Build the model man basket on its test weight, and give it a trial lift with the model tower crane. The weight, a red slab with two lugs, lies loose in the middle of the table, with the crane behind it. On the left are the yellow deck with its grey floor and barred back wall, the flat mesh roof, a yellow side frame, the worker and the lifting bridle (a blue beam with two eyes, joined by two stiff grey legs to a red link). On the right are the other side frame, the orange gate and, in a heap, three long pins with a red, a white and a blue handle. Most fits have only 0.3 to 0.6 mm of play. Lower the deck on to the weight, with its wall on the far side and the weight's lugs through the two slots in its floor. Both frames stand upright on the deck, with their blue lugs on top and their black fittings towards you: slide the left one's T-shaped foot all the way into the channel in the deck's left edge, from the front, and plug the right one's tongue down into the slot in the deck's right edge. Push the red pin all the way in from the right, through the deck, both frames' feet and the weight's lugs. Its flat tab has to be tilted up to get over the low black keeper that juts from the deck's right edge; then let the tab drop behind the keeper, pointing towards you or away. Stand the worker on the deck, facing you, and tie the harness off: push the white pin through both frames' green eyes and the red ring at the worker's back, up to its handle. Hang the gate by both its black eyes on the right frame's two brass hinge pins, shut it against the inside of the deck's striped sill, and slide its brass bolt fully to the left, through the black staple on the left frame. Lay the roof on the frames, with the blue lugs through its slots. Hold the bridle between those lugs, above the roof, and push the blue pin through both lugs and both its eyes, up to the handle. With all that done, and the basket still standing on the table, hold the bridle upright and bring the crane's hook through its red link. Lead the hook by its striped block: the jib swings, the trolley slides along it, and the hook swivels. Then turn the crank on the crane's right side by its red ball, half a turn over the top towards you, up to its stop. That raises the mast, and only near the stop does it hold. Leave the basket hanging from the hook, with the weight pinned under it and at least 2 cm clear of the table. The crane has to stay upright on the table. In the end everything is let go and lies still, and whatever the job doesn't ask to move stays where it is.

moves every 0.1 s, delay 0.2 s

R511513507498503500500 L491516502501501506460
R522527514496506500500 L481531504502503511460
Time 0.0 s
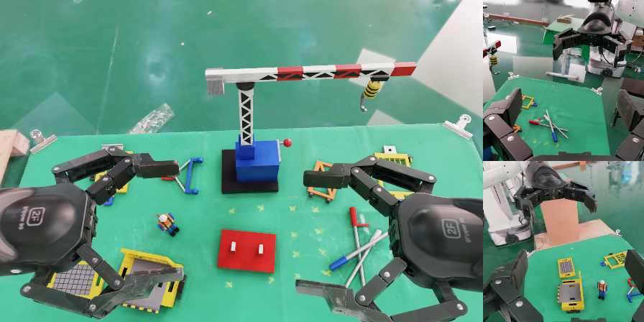C561 R509569272402515515517513598100e613555206 L488568274598512515516489402100e384557210

R531541519493510499500 L471546508503504517460
R535548522493512498500 L467553509504504521462
R538552524494514497500e502501490 L466555510505504523475e495474518
R537551525495514496500e501502490 L465555510505505523486e495474517
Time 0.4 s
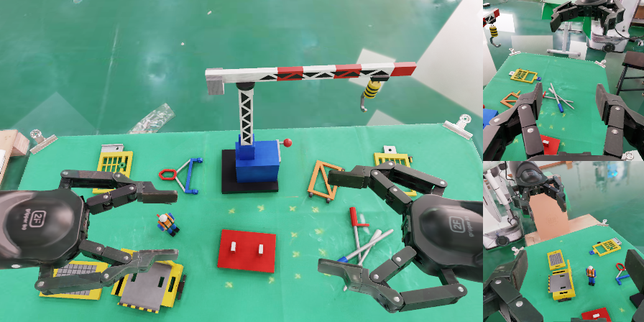C561 R521584280405518527530519593100e613557204 L478587276594534511513495401048e384552216

R539553526495517495500 L462555513505504524500
R537553527497520494500 L464555513504504524500
R536555526497526491500 L466555512503506523500
R537556526496531488500 L466555512503508523500
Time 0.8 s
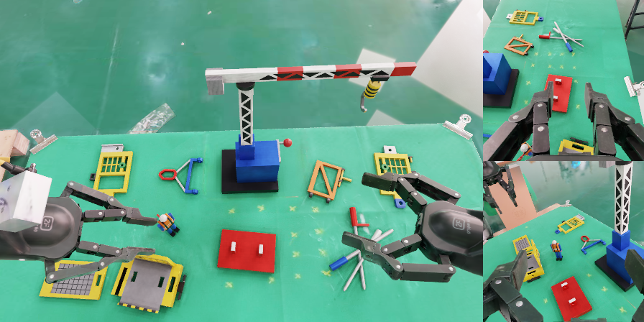C561 R534602291414525545550520584100e613558197 L465608279580560507507503400035e383545222

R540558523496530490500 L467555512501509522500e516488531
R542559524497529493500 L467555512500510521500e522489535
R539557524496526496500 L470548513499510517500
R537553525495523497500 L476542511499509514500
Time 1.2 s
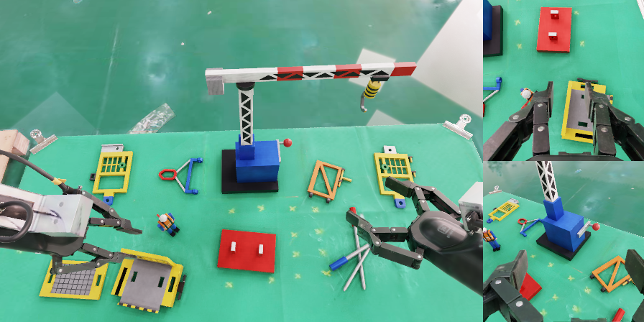C561 R552627304447538576584513553100e609563179 L448635282554584499492504400035e390542233

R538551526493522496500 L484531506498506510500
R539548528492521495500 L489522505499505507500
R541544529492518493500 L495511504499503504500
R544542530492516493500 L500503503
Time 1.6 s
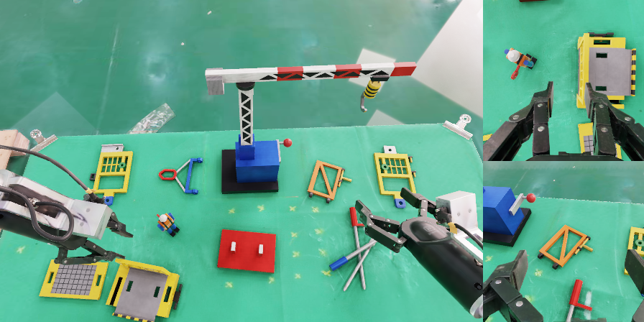C561 R566647313472547583596512526100e603570179 L440648285541591493483500401035e399542243

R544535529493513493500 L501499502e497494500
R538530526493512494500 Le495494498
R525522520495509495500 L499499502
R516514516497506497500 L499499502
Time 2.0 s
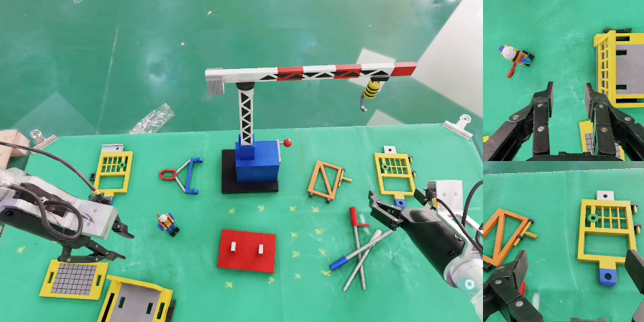C561 R583665322495560580600504503100e602571196 L440650285538592491481499402035e402541246

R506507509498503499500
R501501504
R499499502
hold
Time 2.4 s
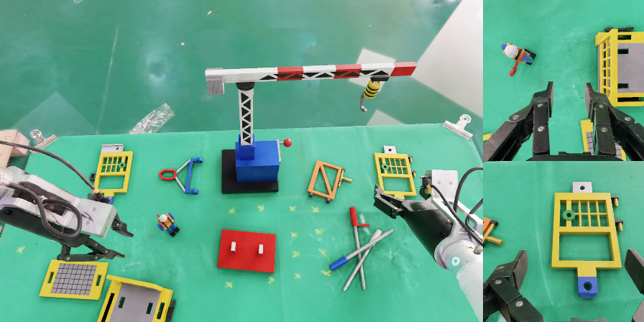C561 R589671327503563577600500496100e600571206 L439650285538592492481499402035e402540246

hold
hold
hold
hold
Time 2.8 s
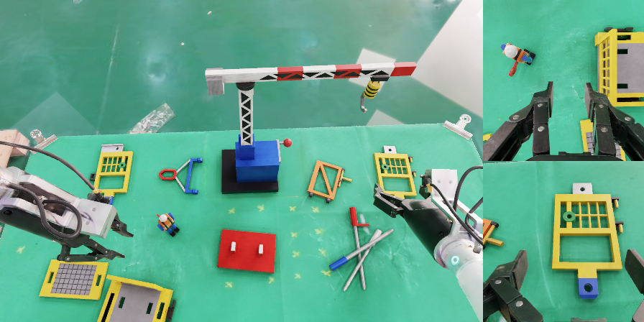C561 R589670327503563577600500495100e600571207 L439650285538592492481499402035e401540245

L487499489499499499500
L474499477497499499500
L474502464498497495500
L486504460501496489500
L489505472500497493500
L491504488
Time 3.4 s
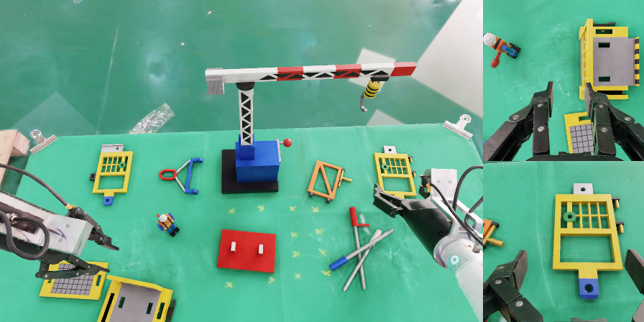C561 R589670327503563577600500496100e600571207 L433649277544589492482500402035e394541239

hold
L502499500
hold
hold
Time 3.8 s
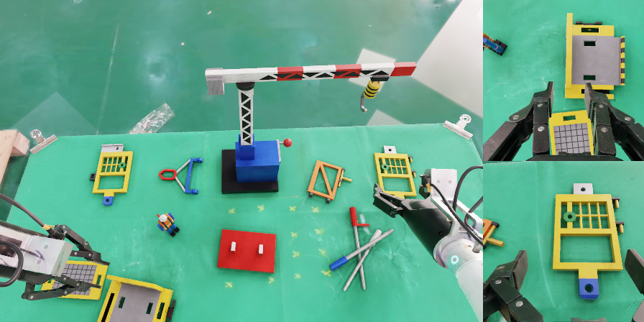C561 R589670327503563577600500496100e600571207 L430651272547588493484500401035e389542233

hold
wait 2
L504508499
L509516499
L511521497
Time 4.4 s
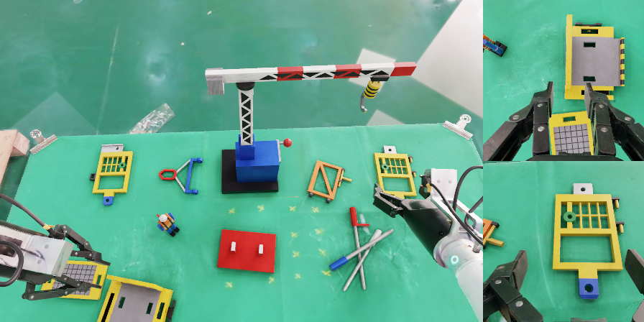C561 R589670327503563577600500496100e600571207 L431651272548588493484500401035e390543233

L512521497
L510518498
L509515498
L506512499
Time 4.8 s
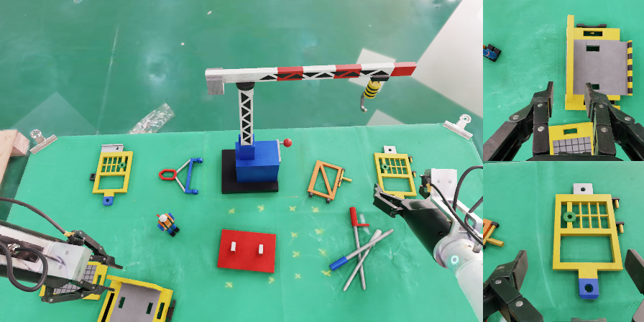C561 R589670327503563577600500496100e600571207 L435658271548588493484500401035e391547233

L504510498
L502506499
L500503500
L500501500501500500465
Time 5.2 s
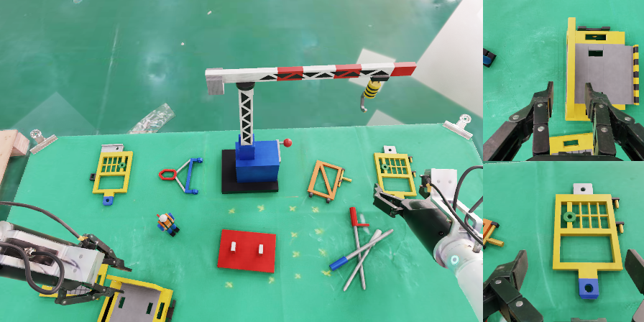C561 R589670327503563577600500496100e600571207 L438662271548587492484500401035e393549233

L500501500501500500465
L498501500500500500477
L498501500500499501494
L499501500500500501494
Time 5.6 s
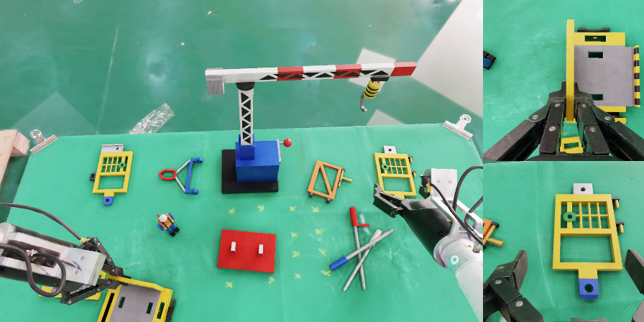C561 R589670327503563577600500496100e600571207 L438662271548587493484501401007e393549233

L498501499500500500494e500497502
L498501499
L498501499
hold
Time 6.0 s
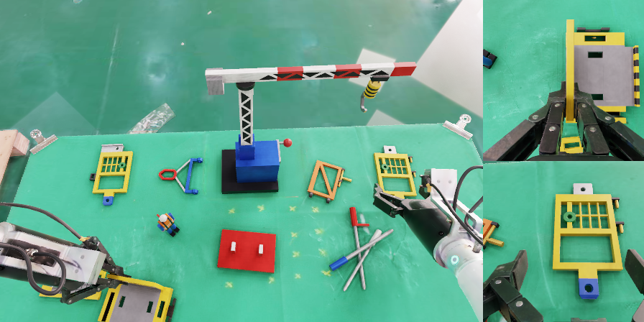C561 R589670327503563577600500496100e600571207 L438662271548587493484501401007e392549233

hold
hold
L499491499
L499482499
L510472506
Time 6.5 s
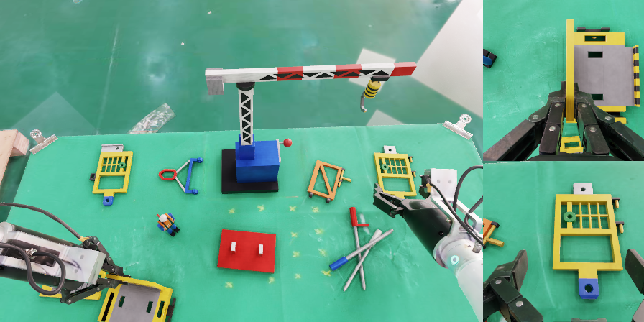C561 R589670327503563577600500496100e600571207 L438662271548588493484500401007e392548233

L520468512
L538474521
L550483528501499499494
L561487531
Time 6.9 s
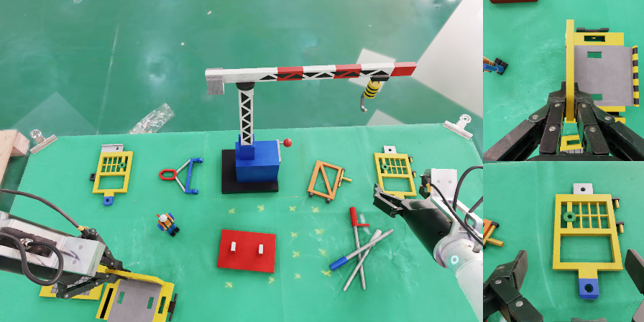C561 R589670327503563577600500496100e600571207 L442653273547588493486500401007e391544234

L561488531502500498494
L561490530501499498494
L561493530
L562495530501499499494
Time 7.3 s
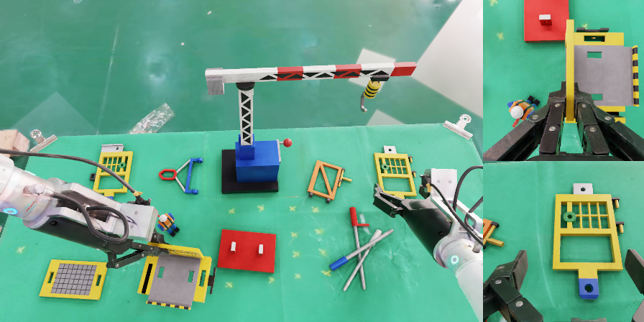C561 R589670327503563577600500496100e600571207 L465649287548588495489500401007e403544245

L563495530
L553499521
L544503512
L530505503
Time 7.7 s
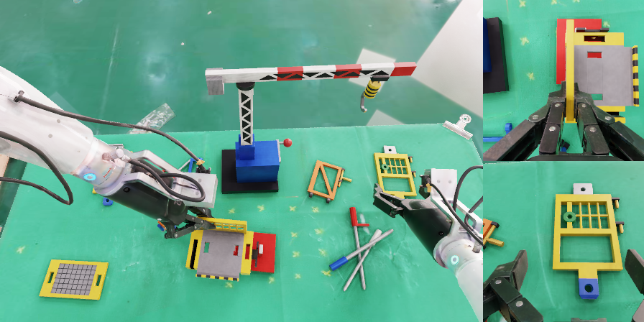C561 R589670327503563577600500496100e600571207 L484649297548588497491501400007e418544254

L521504500
L510502499
L505500499
L503498500
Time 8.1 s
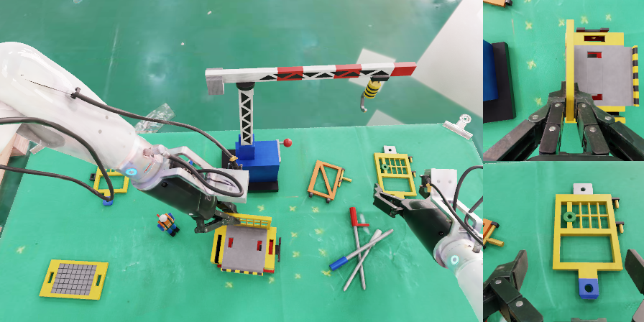C561 R589670327503563577600500496100e600571207 L494651299548588496490501401007e427545257

L503498501
L502498501
L503498500
L503497500
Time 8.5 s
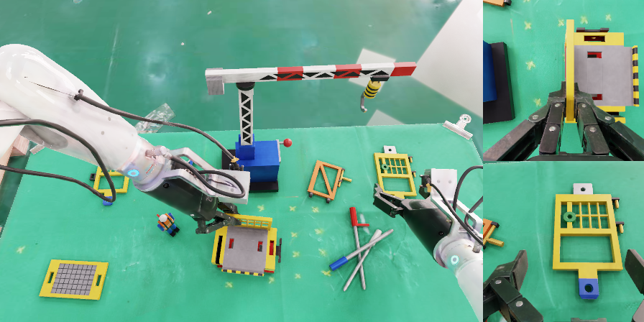C561 R589670327503563577600500496100e600571207 L494651299548588496490501401007e428545257

L501498501
hold
hold
hold
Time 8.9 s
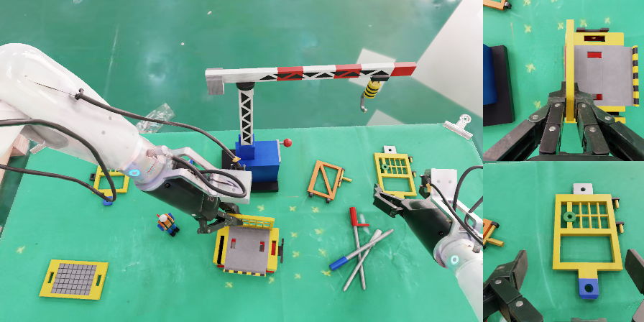C561 R589670327503563577600500496100e600571207 L495651299548587496490501401007e428545257

hold
L500505501499498500494
L500511502
L501514500
L503513497
L504508497
L503503498
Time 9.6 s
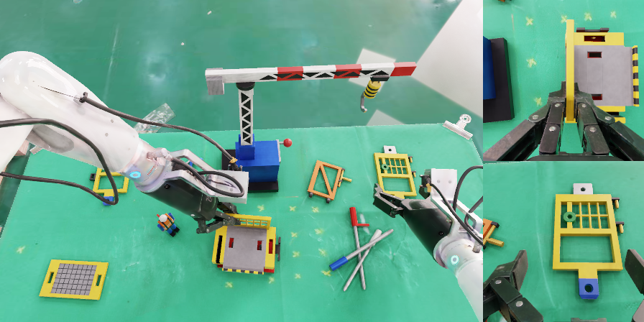C561 R589670327503563577600500496100e600571207 L494655300548588497492501400007e430546257

L503500499
L502500499
L502500499
L502500499
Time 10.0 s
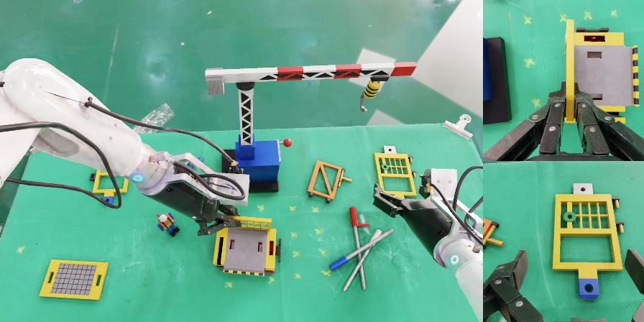C561 R589670327503563577600500496100e600571207 L494656299548587497492501400007e432547257

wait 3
L500501499
L501501498499501500494
Le510497503
L502498499
hold
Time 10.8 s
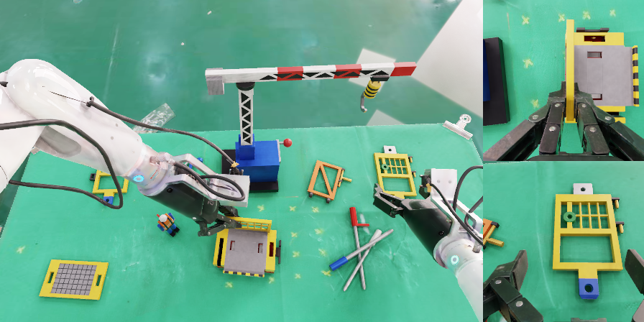C561 R589670327503563577600500496100e600571207 L494657299548587496491500400007e433547257

hold
L498500501
hold
hold
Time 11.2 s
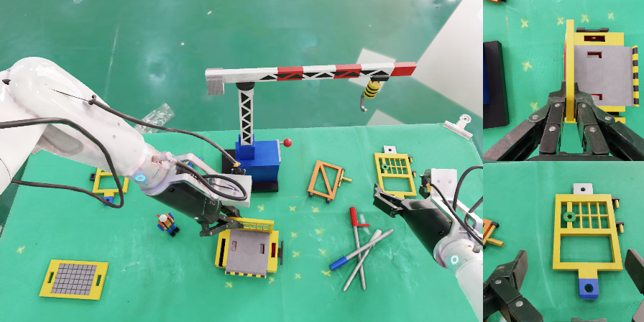C561 R589670327503563577600500496100e600571207 L495656299549587495491500400007e434546257

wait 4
L500502501
L500503501
L503503500
L504503499
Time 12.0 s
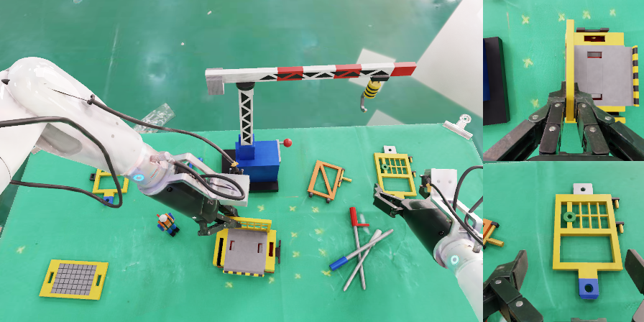C561 R589670327503563577600500496100e600571207 L494657299548588496491500400007e434546257

L502504499
L501505499
L501504499
L501502499
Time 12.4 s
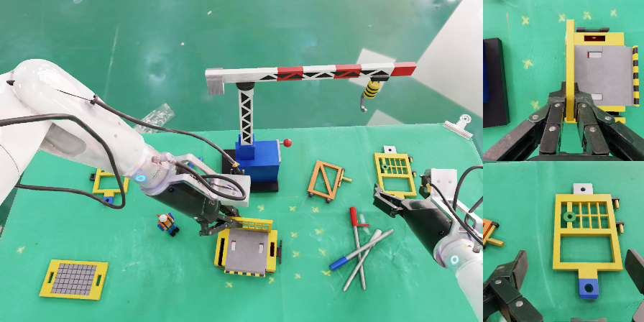C561 R589670327503563577600500496100e600571207 L494658299548587495491500400007e436546258

hold
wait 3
L501501497
L500501495
L499501495
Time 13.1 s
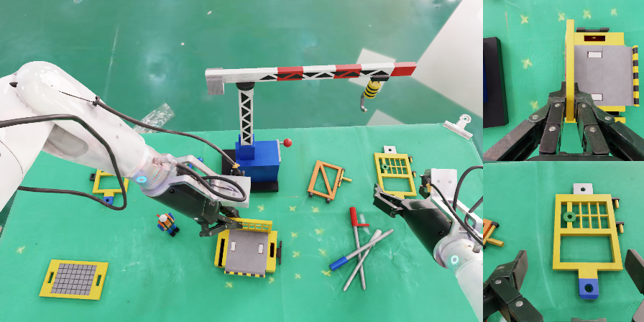C561 R589670327503563577600500496100e600571207 L495658299548587495491500400007e436547257

L498501497
L498501498
L498501498
L499501498
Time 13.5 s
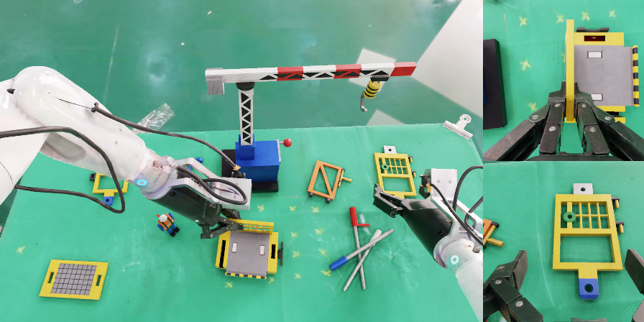C561 R589670327503563577600500496100e600571207 L495658298549587496491500400007e433548257

L499501498
L499501499
L499501499
hold
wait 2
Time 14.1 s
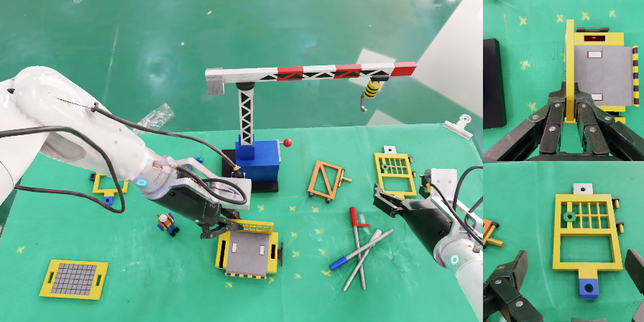C561 R589670327503563577600500496100e599571207 L495658298549587496491500400007e433548257

R510501503500501500500
R519503507501502500500
R514505513
R501511513
R494510513
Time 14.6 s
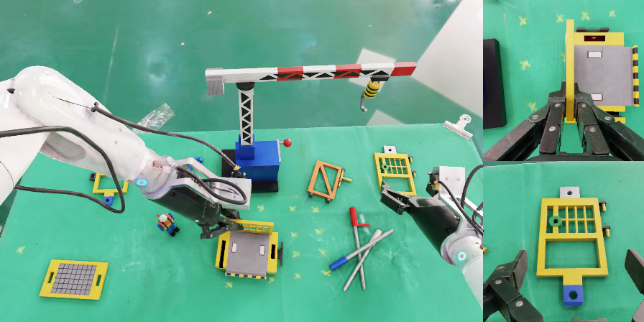C561 R595671329505563578600500493100e598572207 L495658298549587496491500400007e434548257

R495506512
R496503507
R496499503
R499498501500500501460
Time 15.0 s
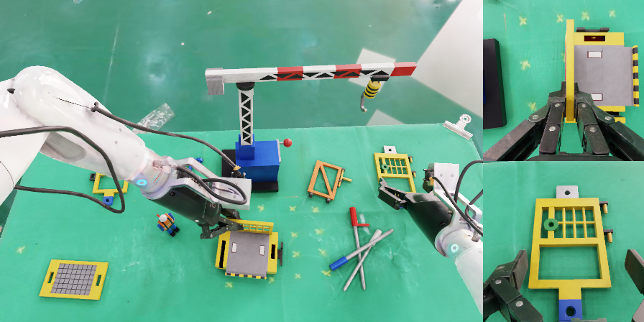C561 R595675333505563578600500493100e593575210 L495658298549587496491500400007e434548257

R501499501500500500460
R502499501500500500460
R501501499500500500460
R499500500500500500460
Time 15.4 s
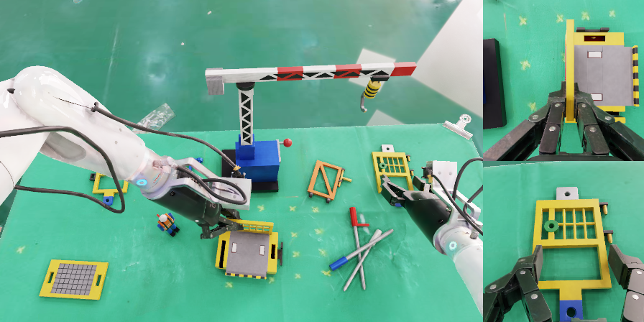C561 R594675334505563578600501493065e592575211 L495658298549587496491500400007e434548257

R500501499500500500460
R500500500500500500470
R500500500500500500484
R500500500500500500493
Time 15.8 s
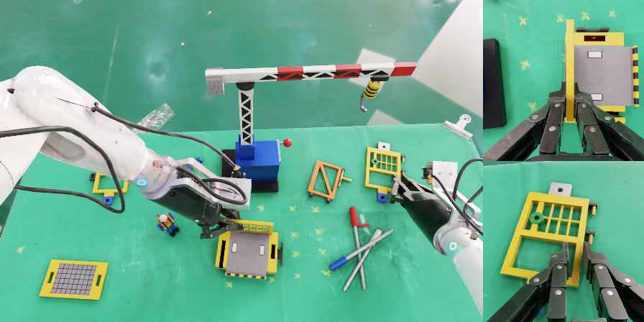C561 R594675334505563578600501493013e592575211 L495658298549587496491500400007e434548257

R500500500500500500494
R500500499500500500494
R500500500
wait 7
R500500500500500500540
R500500500500500500540
R500500500500500500540
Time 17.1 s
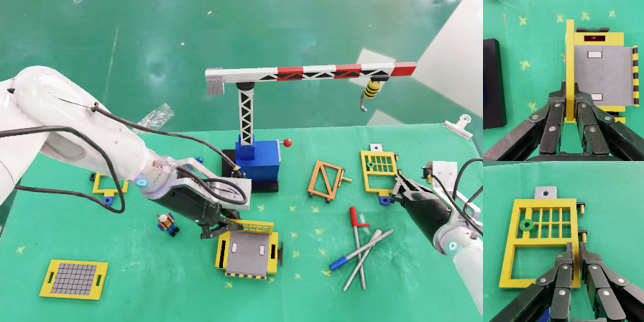C561 R594675334505563578600501494011e592575211 L495658298549587496491500400007e434548257

R499500500500500500540
R499500500500500500540
R499500500500500500540
R500499500500500500526
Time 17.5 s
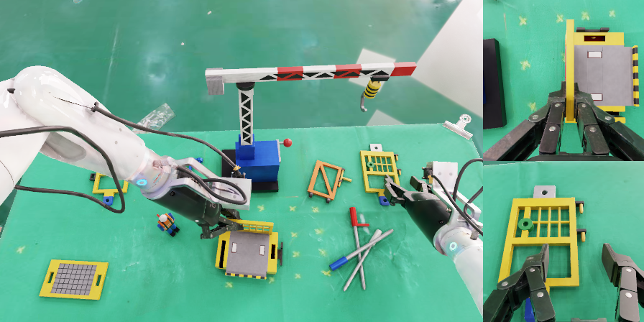C561 R594675334505563578600501493066e592575211 L495658298549587496491500400007e434548257

R500500500500500500513
hold
hold
hold
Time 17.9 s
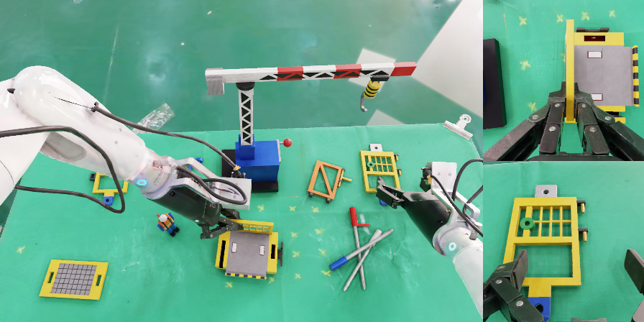C561 R594675334505563578600501493099e592575211 L495658298549587496491500400007e434548257

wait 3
R499494493
R499488486
R506488480
R509489480
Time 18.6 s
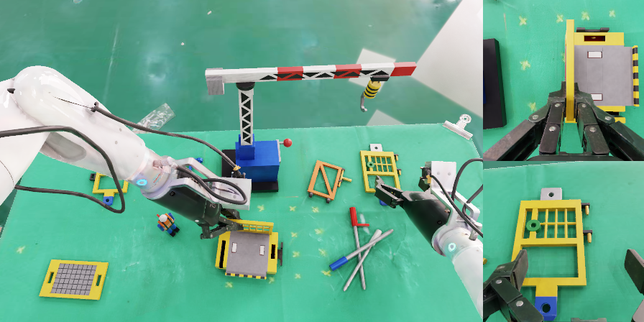C561 R592673333503562578600502494099e594574210 L495658298549587496491500400007e434548257

R506494487
R507499494
R505501498
R503501498
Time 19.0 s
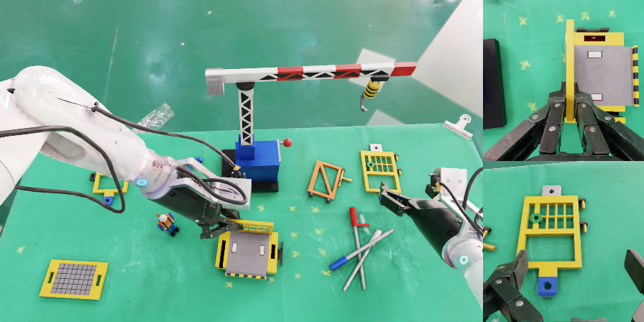C561 R593669327504562578600501494099e601570206 L495658298549587496491500400007e434547257

R502501498
R502501498
R502500499
hold
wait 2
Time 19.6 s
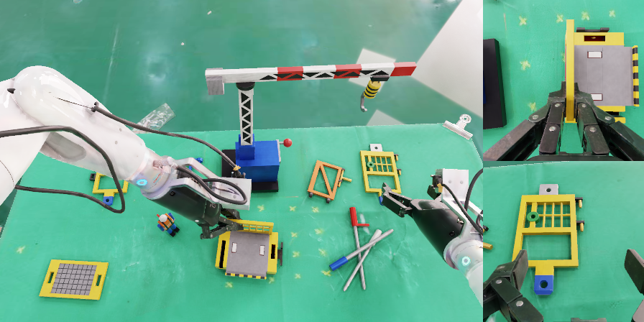C561 R593669327505563578600501493099e601570205 L495658298549587496491500400007e434547257

hold
R487500503
R475500506
R473503514
R482507518
R491509518
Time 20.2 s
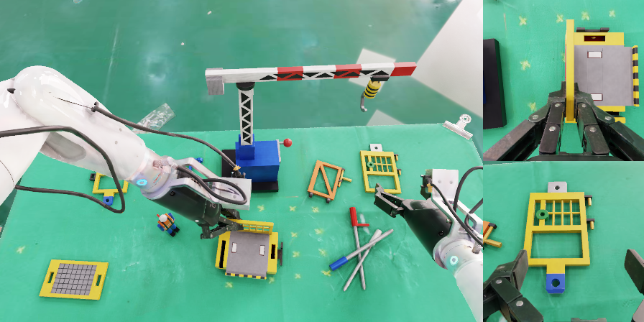C561 R589670327505563577600500493099e599571207 L495658298549587496491500400007e434547257

R492508518
R496505514
R495503512
R495501508
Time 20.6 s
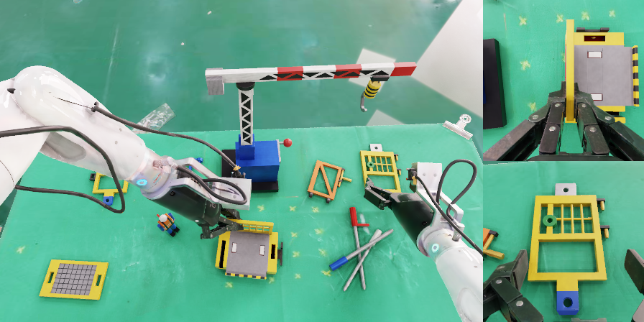C561 R587675333505563577600500493099e593574212 L495658298549587496491500400007e434547257

R496499505
R497498503500501501460
R498498502500501501460
R499497503501500500460
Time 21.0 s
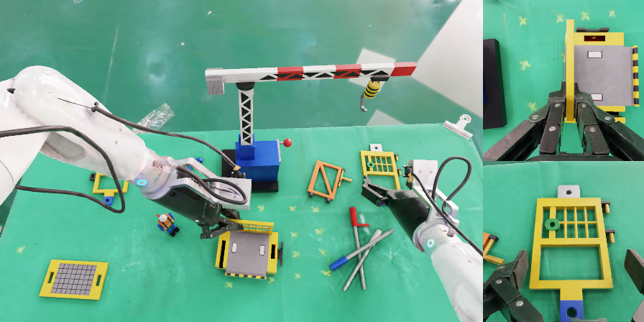C561 R586676335505563577600501493090e590575213 L495658298549587496491500400007e434547257

R502498500500500499460
R498499500500500500460
R498497502500500501460
R501498502500500501470
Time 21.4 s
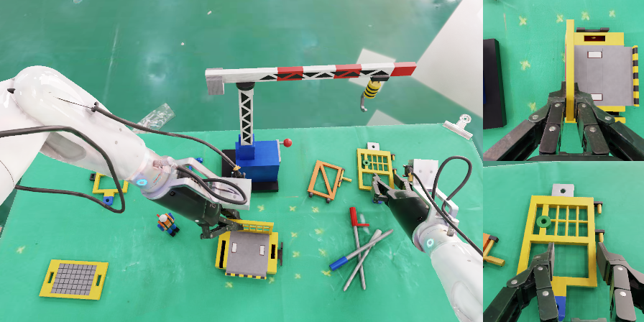C561 R586675335506563577600500493039e591575213 L495658298549587496491500400007e434547257

R500498503501500500484e496502501
R499498502501500500493e495503500
R497500501500500501493
R498500501500500501493
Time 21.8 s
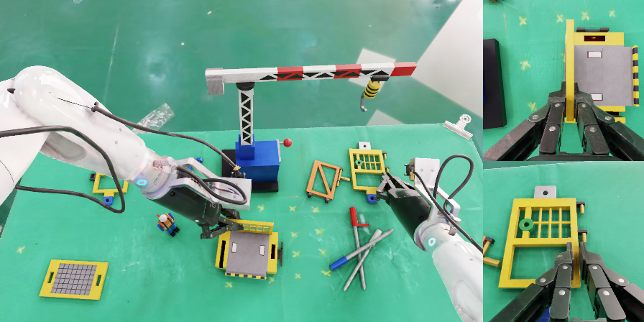C561 R586674335506563578600500493008e591575213 L495658298549587496491500400007e434547257

R500498502
R501498501
hold
hold
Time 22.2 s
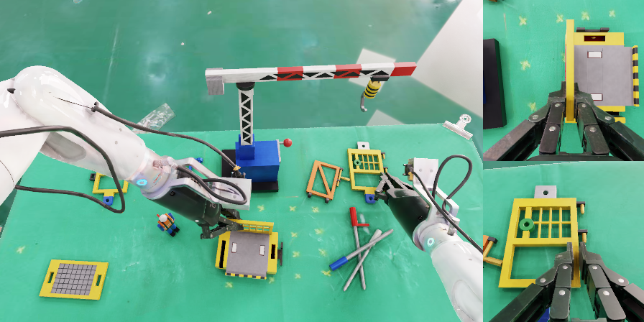C561 R585674335505563578600501493008e591575213 L495658298549587496491500400007e434547257

hold
hold
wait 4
R499500500500500500540
R500500500500500500540
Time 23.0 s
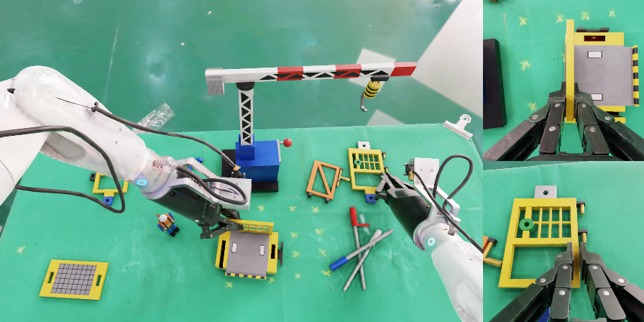C561 R586674335505563578600501493008e591575213 L495658298549587496491500400007e434547257

R500501500500500500540
R501501500500500500540
R499501500500500500540
R498500500500500500540
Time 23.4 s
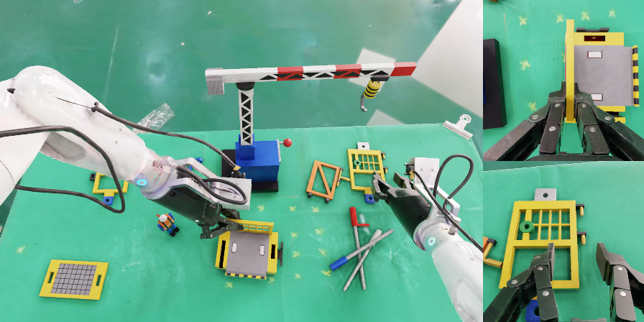C561 R586674335505563578600501493059e591575213 L495658298549587496491500400007e434547257

R499500500500500500526
R500501500500500500513
hold
hold
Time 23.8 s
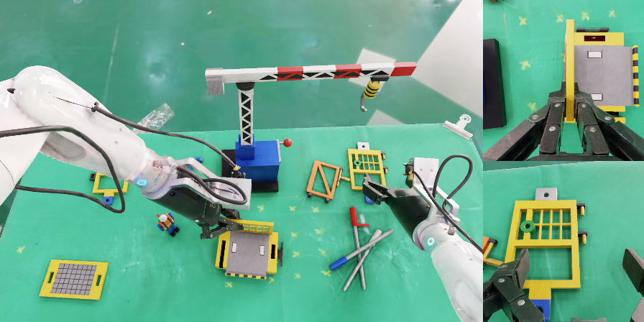C561 R586674335505563578600501493098e591575213 L495658298549587496491500400007e434547257

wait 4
R499494493
R499488486
R504487481
R508488480
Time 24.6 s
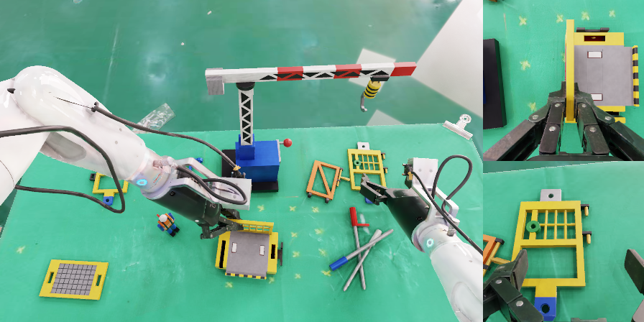C561 R583672334504562578600502493099e592574212 L495658298549587496491500400007e434547257

R506494487
R506499495
R504500499
R502500500
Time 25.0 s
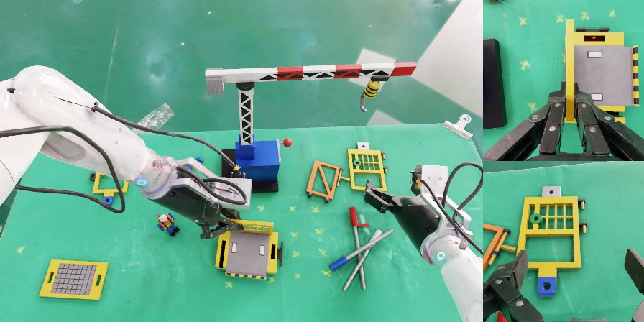C561 R584669328505563578600502493099e598572208 L495658298549587496491500400007e434547257

R502499500
R502499500
R502500500
hold
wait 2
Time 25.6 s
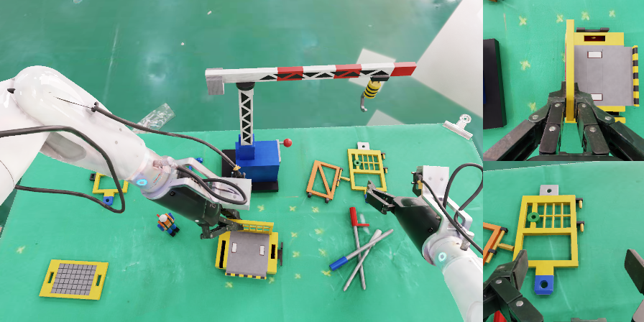C561 R585669328505563578600501493099e598572208 L495658298549587496491500400007e434547257

hold
R487500503
R474501505
R472505511500500501500
R482510516
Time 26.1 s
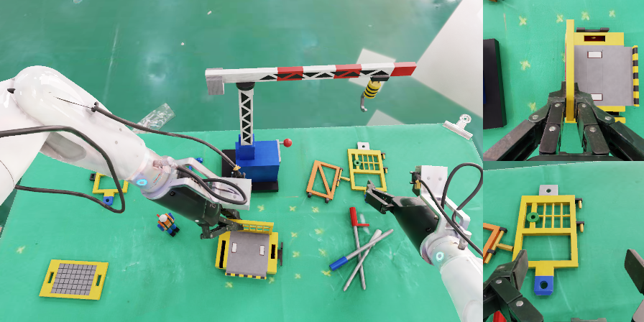C561 R583669329506563578600500492099e597572209 L495658298549587496491500400007e434547257

R493511516
R493509515
R496507512
R497505510
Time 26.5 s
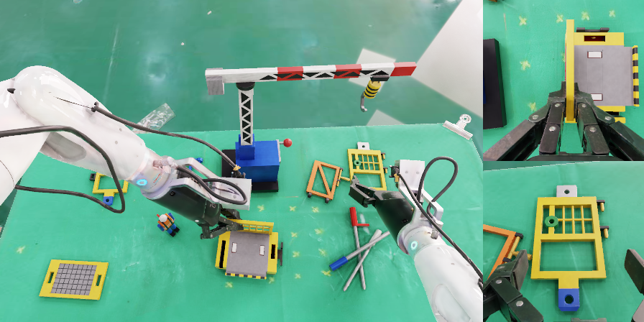C561 R578674334506563577600500492099e590576214 L495658298549587496491500400007e434547257

R497502505
R497500503
R497499501500501500460
R498499501500501500460
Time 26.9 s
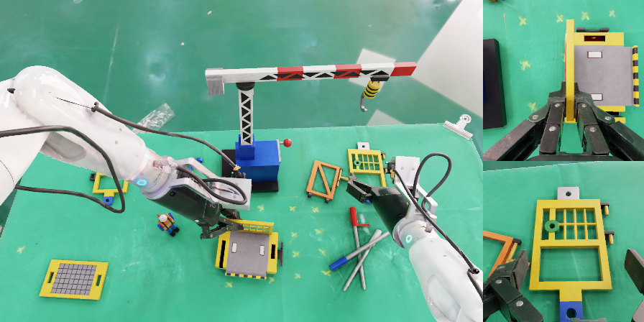C561 R578675336506563577600500492099e587577216 L495658298549587496491500400007e434547257

R498500501500500500460
R499500500500500500460
R498502498500500501460
R497503498499500501460
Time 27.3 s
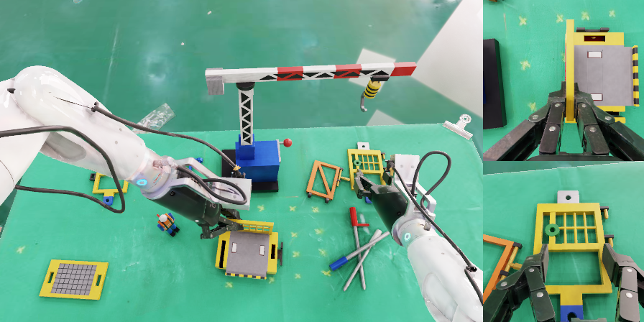C561 R578674337507562578600500491047e586577216 L495658298549587496491500400007e434547257

R499502498499500500470
R500499501500500500484
hold
hold
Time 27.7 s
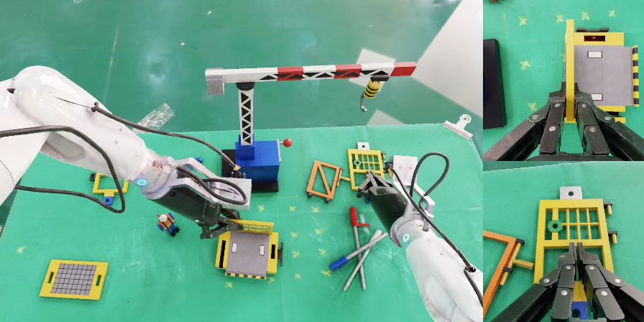C561 R577675337506563577600501492002e586576216 L495658298549587496491500400007e434547257

hold
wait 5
R500500500500500500540
R500500500500500500540
R500500500500500500540
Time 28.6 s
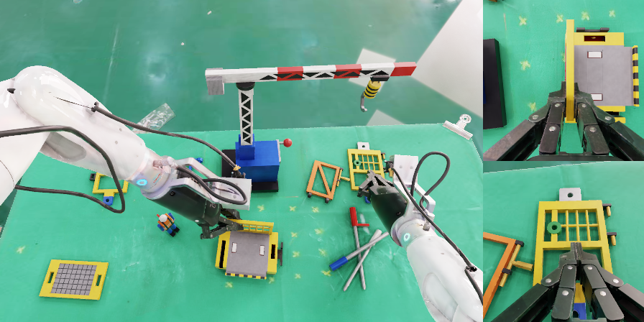C561 R577675337506563577600501492009e587576216 L495658298549587496491500400007e434547257

R500500500500500500540
R500500500500500500540
R500500500500500500540
R500500500500500500540
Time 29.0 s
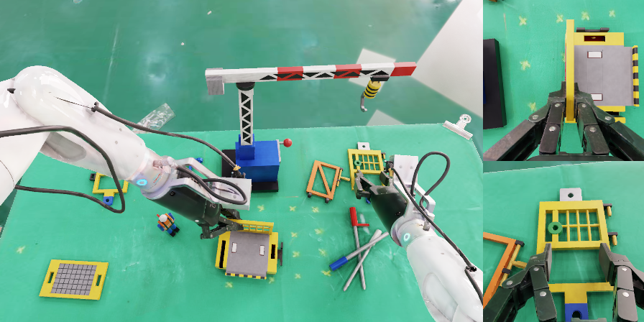C561 R577675337506563577600501492057e587576216 L495658298549587496491500400007e434547257

R500500500500500500540
R500500500500500500540
R500500500500500500540
R500500500500500500540
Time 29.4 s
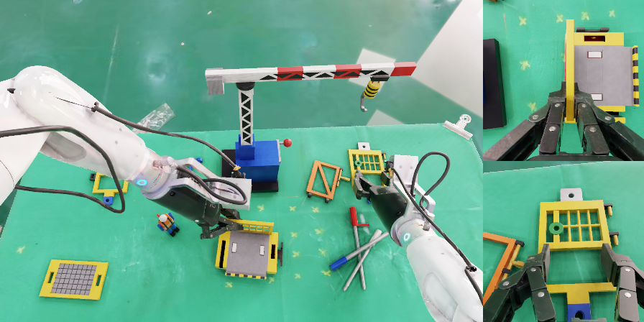C561 R577675337506563577600501492057e588576215 L495658298549587496491500400007e434547257

R500494493500500500540
R499489486500500500540
R502489480500500499540
R504489479499501499540
R504495487499501500540
R504500495500501500540
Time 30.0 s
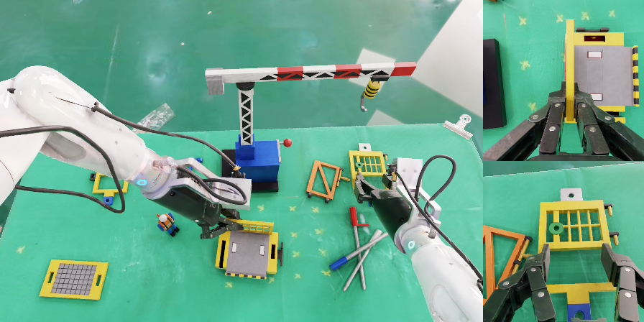C561 R575669331506563578600501492057e592575212 L495658298549587496491500400007e434547257

R503502497500500500540
R499501499500500500540
R500500499500500500540
R500500499500500500540
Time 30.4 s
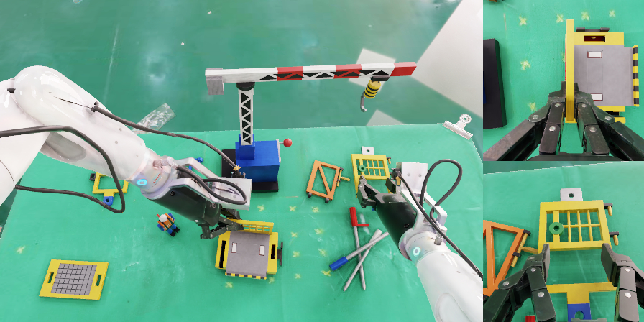C561 R576669330506563577600501492057e594574211 L495658298549587496491500400007e434547257

R500500499500500500540
R501500500500500500540
R500500500500500500540
R500500500500500500540
R505504497500499500540
R510509493500498500540
R510513499500498499540
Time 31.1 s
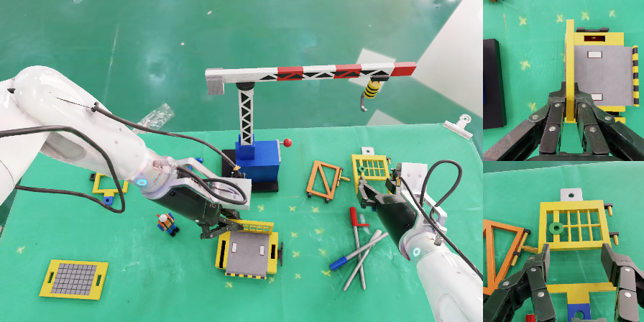C561 R576669330505563578600501493057e593574211 L495658298549587496491500400007e434547257

R504513509499499500540
R496509512500500501540
R494504513501499501540
R495503506500499500540
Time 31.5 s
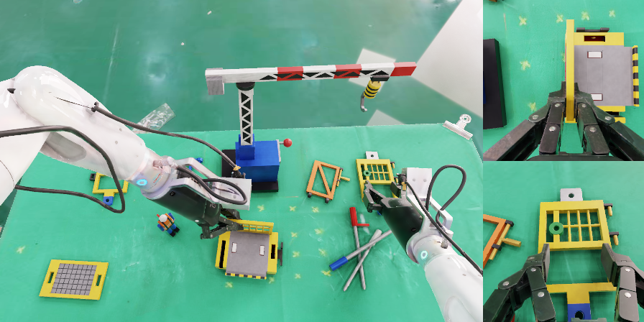C561 R581674331505563577600500493057e592575210 L495658298549587496491500400007e434547257

R496501503500500500540
R496501501500500501460
R497501500500500501460
R498500500500500500460
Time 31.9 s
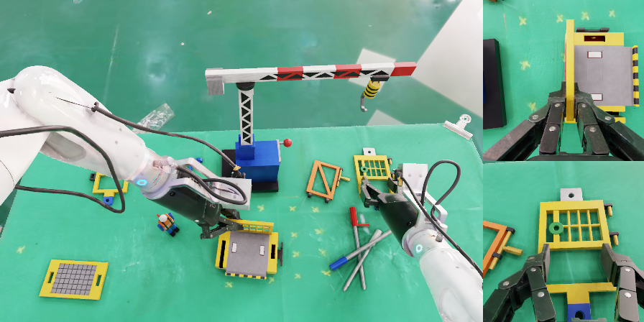C561 R580675333505563578600500494055e590576212 L495658298549587496491500400007e434547257

R499500500500500500468
R498501500500500500481
R500500500500500500493
R500500500
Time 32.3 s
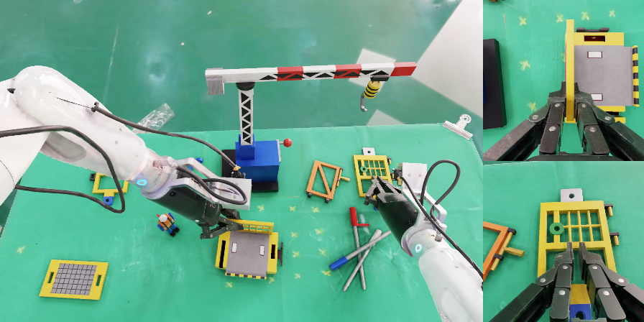C561 R580675333505563578600500494004e590576212 L495658298549587496491500400007e434547257

hold
hold
R501500500500500500540
R501500500500500500540
R501500500500500500540
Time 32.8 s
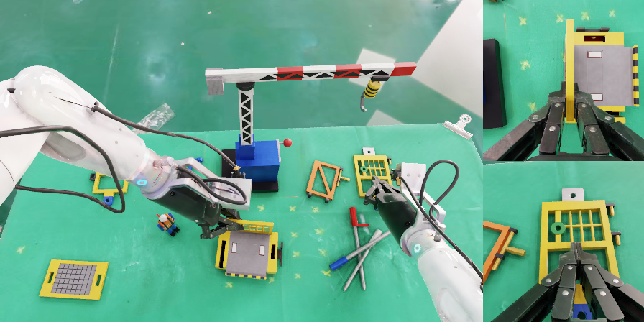C561 R579675333504563578600501494009e590576212 L495658298549587496491500400007e434547257

R501500500500500500540
R501500500500500500540
R501500500500500500540
R500500500500500500540
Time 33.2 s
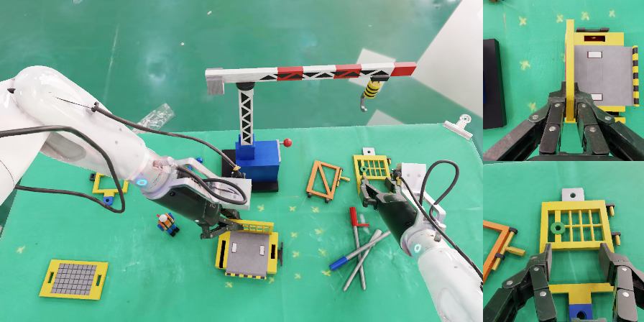C561 R579675333504563578600501494055e590576212 L495658298549587496491500400007e434547257

R500500500500500500540
R500500500500500500540
R500500500500500500540
R500500500500500500540
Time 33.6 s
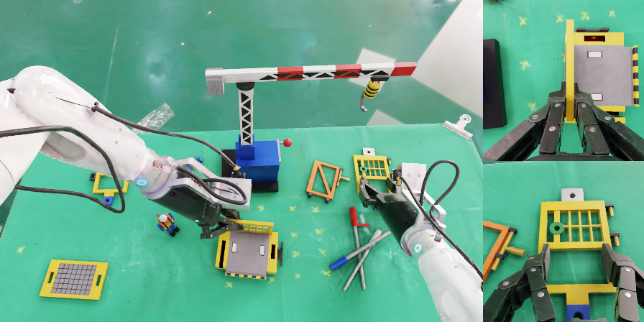C561 R579675333504563578600501494057e590576212 L495658298549587496491500400007e434547257

R500494493500500500540
R499488486500500500540
R501488482500500499540
R503488481500500499540
R502494488499500499540
R503500495499500499540
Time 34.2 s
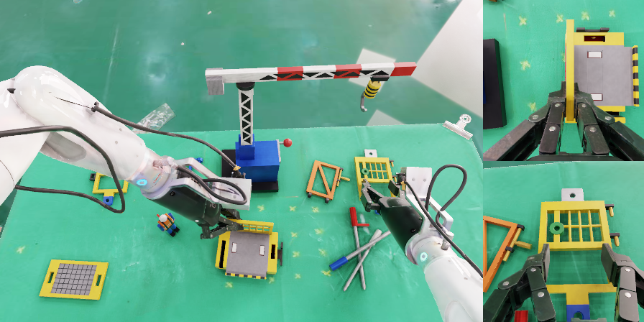C561 R578670328504562578600501494057e595574208 L495658298549587496491500400007e434547257

R501500500500500500540
R500498501500500500540
R500499501500500500540
R500499502501500500540
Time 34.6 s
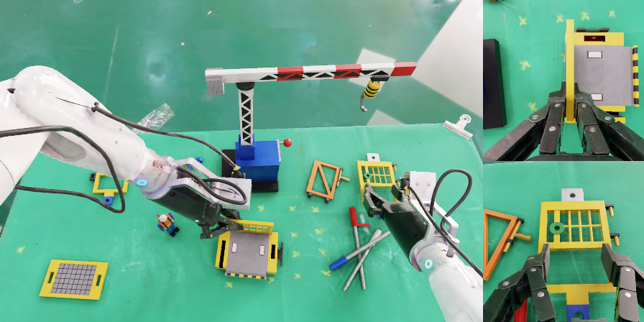C561 R579670325504563577600500494057e597573207 L495658298549587496491500400007e434547257

R499499501501500500540
R497501499500500500540
R498500499499500500540
R500500500500500500540
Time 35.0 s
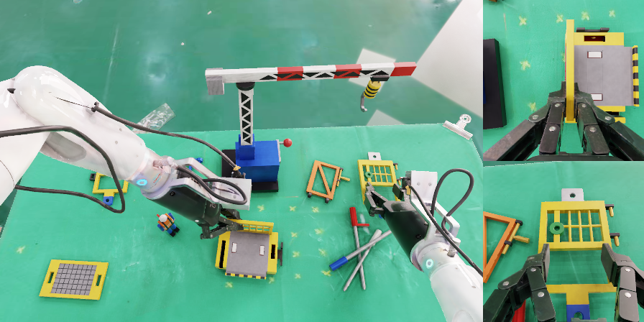C561 R579669326505563578600500494057e597573207 L495658298549587496491500400007e434547257

R502498502501500500540
R501500500500500500540
R498501499499500501540
R499500500500500500540
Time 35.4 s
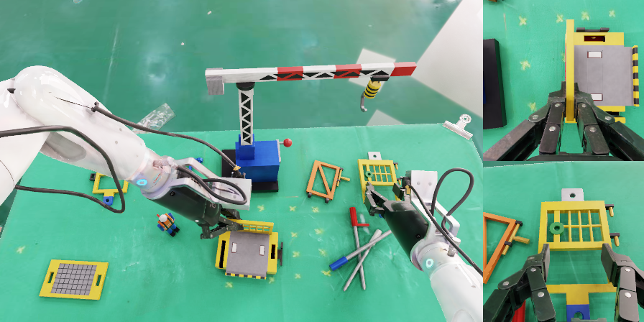C561 R579669326505563578600500494057e597573207 L495658298549587496491500400007e434547257

R503498501501500499540
R502500500500500500540
R499502499499500500540
R500500500500500500540
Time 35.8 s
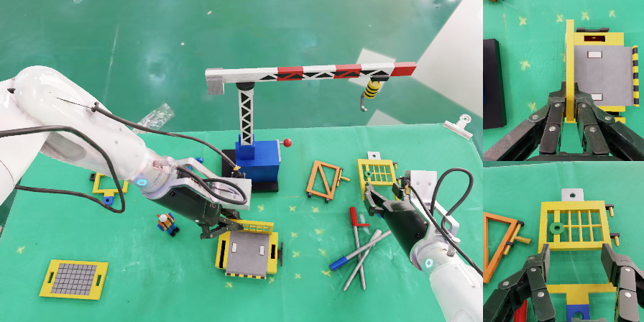C561 R579669326505563578600501494057e597573207 L495658298549587496491500400007e434547257

R500498501501500500540
R499500500500500500540
R498502499499500500540
R499500500500500500540
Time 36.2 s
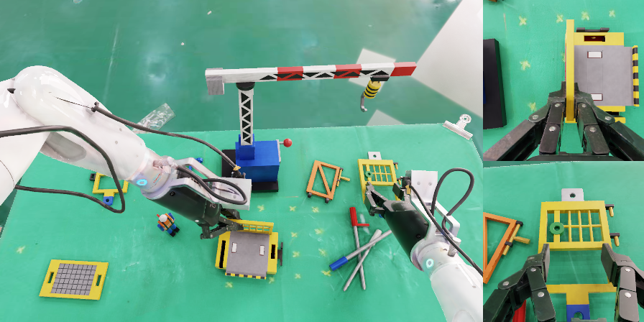C561 R579669326505563578600500494057e597573207 L495658298549587496491500400007e434547257

R500498501501500500540
R500500500500500500540
R499502499499500500540
R500500500500500500540
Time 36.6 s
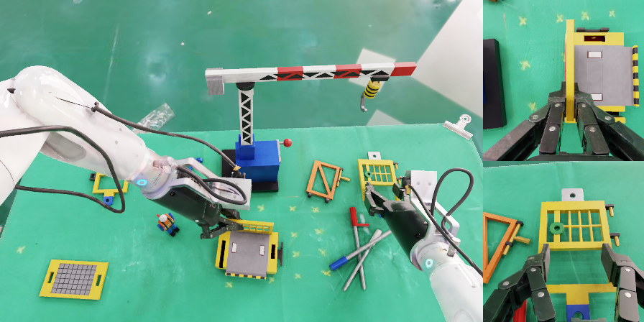C561 R579669326505563578600500494057e597573207 L495658298549587496491500400007e434547257

R501498501501500500540
R501500500500500500540
R500502499499500500540
R500500500500500500540
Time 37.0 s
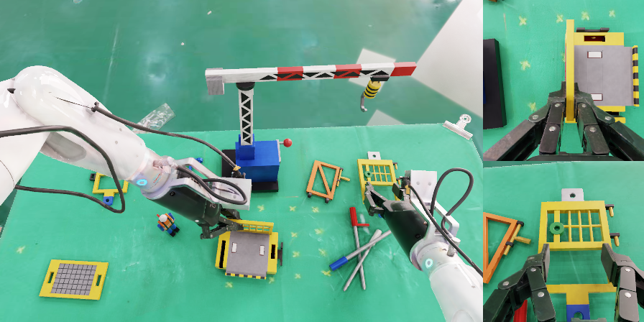C561 R579669326505563578600500494057e597573207 L495658298549587496491500400007e434547257

R502498501501500500540
R501500500500500500540
R500502499499500500540
R500500500500500500540
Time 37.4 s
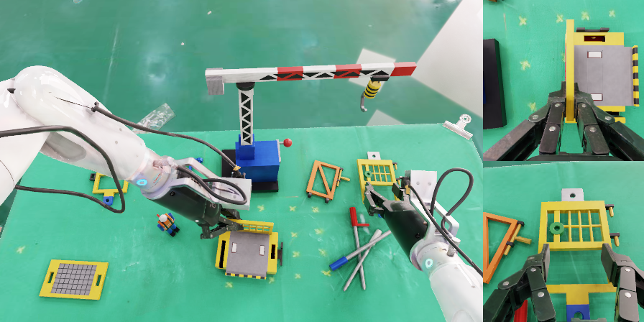C561 R579669326504563578600501494057e597573207 L495658298549587496491500400007e434547257

R501498501501500500540
R500500500500500500540
R499502499499500500540
R500500500500500500540
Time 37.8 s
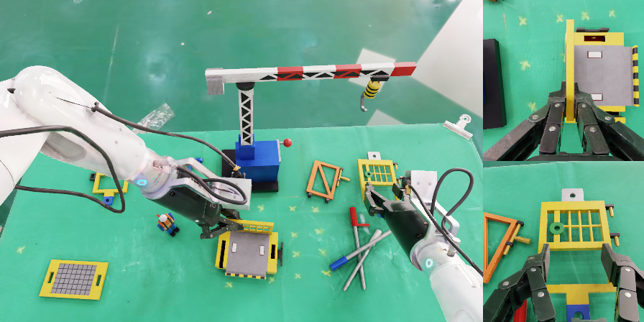C561 R579669326505563578600500494057e597573207 L495658298549587496491500400007e434547257

R501498501501500500540
R500500500500500500540
R499502499499500500540
R500500500500500500540
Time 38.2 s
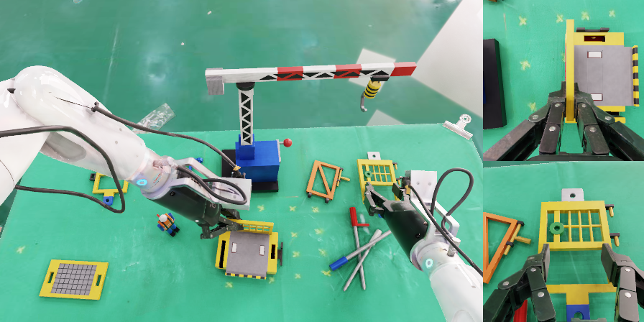C561 R579669326505563578600500494057e597573207 L495658298549587496491500400007e434547257

R501498501501500500540
R500500500500500500540
R499502499499500500540
R500500500500500500540
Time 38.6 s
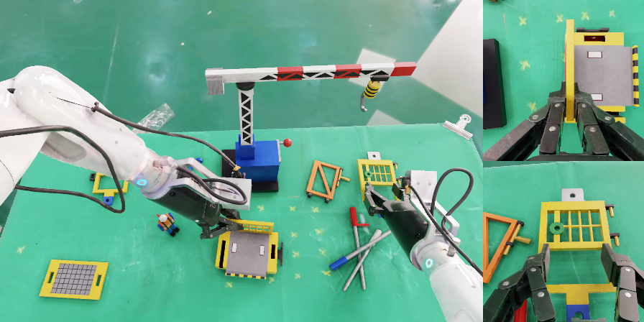C561 R579669326505563578600500494057e597573207 L495658298549587496491500400007e434547257

R501498501501500500540
R500500500500500500540
R499502499499500500540
R500500500500500500540
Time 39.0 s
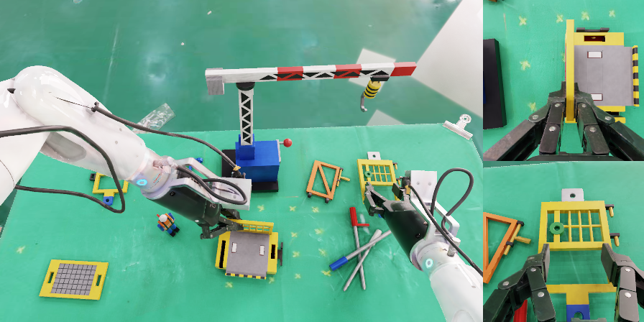C561 R579669326505563578600500494057e597573207 L495658298549587496491500400007e434547257

R501498501501500500540
R500500500500500500540
R499502499499500500540
R500500500500500500540
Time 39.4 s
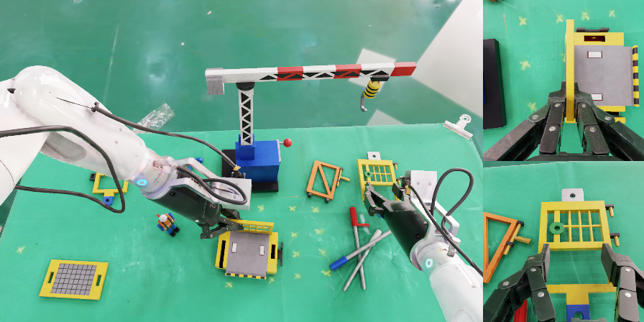C561 R579669326505563578600500494057e597573207 L495658298549587496491500400007e434547257

R501498501501500500540
R500500500500500500540
R499502499499500500540
R500500500500500500540
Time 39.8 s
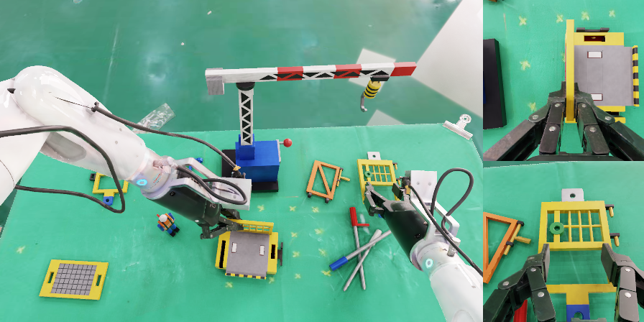C561 R579669326505563578600500494057e597573207 L495658298549587496491500400007e434547257

R501498501501500500540
R500500500500500500540
R499502499499500500540
R500500500500500500540
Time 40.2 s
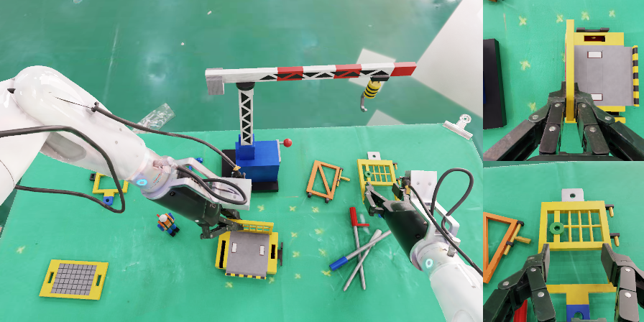C561 R579669326505563578600500494057e597573207 L495658298549587496491500400007e434547257

R501498501501500500540
R500500500500500500540
R499502499499500500540
R500500500500500500540
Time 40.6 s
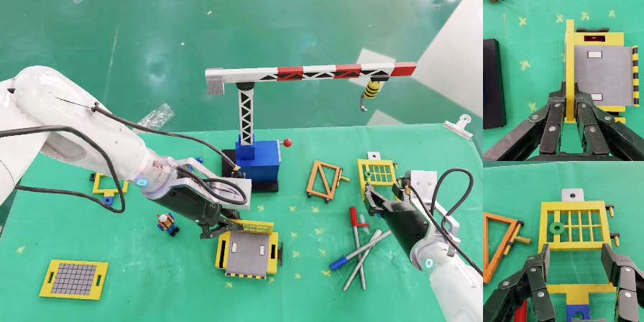C561 R579669326505563578600500494057e597573207 L495658298549587496491500400007e434547257

R501498501501500500540
R500500500500500500540
R499502499499500500540
R500500500500500500540
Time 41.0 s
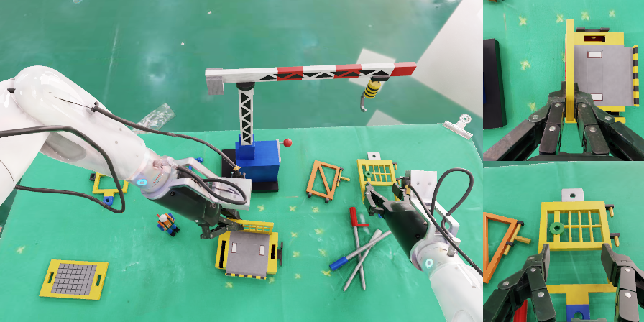C561 R579669326505563578600500494057e597573207 L495658298549587496491500400007e434547257

R501498501501500500540
R500500500500500500540
R499502499499500500540
R500500500500500500540
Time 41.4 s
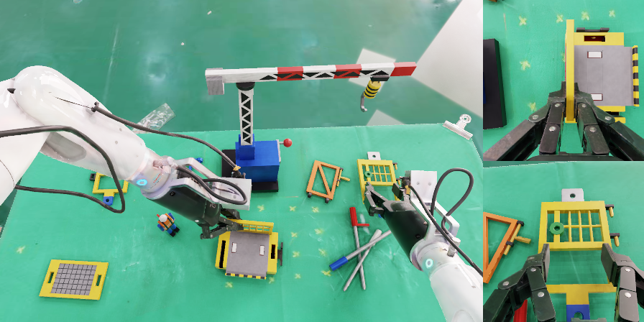C561 R579669326505563578600500494057e597573207 L495658298549587496491500400007e434547257

R501498501501500500540
R500500500500500500540
R499502499499500500540
R506505498500500500540
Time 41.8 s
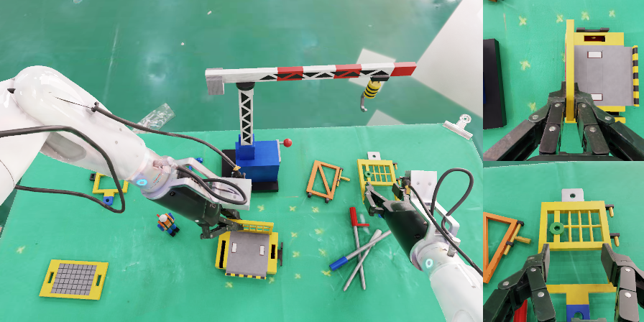C561 R579669326505563578600500494057e597573207 L495658298549587496491500400007e434547257

R512507496500500501540
R508513499499500500540
R502513509500500500540
R496509513501500501540
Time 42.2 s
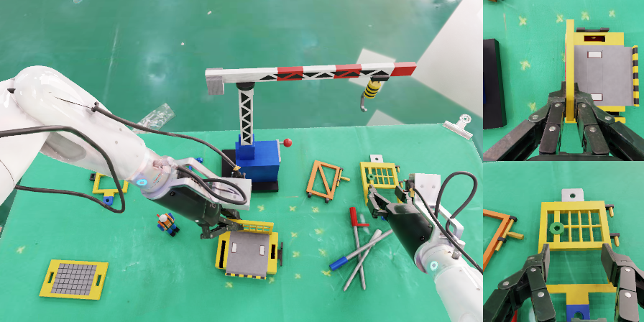C561 R583672325505564577600500494057e596574206 L495658298549587496491500400007e434547257

R494506511500499501540
R496503506500500501540
R497501502500500501540
R496501500500500501460
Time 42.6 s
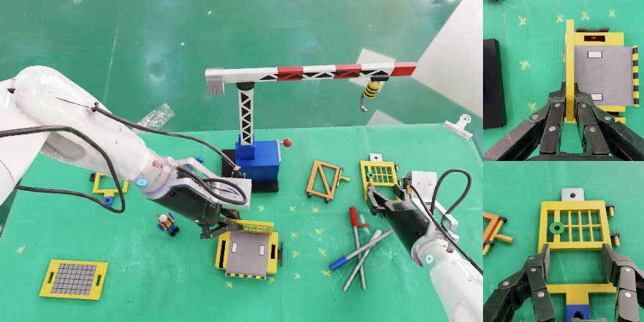C561 R583675329505563577600500493057e593576208 L495658298549587496491500400007e434547257

R498501499500500500460
R498501499500500500460
R498502499499500500467
R499501499500500500481
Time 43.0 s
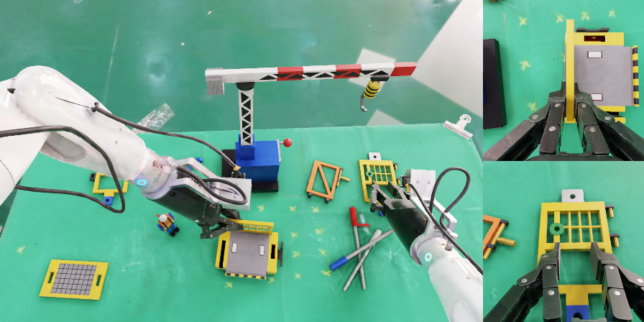C561 R582675329504563578600501494027e593576208 L495658298549587496491500400007e434547257

R500500500500500500493
R500500500
hold
R502497503
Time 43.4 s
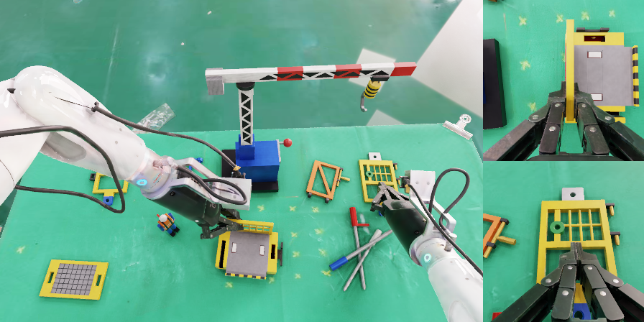C561 R582675329504563577600501493000e592576208 L495658298549587496491500400007e434547257

R502499501
hold
R501499501501500499540
R502499501501500499540
R500502498500500500540
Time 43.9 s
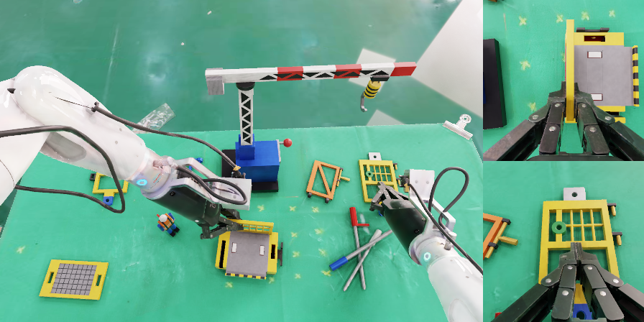C561 R582674330505563578600501494009e593575209 L495658298549587496491500400007e434547257

R499501499500500501540
R499501499500500500540
R501500500500500500540
R501500500500500500540
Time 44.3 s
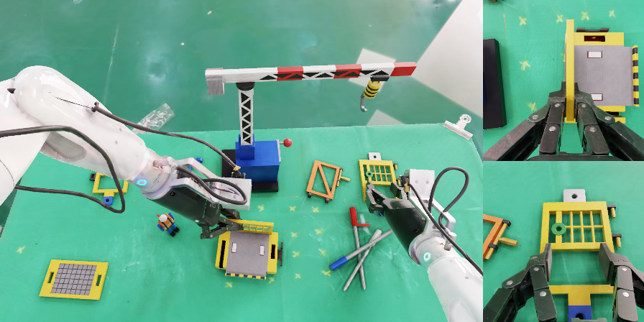C561 R582675329504563578600501494055e592576209 L495658298549587496491500400007e434547257

R500500500500500500540
R500500500500500500540
R500500500500500500540
R500500500500500500540
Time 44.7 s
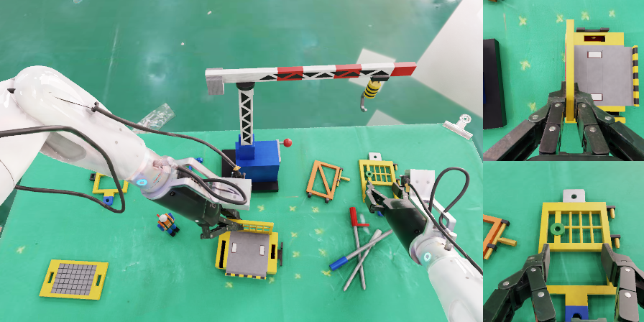C561 R582675329504563578600501494057e593576208 L495658298549587496491500400007e434547257

R500494493500500500540
R499489486500500500540
R502487482500500499540
R504487481500500499540
R503493488500500499540
R504499496499501499540
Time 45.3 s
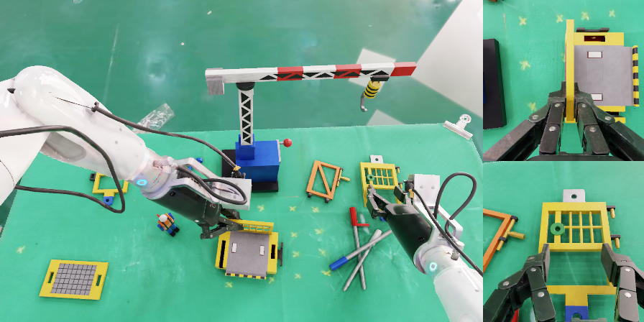C561 R581669323504562578600502494057e597574205 L495658298549587496491500400007e434547257

R501500500500500500540
R500497502501500500540
R501498501500500500540
R500499501500500500540
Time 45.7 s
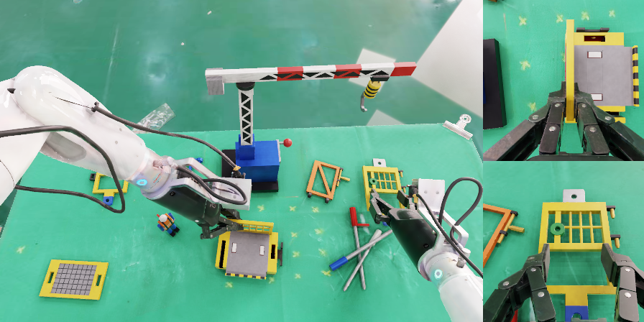C561 R582669322504563578600501493057e599573203 L495658298549587496491500400007e434547257

R500498502500500500540
R500498501500500500540
R500499501500500500540
R501500501500500500540
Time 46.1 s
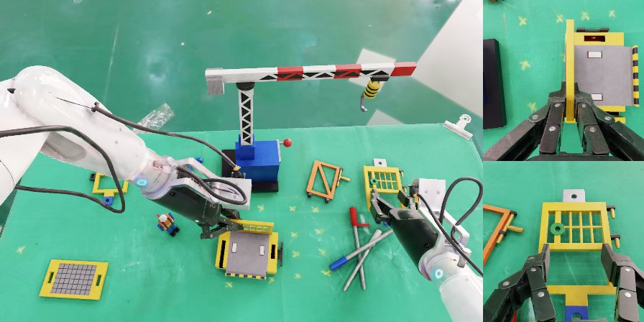C561 R582669322505563577600501493057e599572203 L495658298549587496491500400007e434547257

R500500500500500500540
R499500500500500500540
R499500500500500500540
R500500500500500500540
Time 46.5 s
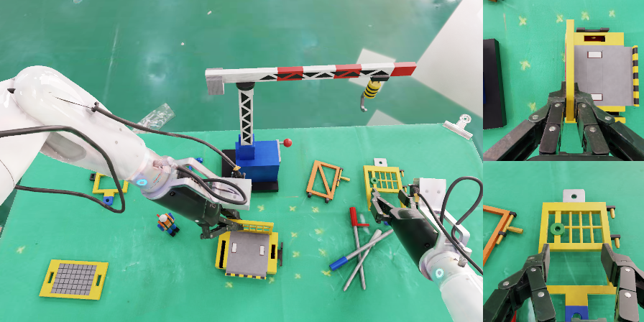C561 R582669322505563578600501493057e599572203 L495658298549587496491500400007e434547257

R500500500500500500540
R500500500500500500540
R505505495500501500540
R510509491500503500540
R507514497500502500540
R501514508500500500540
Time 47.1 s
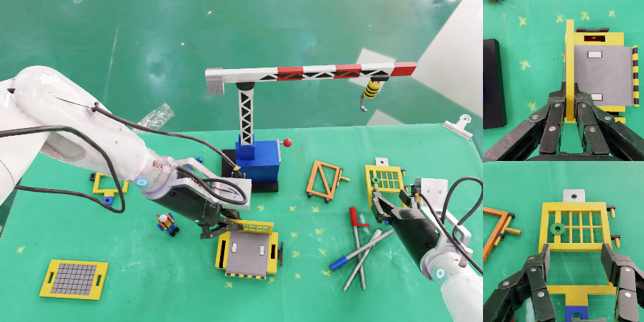C561 R584670322506563578600501492057e598573203 L495658298549587496491500400007e434547257

R497510511500500500540
R497505511500500501540
R497502507500500501540
R498501502500500501540
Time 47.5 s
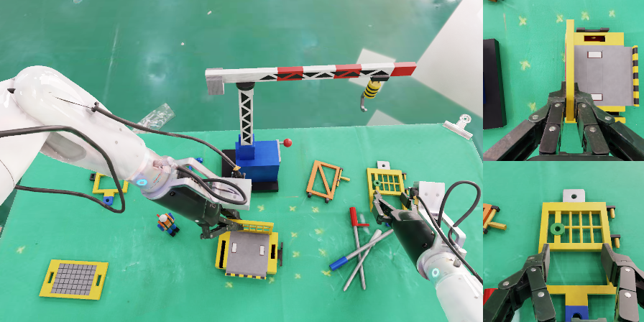C561 R585675324507563577600500491057e595576204 L495658298549587496491500400007e434547257

R498501500500500500460
R499501499500500500460
R499501499500500500460
R500501499500500500467
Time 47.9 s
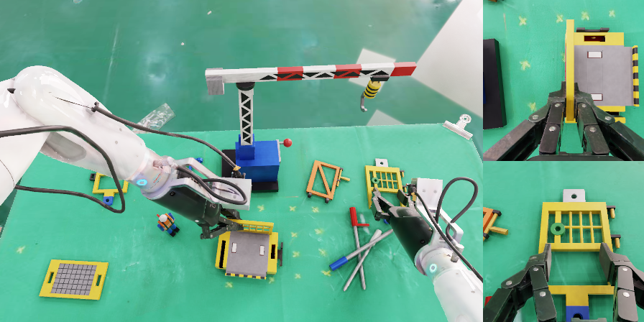C561 R585675325507563578600500491034e594576205 L495658298549587496491500400007e434547257

R500501499500500500481
R500500500500500500493
hold
hold
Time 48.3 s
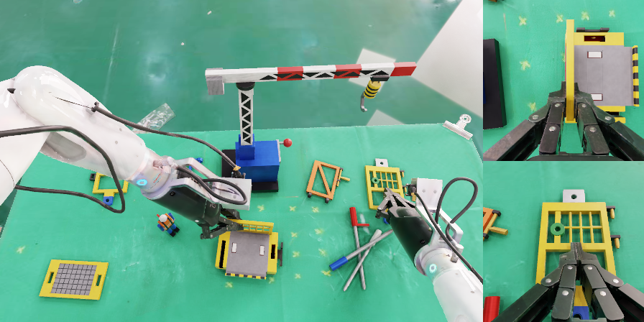C561 R585675325507563578600500491000e594576205 L495658298549587496491500400007e434547257

hold
R500500500500500500540
R500500500500500500540
R500500500500500500540
R500500500500500500540
R500500500500500500540
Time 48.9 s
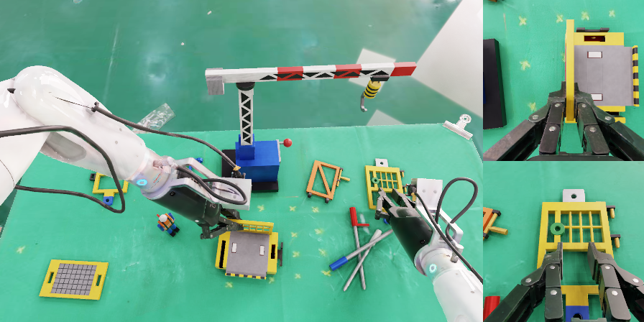C561 R585675325507563578600500491034e594576205 L495658298549587496491500400007e434547257

R500500500500500500540
R500500500500500500540
R500500500500500500540
R500500500500500500540
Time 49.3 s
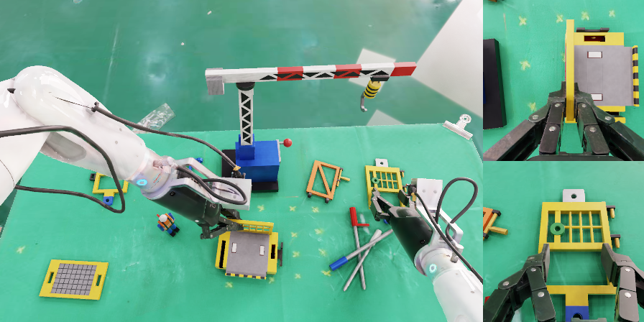C561 R585675325507563578600500491057e594576205 L495658298549587496491500400007e434547257

R500500500500500500540
R500500500500500500540
R499494493500500500540
R499489486500500500540
R503488481500500499540
R506488480499501499540
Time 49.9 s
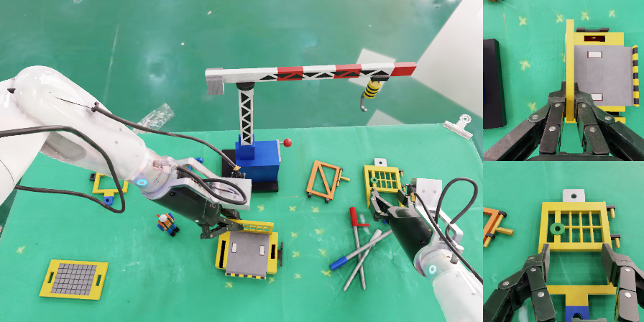C561 R583673324506562578600501491057e595575204 L495658298549587496491500400007e434547257

R504494487499500499540
R505499495500500499540
R504500499500500499540
R501500500500500500540
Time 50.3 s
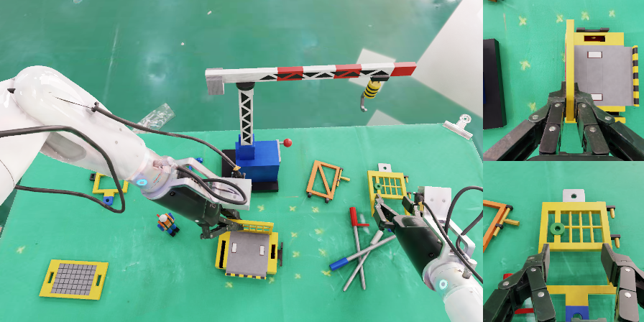C561 R584669318507563578600500491057e600573200 L495658298549587496491500400007e434547257

R501499500500500500540
R501499501500500500540
R501499501500501500540
R501499501500500500540
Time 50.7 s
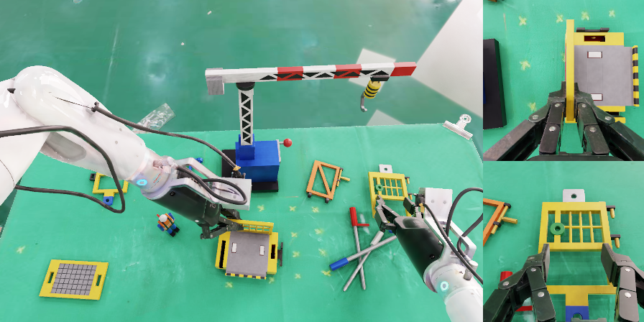C561 R584670317507563577600500491057e600573200 L495658298549587496491500400007e434547257

R499500500500500500540
R499500500500500500540
R501500500500500500540
R499500500500500500540
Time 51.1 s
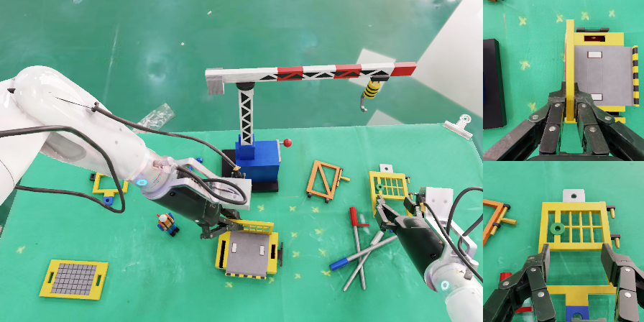C561 R584669318507563577600500491057e600573200 L495658298549587496491500400007e434547257

R500500500500500500540
R500500500500500500540
R500500500500500500540
R500500500500500500540
R501502511500500500540
R503503521500500500540
R502502527501500500540
R500503527501500500540
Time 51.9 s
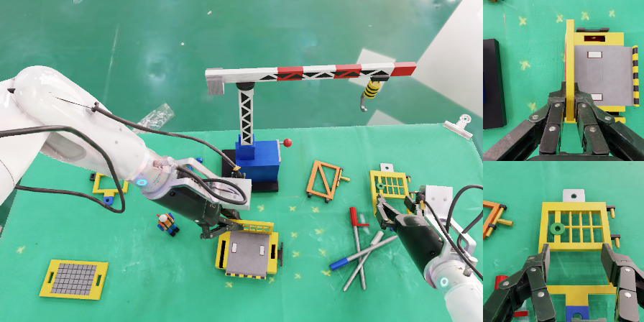C561 R585670320507563577600500491057e599573202 L495658298549587496491500400007e434547257

R498505519500500500540
R497506514500499501540
R498510508500499501491
R499510507500500500491
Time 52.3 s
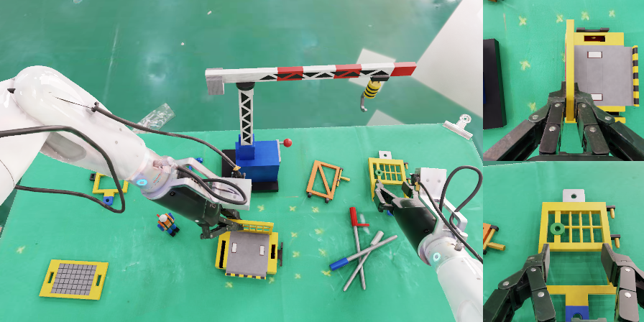C561 R586672329508563578600499491057e595574208 L495658298549587496491500400007e434547257

R497506504500500500493
R496502502
R499495494501500500540
R498489486500500500540
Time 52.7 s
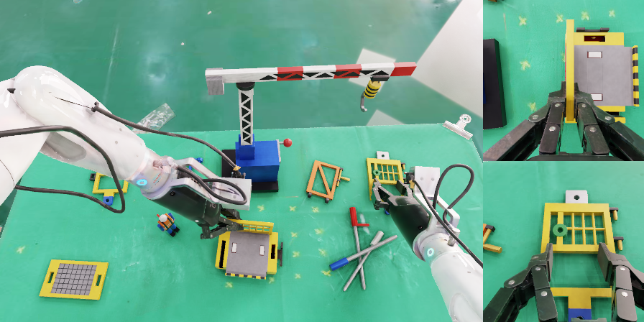C561 R586675331507563577600499491050e592576210 L495658298549587496491500400007e434547257

R501489479499501500539
R506489479499501500521
R505496486499500499509
R506501493
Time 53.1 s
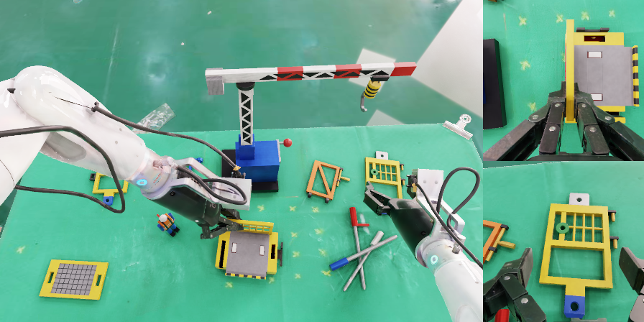C561 R584669326506562578600501492097e596574206 L495658298549587496491500400007e434547257

R503502496
R502502497
R502503497
R502502497
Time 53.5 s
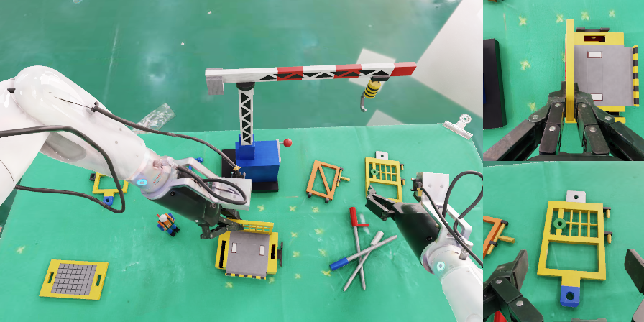C561 R585669325507562578600500492099e598573205 L495658298549587496491500400007e434547257

R501502498
hold
hold
hold
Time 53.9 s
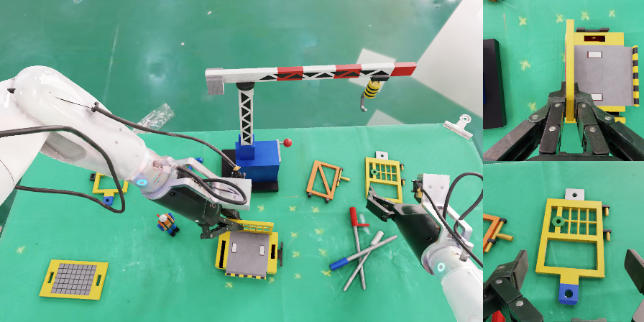C561 R585669324507563578600499492099e598573205 L495658298549587496491500400007e434547257

hold
R498507505501504501500
R497514511501508501500
R493514512500506502500
R493509515501503502500
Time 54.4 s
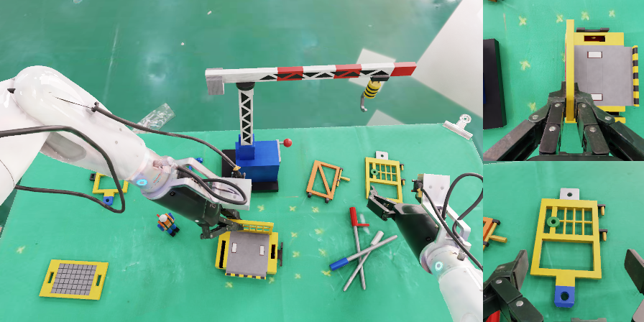C561 R587672325510562577599499488099e595574205 L495658298549587496491500400007e434547257

R499504514
R496503510
R497500507
R499498505
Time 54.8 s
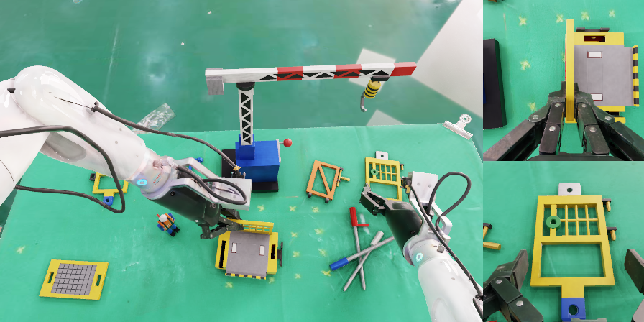C561 R585677329513562577599500483099e588579209 L495658298549587496491500400007e434547257

R499498503500500500460
R498498503500500500460
R499498503500500500460
R500497503501500500460
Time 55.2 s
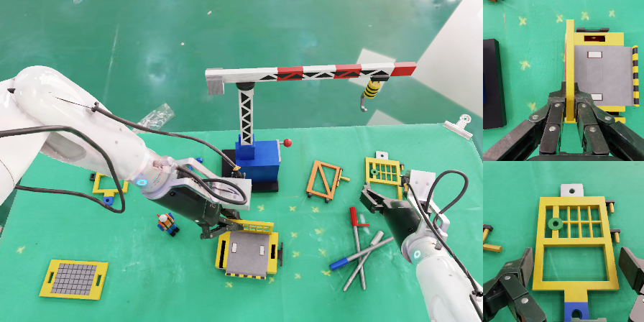C561 R585677330513563577599500483087e587579210 L495658298549587496491500400007e434547257

R500498502501500500460
R499500500500500501460
R498501499
hold
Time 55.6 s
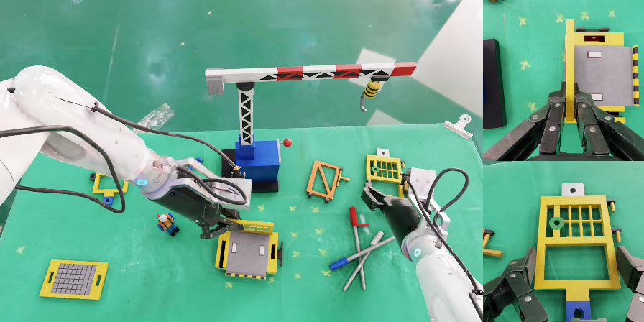C561 R585676330513562577599501483084e587579210 L495658298549587496491500400007e434547257

hold
hold
hold
hold
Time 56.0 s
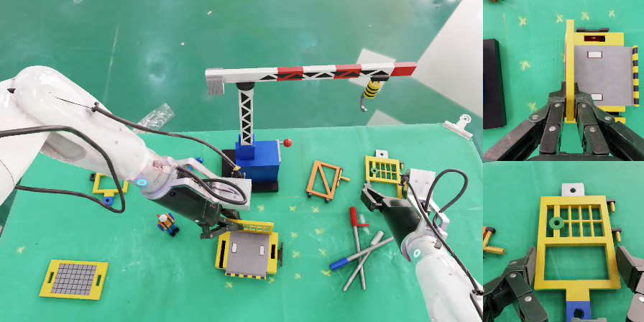C561 R585676330512562577599501483084e589577210 L495658298549587496491500400007e433548257

R500489500 L499501499500500500518
R500479500 L499501499500500500518
R500469501497502504490 L495492500500499500515
R498464500494504508490 L493480505500499500505
R486469501487511519490 L481475507501499500540e472487499
R476481499480517528490 L474472509502496500540
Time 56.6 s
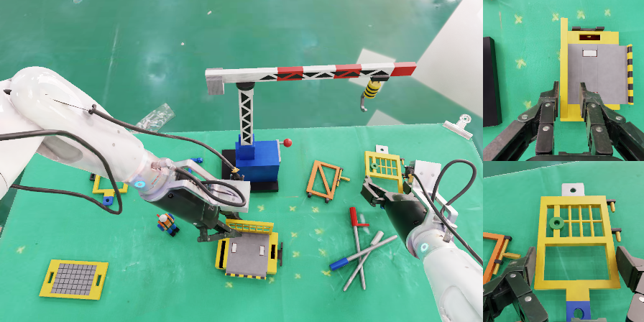C561 R582667330510565575598505483084e594572213 L494657297548588494491499400023e430547256

R460477487476524533490e506454550 L453483511506489501540
R449469476474529535490e498458547 L436496515510484502540
R442465461474527534490e500464533 L424503515516481497535
R442464455477523532490e504473517 L426501515521479491523
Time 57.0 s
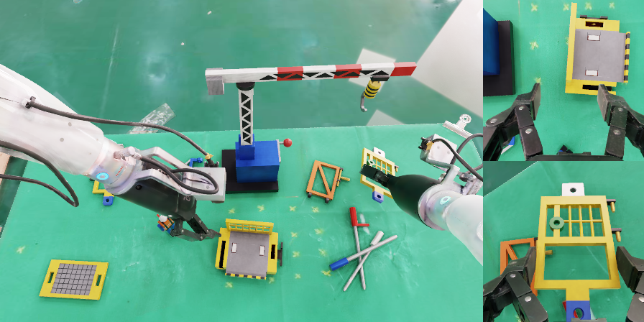C561 R571659324499586551580531449084e601556227 L478649300547588506504505400076e409545246

R451468456481521531490 L440501510516480489509
R456471458483522531490 L456502504510483490500
R453473461483524531490 L471499506509485489500
R450477461481524530490 L473499506509486489500
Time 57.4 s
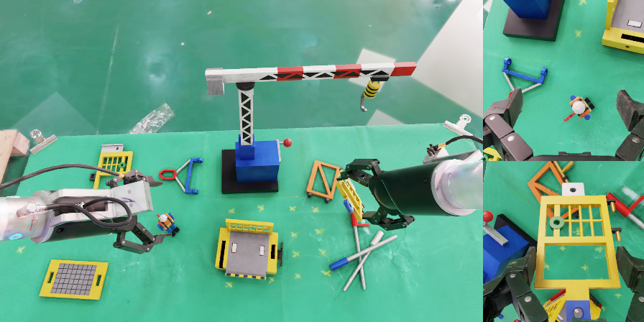C561 R550647309473591531546541421084e603548232 L457649305552577536527525407099e385549222

R446484461475522526490 L462504513510476484500
R444488461470520523490 L455507519511468479500
R447496472476511516490 L449520518506461479500
R455504484484505510490 L454524518502459480500
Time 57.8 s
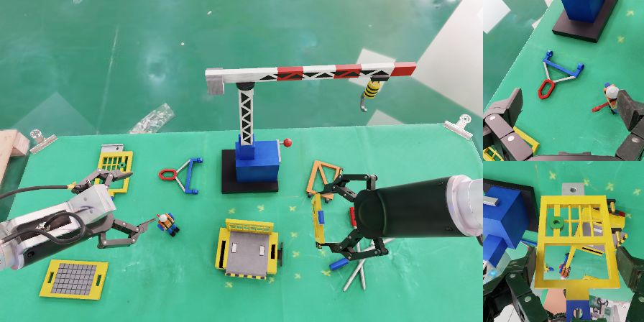C561 R530638293446582517500521402084e605549228 L444646313552558562554534423099e384558202

R468508492492502505490 L455526522496459483500
R478508496497499502490 L452529524490459484500
R490506498 L461530522488465489500
R495502498 L469531519487471492500
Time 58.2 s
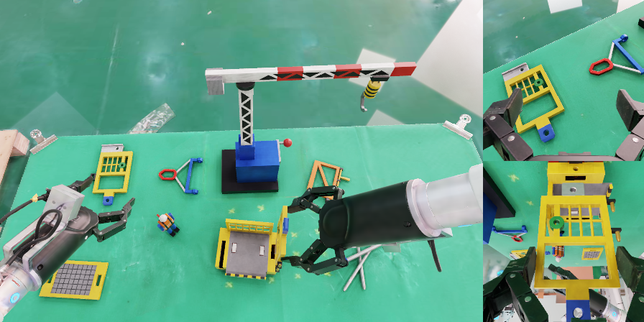C561 R515639288437578507490500401084e598553234 L423657321522549584593515467099e397576188

R498500499 L480524515490480494500
L487516513493487495500
L494508507497493497500
L497500505
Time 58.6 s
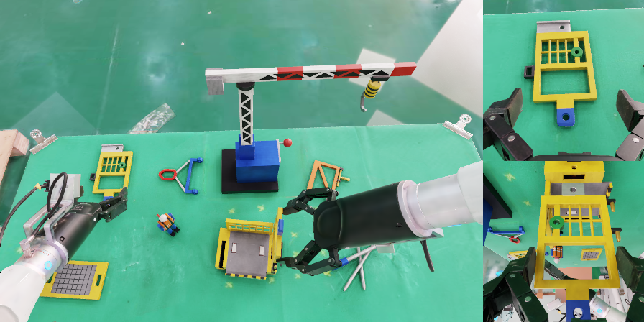C561 R514640287437578506490500400084e597553235 L412670326498562578600502501099e399577200

L499498502e499498504
L498498501
L497497502
L497497502
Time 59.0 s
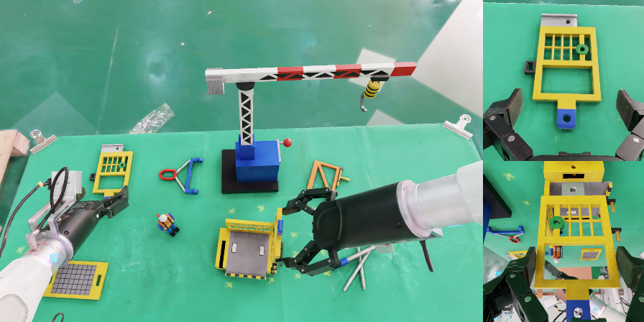C561 R514640287437578506491500400084e597554235 L412671327496564577600500505099e400577203

hold
hold
hold
hold
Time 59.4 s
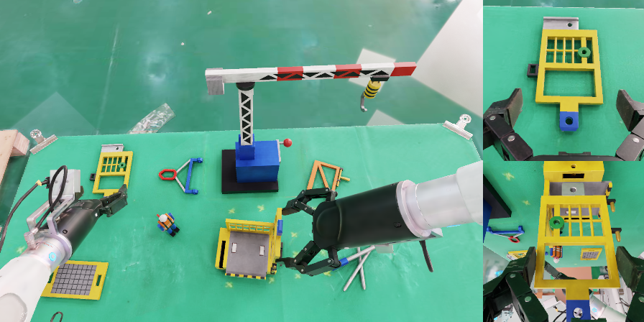C561 R514640287437577506491500400084e597554235 L411671327496563577600500505099e400576204

hold
R500505499
R500510499500500499490
R500508499
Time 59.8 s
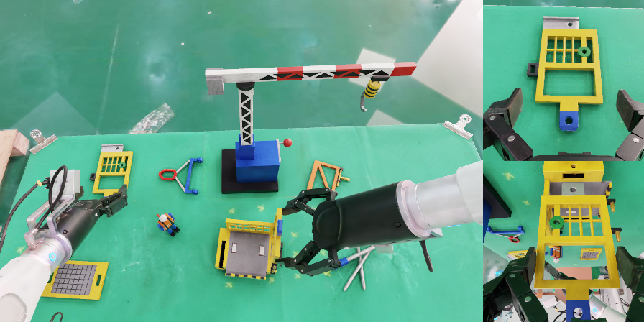C561 R514641287437577506491500400084e596554235 L411671327496563577600500505099e400576204

R501503499
hold
hold
R501503500
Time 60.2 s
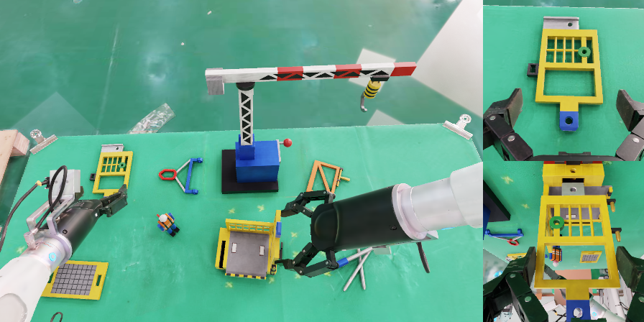C561 R514643287438578506491500400084e596554234 L411671327496563577600500505099e400576204

R502505500
R502506500
R501505500
R500506500
R500508499
R500506500
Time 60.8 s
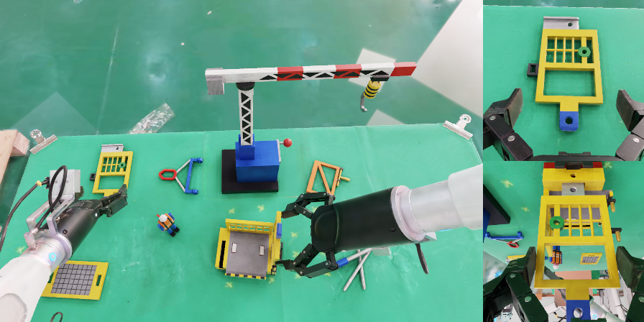C561 R514645287438578506491500400084e595555234 L411671327496563577600500505099e400576204

R501505500
R501506500
R500507500
R500507500
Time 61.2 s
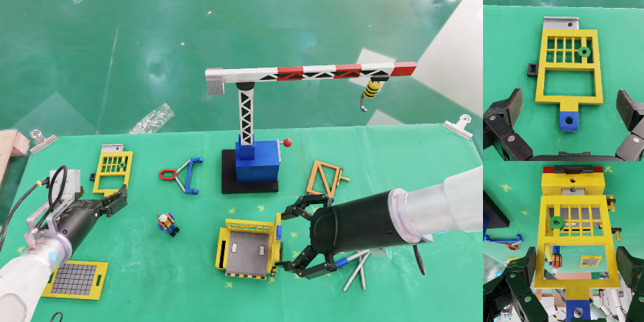C561 R514647287438578506491500400084e595556234 L411671327496563577600500505099e400576204

R500507500
R500506500
R500504500
R501502500
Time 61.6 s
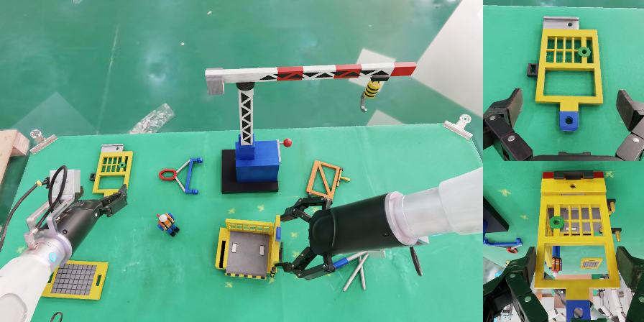C561 R514650287438578506491500400084e594557234 L411671327496563577600500505099e400576204

R501502500
R501502500
R501502500
R501502500
R501502500
R501502500
R501501500
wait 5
L500505507
L500510514499501500500
L504510515
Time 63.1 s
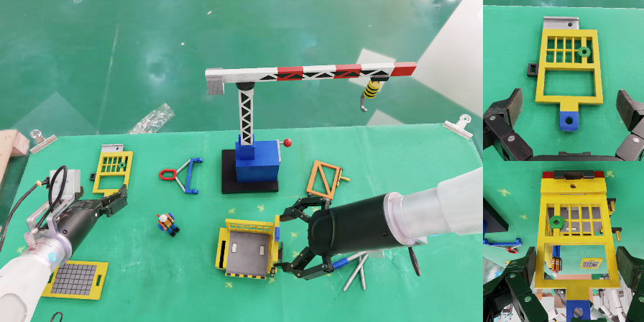C561 R514650287437578506491500400084e594557234 L411671327496563577600500506099e400576204

L505507514
L504507510
L504505508
L503502505
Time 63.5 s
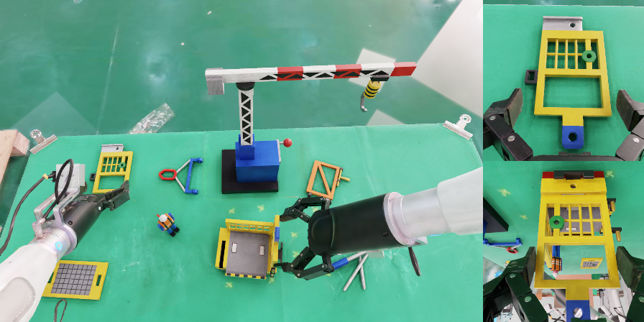C561 R514650287437578506491500400084e594557234 L410676333496564577600500505099e404577210

L503500502
L502500501500500500460
L502500501500500500460
L502500500500500500460
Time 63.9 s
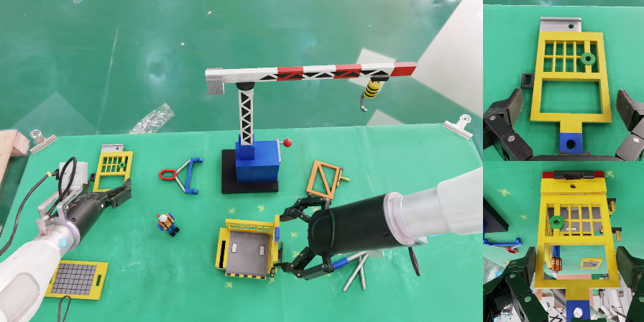C561 R514650287437578506491500400084e594557234 L411676334496564577600500505091e405578211

L502500500500501500460
L501500500500501500460
L500501500500500500460
hold
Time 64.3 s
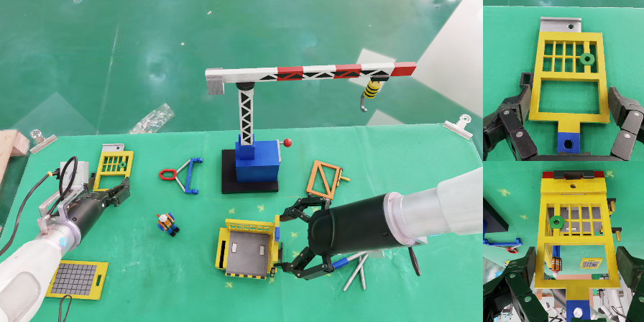C561 R514650287437578506491500400084e594557234 L411676334497564577600500504084e405578211

hold
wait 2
L500490499
L500480499
L501468498497500498490
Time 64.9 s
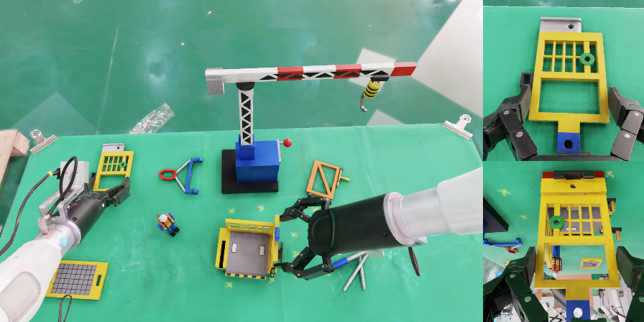C561 R514650287437578506491500400084e594557234 L412676334496564577600500505084e404577211

L501461495493500496490
L504464492489499493490
L504471490487498491490
L509474490486498490490
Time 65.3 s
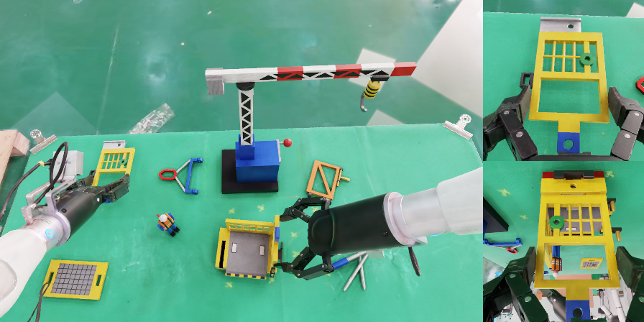C561 R514650287437578506491500400084e594557234 L416665330501570571600495504084e394565215

L511473491487498490490
L523466482483494486490
L533461472479490482490
L538460467479487480490
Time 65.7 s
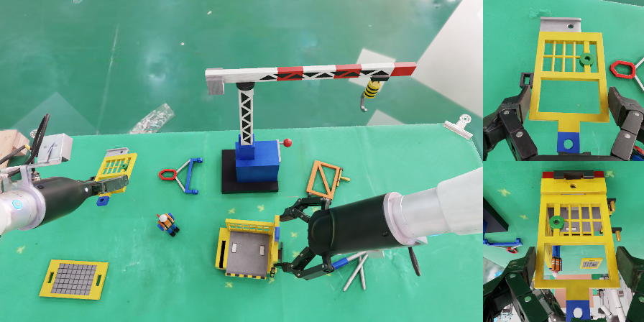C561 R514650287437578506491500400084e594557234 L422656321512586550597480512084e386546226

L537464463481485481490
L533470455481484482490
L530474450480483482490
L523477446479482485490
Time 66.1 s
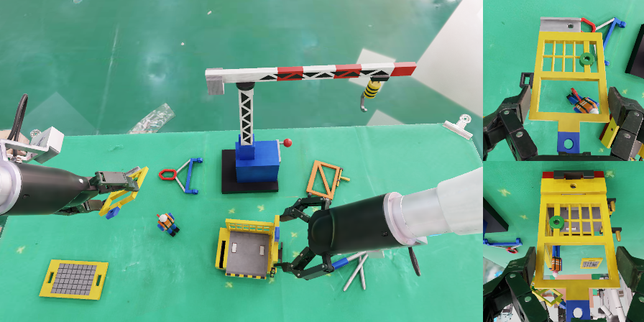C561 R514650287437578506491500400084e594557234 L438642304529591528583461539084e385535230

L518478444478483487490
L521483444476482489490
L524488445474479490490
L539502460476476490490
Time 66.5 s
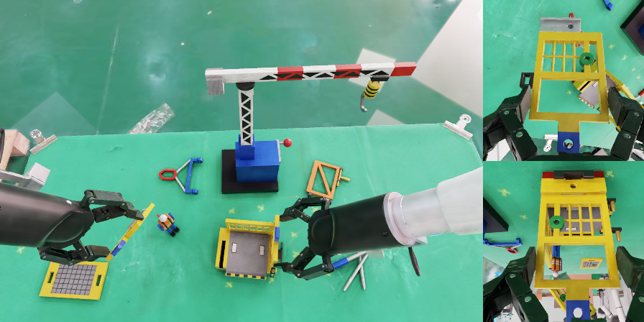C561 R514650287437578506491500400084e594557234 L446635284541590510563463568084e383533228

L551516474478474490490
L562520486478475488490
L565518492478475485490
L552516500485484489490
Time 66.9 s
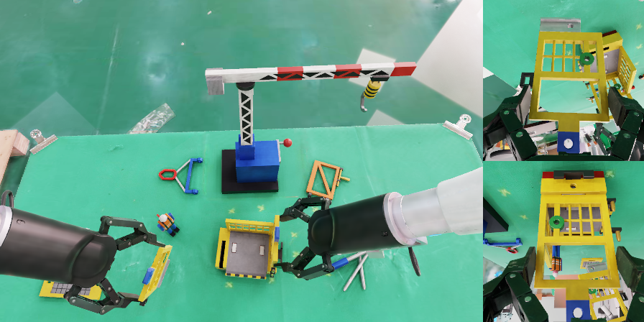C561 R514650287437578506491500400084e594557234 L463637270554584498528485595084e384537229

L537517501492494494490
L525513505497498497490
L518509504
L509504502
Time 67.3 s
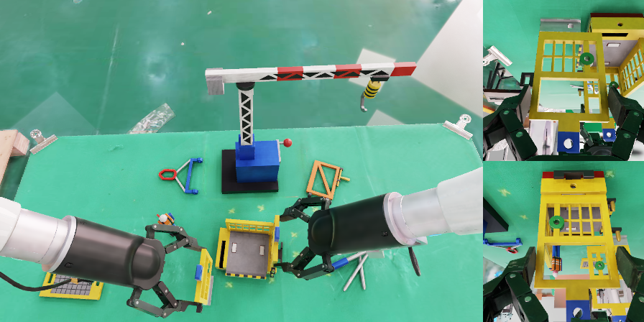C561 R514650287437578506491500400084e594557234 L482644270565576494508501600084e392547233

L504501501
hold
hold
L501502503
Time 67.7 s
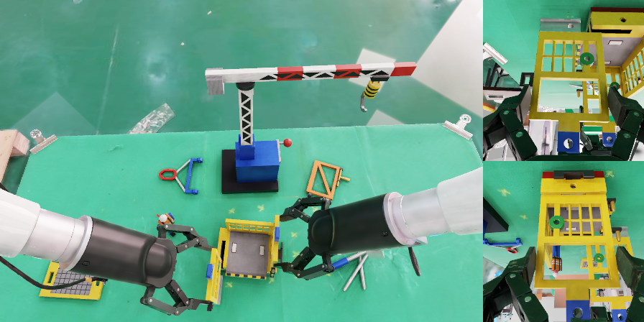C561 R514650287437578506491500400084e594557234 L484645271565576494508501600084e394549235

L502505505500501500490
L503504506
L504500506
L503499505
L502499502
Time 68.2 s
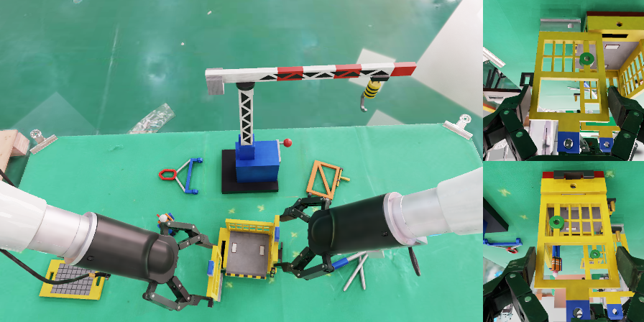C561 R514650287437578506491500400084e594557234 L484647273565576494509501600084e396550236

L501499500
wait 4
L501499503
L501499505501501499490
L502499506
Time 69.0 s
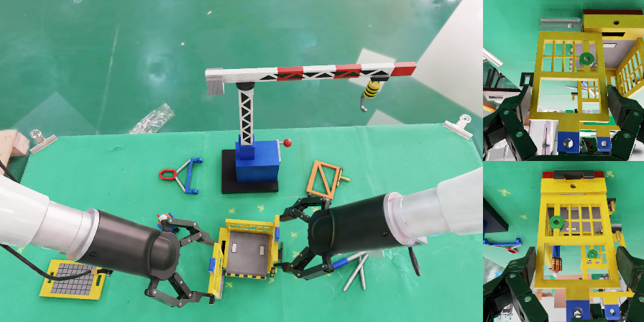C561 R514650287437578506491500400084e594557234 L485647274565576493509501600084e398550237

L502500506
L502499507
L502499506
L501499504
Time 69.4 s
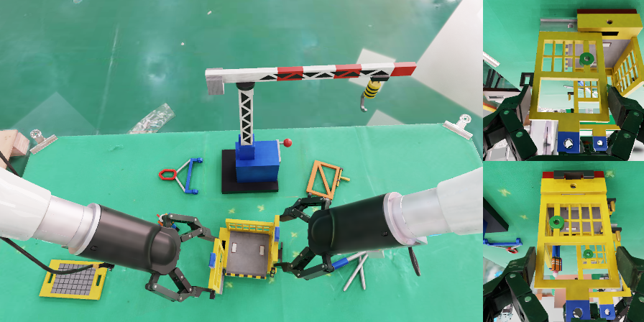C561 R513650287437578506491500400084e594557234 L485647276566575493510500600084e399550239

L501499502
hold
hold
L501499505
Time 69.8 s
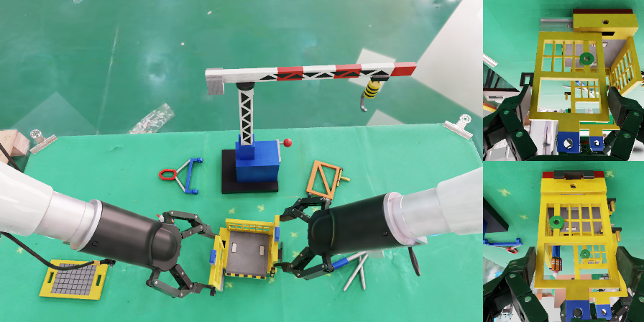C561 R513650287437578506491500400084e594557234 L485647277566575493510500600084e401550240

L502499509
L502499513
L503499513
L503499514499499500490
L503499515
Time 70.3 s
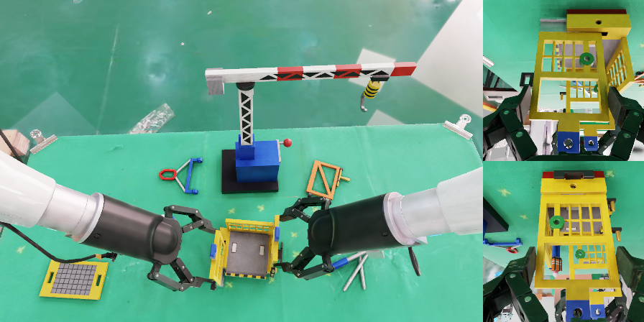C561 R513650287437578506491500400084e594557234 L485647280566575493510500599084e404550242

L503500513499500500490
L503500511
L503500510
L503500510e525495514
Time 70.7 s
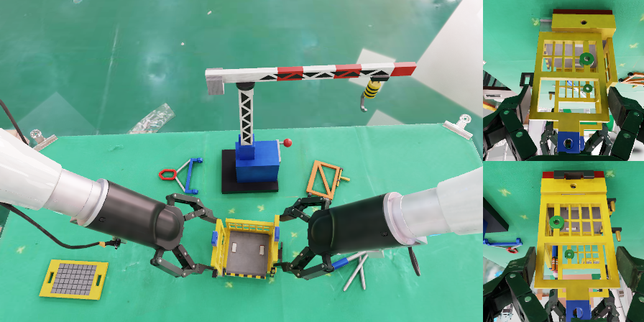C561 R513650287437578506491500400084e594557234 L485647286566575492509502600084e412549248

L503500508e527494515
L503500507
L502500504e520497509
L502500502e512498505
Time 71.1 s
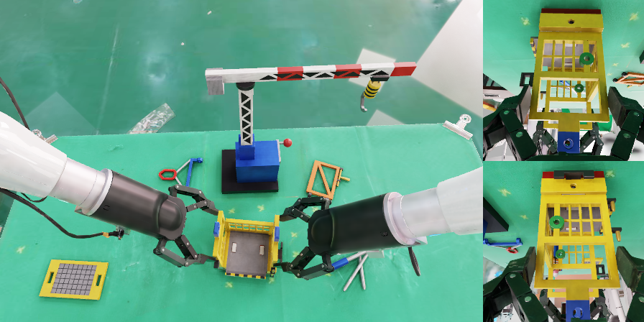C561 R513650287437578506491500400084e594557234 L486647289566575492510502600084e419548252

hold
Le505499502
Le505499502
Le505499502
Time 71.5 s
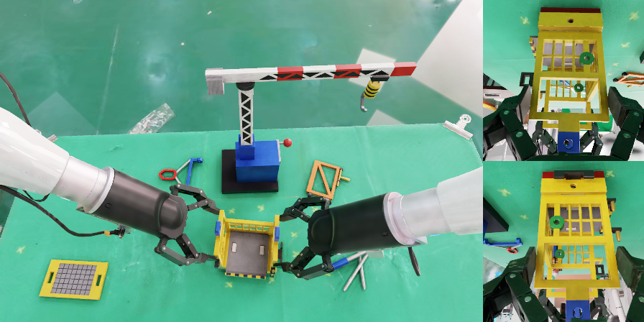C561 R513650287437578506491500400084e594557234 L486647289566575492510502600084e421547253

Le505499502
Le505499502
Le505499502
Le505499502
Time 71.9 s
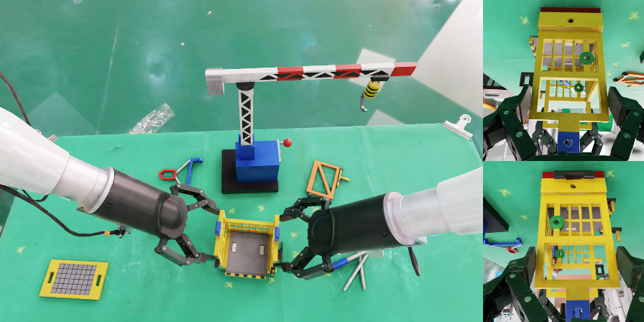C561 R513650287437578506491500400084e594557234 L486647289566575492510502600084e421547254

Le505499502
R501500499500500500517 L499500501500500500516e507499503
R501500499500500500517 L499500501500500500516e508498504
R501500499500500500515 L499500501499500500515
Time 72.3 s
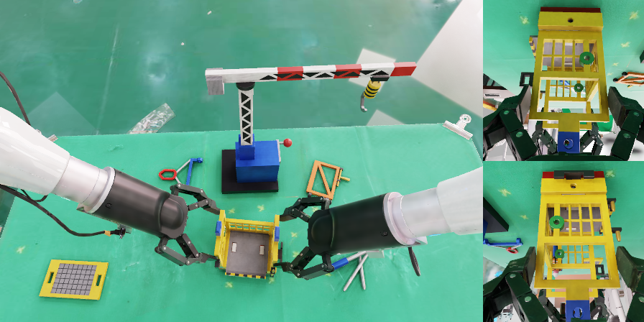C561 R513650287437578506491500400084e594557234 L486647289566575492510502600084e422547254

R500499500500500500505 L499501497499500500506
L501500496
L500500497
L499501498
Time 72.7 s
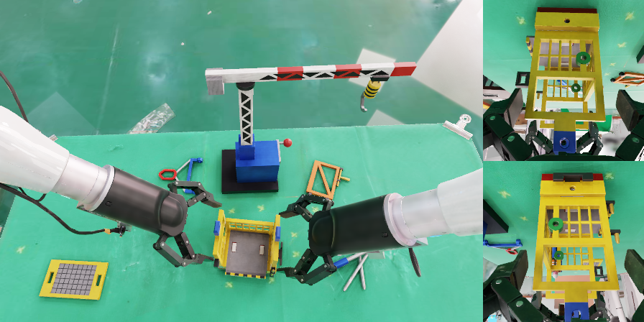C561 R514650287438578506491500400099e594558234 L486647290566575493509502600099e423547254

L499501499
R505492500 L493493500
R511485499 L487485501501499501500
R522491504505493490460 L482481496498495505460e441489477
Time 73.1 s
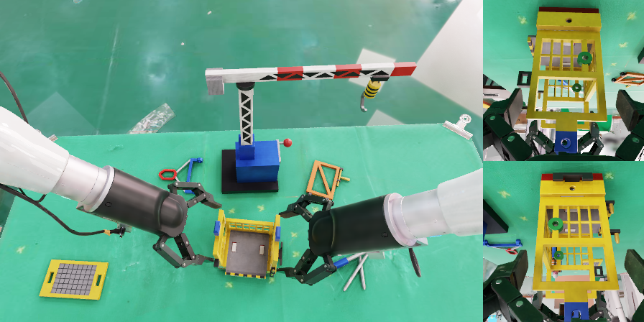C561 R514650287438578505491500400099e594557234 L486647289566575492509502600099e421547254

R529500509510485480460 L476482489496491508460
R532508515513477475460 L474483486496490509460e452480478
R532514518513473473460 L476482486496491509465
R533518520513470473465 L476479471490484512477
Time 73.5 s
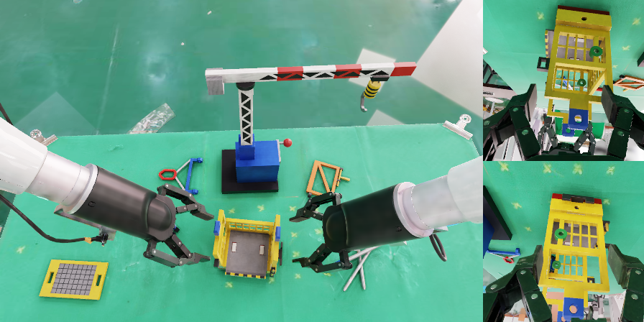C561 R524649288453588505506508401065e594551238 L481640285561579493500509600065e405542247

R534519522513468475478 L477476456484476515488
R536519520514466477492 L489484455476468515500
R534519519515465478500 L502492461470461515500e505484509
R534520518514461481500 L523503469468456514500
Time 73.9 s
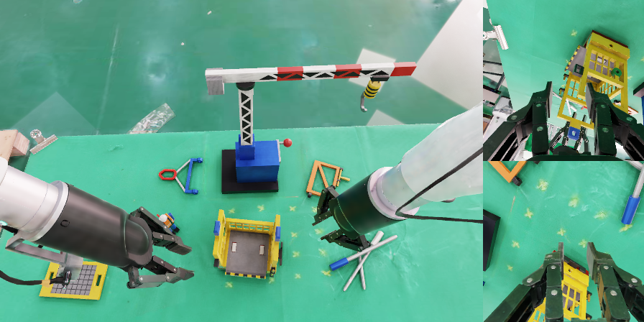C561 R542657297489599511558516420025e586547247 L474632270548587490466529590037e394532242

R535522514511457484500 L540510473467453514500
R537521514506462488500 L559517485470450511500e539510527
R537520513501466490500 L573522494472447507500e541518524
R527514512499475493500 L575526498473446501500e528529511
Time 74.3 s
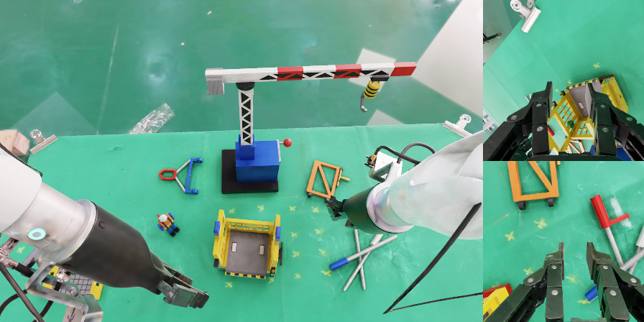C561 R553664304500597525593509464025e588548245 L481634262543589482425546548037e399531247

R519509511498484495500 L572527500473446495500e516536499
R507504507499492498500 L554526500474450490500
R498500504 L534522497477458487500
R496500501 L515519496477459485500
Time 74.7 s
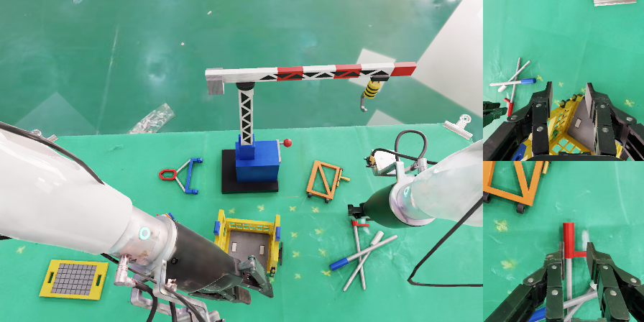C561 R565670308502597523600498497025e589548245 L510643263559579487423551460037e405543247

R498500501 L507516493477460483500
R498500501 L495517489477461482500
R498500501 L490517486478461482500
L487516485481468486500
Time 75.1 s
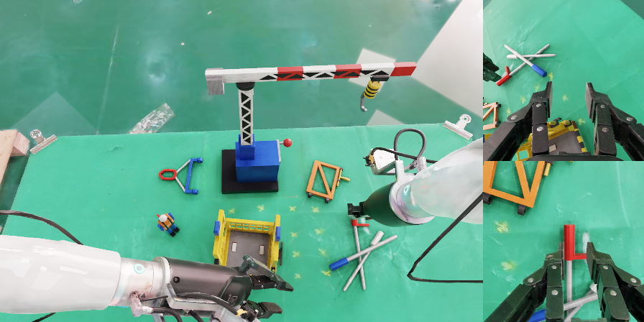C561 R564670308502597524600499498025e589548245 L516648263578562502465546418037e398557231

L488514482485477489500
L491509488488480490500
L491510488488481490500
L491509485486478486500
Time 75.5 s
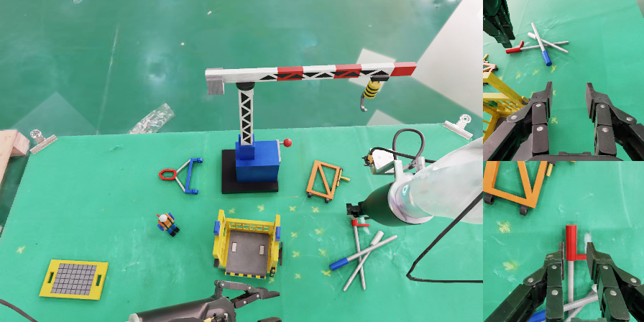C561 R564670308502597524600499498025e589548245 L511652259584547526514527405037e394571201

L489508483484474482500
L492508481486479485500
L496506484489485488500
L499501494495492494500
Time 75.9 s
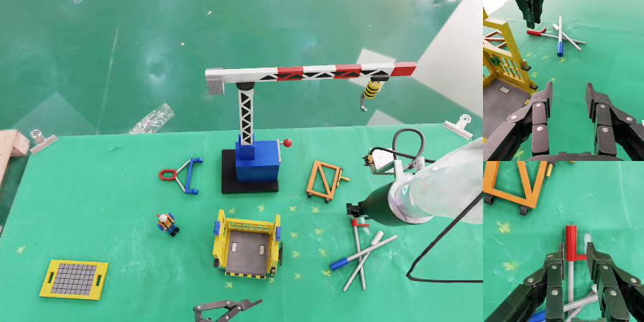C561 R564670308502597524600499498025e589548245 L506655256582538543543507410037e398577181

L501500498498497498500
hold
hold
hold
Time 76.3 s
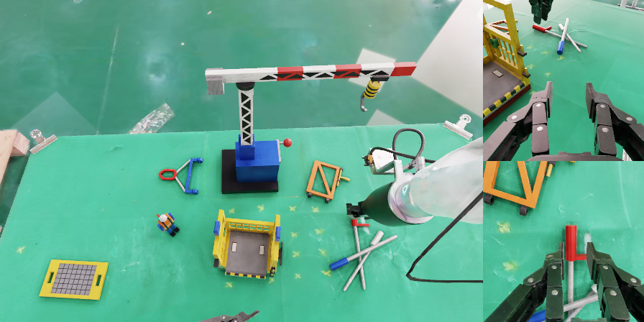C561 R564670308502597524600499498025e589548245 L506655253581534548552497415037e403579173

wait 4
R499503501503500500500
R499505502505500501500
R501509498506500501500
R503508498505501500500
R502509497
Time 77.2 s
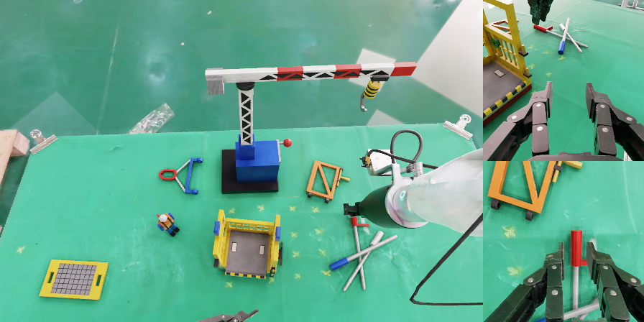C561 R562671310500596529600500498025e590549243 L506655253580534549553497415037e403579173

R501508500501500500500
R501507500
R499507500
R500507501
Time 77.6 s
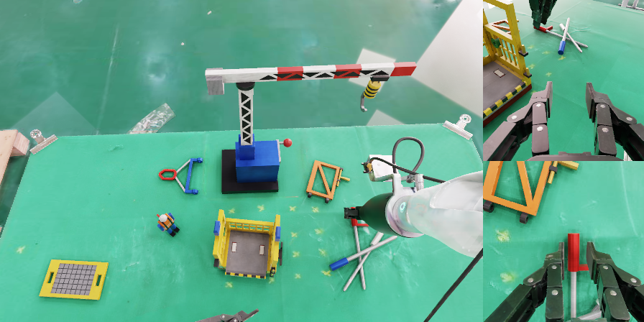C561 R563674310501594533600500498025e592552240 L506655253580534549553497415037e403579173

R499507500
R499505498
R499502497
R499501498
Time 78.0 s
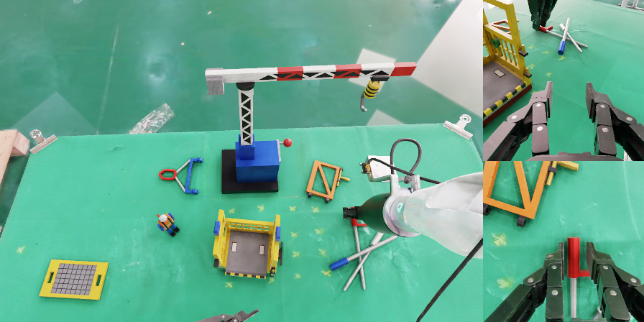C561 R563676311501594533600500498025e591553240 L506655253580534549553497415037e403579173

R500501498
R500501498
R500501498
R500501498
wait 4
R500500500501500500476
R500500500501500500476
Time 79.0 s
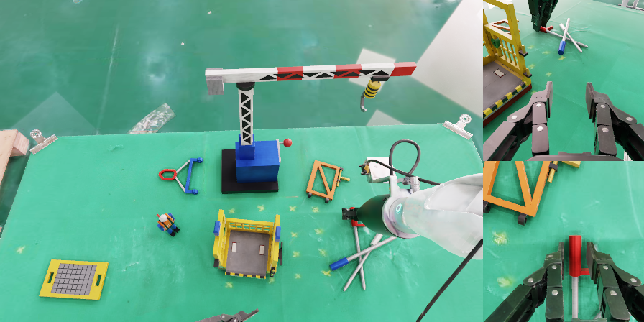C561 R563676310501594533600500498025e591553240 L506655253580534549553497415037e403579173

R502500500500500500486
R502500500500500500488
R501500500500501500488
R501500501500500500488
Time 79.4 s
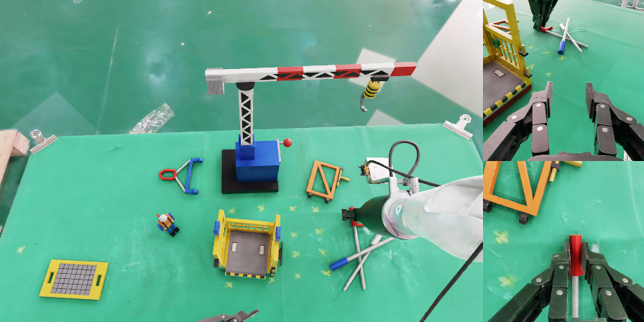C561 R563676310500594533600501498014e591553240 L506655253580534549553497415037e403579173

hold
hold
hold
hold
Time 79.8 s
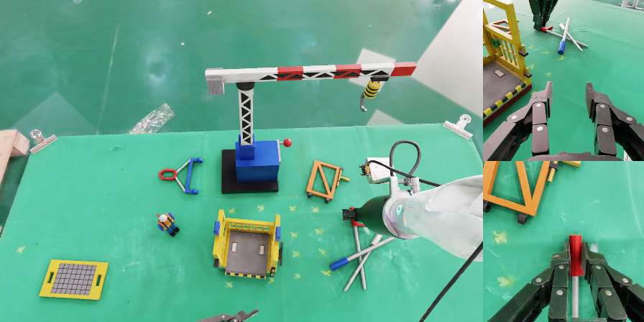C561 R563676310500594533600501498014e591553240 L506655253580534549553497415037e403579174

R496499500 L521494505507512505491
R493498501 L543488510514523509491
R482498501 L547486517519515506494
R473498503 L542493517519503502500
R467498503 L529499502508500499500
R468497503 L513498496
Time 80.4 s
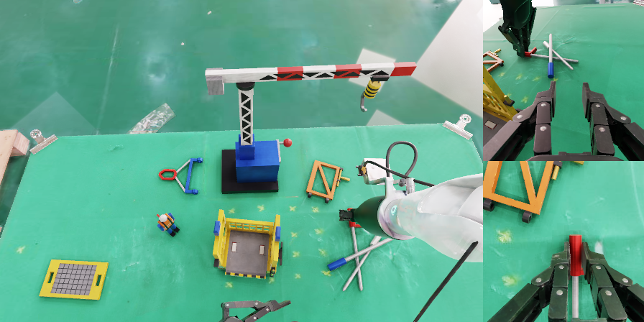C561 R560676310501595533600500497014e589554241 L520652258586533540535519408029e404581185

R469497503
R469497504
R471492504
R473486504
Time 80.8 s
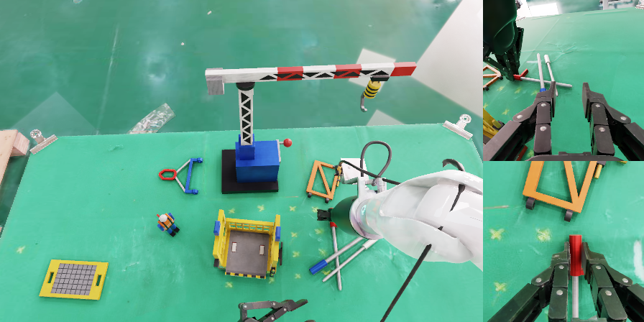C561 R547676310501595533600500497014e582555244 L526651258586530541535522409029e410585183

R480474502501501502490
R485466500500501505490
R502475485495512517490
R516487469490523528490
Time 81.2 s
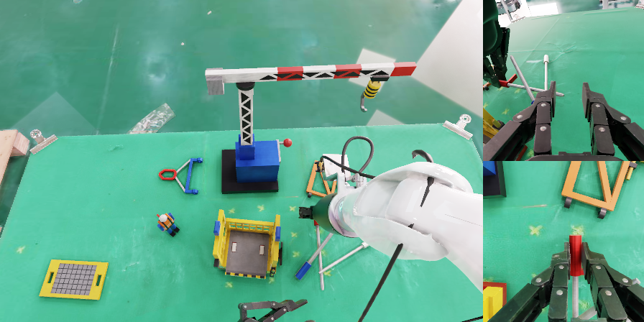C561 R538668309498595532600504497014e583553244 L526652258586531541535522409029e410585183

R542499461487535515490
R553501463484542500490
R550495466486539491490
R551487471488539487490
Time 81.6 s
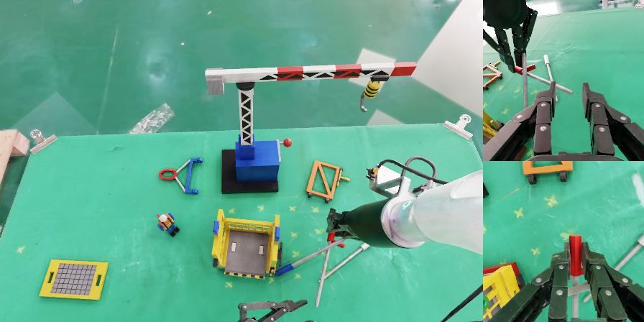C561 R550666296487597521587521456014e595550239 L526652258586531541535522409029e410585183

R527484468490532486490
R505483463491527486490
R487488470493516490490
R486493479494509492490e468489523
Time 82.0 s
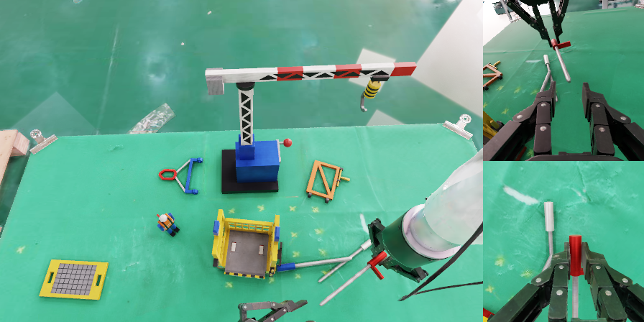C561 R567661278515599501546494412014e588547245 L526652257586531541535522409029e410585183

R490497490497504496490e482487515
R493496502
R497498504
R498499502
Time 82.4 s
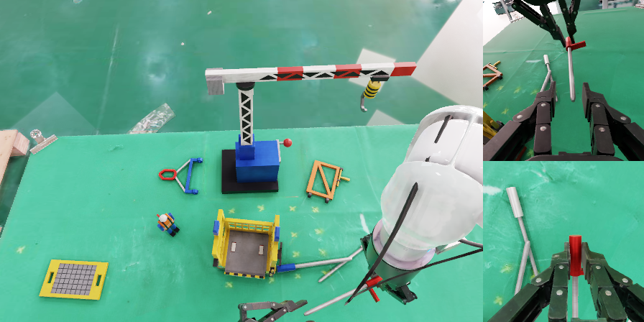C561 R564659272522597494538486409014e579545251 L526652257586531541535522409029e410585183

R498499502
R498499502
R498499502
R498500501
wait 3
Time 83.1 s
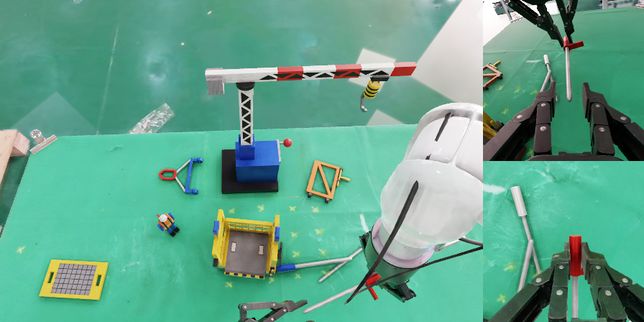C561 R563659273522597495538486409014e579545251 L526652257586531541535522409029e411585183

L505506504500499498491
L509512506500499496491
L515507509500499496493
L518500510
L512498508
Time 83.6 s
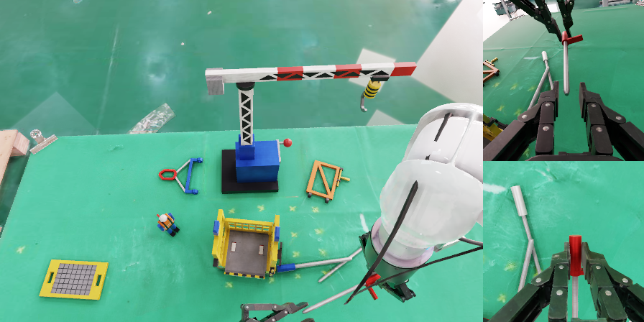C561 R563659273522597495538486409014e579545251 L527656258586529541536521409022e415587184

L505499503
L502499501
L501499501
L501499501
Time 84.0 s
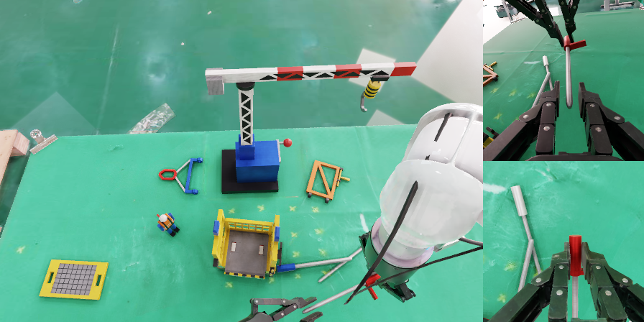C561 R563659273522597495538486409014e579545251 L531656260587528541537521409021e419589186

L501499501
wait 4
L500499500500500500480
L500500500500500500480
L500500500500500500489
L499501500500500500494
L499501500500500500494
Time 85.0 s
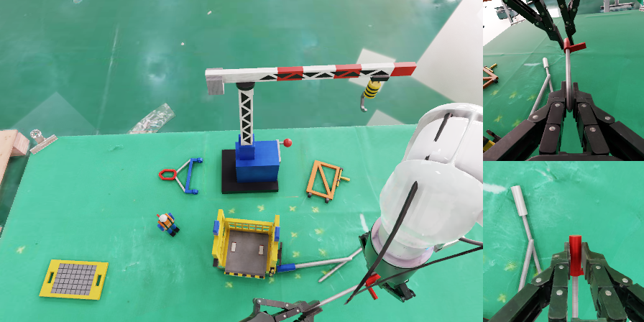C561 R563659273522597495539486409014e579545251 L531655260587527541536521409006e419589186

L500501500500500500494
hold
hold
hold
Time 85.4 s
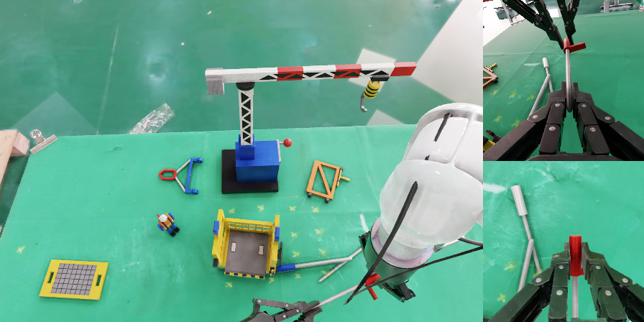C561 R563659273522597495539486409014e579545251 L531655260587527541536521409006e419589186

hold
R501500500500500500518
R501500500500500500518
R501500500500500500515
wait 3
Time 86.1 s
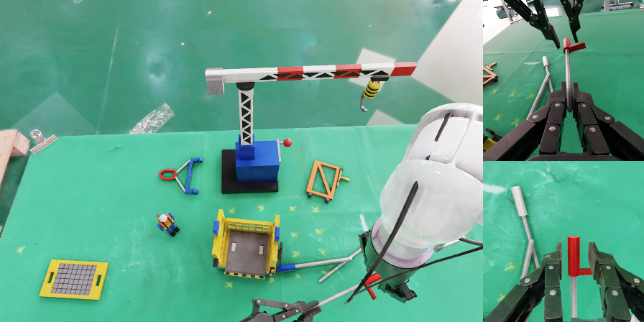C561 R563659273522597495538486409030e581545251 L531656260587527541536521409006e419589187

hold
R499501500500499508500 L501497501496499499494
R499501501501498515500 L501496501491499498494
R506501500501501517500 L500498500490499498494
R506502498500502517500e544488472 L498499502491499498494
R505502499500503517500e538490472 L500499501490499498494
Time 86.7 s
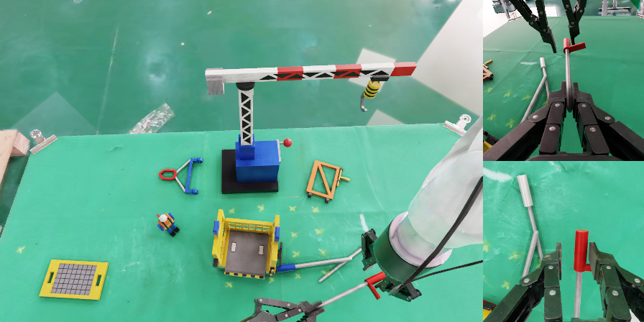C561 R562659273505600496544494410030e591543245 L532654260587529540538511408006e417588188

R505500501501504517500 L500498502490499498494
R504500500501505518500 L499498502490499498494
R504501497500505518500 L498498502490499499494
R504502498500506517500 L499498502490499499494
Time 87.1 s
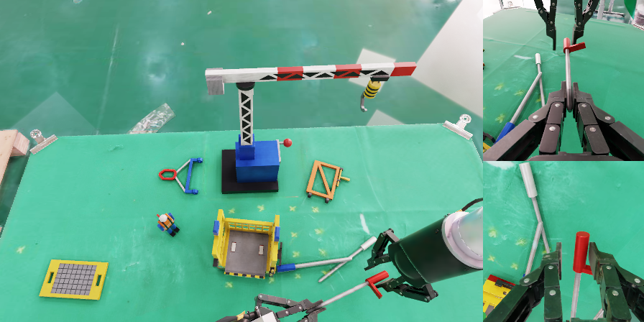C561 R562660273482598496543505410030e603542236 L532654260588531537539497408006e414586191

R502502498500506517500 L499498503490499498494
R501501498499504510500 L498500503495499499494
R499501497498502503500 L498500502
R495499500
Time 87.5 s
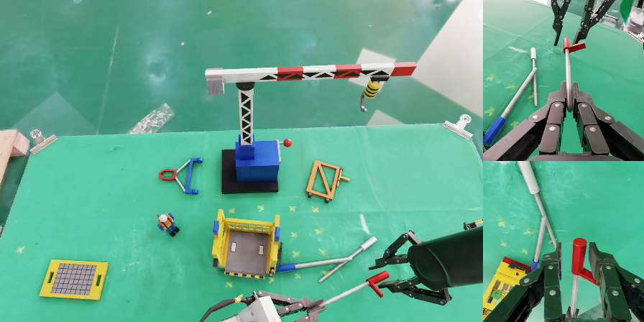C561 R564660273460592499536515408030e607544229 L533653261588533533540483410006e410584196

R497499501
R498499501
R498499501
hold
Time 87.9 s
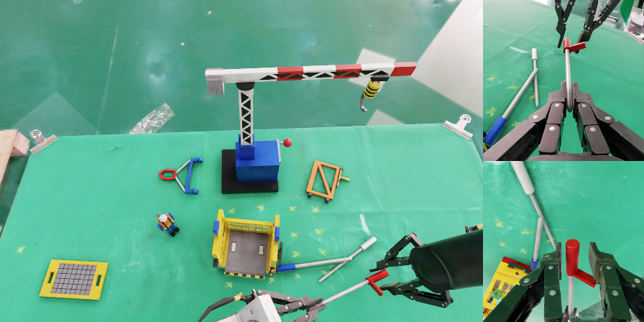C561 R564661272459591498536514408030e607545229 L533653261588533533540483410006e410584196

hold
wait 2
R500499501
R500498502501500499500
R500498502501500499470
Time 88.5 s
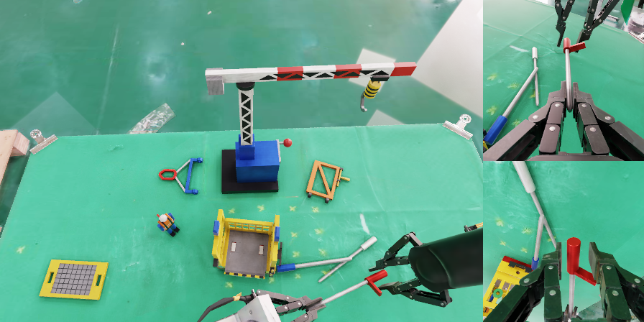C561 R563660273459591498536514408030e607545229 L532653261588533534541483410006e410584196

R503500501501500500470
R504501500500500500481
R503502500500501499488
R503502500500501499488
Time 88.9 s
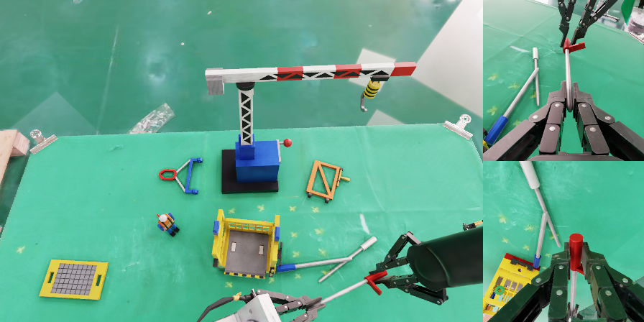C561 R562659273458591499536515408014e607545229 L532653261588533534541483410006e410584196

R503501500500500499488
R503501500
R503501500
R503501500
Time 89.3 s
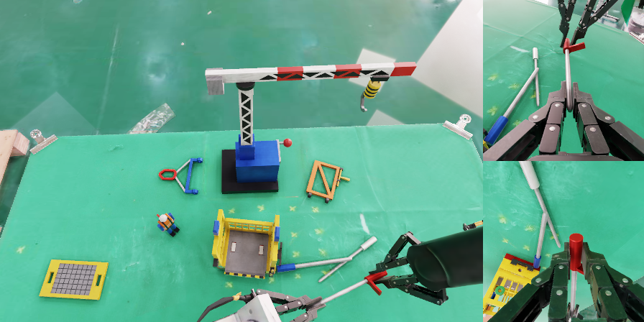C561 R562659273458591499536515408014e607545229 L532653261588533534541483410006e410584196

R503501500
R502501500
R502501500
R502501500
R502501500
R503501501
R503501501
R503501501
R503500501
R503500501
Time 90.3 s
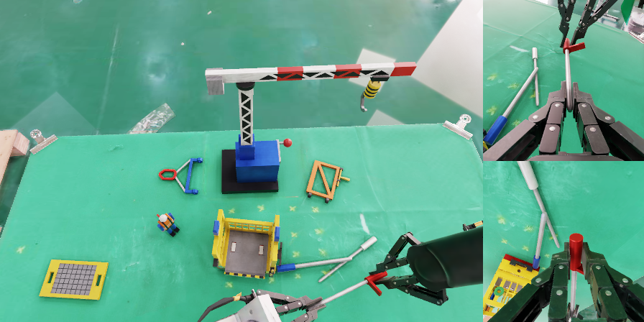C561 R562660273459591498536515408014e607545229 L532653261588533534541483410006e410584196

R503500501
R503500501 L500500501500500500520
R503500501 L500500501500500500520
R500506509499514495490 L500500501500500500517
R494512517497527492490 L500499500500500500505
R494516522499532491490 L494496496
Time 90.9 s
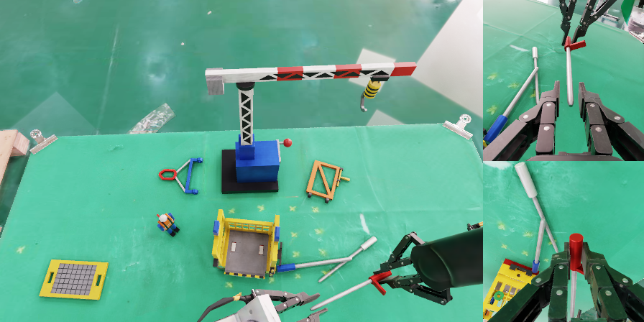C561 R564661274461592499532513406014e607544229 L532653261588534534541483410023e410584196

R496515530502532491486 L488492489
R492519525503520494482 L482495488501495502510
R485523520503508498479 L482497487503490504509
R483515503500501501488 L473506492508481505507
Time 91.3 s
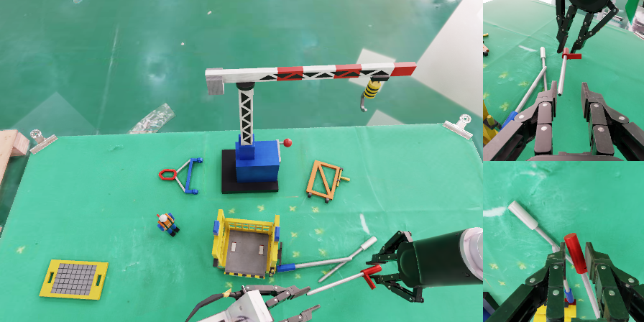C561 R564667279475597509493508401018e608545227 L528651262587534536543485411028e408583192

R491507494499500500488 L463514497513475506500
R495501498500500500488 L465517479505489500500
R495501497 L468513472499505495500
R497501497 L465508488498511499500
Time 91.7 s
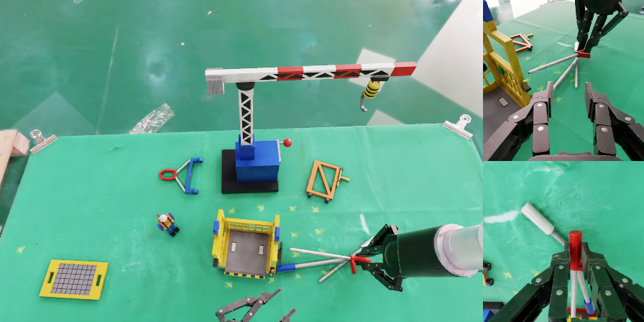C561 R561672283477597512489510401014e605548229 L515654257574532559563500422035e413583167

R497501497 L472505496496510503500
R497500498 L486501499499506503500
R497500499 L493502502
R498500499
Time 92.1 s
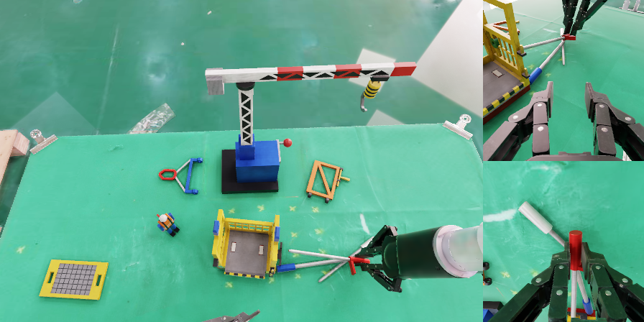C561 R560672283477597512489510401014e605548229 L505656253581534549552498415035e406580171

hold
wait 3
R500489500 L507498510511512507492
R500479500 L513496519523524515492
R499471491496494496490 L516497528522520513494
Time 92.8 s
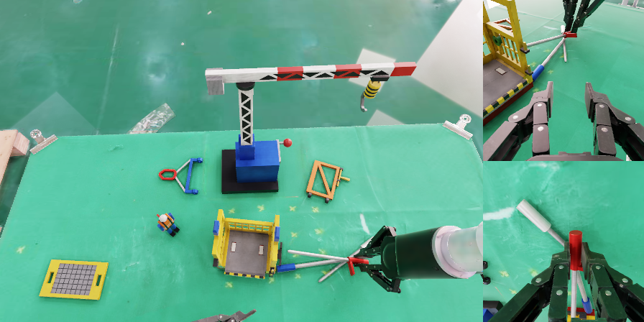C561 R559671281477597511489509401014e605547230 L507657253583535545546504411034e405580176

R496469479492488491490 L520501525515513508500
R492481480493480486490 L515502512507507503500
R491495486494473483490 L505499506503502501500
R483498491494480489490
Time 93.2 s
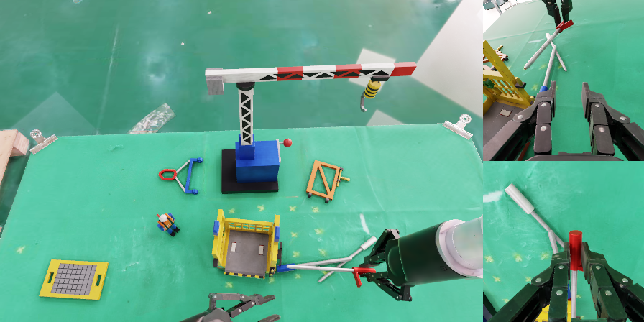C561 R559661274487599500505501400014e601543237 L513656261586537534524530408029e404582189

R474495497494488495490
R485496500496495498490
R493498501
R502499501
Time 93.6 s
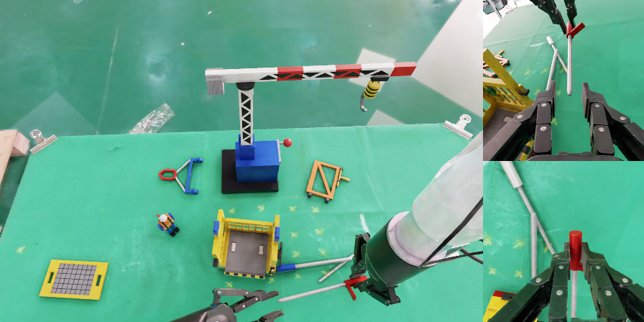C561 R553661271499600491523492403014e589542247 L513656262586537535524530408029e405582190

R501499501
R501499502
R501500502
hold
hold
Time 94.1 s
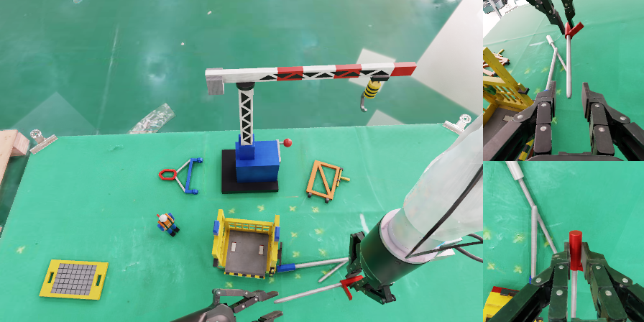C561 R552660271499600490524491403014e587542249 L513656261586537535524530408029e406582190

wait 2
L507503503500500500492
L514506505500501499492
L517506507500501499494
L517503507
L511500504
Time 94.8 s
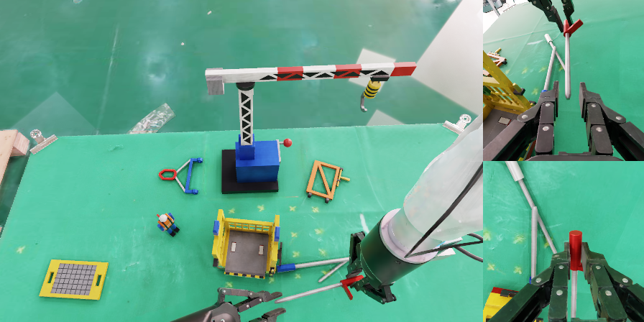C561 R552661271499600490524491403014e587542249 L516659263586537534523530408021e408584192

L504500502
hold
hold
L501499501
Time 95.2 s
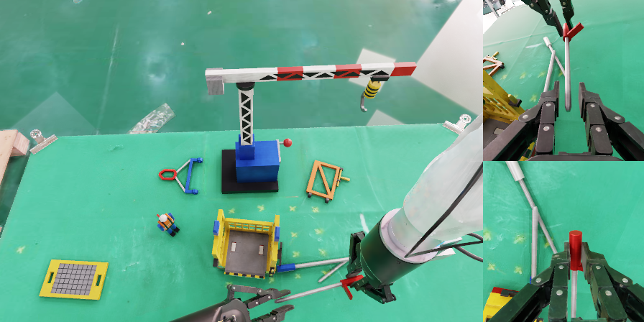C561 R552661271499600490524491403014e587542249 L519660263587537534523530407021e410585193

L501499501
L501499501
hold
L500499501500500500479
L500499500500500500479
L500500500500500500488
L500500500500499500494
L500500500500500500494
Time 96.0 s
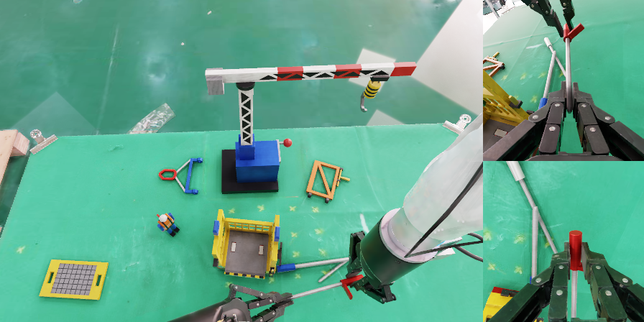C561 R552661271499600490524491403014e587542249 L519659264587537534523530408006e410585193

L500500500500500500494
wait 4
R500500500500500500518
R500500500500500500518
R500500499500500500515
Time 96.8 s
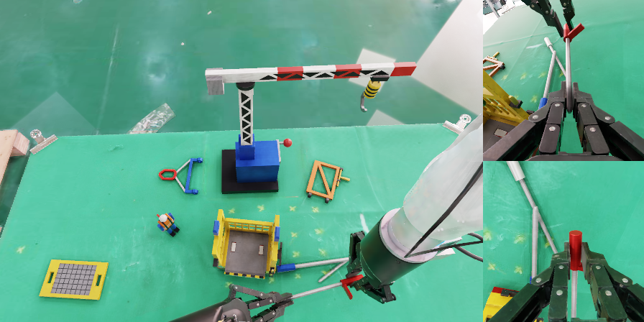C561 R552661271499600490524491403015e587542249 L519659264587537534523530408006e410585193

R500500499
R501500500
hold
hold
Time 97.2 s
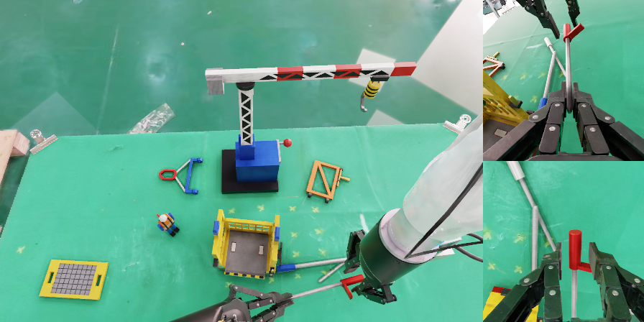C561 R552661271499600490524491403030e587542249 L519659264587537534524530408006e410585193

R501501500500500507500 L500500500495500499494
R501502501501500514500 L501499501491500497494
R507504500500503516500 L500499504490500497494
R507504499500504516500 L500499503489499497494
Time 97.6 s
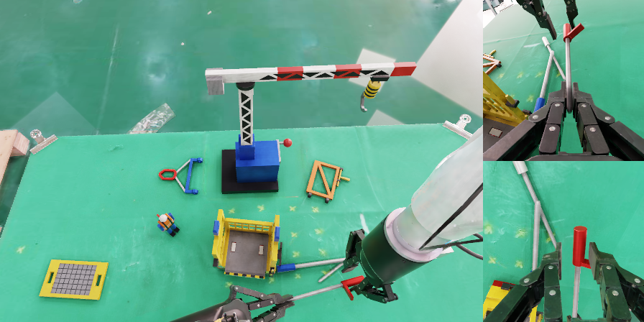C561 R551661272492599491527493404030e590542246 L519659263587537532524525406006e410584195

R504502499500504509500 L500498501494500498494
R503501498500503502500
R498500500
hold
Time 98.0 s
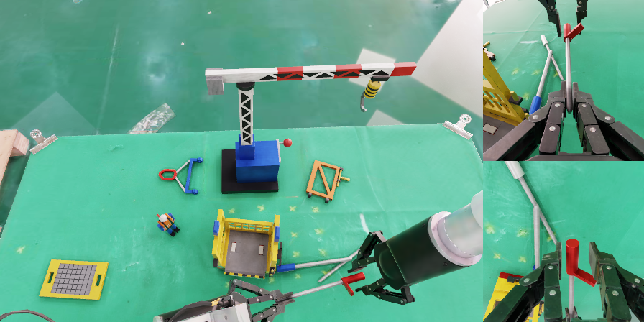C561 R553662272476597491525498403030e599543238 L519659264588538529526513404006e409584199

hold
hold
R499499502500499500500
R499499503
R498498502500499500470
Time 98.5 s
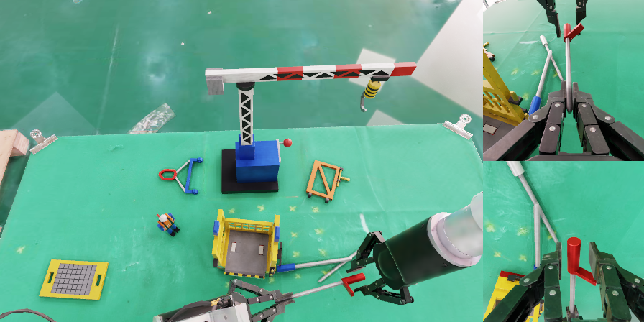C561 R553662272476597492524498403030e600543238 L520659264588537528525513404006e409584200

R498498501500499500470
R498499500500499500481
R498499500500499500488
R499499500500499500488
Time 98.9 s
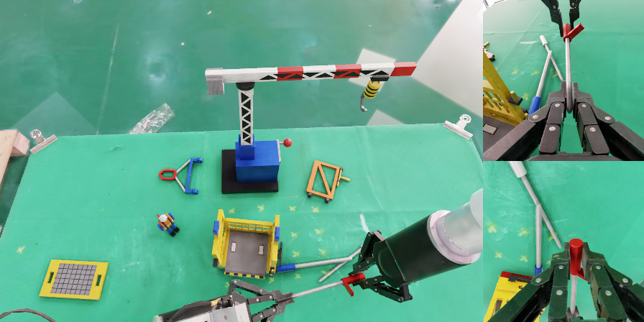C561 R553662272476597492525498403014e599543239 L519659264588537528525513404006e409584200

R499499500500500500488
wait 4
L500501500500500500520
L500501500500500500520
L500500501500500500517
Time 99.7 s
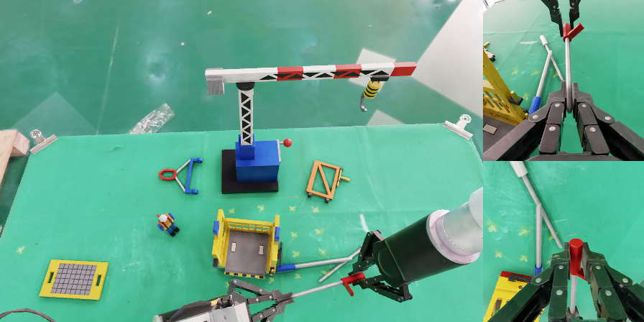C561 R553661272476597491525498403014e599543239 L519659264588537528525513404009e409583200

L501498501500500500506
hold
hold
L498501500
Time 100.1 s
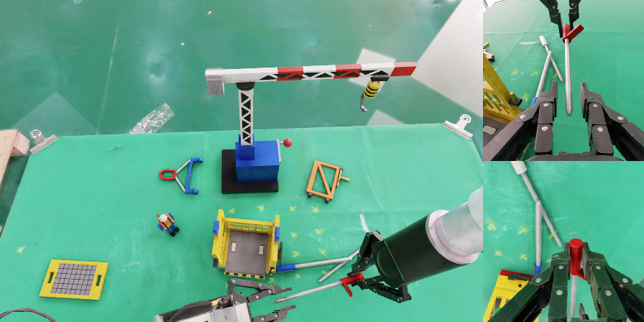C561 R552661272476597491525498403014e599543239 L520659264588537528525513404025e409583200

L499501500
L491497498
L484493495
L477493491494493502510
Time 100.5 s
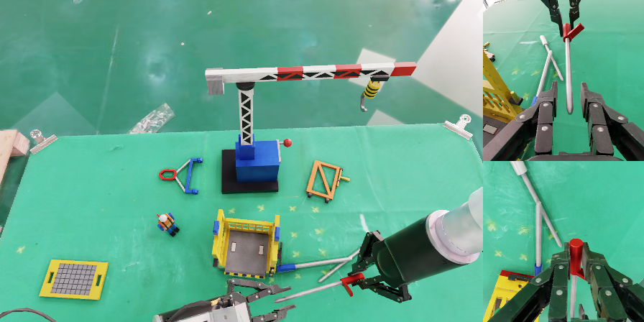C561 R553661272476597491525498403014e599543239 L519659264588537528525513404026e408583199

L476494488488487504510
R517509515505516500490 L477500481492482500507
R534518531511533499490 L479503480498479495500
R530529522508527498490 L485506472495485491500
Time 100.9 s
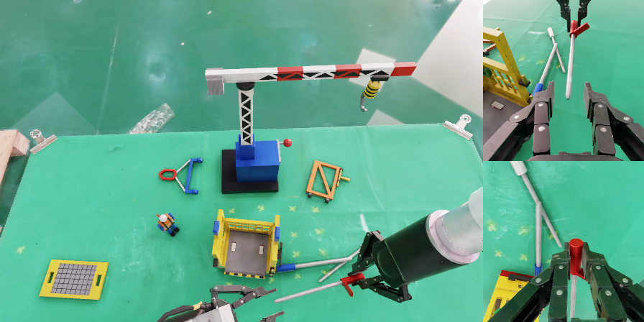C561 R553662274475597494521499402014e600544238 L511655262584541536537506407034e401579190

R510533510504514500490 L490502472495494489500
R496520503502505501490 L493499488498498494500
R496507498 L500498497
R498501499 L503497500
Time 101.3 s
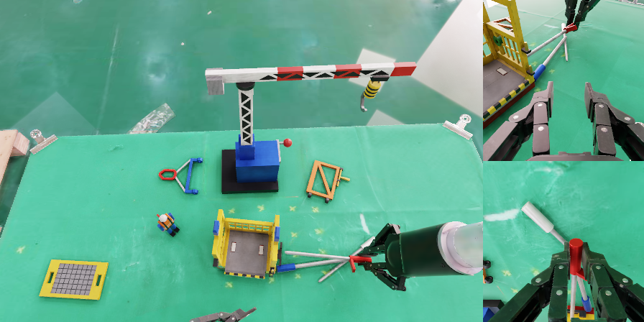C561 R561671283477597511489509401014e605547229 L504657254580535548552498415035e405580172

hold
hold
R499501498
R500501499
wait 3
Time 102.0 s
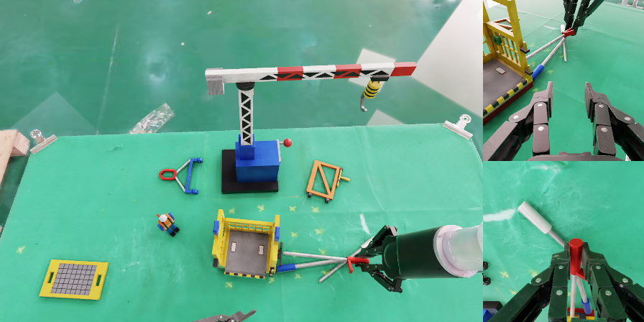C561 R561672283477597512489509401014e605548229 L505656253580534548552497415035e405580171

hold
R494500500
R488500500
R490500501
R497499501
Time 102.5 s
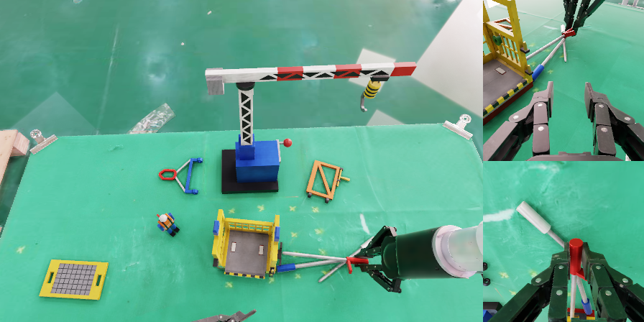C561 R558673282477597511489509401014e605549229 L505656253580534548552497415035e405580171

hold
hold
R501499501
R501499501
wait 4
R498500500500500499508
R496500501
R493500501
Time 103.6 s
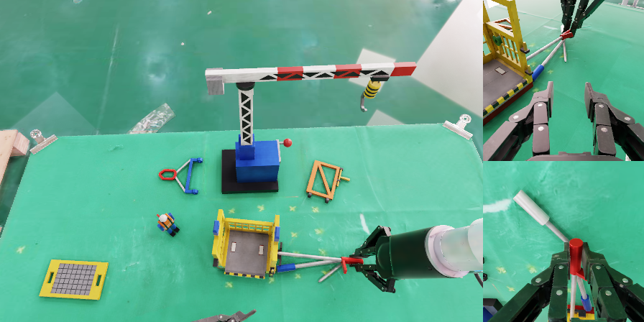C561 R558672282478597512489509401014e604549230 L505656253580534548552497415035e405580171

R492500501
R492500500
R491500501
R490500501
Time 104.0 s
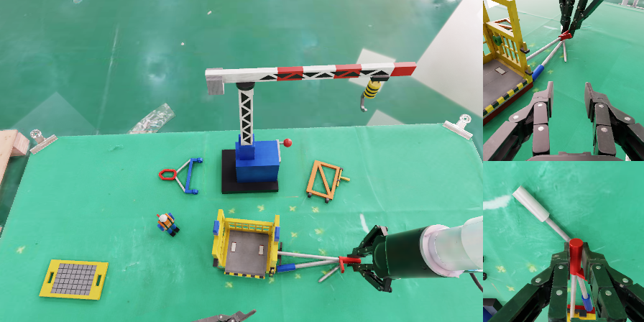C561 R556672283478597512489509401014e603549231 L505656253580534548552497415035e405580171

R489500501
R493500501
R497500500
hold
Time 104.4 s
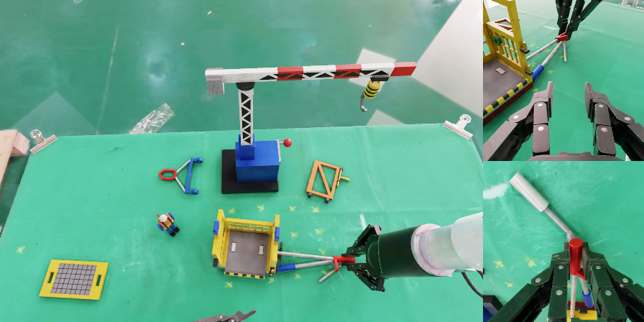C561 R553672283478597512489509401014e602550232 L505656253580534548552497415035e405580171

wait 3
R493500501
R487500501
R483499502
R484500502
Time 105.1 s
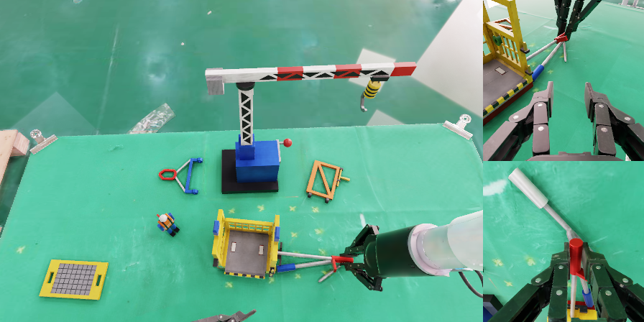C561 R552672283478597512489509401014e602550232 L505656253580534548552497415035e405580171

R484500502
R483500502
R483499502
R483499502
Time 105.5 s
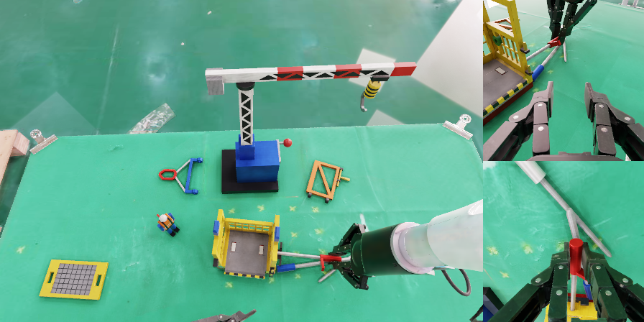C561 R545672284478597512489509401014e599551234 L505656253580534548552497415035e405580171

R484500502
R484500502
R490500501
R495500501
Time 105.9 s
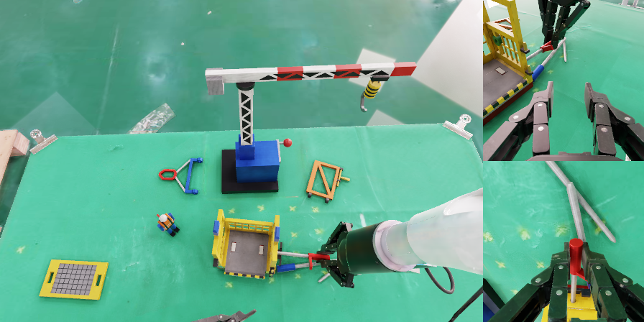C561 R539672284478597512489509401014e595552237 L505656253580534548552497415035e405580171

hold
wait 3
R494500500
R488500501
R482499502
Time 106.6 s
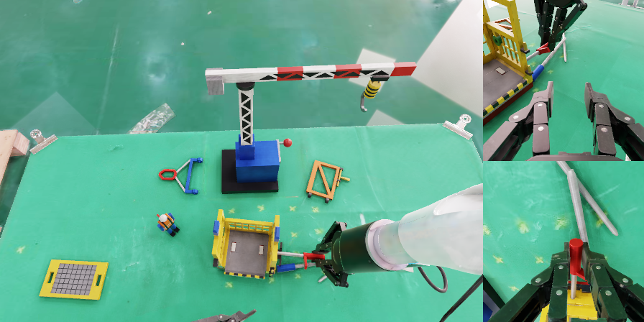C561 R537672285478597512489509401014e593553238 L505656253580534548552497415035e405580171

R481499502
R483500502
R484500502
R486500501
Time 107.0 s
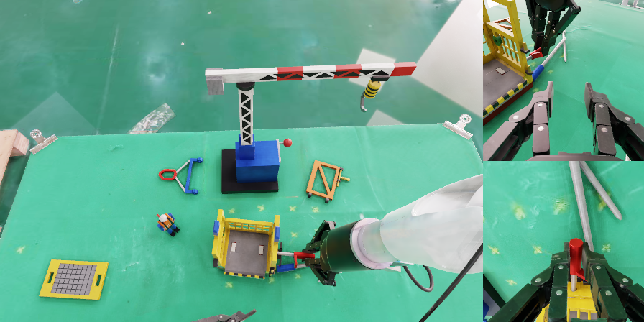C561 R531672285478597512489509401014e590554240 L505656253580534548552497415035e405580171

R486500501
R488500501
R488500501
R490500501
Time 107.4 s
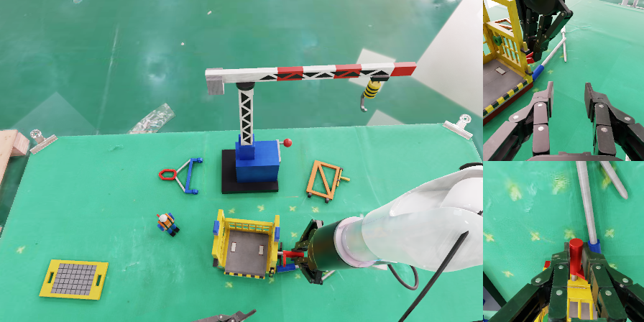C561 R526672286478597512489509401014e587555242 L505656253580534548552497415035e405580171

R491500501
R495500500
R497500500
R497500500
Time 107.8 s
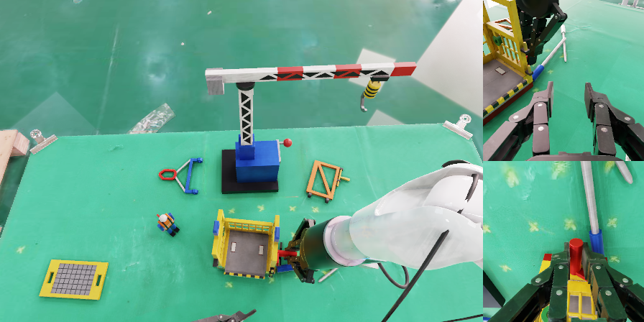C561 R523672286478597512489509401014e584555243 L505656253580534548552497415035e405580171

R497500500
R497500500
R497500500
R497500500
R497500500
R498499500500500501514
R498499500500500501510
R499499500500500501506
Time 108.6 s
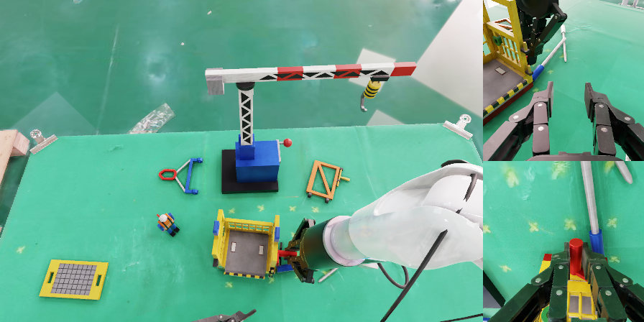C561 R523672286478597512489509401016e584555243 L505656253580534548552497415035e405580171

hold
hold
hold
R502491499
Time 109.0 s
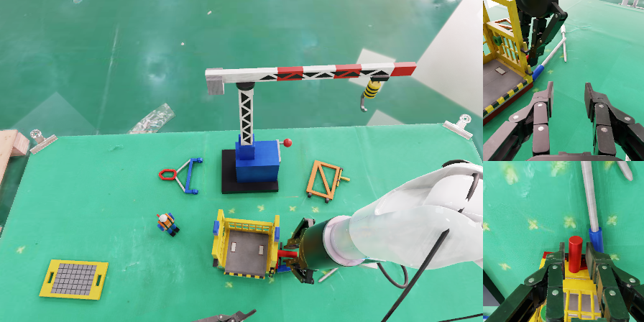C561 R522672286477597512489509401024e584555243 L505656253580534548552497415035e405580171

R504483498499500500500
R522482502501491497500
R536486506504483495500
R554498510506475493500
R563507511507467493500
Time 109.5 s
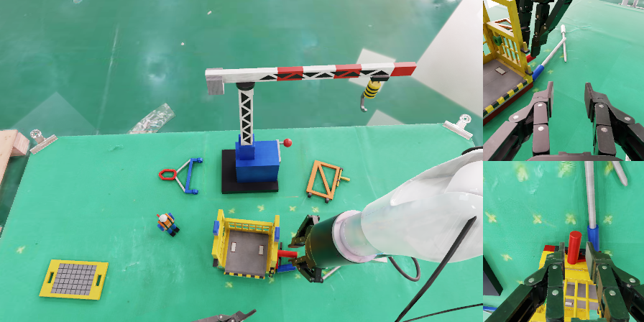C561 R529666287478597511503512401024e589551243 L505656253580534548552497415035e405580171

R567509513505469495500
R563507511502474496500
R542503509501484498500
R537500507499493499500
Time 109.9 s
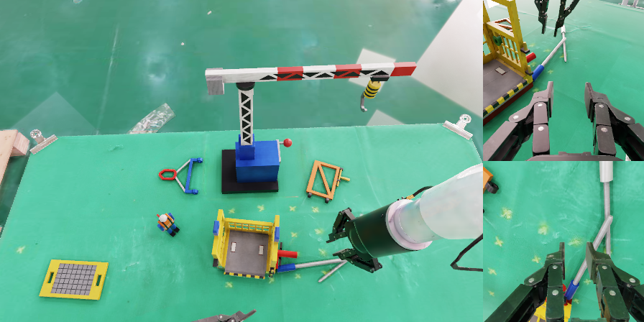C561 R553669291482598509549517414024e594547241 L505656253580534548552497415035e405580171

R541500506497497499500
R536500505497500498500
R521499504
R507499502
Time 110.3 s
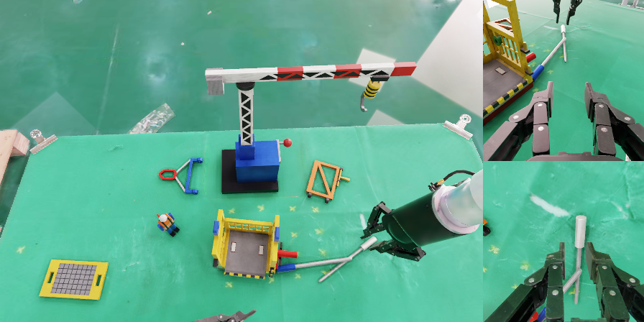C561 R568670293484598505555514418024e594545242 L505656253580534548552497415035e405580171

R502499501
R498499500
hold
hold
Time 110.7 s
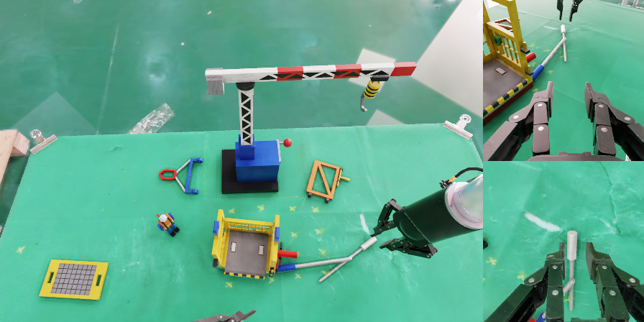C561 R572670294484599505555513417024e592545244 L505656253580534548552497415035e405580171

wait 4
R498502500499500500500
R496505500
R495506500500499500500
R497505500
R499507499
R499508499
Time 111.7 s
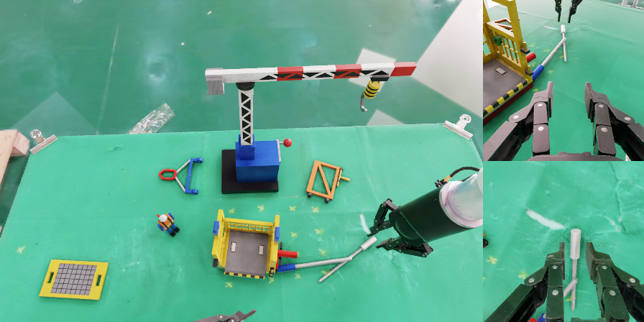C561 R570671294484599504556513418024e590546245 L505656253580534548552497415035e405580171

R499507499
R499507499
R499508499
R499507499
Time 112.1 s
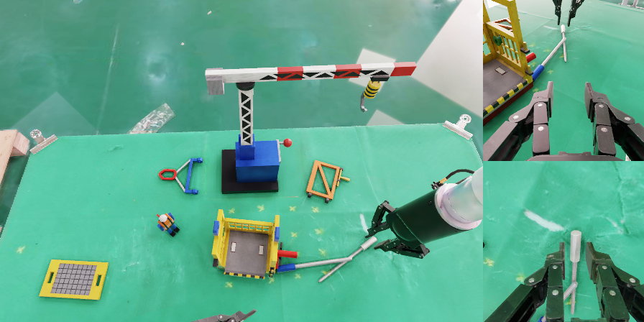C561 R570673294484599504556512418024e589547245 L505656253580534548552497415035e405580171

R499507499
R499508500
R499506499
R499503499
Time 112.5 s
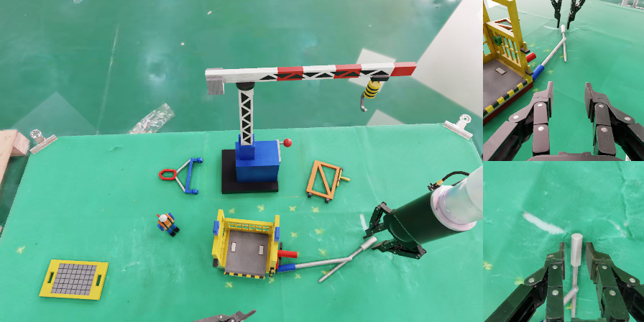C561 R570676294484599504556513418024e588548245 L505656253580534548552497415035e405580171

hold
R501502499
R501502499
hold
hold
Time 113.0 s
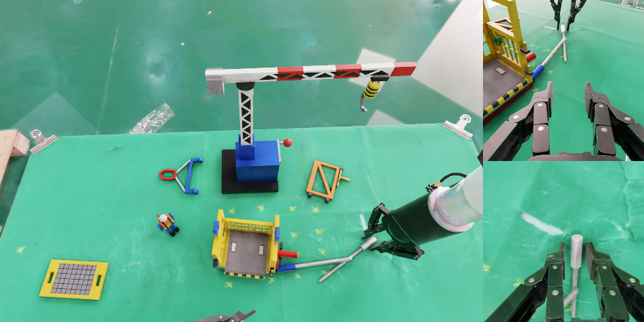C561 R569676294484599504556512418024e587549245 L505656253580534548552497415035e405580171

hold
R500500500499500499477
R500500500499500499477
R499499500500499500487
R502499500500500500490
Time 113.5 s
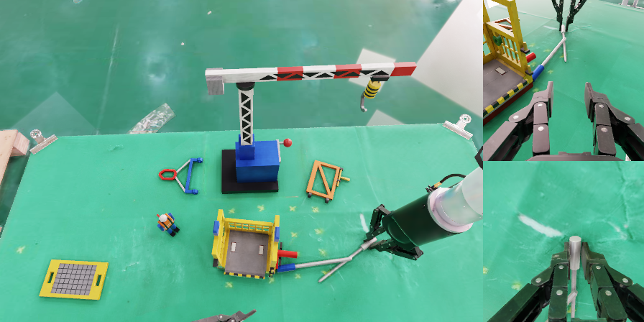C561 R569677294484599503555512418013e586549246 L505656253580534548552497415035e405580171

R503500500500500500490
R501500500500500500490
R498500500
hold
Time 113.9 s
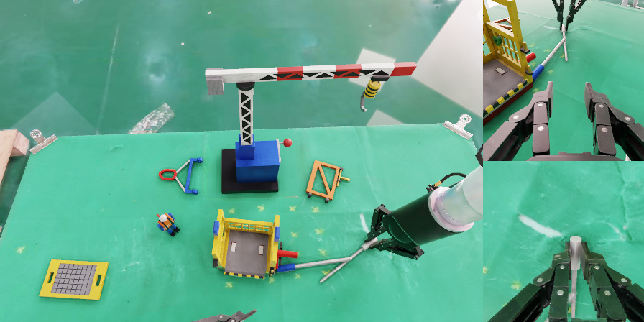C561 R570677294484599503556512418012e586549246 L505656253580534548552497415035e405580171

hold
hold
R505498497
R510496495
R517490492
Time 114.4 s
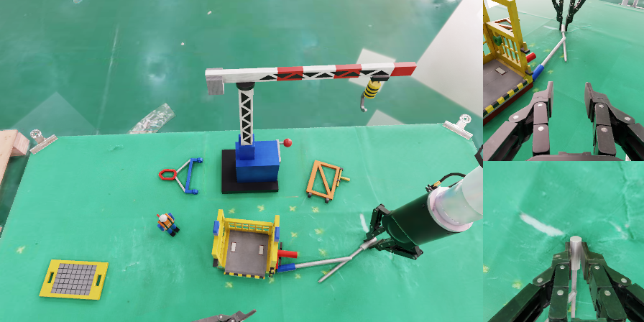C561 R569676294484599504556512418012e588548245 L505656253580534548552497415035e405580171

R520485490
R511472492499508499490
R501462495499515499490
R489467498499519500490
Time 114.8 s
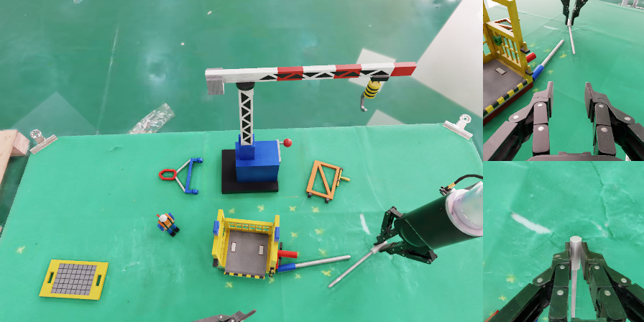C561 R573671291484599503554512416012e593546242 L505656253580534548552497415035e405580171

R487478497498524500490
R481482496498524500490
R480482496499524499490
R477488497499523499490
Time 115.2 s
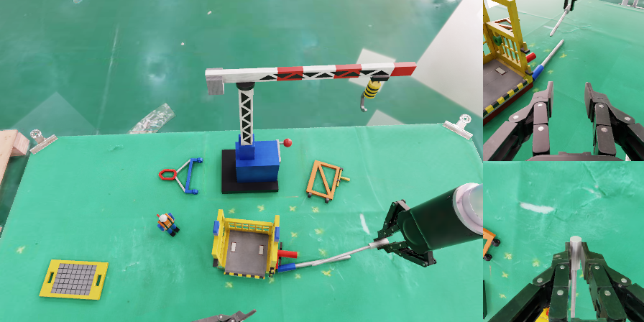C561 R567660289485599506524509403012e600540239 L505656253580534548552497415035e405580171

R475494498499523500490
R481503499499512500490
R489510500
R497509499e496510500
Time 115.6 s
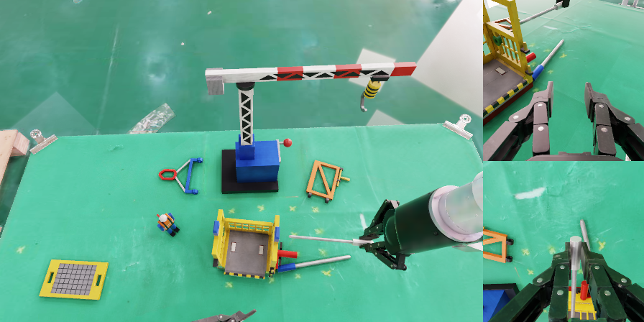C561 R558656288487599509490507401012e600539240 L505656253580534548552497415035e405580171

R498504498e499507498
R500502498
R500501498
hold
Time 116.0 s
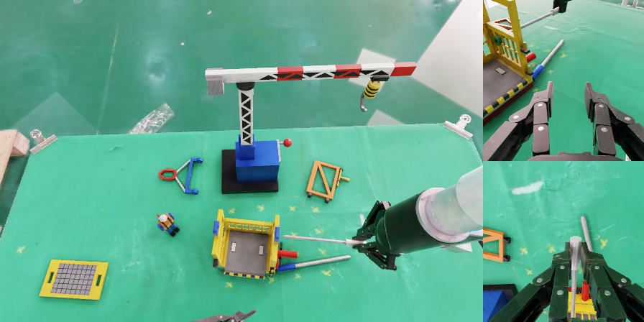C561 R556658288487599508490507401012e599541240 L505656253580534548552497415035e405579171

hold
R497501499 L490497504507506509500
R495502499500501500490 L481494508514511518500
R493502499 L467492515522519523500
R494501499 L461492516527526525500
R496501500 L457491522527531525500
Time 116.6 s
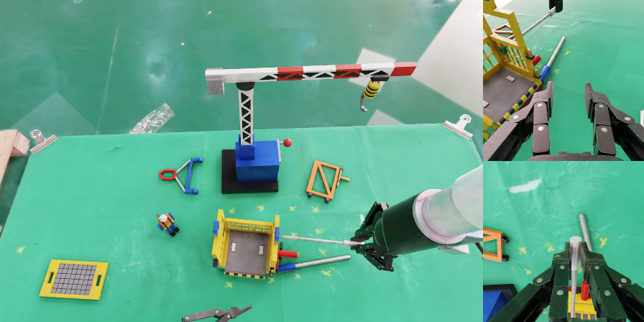C561 R555658288487599508489507401012e598542241 L501654255580540544541517410035e398575175

L460490521523533524500
L460491526521533524500
L462491529520533525500
L465493532519532525500
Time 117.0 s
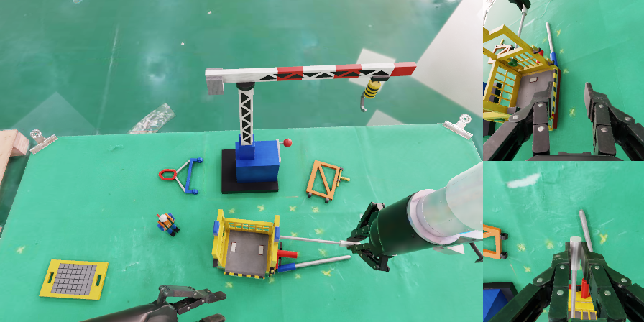C561 R553658288487599509489507401012e597542241 L484651261578558522482555419035e385562197

L469492536520532525500
L473494535520533524500
L475494536520534523500
L476495536521535522500
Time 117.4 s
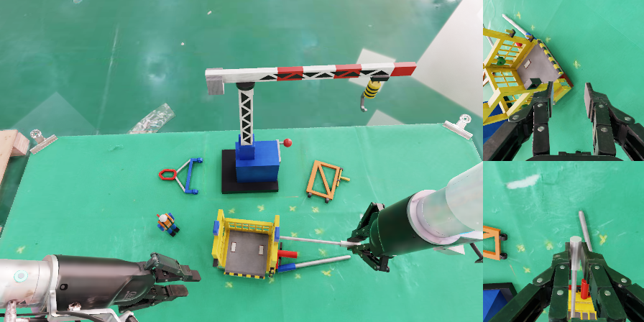C561 R554659288487599508489507401012e597542241 L472651270562578508435557449035e385553217

L477495536521536520500
L478496535520537519500
L479498536520537519500
L483499534518533516500e516496518
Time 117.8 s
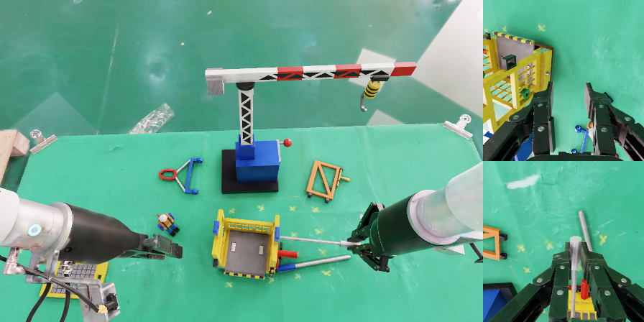C561 R554659288487599508489507401012e597542241 L462650284539592507408539507035e392547233

L486499530515530514500e513499513
L489500522510522511500
L492500516507516508500
L495500508504508504500
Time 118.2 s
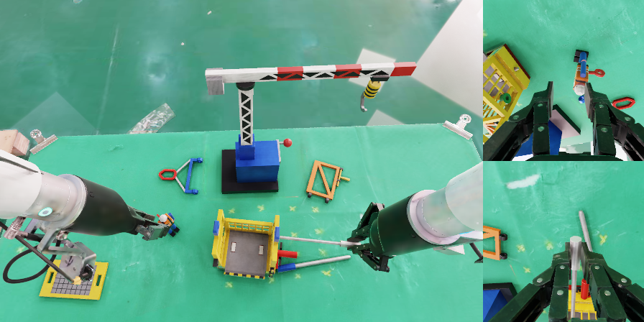C561 R554659288487599508489507401012e597542241 L454650297522596516419508558035e398545241

L498500503
hold
hold
hold
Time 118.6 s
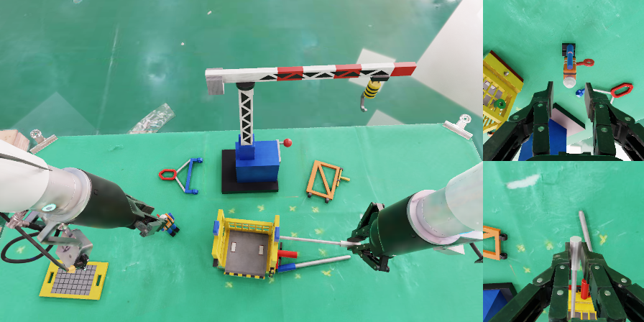C561 R554659288487599508489507401012e597542241 L453650299520596518423504564035e399545242

L500510502501499500500
L503520505503499501500
L504523503
L507520501501500500500
L505515502
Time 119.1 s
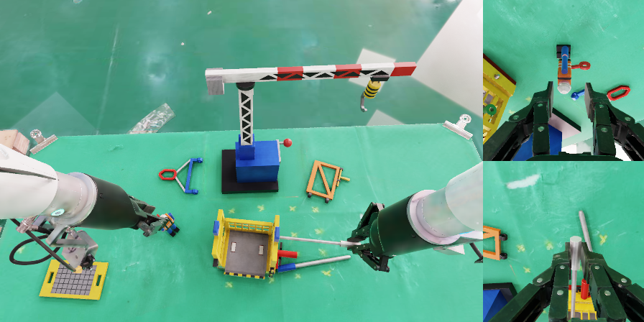C561 R554659288487599508489507401012e597542241 L453654301518596521422501563035e400547241

L504513501
L502507501
L502502499
L501500499500501500465
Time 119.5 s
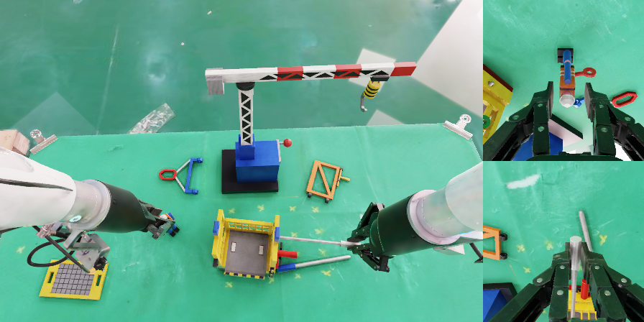C561 R554659288487599508489507401012e597542241 L455660302518596522422501562035e402550241

L501500499500501500465
L500501499500500500476
L500501500500500500485
L500501500500500500484
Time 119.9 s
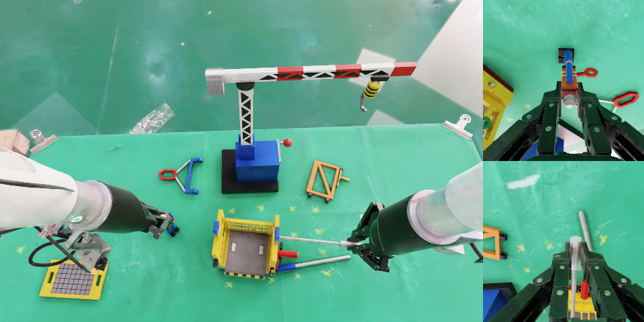C561 R554659288487599508489507401012e597542241 L455660302518596522422501563016e402550241

L500501499500500500484
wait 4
L500491499
L500481499
L510475484495505500490
L520476469491510501490
L530479456489518500490
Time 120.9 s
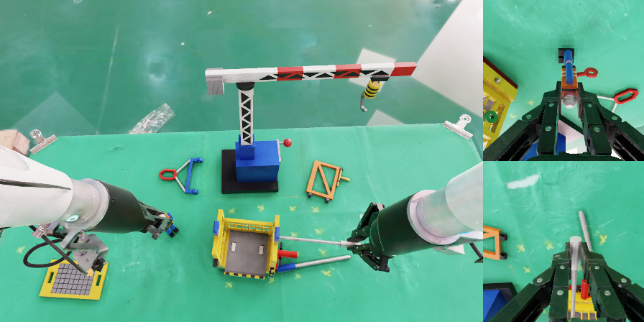C561 R554659288487599508489507401012e597542241 L456656300519596520423502564016e402548242

L533483449490524498490
L534487448491528496490
L536489449493531494490
L545492456497531494490
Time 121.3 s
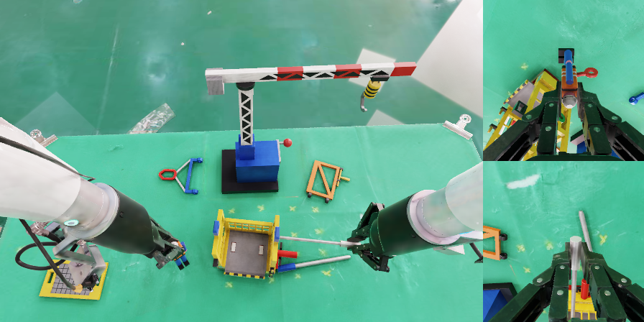C561 R554659288487599508489507401012e597542241 L467649281523597500444513582016e406544248

L551496461499532495490e529495517
L556495473504533494490e534492519
L557492488508532493490
L538494512510518495490
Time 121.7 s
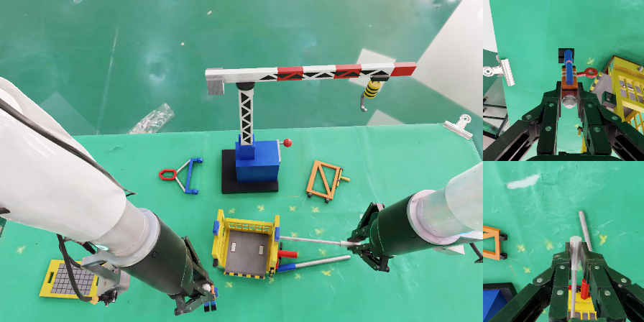C561 R554659288487599508489507401012e597542241 L485647263526595484488519597016e414543252

L518498531510504497490
L505502541509498499490
L505502541508498499490
L506503536505499499490
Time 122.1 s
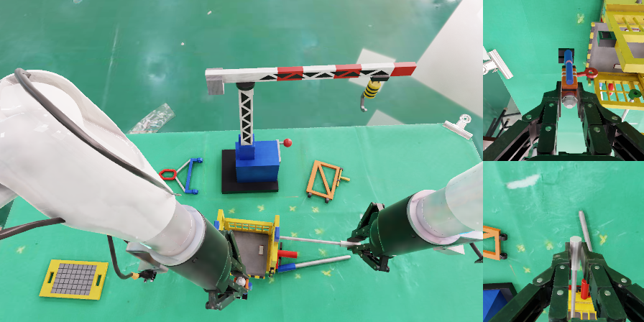C561 R554659288487599508489507401012e597542241 L497646269529595491510506599016e422542256

L506504531503499499490
L506504523
L505502516
L504500508e506495503
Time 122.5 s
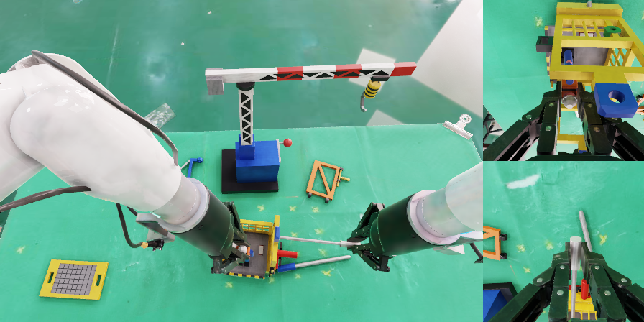C561 R554659288487599508489507401012e597542241 L498648284529596498508500600016e426542257

L503498504
L502498502
L501499502
hold
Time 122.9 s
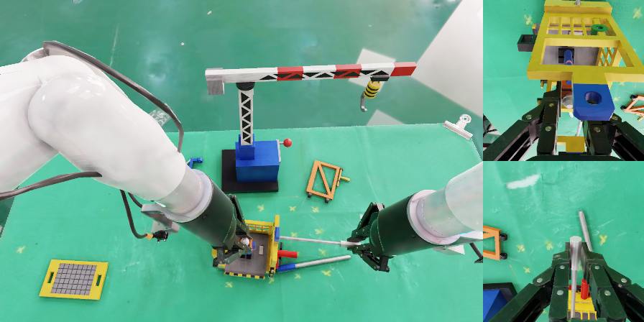C561 R554659288487599508489507401012e597542241 L499648286530595498508500600016e428541258

hold
L501502500500501500490
L501506500500502501490
L501506499
L501505499
L500504500
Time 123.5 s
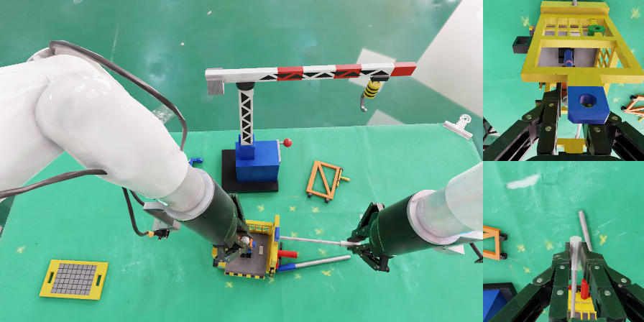C561 R554659288487599508489507401012e597542241 L499649286529596498509500600016e429541258

L500502499
L500501499
hold
hold
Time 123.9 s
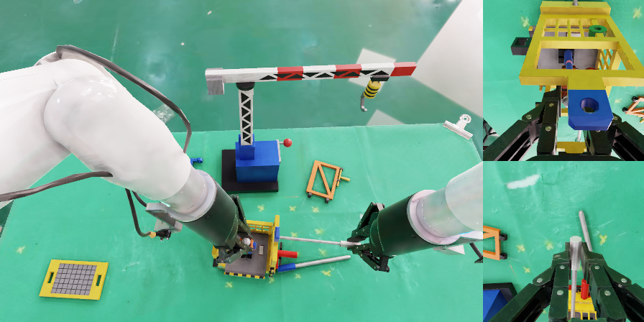C561 R554659288487599508489507401012e597542241 L499650286529596498509500600016e429542258

L499502500
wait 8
R497500500
R495499500
R493499500
R494500500
R494500501
R493499501
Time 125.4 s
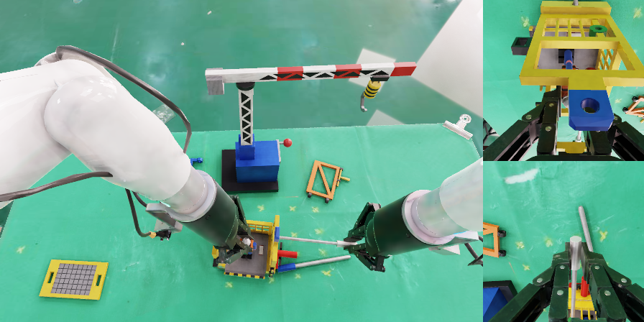C561 R551659288487599509489507401012e596542242 L499650286529596497509500600017e429542258

R492499501
R493499501
R493499500
R493499501
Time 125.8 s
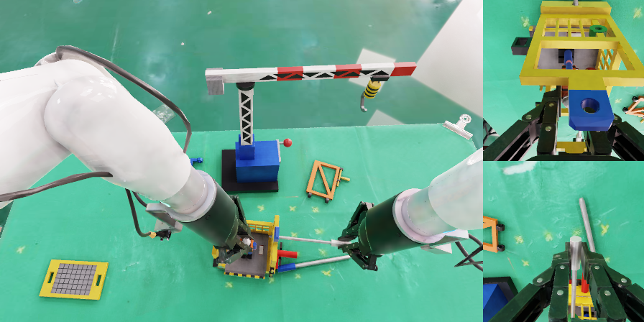C561 R548659288487599508489507401012e595543243 L499650286529596497509500600017e429542258

R496500501
R495500500
R494500500
R493499501
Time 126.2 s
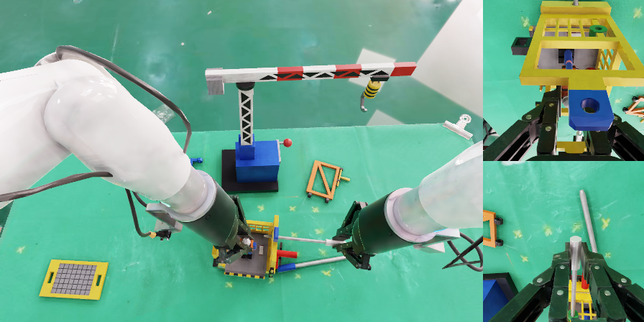C561 R546659289487599508489507401012e593543244 L499650286529596497509500600017e429542258

R493499501
R493499500
R493499501
R494500501
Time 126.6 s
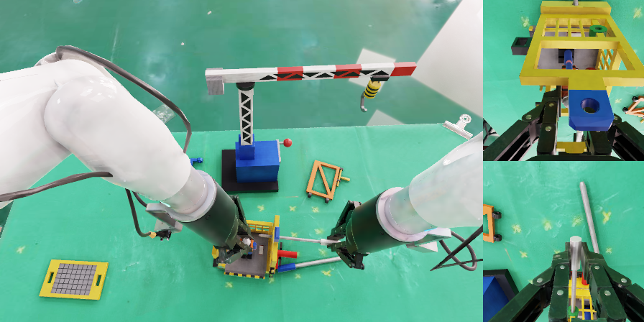C561 R543659289487599508489507401012e591543245 L499650286529596497509500600017e429542258

R496500500
R496499500
R495499500
R493499501
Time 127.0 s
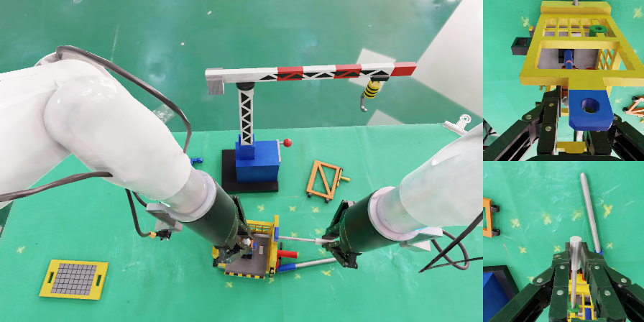C561 R541659289487599508489507401012e589544246 L499650286529596497509500600017e429542258

R493500501
R493500501
R493499501
R493499500
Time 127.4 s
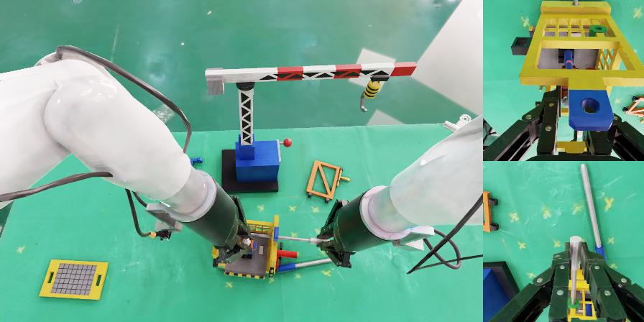C561 R538659290487599509489507401012e588544247 L499650286529596497509500600017e429542258

R496499500
R496500500
R494500500
R493499501
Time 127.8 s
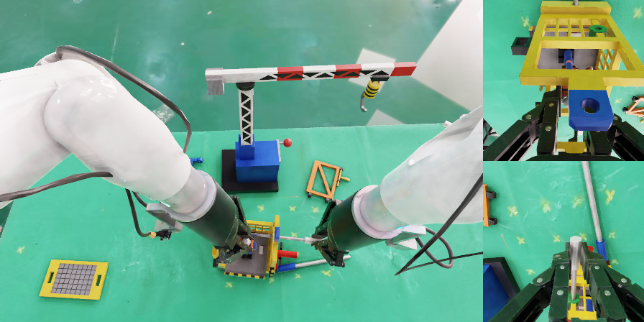C561 R536659290487599509489507401012e586544248 L499650286529596497509500600017e429542258

R493499501
R493500501
R493500501
R494499500
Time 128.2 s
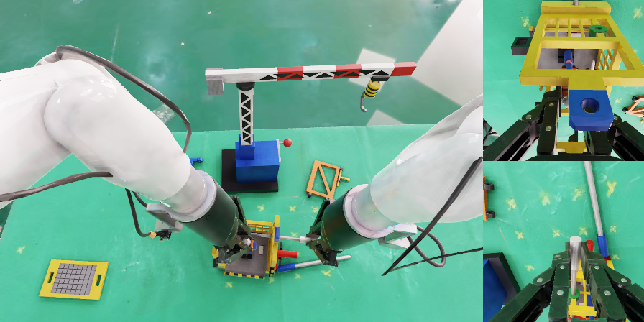C561 R533659290487599508489507401012e584544249 L499650286529596497509500600017e429542258

R497499500
R496499500
R494500500
R493500501
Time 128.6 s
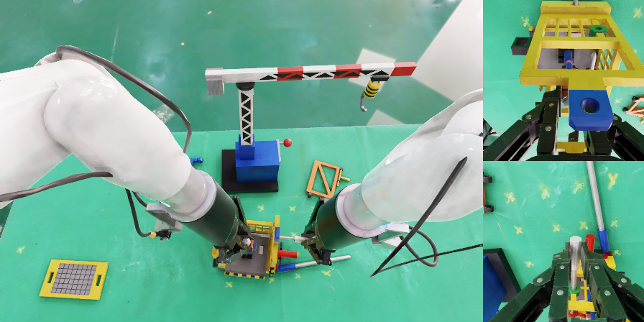C561 R530659290487599509489507401012e582544250 L499650286529596497509500600017e429542258

R493500501
R493499500
R493499500
R493500501
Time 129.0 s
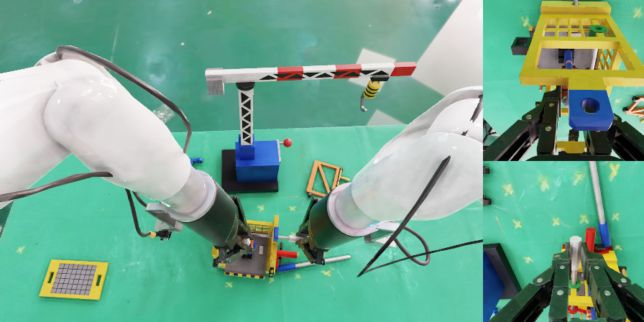C561 R527659291487599509489507401012e580545251 L499650286529596497509500600017e429542258

R496500500
R496499500
R495499500
R493500501
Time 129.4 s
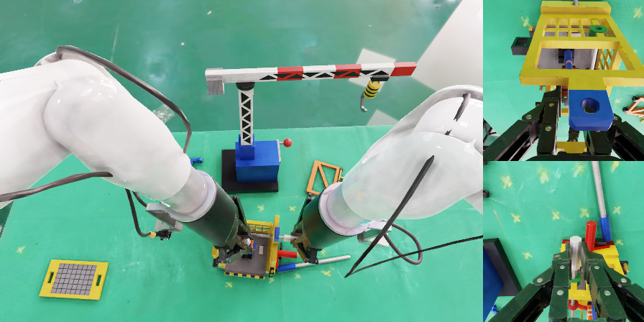C561 R525659291487599509489507401012e578545252 L499650286529596497509500600017e429542258

R493500501
R492500500
R500500500
R500500500
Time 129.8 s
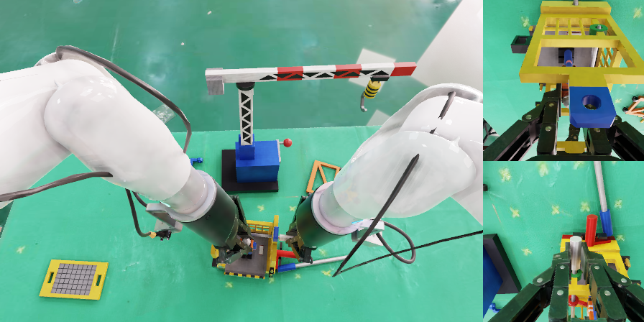C561 R523659291487599508489507401012e576545253 L499650286529596497509500600017e429542258

hold
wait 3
R497500500
R494500500
R495500501
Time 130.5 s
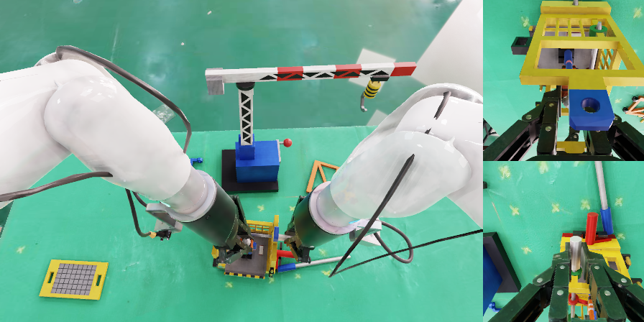C561 R522659291487599508489507401012e575545253 L499650286529596497509500600017e429542258

R498500500
hold
hold
hold
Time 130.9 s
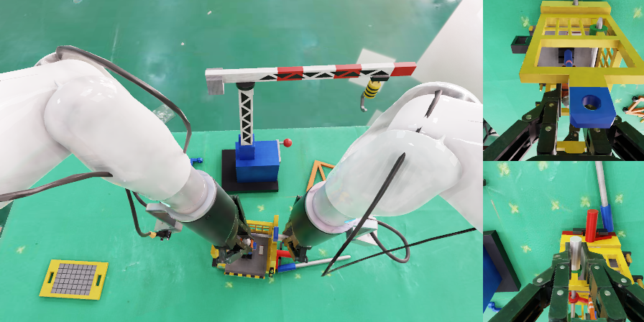C561 R521659292488599508489507401012e574545254 L499650286529596497509500600017e429542258

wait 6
R499500500500500500514 L500501500500500500514
R499500500500500500512 L500501500500500500512
R499500500500500500509 L499501500500500500510
R502500500
R502500500
R502500500
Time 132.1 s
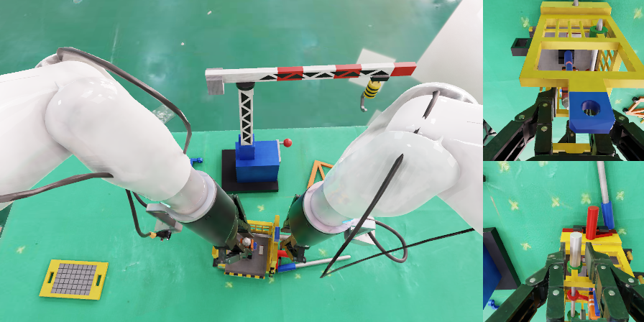C561 R520658292487599509489507401022e574545254 L499651286529596497509500600027e429542258

hold
R502492499 L497491500
R503483499 L495482500
R512479509503509503500 L492476494
R522480519505517505500 L490474487498500501500
R534497533506527507500 L489480476496501501500
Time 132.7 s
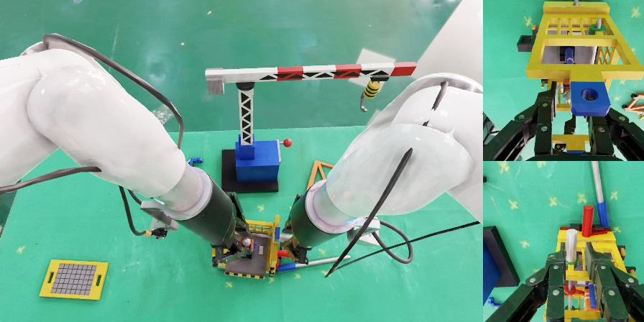C561 R521653292486599510484508402022e577544252 L498645285529596497509500600027e427539258

R537511542507536509500 L491486471495501501500
R539522543509537510500 L490490466494502501500
R536524544511534511500 L491490467495502501500
R534527540512534513500 L477497475496501507540e496484502
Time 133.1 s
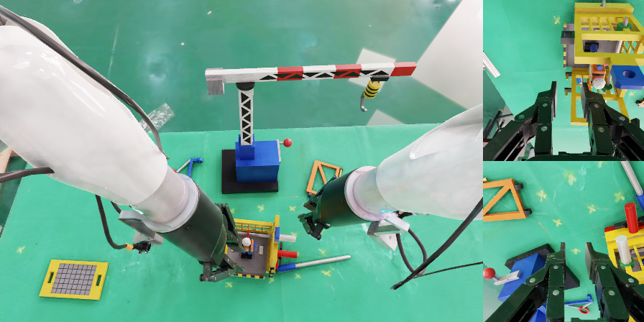C561 R534655308483594528440512421022e588548244 L494639273528595490512507599027e423535258

R534529537513534514500 L462505482498500514540e504479506
R528526527511531513500 L448513496502500521540
R521521519510527512500 L441519503504501526537
R510513514508519509500 L438522509506502527525
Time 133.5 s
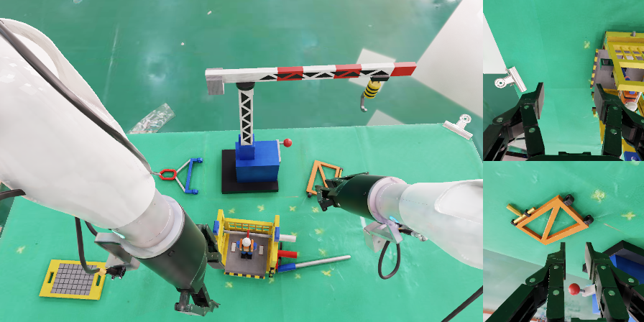C561 R547665324485584552408507462022e593561231 L480641265511599487509512599068e424531259

R505511506505513506500 L440522510507502525514e535495507
R501504504502507504500 L440523509507501521500e522500503
R498502500 L441522512507501517500
L441524508505499512500
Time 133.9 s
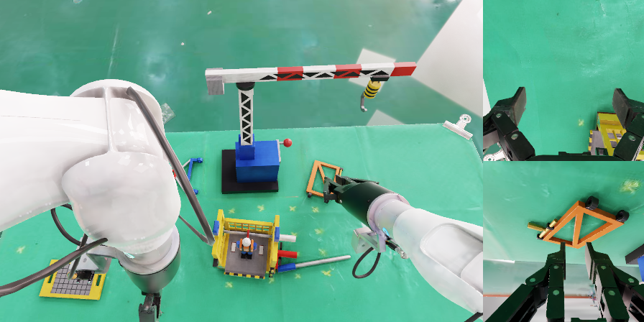C561 R550668329489578561402500482022e590570223 L457650268479598494506507600093e433530262

R500499502 L440524504503498508500
R500499502 L436524503501498504500
R499499502 L435524503500498500500
R499499501 L440521503
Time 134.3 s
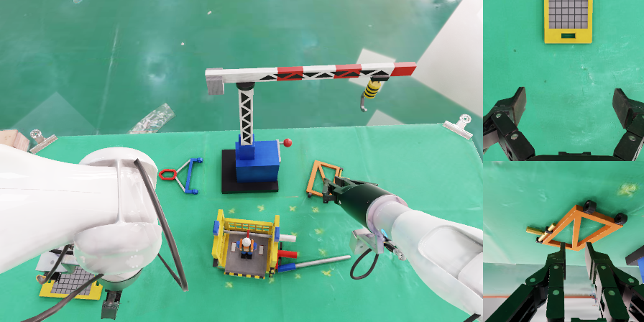C561 R550669329489578561401499483022e590571222 L430660272463593501505501600093e428535259

L446518502501499500500
L461513502
L471509500
L486505501
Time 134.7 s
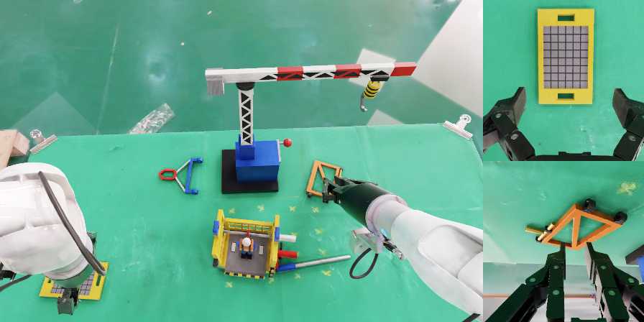C561 R550669329489578561401499483022e589571222 L409668273464593501505501600093e414537254

L494502500
hold
hold
hold
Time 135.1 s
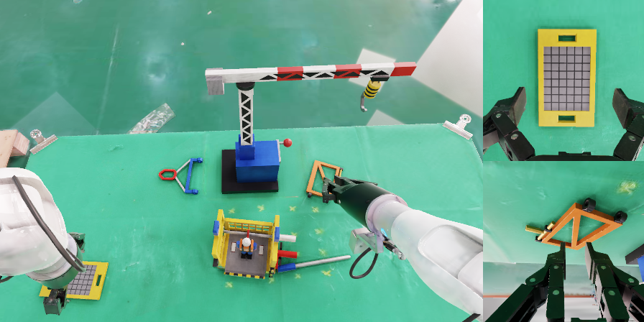C561 R550669329489578562401499483022e589571223 L406669274464593501505501600093e410538252

hold
R499507505
R497515510500499500500
R494515511
R493511511
R495508509
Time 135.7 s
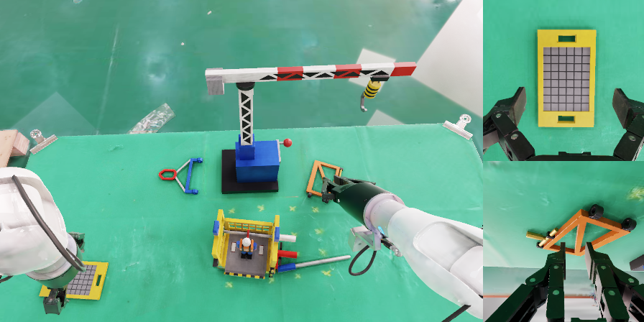C561 R550673332489578561402500483022e587572224 L406669274464593501504500600093e410538252

R495506506
R497503503
R497501502
R499500501500499500479
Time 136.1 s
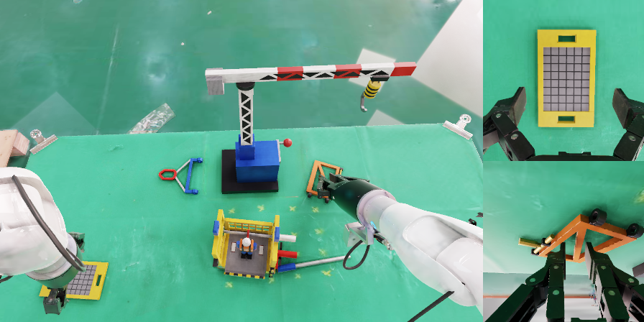C561 R549676334488578562402499483022e584572226 L406669274464593501504500600093e410538252

R499500500500499500479
R501500500500500500488
R502500500500501500495
R501500500499500500495
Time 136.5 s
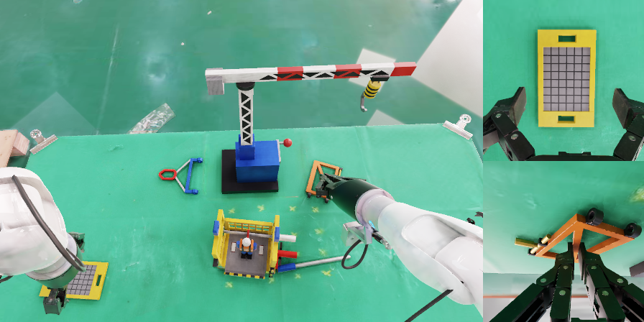C561 R548676334488578561402499482007e583572227 L406669274464593501504500600093e410538252

R500500499499500500494
hold
hold
hold
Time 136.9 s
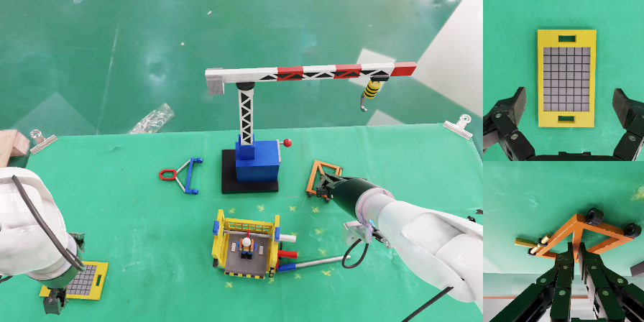C561 R549676335488578561402499482007e584572227 L406669274464593501504500600093e410538252

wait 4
R499490500
R499481500
R501470486504487497494
R503464470507475493494
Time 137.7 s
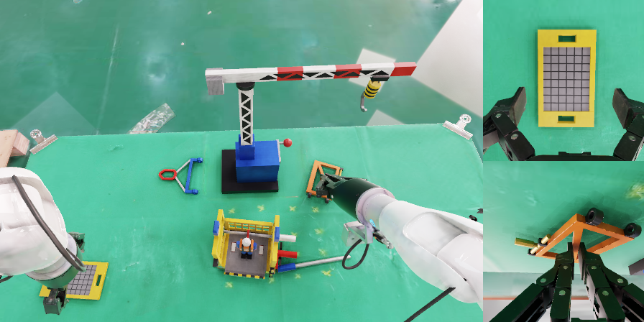C561 R548674334488579561402499482007e586570226 L406669274464593501504500600093e410538252

R511469451509468493494
R510472446512463495494
R512470446516465495494
R511461450521465494494e535442489
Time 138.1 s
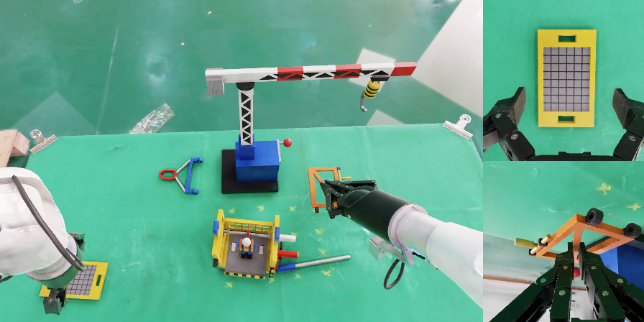C561 R544661316464573559421511439007e606556217 L406669274464593501504500600093e410538252

R506461444523467492494e526463475
R501464442523469491494
R497472439523475491495
R497477438525478491495
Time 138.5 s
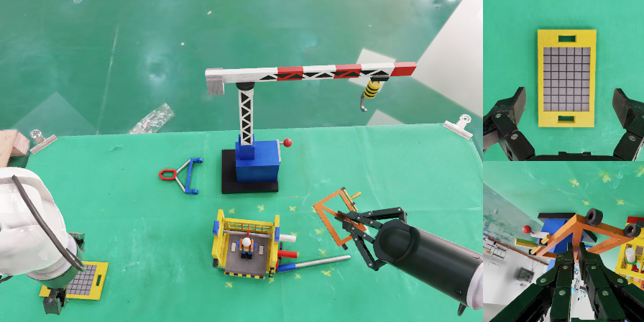C561 R546647298445560558455537419007e618541211 L406669274464593501504501600093e410538252

R490488451520487493495
R486499465517494493495
R480501472516496495494
R478502471516496496494
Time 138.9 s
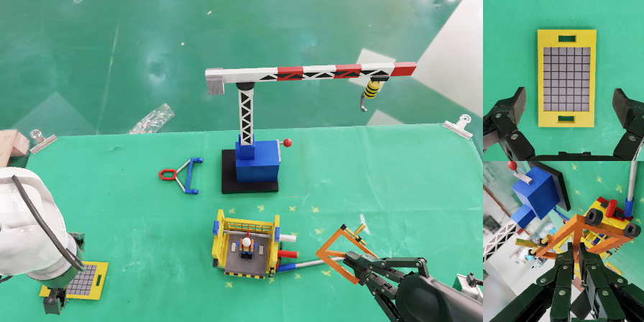C561 R543639278437548561485569430007e621541197 L406669274464593501504501600093e410538252

R463508472523499488494
R448515472529502480494
R433520476529501474494e445569436
R425525479528501468494e428570431
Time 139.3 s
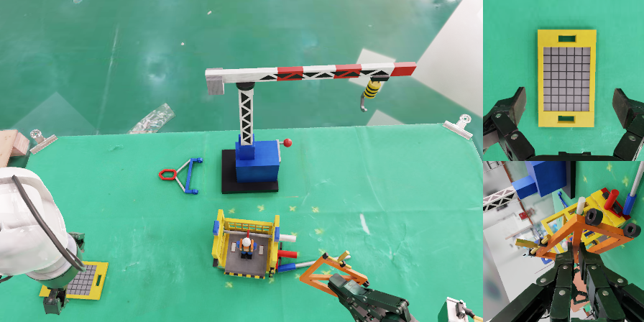C561 R532641268440537571503590456007e614555185 L406669274464593501504501600093e410538252

R420528487526498465494e421563440
R416530494524495464494e414556451
R434525508516496475494e431543475
R454517520508498488494e452529497
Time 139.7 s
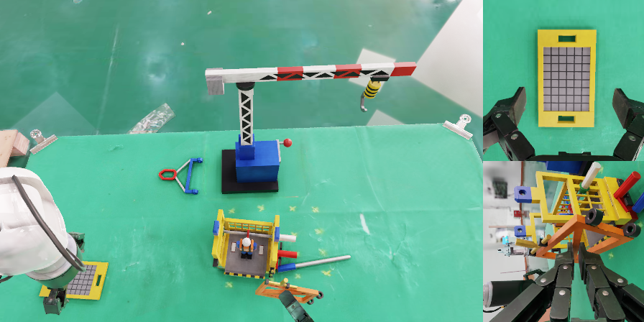C561 R513647264449533579534593484007e600571172 L406669274464593501504501600093e410538252

R480506523
R495501520
R498501510
R498500504
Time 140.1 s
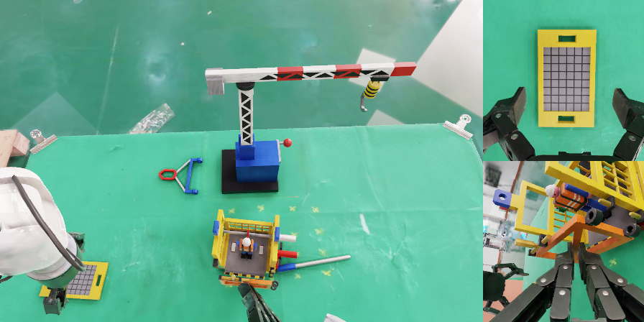C561 R499654270452533581550587495007e583582169 L406669274464593501504501600093e410538252

R499499502
R499499501
R499499501
R499499502
R499498502
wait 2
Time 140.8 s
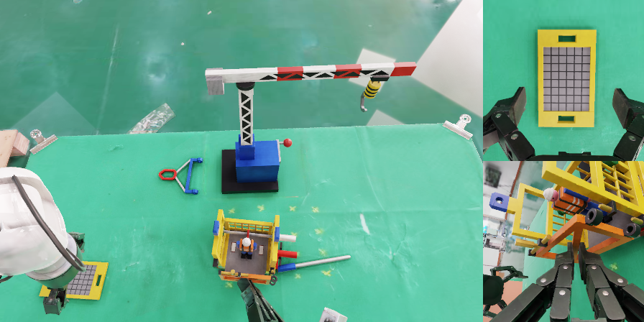C561 R498654272452533581550587495007e582583170 L406669274464593501504501600093e410538252

hold
R499500504500501500494
R499500509500502500494
R499501511
R499501511499502500494
R500501507
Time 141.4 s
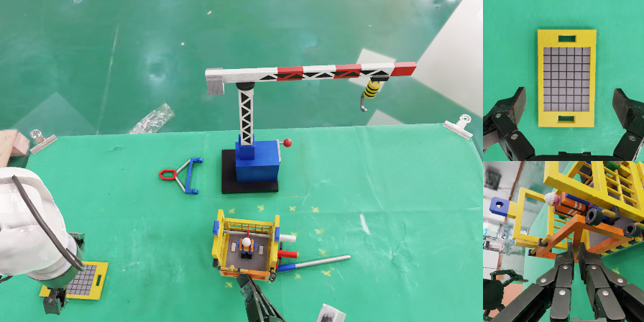C561 R498654274453532582549587494007e581583170 L406669274464593501504501600093e410538252

hold
R501503498
R501502498
R501502498
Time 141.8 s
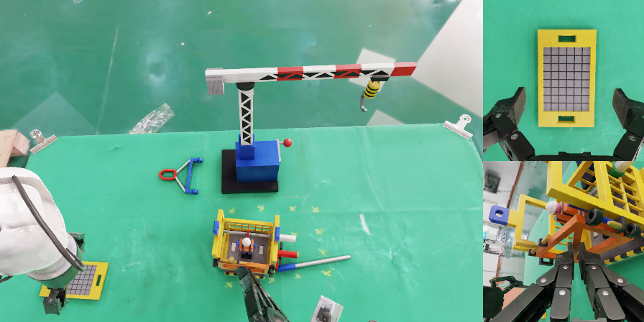C561 R498654276454533583549587493007e580584170 L406669274464593501504501600093e410538252

R501502499
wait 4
R500503500
R500504500501500500494
R499502501
R498503501
R498505500
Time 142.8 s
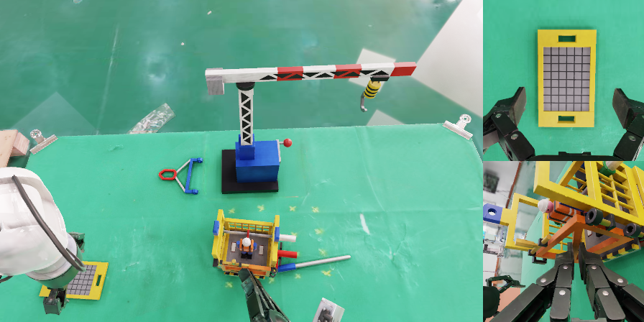C561 R499656276455533583550586493007e580584171 L406669274464593501504501600093e410538252

R498508499
R498509498
R500500500500500500494
R500500500
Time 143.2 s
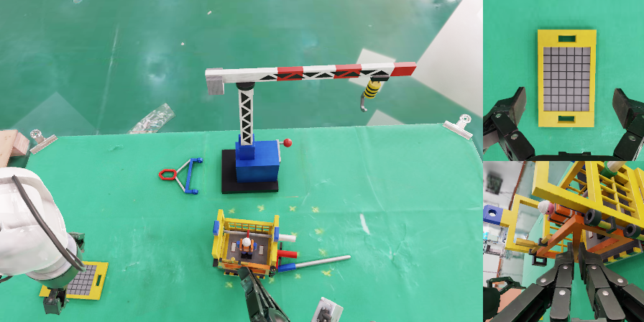C561 R498656277455531584549587495007e578585172 L406669274464593501504501600093e410538252

hold
hold
hold
R499498498501498501494
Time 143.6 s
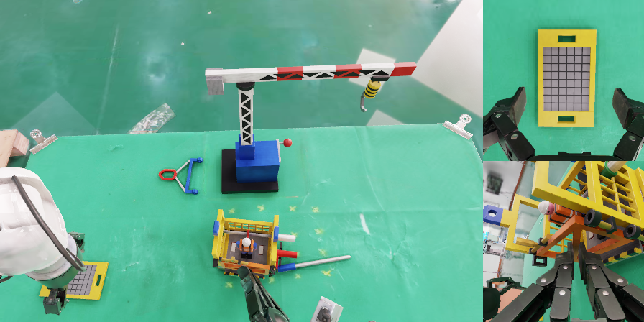C561 R498656277455531584549587495007e579585173 L406669274464593501504501600093e410538252

R499495496501496502494
R499495497501497500494
R500495500
R499497500
hold
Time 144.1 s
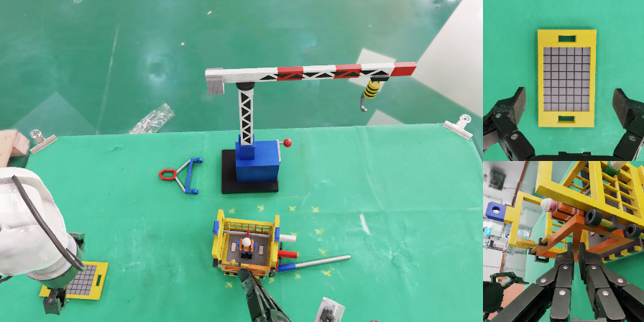C561 R498655276452530582548587497007e581584174 L406669274464593501504501600093e410538252

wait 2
R499501500
R499503501
R498504501
R497504501
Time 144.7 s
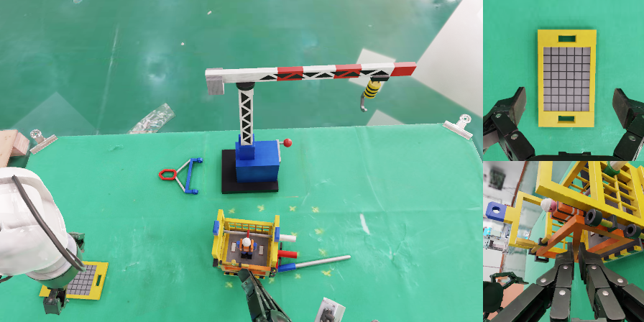C561 R498656276452530582549587496007e581585174 L406669274464593501504501600093e410538252

R498505501
R498506501
R498505501
R498504500500499500494
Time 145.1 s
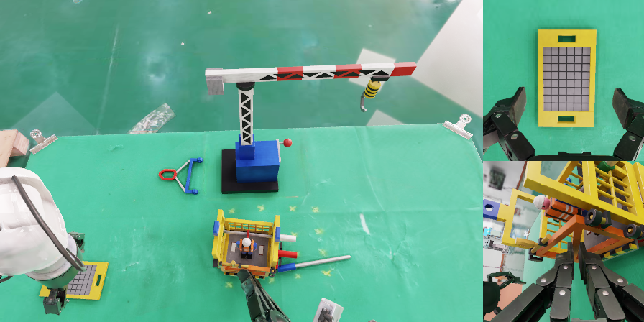C561 R498658276452530582549587496007e579585175 L406669274464593501504501600093e410538252

R498501500
hold
hold
hold
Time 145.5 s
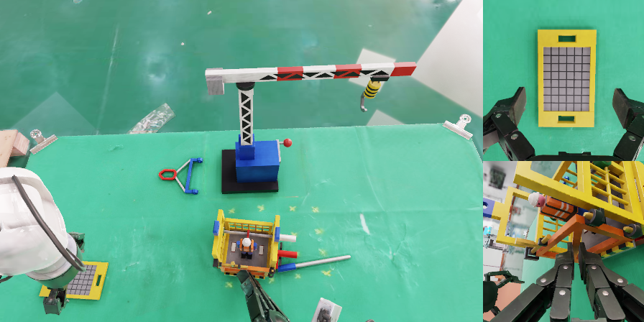C561 R498659276451530582548587497007e578586176 L406669274464593501504501600093e410538252

R499501500500500500514
R499501500500500500512
R499500501500500500509
R499498501
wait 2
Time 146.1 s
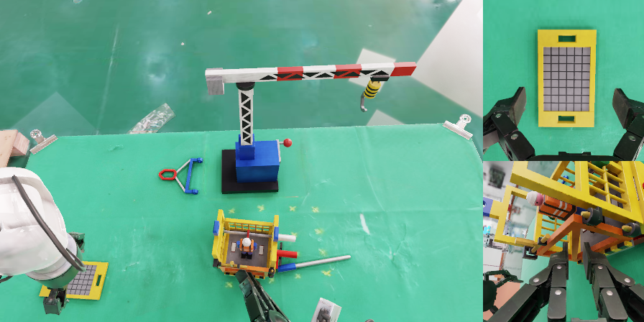C561 R498659276451530582549587497017e578586176 L406669274464593501504501600093e410538252

hold
R506498493
R510495485
R513488483500501503493
R513482487500502506493
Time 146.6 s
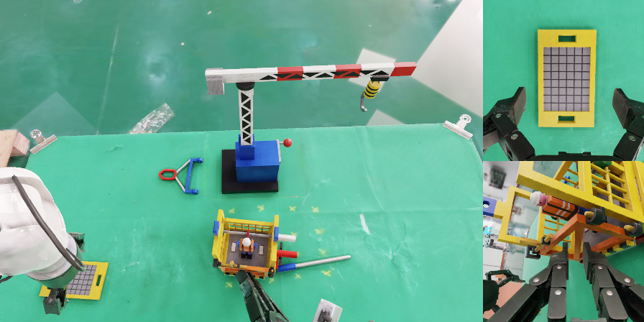C561 R498658274451530582548587497017e579585175 L406669274464593501504501600093e410538252

R511473495501503510486
R509468500501504513489
R501474508501502508500
R493483513
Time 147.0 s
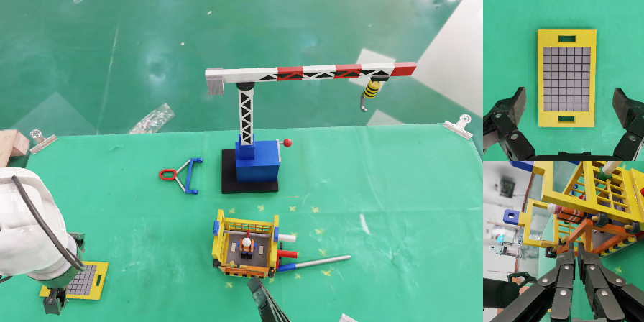C561 R503649271451524584538592495003e584583172 L406669274464593501504501600093e410538252

R495492510
R500497504
hold
hold
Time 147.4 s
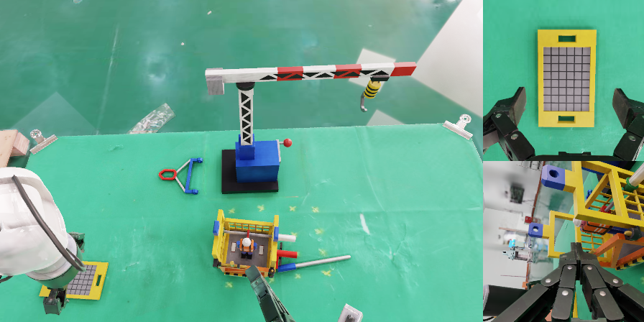C561 R502643275451521585533594496000e585582173 L406669274464593501504501600093e410538252

hold
R498502506
R494503512
R492502516501501501500
R491502516
R490499510
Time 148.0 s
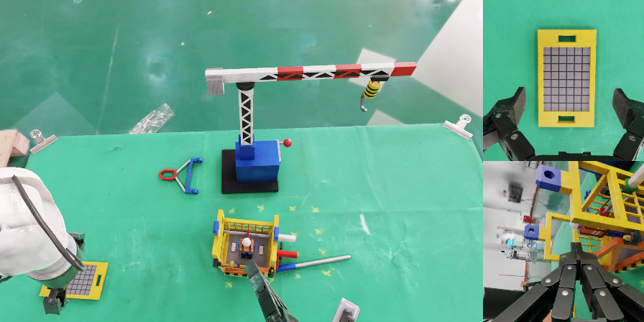C561 R501645277451522584534594495000e585583174 L406669274464593501504501600093e410538252

R489498504
R490499502
R490499502
R491499502
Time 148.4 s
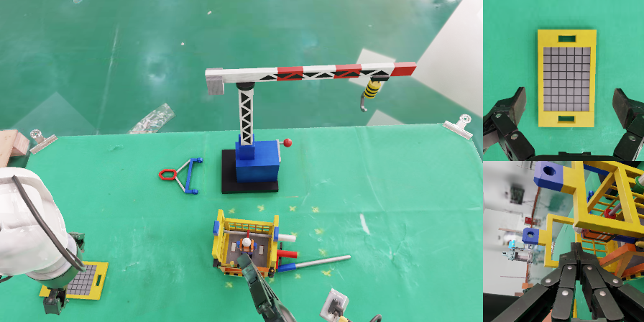C561 R497645280451521585533594496000e581585176 L406669274464593501504501600093e410538252

R491499502
R493499501
R493499501
R492499501
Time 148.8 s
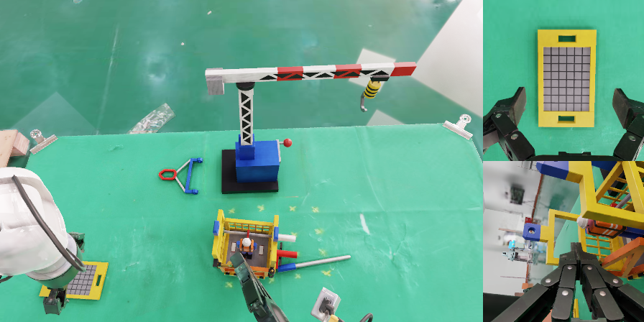C561 R495645281452521585533594496000e579586176 L406669274464593501504501600093e410538252

R493499501
R496499501
R498499501
hold
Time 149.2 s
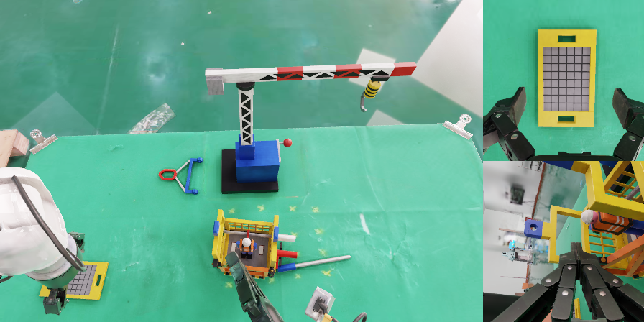C561 R493645281452521585533594496000e577586176 L406669274464593501504501600093e410538252

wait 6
L498508499
L495517498
L494518497
L495515497
L496512499
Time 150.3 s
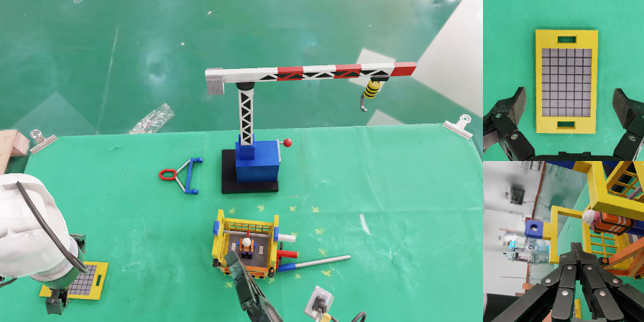C561 R492645281452521585533594496000e577586176 L405673274464593501504500600093e411540252

L497510499
L498505499
hold
L500500500500499500460
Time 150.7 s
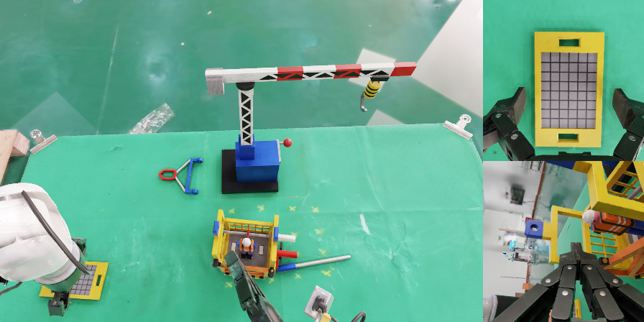C561 R492645281452521585533594496000e577586176 L403677273464593501504500600093e411543251

L500500500500499500460
L500500500500500500460
L500500500500500500460
L500500500500500500460
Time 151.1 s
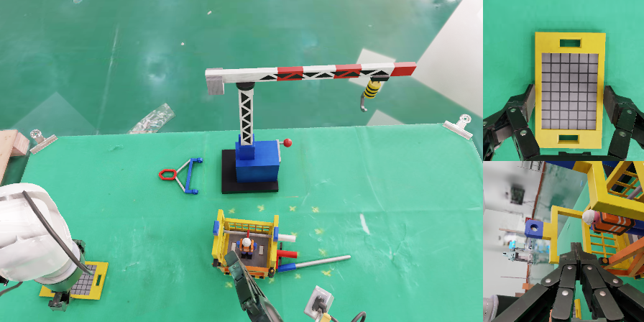C561 R492645281452521585533594496000e577586176 L403677273464593501504500600075e411543251

L500500500500500500460
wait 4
R504500498 L500491500
R507500496 L500481500
R514498486 L506469505498506499490
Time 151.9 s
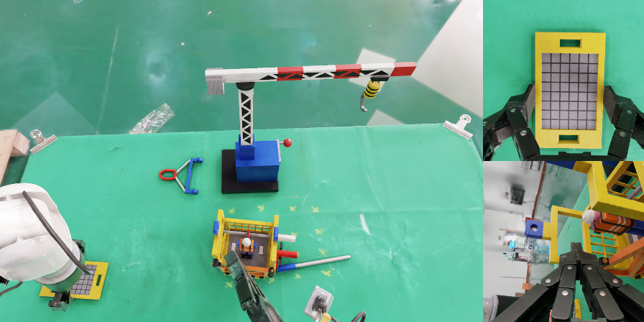C561 R492645281452521585533594496000e578586175 L404676273464593501504501600075e411541251

R519495478 L513462508495513497490
R534495471502493494517 L530462517492527492490
R546495468504485488517 L541464522490537488490
R561496469506477481514 L547465524492540487490
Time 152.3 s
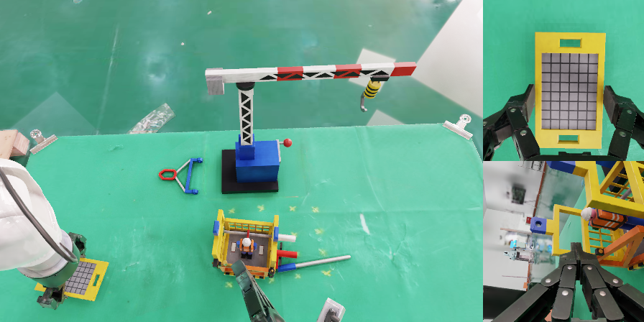C561 R496642275450520584533594497002e584582174 L408665274468595500522507597075e409534252

R562493469508471478500 L547465524494540487490
R560493474508468475500 L547466521496542488490
R552494477506466474500 L548466521498542489490
R544495485504467474500 L548467517500543490490
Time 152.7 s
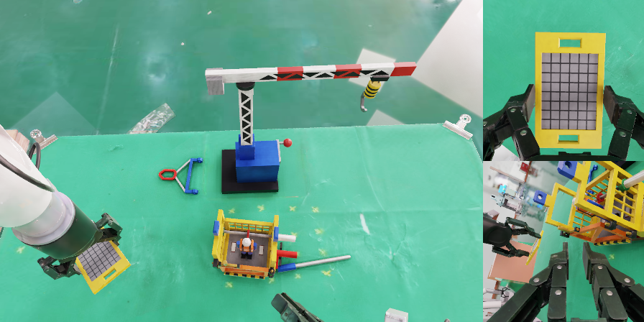C561 R515640261429529564551584519017e609563183 L427652282487599502576509564075e407523253

R540498491503468474500 L548467515501543490490e500491500
R529499500503474480500 L547467510502544490490e499494499
R522500508504480485500 L546468507504543490490
R514501505503482488500 L545468504503543490490
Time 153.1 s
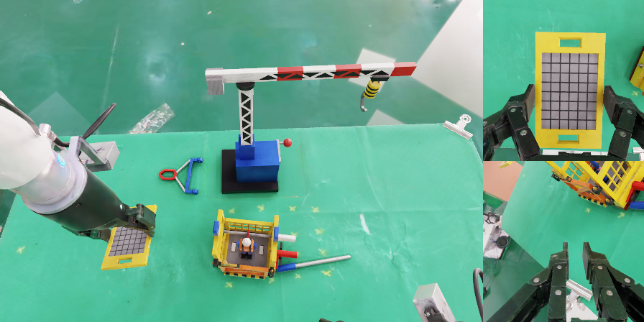C561 R531640252421556526560562550017e622537201 L450637289506600504600494494075e408517254

R511501503502482489500 L544468503501543491490
R514509508504473487500 L546467502502543492490
R518517512506465484500 L549467499503544492490
R518528524512461483500 L547478497506544492490
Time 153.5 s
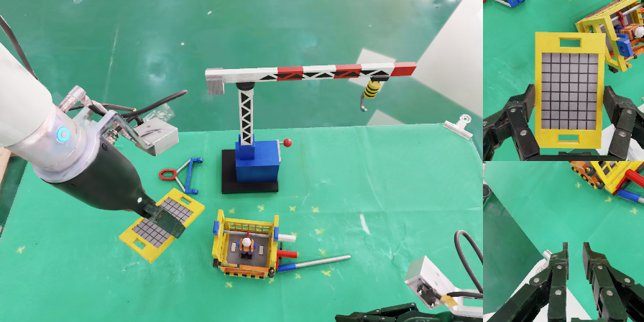C561 R537643252427568508555552565017e620532211 L465626290520598500578484440075e411515256

R517538528517460485500 L545489496509543491490
R512541537518464482500e461511545 L535508494511538491490
R507539544518469478500e463502539 L528522495511532491490
R500528550517473479500 L517524496509523493490
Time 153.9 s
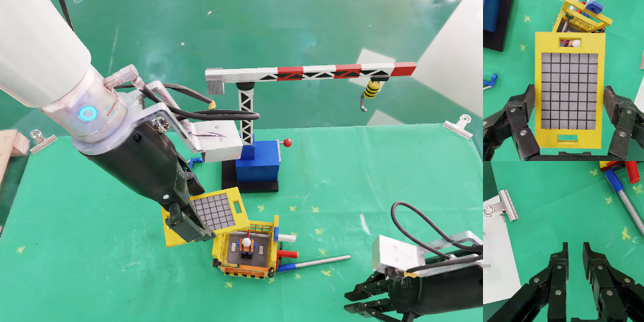C561 R547659263452587488517523596017e604534237 L486619290531595495516490402075e419517259

R498521546514477480500 L512520498507516495490
R496513535509483484500 L506510499503508498490
R496508525506488488500 L502503499
R498504512503494494500
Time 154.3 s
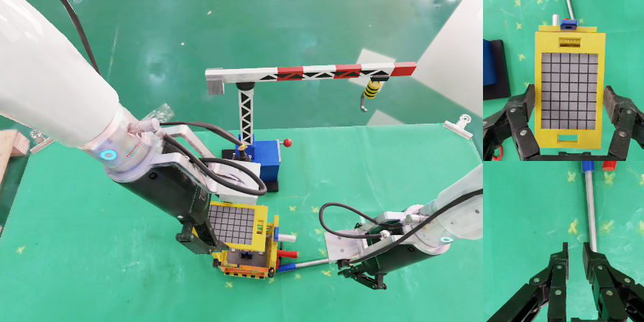C561 R548668280478597495491503600017e591534249 L491627289536593496491499400075e418523258

R499501503
R502500499
R502500499
R502500499
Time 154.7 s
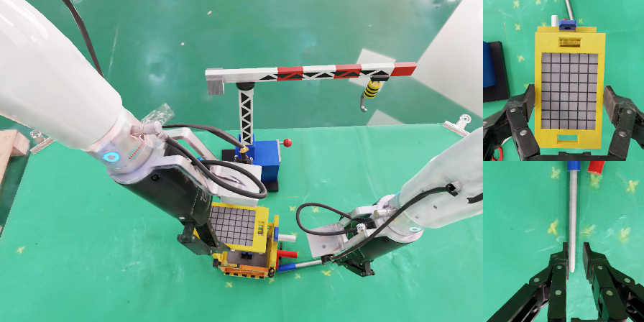C561 R547670285486599498483500599017e584533253 L492627288536593495490499400075e418524258

R502500499
R502500499
R502500499
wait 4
L505501500
L510501500500499500490
L514502500
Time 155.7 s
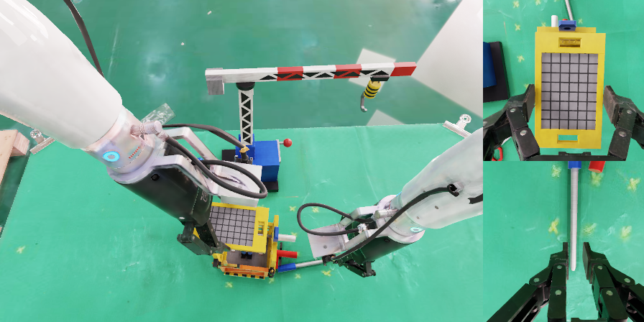C561 R547670285486599498484500599017e584533253 L492627288536593495490499401075e418524259

L514503499
L512505499501499501490
L509507499
L505505499
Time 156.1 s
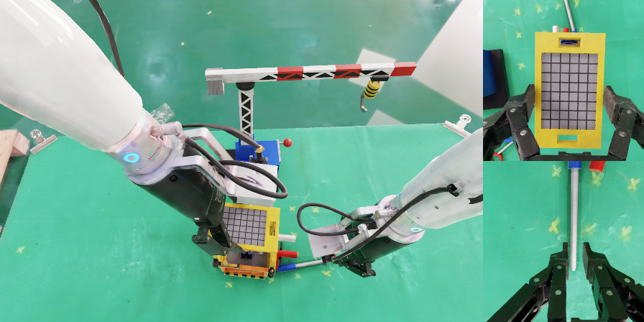C561 R547670285486599498484500599017e584533253 L497628288536593496491499400075e421524260

L502503500
L500502500
hold
hold
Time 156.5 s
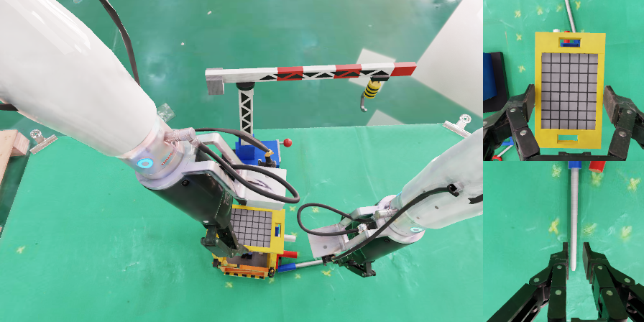C561 R547670285486599498484500599017e584533253 L499629288536593497492500400075e423524260

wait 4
L499503500
L499505500499500500490
L499506500
L501506499
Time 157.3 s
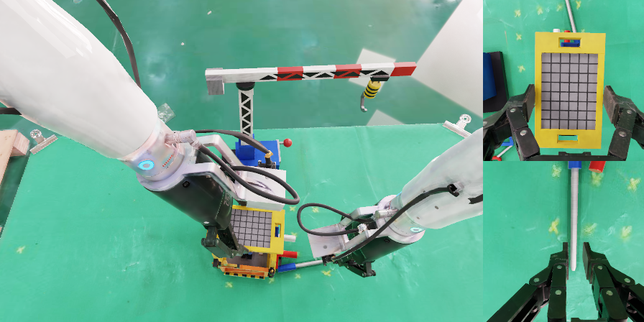C561 R547670285486599498484500599017e584533253 L499630288536593497492500400075e423525260

L501507498
L501507500
L500506500
L500506500
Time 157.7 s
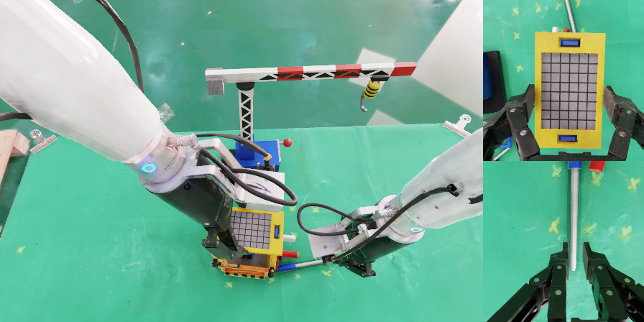C561 R547670285486599498484500599017e584533253 L498633288536593496492499400075e423527260

L500507500
L500506500
L500506500
L501507500
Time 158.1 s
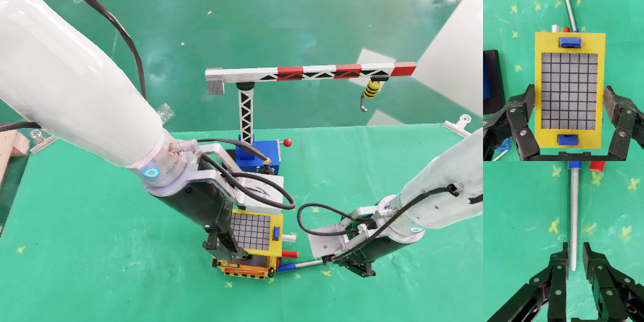C561 R547670285486599498484500599017e584533253 L498635288536593496492499400075e424528260

L500507500
L500506500
L500507500
L500506500
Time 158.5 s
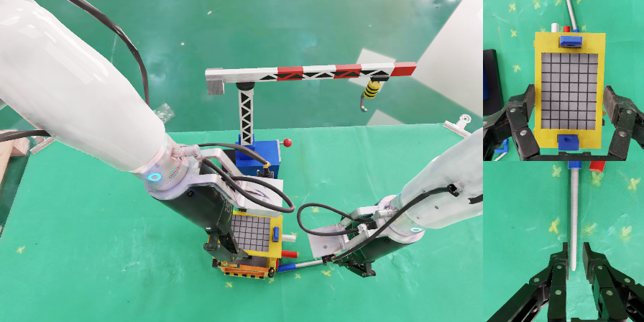C561 R547670285486599498484500599017e584533253 L498637288536593496492499400075e424530260

L500504500
L499502500
L500500500
hold
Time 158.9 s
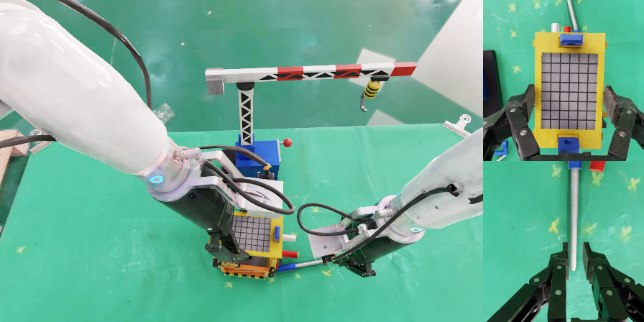C561 R547670285486599498484500599017e584533253 L499638288536593496492499400075e424530260

hold
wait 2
R499503500
R498506499
R497508498
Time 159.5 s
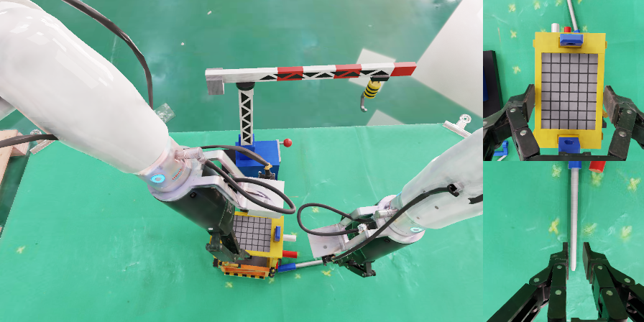C561 R547670285486599498484500599017e584533253 L499638288536593496492499400075e424530260

R497506499
R497506500
R496507500
R496507499
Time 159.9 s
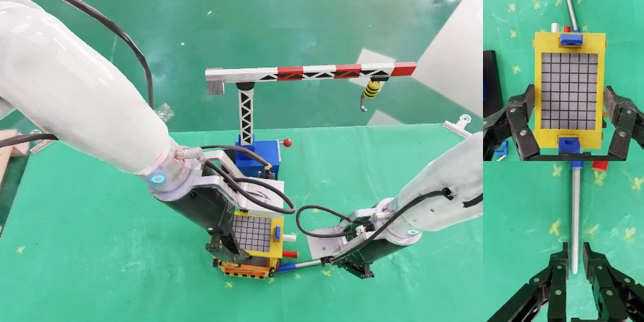C561 R547672284486599498484500599017e583535253 L499638288536593496492499400075e425530260

R496507500
R496507500
R496505500
R496506500
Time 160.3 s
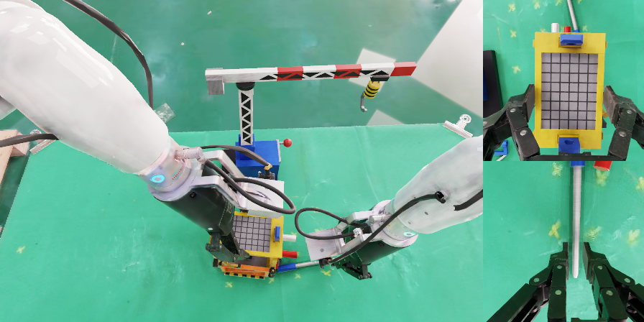C561 R547675284487599498484500599017e582536253 L499638288536593496492499400075e425530260

R496507501
R495505500
R496502500
R496501501
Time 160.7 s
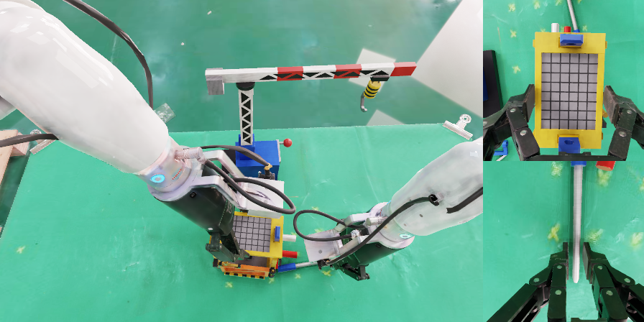C561 R547677284487599498484500599017e581538253 L499638288536593496492499400075e425530260

R497501500
R497501500
R497501500
R498500500
hold
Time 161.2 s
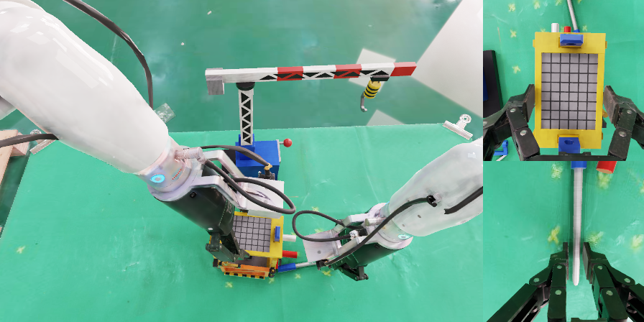C561 R546677284486599498484500599017e581538253 L499638288536593496492499400075e425530260

hold
hold
hold
R500500501499501500484
R500500501499500500484
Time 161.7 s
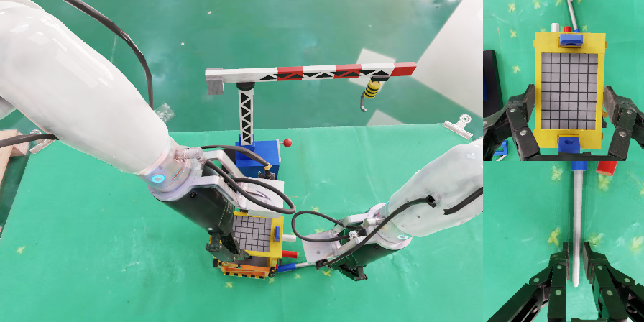C561 R546677284486599498484500599017e581538253 L499638288536593496492499400075e425530260

R499501498500500500492
R499501497500500500494
R499500498499500501494
R499500498499500501494
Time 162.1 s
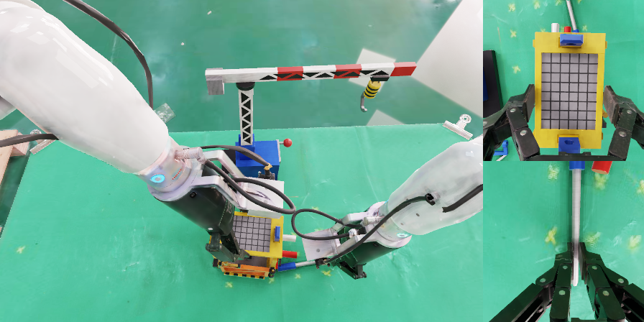C561 R546677285486599498484500599008e581538253 L499638288536593496492499400075e425530260

hold
hold
hold
hold
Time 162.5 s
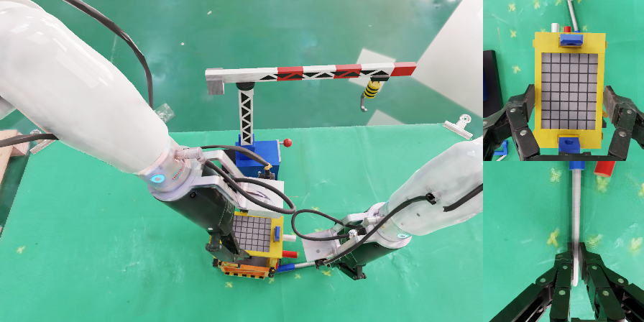C561 R545677284486599497484500599008e581538253 L499638288536593496492499400075e425530260

R506499501 L500500500500500500517
R512498502 L500500501500500500517
R522496504 L500500501500500499515
R529495505 L502499500500500499505
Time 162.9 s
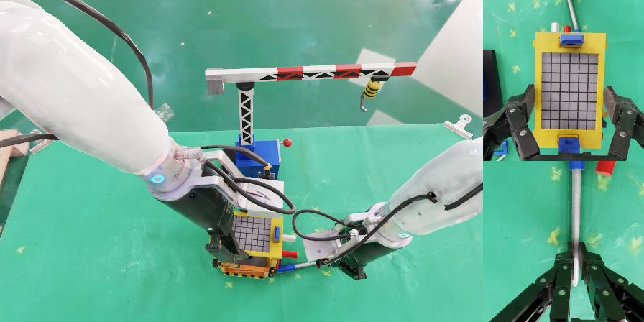C561 R547677284485599497483500599008e582538253 L498639289535593496492499400086e424530260

R532489504500496499494 L501490500
R531483503501492499494 L500481501
R518487501502474499494 L496472502
R510494498503457498494 L494467503
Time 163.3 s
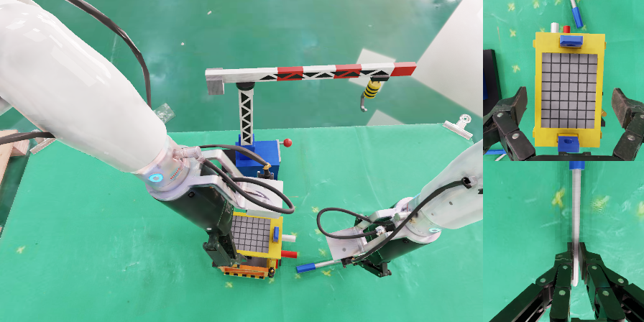C561 R557674285486599496478501598008e585538251 L499637288536593496492499400091e424529260

R501498494502452498494 L476476515494488501460
R499498495502452499494 L459487526488476502460
R499498495501452499494 L452504533488469504460
R499498494500451498494 L458514535489466505460
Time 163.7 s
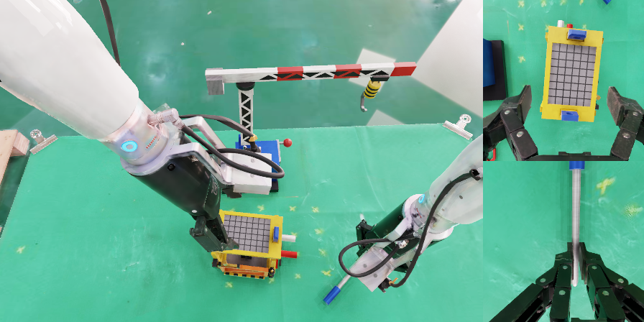C561 R561672282493599492420499560008e584536252 L488627294535594494509490401063e423524260

R499498494498451499494 L467530536497464506467
R500499494497451499494e485507504 L477540535505463507479
R501501494498452500494e490508502 L480545536511464504492
R500503491497451501494 L476547538514462502500
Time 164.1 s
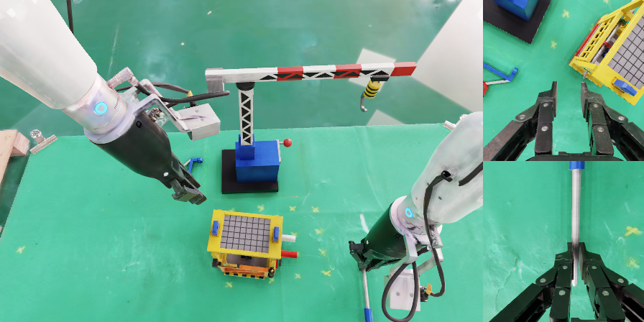C561 R562672280500599488400500499008e580537254 L475635307529596503554486417023e424525260

R502502494498452501494 L478548537517461498500e474535482
R500502496499452501494 L480549538520460495500e483549480
R499501500501457500494 L484549536521461492500e490561476
R500500503502462498494 L488549536522462489500e500572471
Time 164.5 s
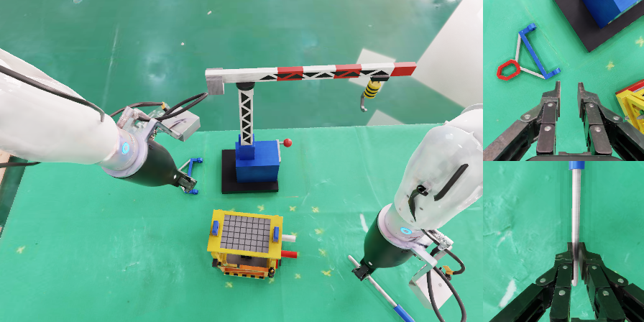C561 R562673276508599488427497432008e577538255 L466650321518594529587499450019e415534256

R500500504502472498494 L495541529519469489500e504568470
R499500504501480499494e501503499 L499535521516476489500e508560471
R499499504501489500494e501504498 L503523506508489494500e506536481
L501511496
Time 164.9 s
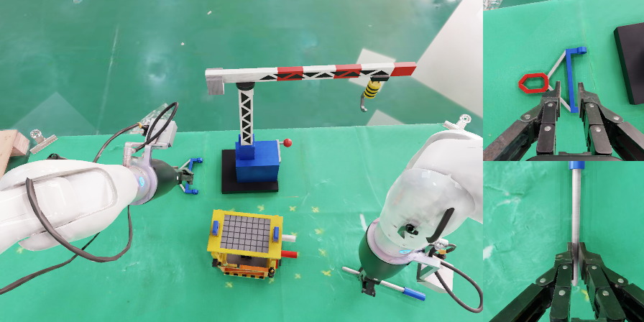C561 R562674276514599494468499405008e577537255 L460663333508583555599497490019e414551249

R503499500
R502499501
R502499501
hold
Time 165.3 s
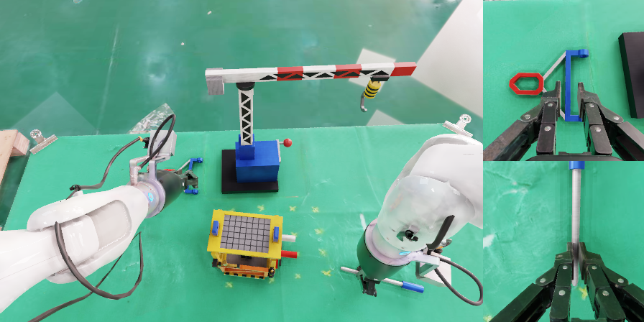C561 R561674276514599496473500404008e577538255 L460668334508581559600495495019e416558245

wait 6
R500503500
R500506500
R499509500500500500517
R497511499500500500517
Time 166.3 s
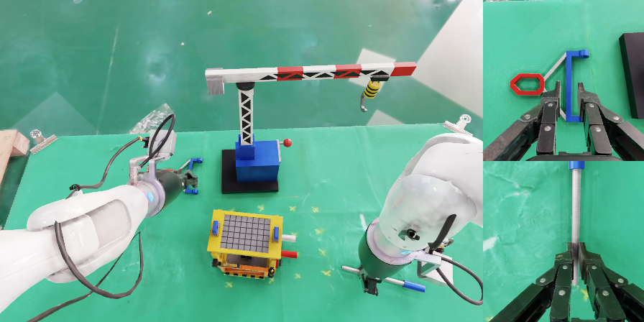C561 R562674277514599496473500404008e577538255 L460668334507581559600495495019e416558245

R497507499499500500514
R498504498
R498494498
R498487497
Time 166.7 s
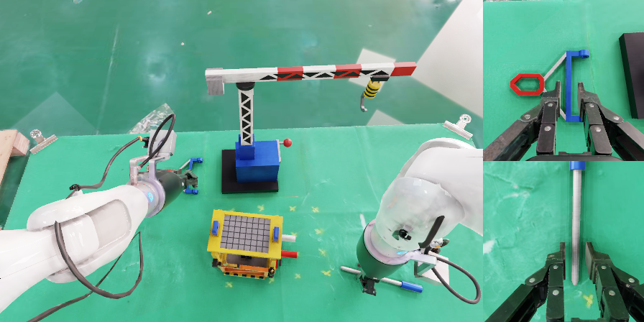C561 R562676277515599496473500404023e577540254 L460668334507581559600495495019e416558245

R513484497502500505500
R527486494504500510500
R545491491504502512500
R548496490504503514500
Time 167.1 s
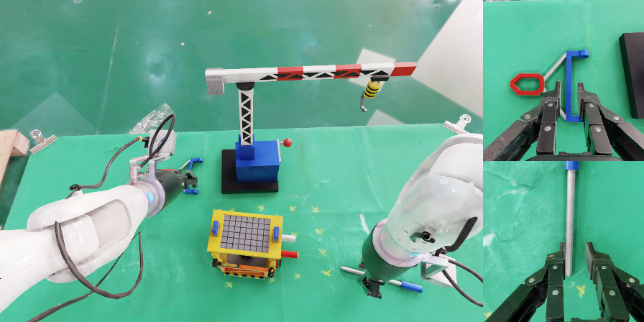C561 R564672275509599497475499403023e584536251 L460668334507581559600495495019e416558245

R545499488504504514500e555500444
R542500487503505512500e541504449
R530500489502504509500
R521501491501504506500
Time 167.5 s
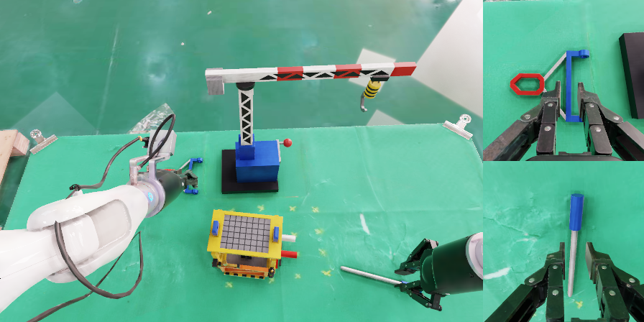C561 R582670272488599503476500403023e609534233 L460668334507581559600495495019e416558245

R509501496501502503500
R504501499
hold
hold
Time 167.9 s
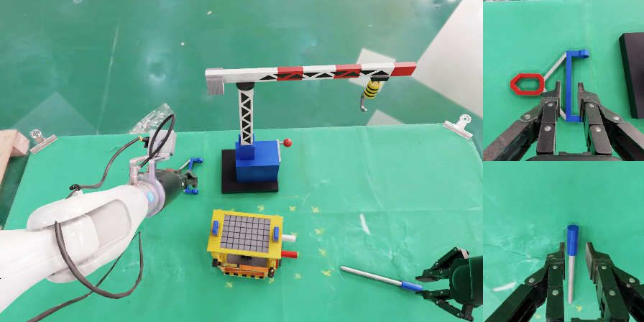C561 R588670269483598504473500404023e614535225 L460668334507581559600495495019e416558245

hold
R499504501
R500506501
R499508500
R499505500
R498505500
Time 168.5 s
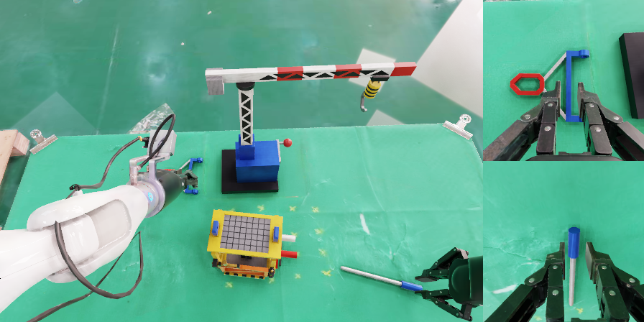C561 R588671270483598505473500404023e613535225 L460668334507581559600495495019e416558245

R498506501
R498506501
R498507501
R497507501
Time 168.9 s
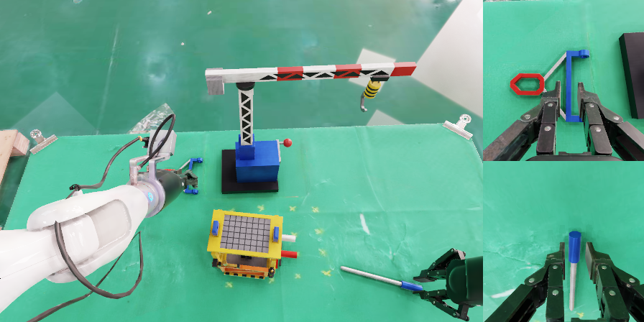C561 R588673270483598505473500404023e613537226 L460668334507581559600495495019e416558245

R496505500
R497505500
R498507501
R498505500
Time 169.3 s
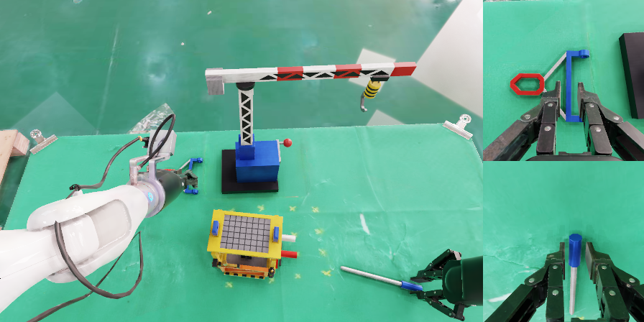C561 R588675270483598505473500404023e612538226 L460668334507581559600495495019e416558245

R497502500e499506497
R498501501e500505497
R499502497
R500501497
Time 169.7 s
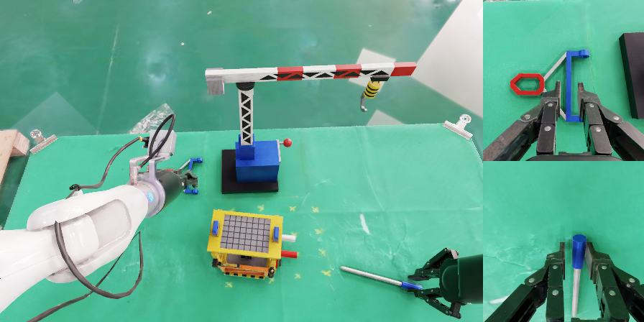C561 R587676271483598505473500404023e611540226 L460668334507581559600495495019e416558245

hold
hold
hold
hold
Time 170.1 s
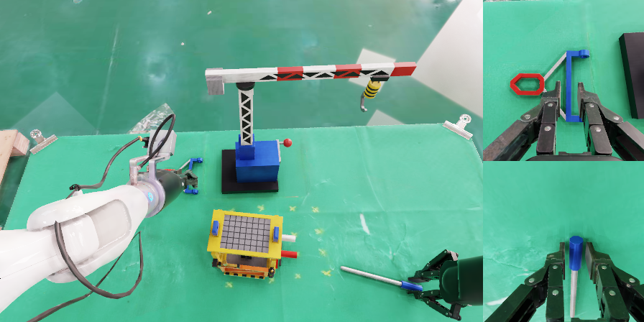C561 R587677270483598505473500404023e611540226 L460668334507581559600495495019e416558245

R499500500500500501477
R499500500500500501477
R500501499500501500487
R500500499500501500488
R500500500500500500488
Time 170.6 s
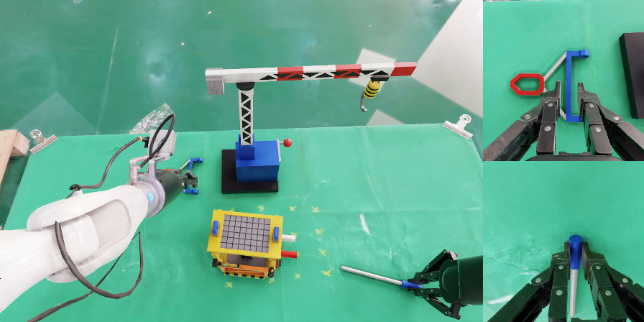C561 R587677270483598505473500404014e611540226 L460668334507581559600495495019e416558245

hold
hold
hold
hold
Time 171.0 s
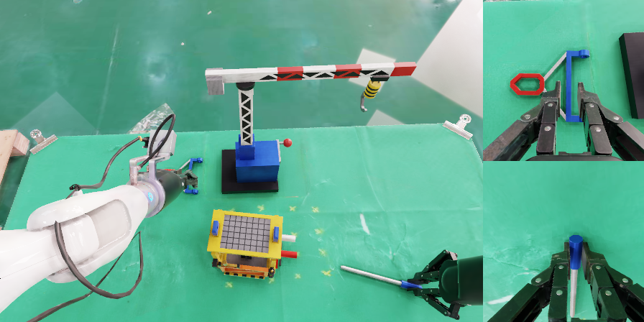C561 R587677270482598505472500404014e611540226 L460668334507581559600495495019e416559245

L500508505
L501515509
L505516508
L508513506
L506510505
L505508503
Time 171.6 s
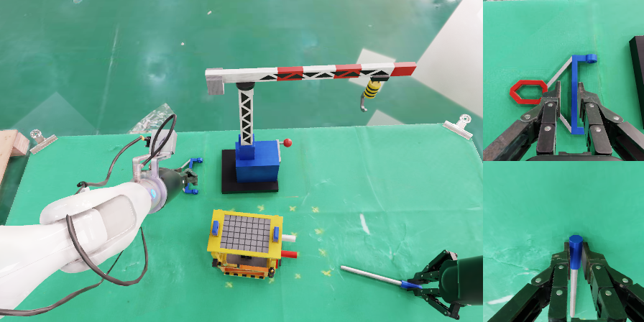C561 R587677270482598505472500404014e611540226 L459673338507581559600495495019e420560245

L504506499
L502506495
L501505495499500500482
L501501499500500500482
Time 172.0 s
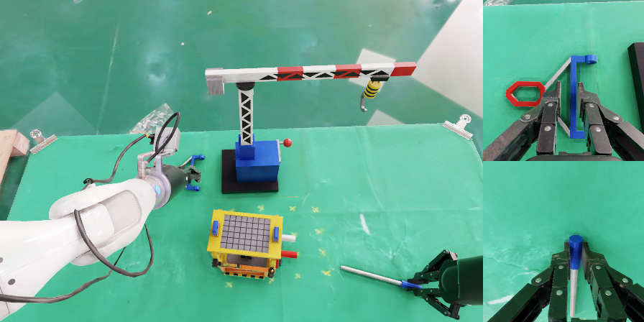C561 R587677270482598505472500404014e611540226 L460674339507580559600495495018e422561246

L501501499500500500490
L500501499500500500495
L500501499500500500495
L500501499500500500495
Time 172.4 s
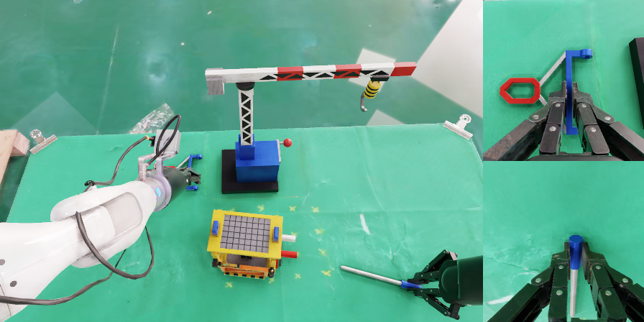C561 R587677270482598505472500404014e611540226 L461675339507580559600495495006e422561246

hold
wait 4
R500491500 L500491499
R500481500 L500481499
R495467504 L501466503507502503495
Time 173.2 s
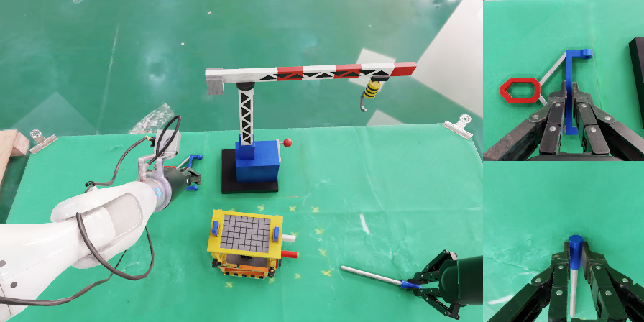C561 R587676270483598504472499404014e612539225 L461674337507581558600495495006e421561245

R491459507 L501456504513505506495
R479453514501498500490 L505461497523509509495
R469450518 L503467495531511511495
R461448521501494501490 L506465483534517515495e488548439
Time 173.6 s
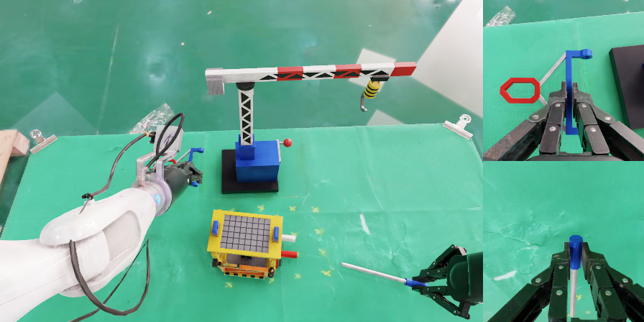C561 R584664270483598504472499404014e614533225 L463662338507573568599501490006e417562242

R461449520501491502490 L510457475535522519495e485538438
R460449520501491503490 L507448463535524526495e478524443
R459448520500491503490 L503444453534525531495e473512450
R463465517500492502490e482491523 L498444447529523530495e466500457
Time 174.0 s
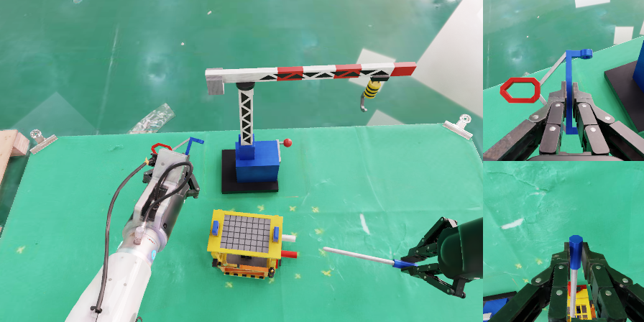C561 R570644276482598502480498402014e611524232 L463648334511543589593527476006e412574225

R466481514501494502490e483498519 L490450448524519527495e463489466
R479499505500497501490 L488457452520515522495
R487507502 L492460452518513520495
R493506501 L510473450518513518495
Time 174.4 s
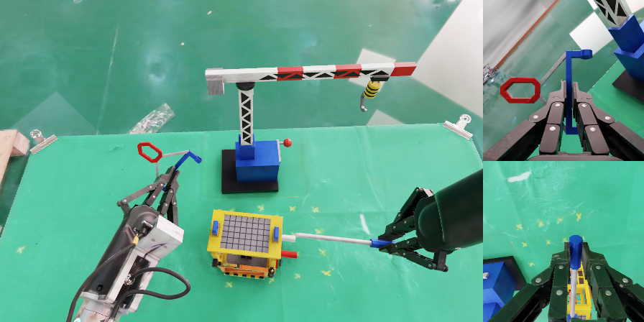C561 R558633282479598500489498401014e605521240 L463627314528514595566569470006e401576209

R496503500 L524484448518513517495
R497500501 L543495452518515517495e515517478
R497500500 L552498459519516516495e519518484
R497500500 L557502468516518521495
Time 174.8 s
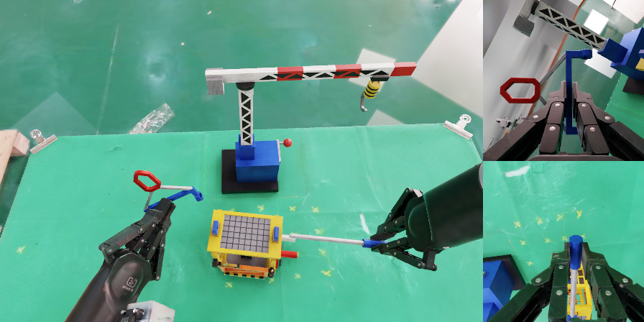C561 R556634282479598500489498401014e604522241 L469617294544499590539590482006e397575201

R498500500 L562499474515519525495
L545500495511514520495
L529504511506509514495
L514504517504504507495
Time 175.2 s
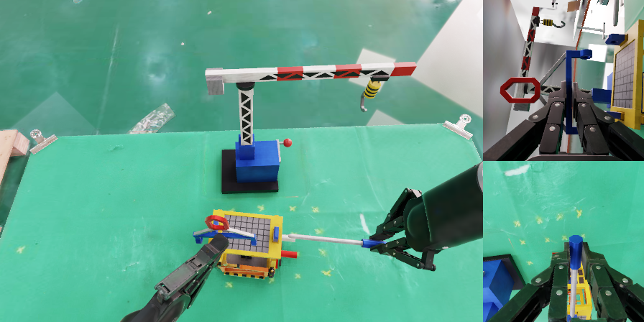C561 R555634282479598500489498401014e604522241 L492618281565498576507600496006e400577201

L505503516e504502506
L502501509
L502499503
hold
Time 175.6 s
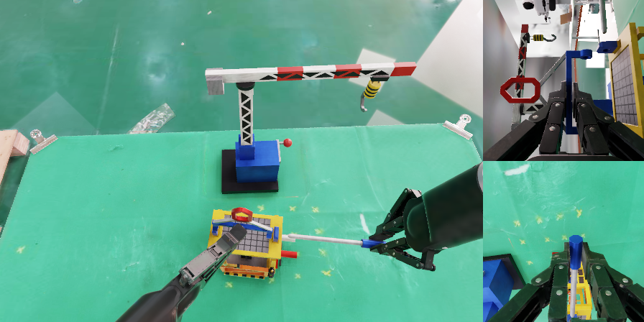C561 R555634282479598500489498401014e604522241 L497619286569501572498600501006e399576206

hold
L501499502
L501499502
L501499502
hold
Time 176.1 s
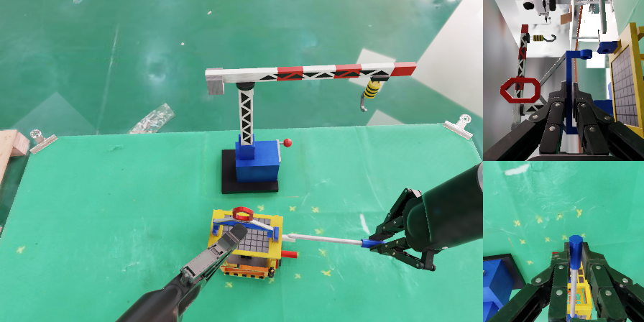C561 R555634282479598500489498401014e604522241 L497620286569501572498600501006e400576205

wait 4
L501503502499498499495
L502506504498495498495
L502506501499496498495
L502503498
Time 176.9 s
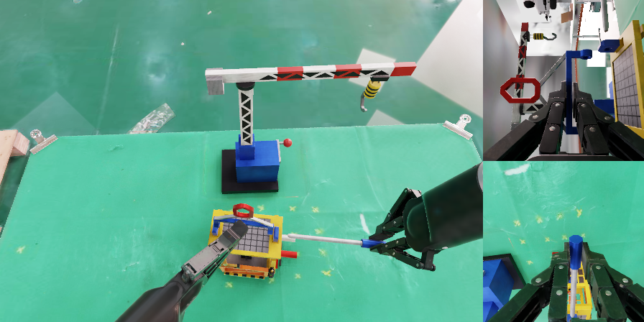C561 R555634282479598500489498401014e604522241 L498620288568501573499600500006e401576205

hold
hold
hold
hold
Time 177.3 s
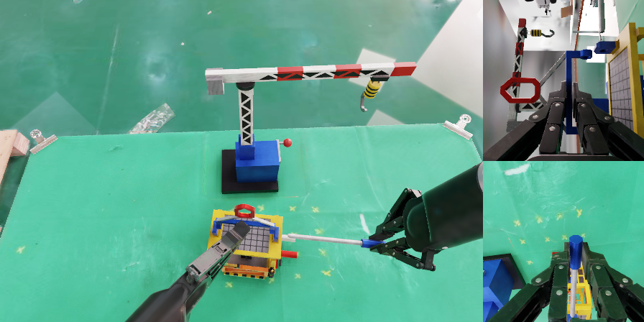C561 R555634282479598500489498401014e604522241 L498621287566500575500600500006e403579204

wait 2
L500502500
L500504500500501501495
L500506500
L500506500
L500507500
L501507499
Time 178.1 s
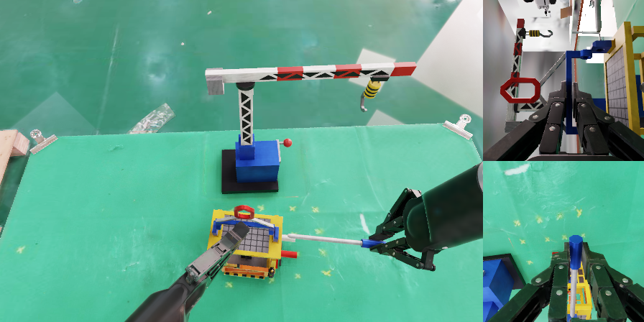C561 R555634282479598500489498401014e604522241 L498623288567501575499600500006e404579204

L501506499
L501506499
L501507499
L501506499
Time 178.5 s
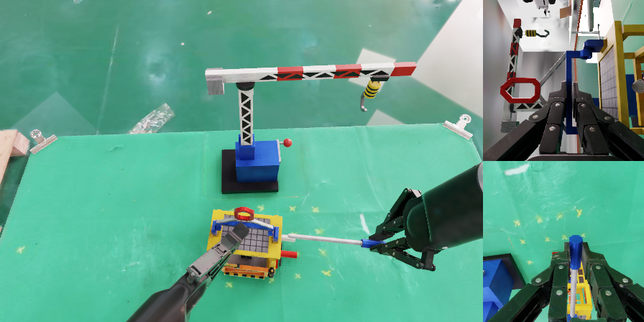C561 R555634282479598500489498401014e604522241 L498625288567501575499600500006e406580204

L501502499
hold
hold
hold
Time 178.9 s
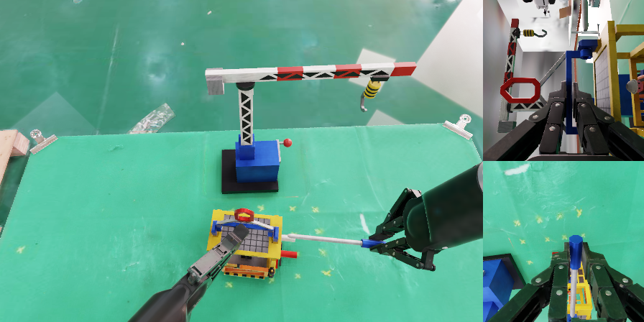C561 R555634282479598500489498401014e604522241 L498627288567501575499600500006e407581204

hold
R497500500 L500501498
R494500500 L500501498
R492500501500501499490 L500502498
R494500501
R497500501
hold
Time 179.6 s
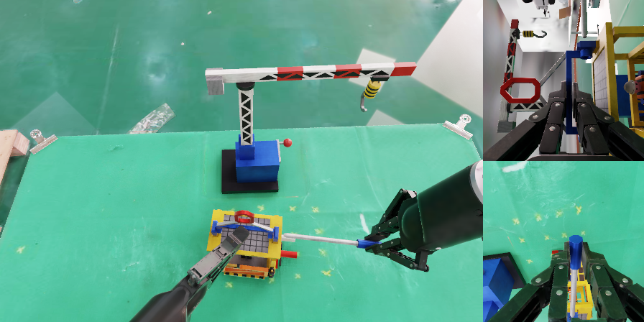C561 R553634282479598500488498401014e603522242 L498627287567501574499600500006e407581204

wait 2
R498499502
R496499502
R494500502
R494500501
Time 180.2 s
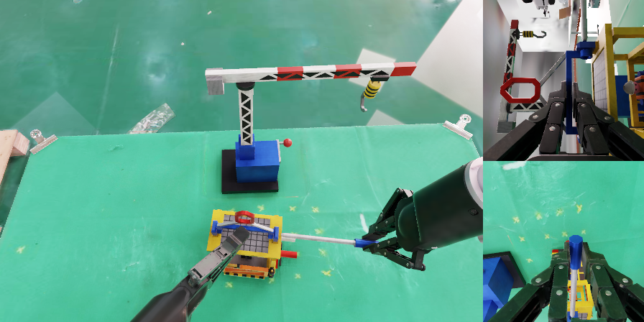C561 R552634283480598500488498401014e602522243 L498627287567501574499600500006e407581204

R493500501
R493500501
R492500501
R492500502
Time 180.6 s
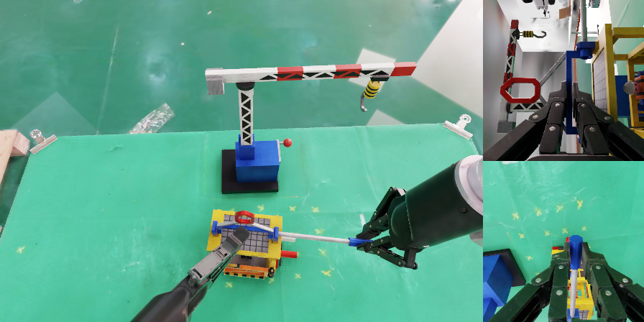C561 R549634283480598500488498401014e601522244 L498627287567501574499600500006e407581204

R492500502
R493500502
R492499502
R491499502
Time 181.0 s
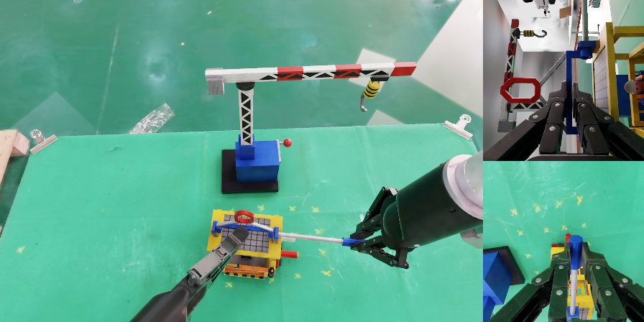C561 R547634283480598500488498401014e599522245 L498627287567501575499600500006e407581204

R491499502
R491499502
R491499503
R491499503
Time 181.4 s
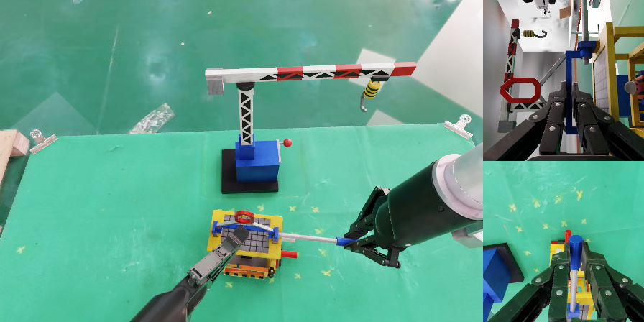C561 R544634283480598500488498401014e598522246 L498627287567501575499600500006e407581204

R491500502
R493500502
R492499502
R491499502
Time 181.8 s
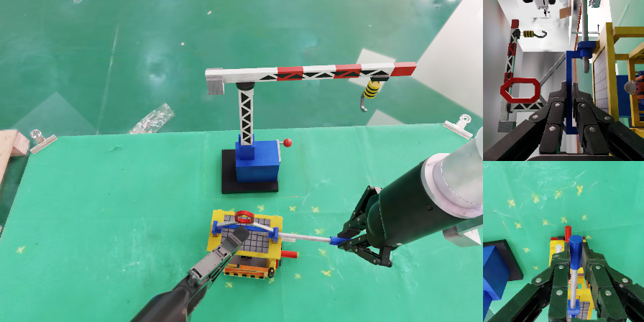C561 R542634284480598500488498401014e596522248 L498627287567501575499600500006e407581204

R490499503
R490499503
R490499503
R490500502
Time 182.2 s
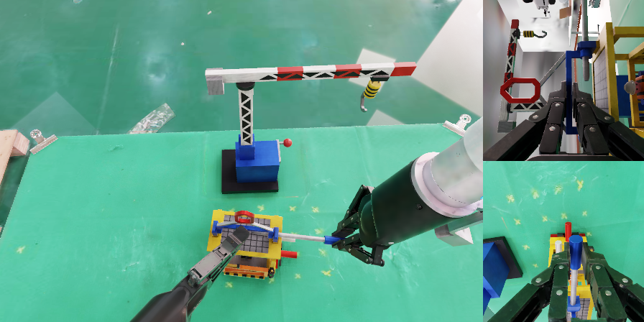C561 R539634284480598500488498401014e594522249 L498627287567501575499600500006e407581204

R490500502
R492499502
R492499502
R491499502
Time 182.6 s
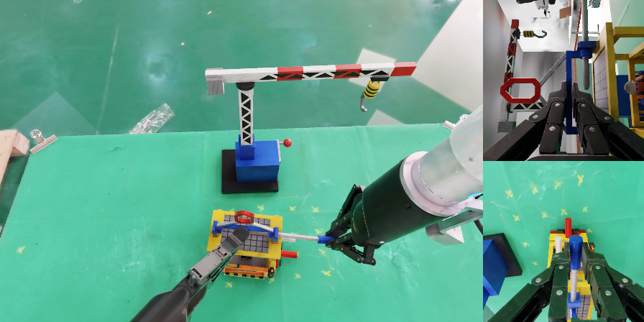C561 R537635284480598500488498401014e593522250 L498627287567501575499600500006e407581204

R489499503
R489499503
R490499502
R490499502
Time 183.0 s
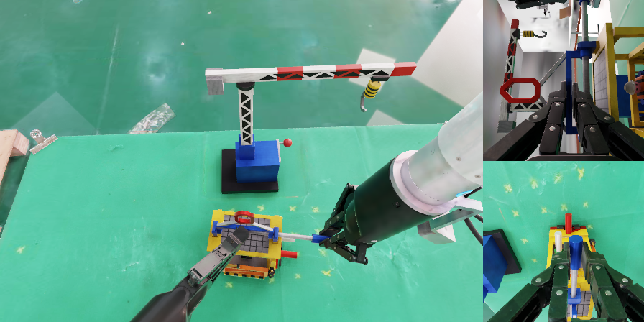C561 R533634285480598500488498401014e591522251 L498627287567501575499600500006e407581204

R490499503
R492499502
R492500502
R491500502
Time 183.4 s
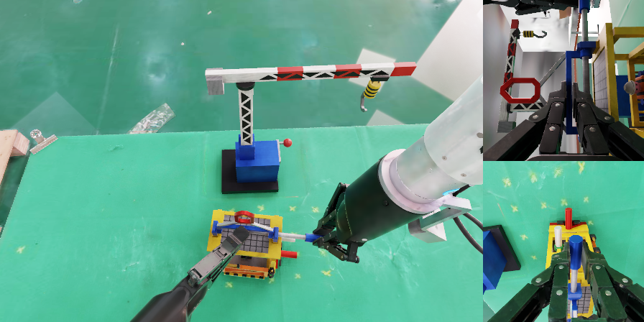C561 R531634285480598500488498401014e589522252 L498627287567501575499600500006e407581204

R489499502
R489499502
R489499502
R489499502
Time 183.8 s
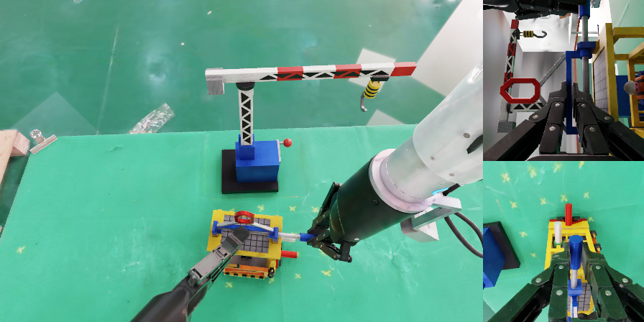C561 R529634285480598500488498401014e587522253 L498627287567501574499600500006e407581204

R489500502
R492500502
R492499502
R500500500500500500490
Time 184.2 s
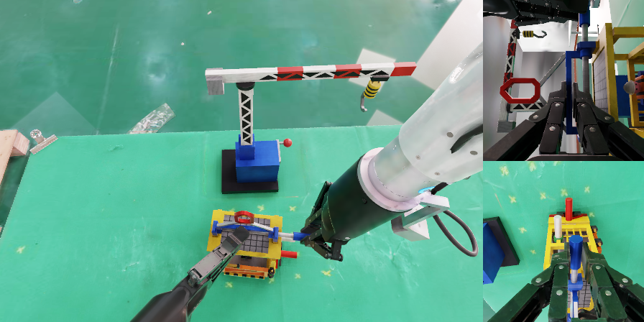C561 R526634285480598500488498401014e585522254 L498627287567501575499600500006e407581204

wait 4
R496500501
R494499501501499500490
R492499501
R489500501
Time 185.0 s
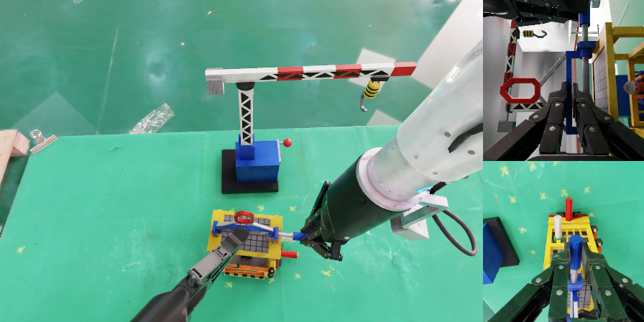C561 R526634286481598500488498401014e585522255 L498627287567501575499600500006e407581204

R488500501
R487500502
R500500500
R500500500
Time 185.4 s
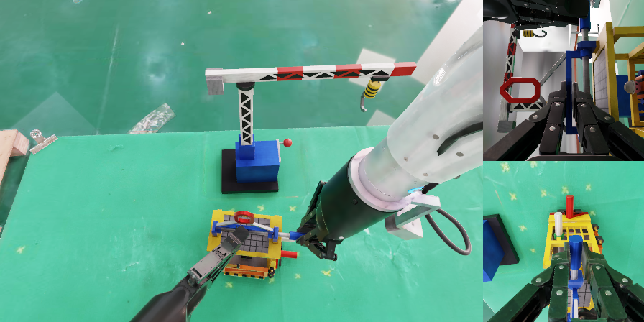C561 R523634286481598501489499401014e583522255 L498627287567501575499600500006e407581204

hold
hold
hold
hold
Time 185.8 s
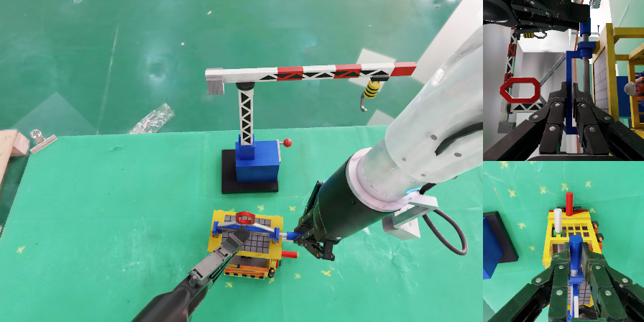C561 R523634286481598501489499401014e583522255 L498627287567501574499600500006e407582204

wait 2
R498500500500500499490
R495500501
R493500501
R492500501
R492500501
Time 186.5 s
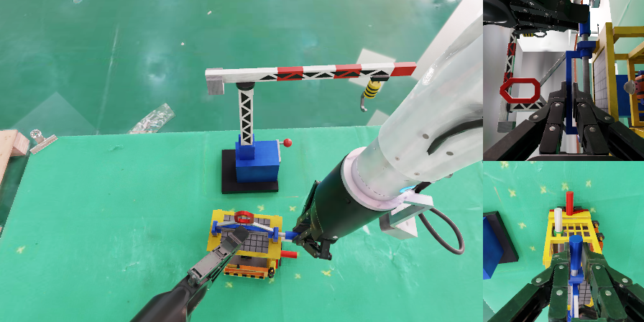C561 R522634286482598501489499401014e582522256 L498627287567501575499600500006e407581204

R491500501
R494500501
R496500500
R498500500
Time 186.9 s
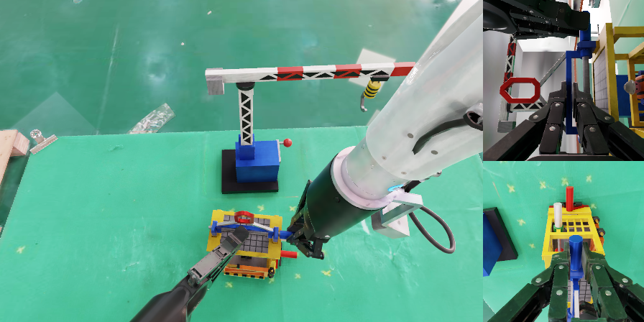C561 R520634286482598501489499401014e580522257 L498627287567501575499600500006e407581204

R498500500
R498500500
R498500500
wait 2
R498499500500501500514
R499499500500501500514
R499500500500499500511
R502500499
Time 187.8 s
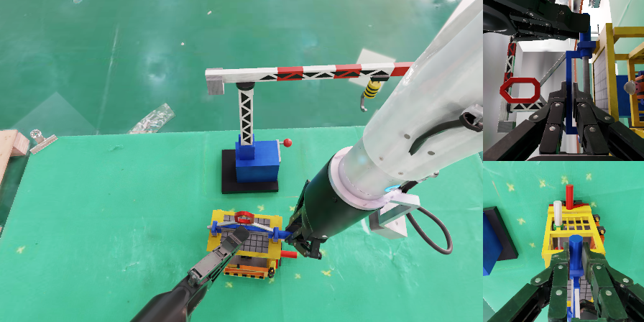C561 R519634287481598501488499401023e579522257 L498627287567501574499600500006e407581204

R502500499
R502500499
hold
R503491500
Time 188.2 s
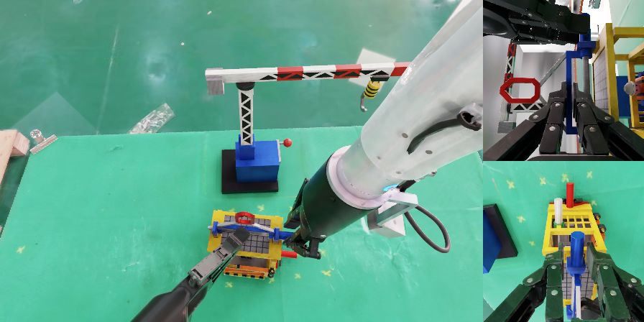C561 R519634286481598501489499401025e579521257 L498627287567501574499600500006e407581204

R504482500
R509473503499510505517
R513469504498520510517
R521474507495531517512
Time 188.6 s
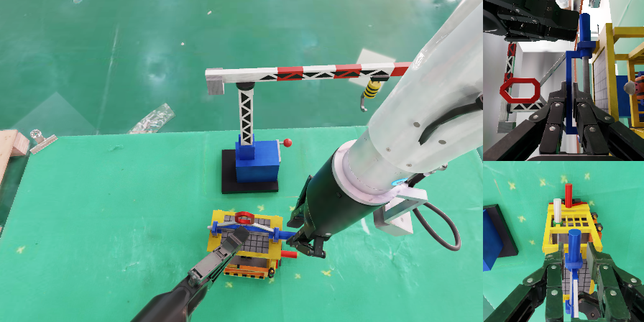C561 R520630286481598500487498401028e582520256 L498627287567501574499600500006e407581204

R522480509494537522500
R526486511493539525500
R525487511494537526500
R526489514494537526500
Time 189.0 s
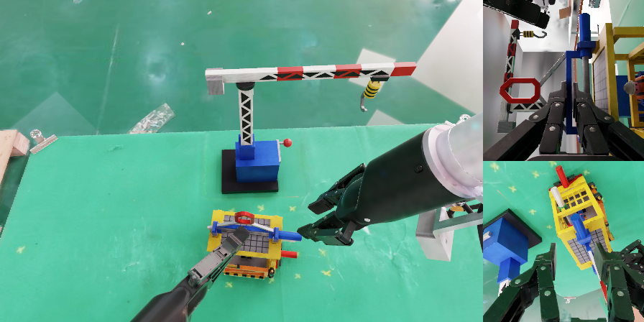C561 R526618289454588508445479420042e604522239 L498627287567501574499600500006e407581204

R526490515493537526500
R526491518491537527500
R527492521489537528500
R526493522485534530500
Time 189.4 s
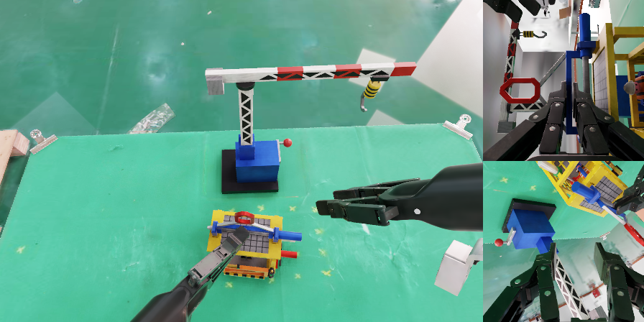C561 R532613295434570528427450452042e618529219 L498627287567501574499600500006e407581204

R524494522482532531500
R517493521480529533500
R514493520480528534500e495527487
R510492519481526536500e493530485
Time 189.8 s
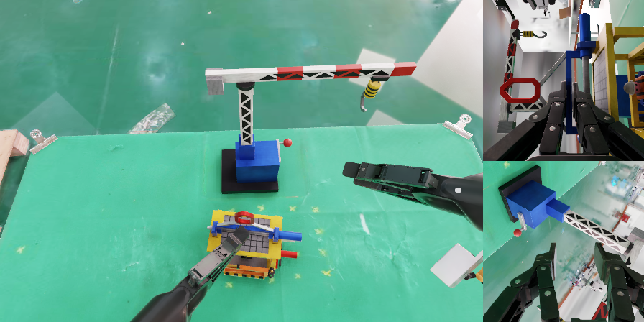C561 R542608306427545551451413506042e621537206 L498627287567501574499600500006e407581204

R509494516482525536500
R509495516482523537500
R509495516483522539500
R509497516485521540500
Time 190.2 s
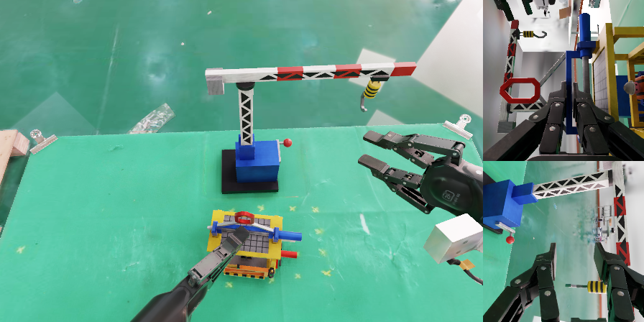C561 R546603314430525567501407536042e618547201 L498627287567501574499600500006e407581204

R508499516486519541500
R511502519486517543500
R511502521487515544500
R511502520489511540500
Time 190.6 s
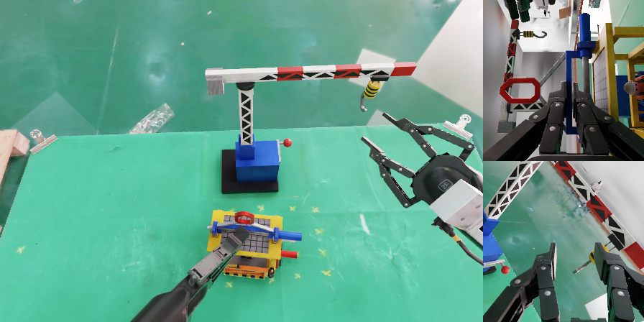C561 R551601322443504582562436545042e611560198 L498627287567501574499600500006e407581204

R510501518491508536500
R508499515494505526500
R504499511496503519500
R503499506498502509500e489509501
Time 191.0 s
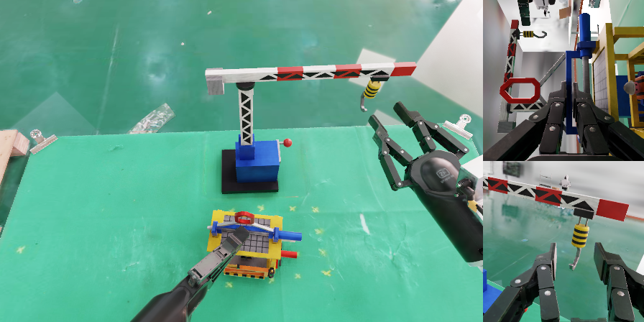C561 R557601330458491590590487540042e600572200 L498627287567501574499600500006e407581204

Re494505498
R500503499
R500504499
R501503499
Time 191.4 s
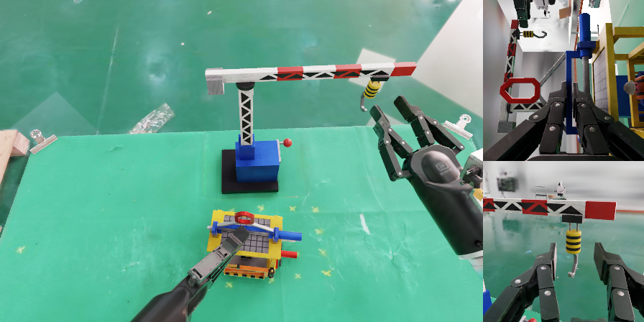C561 R557600332461488592592499539042e597575201 L498627287567501574499600500006e407581204

R501503499
R501502499
hold
hold
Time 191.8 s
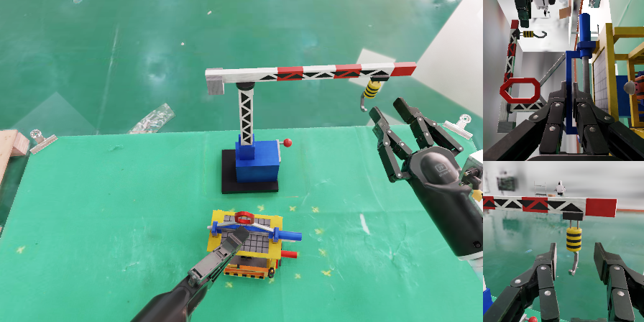C561 R557601332461489592592499539042e596575201 L498627287567501574499600500006e407581204

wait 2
R496500510500500501500
R492500520
R489496523501499501491
R489495520501499501491
R490494517502499501493
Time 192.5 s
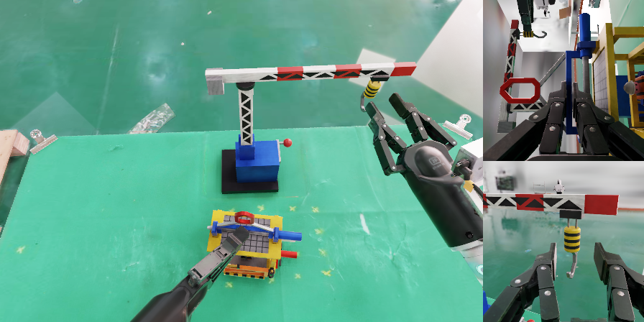C561 R556602338462489592592500538040e593576206 L498627287567501574499600500006e407581204

R491495515
R493495509
R495495503
R498498500500500500483
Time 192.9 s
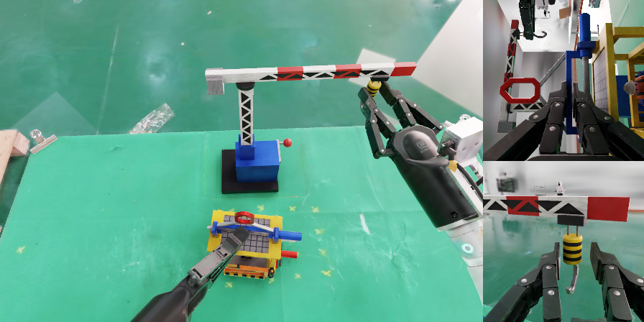C561 R554601343461488591592500539034e589577211 L498627287567501574499600500006e407581204

R498498500500500500483
R502500500500500500488
R502500500
hold
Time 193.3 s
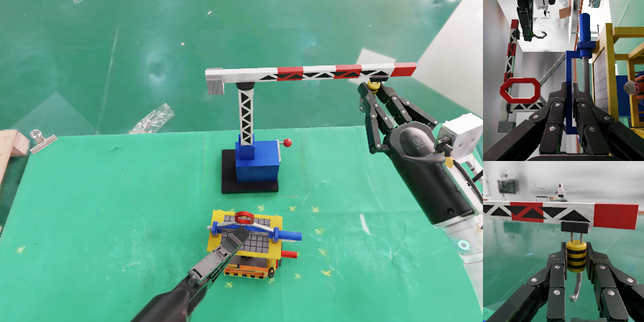C561 R553600343461487591592500539020e589577212 L498627287567501574499600500006e407581204

R497500500
R499500500500500500506
hold
hold
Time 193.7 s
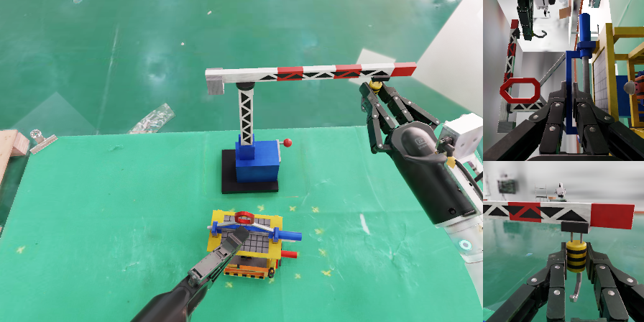C561 R553600343461487591592500539020e589577211 L498627287567501574499600500006e407581204

hold
R497500487
R494500474
R492501461499499500500
R491501455499498500500
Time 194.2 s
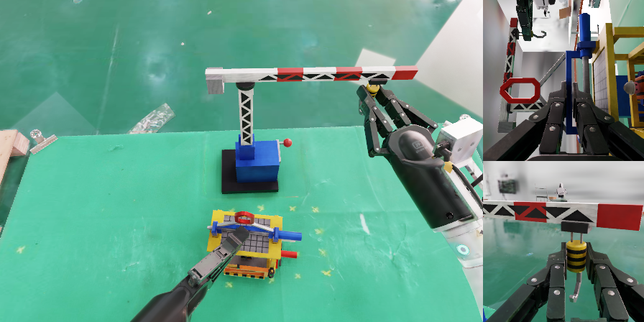C561 R551600340461487591592499539020e591577208 L498627287567501574499600500006e407581204

R485501453
R480501456500499500500
R473501459500498501500
R471501462
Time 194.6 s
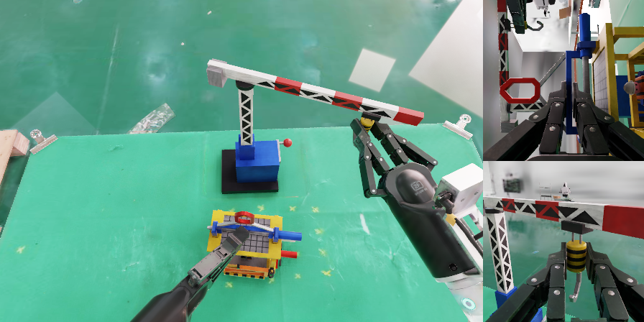C561 R543600320458487590591499542020e596577191 L498627287567501574499600500006e407581204

R466500466499498500500
R462501469
R459501475499498501500e480510475
R455500479
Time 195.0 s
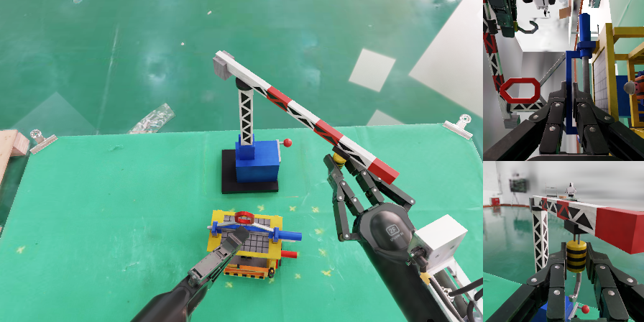C561 R530600306456488589590498544020e593578179 L498627287567501574499600500006e407581204

R453500485500499501500
R451500489500498501500
R454500496
R459500499499498501500
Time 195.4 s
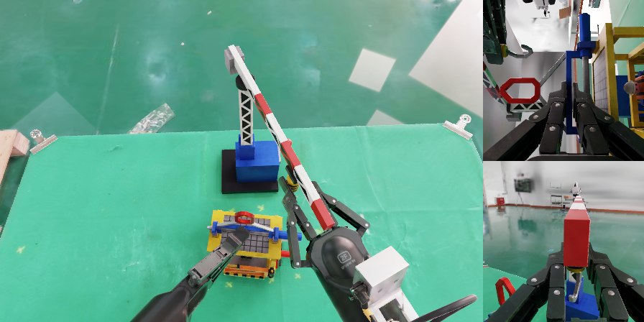C561 R511600299454488588588499547020e584582172 L498627287567501574499600500006e407581204

R470500501
R478500502
R489500502
R496500501
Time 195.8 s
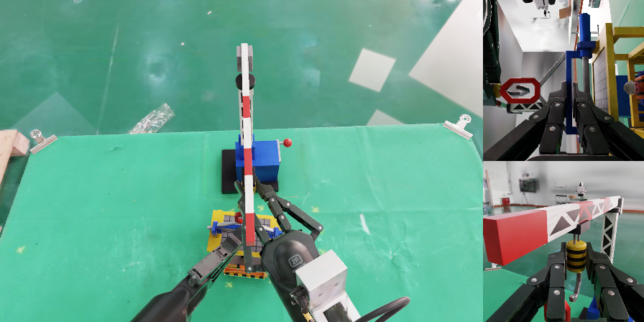C561 R498600299452488587588499548020e577585172 L498627287567501574499600500006e407581204

hold
hold
R501500498
R502500495
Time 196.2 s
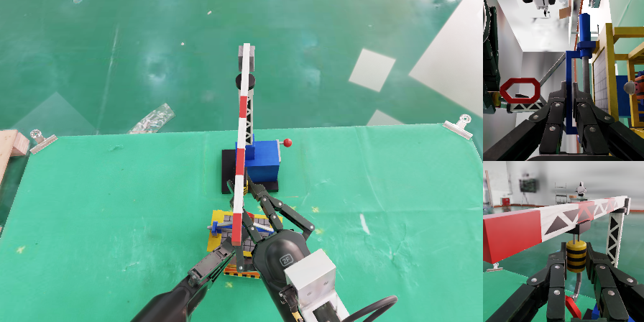C561 R497600299452488587588500548020e576586172 L498627287567501574499600500006e407581204

R502500495
R503501494
R503501493
R502500494
R501500493
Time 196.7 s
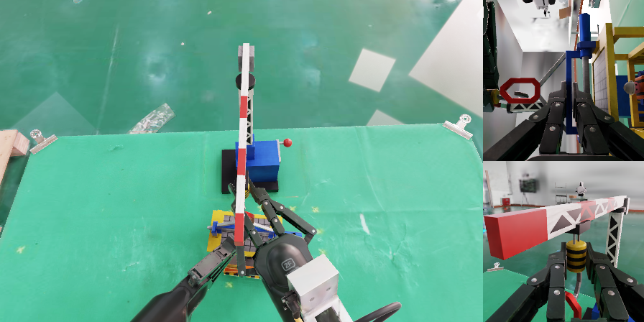C561 R498600297452488587588500548020e576586171 L498627287567501574499600500006e407581204

R502500492
R502501494e507498501
R502501494e507498501
R502500494
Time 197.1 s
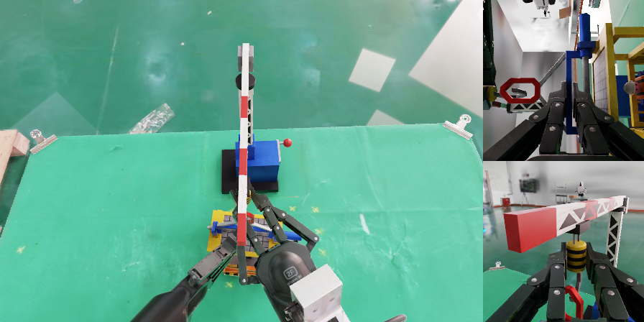C561 R498600294452488587588500548020e577585169 L498627287567501574499600500006e407581204

R502500494
R501501493
R501501492
R501500494
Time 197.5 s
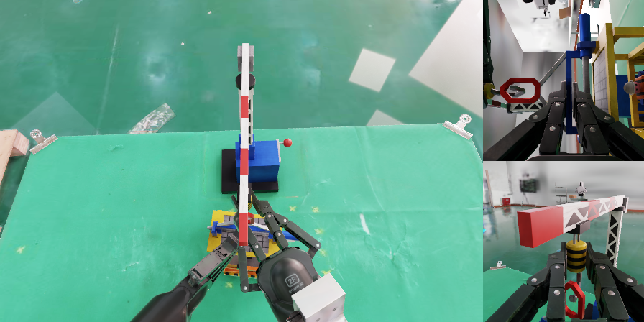C561 R498600292452488587588500548020e578584169 L498627287567501574499600500006e407581204

R501500496
R501500498
hold
hold
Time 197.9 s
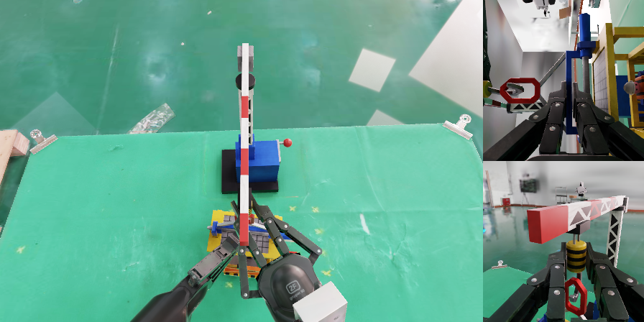C561 R498600291452488587588500548020e578584167 L498627287567501574499600500006e407581204

R501500499500500500517
R501501500500500500517
R501500500500500500513
hold
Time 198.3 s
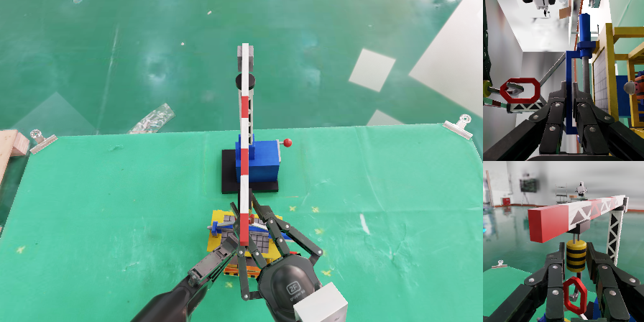C561 R499600291452488587588500548028e579584167 L498627287567501574499600500006e407581204

hold
hold
hold
R504502491
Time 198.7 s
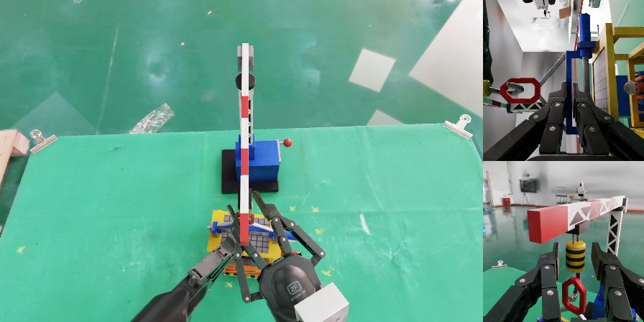C561 R499600291452488587588500548036e579583167 L498627287567501574499600500006e407581204

R509503483
R524505484496503508507
R537505491493505516507
R542515513488505527500
R542525533485504536500
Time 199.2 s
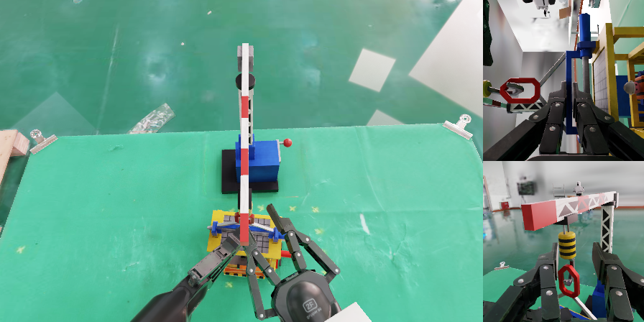C561 R508602285457487589588513545041e581583167 L498627287567501574499600500006e407581204

R530531548484501534500
R517534552484496530500
R510537555481492526500
R510536556478491524500
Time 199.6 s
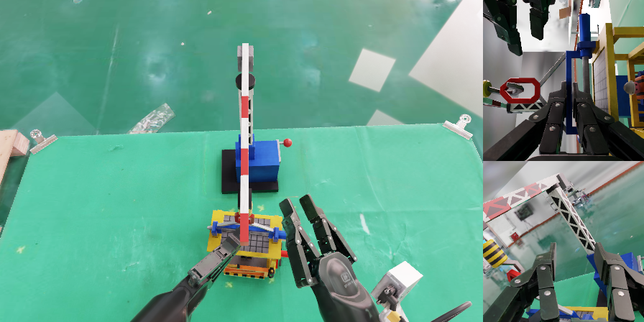C561 R519615298463491592572561534042e581584176 L498627287567501574499600500006e407581204

R511538557472492522500
R510538555470493519500
R509519536483496509500
R510522537481502508500
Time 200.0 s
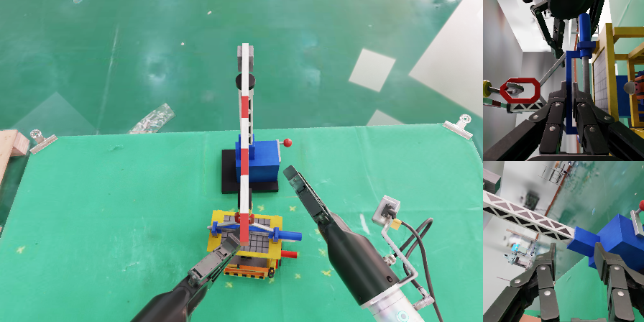C561 R522633319452511587538592510042e588581199 L498627287567501574499600500006e407581204

R507539543468507515500
R511538547469514513500
R511531543476518509500
R501526526482516508500
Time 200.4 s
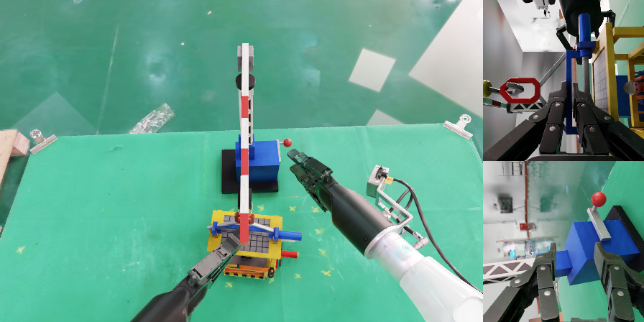C561 R528649338456538581518593467042e590574216 L498627287567501574499600500006e407581204

R498518519489512506500
R496510508494506504500
R495506500498502501500
R497499501
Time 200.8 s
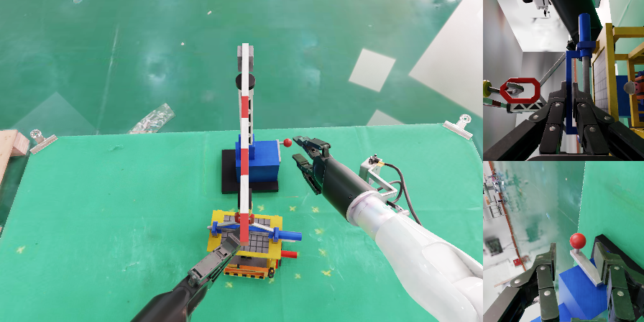C561 R529657346466549580504586449042e584576221 L498627287567501574499600500006e407581204

R496501498
R498500500
hold
R500498502
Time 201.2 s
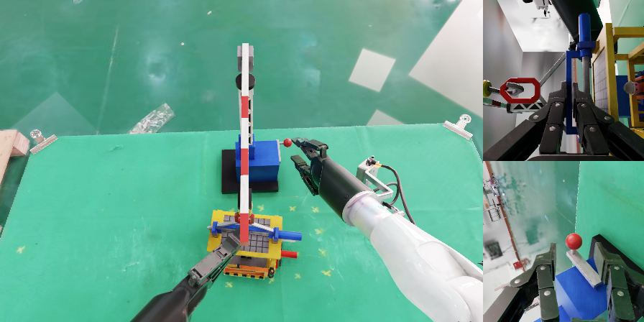C561 R529658346467550580503585448042e582577220 L498627287567501574499600500006e407581204

R499497502
R499498501
hold
R500502499
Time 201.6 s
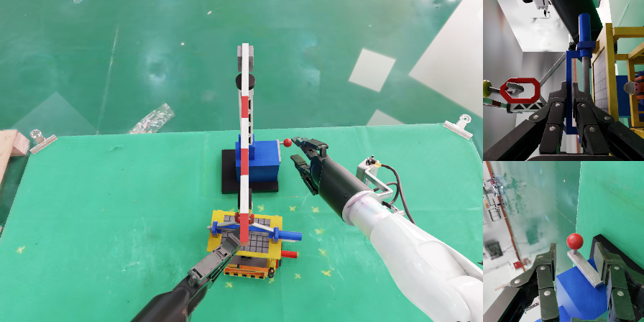C561 R529657346467549580502586449042e582577220 L498627287567501574499600500006e407581204

R500502499
hold
R501498501
R501498501
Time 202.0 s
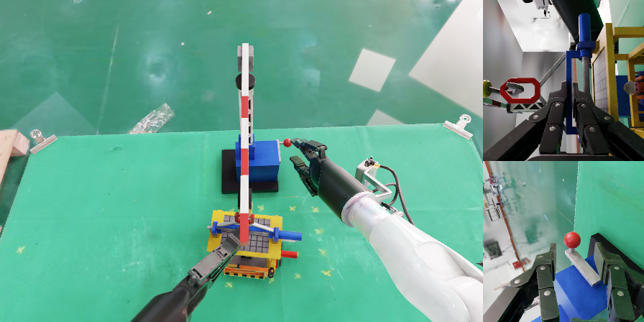C561 R528658346467550580503585448042e582577220 L498627287567501574499600500006e407581204

hold
hold
hold
R497506506499500501492
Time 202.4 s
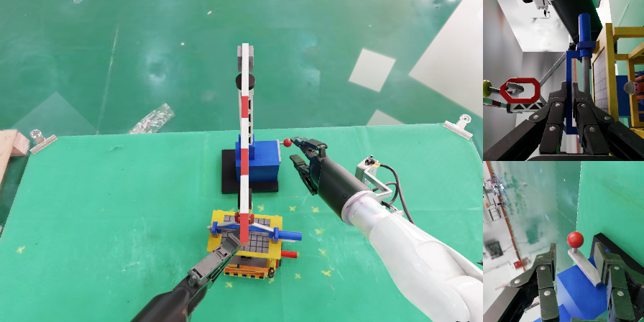C561 R528658346467549580503586449042e581576222 L498627287567501574499600500006e407581204

R494510512499500502492
R492503517502500501494
R490497517
R489502511
R490502511
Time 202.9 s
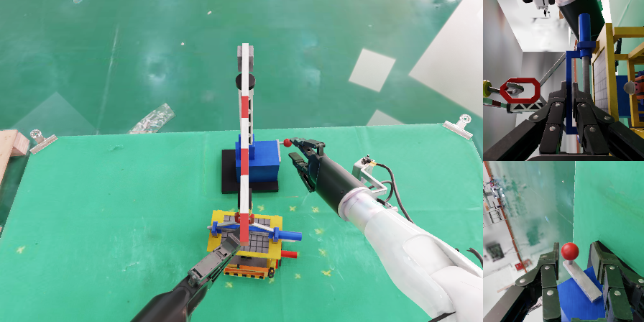C561 R528662350467550580500585447035e577573229 L498627287567501574499600500006e407581204

R491499508
R492496504
R496497502500499500481
R498498501500499500481
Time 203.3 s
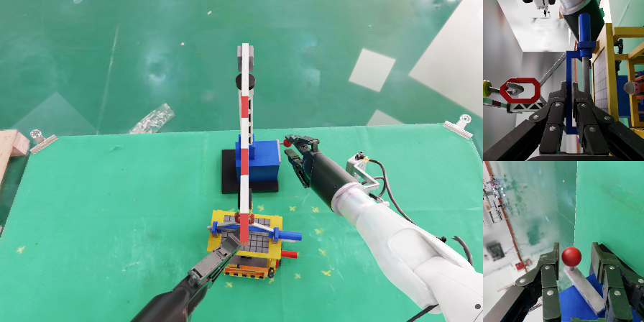C561 R526663353466549580500585448035e572573233 L498627287567501574499600500006e407581204

R500499501500500500487
R500501500500500500494
R500501499500500500494
R500500500500500500494
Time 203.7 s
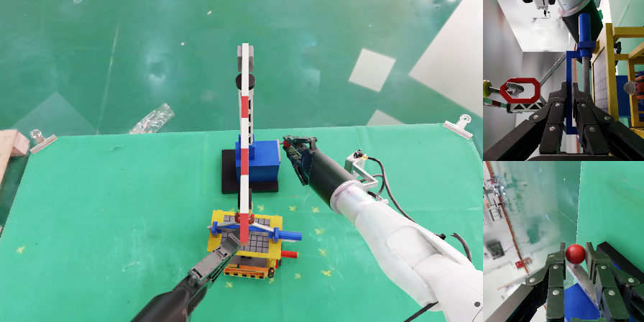C561 R525662353466549580500585448022e572572234 L498627287567501574499600500006e407581204

R500500500500500500504
hold
hold
hold
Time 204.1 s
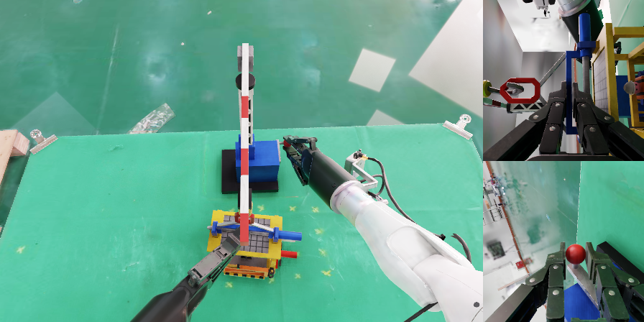C561 R525662353466549580500585448022e572572233 L498627287567501574499600500006e407581204

R500495499502500500500
R500489498503500500500
R500487497503501501500
R500488495
R500488494501500501500
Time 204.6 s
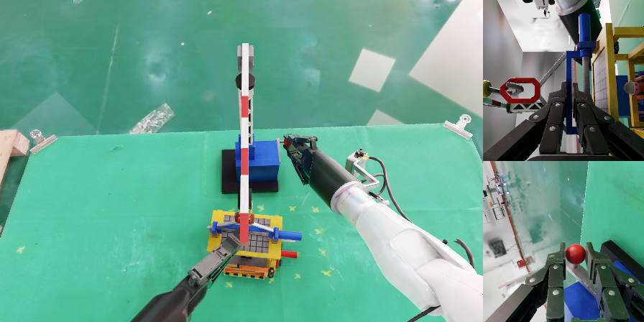C561 R525660353466547582502587451022e574573231 L498627287567501574499600500006e407581204

R500489492
R500491493501501501500
R500494493
R500496495 L500498500499500500514
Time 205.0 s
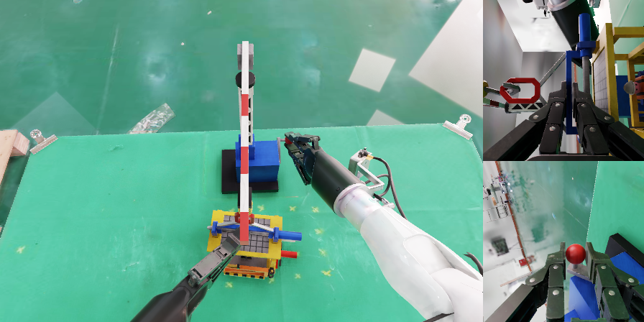C561 R525655351466545583502588453022e579576225 L498627287567501574499600500006e407581204

R500497496 L500497500499500500514
R500498496 L499498501500500500511
R500498496 L498498502
R500498494 L493497495
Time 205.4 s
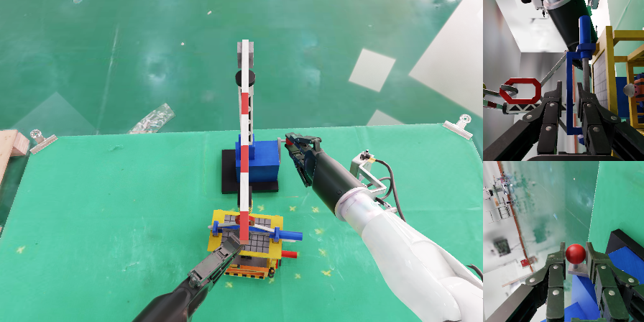C561 R525653349466544583501588453022e580578220 L499627286567502574499600498017e406581203

R500498493 L487496488
R500498490501500501500 L480498483
R500499488 L477499482
R500500486 L473499482
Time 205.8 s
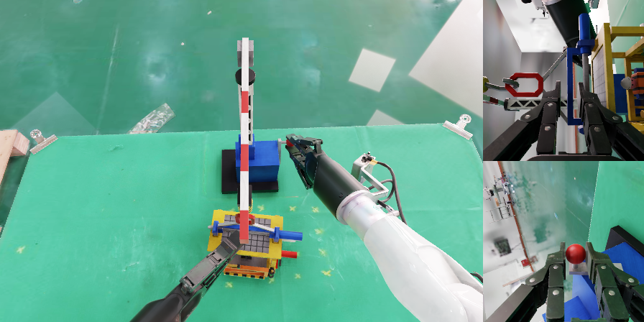C561 R525652347466544583501589454022e580580216 L495627284567501574499600499018e404580202

R500502485 L470498482
R500504484 L469499482
R500506484 L469499481
R500508484 L482498488
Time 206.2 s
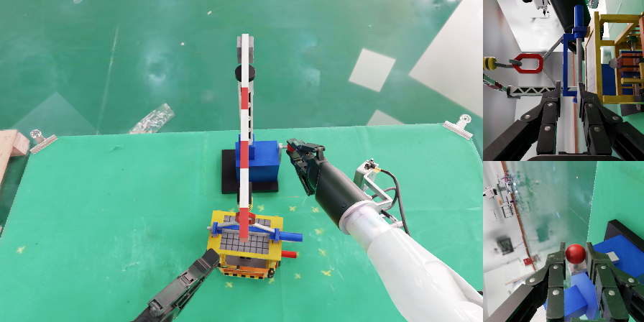C561 R525650343466542584501589455022e580582210 L485627276567501574499600499018e400578197

R500510484 L494498496e497499490
R500512483 L500497500e499500491
R500513482
R500516482497500499514
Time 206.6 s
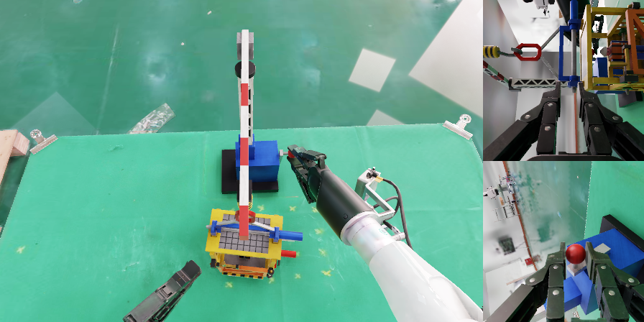C561 R526651339466542584500590456022e580584205 L479626272567501574499600499018e398577194

R500517482497499499500 L499499501
R499520483496499500496e503500495 L499497502
R500521484497499499490 L499498502
R500525484496499498491
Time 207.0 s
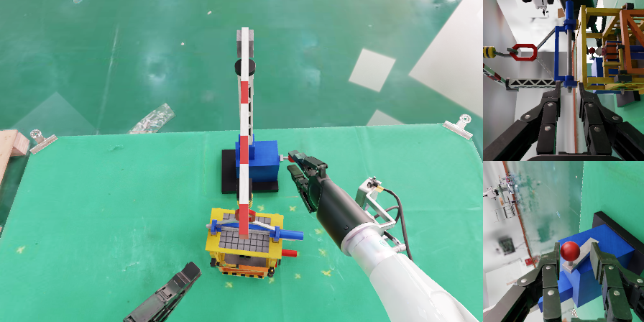C561 R526652335466542584499590455033e580584202 L479627272567502574499600499018e398577193

R500531481494499499500
R500530482494499499500 Le500501493
R500524487495499499500 Le500501492
R500512495 L500503498
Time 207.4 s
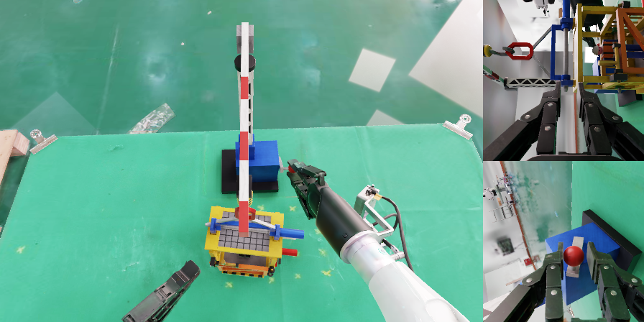C561 R526659330466545583500588452026e581584202 L479625273567500574500600500018e398577192

R500511496 L500502499
R500511496498500499500
R500510496
R500511496497500500500
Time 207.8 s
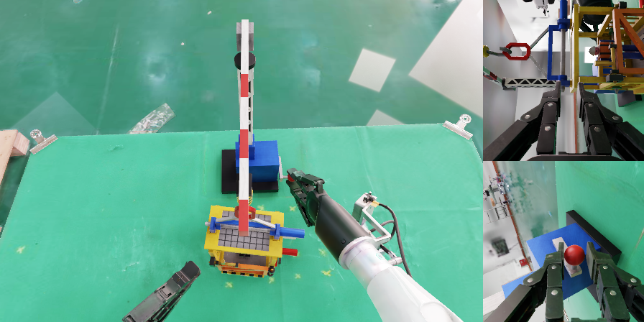C561 R526662330466546582500587451025e581584204 L478626272567501574499600499018e398577191

R500513495497500500500
R500509496
R500506496
R500506496
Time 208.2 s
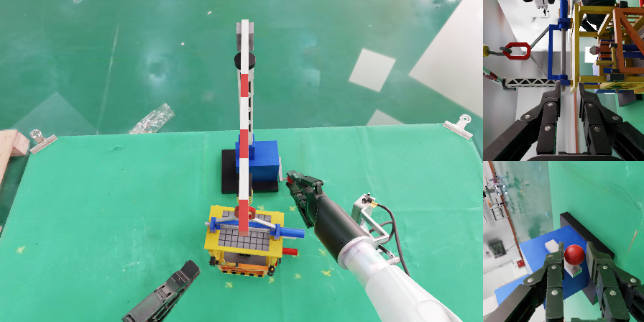C561 R526664329466548581501586450025e581584205 L478626272567501574499600499018e398577191

R500506496
R500506496
R500506496
R500506496
R500506496
R500503497498500500516
R500501498498500500516
R500500499499500500511
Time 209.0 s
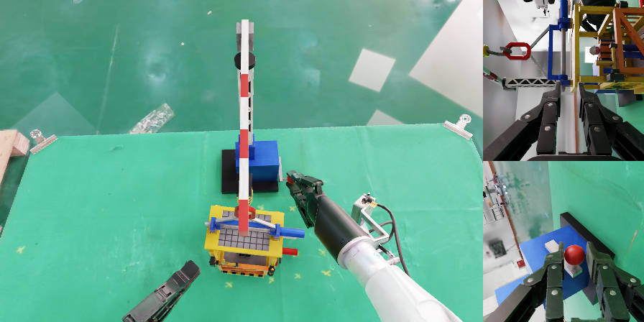C561 R526664329466548581501586449027e581584205 L478626272567501574499600499018e398577191

R499497502
R502492494501500501505
R505488485501500501505
R516486476
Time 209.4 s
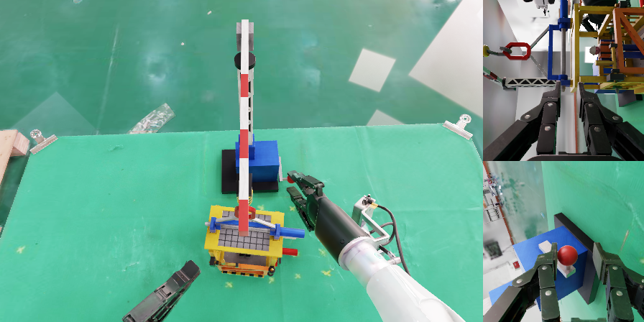C561 R526665328466550580501585448040e581584202 L478626272567501574499600499018e398577191

R521484472
R528482478
R532481485501500500500
R529482493e533479496
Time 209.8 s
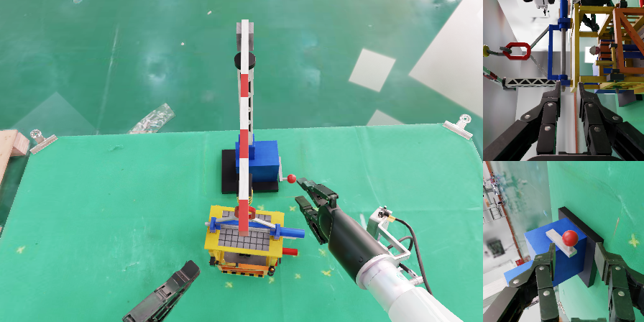C561 R531659319465549580500585448044e586583191 L478626272567501574499600499018e398577191

R523486496
R510491499
R503495501
R499496502
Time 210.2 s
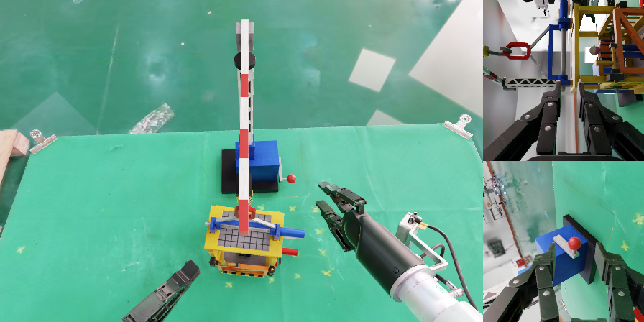C561 R540654315465549580500585448044e595577188 L478626272567501574499600499018e398577191

R500496502e504497503
R500496502e504497503
R500496502
R500497502
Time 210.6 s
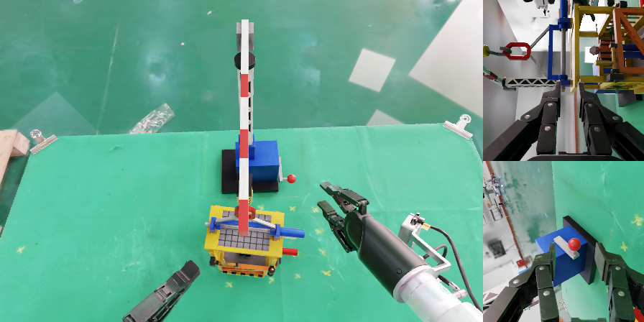C561 R541654315465549580500585448044e596577188 L478626272567501574499600499018e398577191

R500498501
R500498501
R500498501
hold
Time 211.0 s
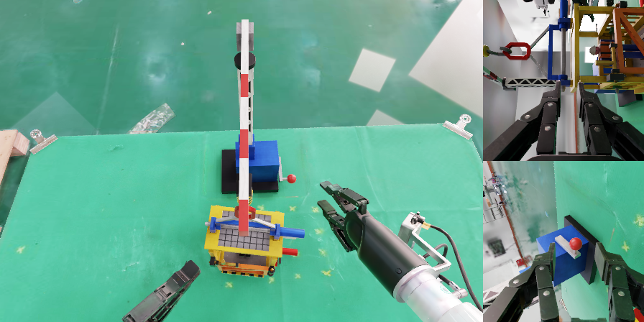C561 R540653315465548580500586449044e596577188 L478626272567501574499600499018e398577191

hold
hold
hold
hold
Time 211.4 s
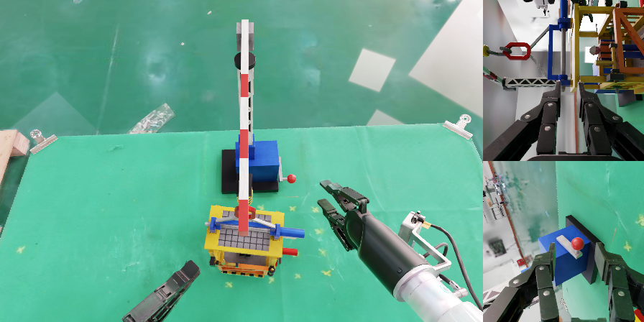C561 R541653316465548581500586449044e596577188 L478626272567501574499600499018e398577191

hold
hold
hold
hold
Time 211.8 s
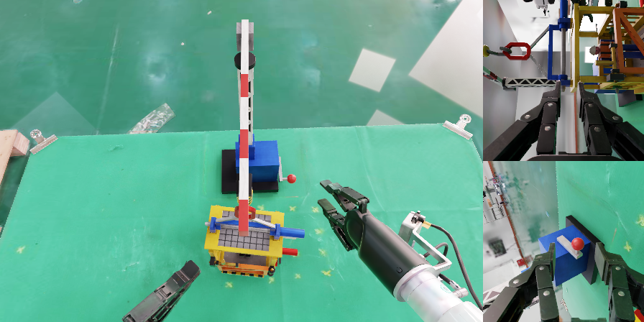C561 R541653316465548581500586449044e596577188 L478626272567501574499600499018e398577191

hold
hold
hold
hold
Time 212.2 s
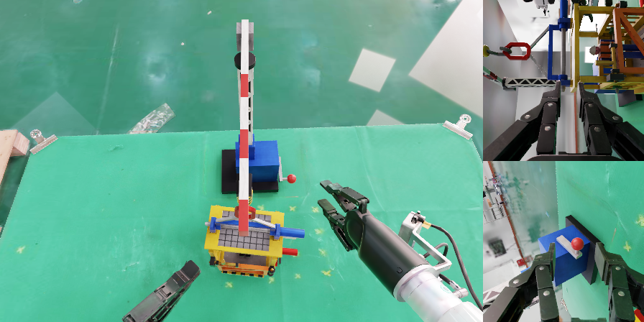C561 R541653316465548580500586449044e596577188 L478626272567501574499600499018e398577191

done
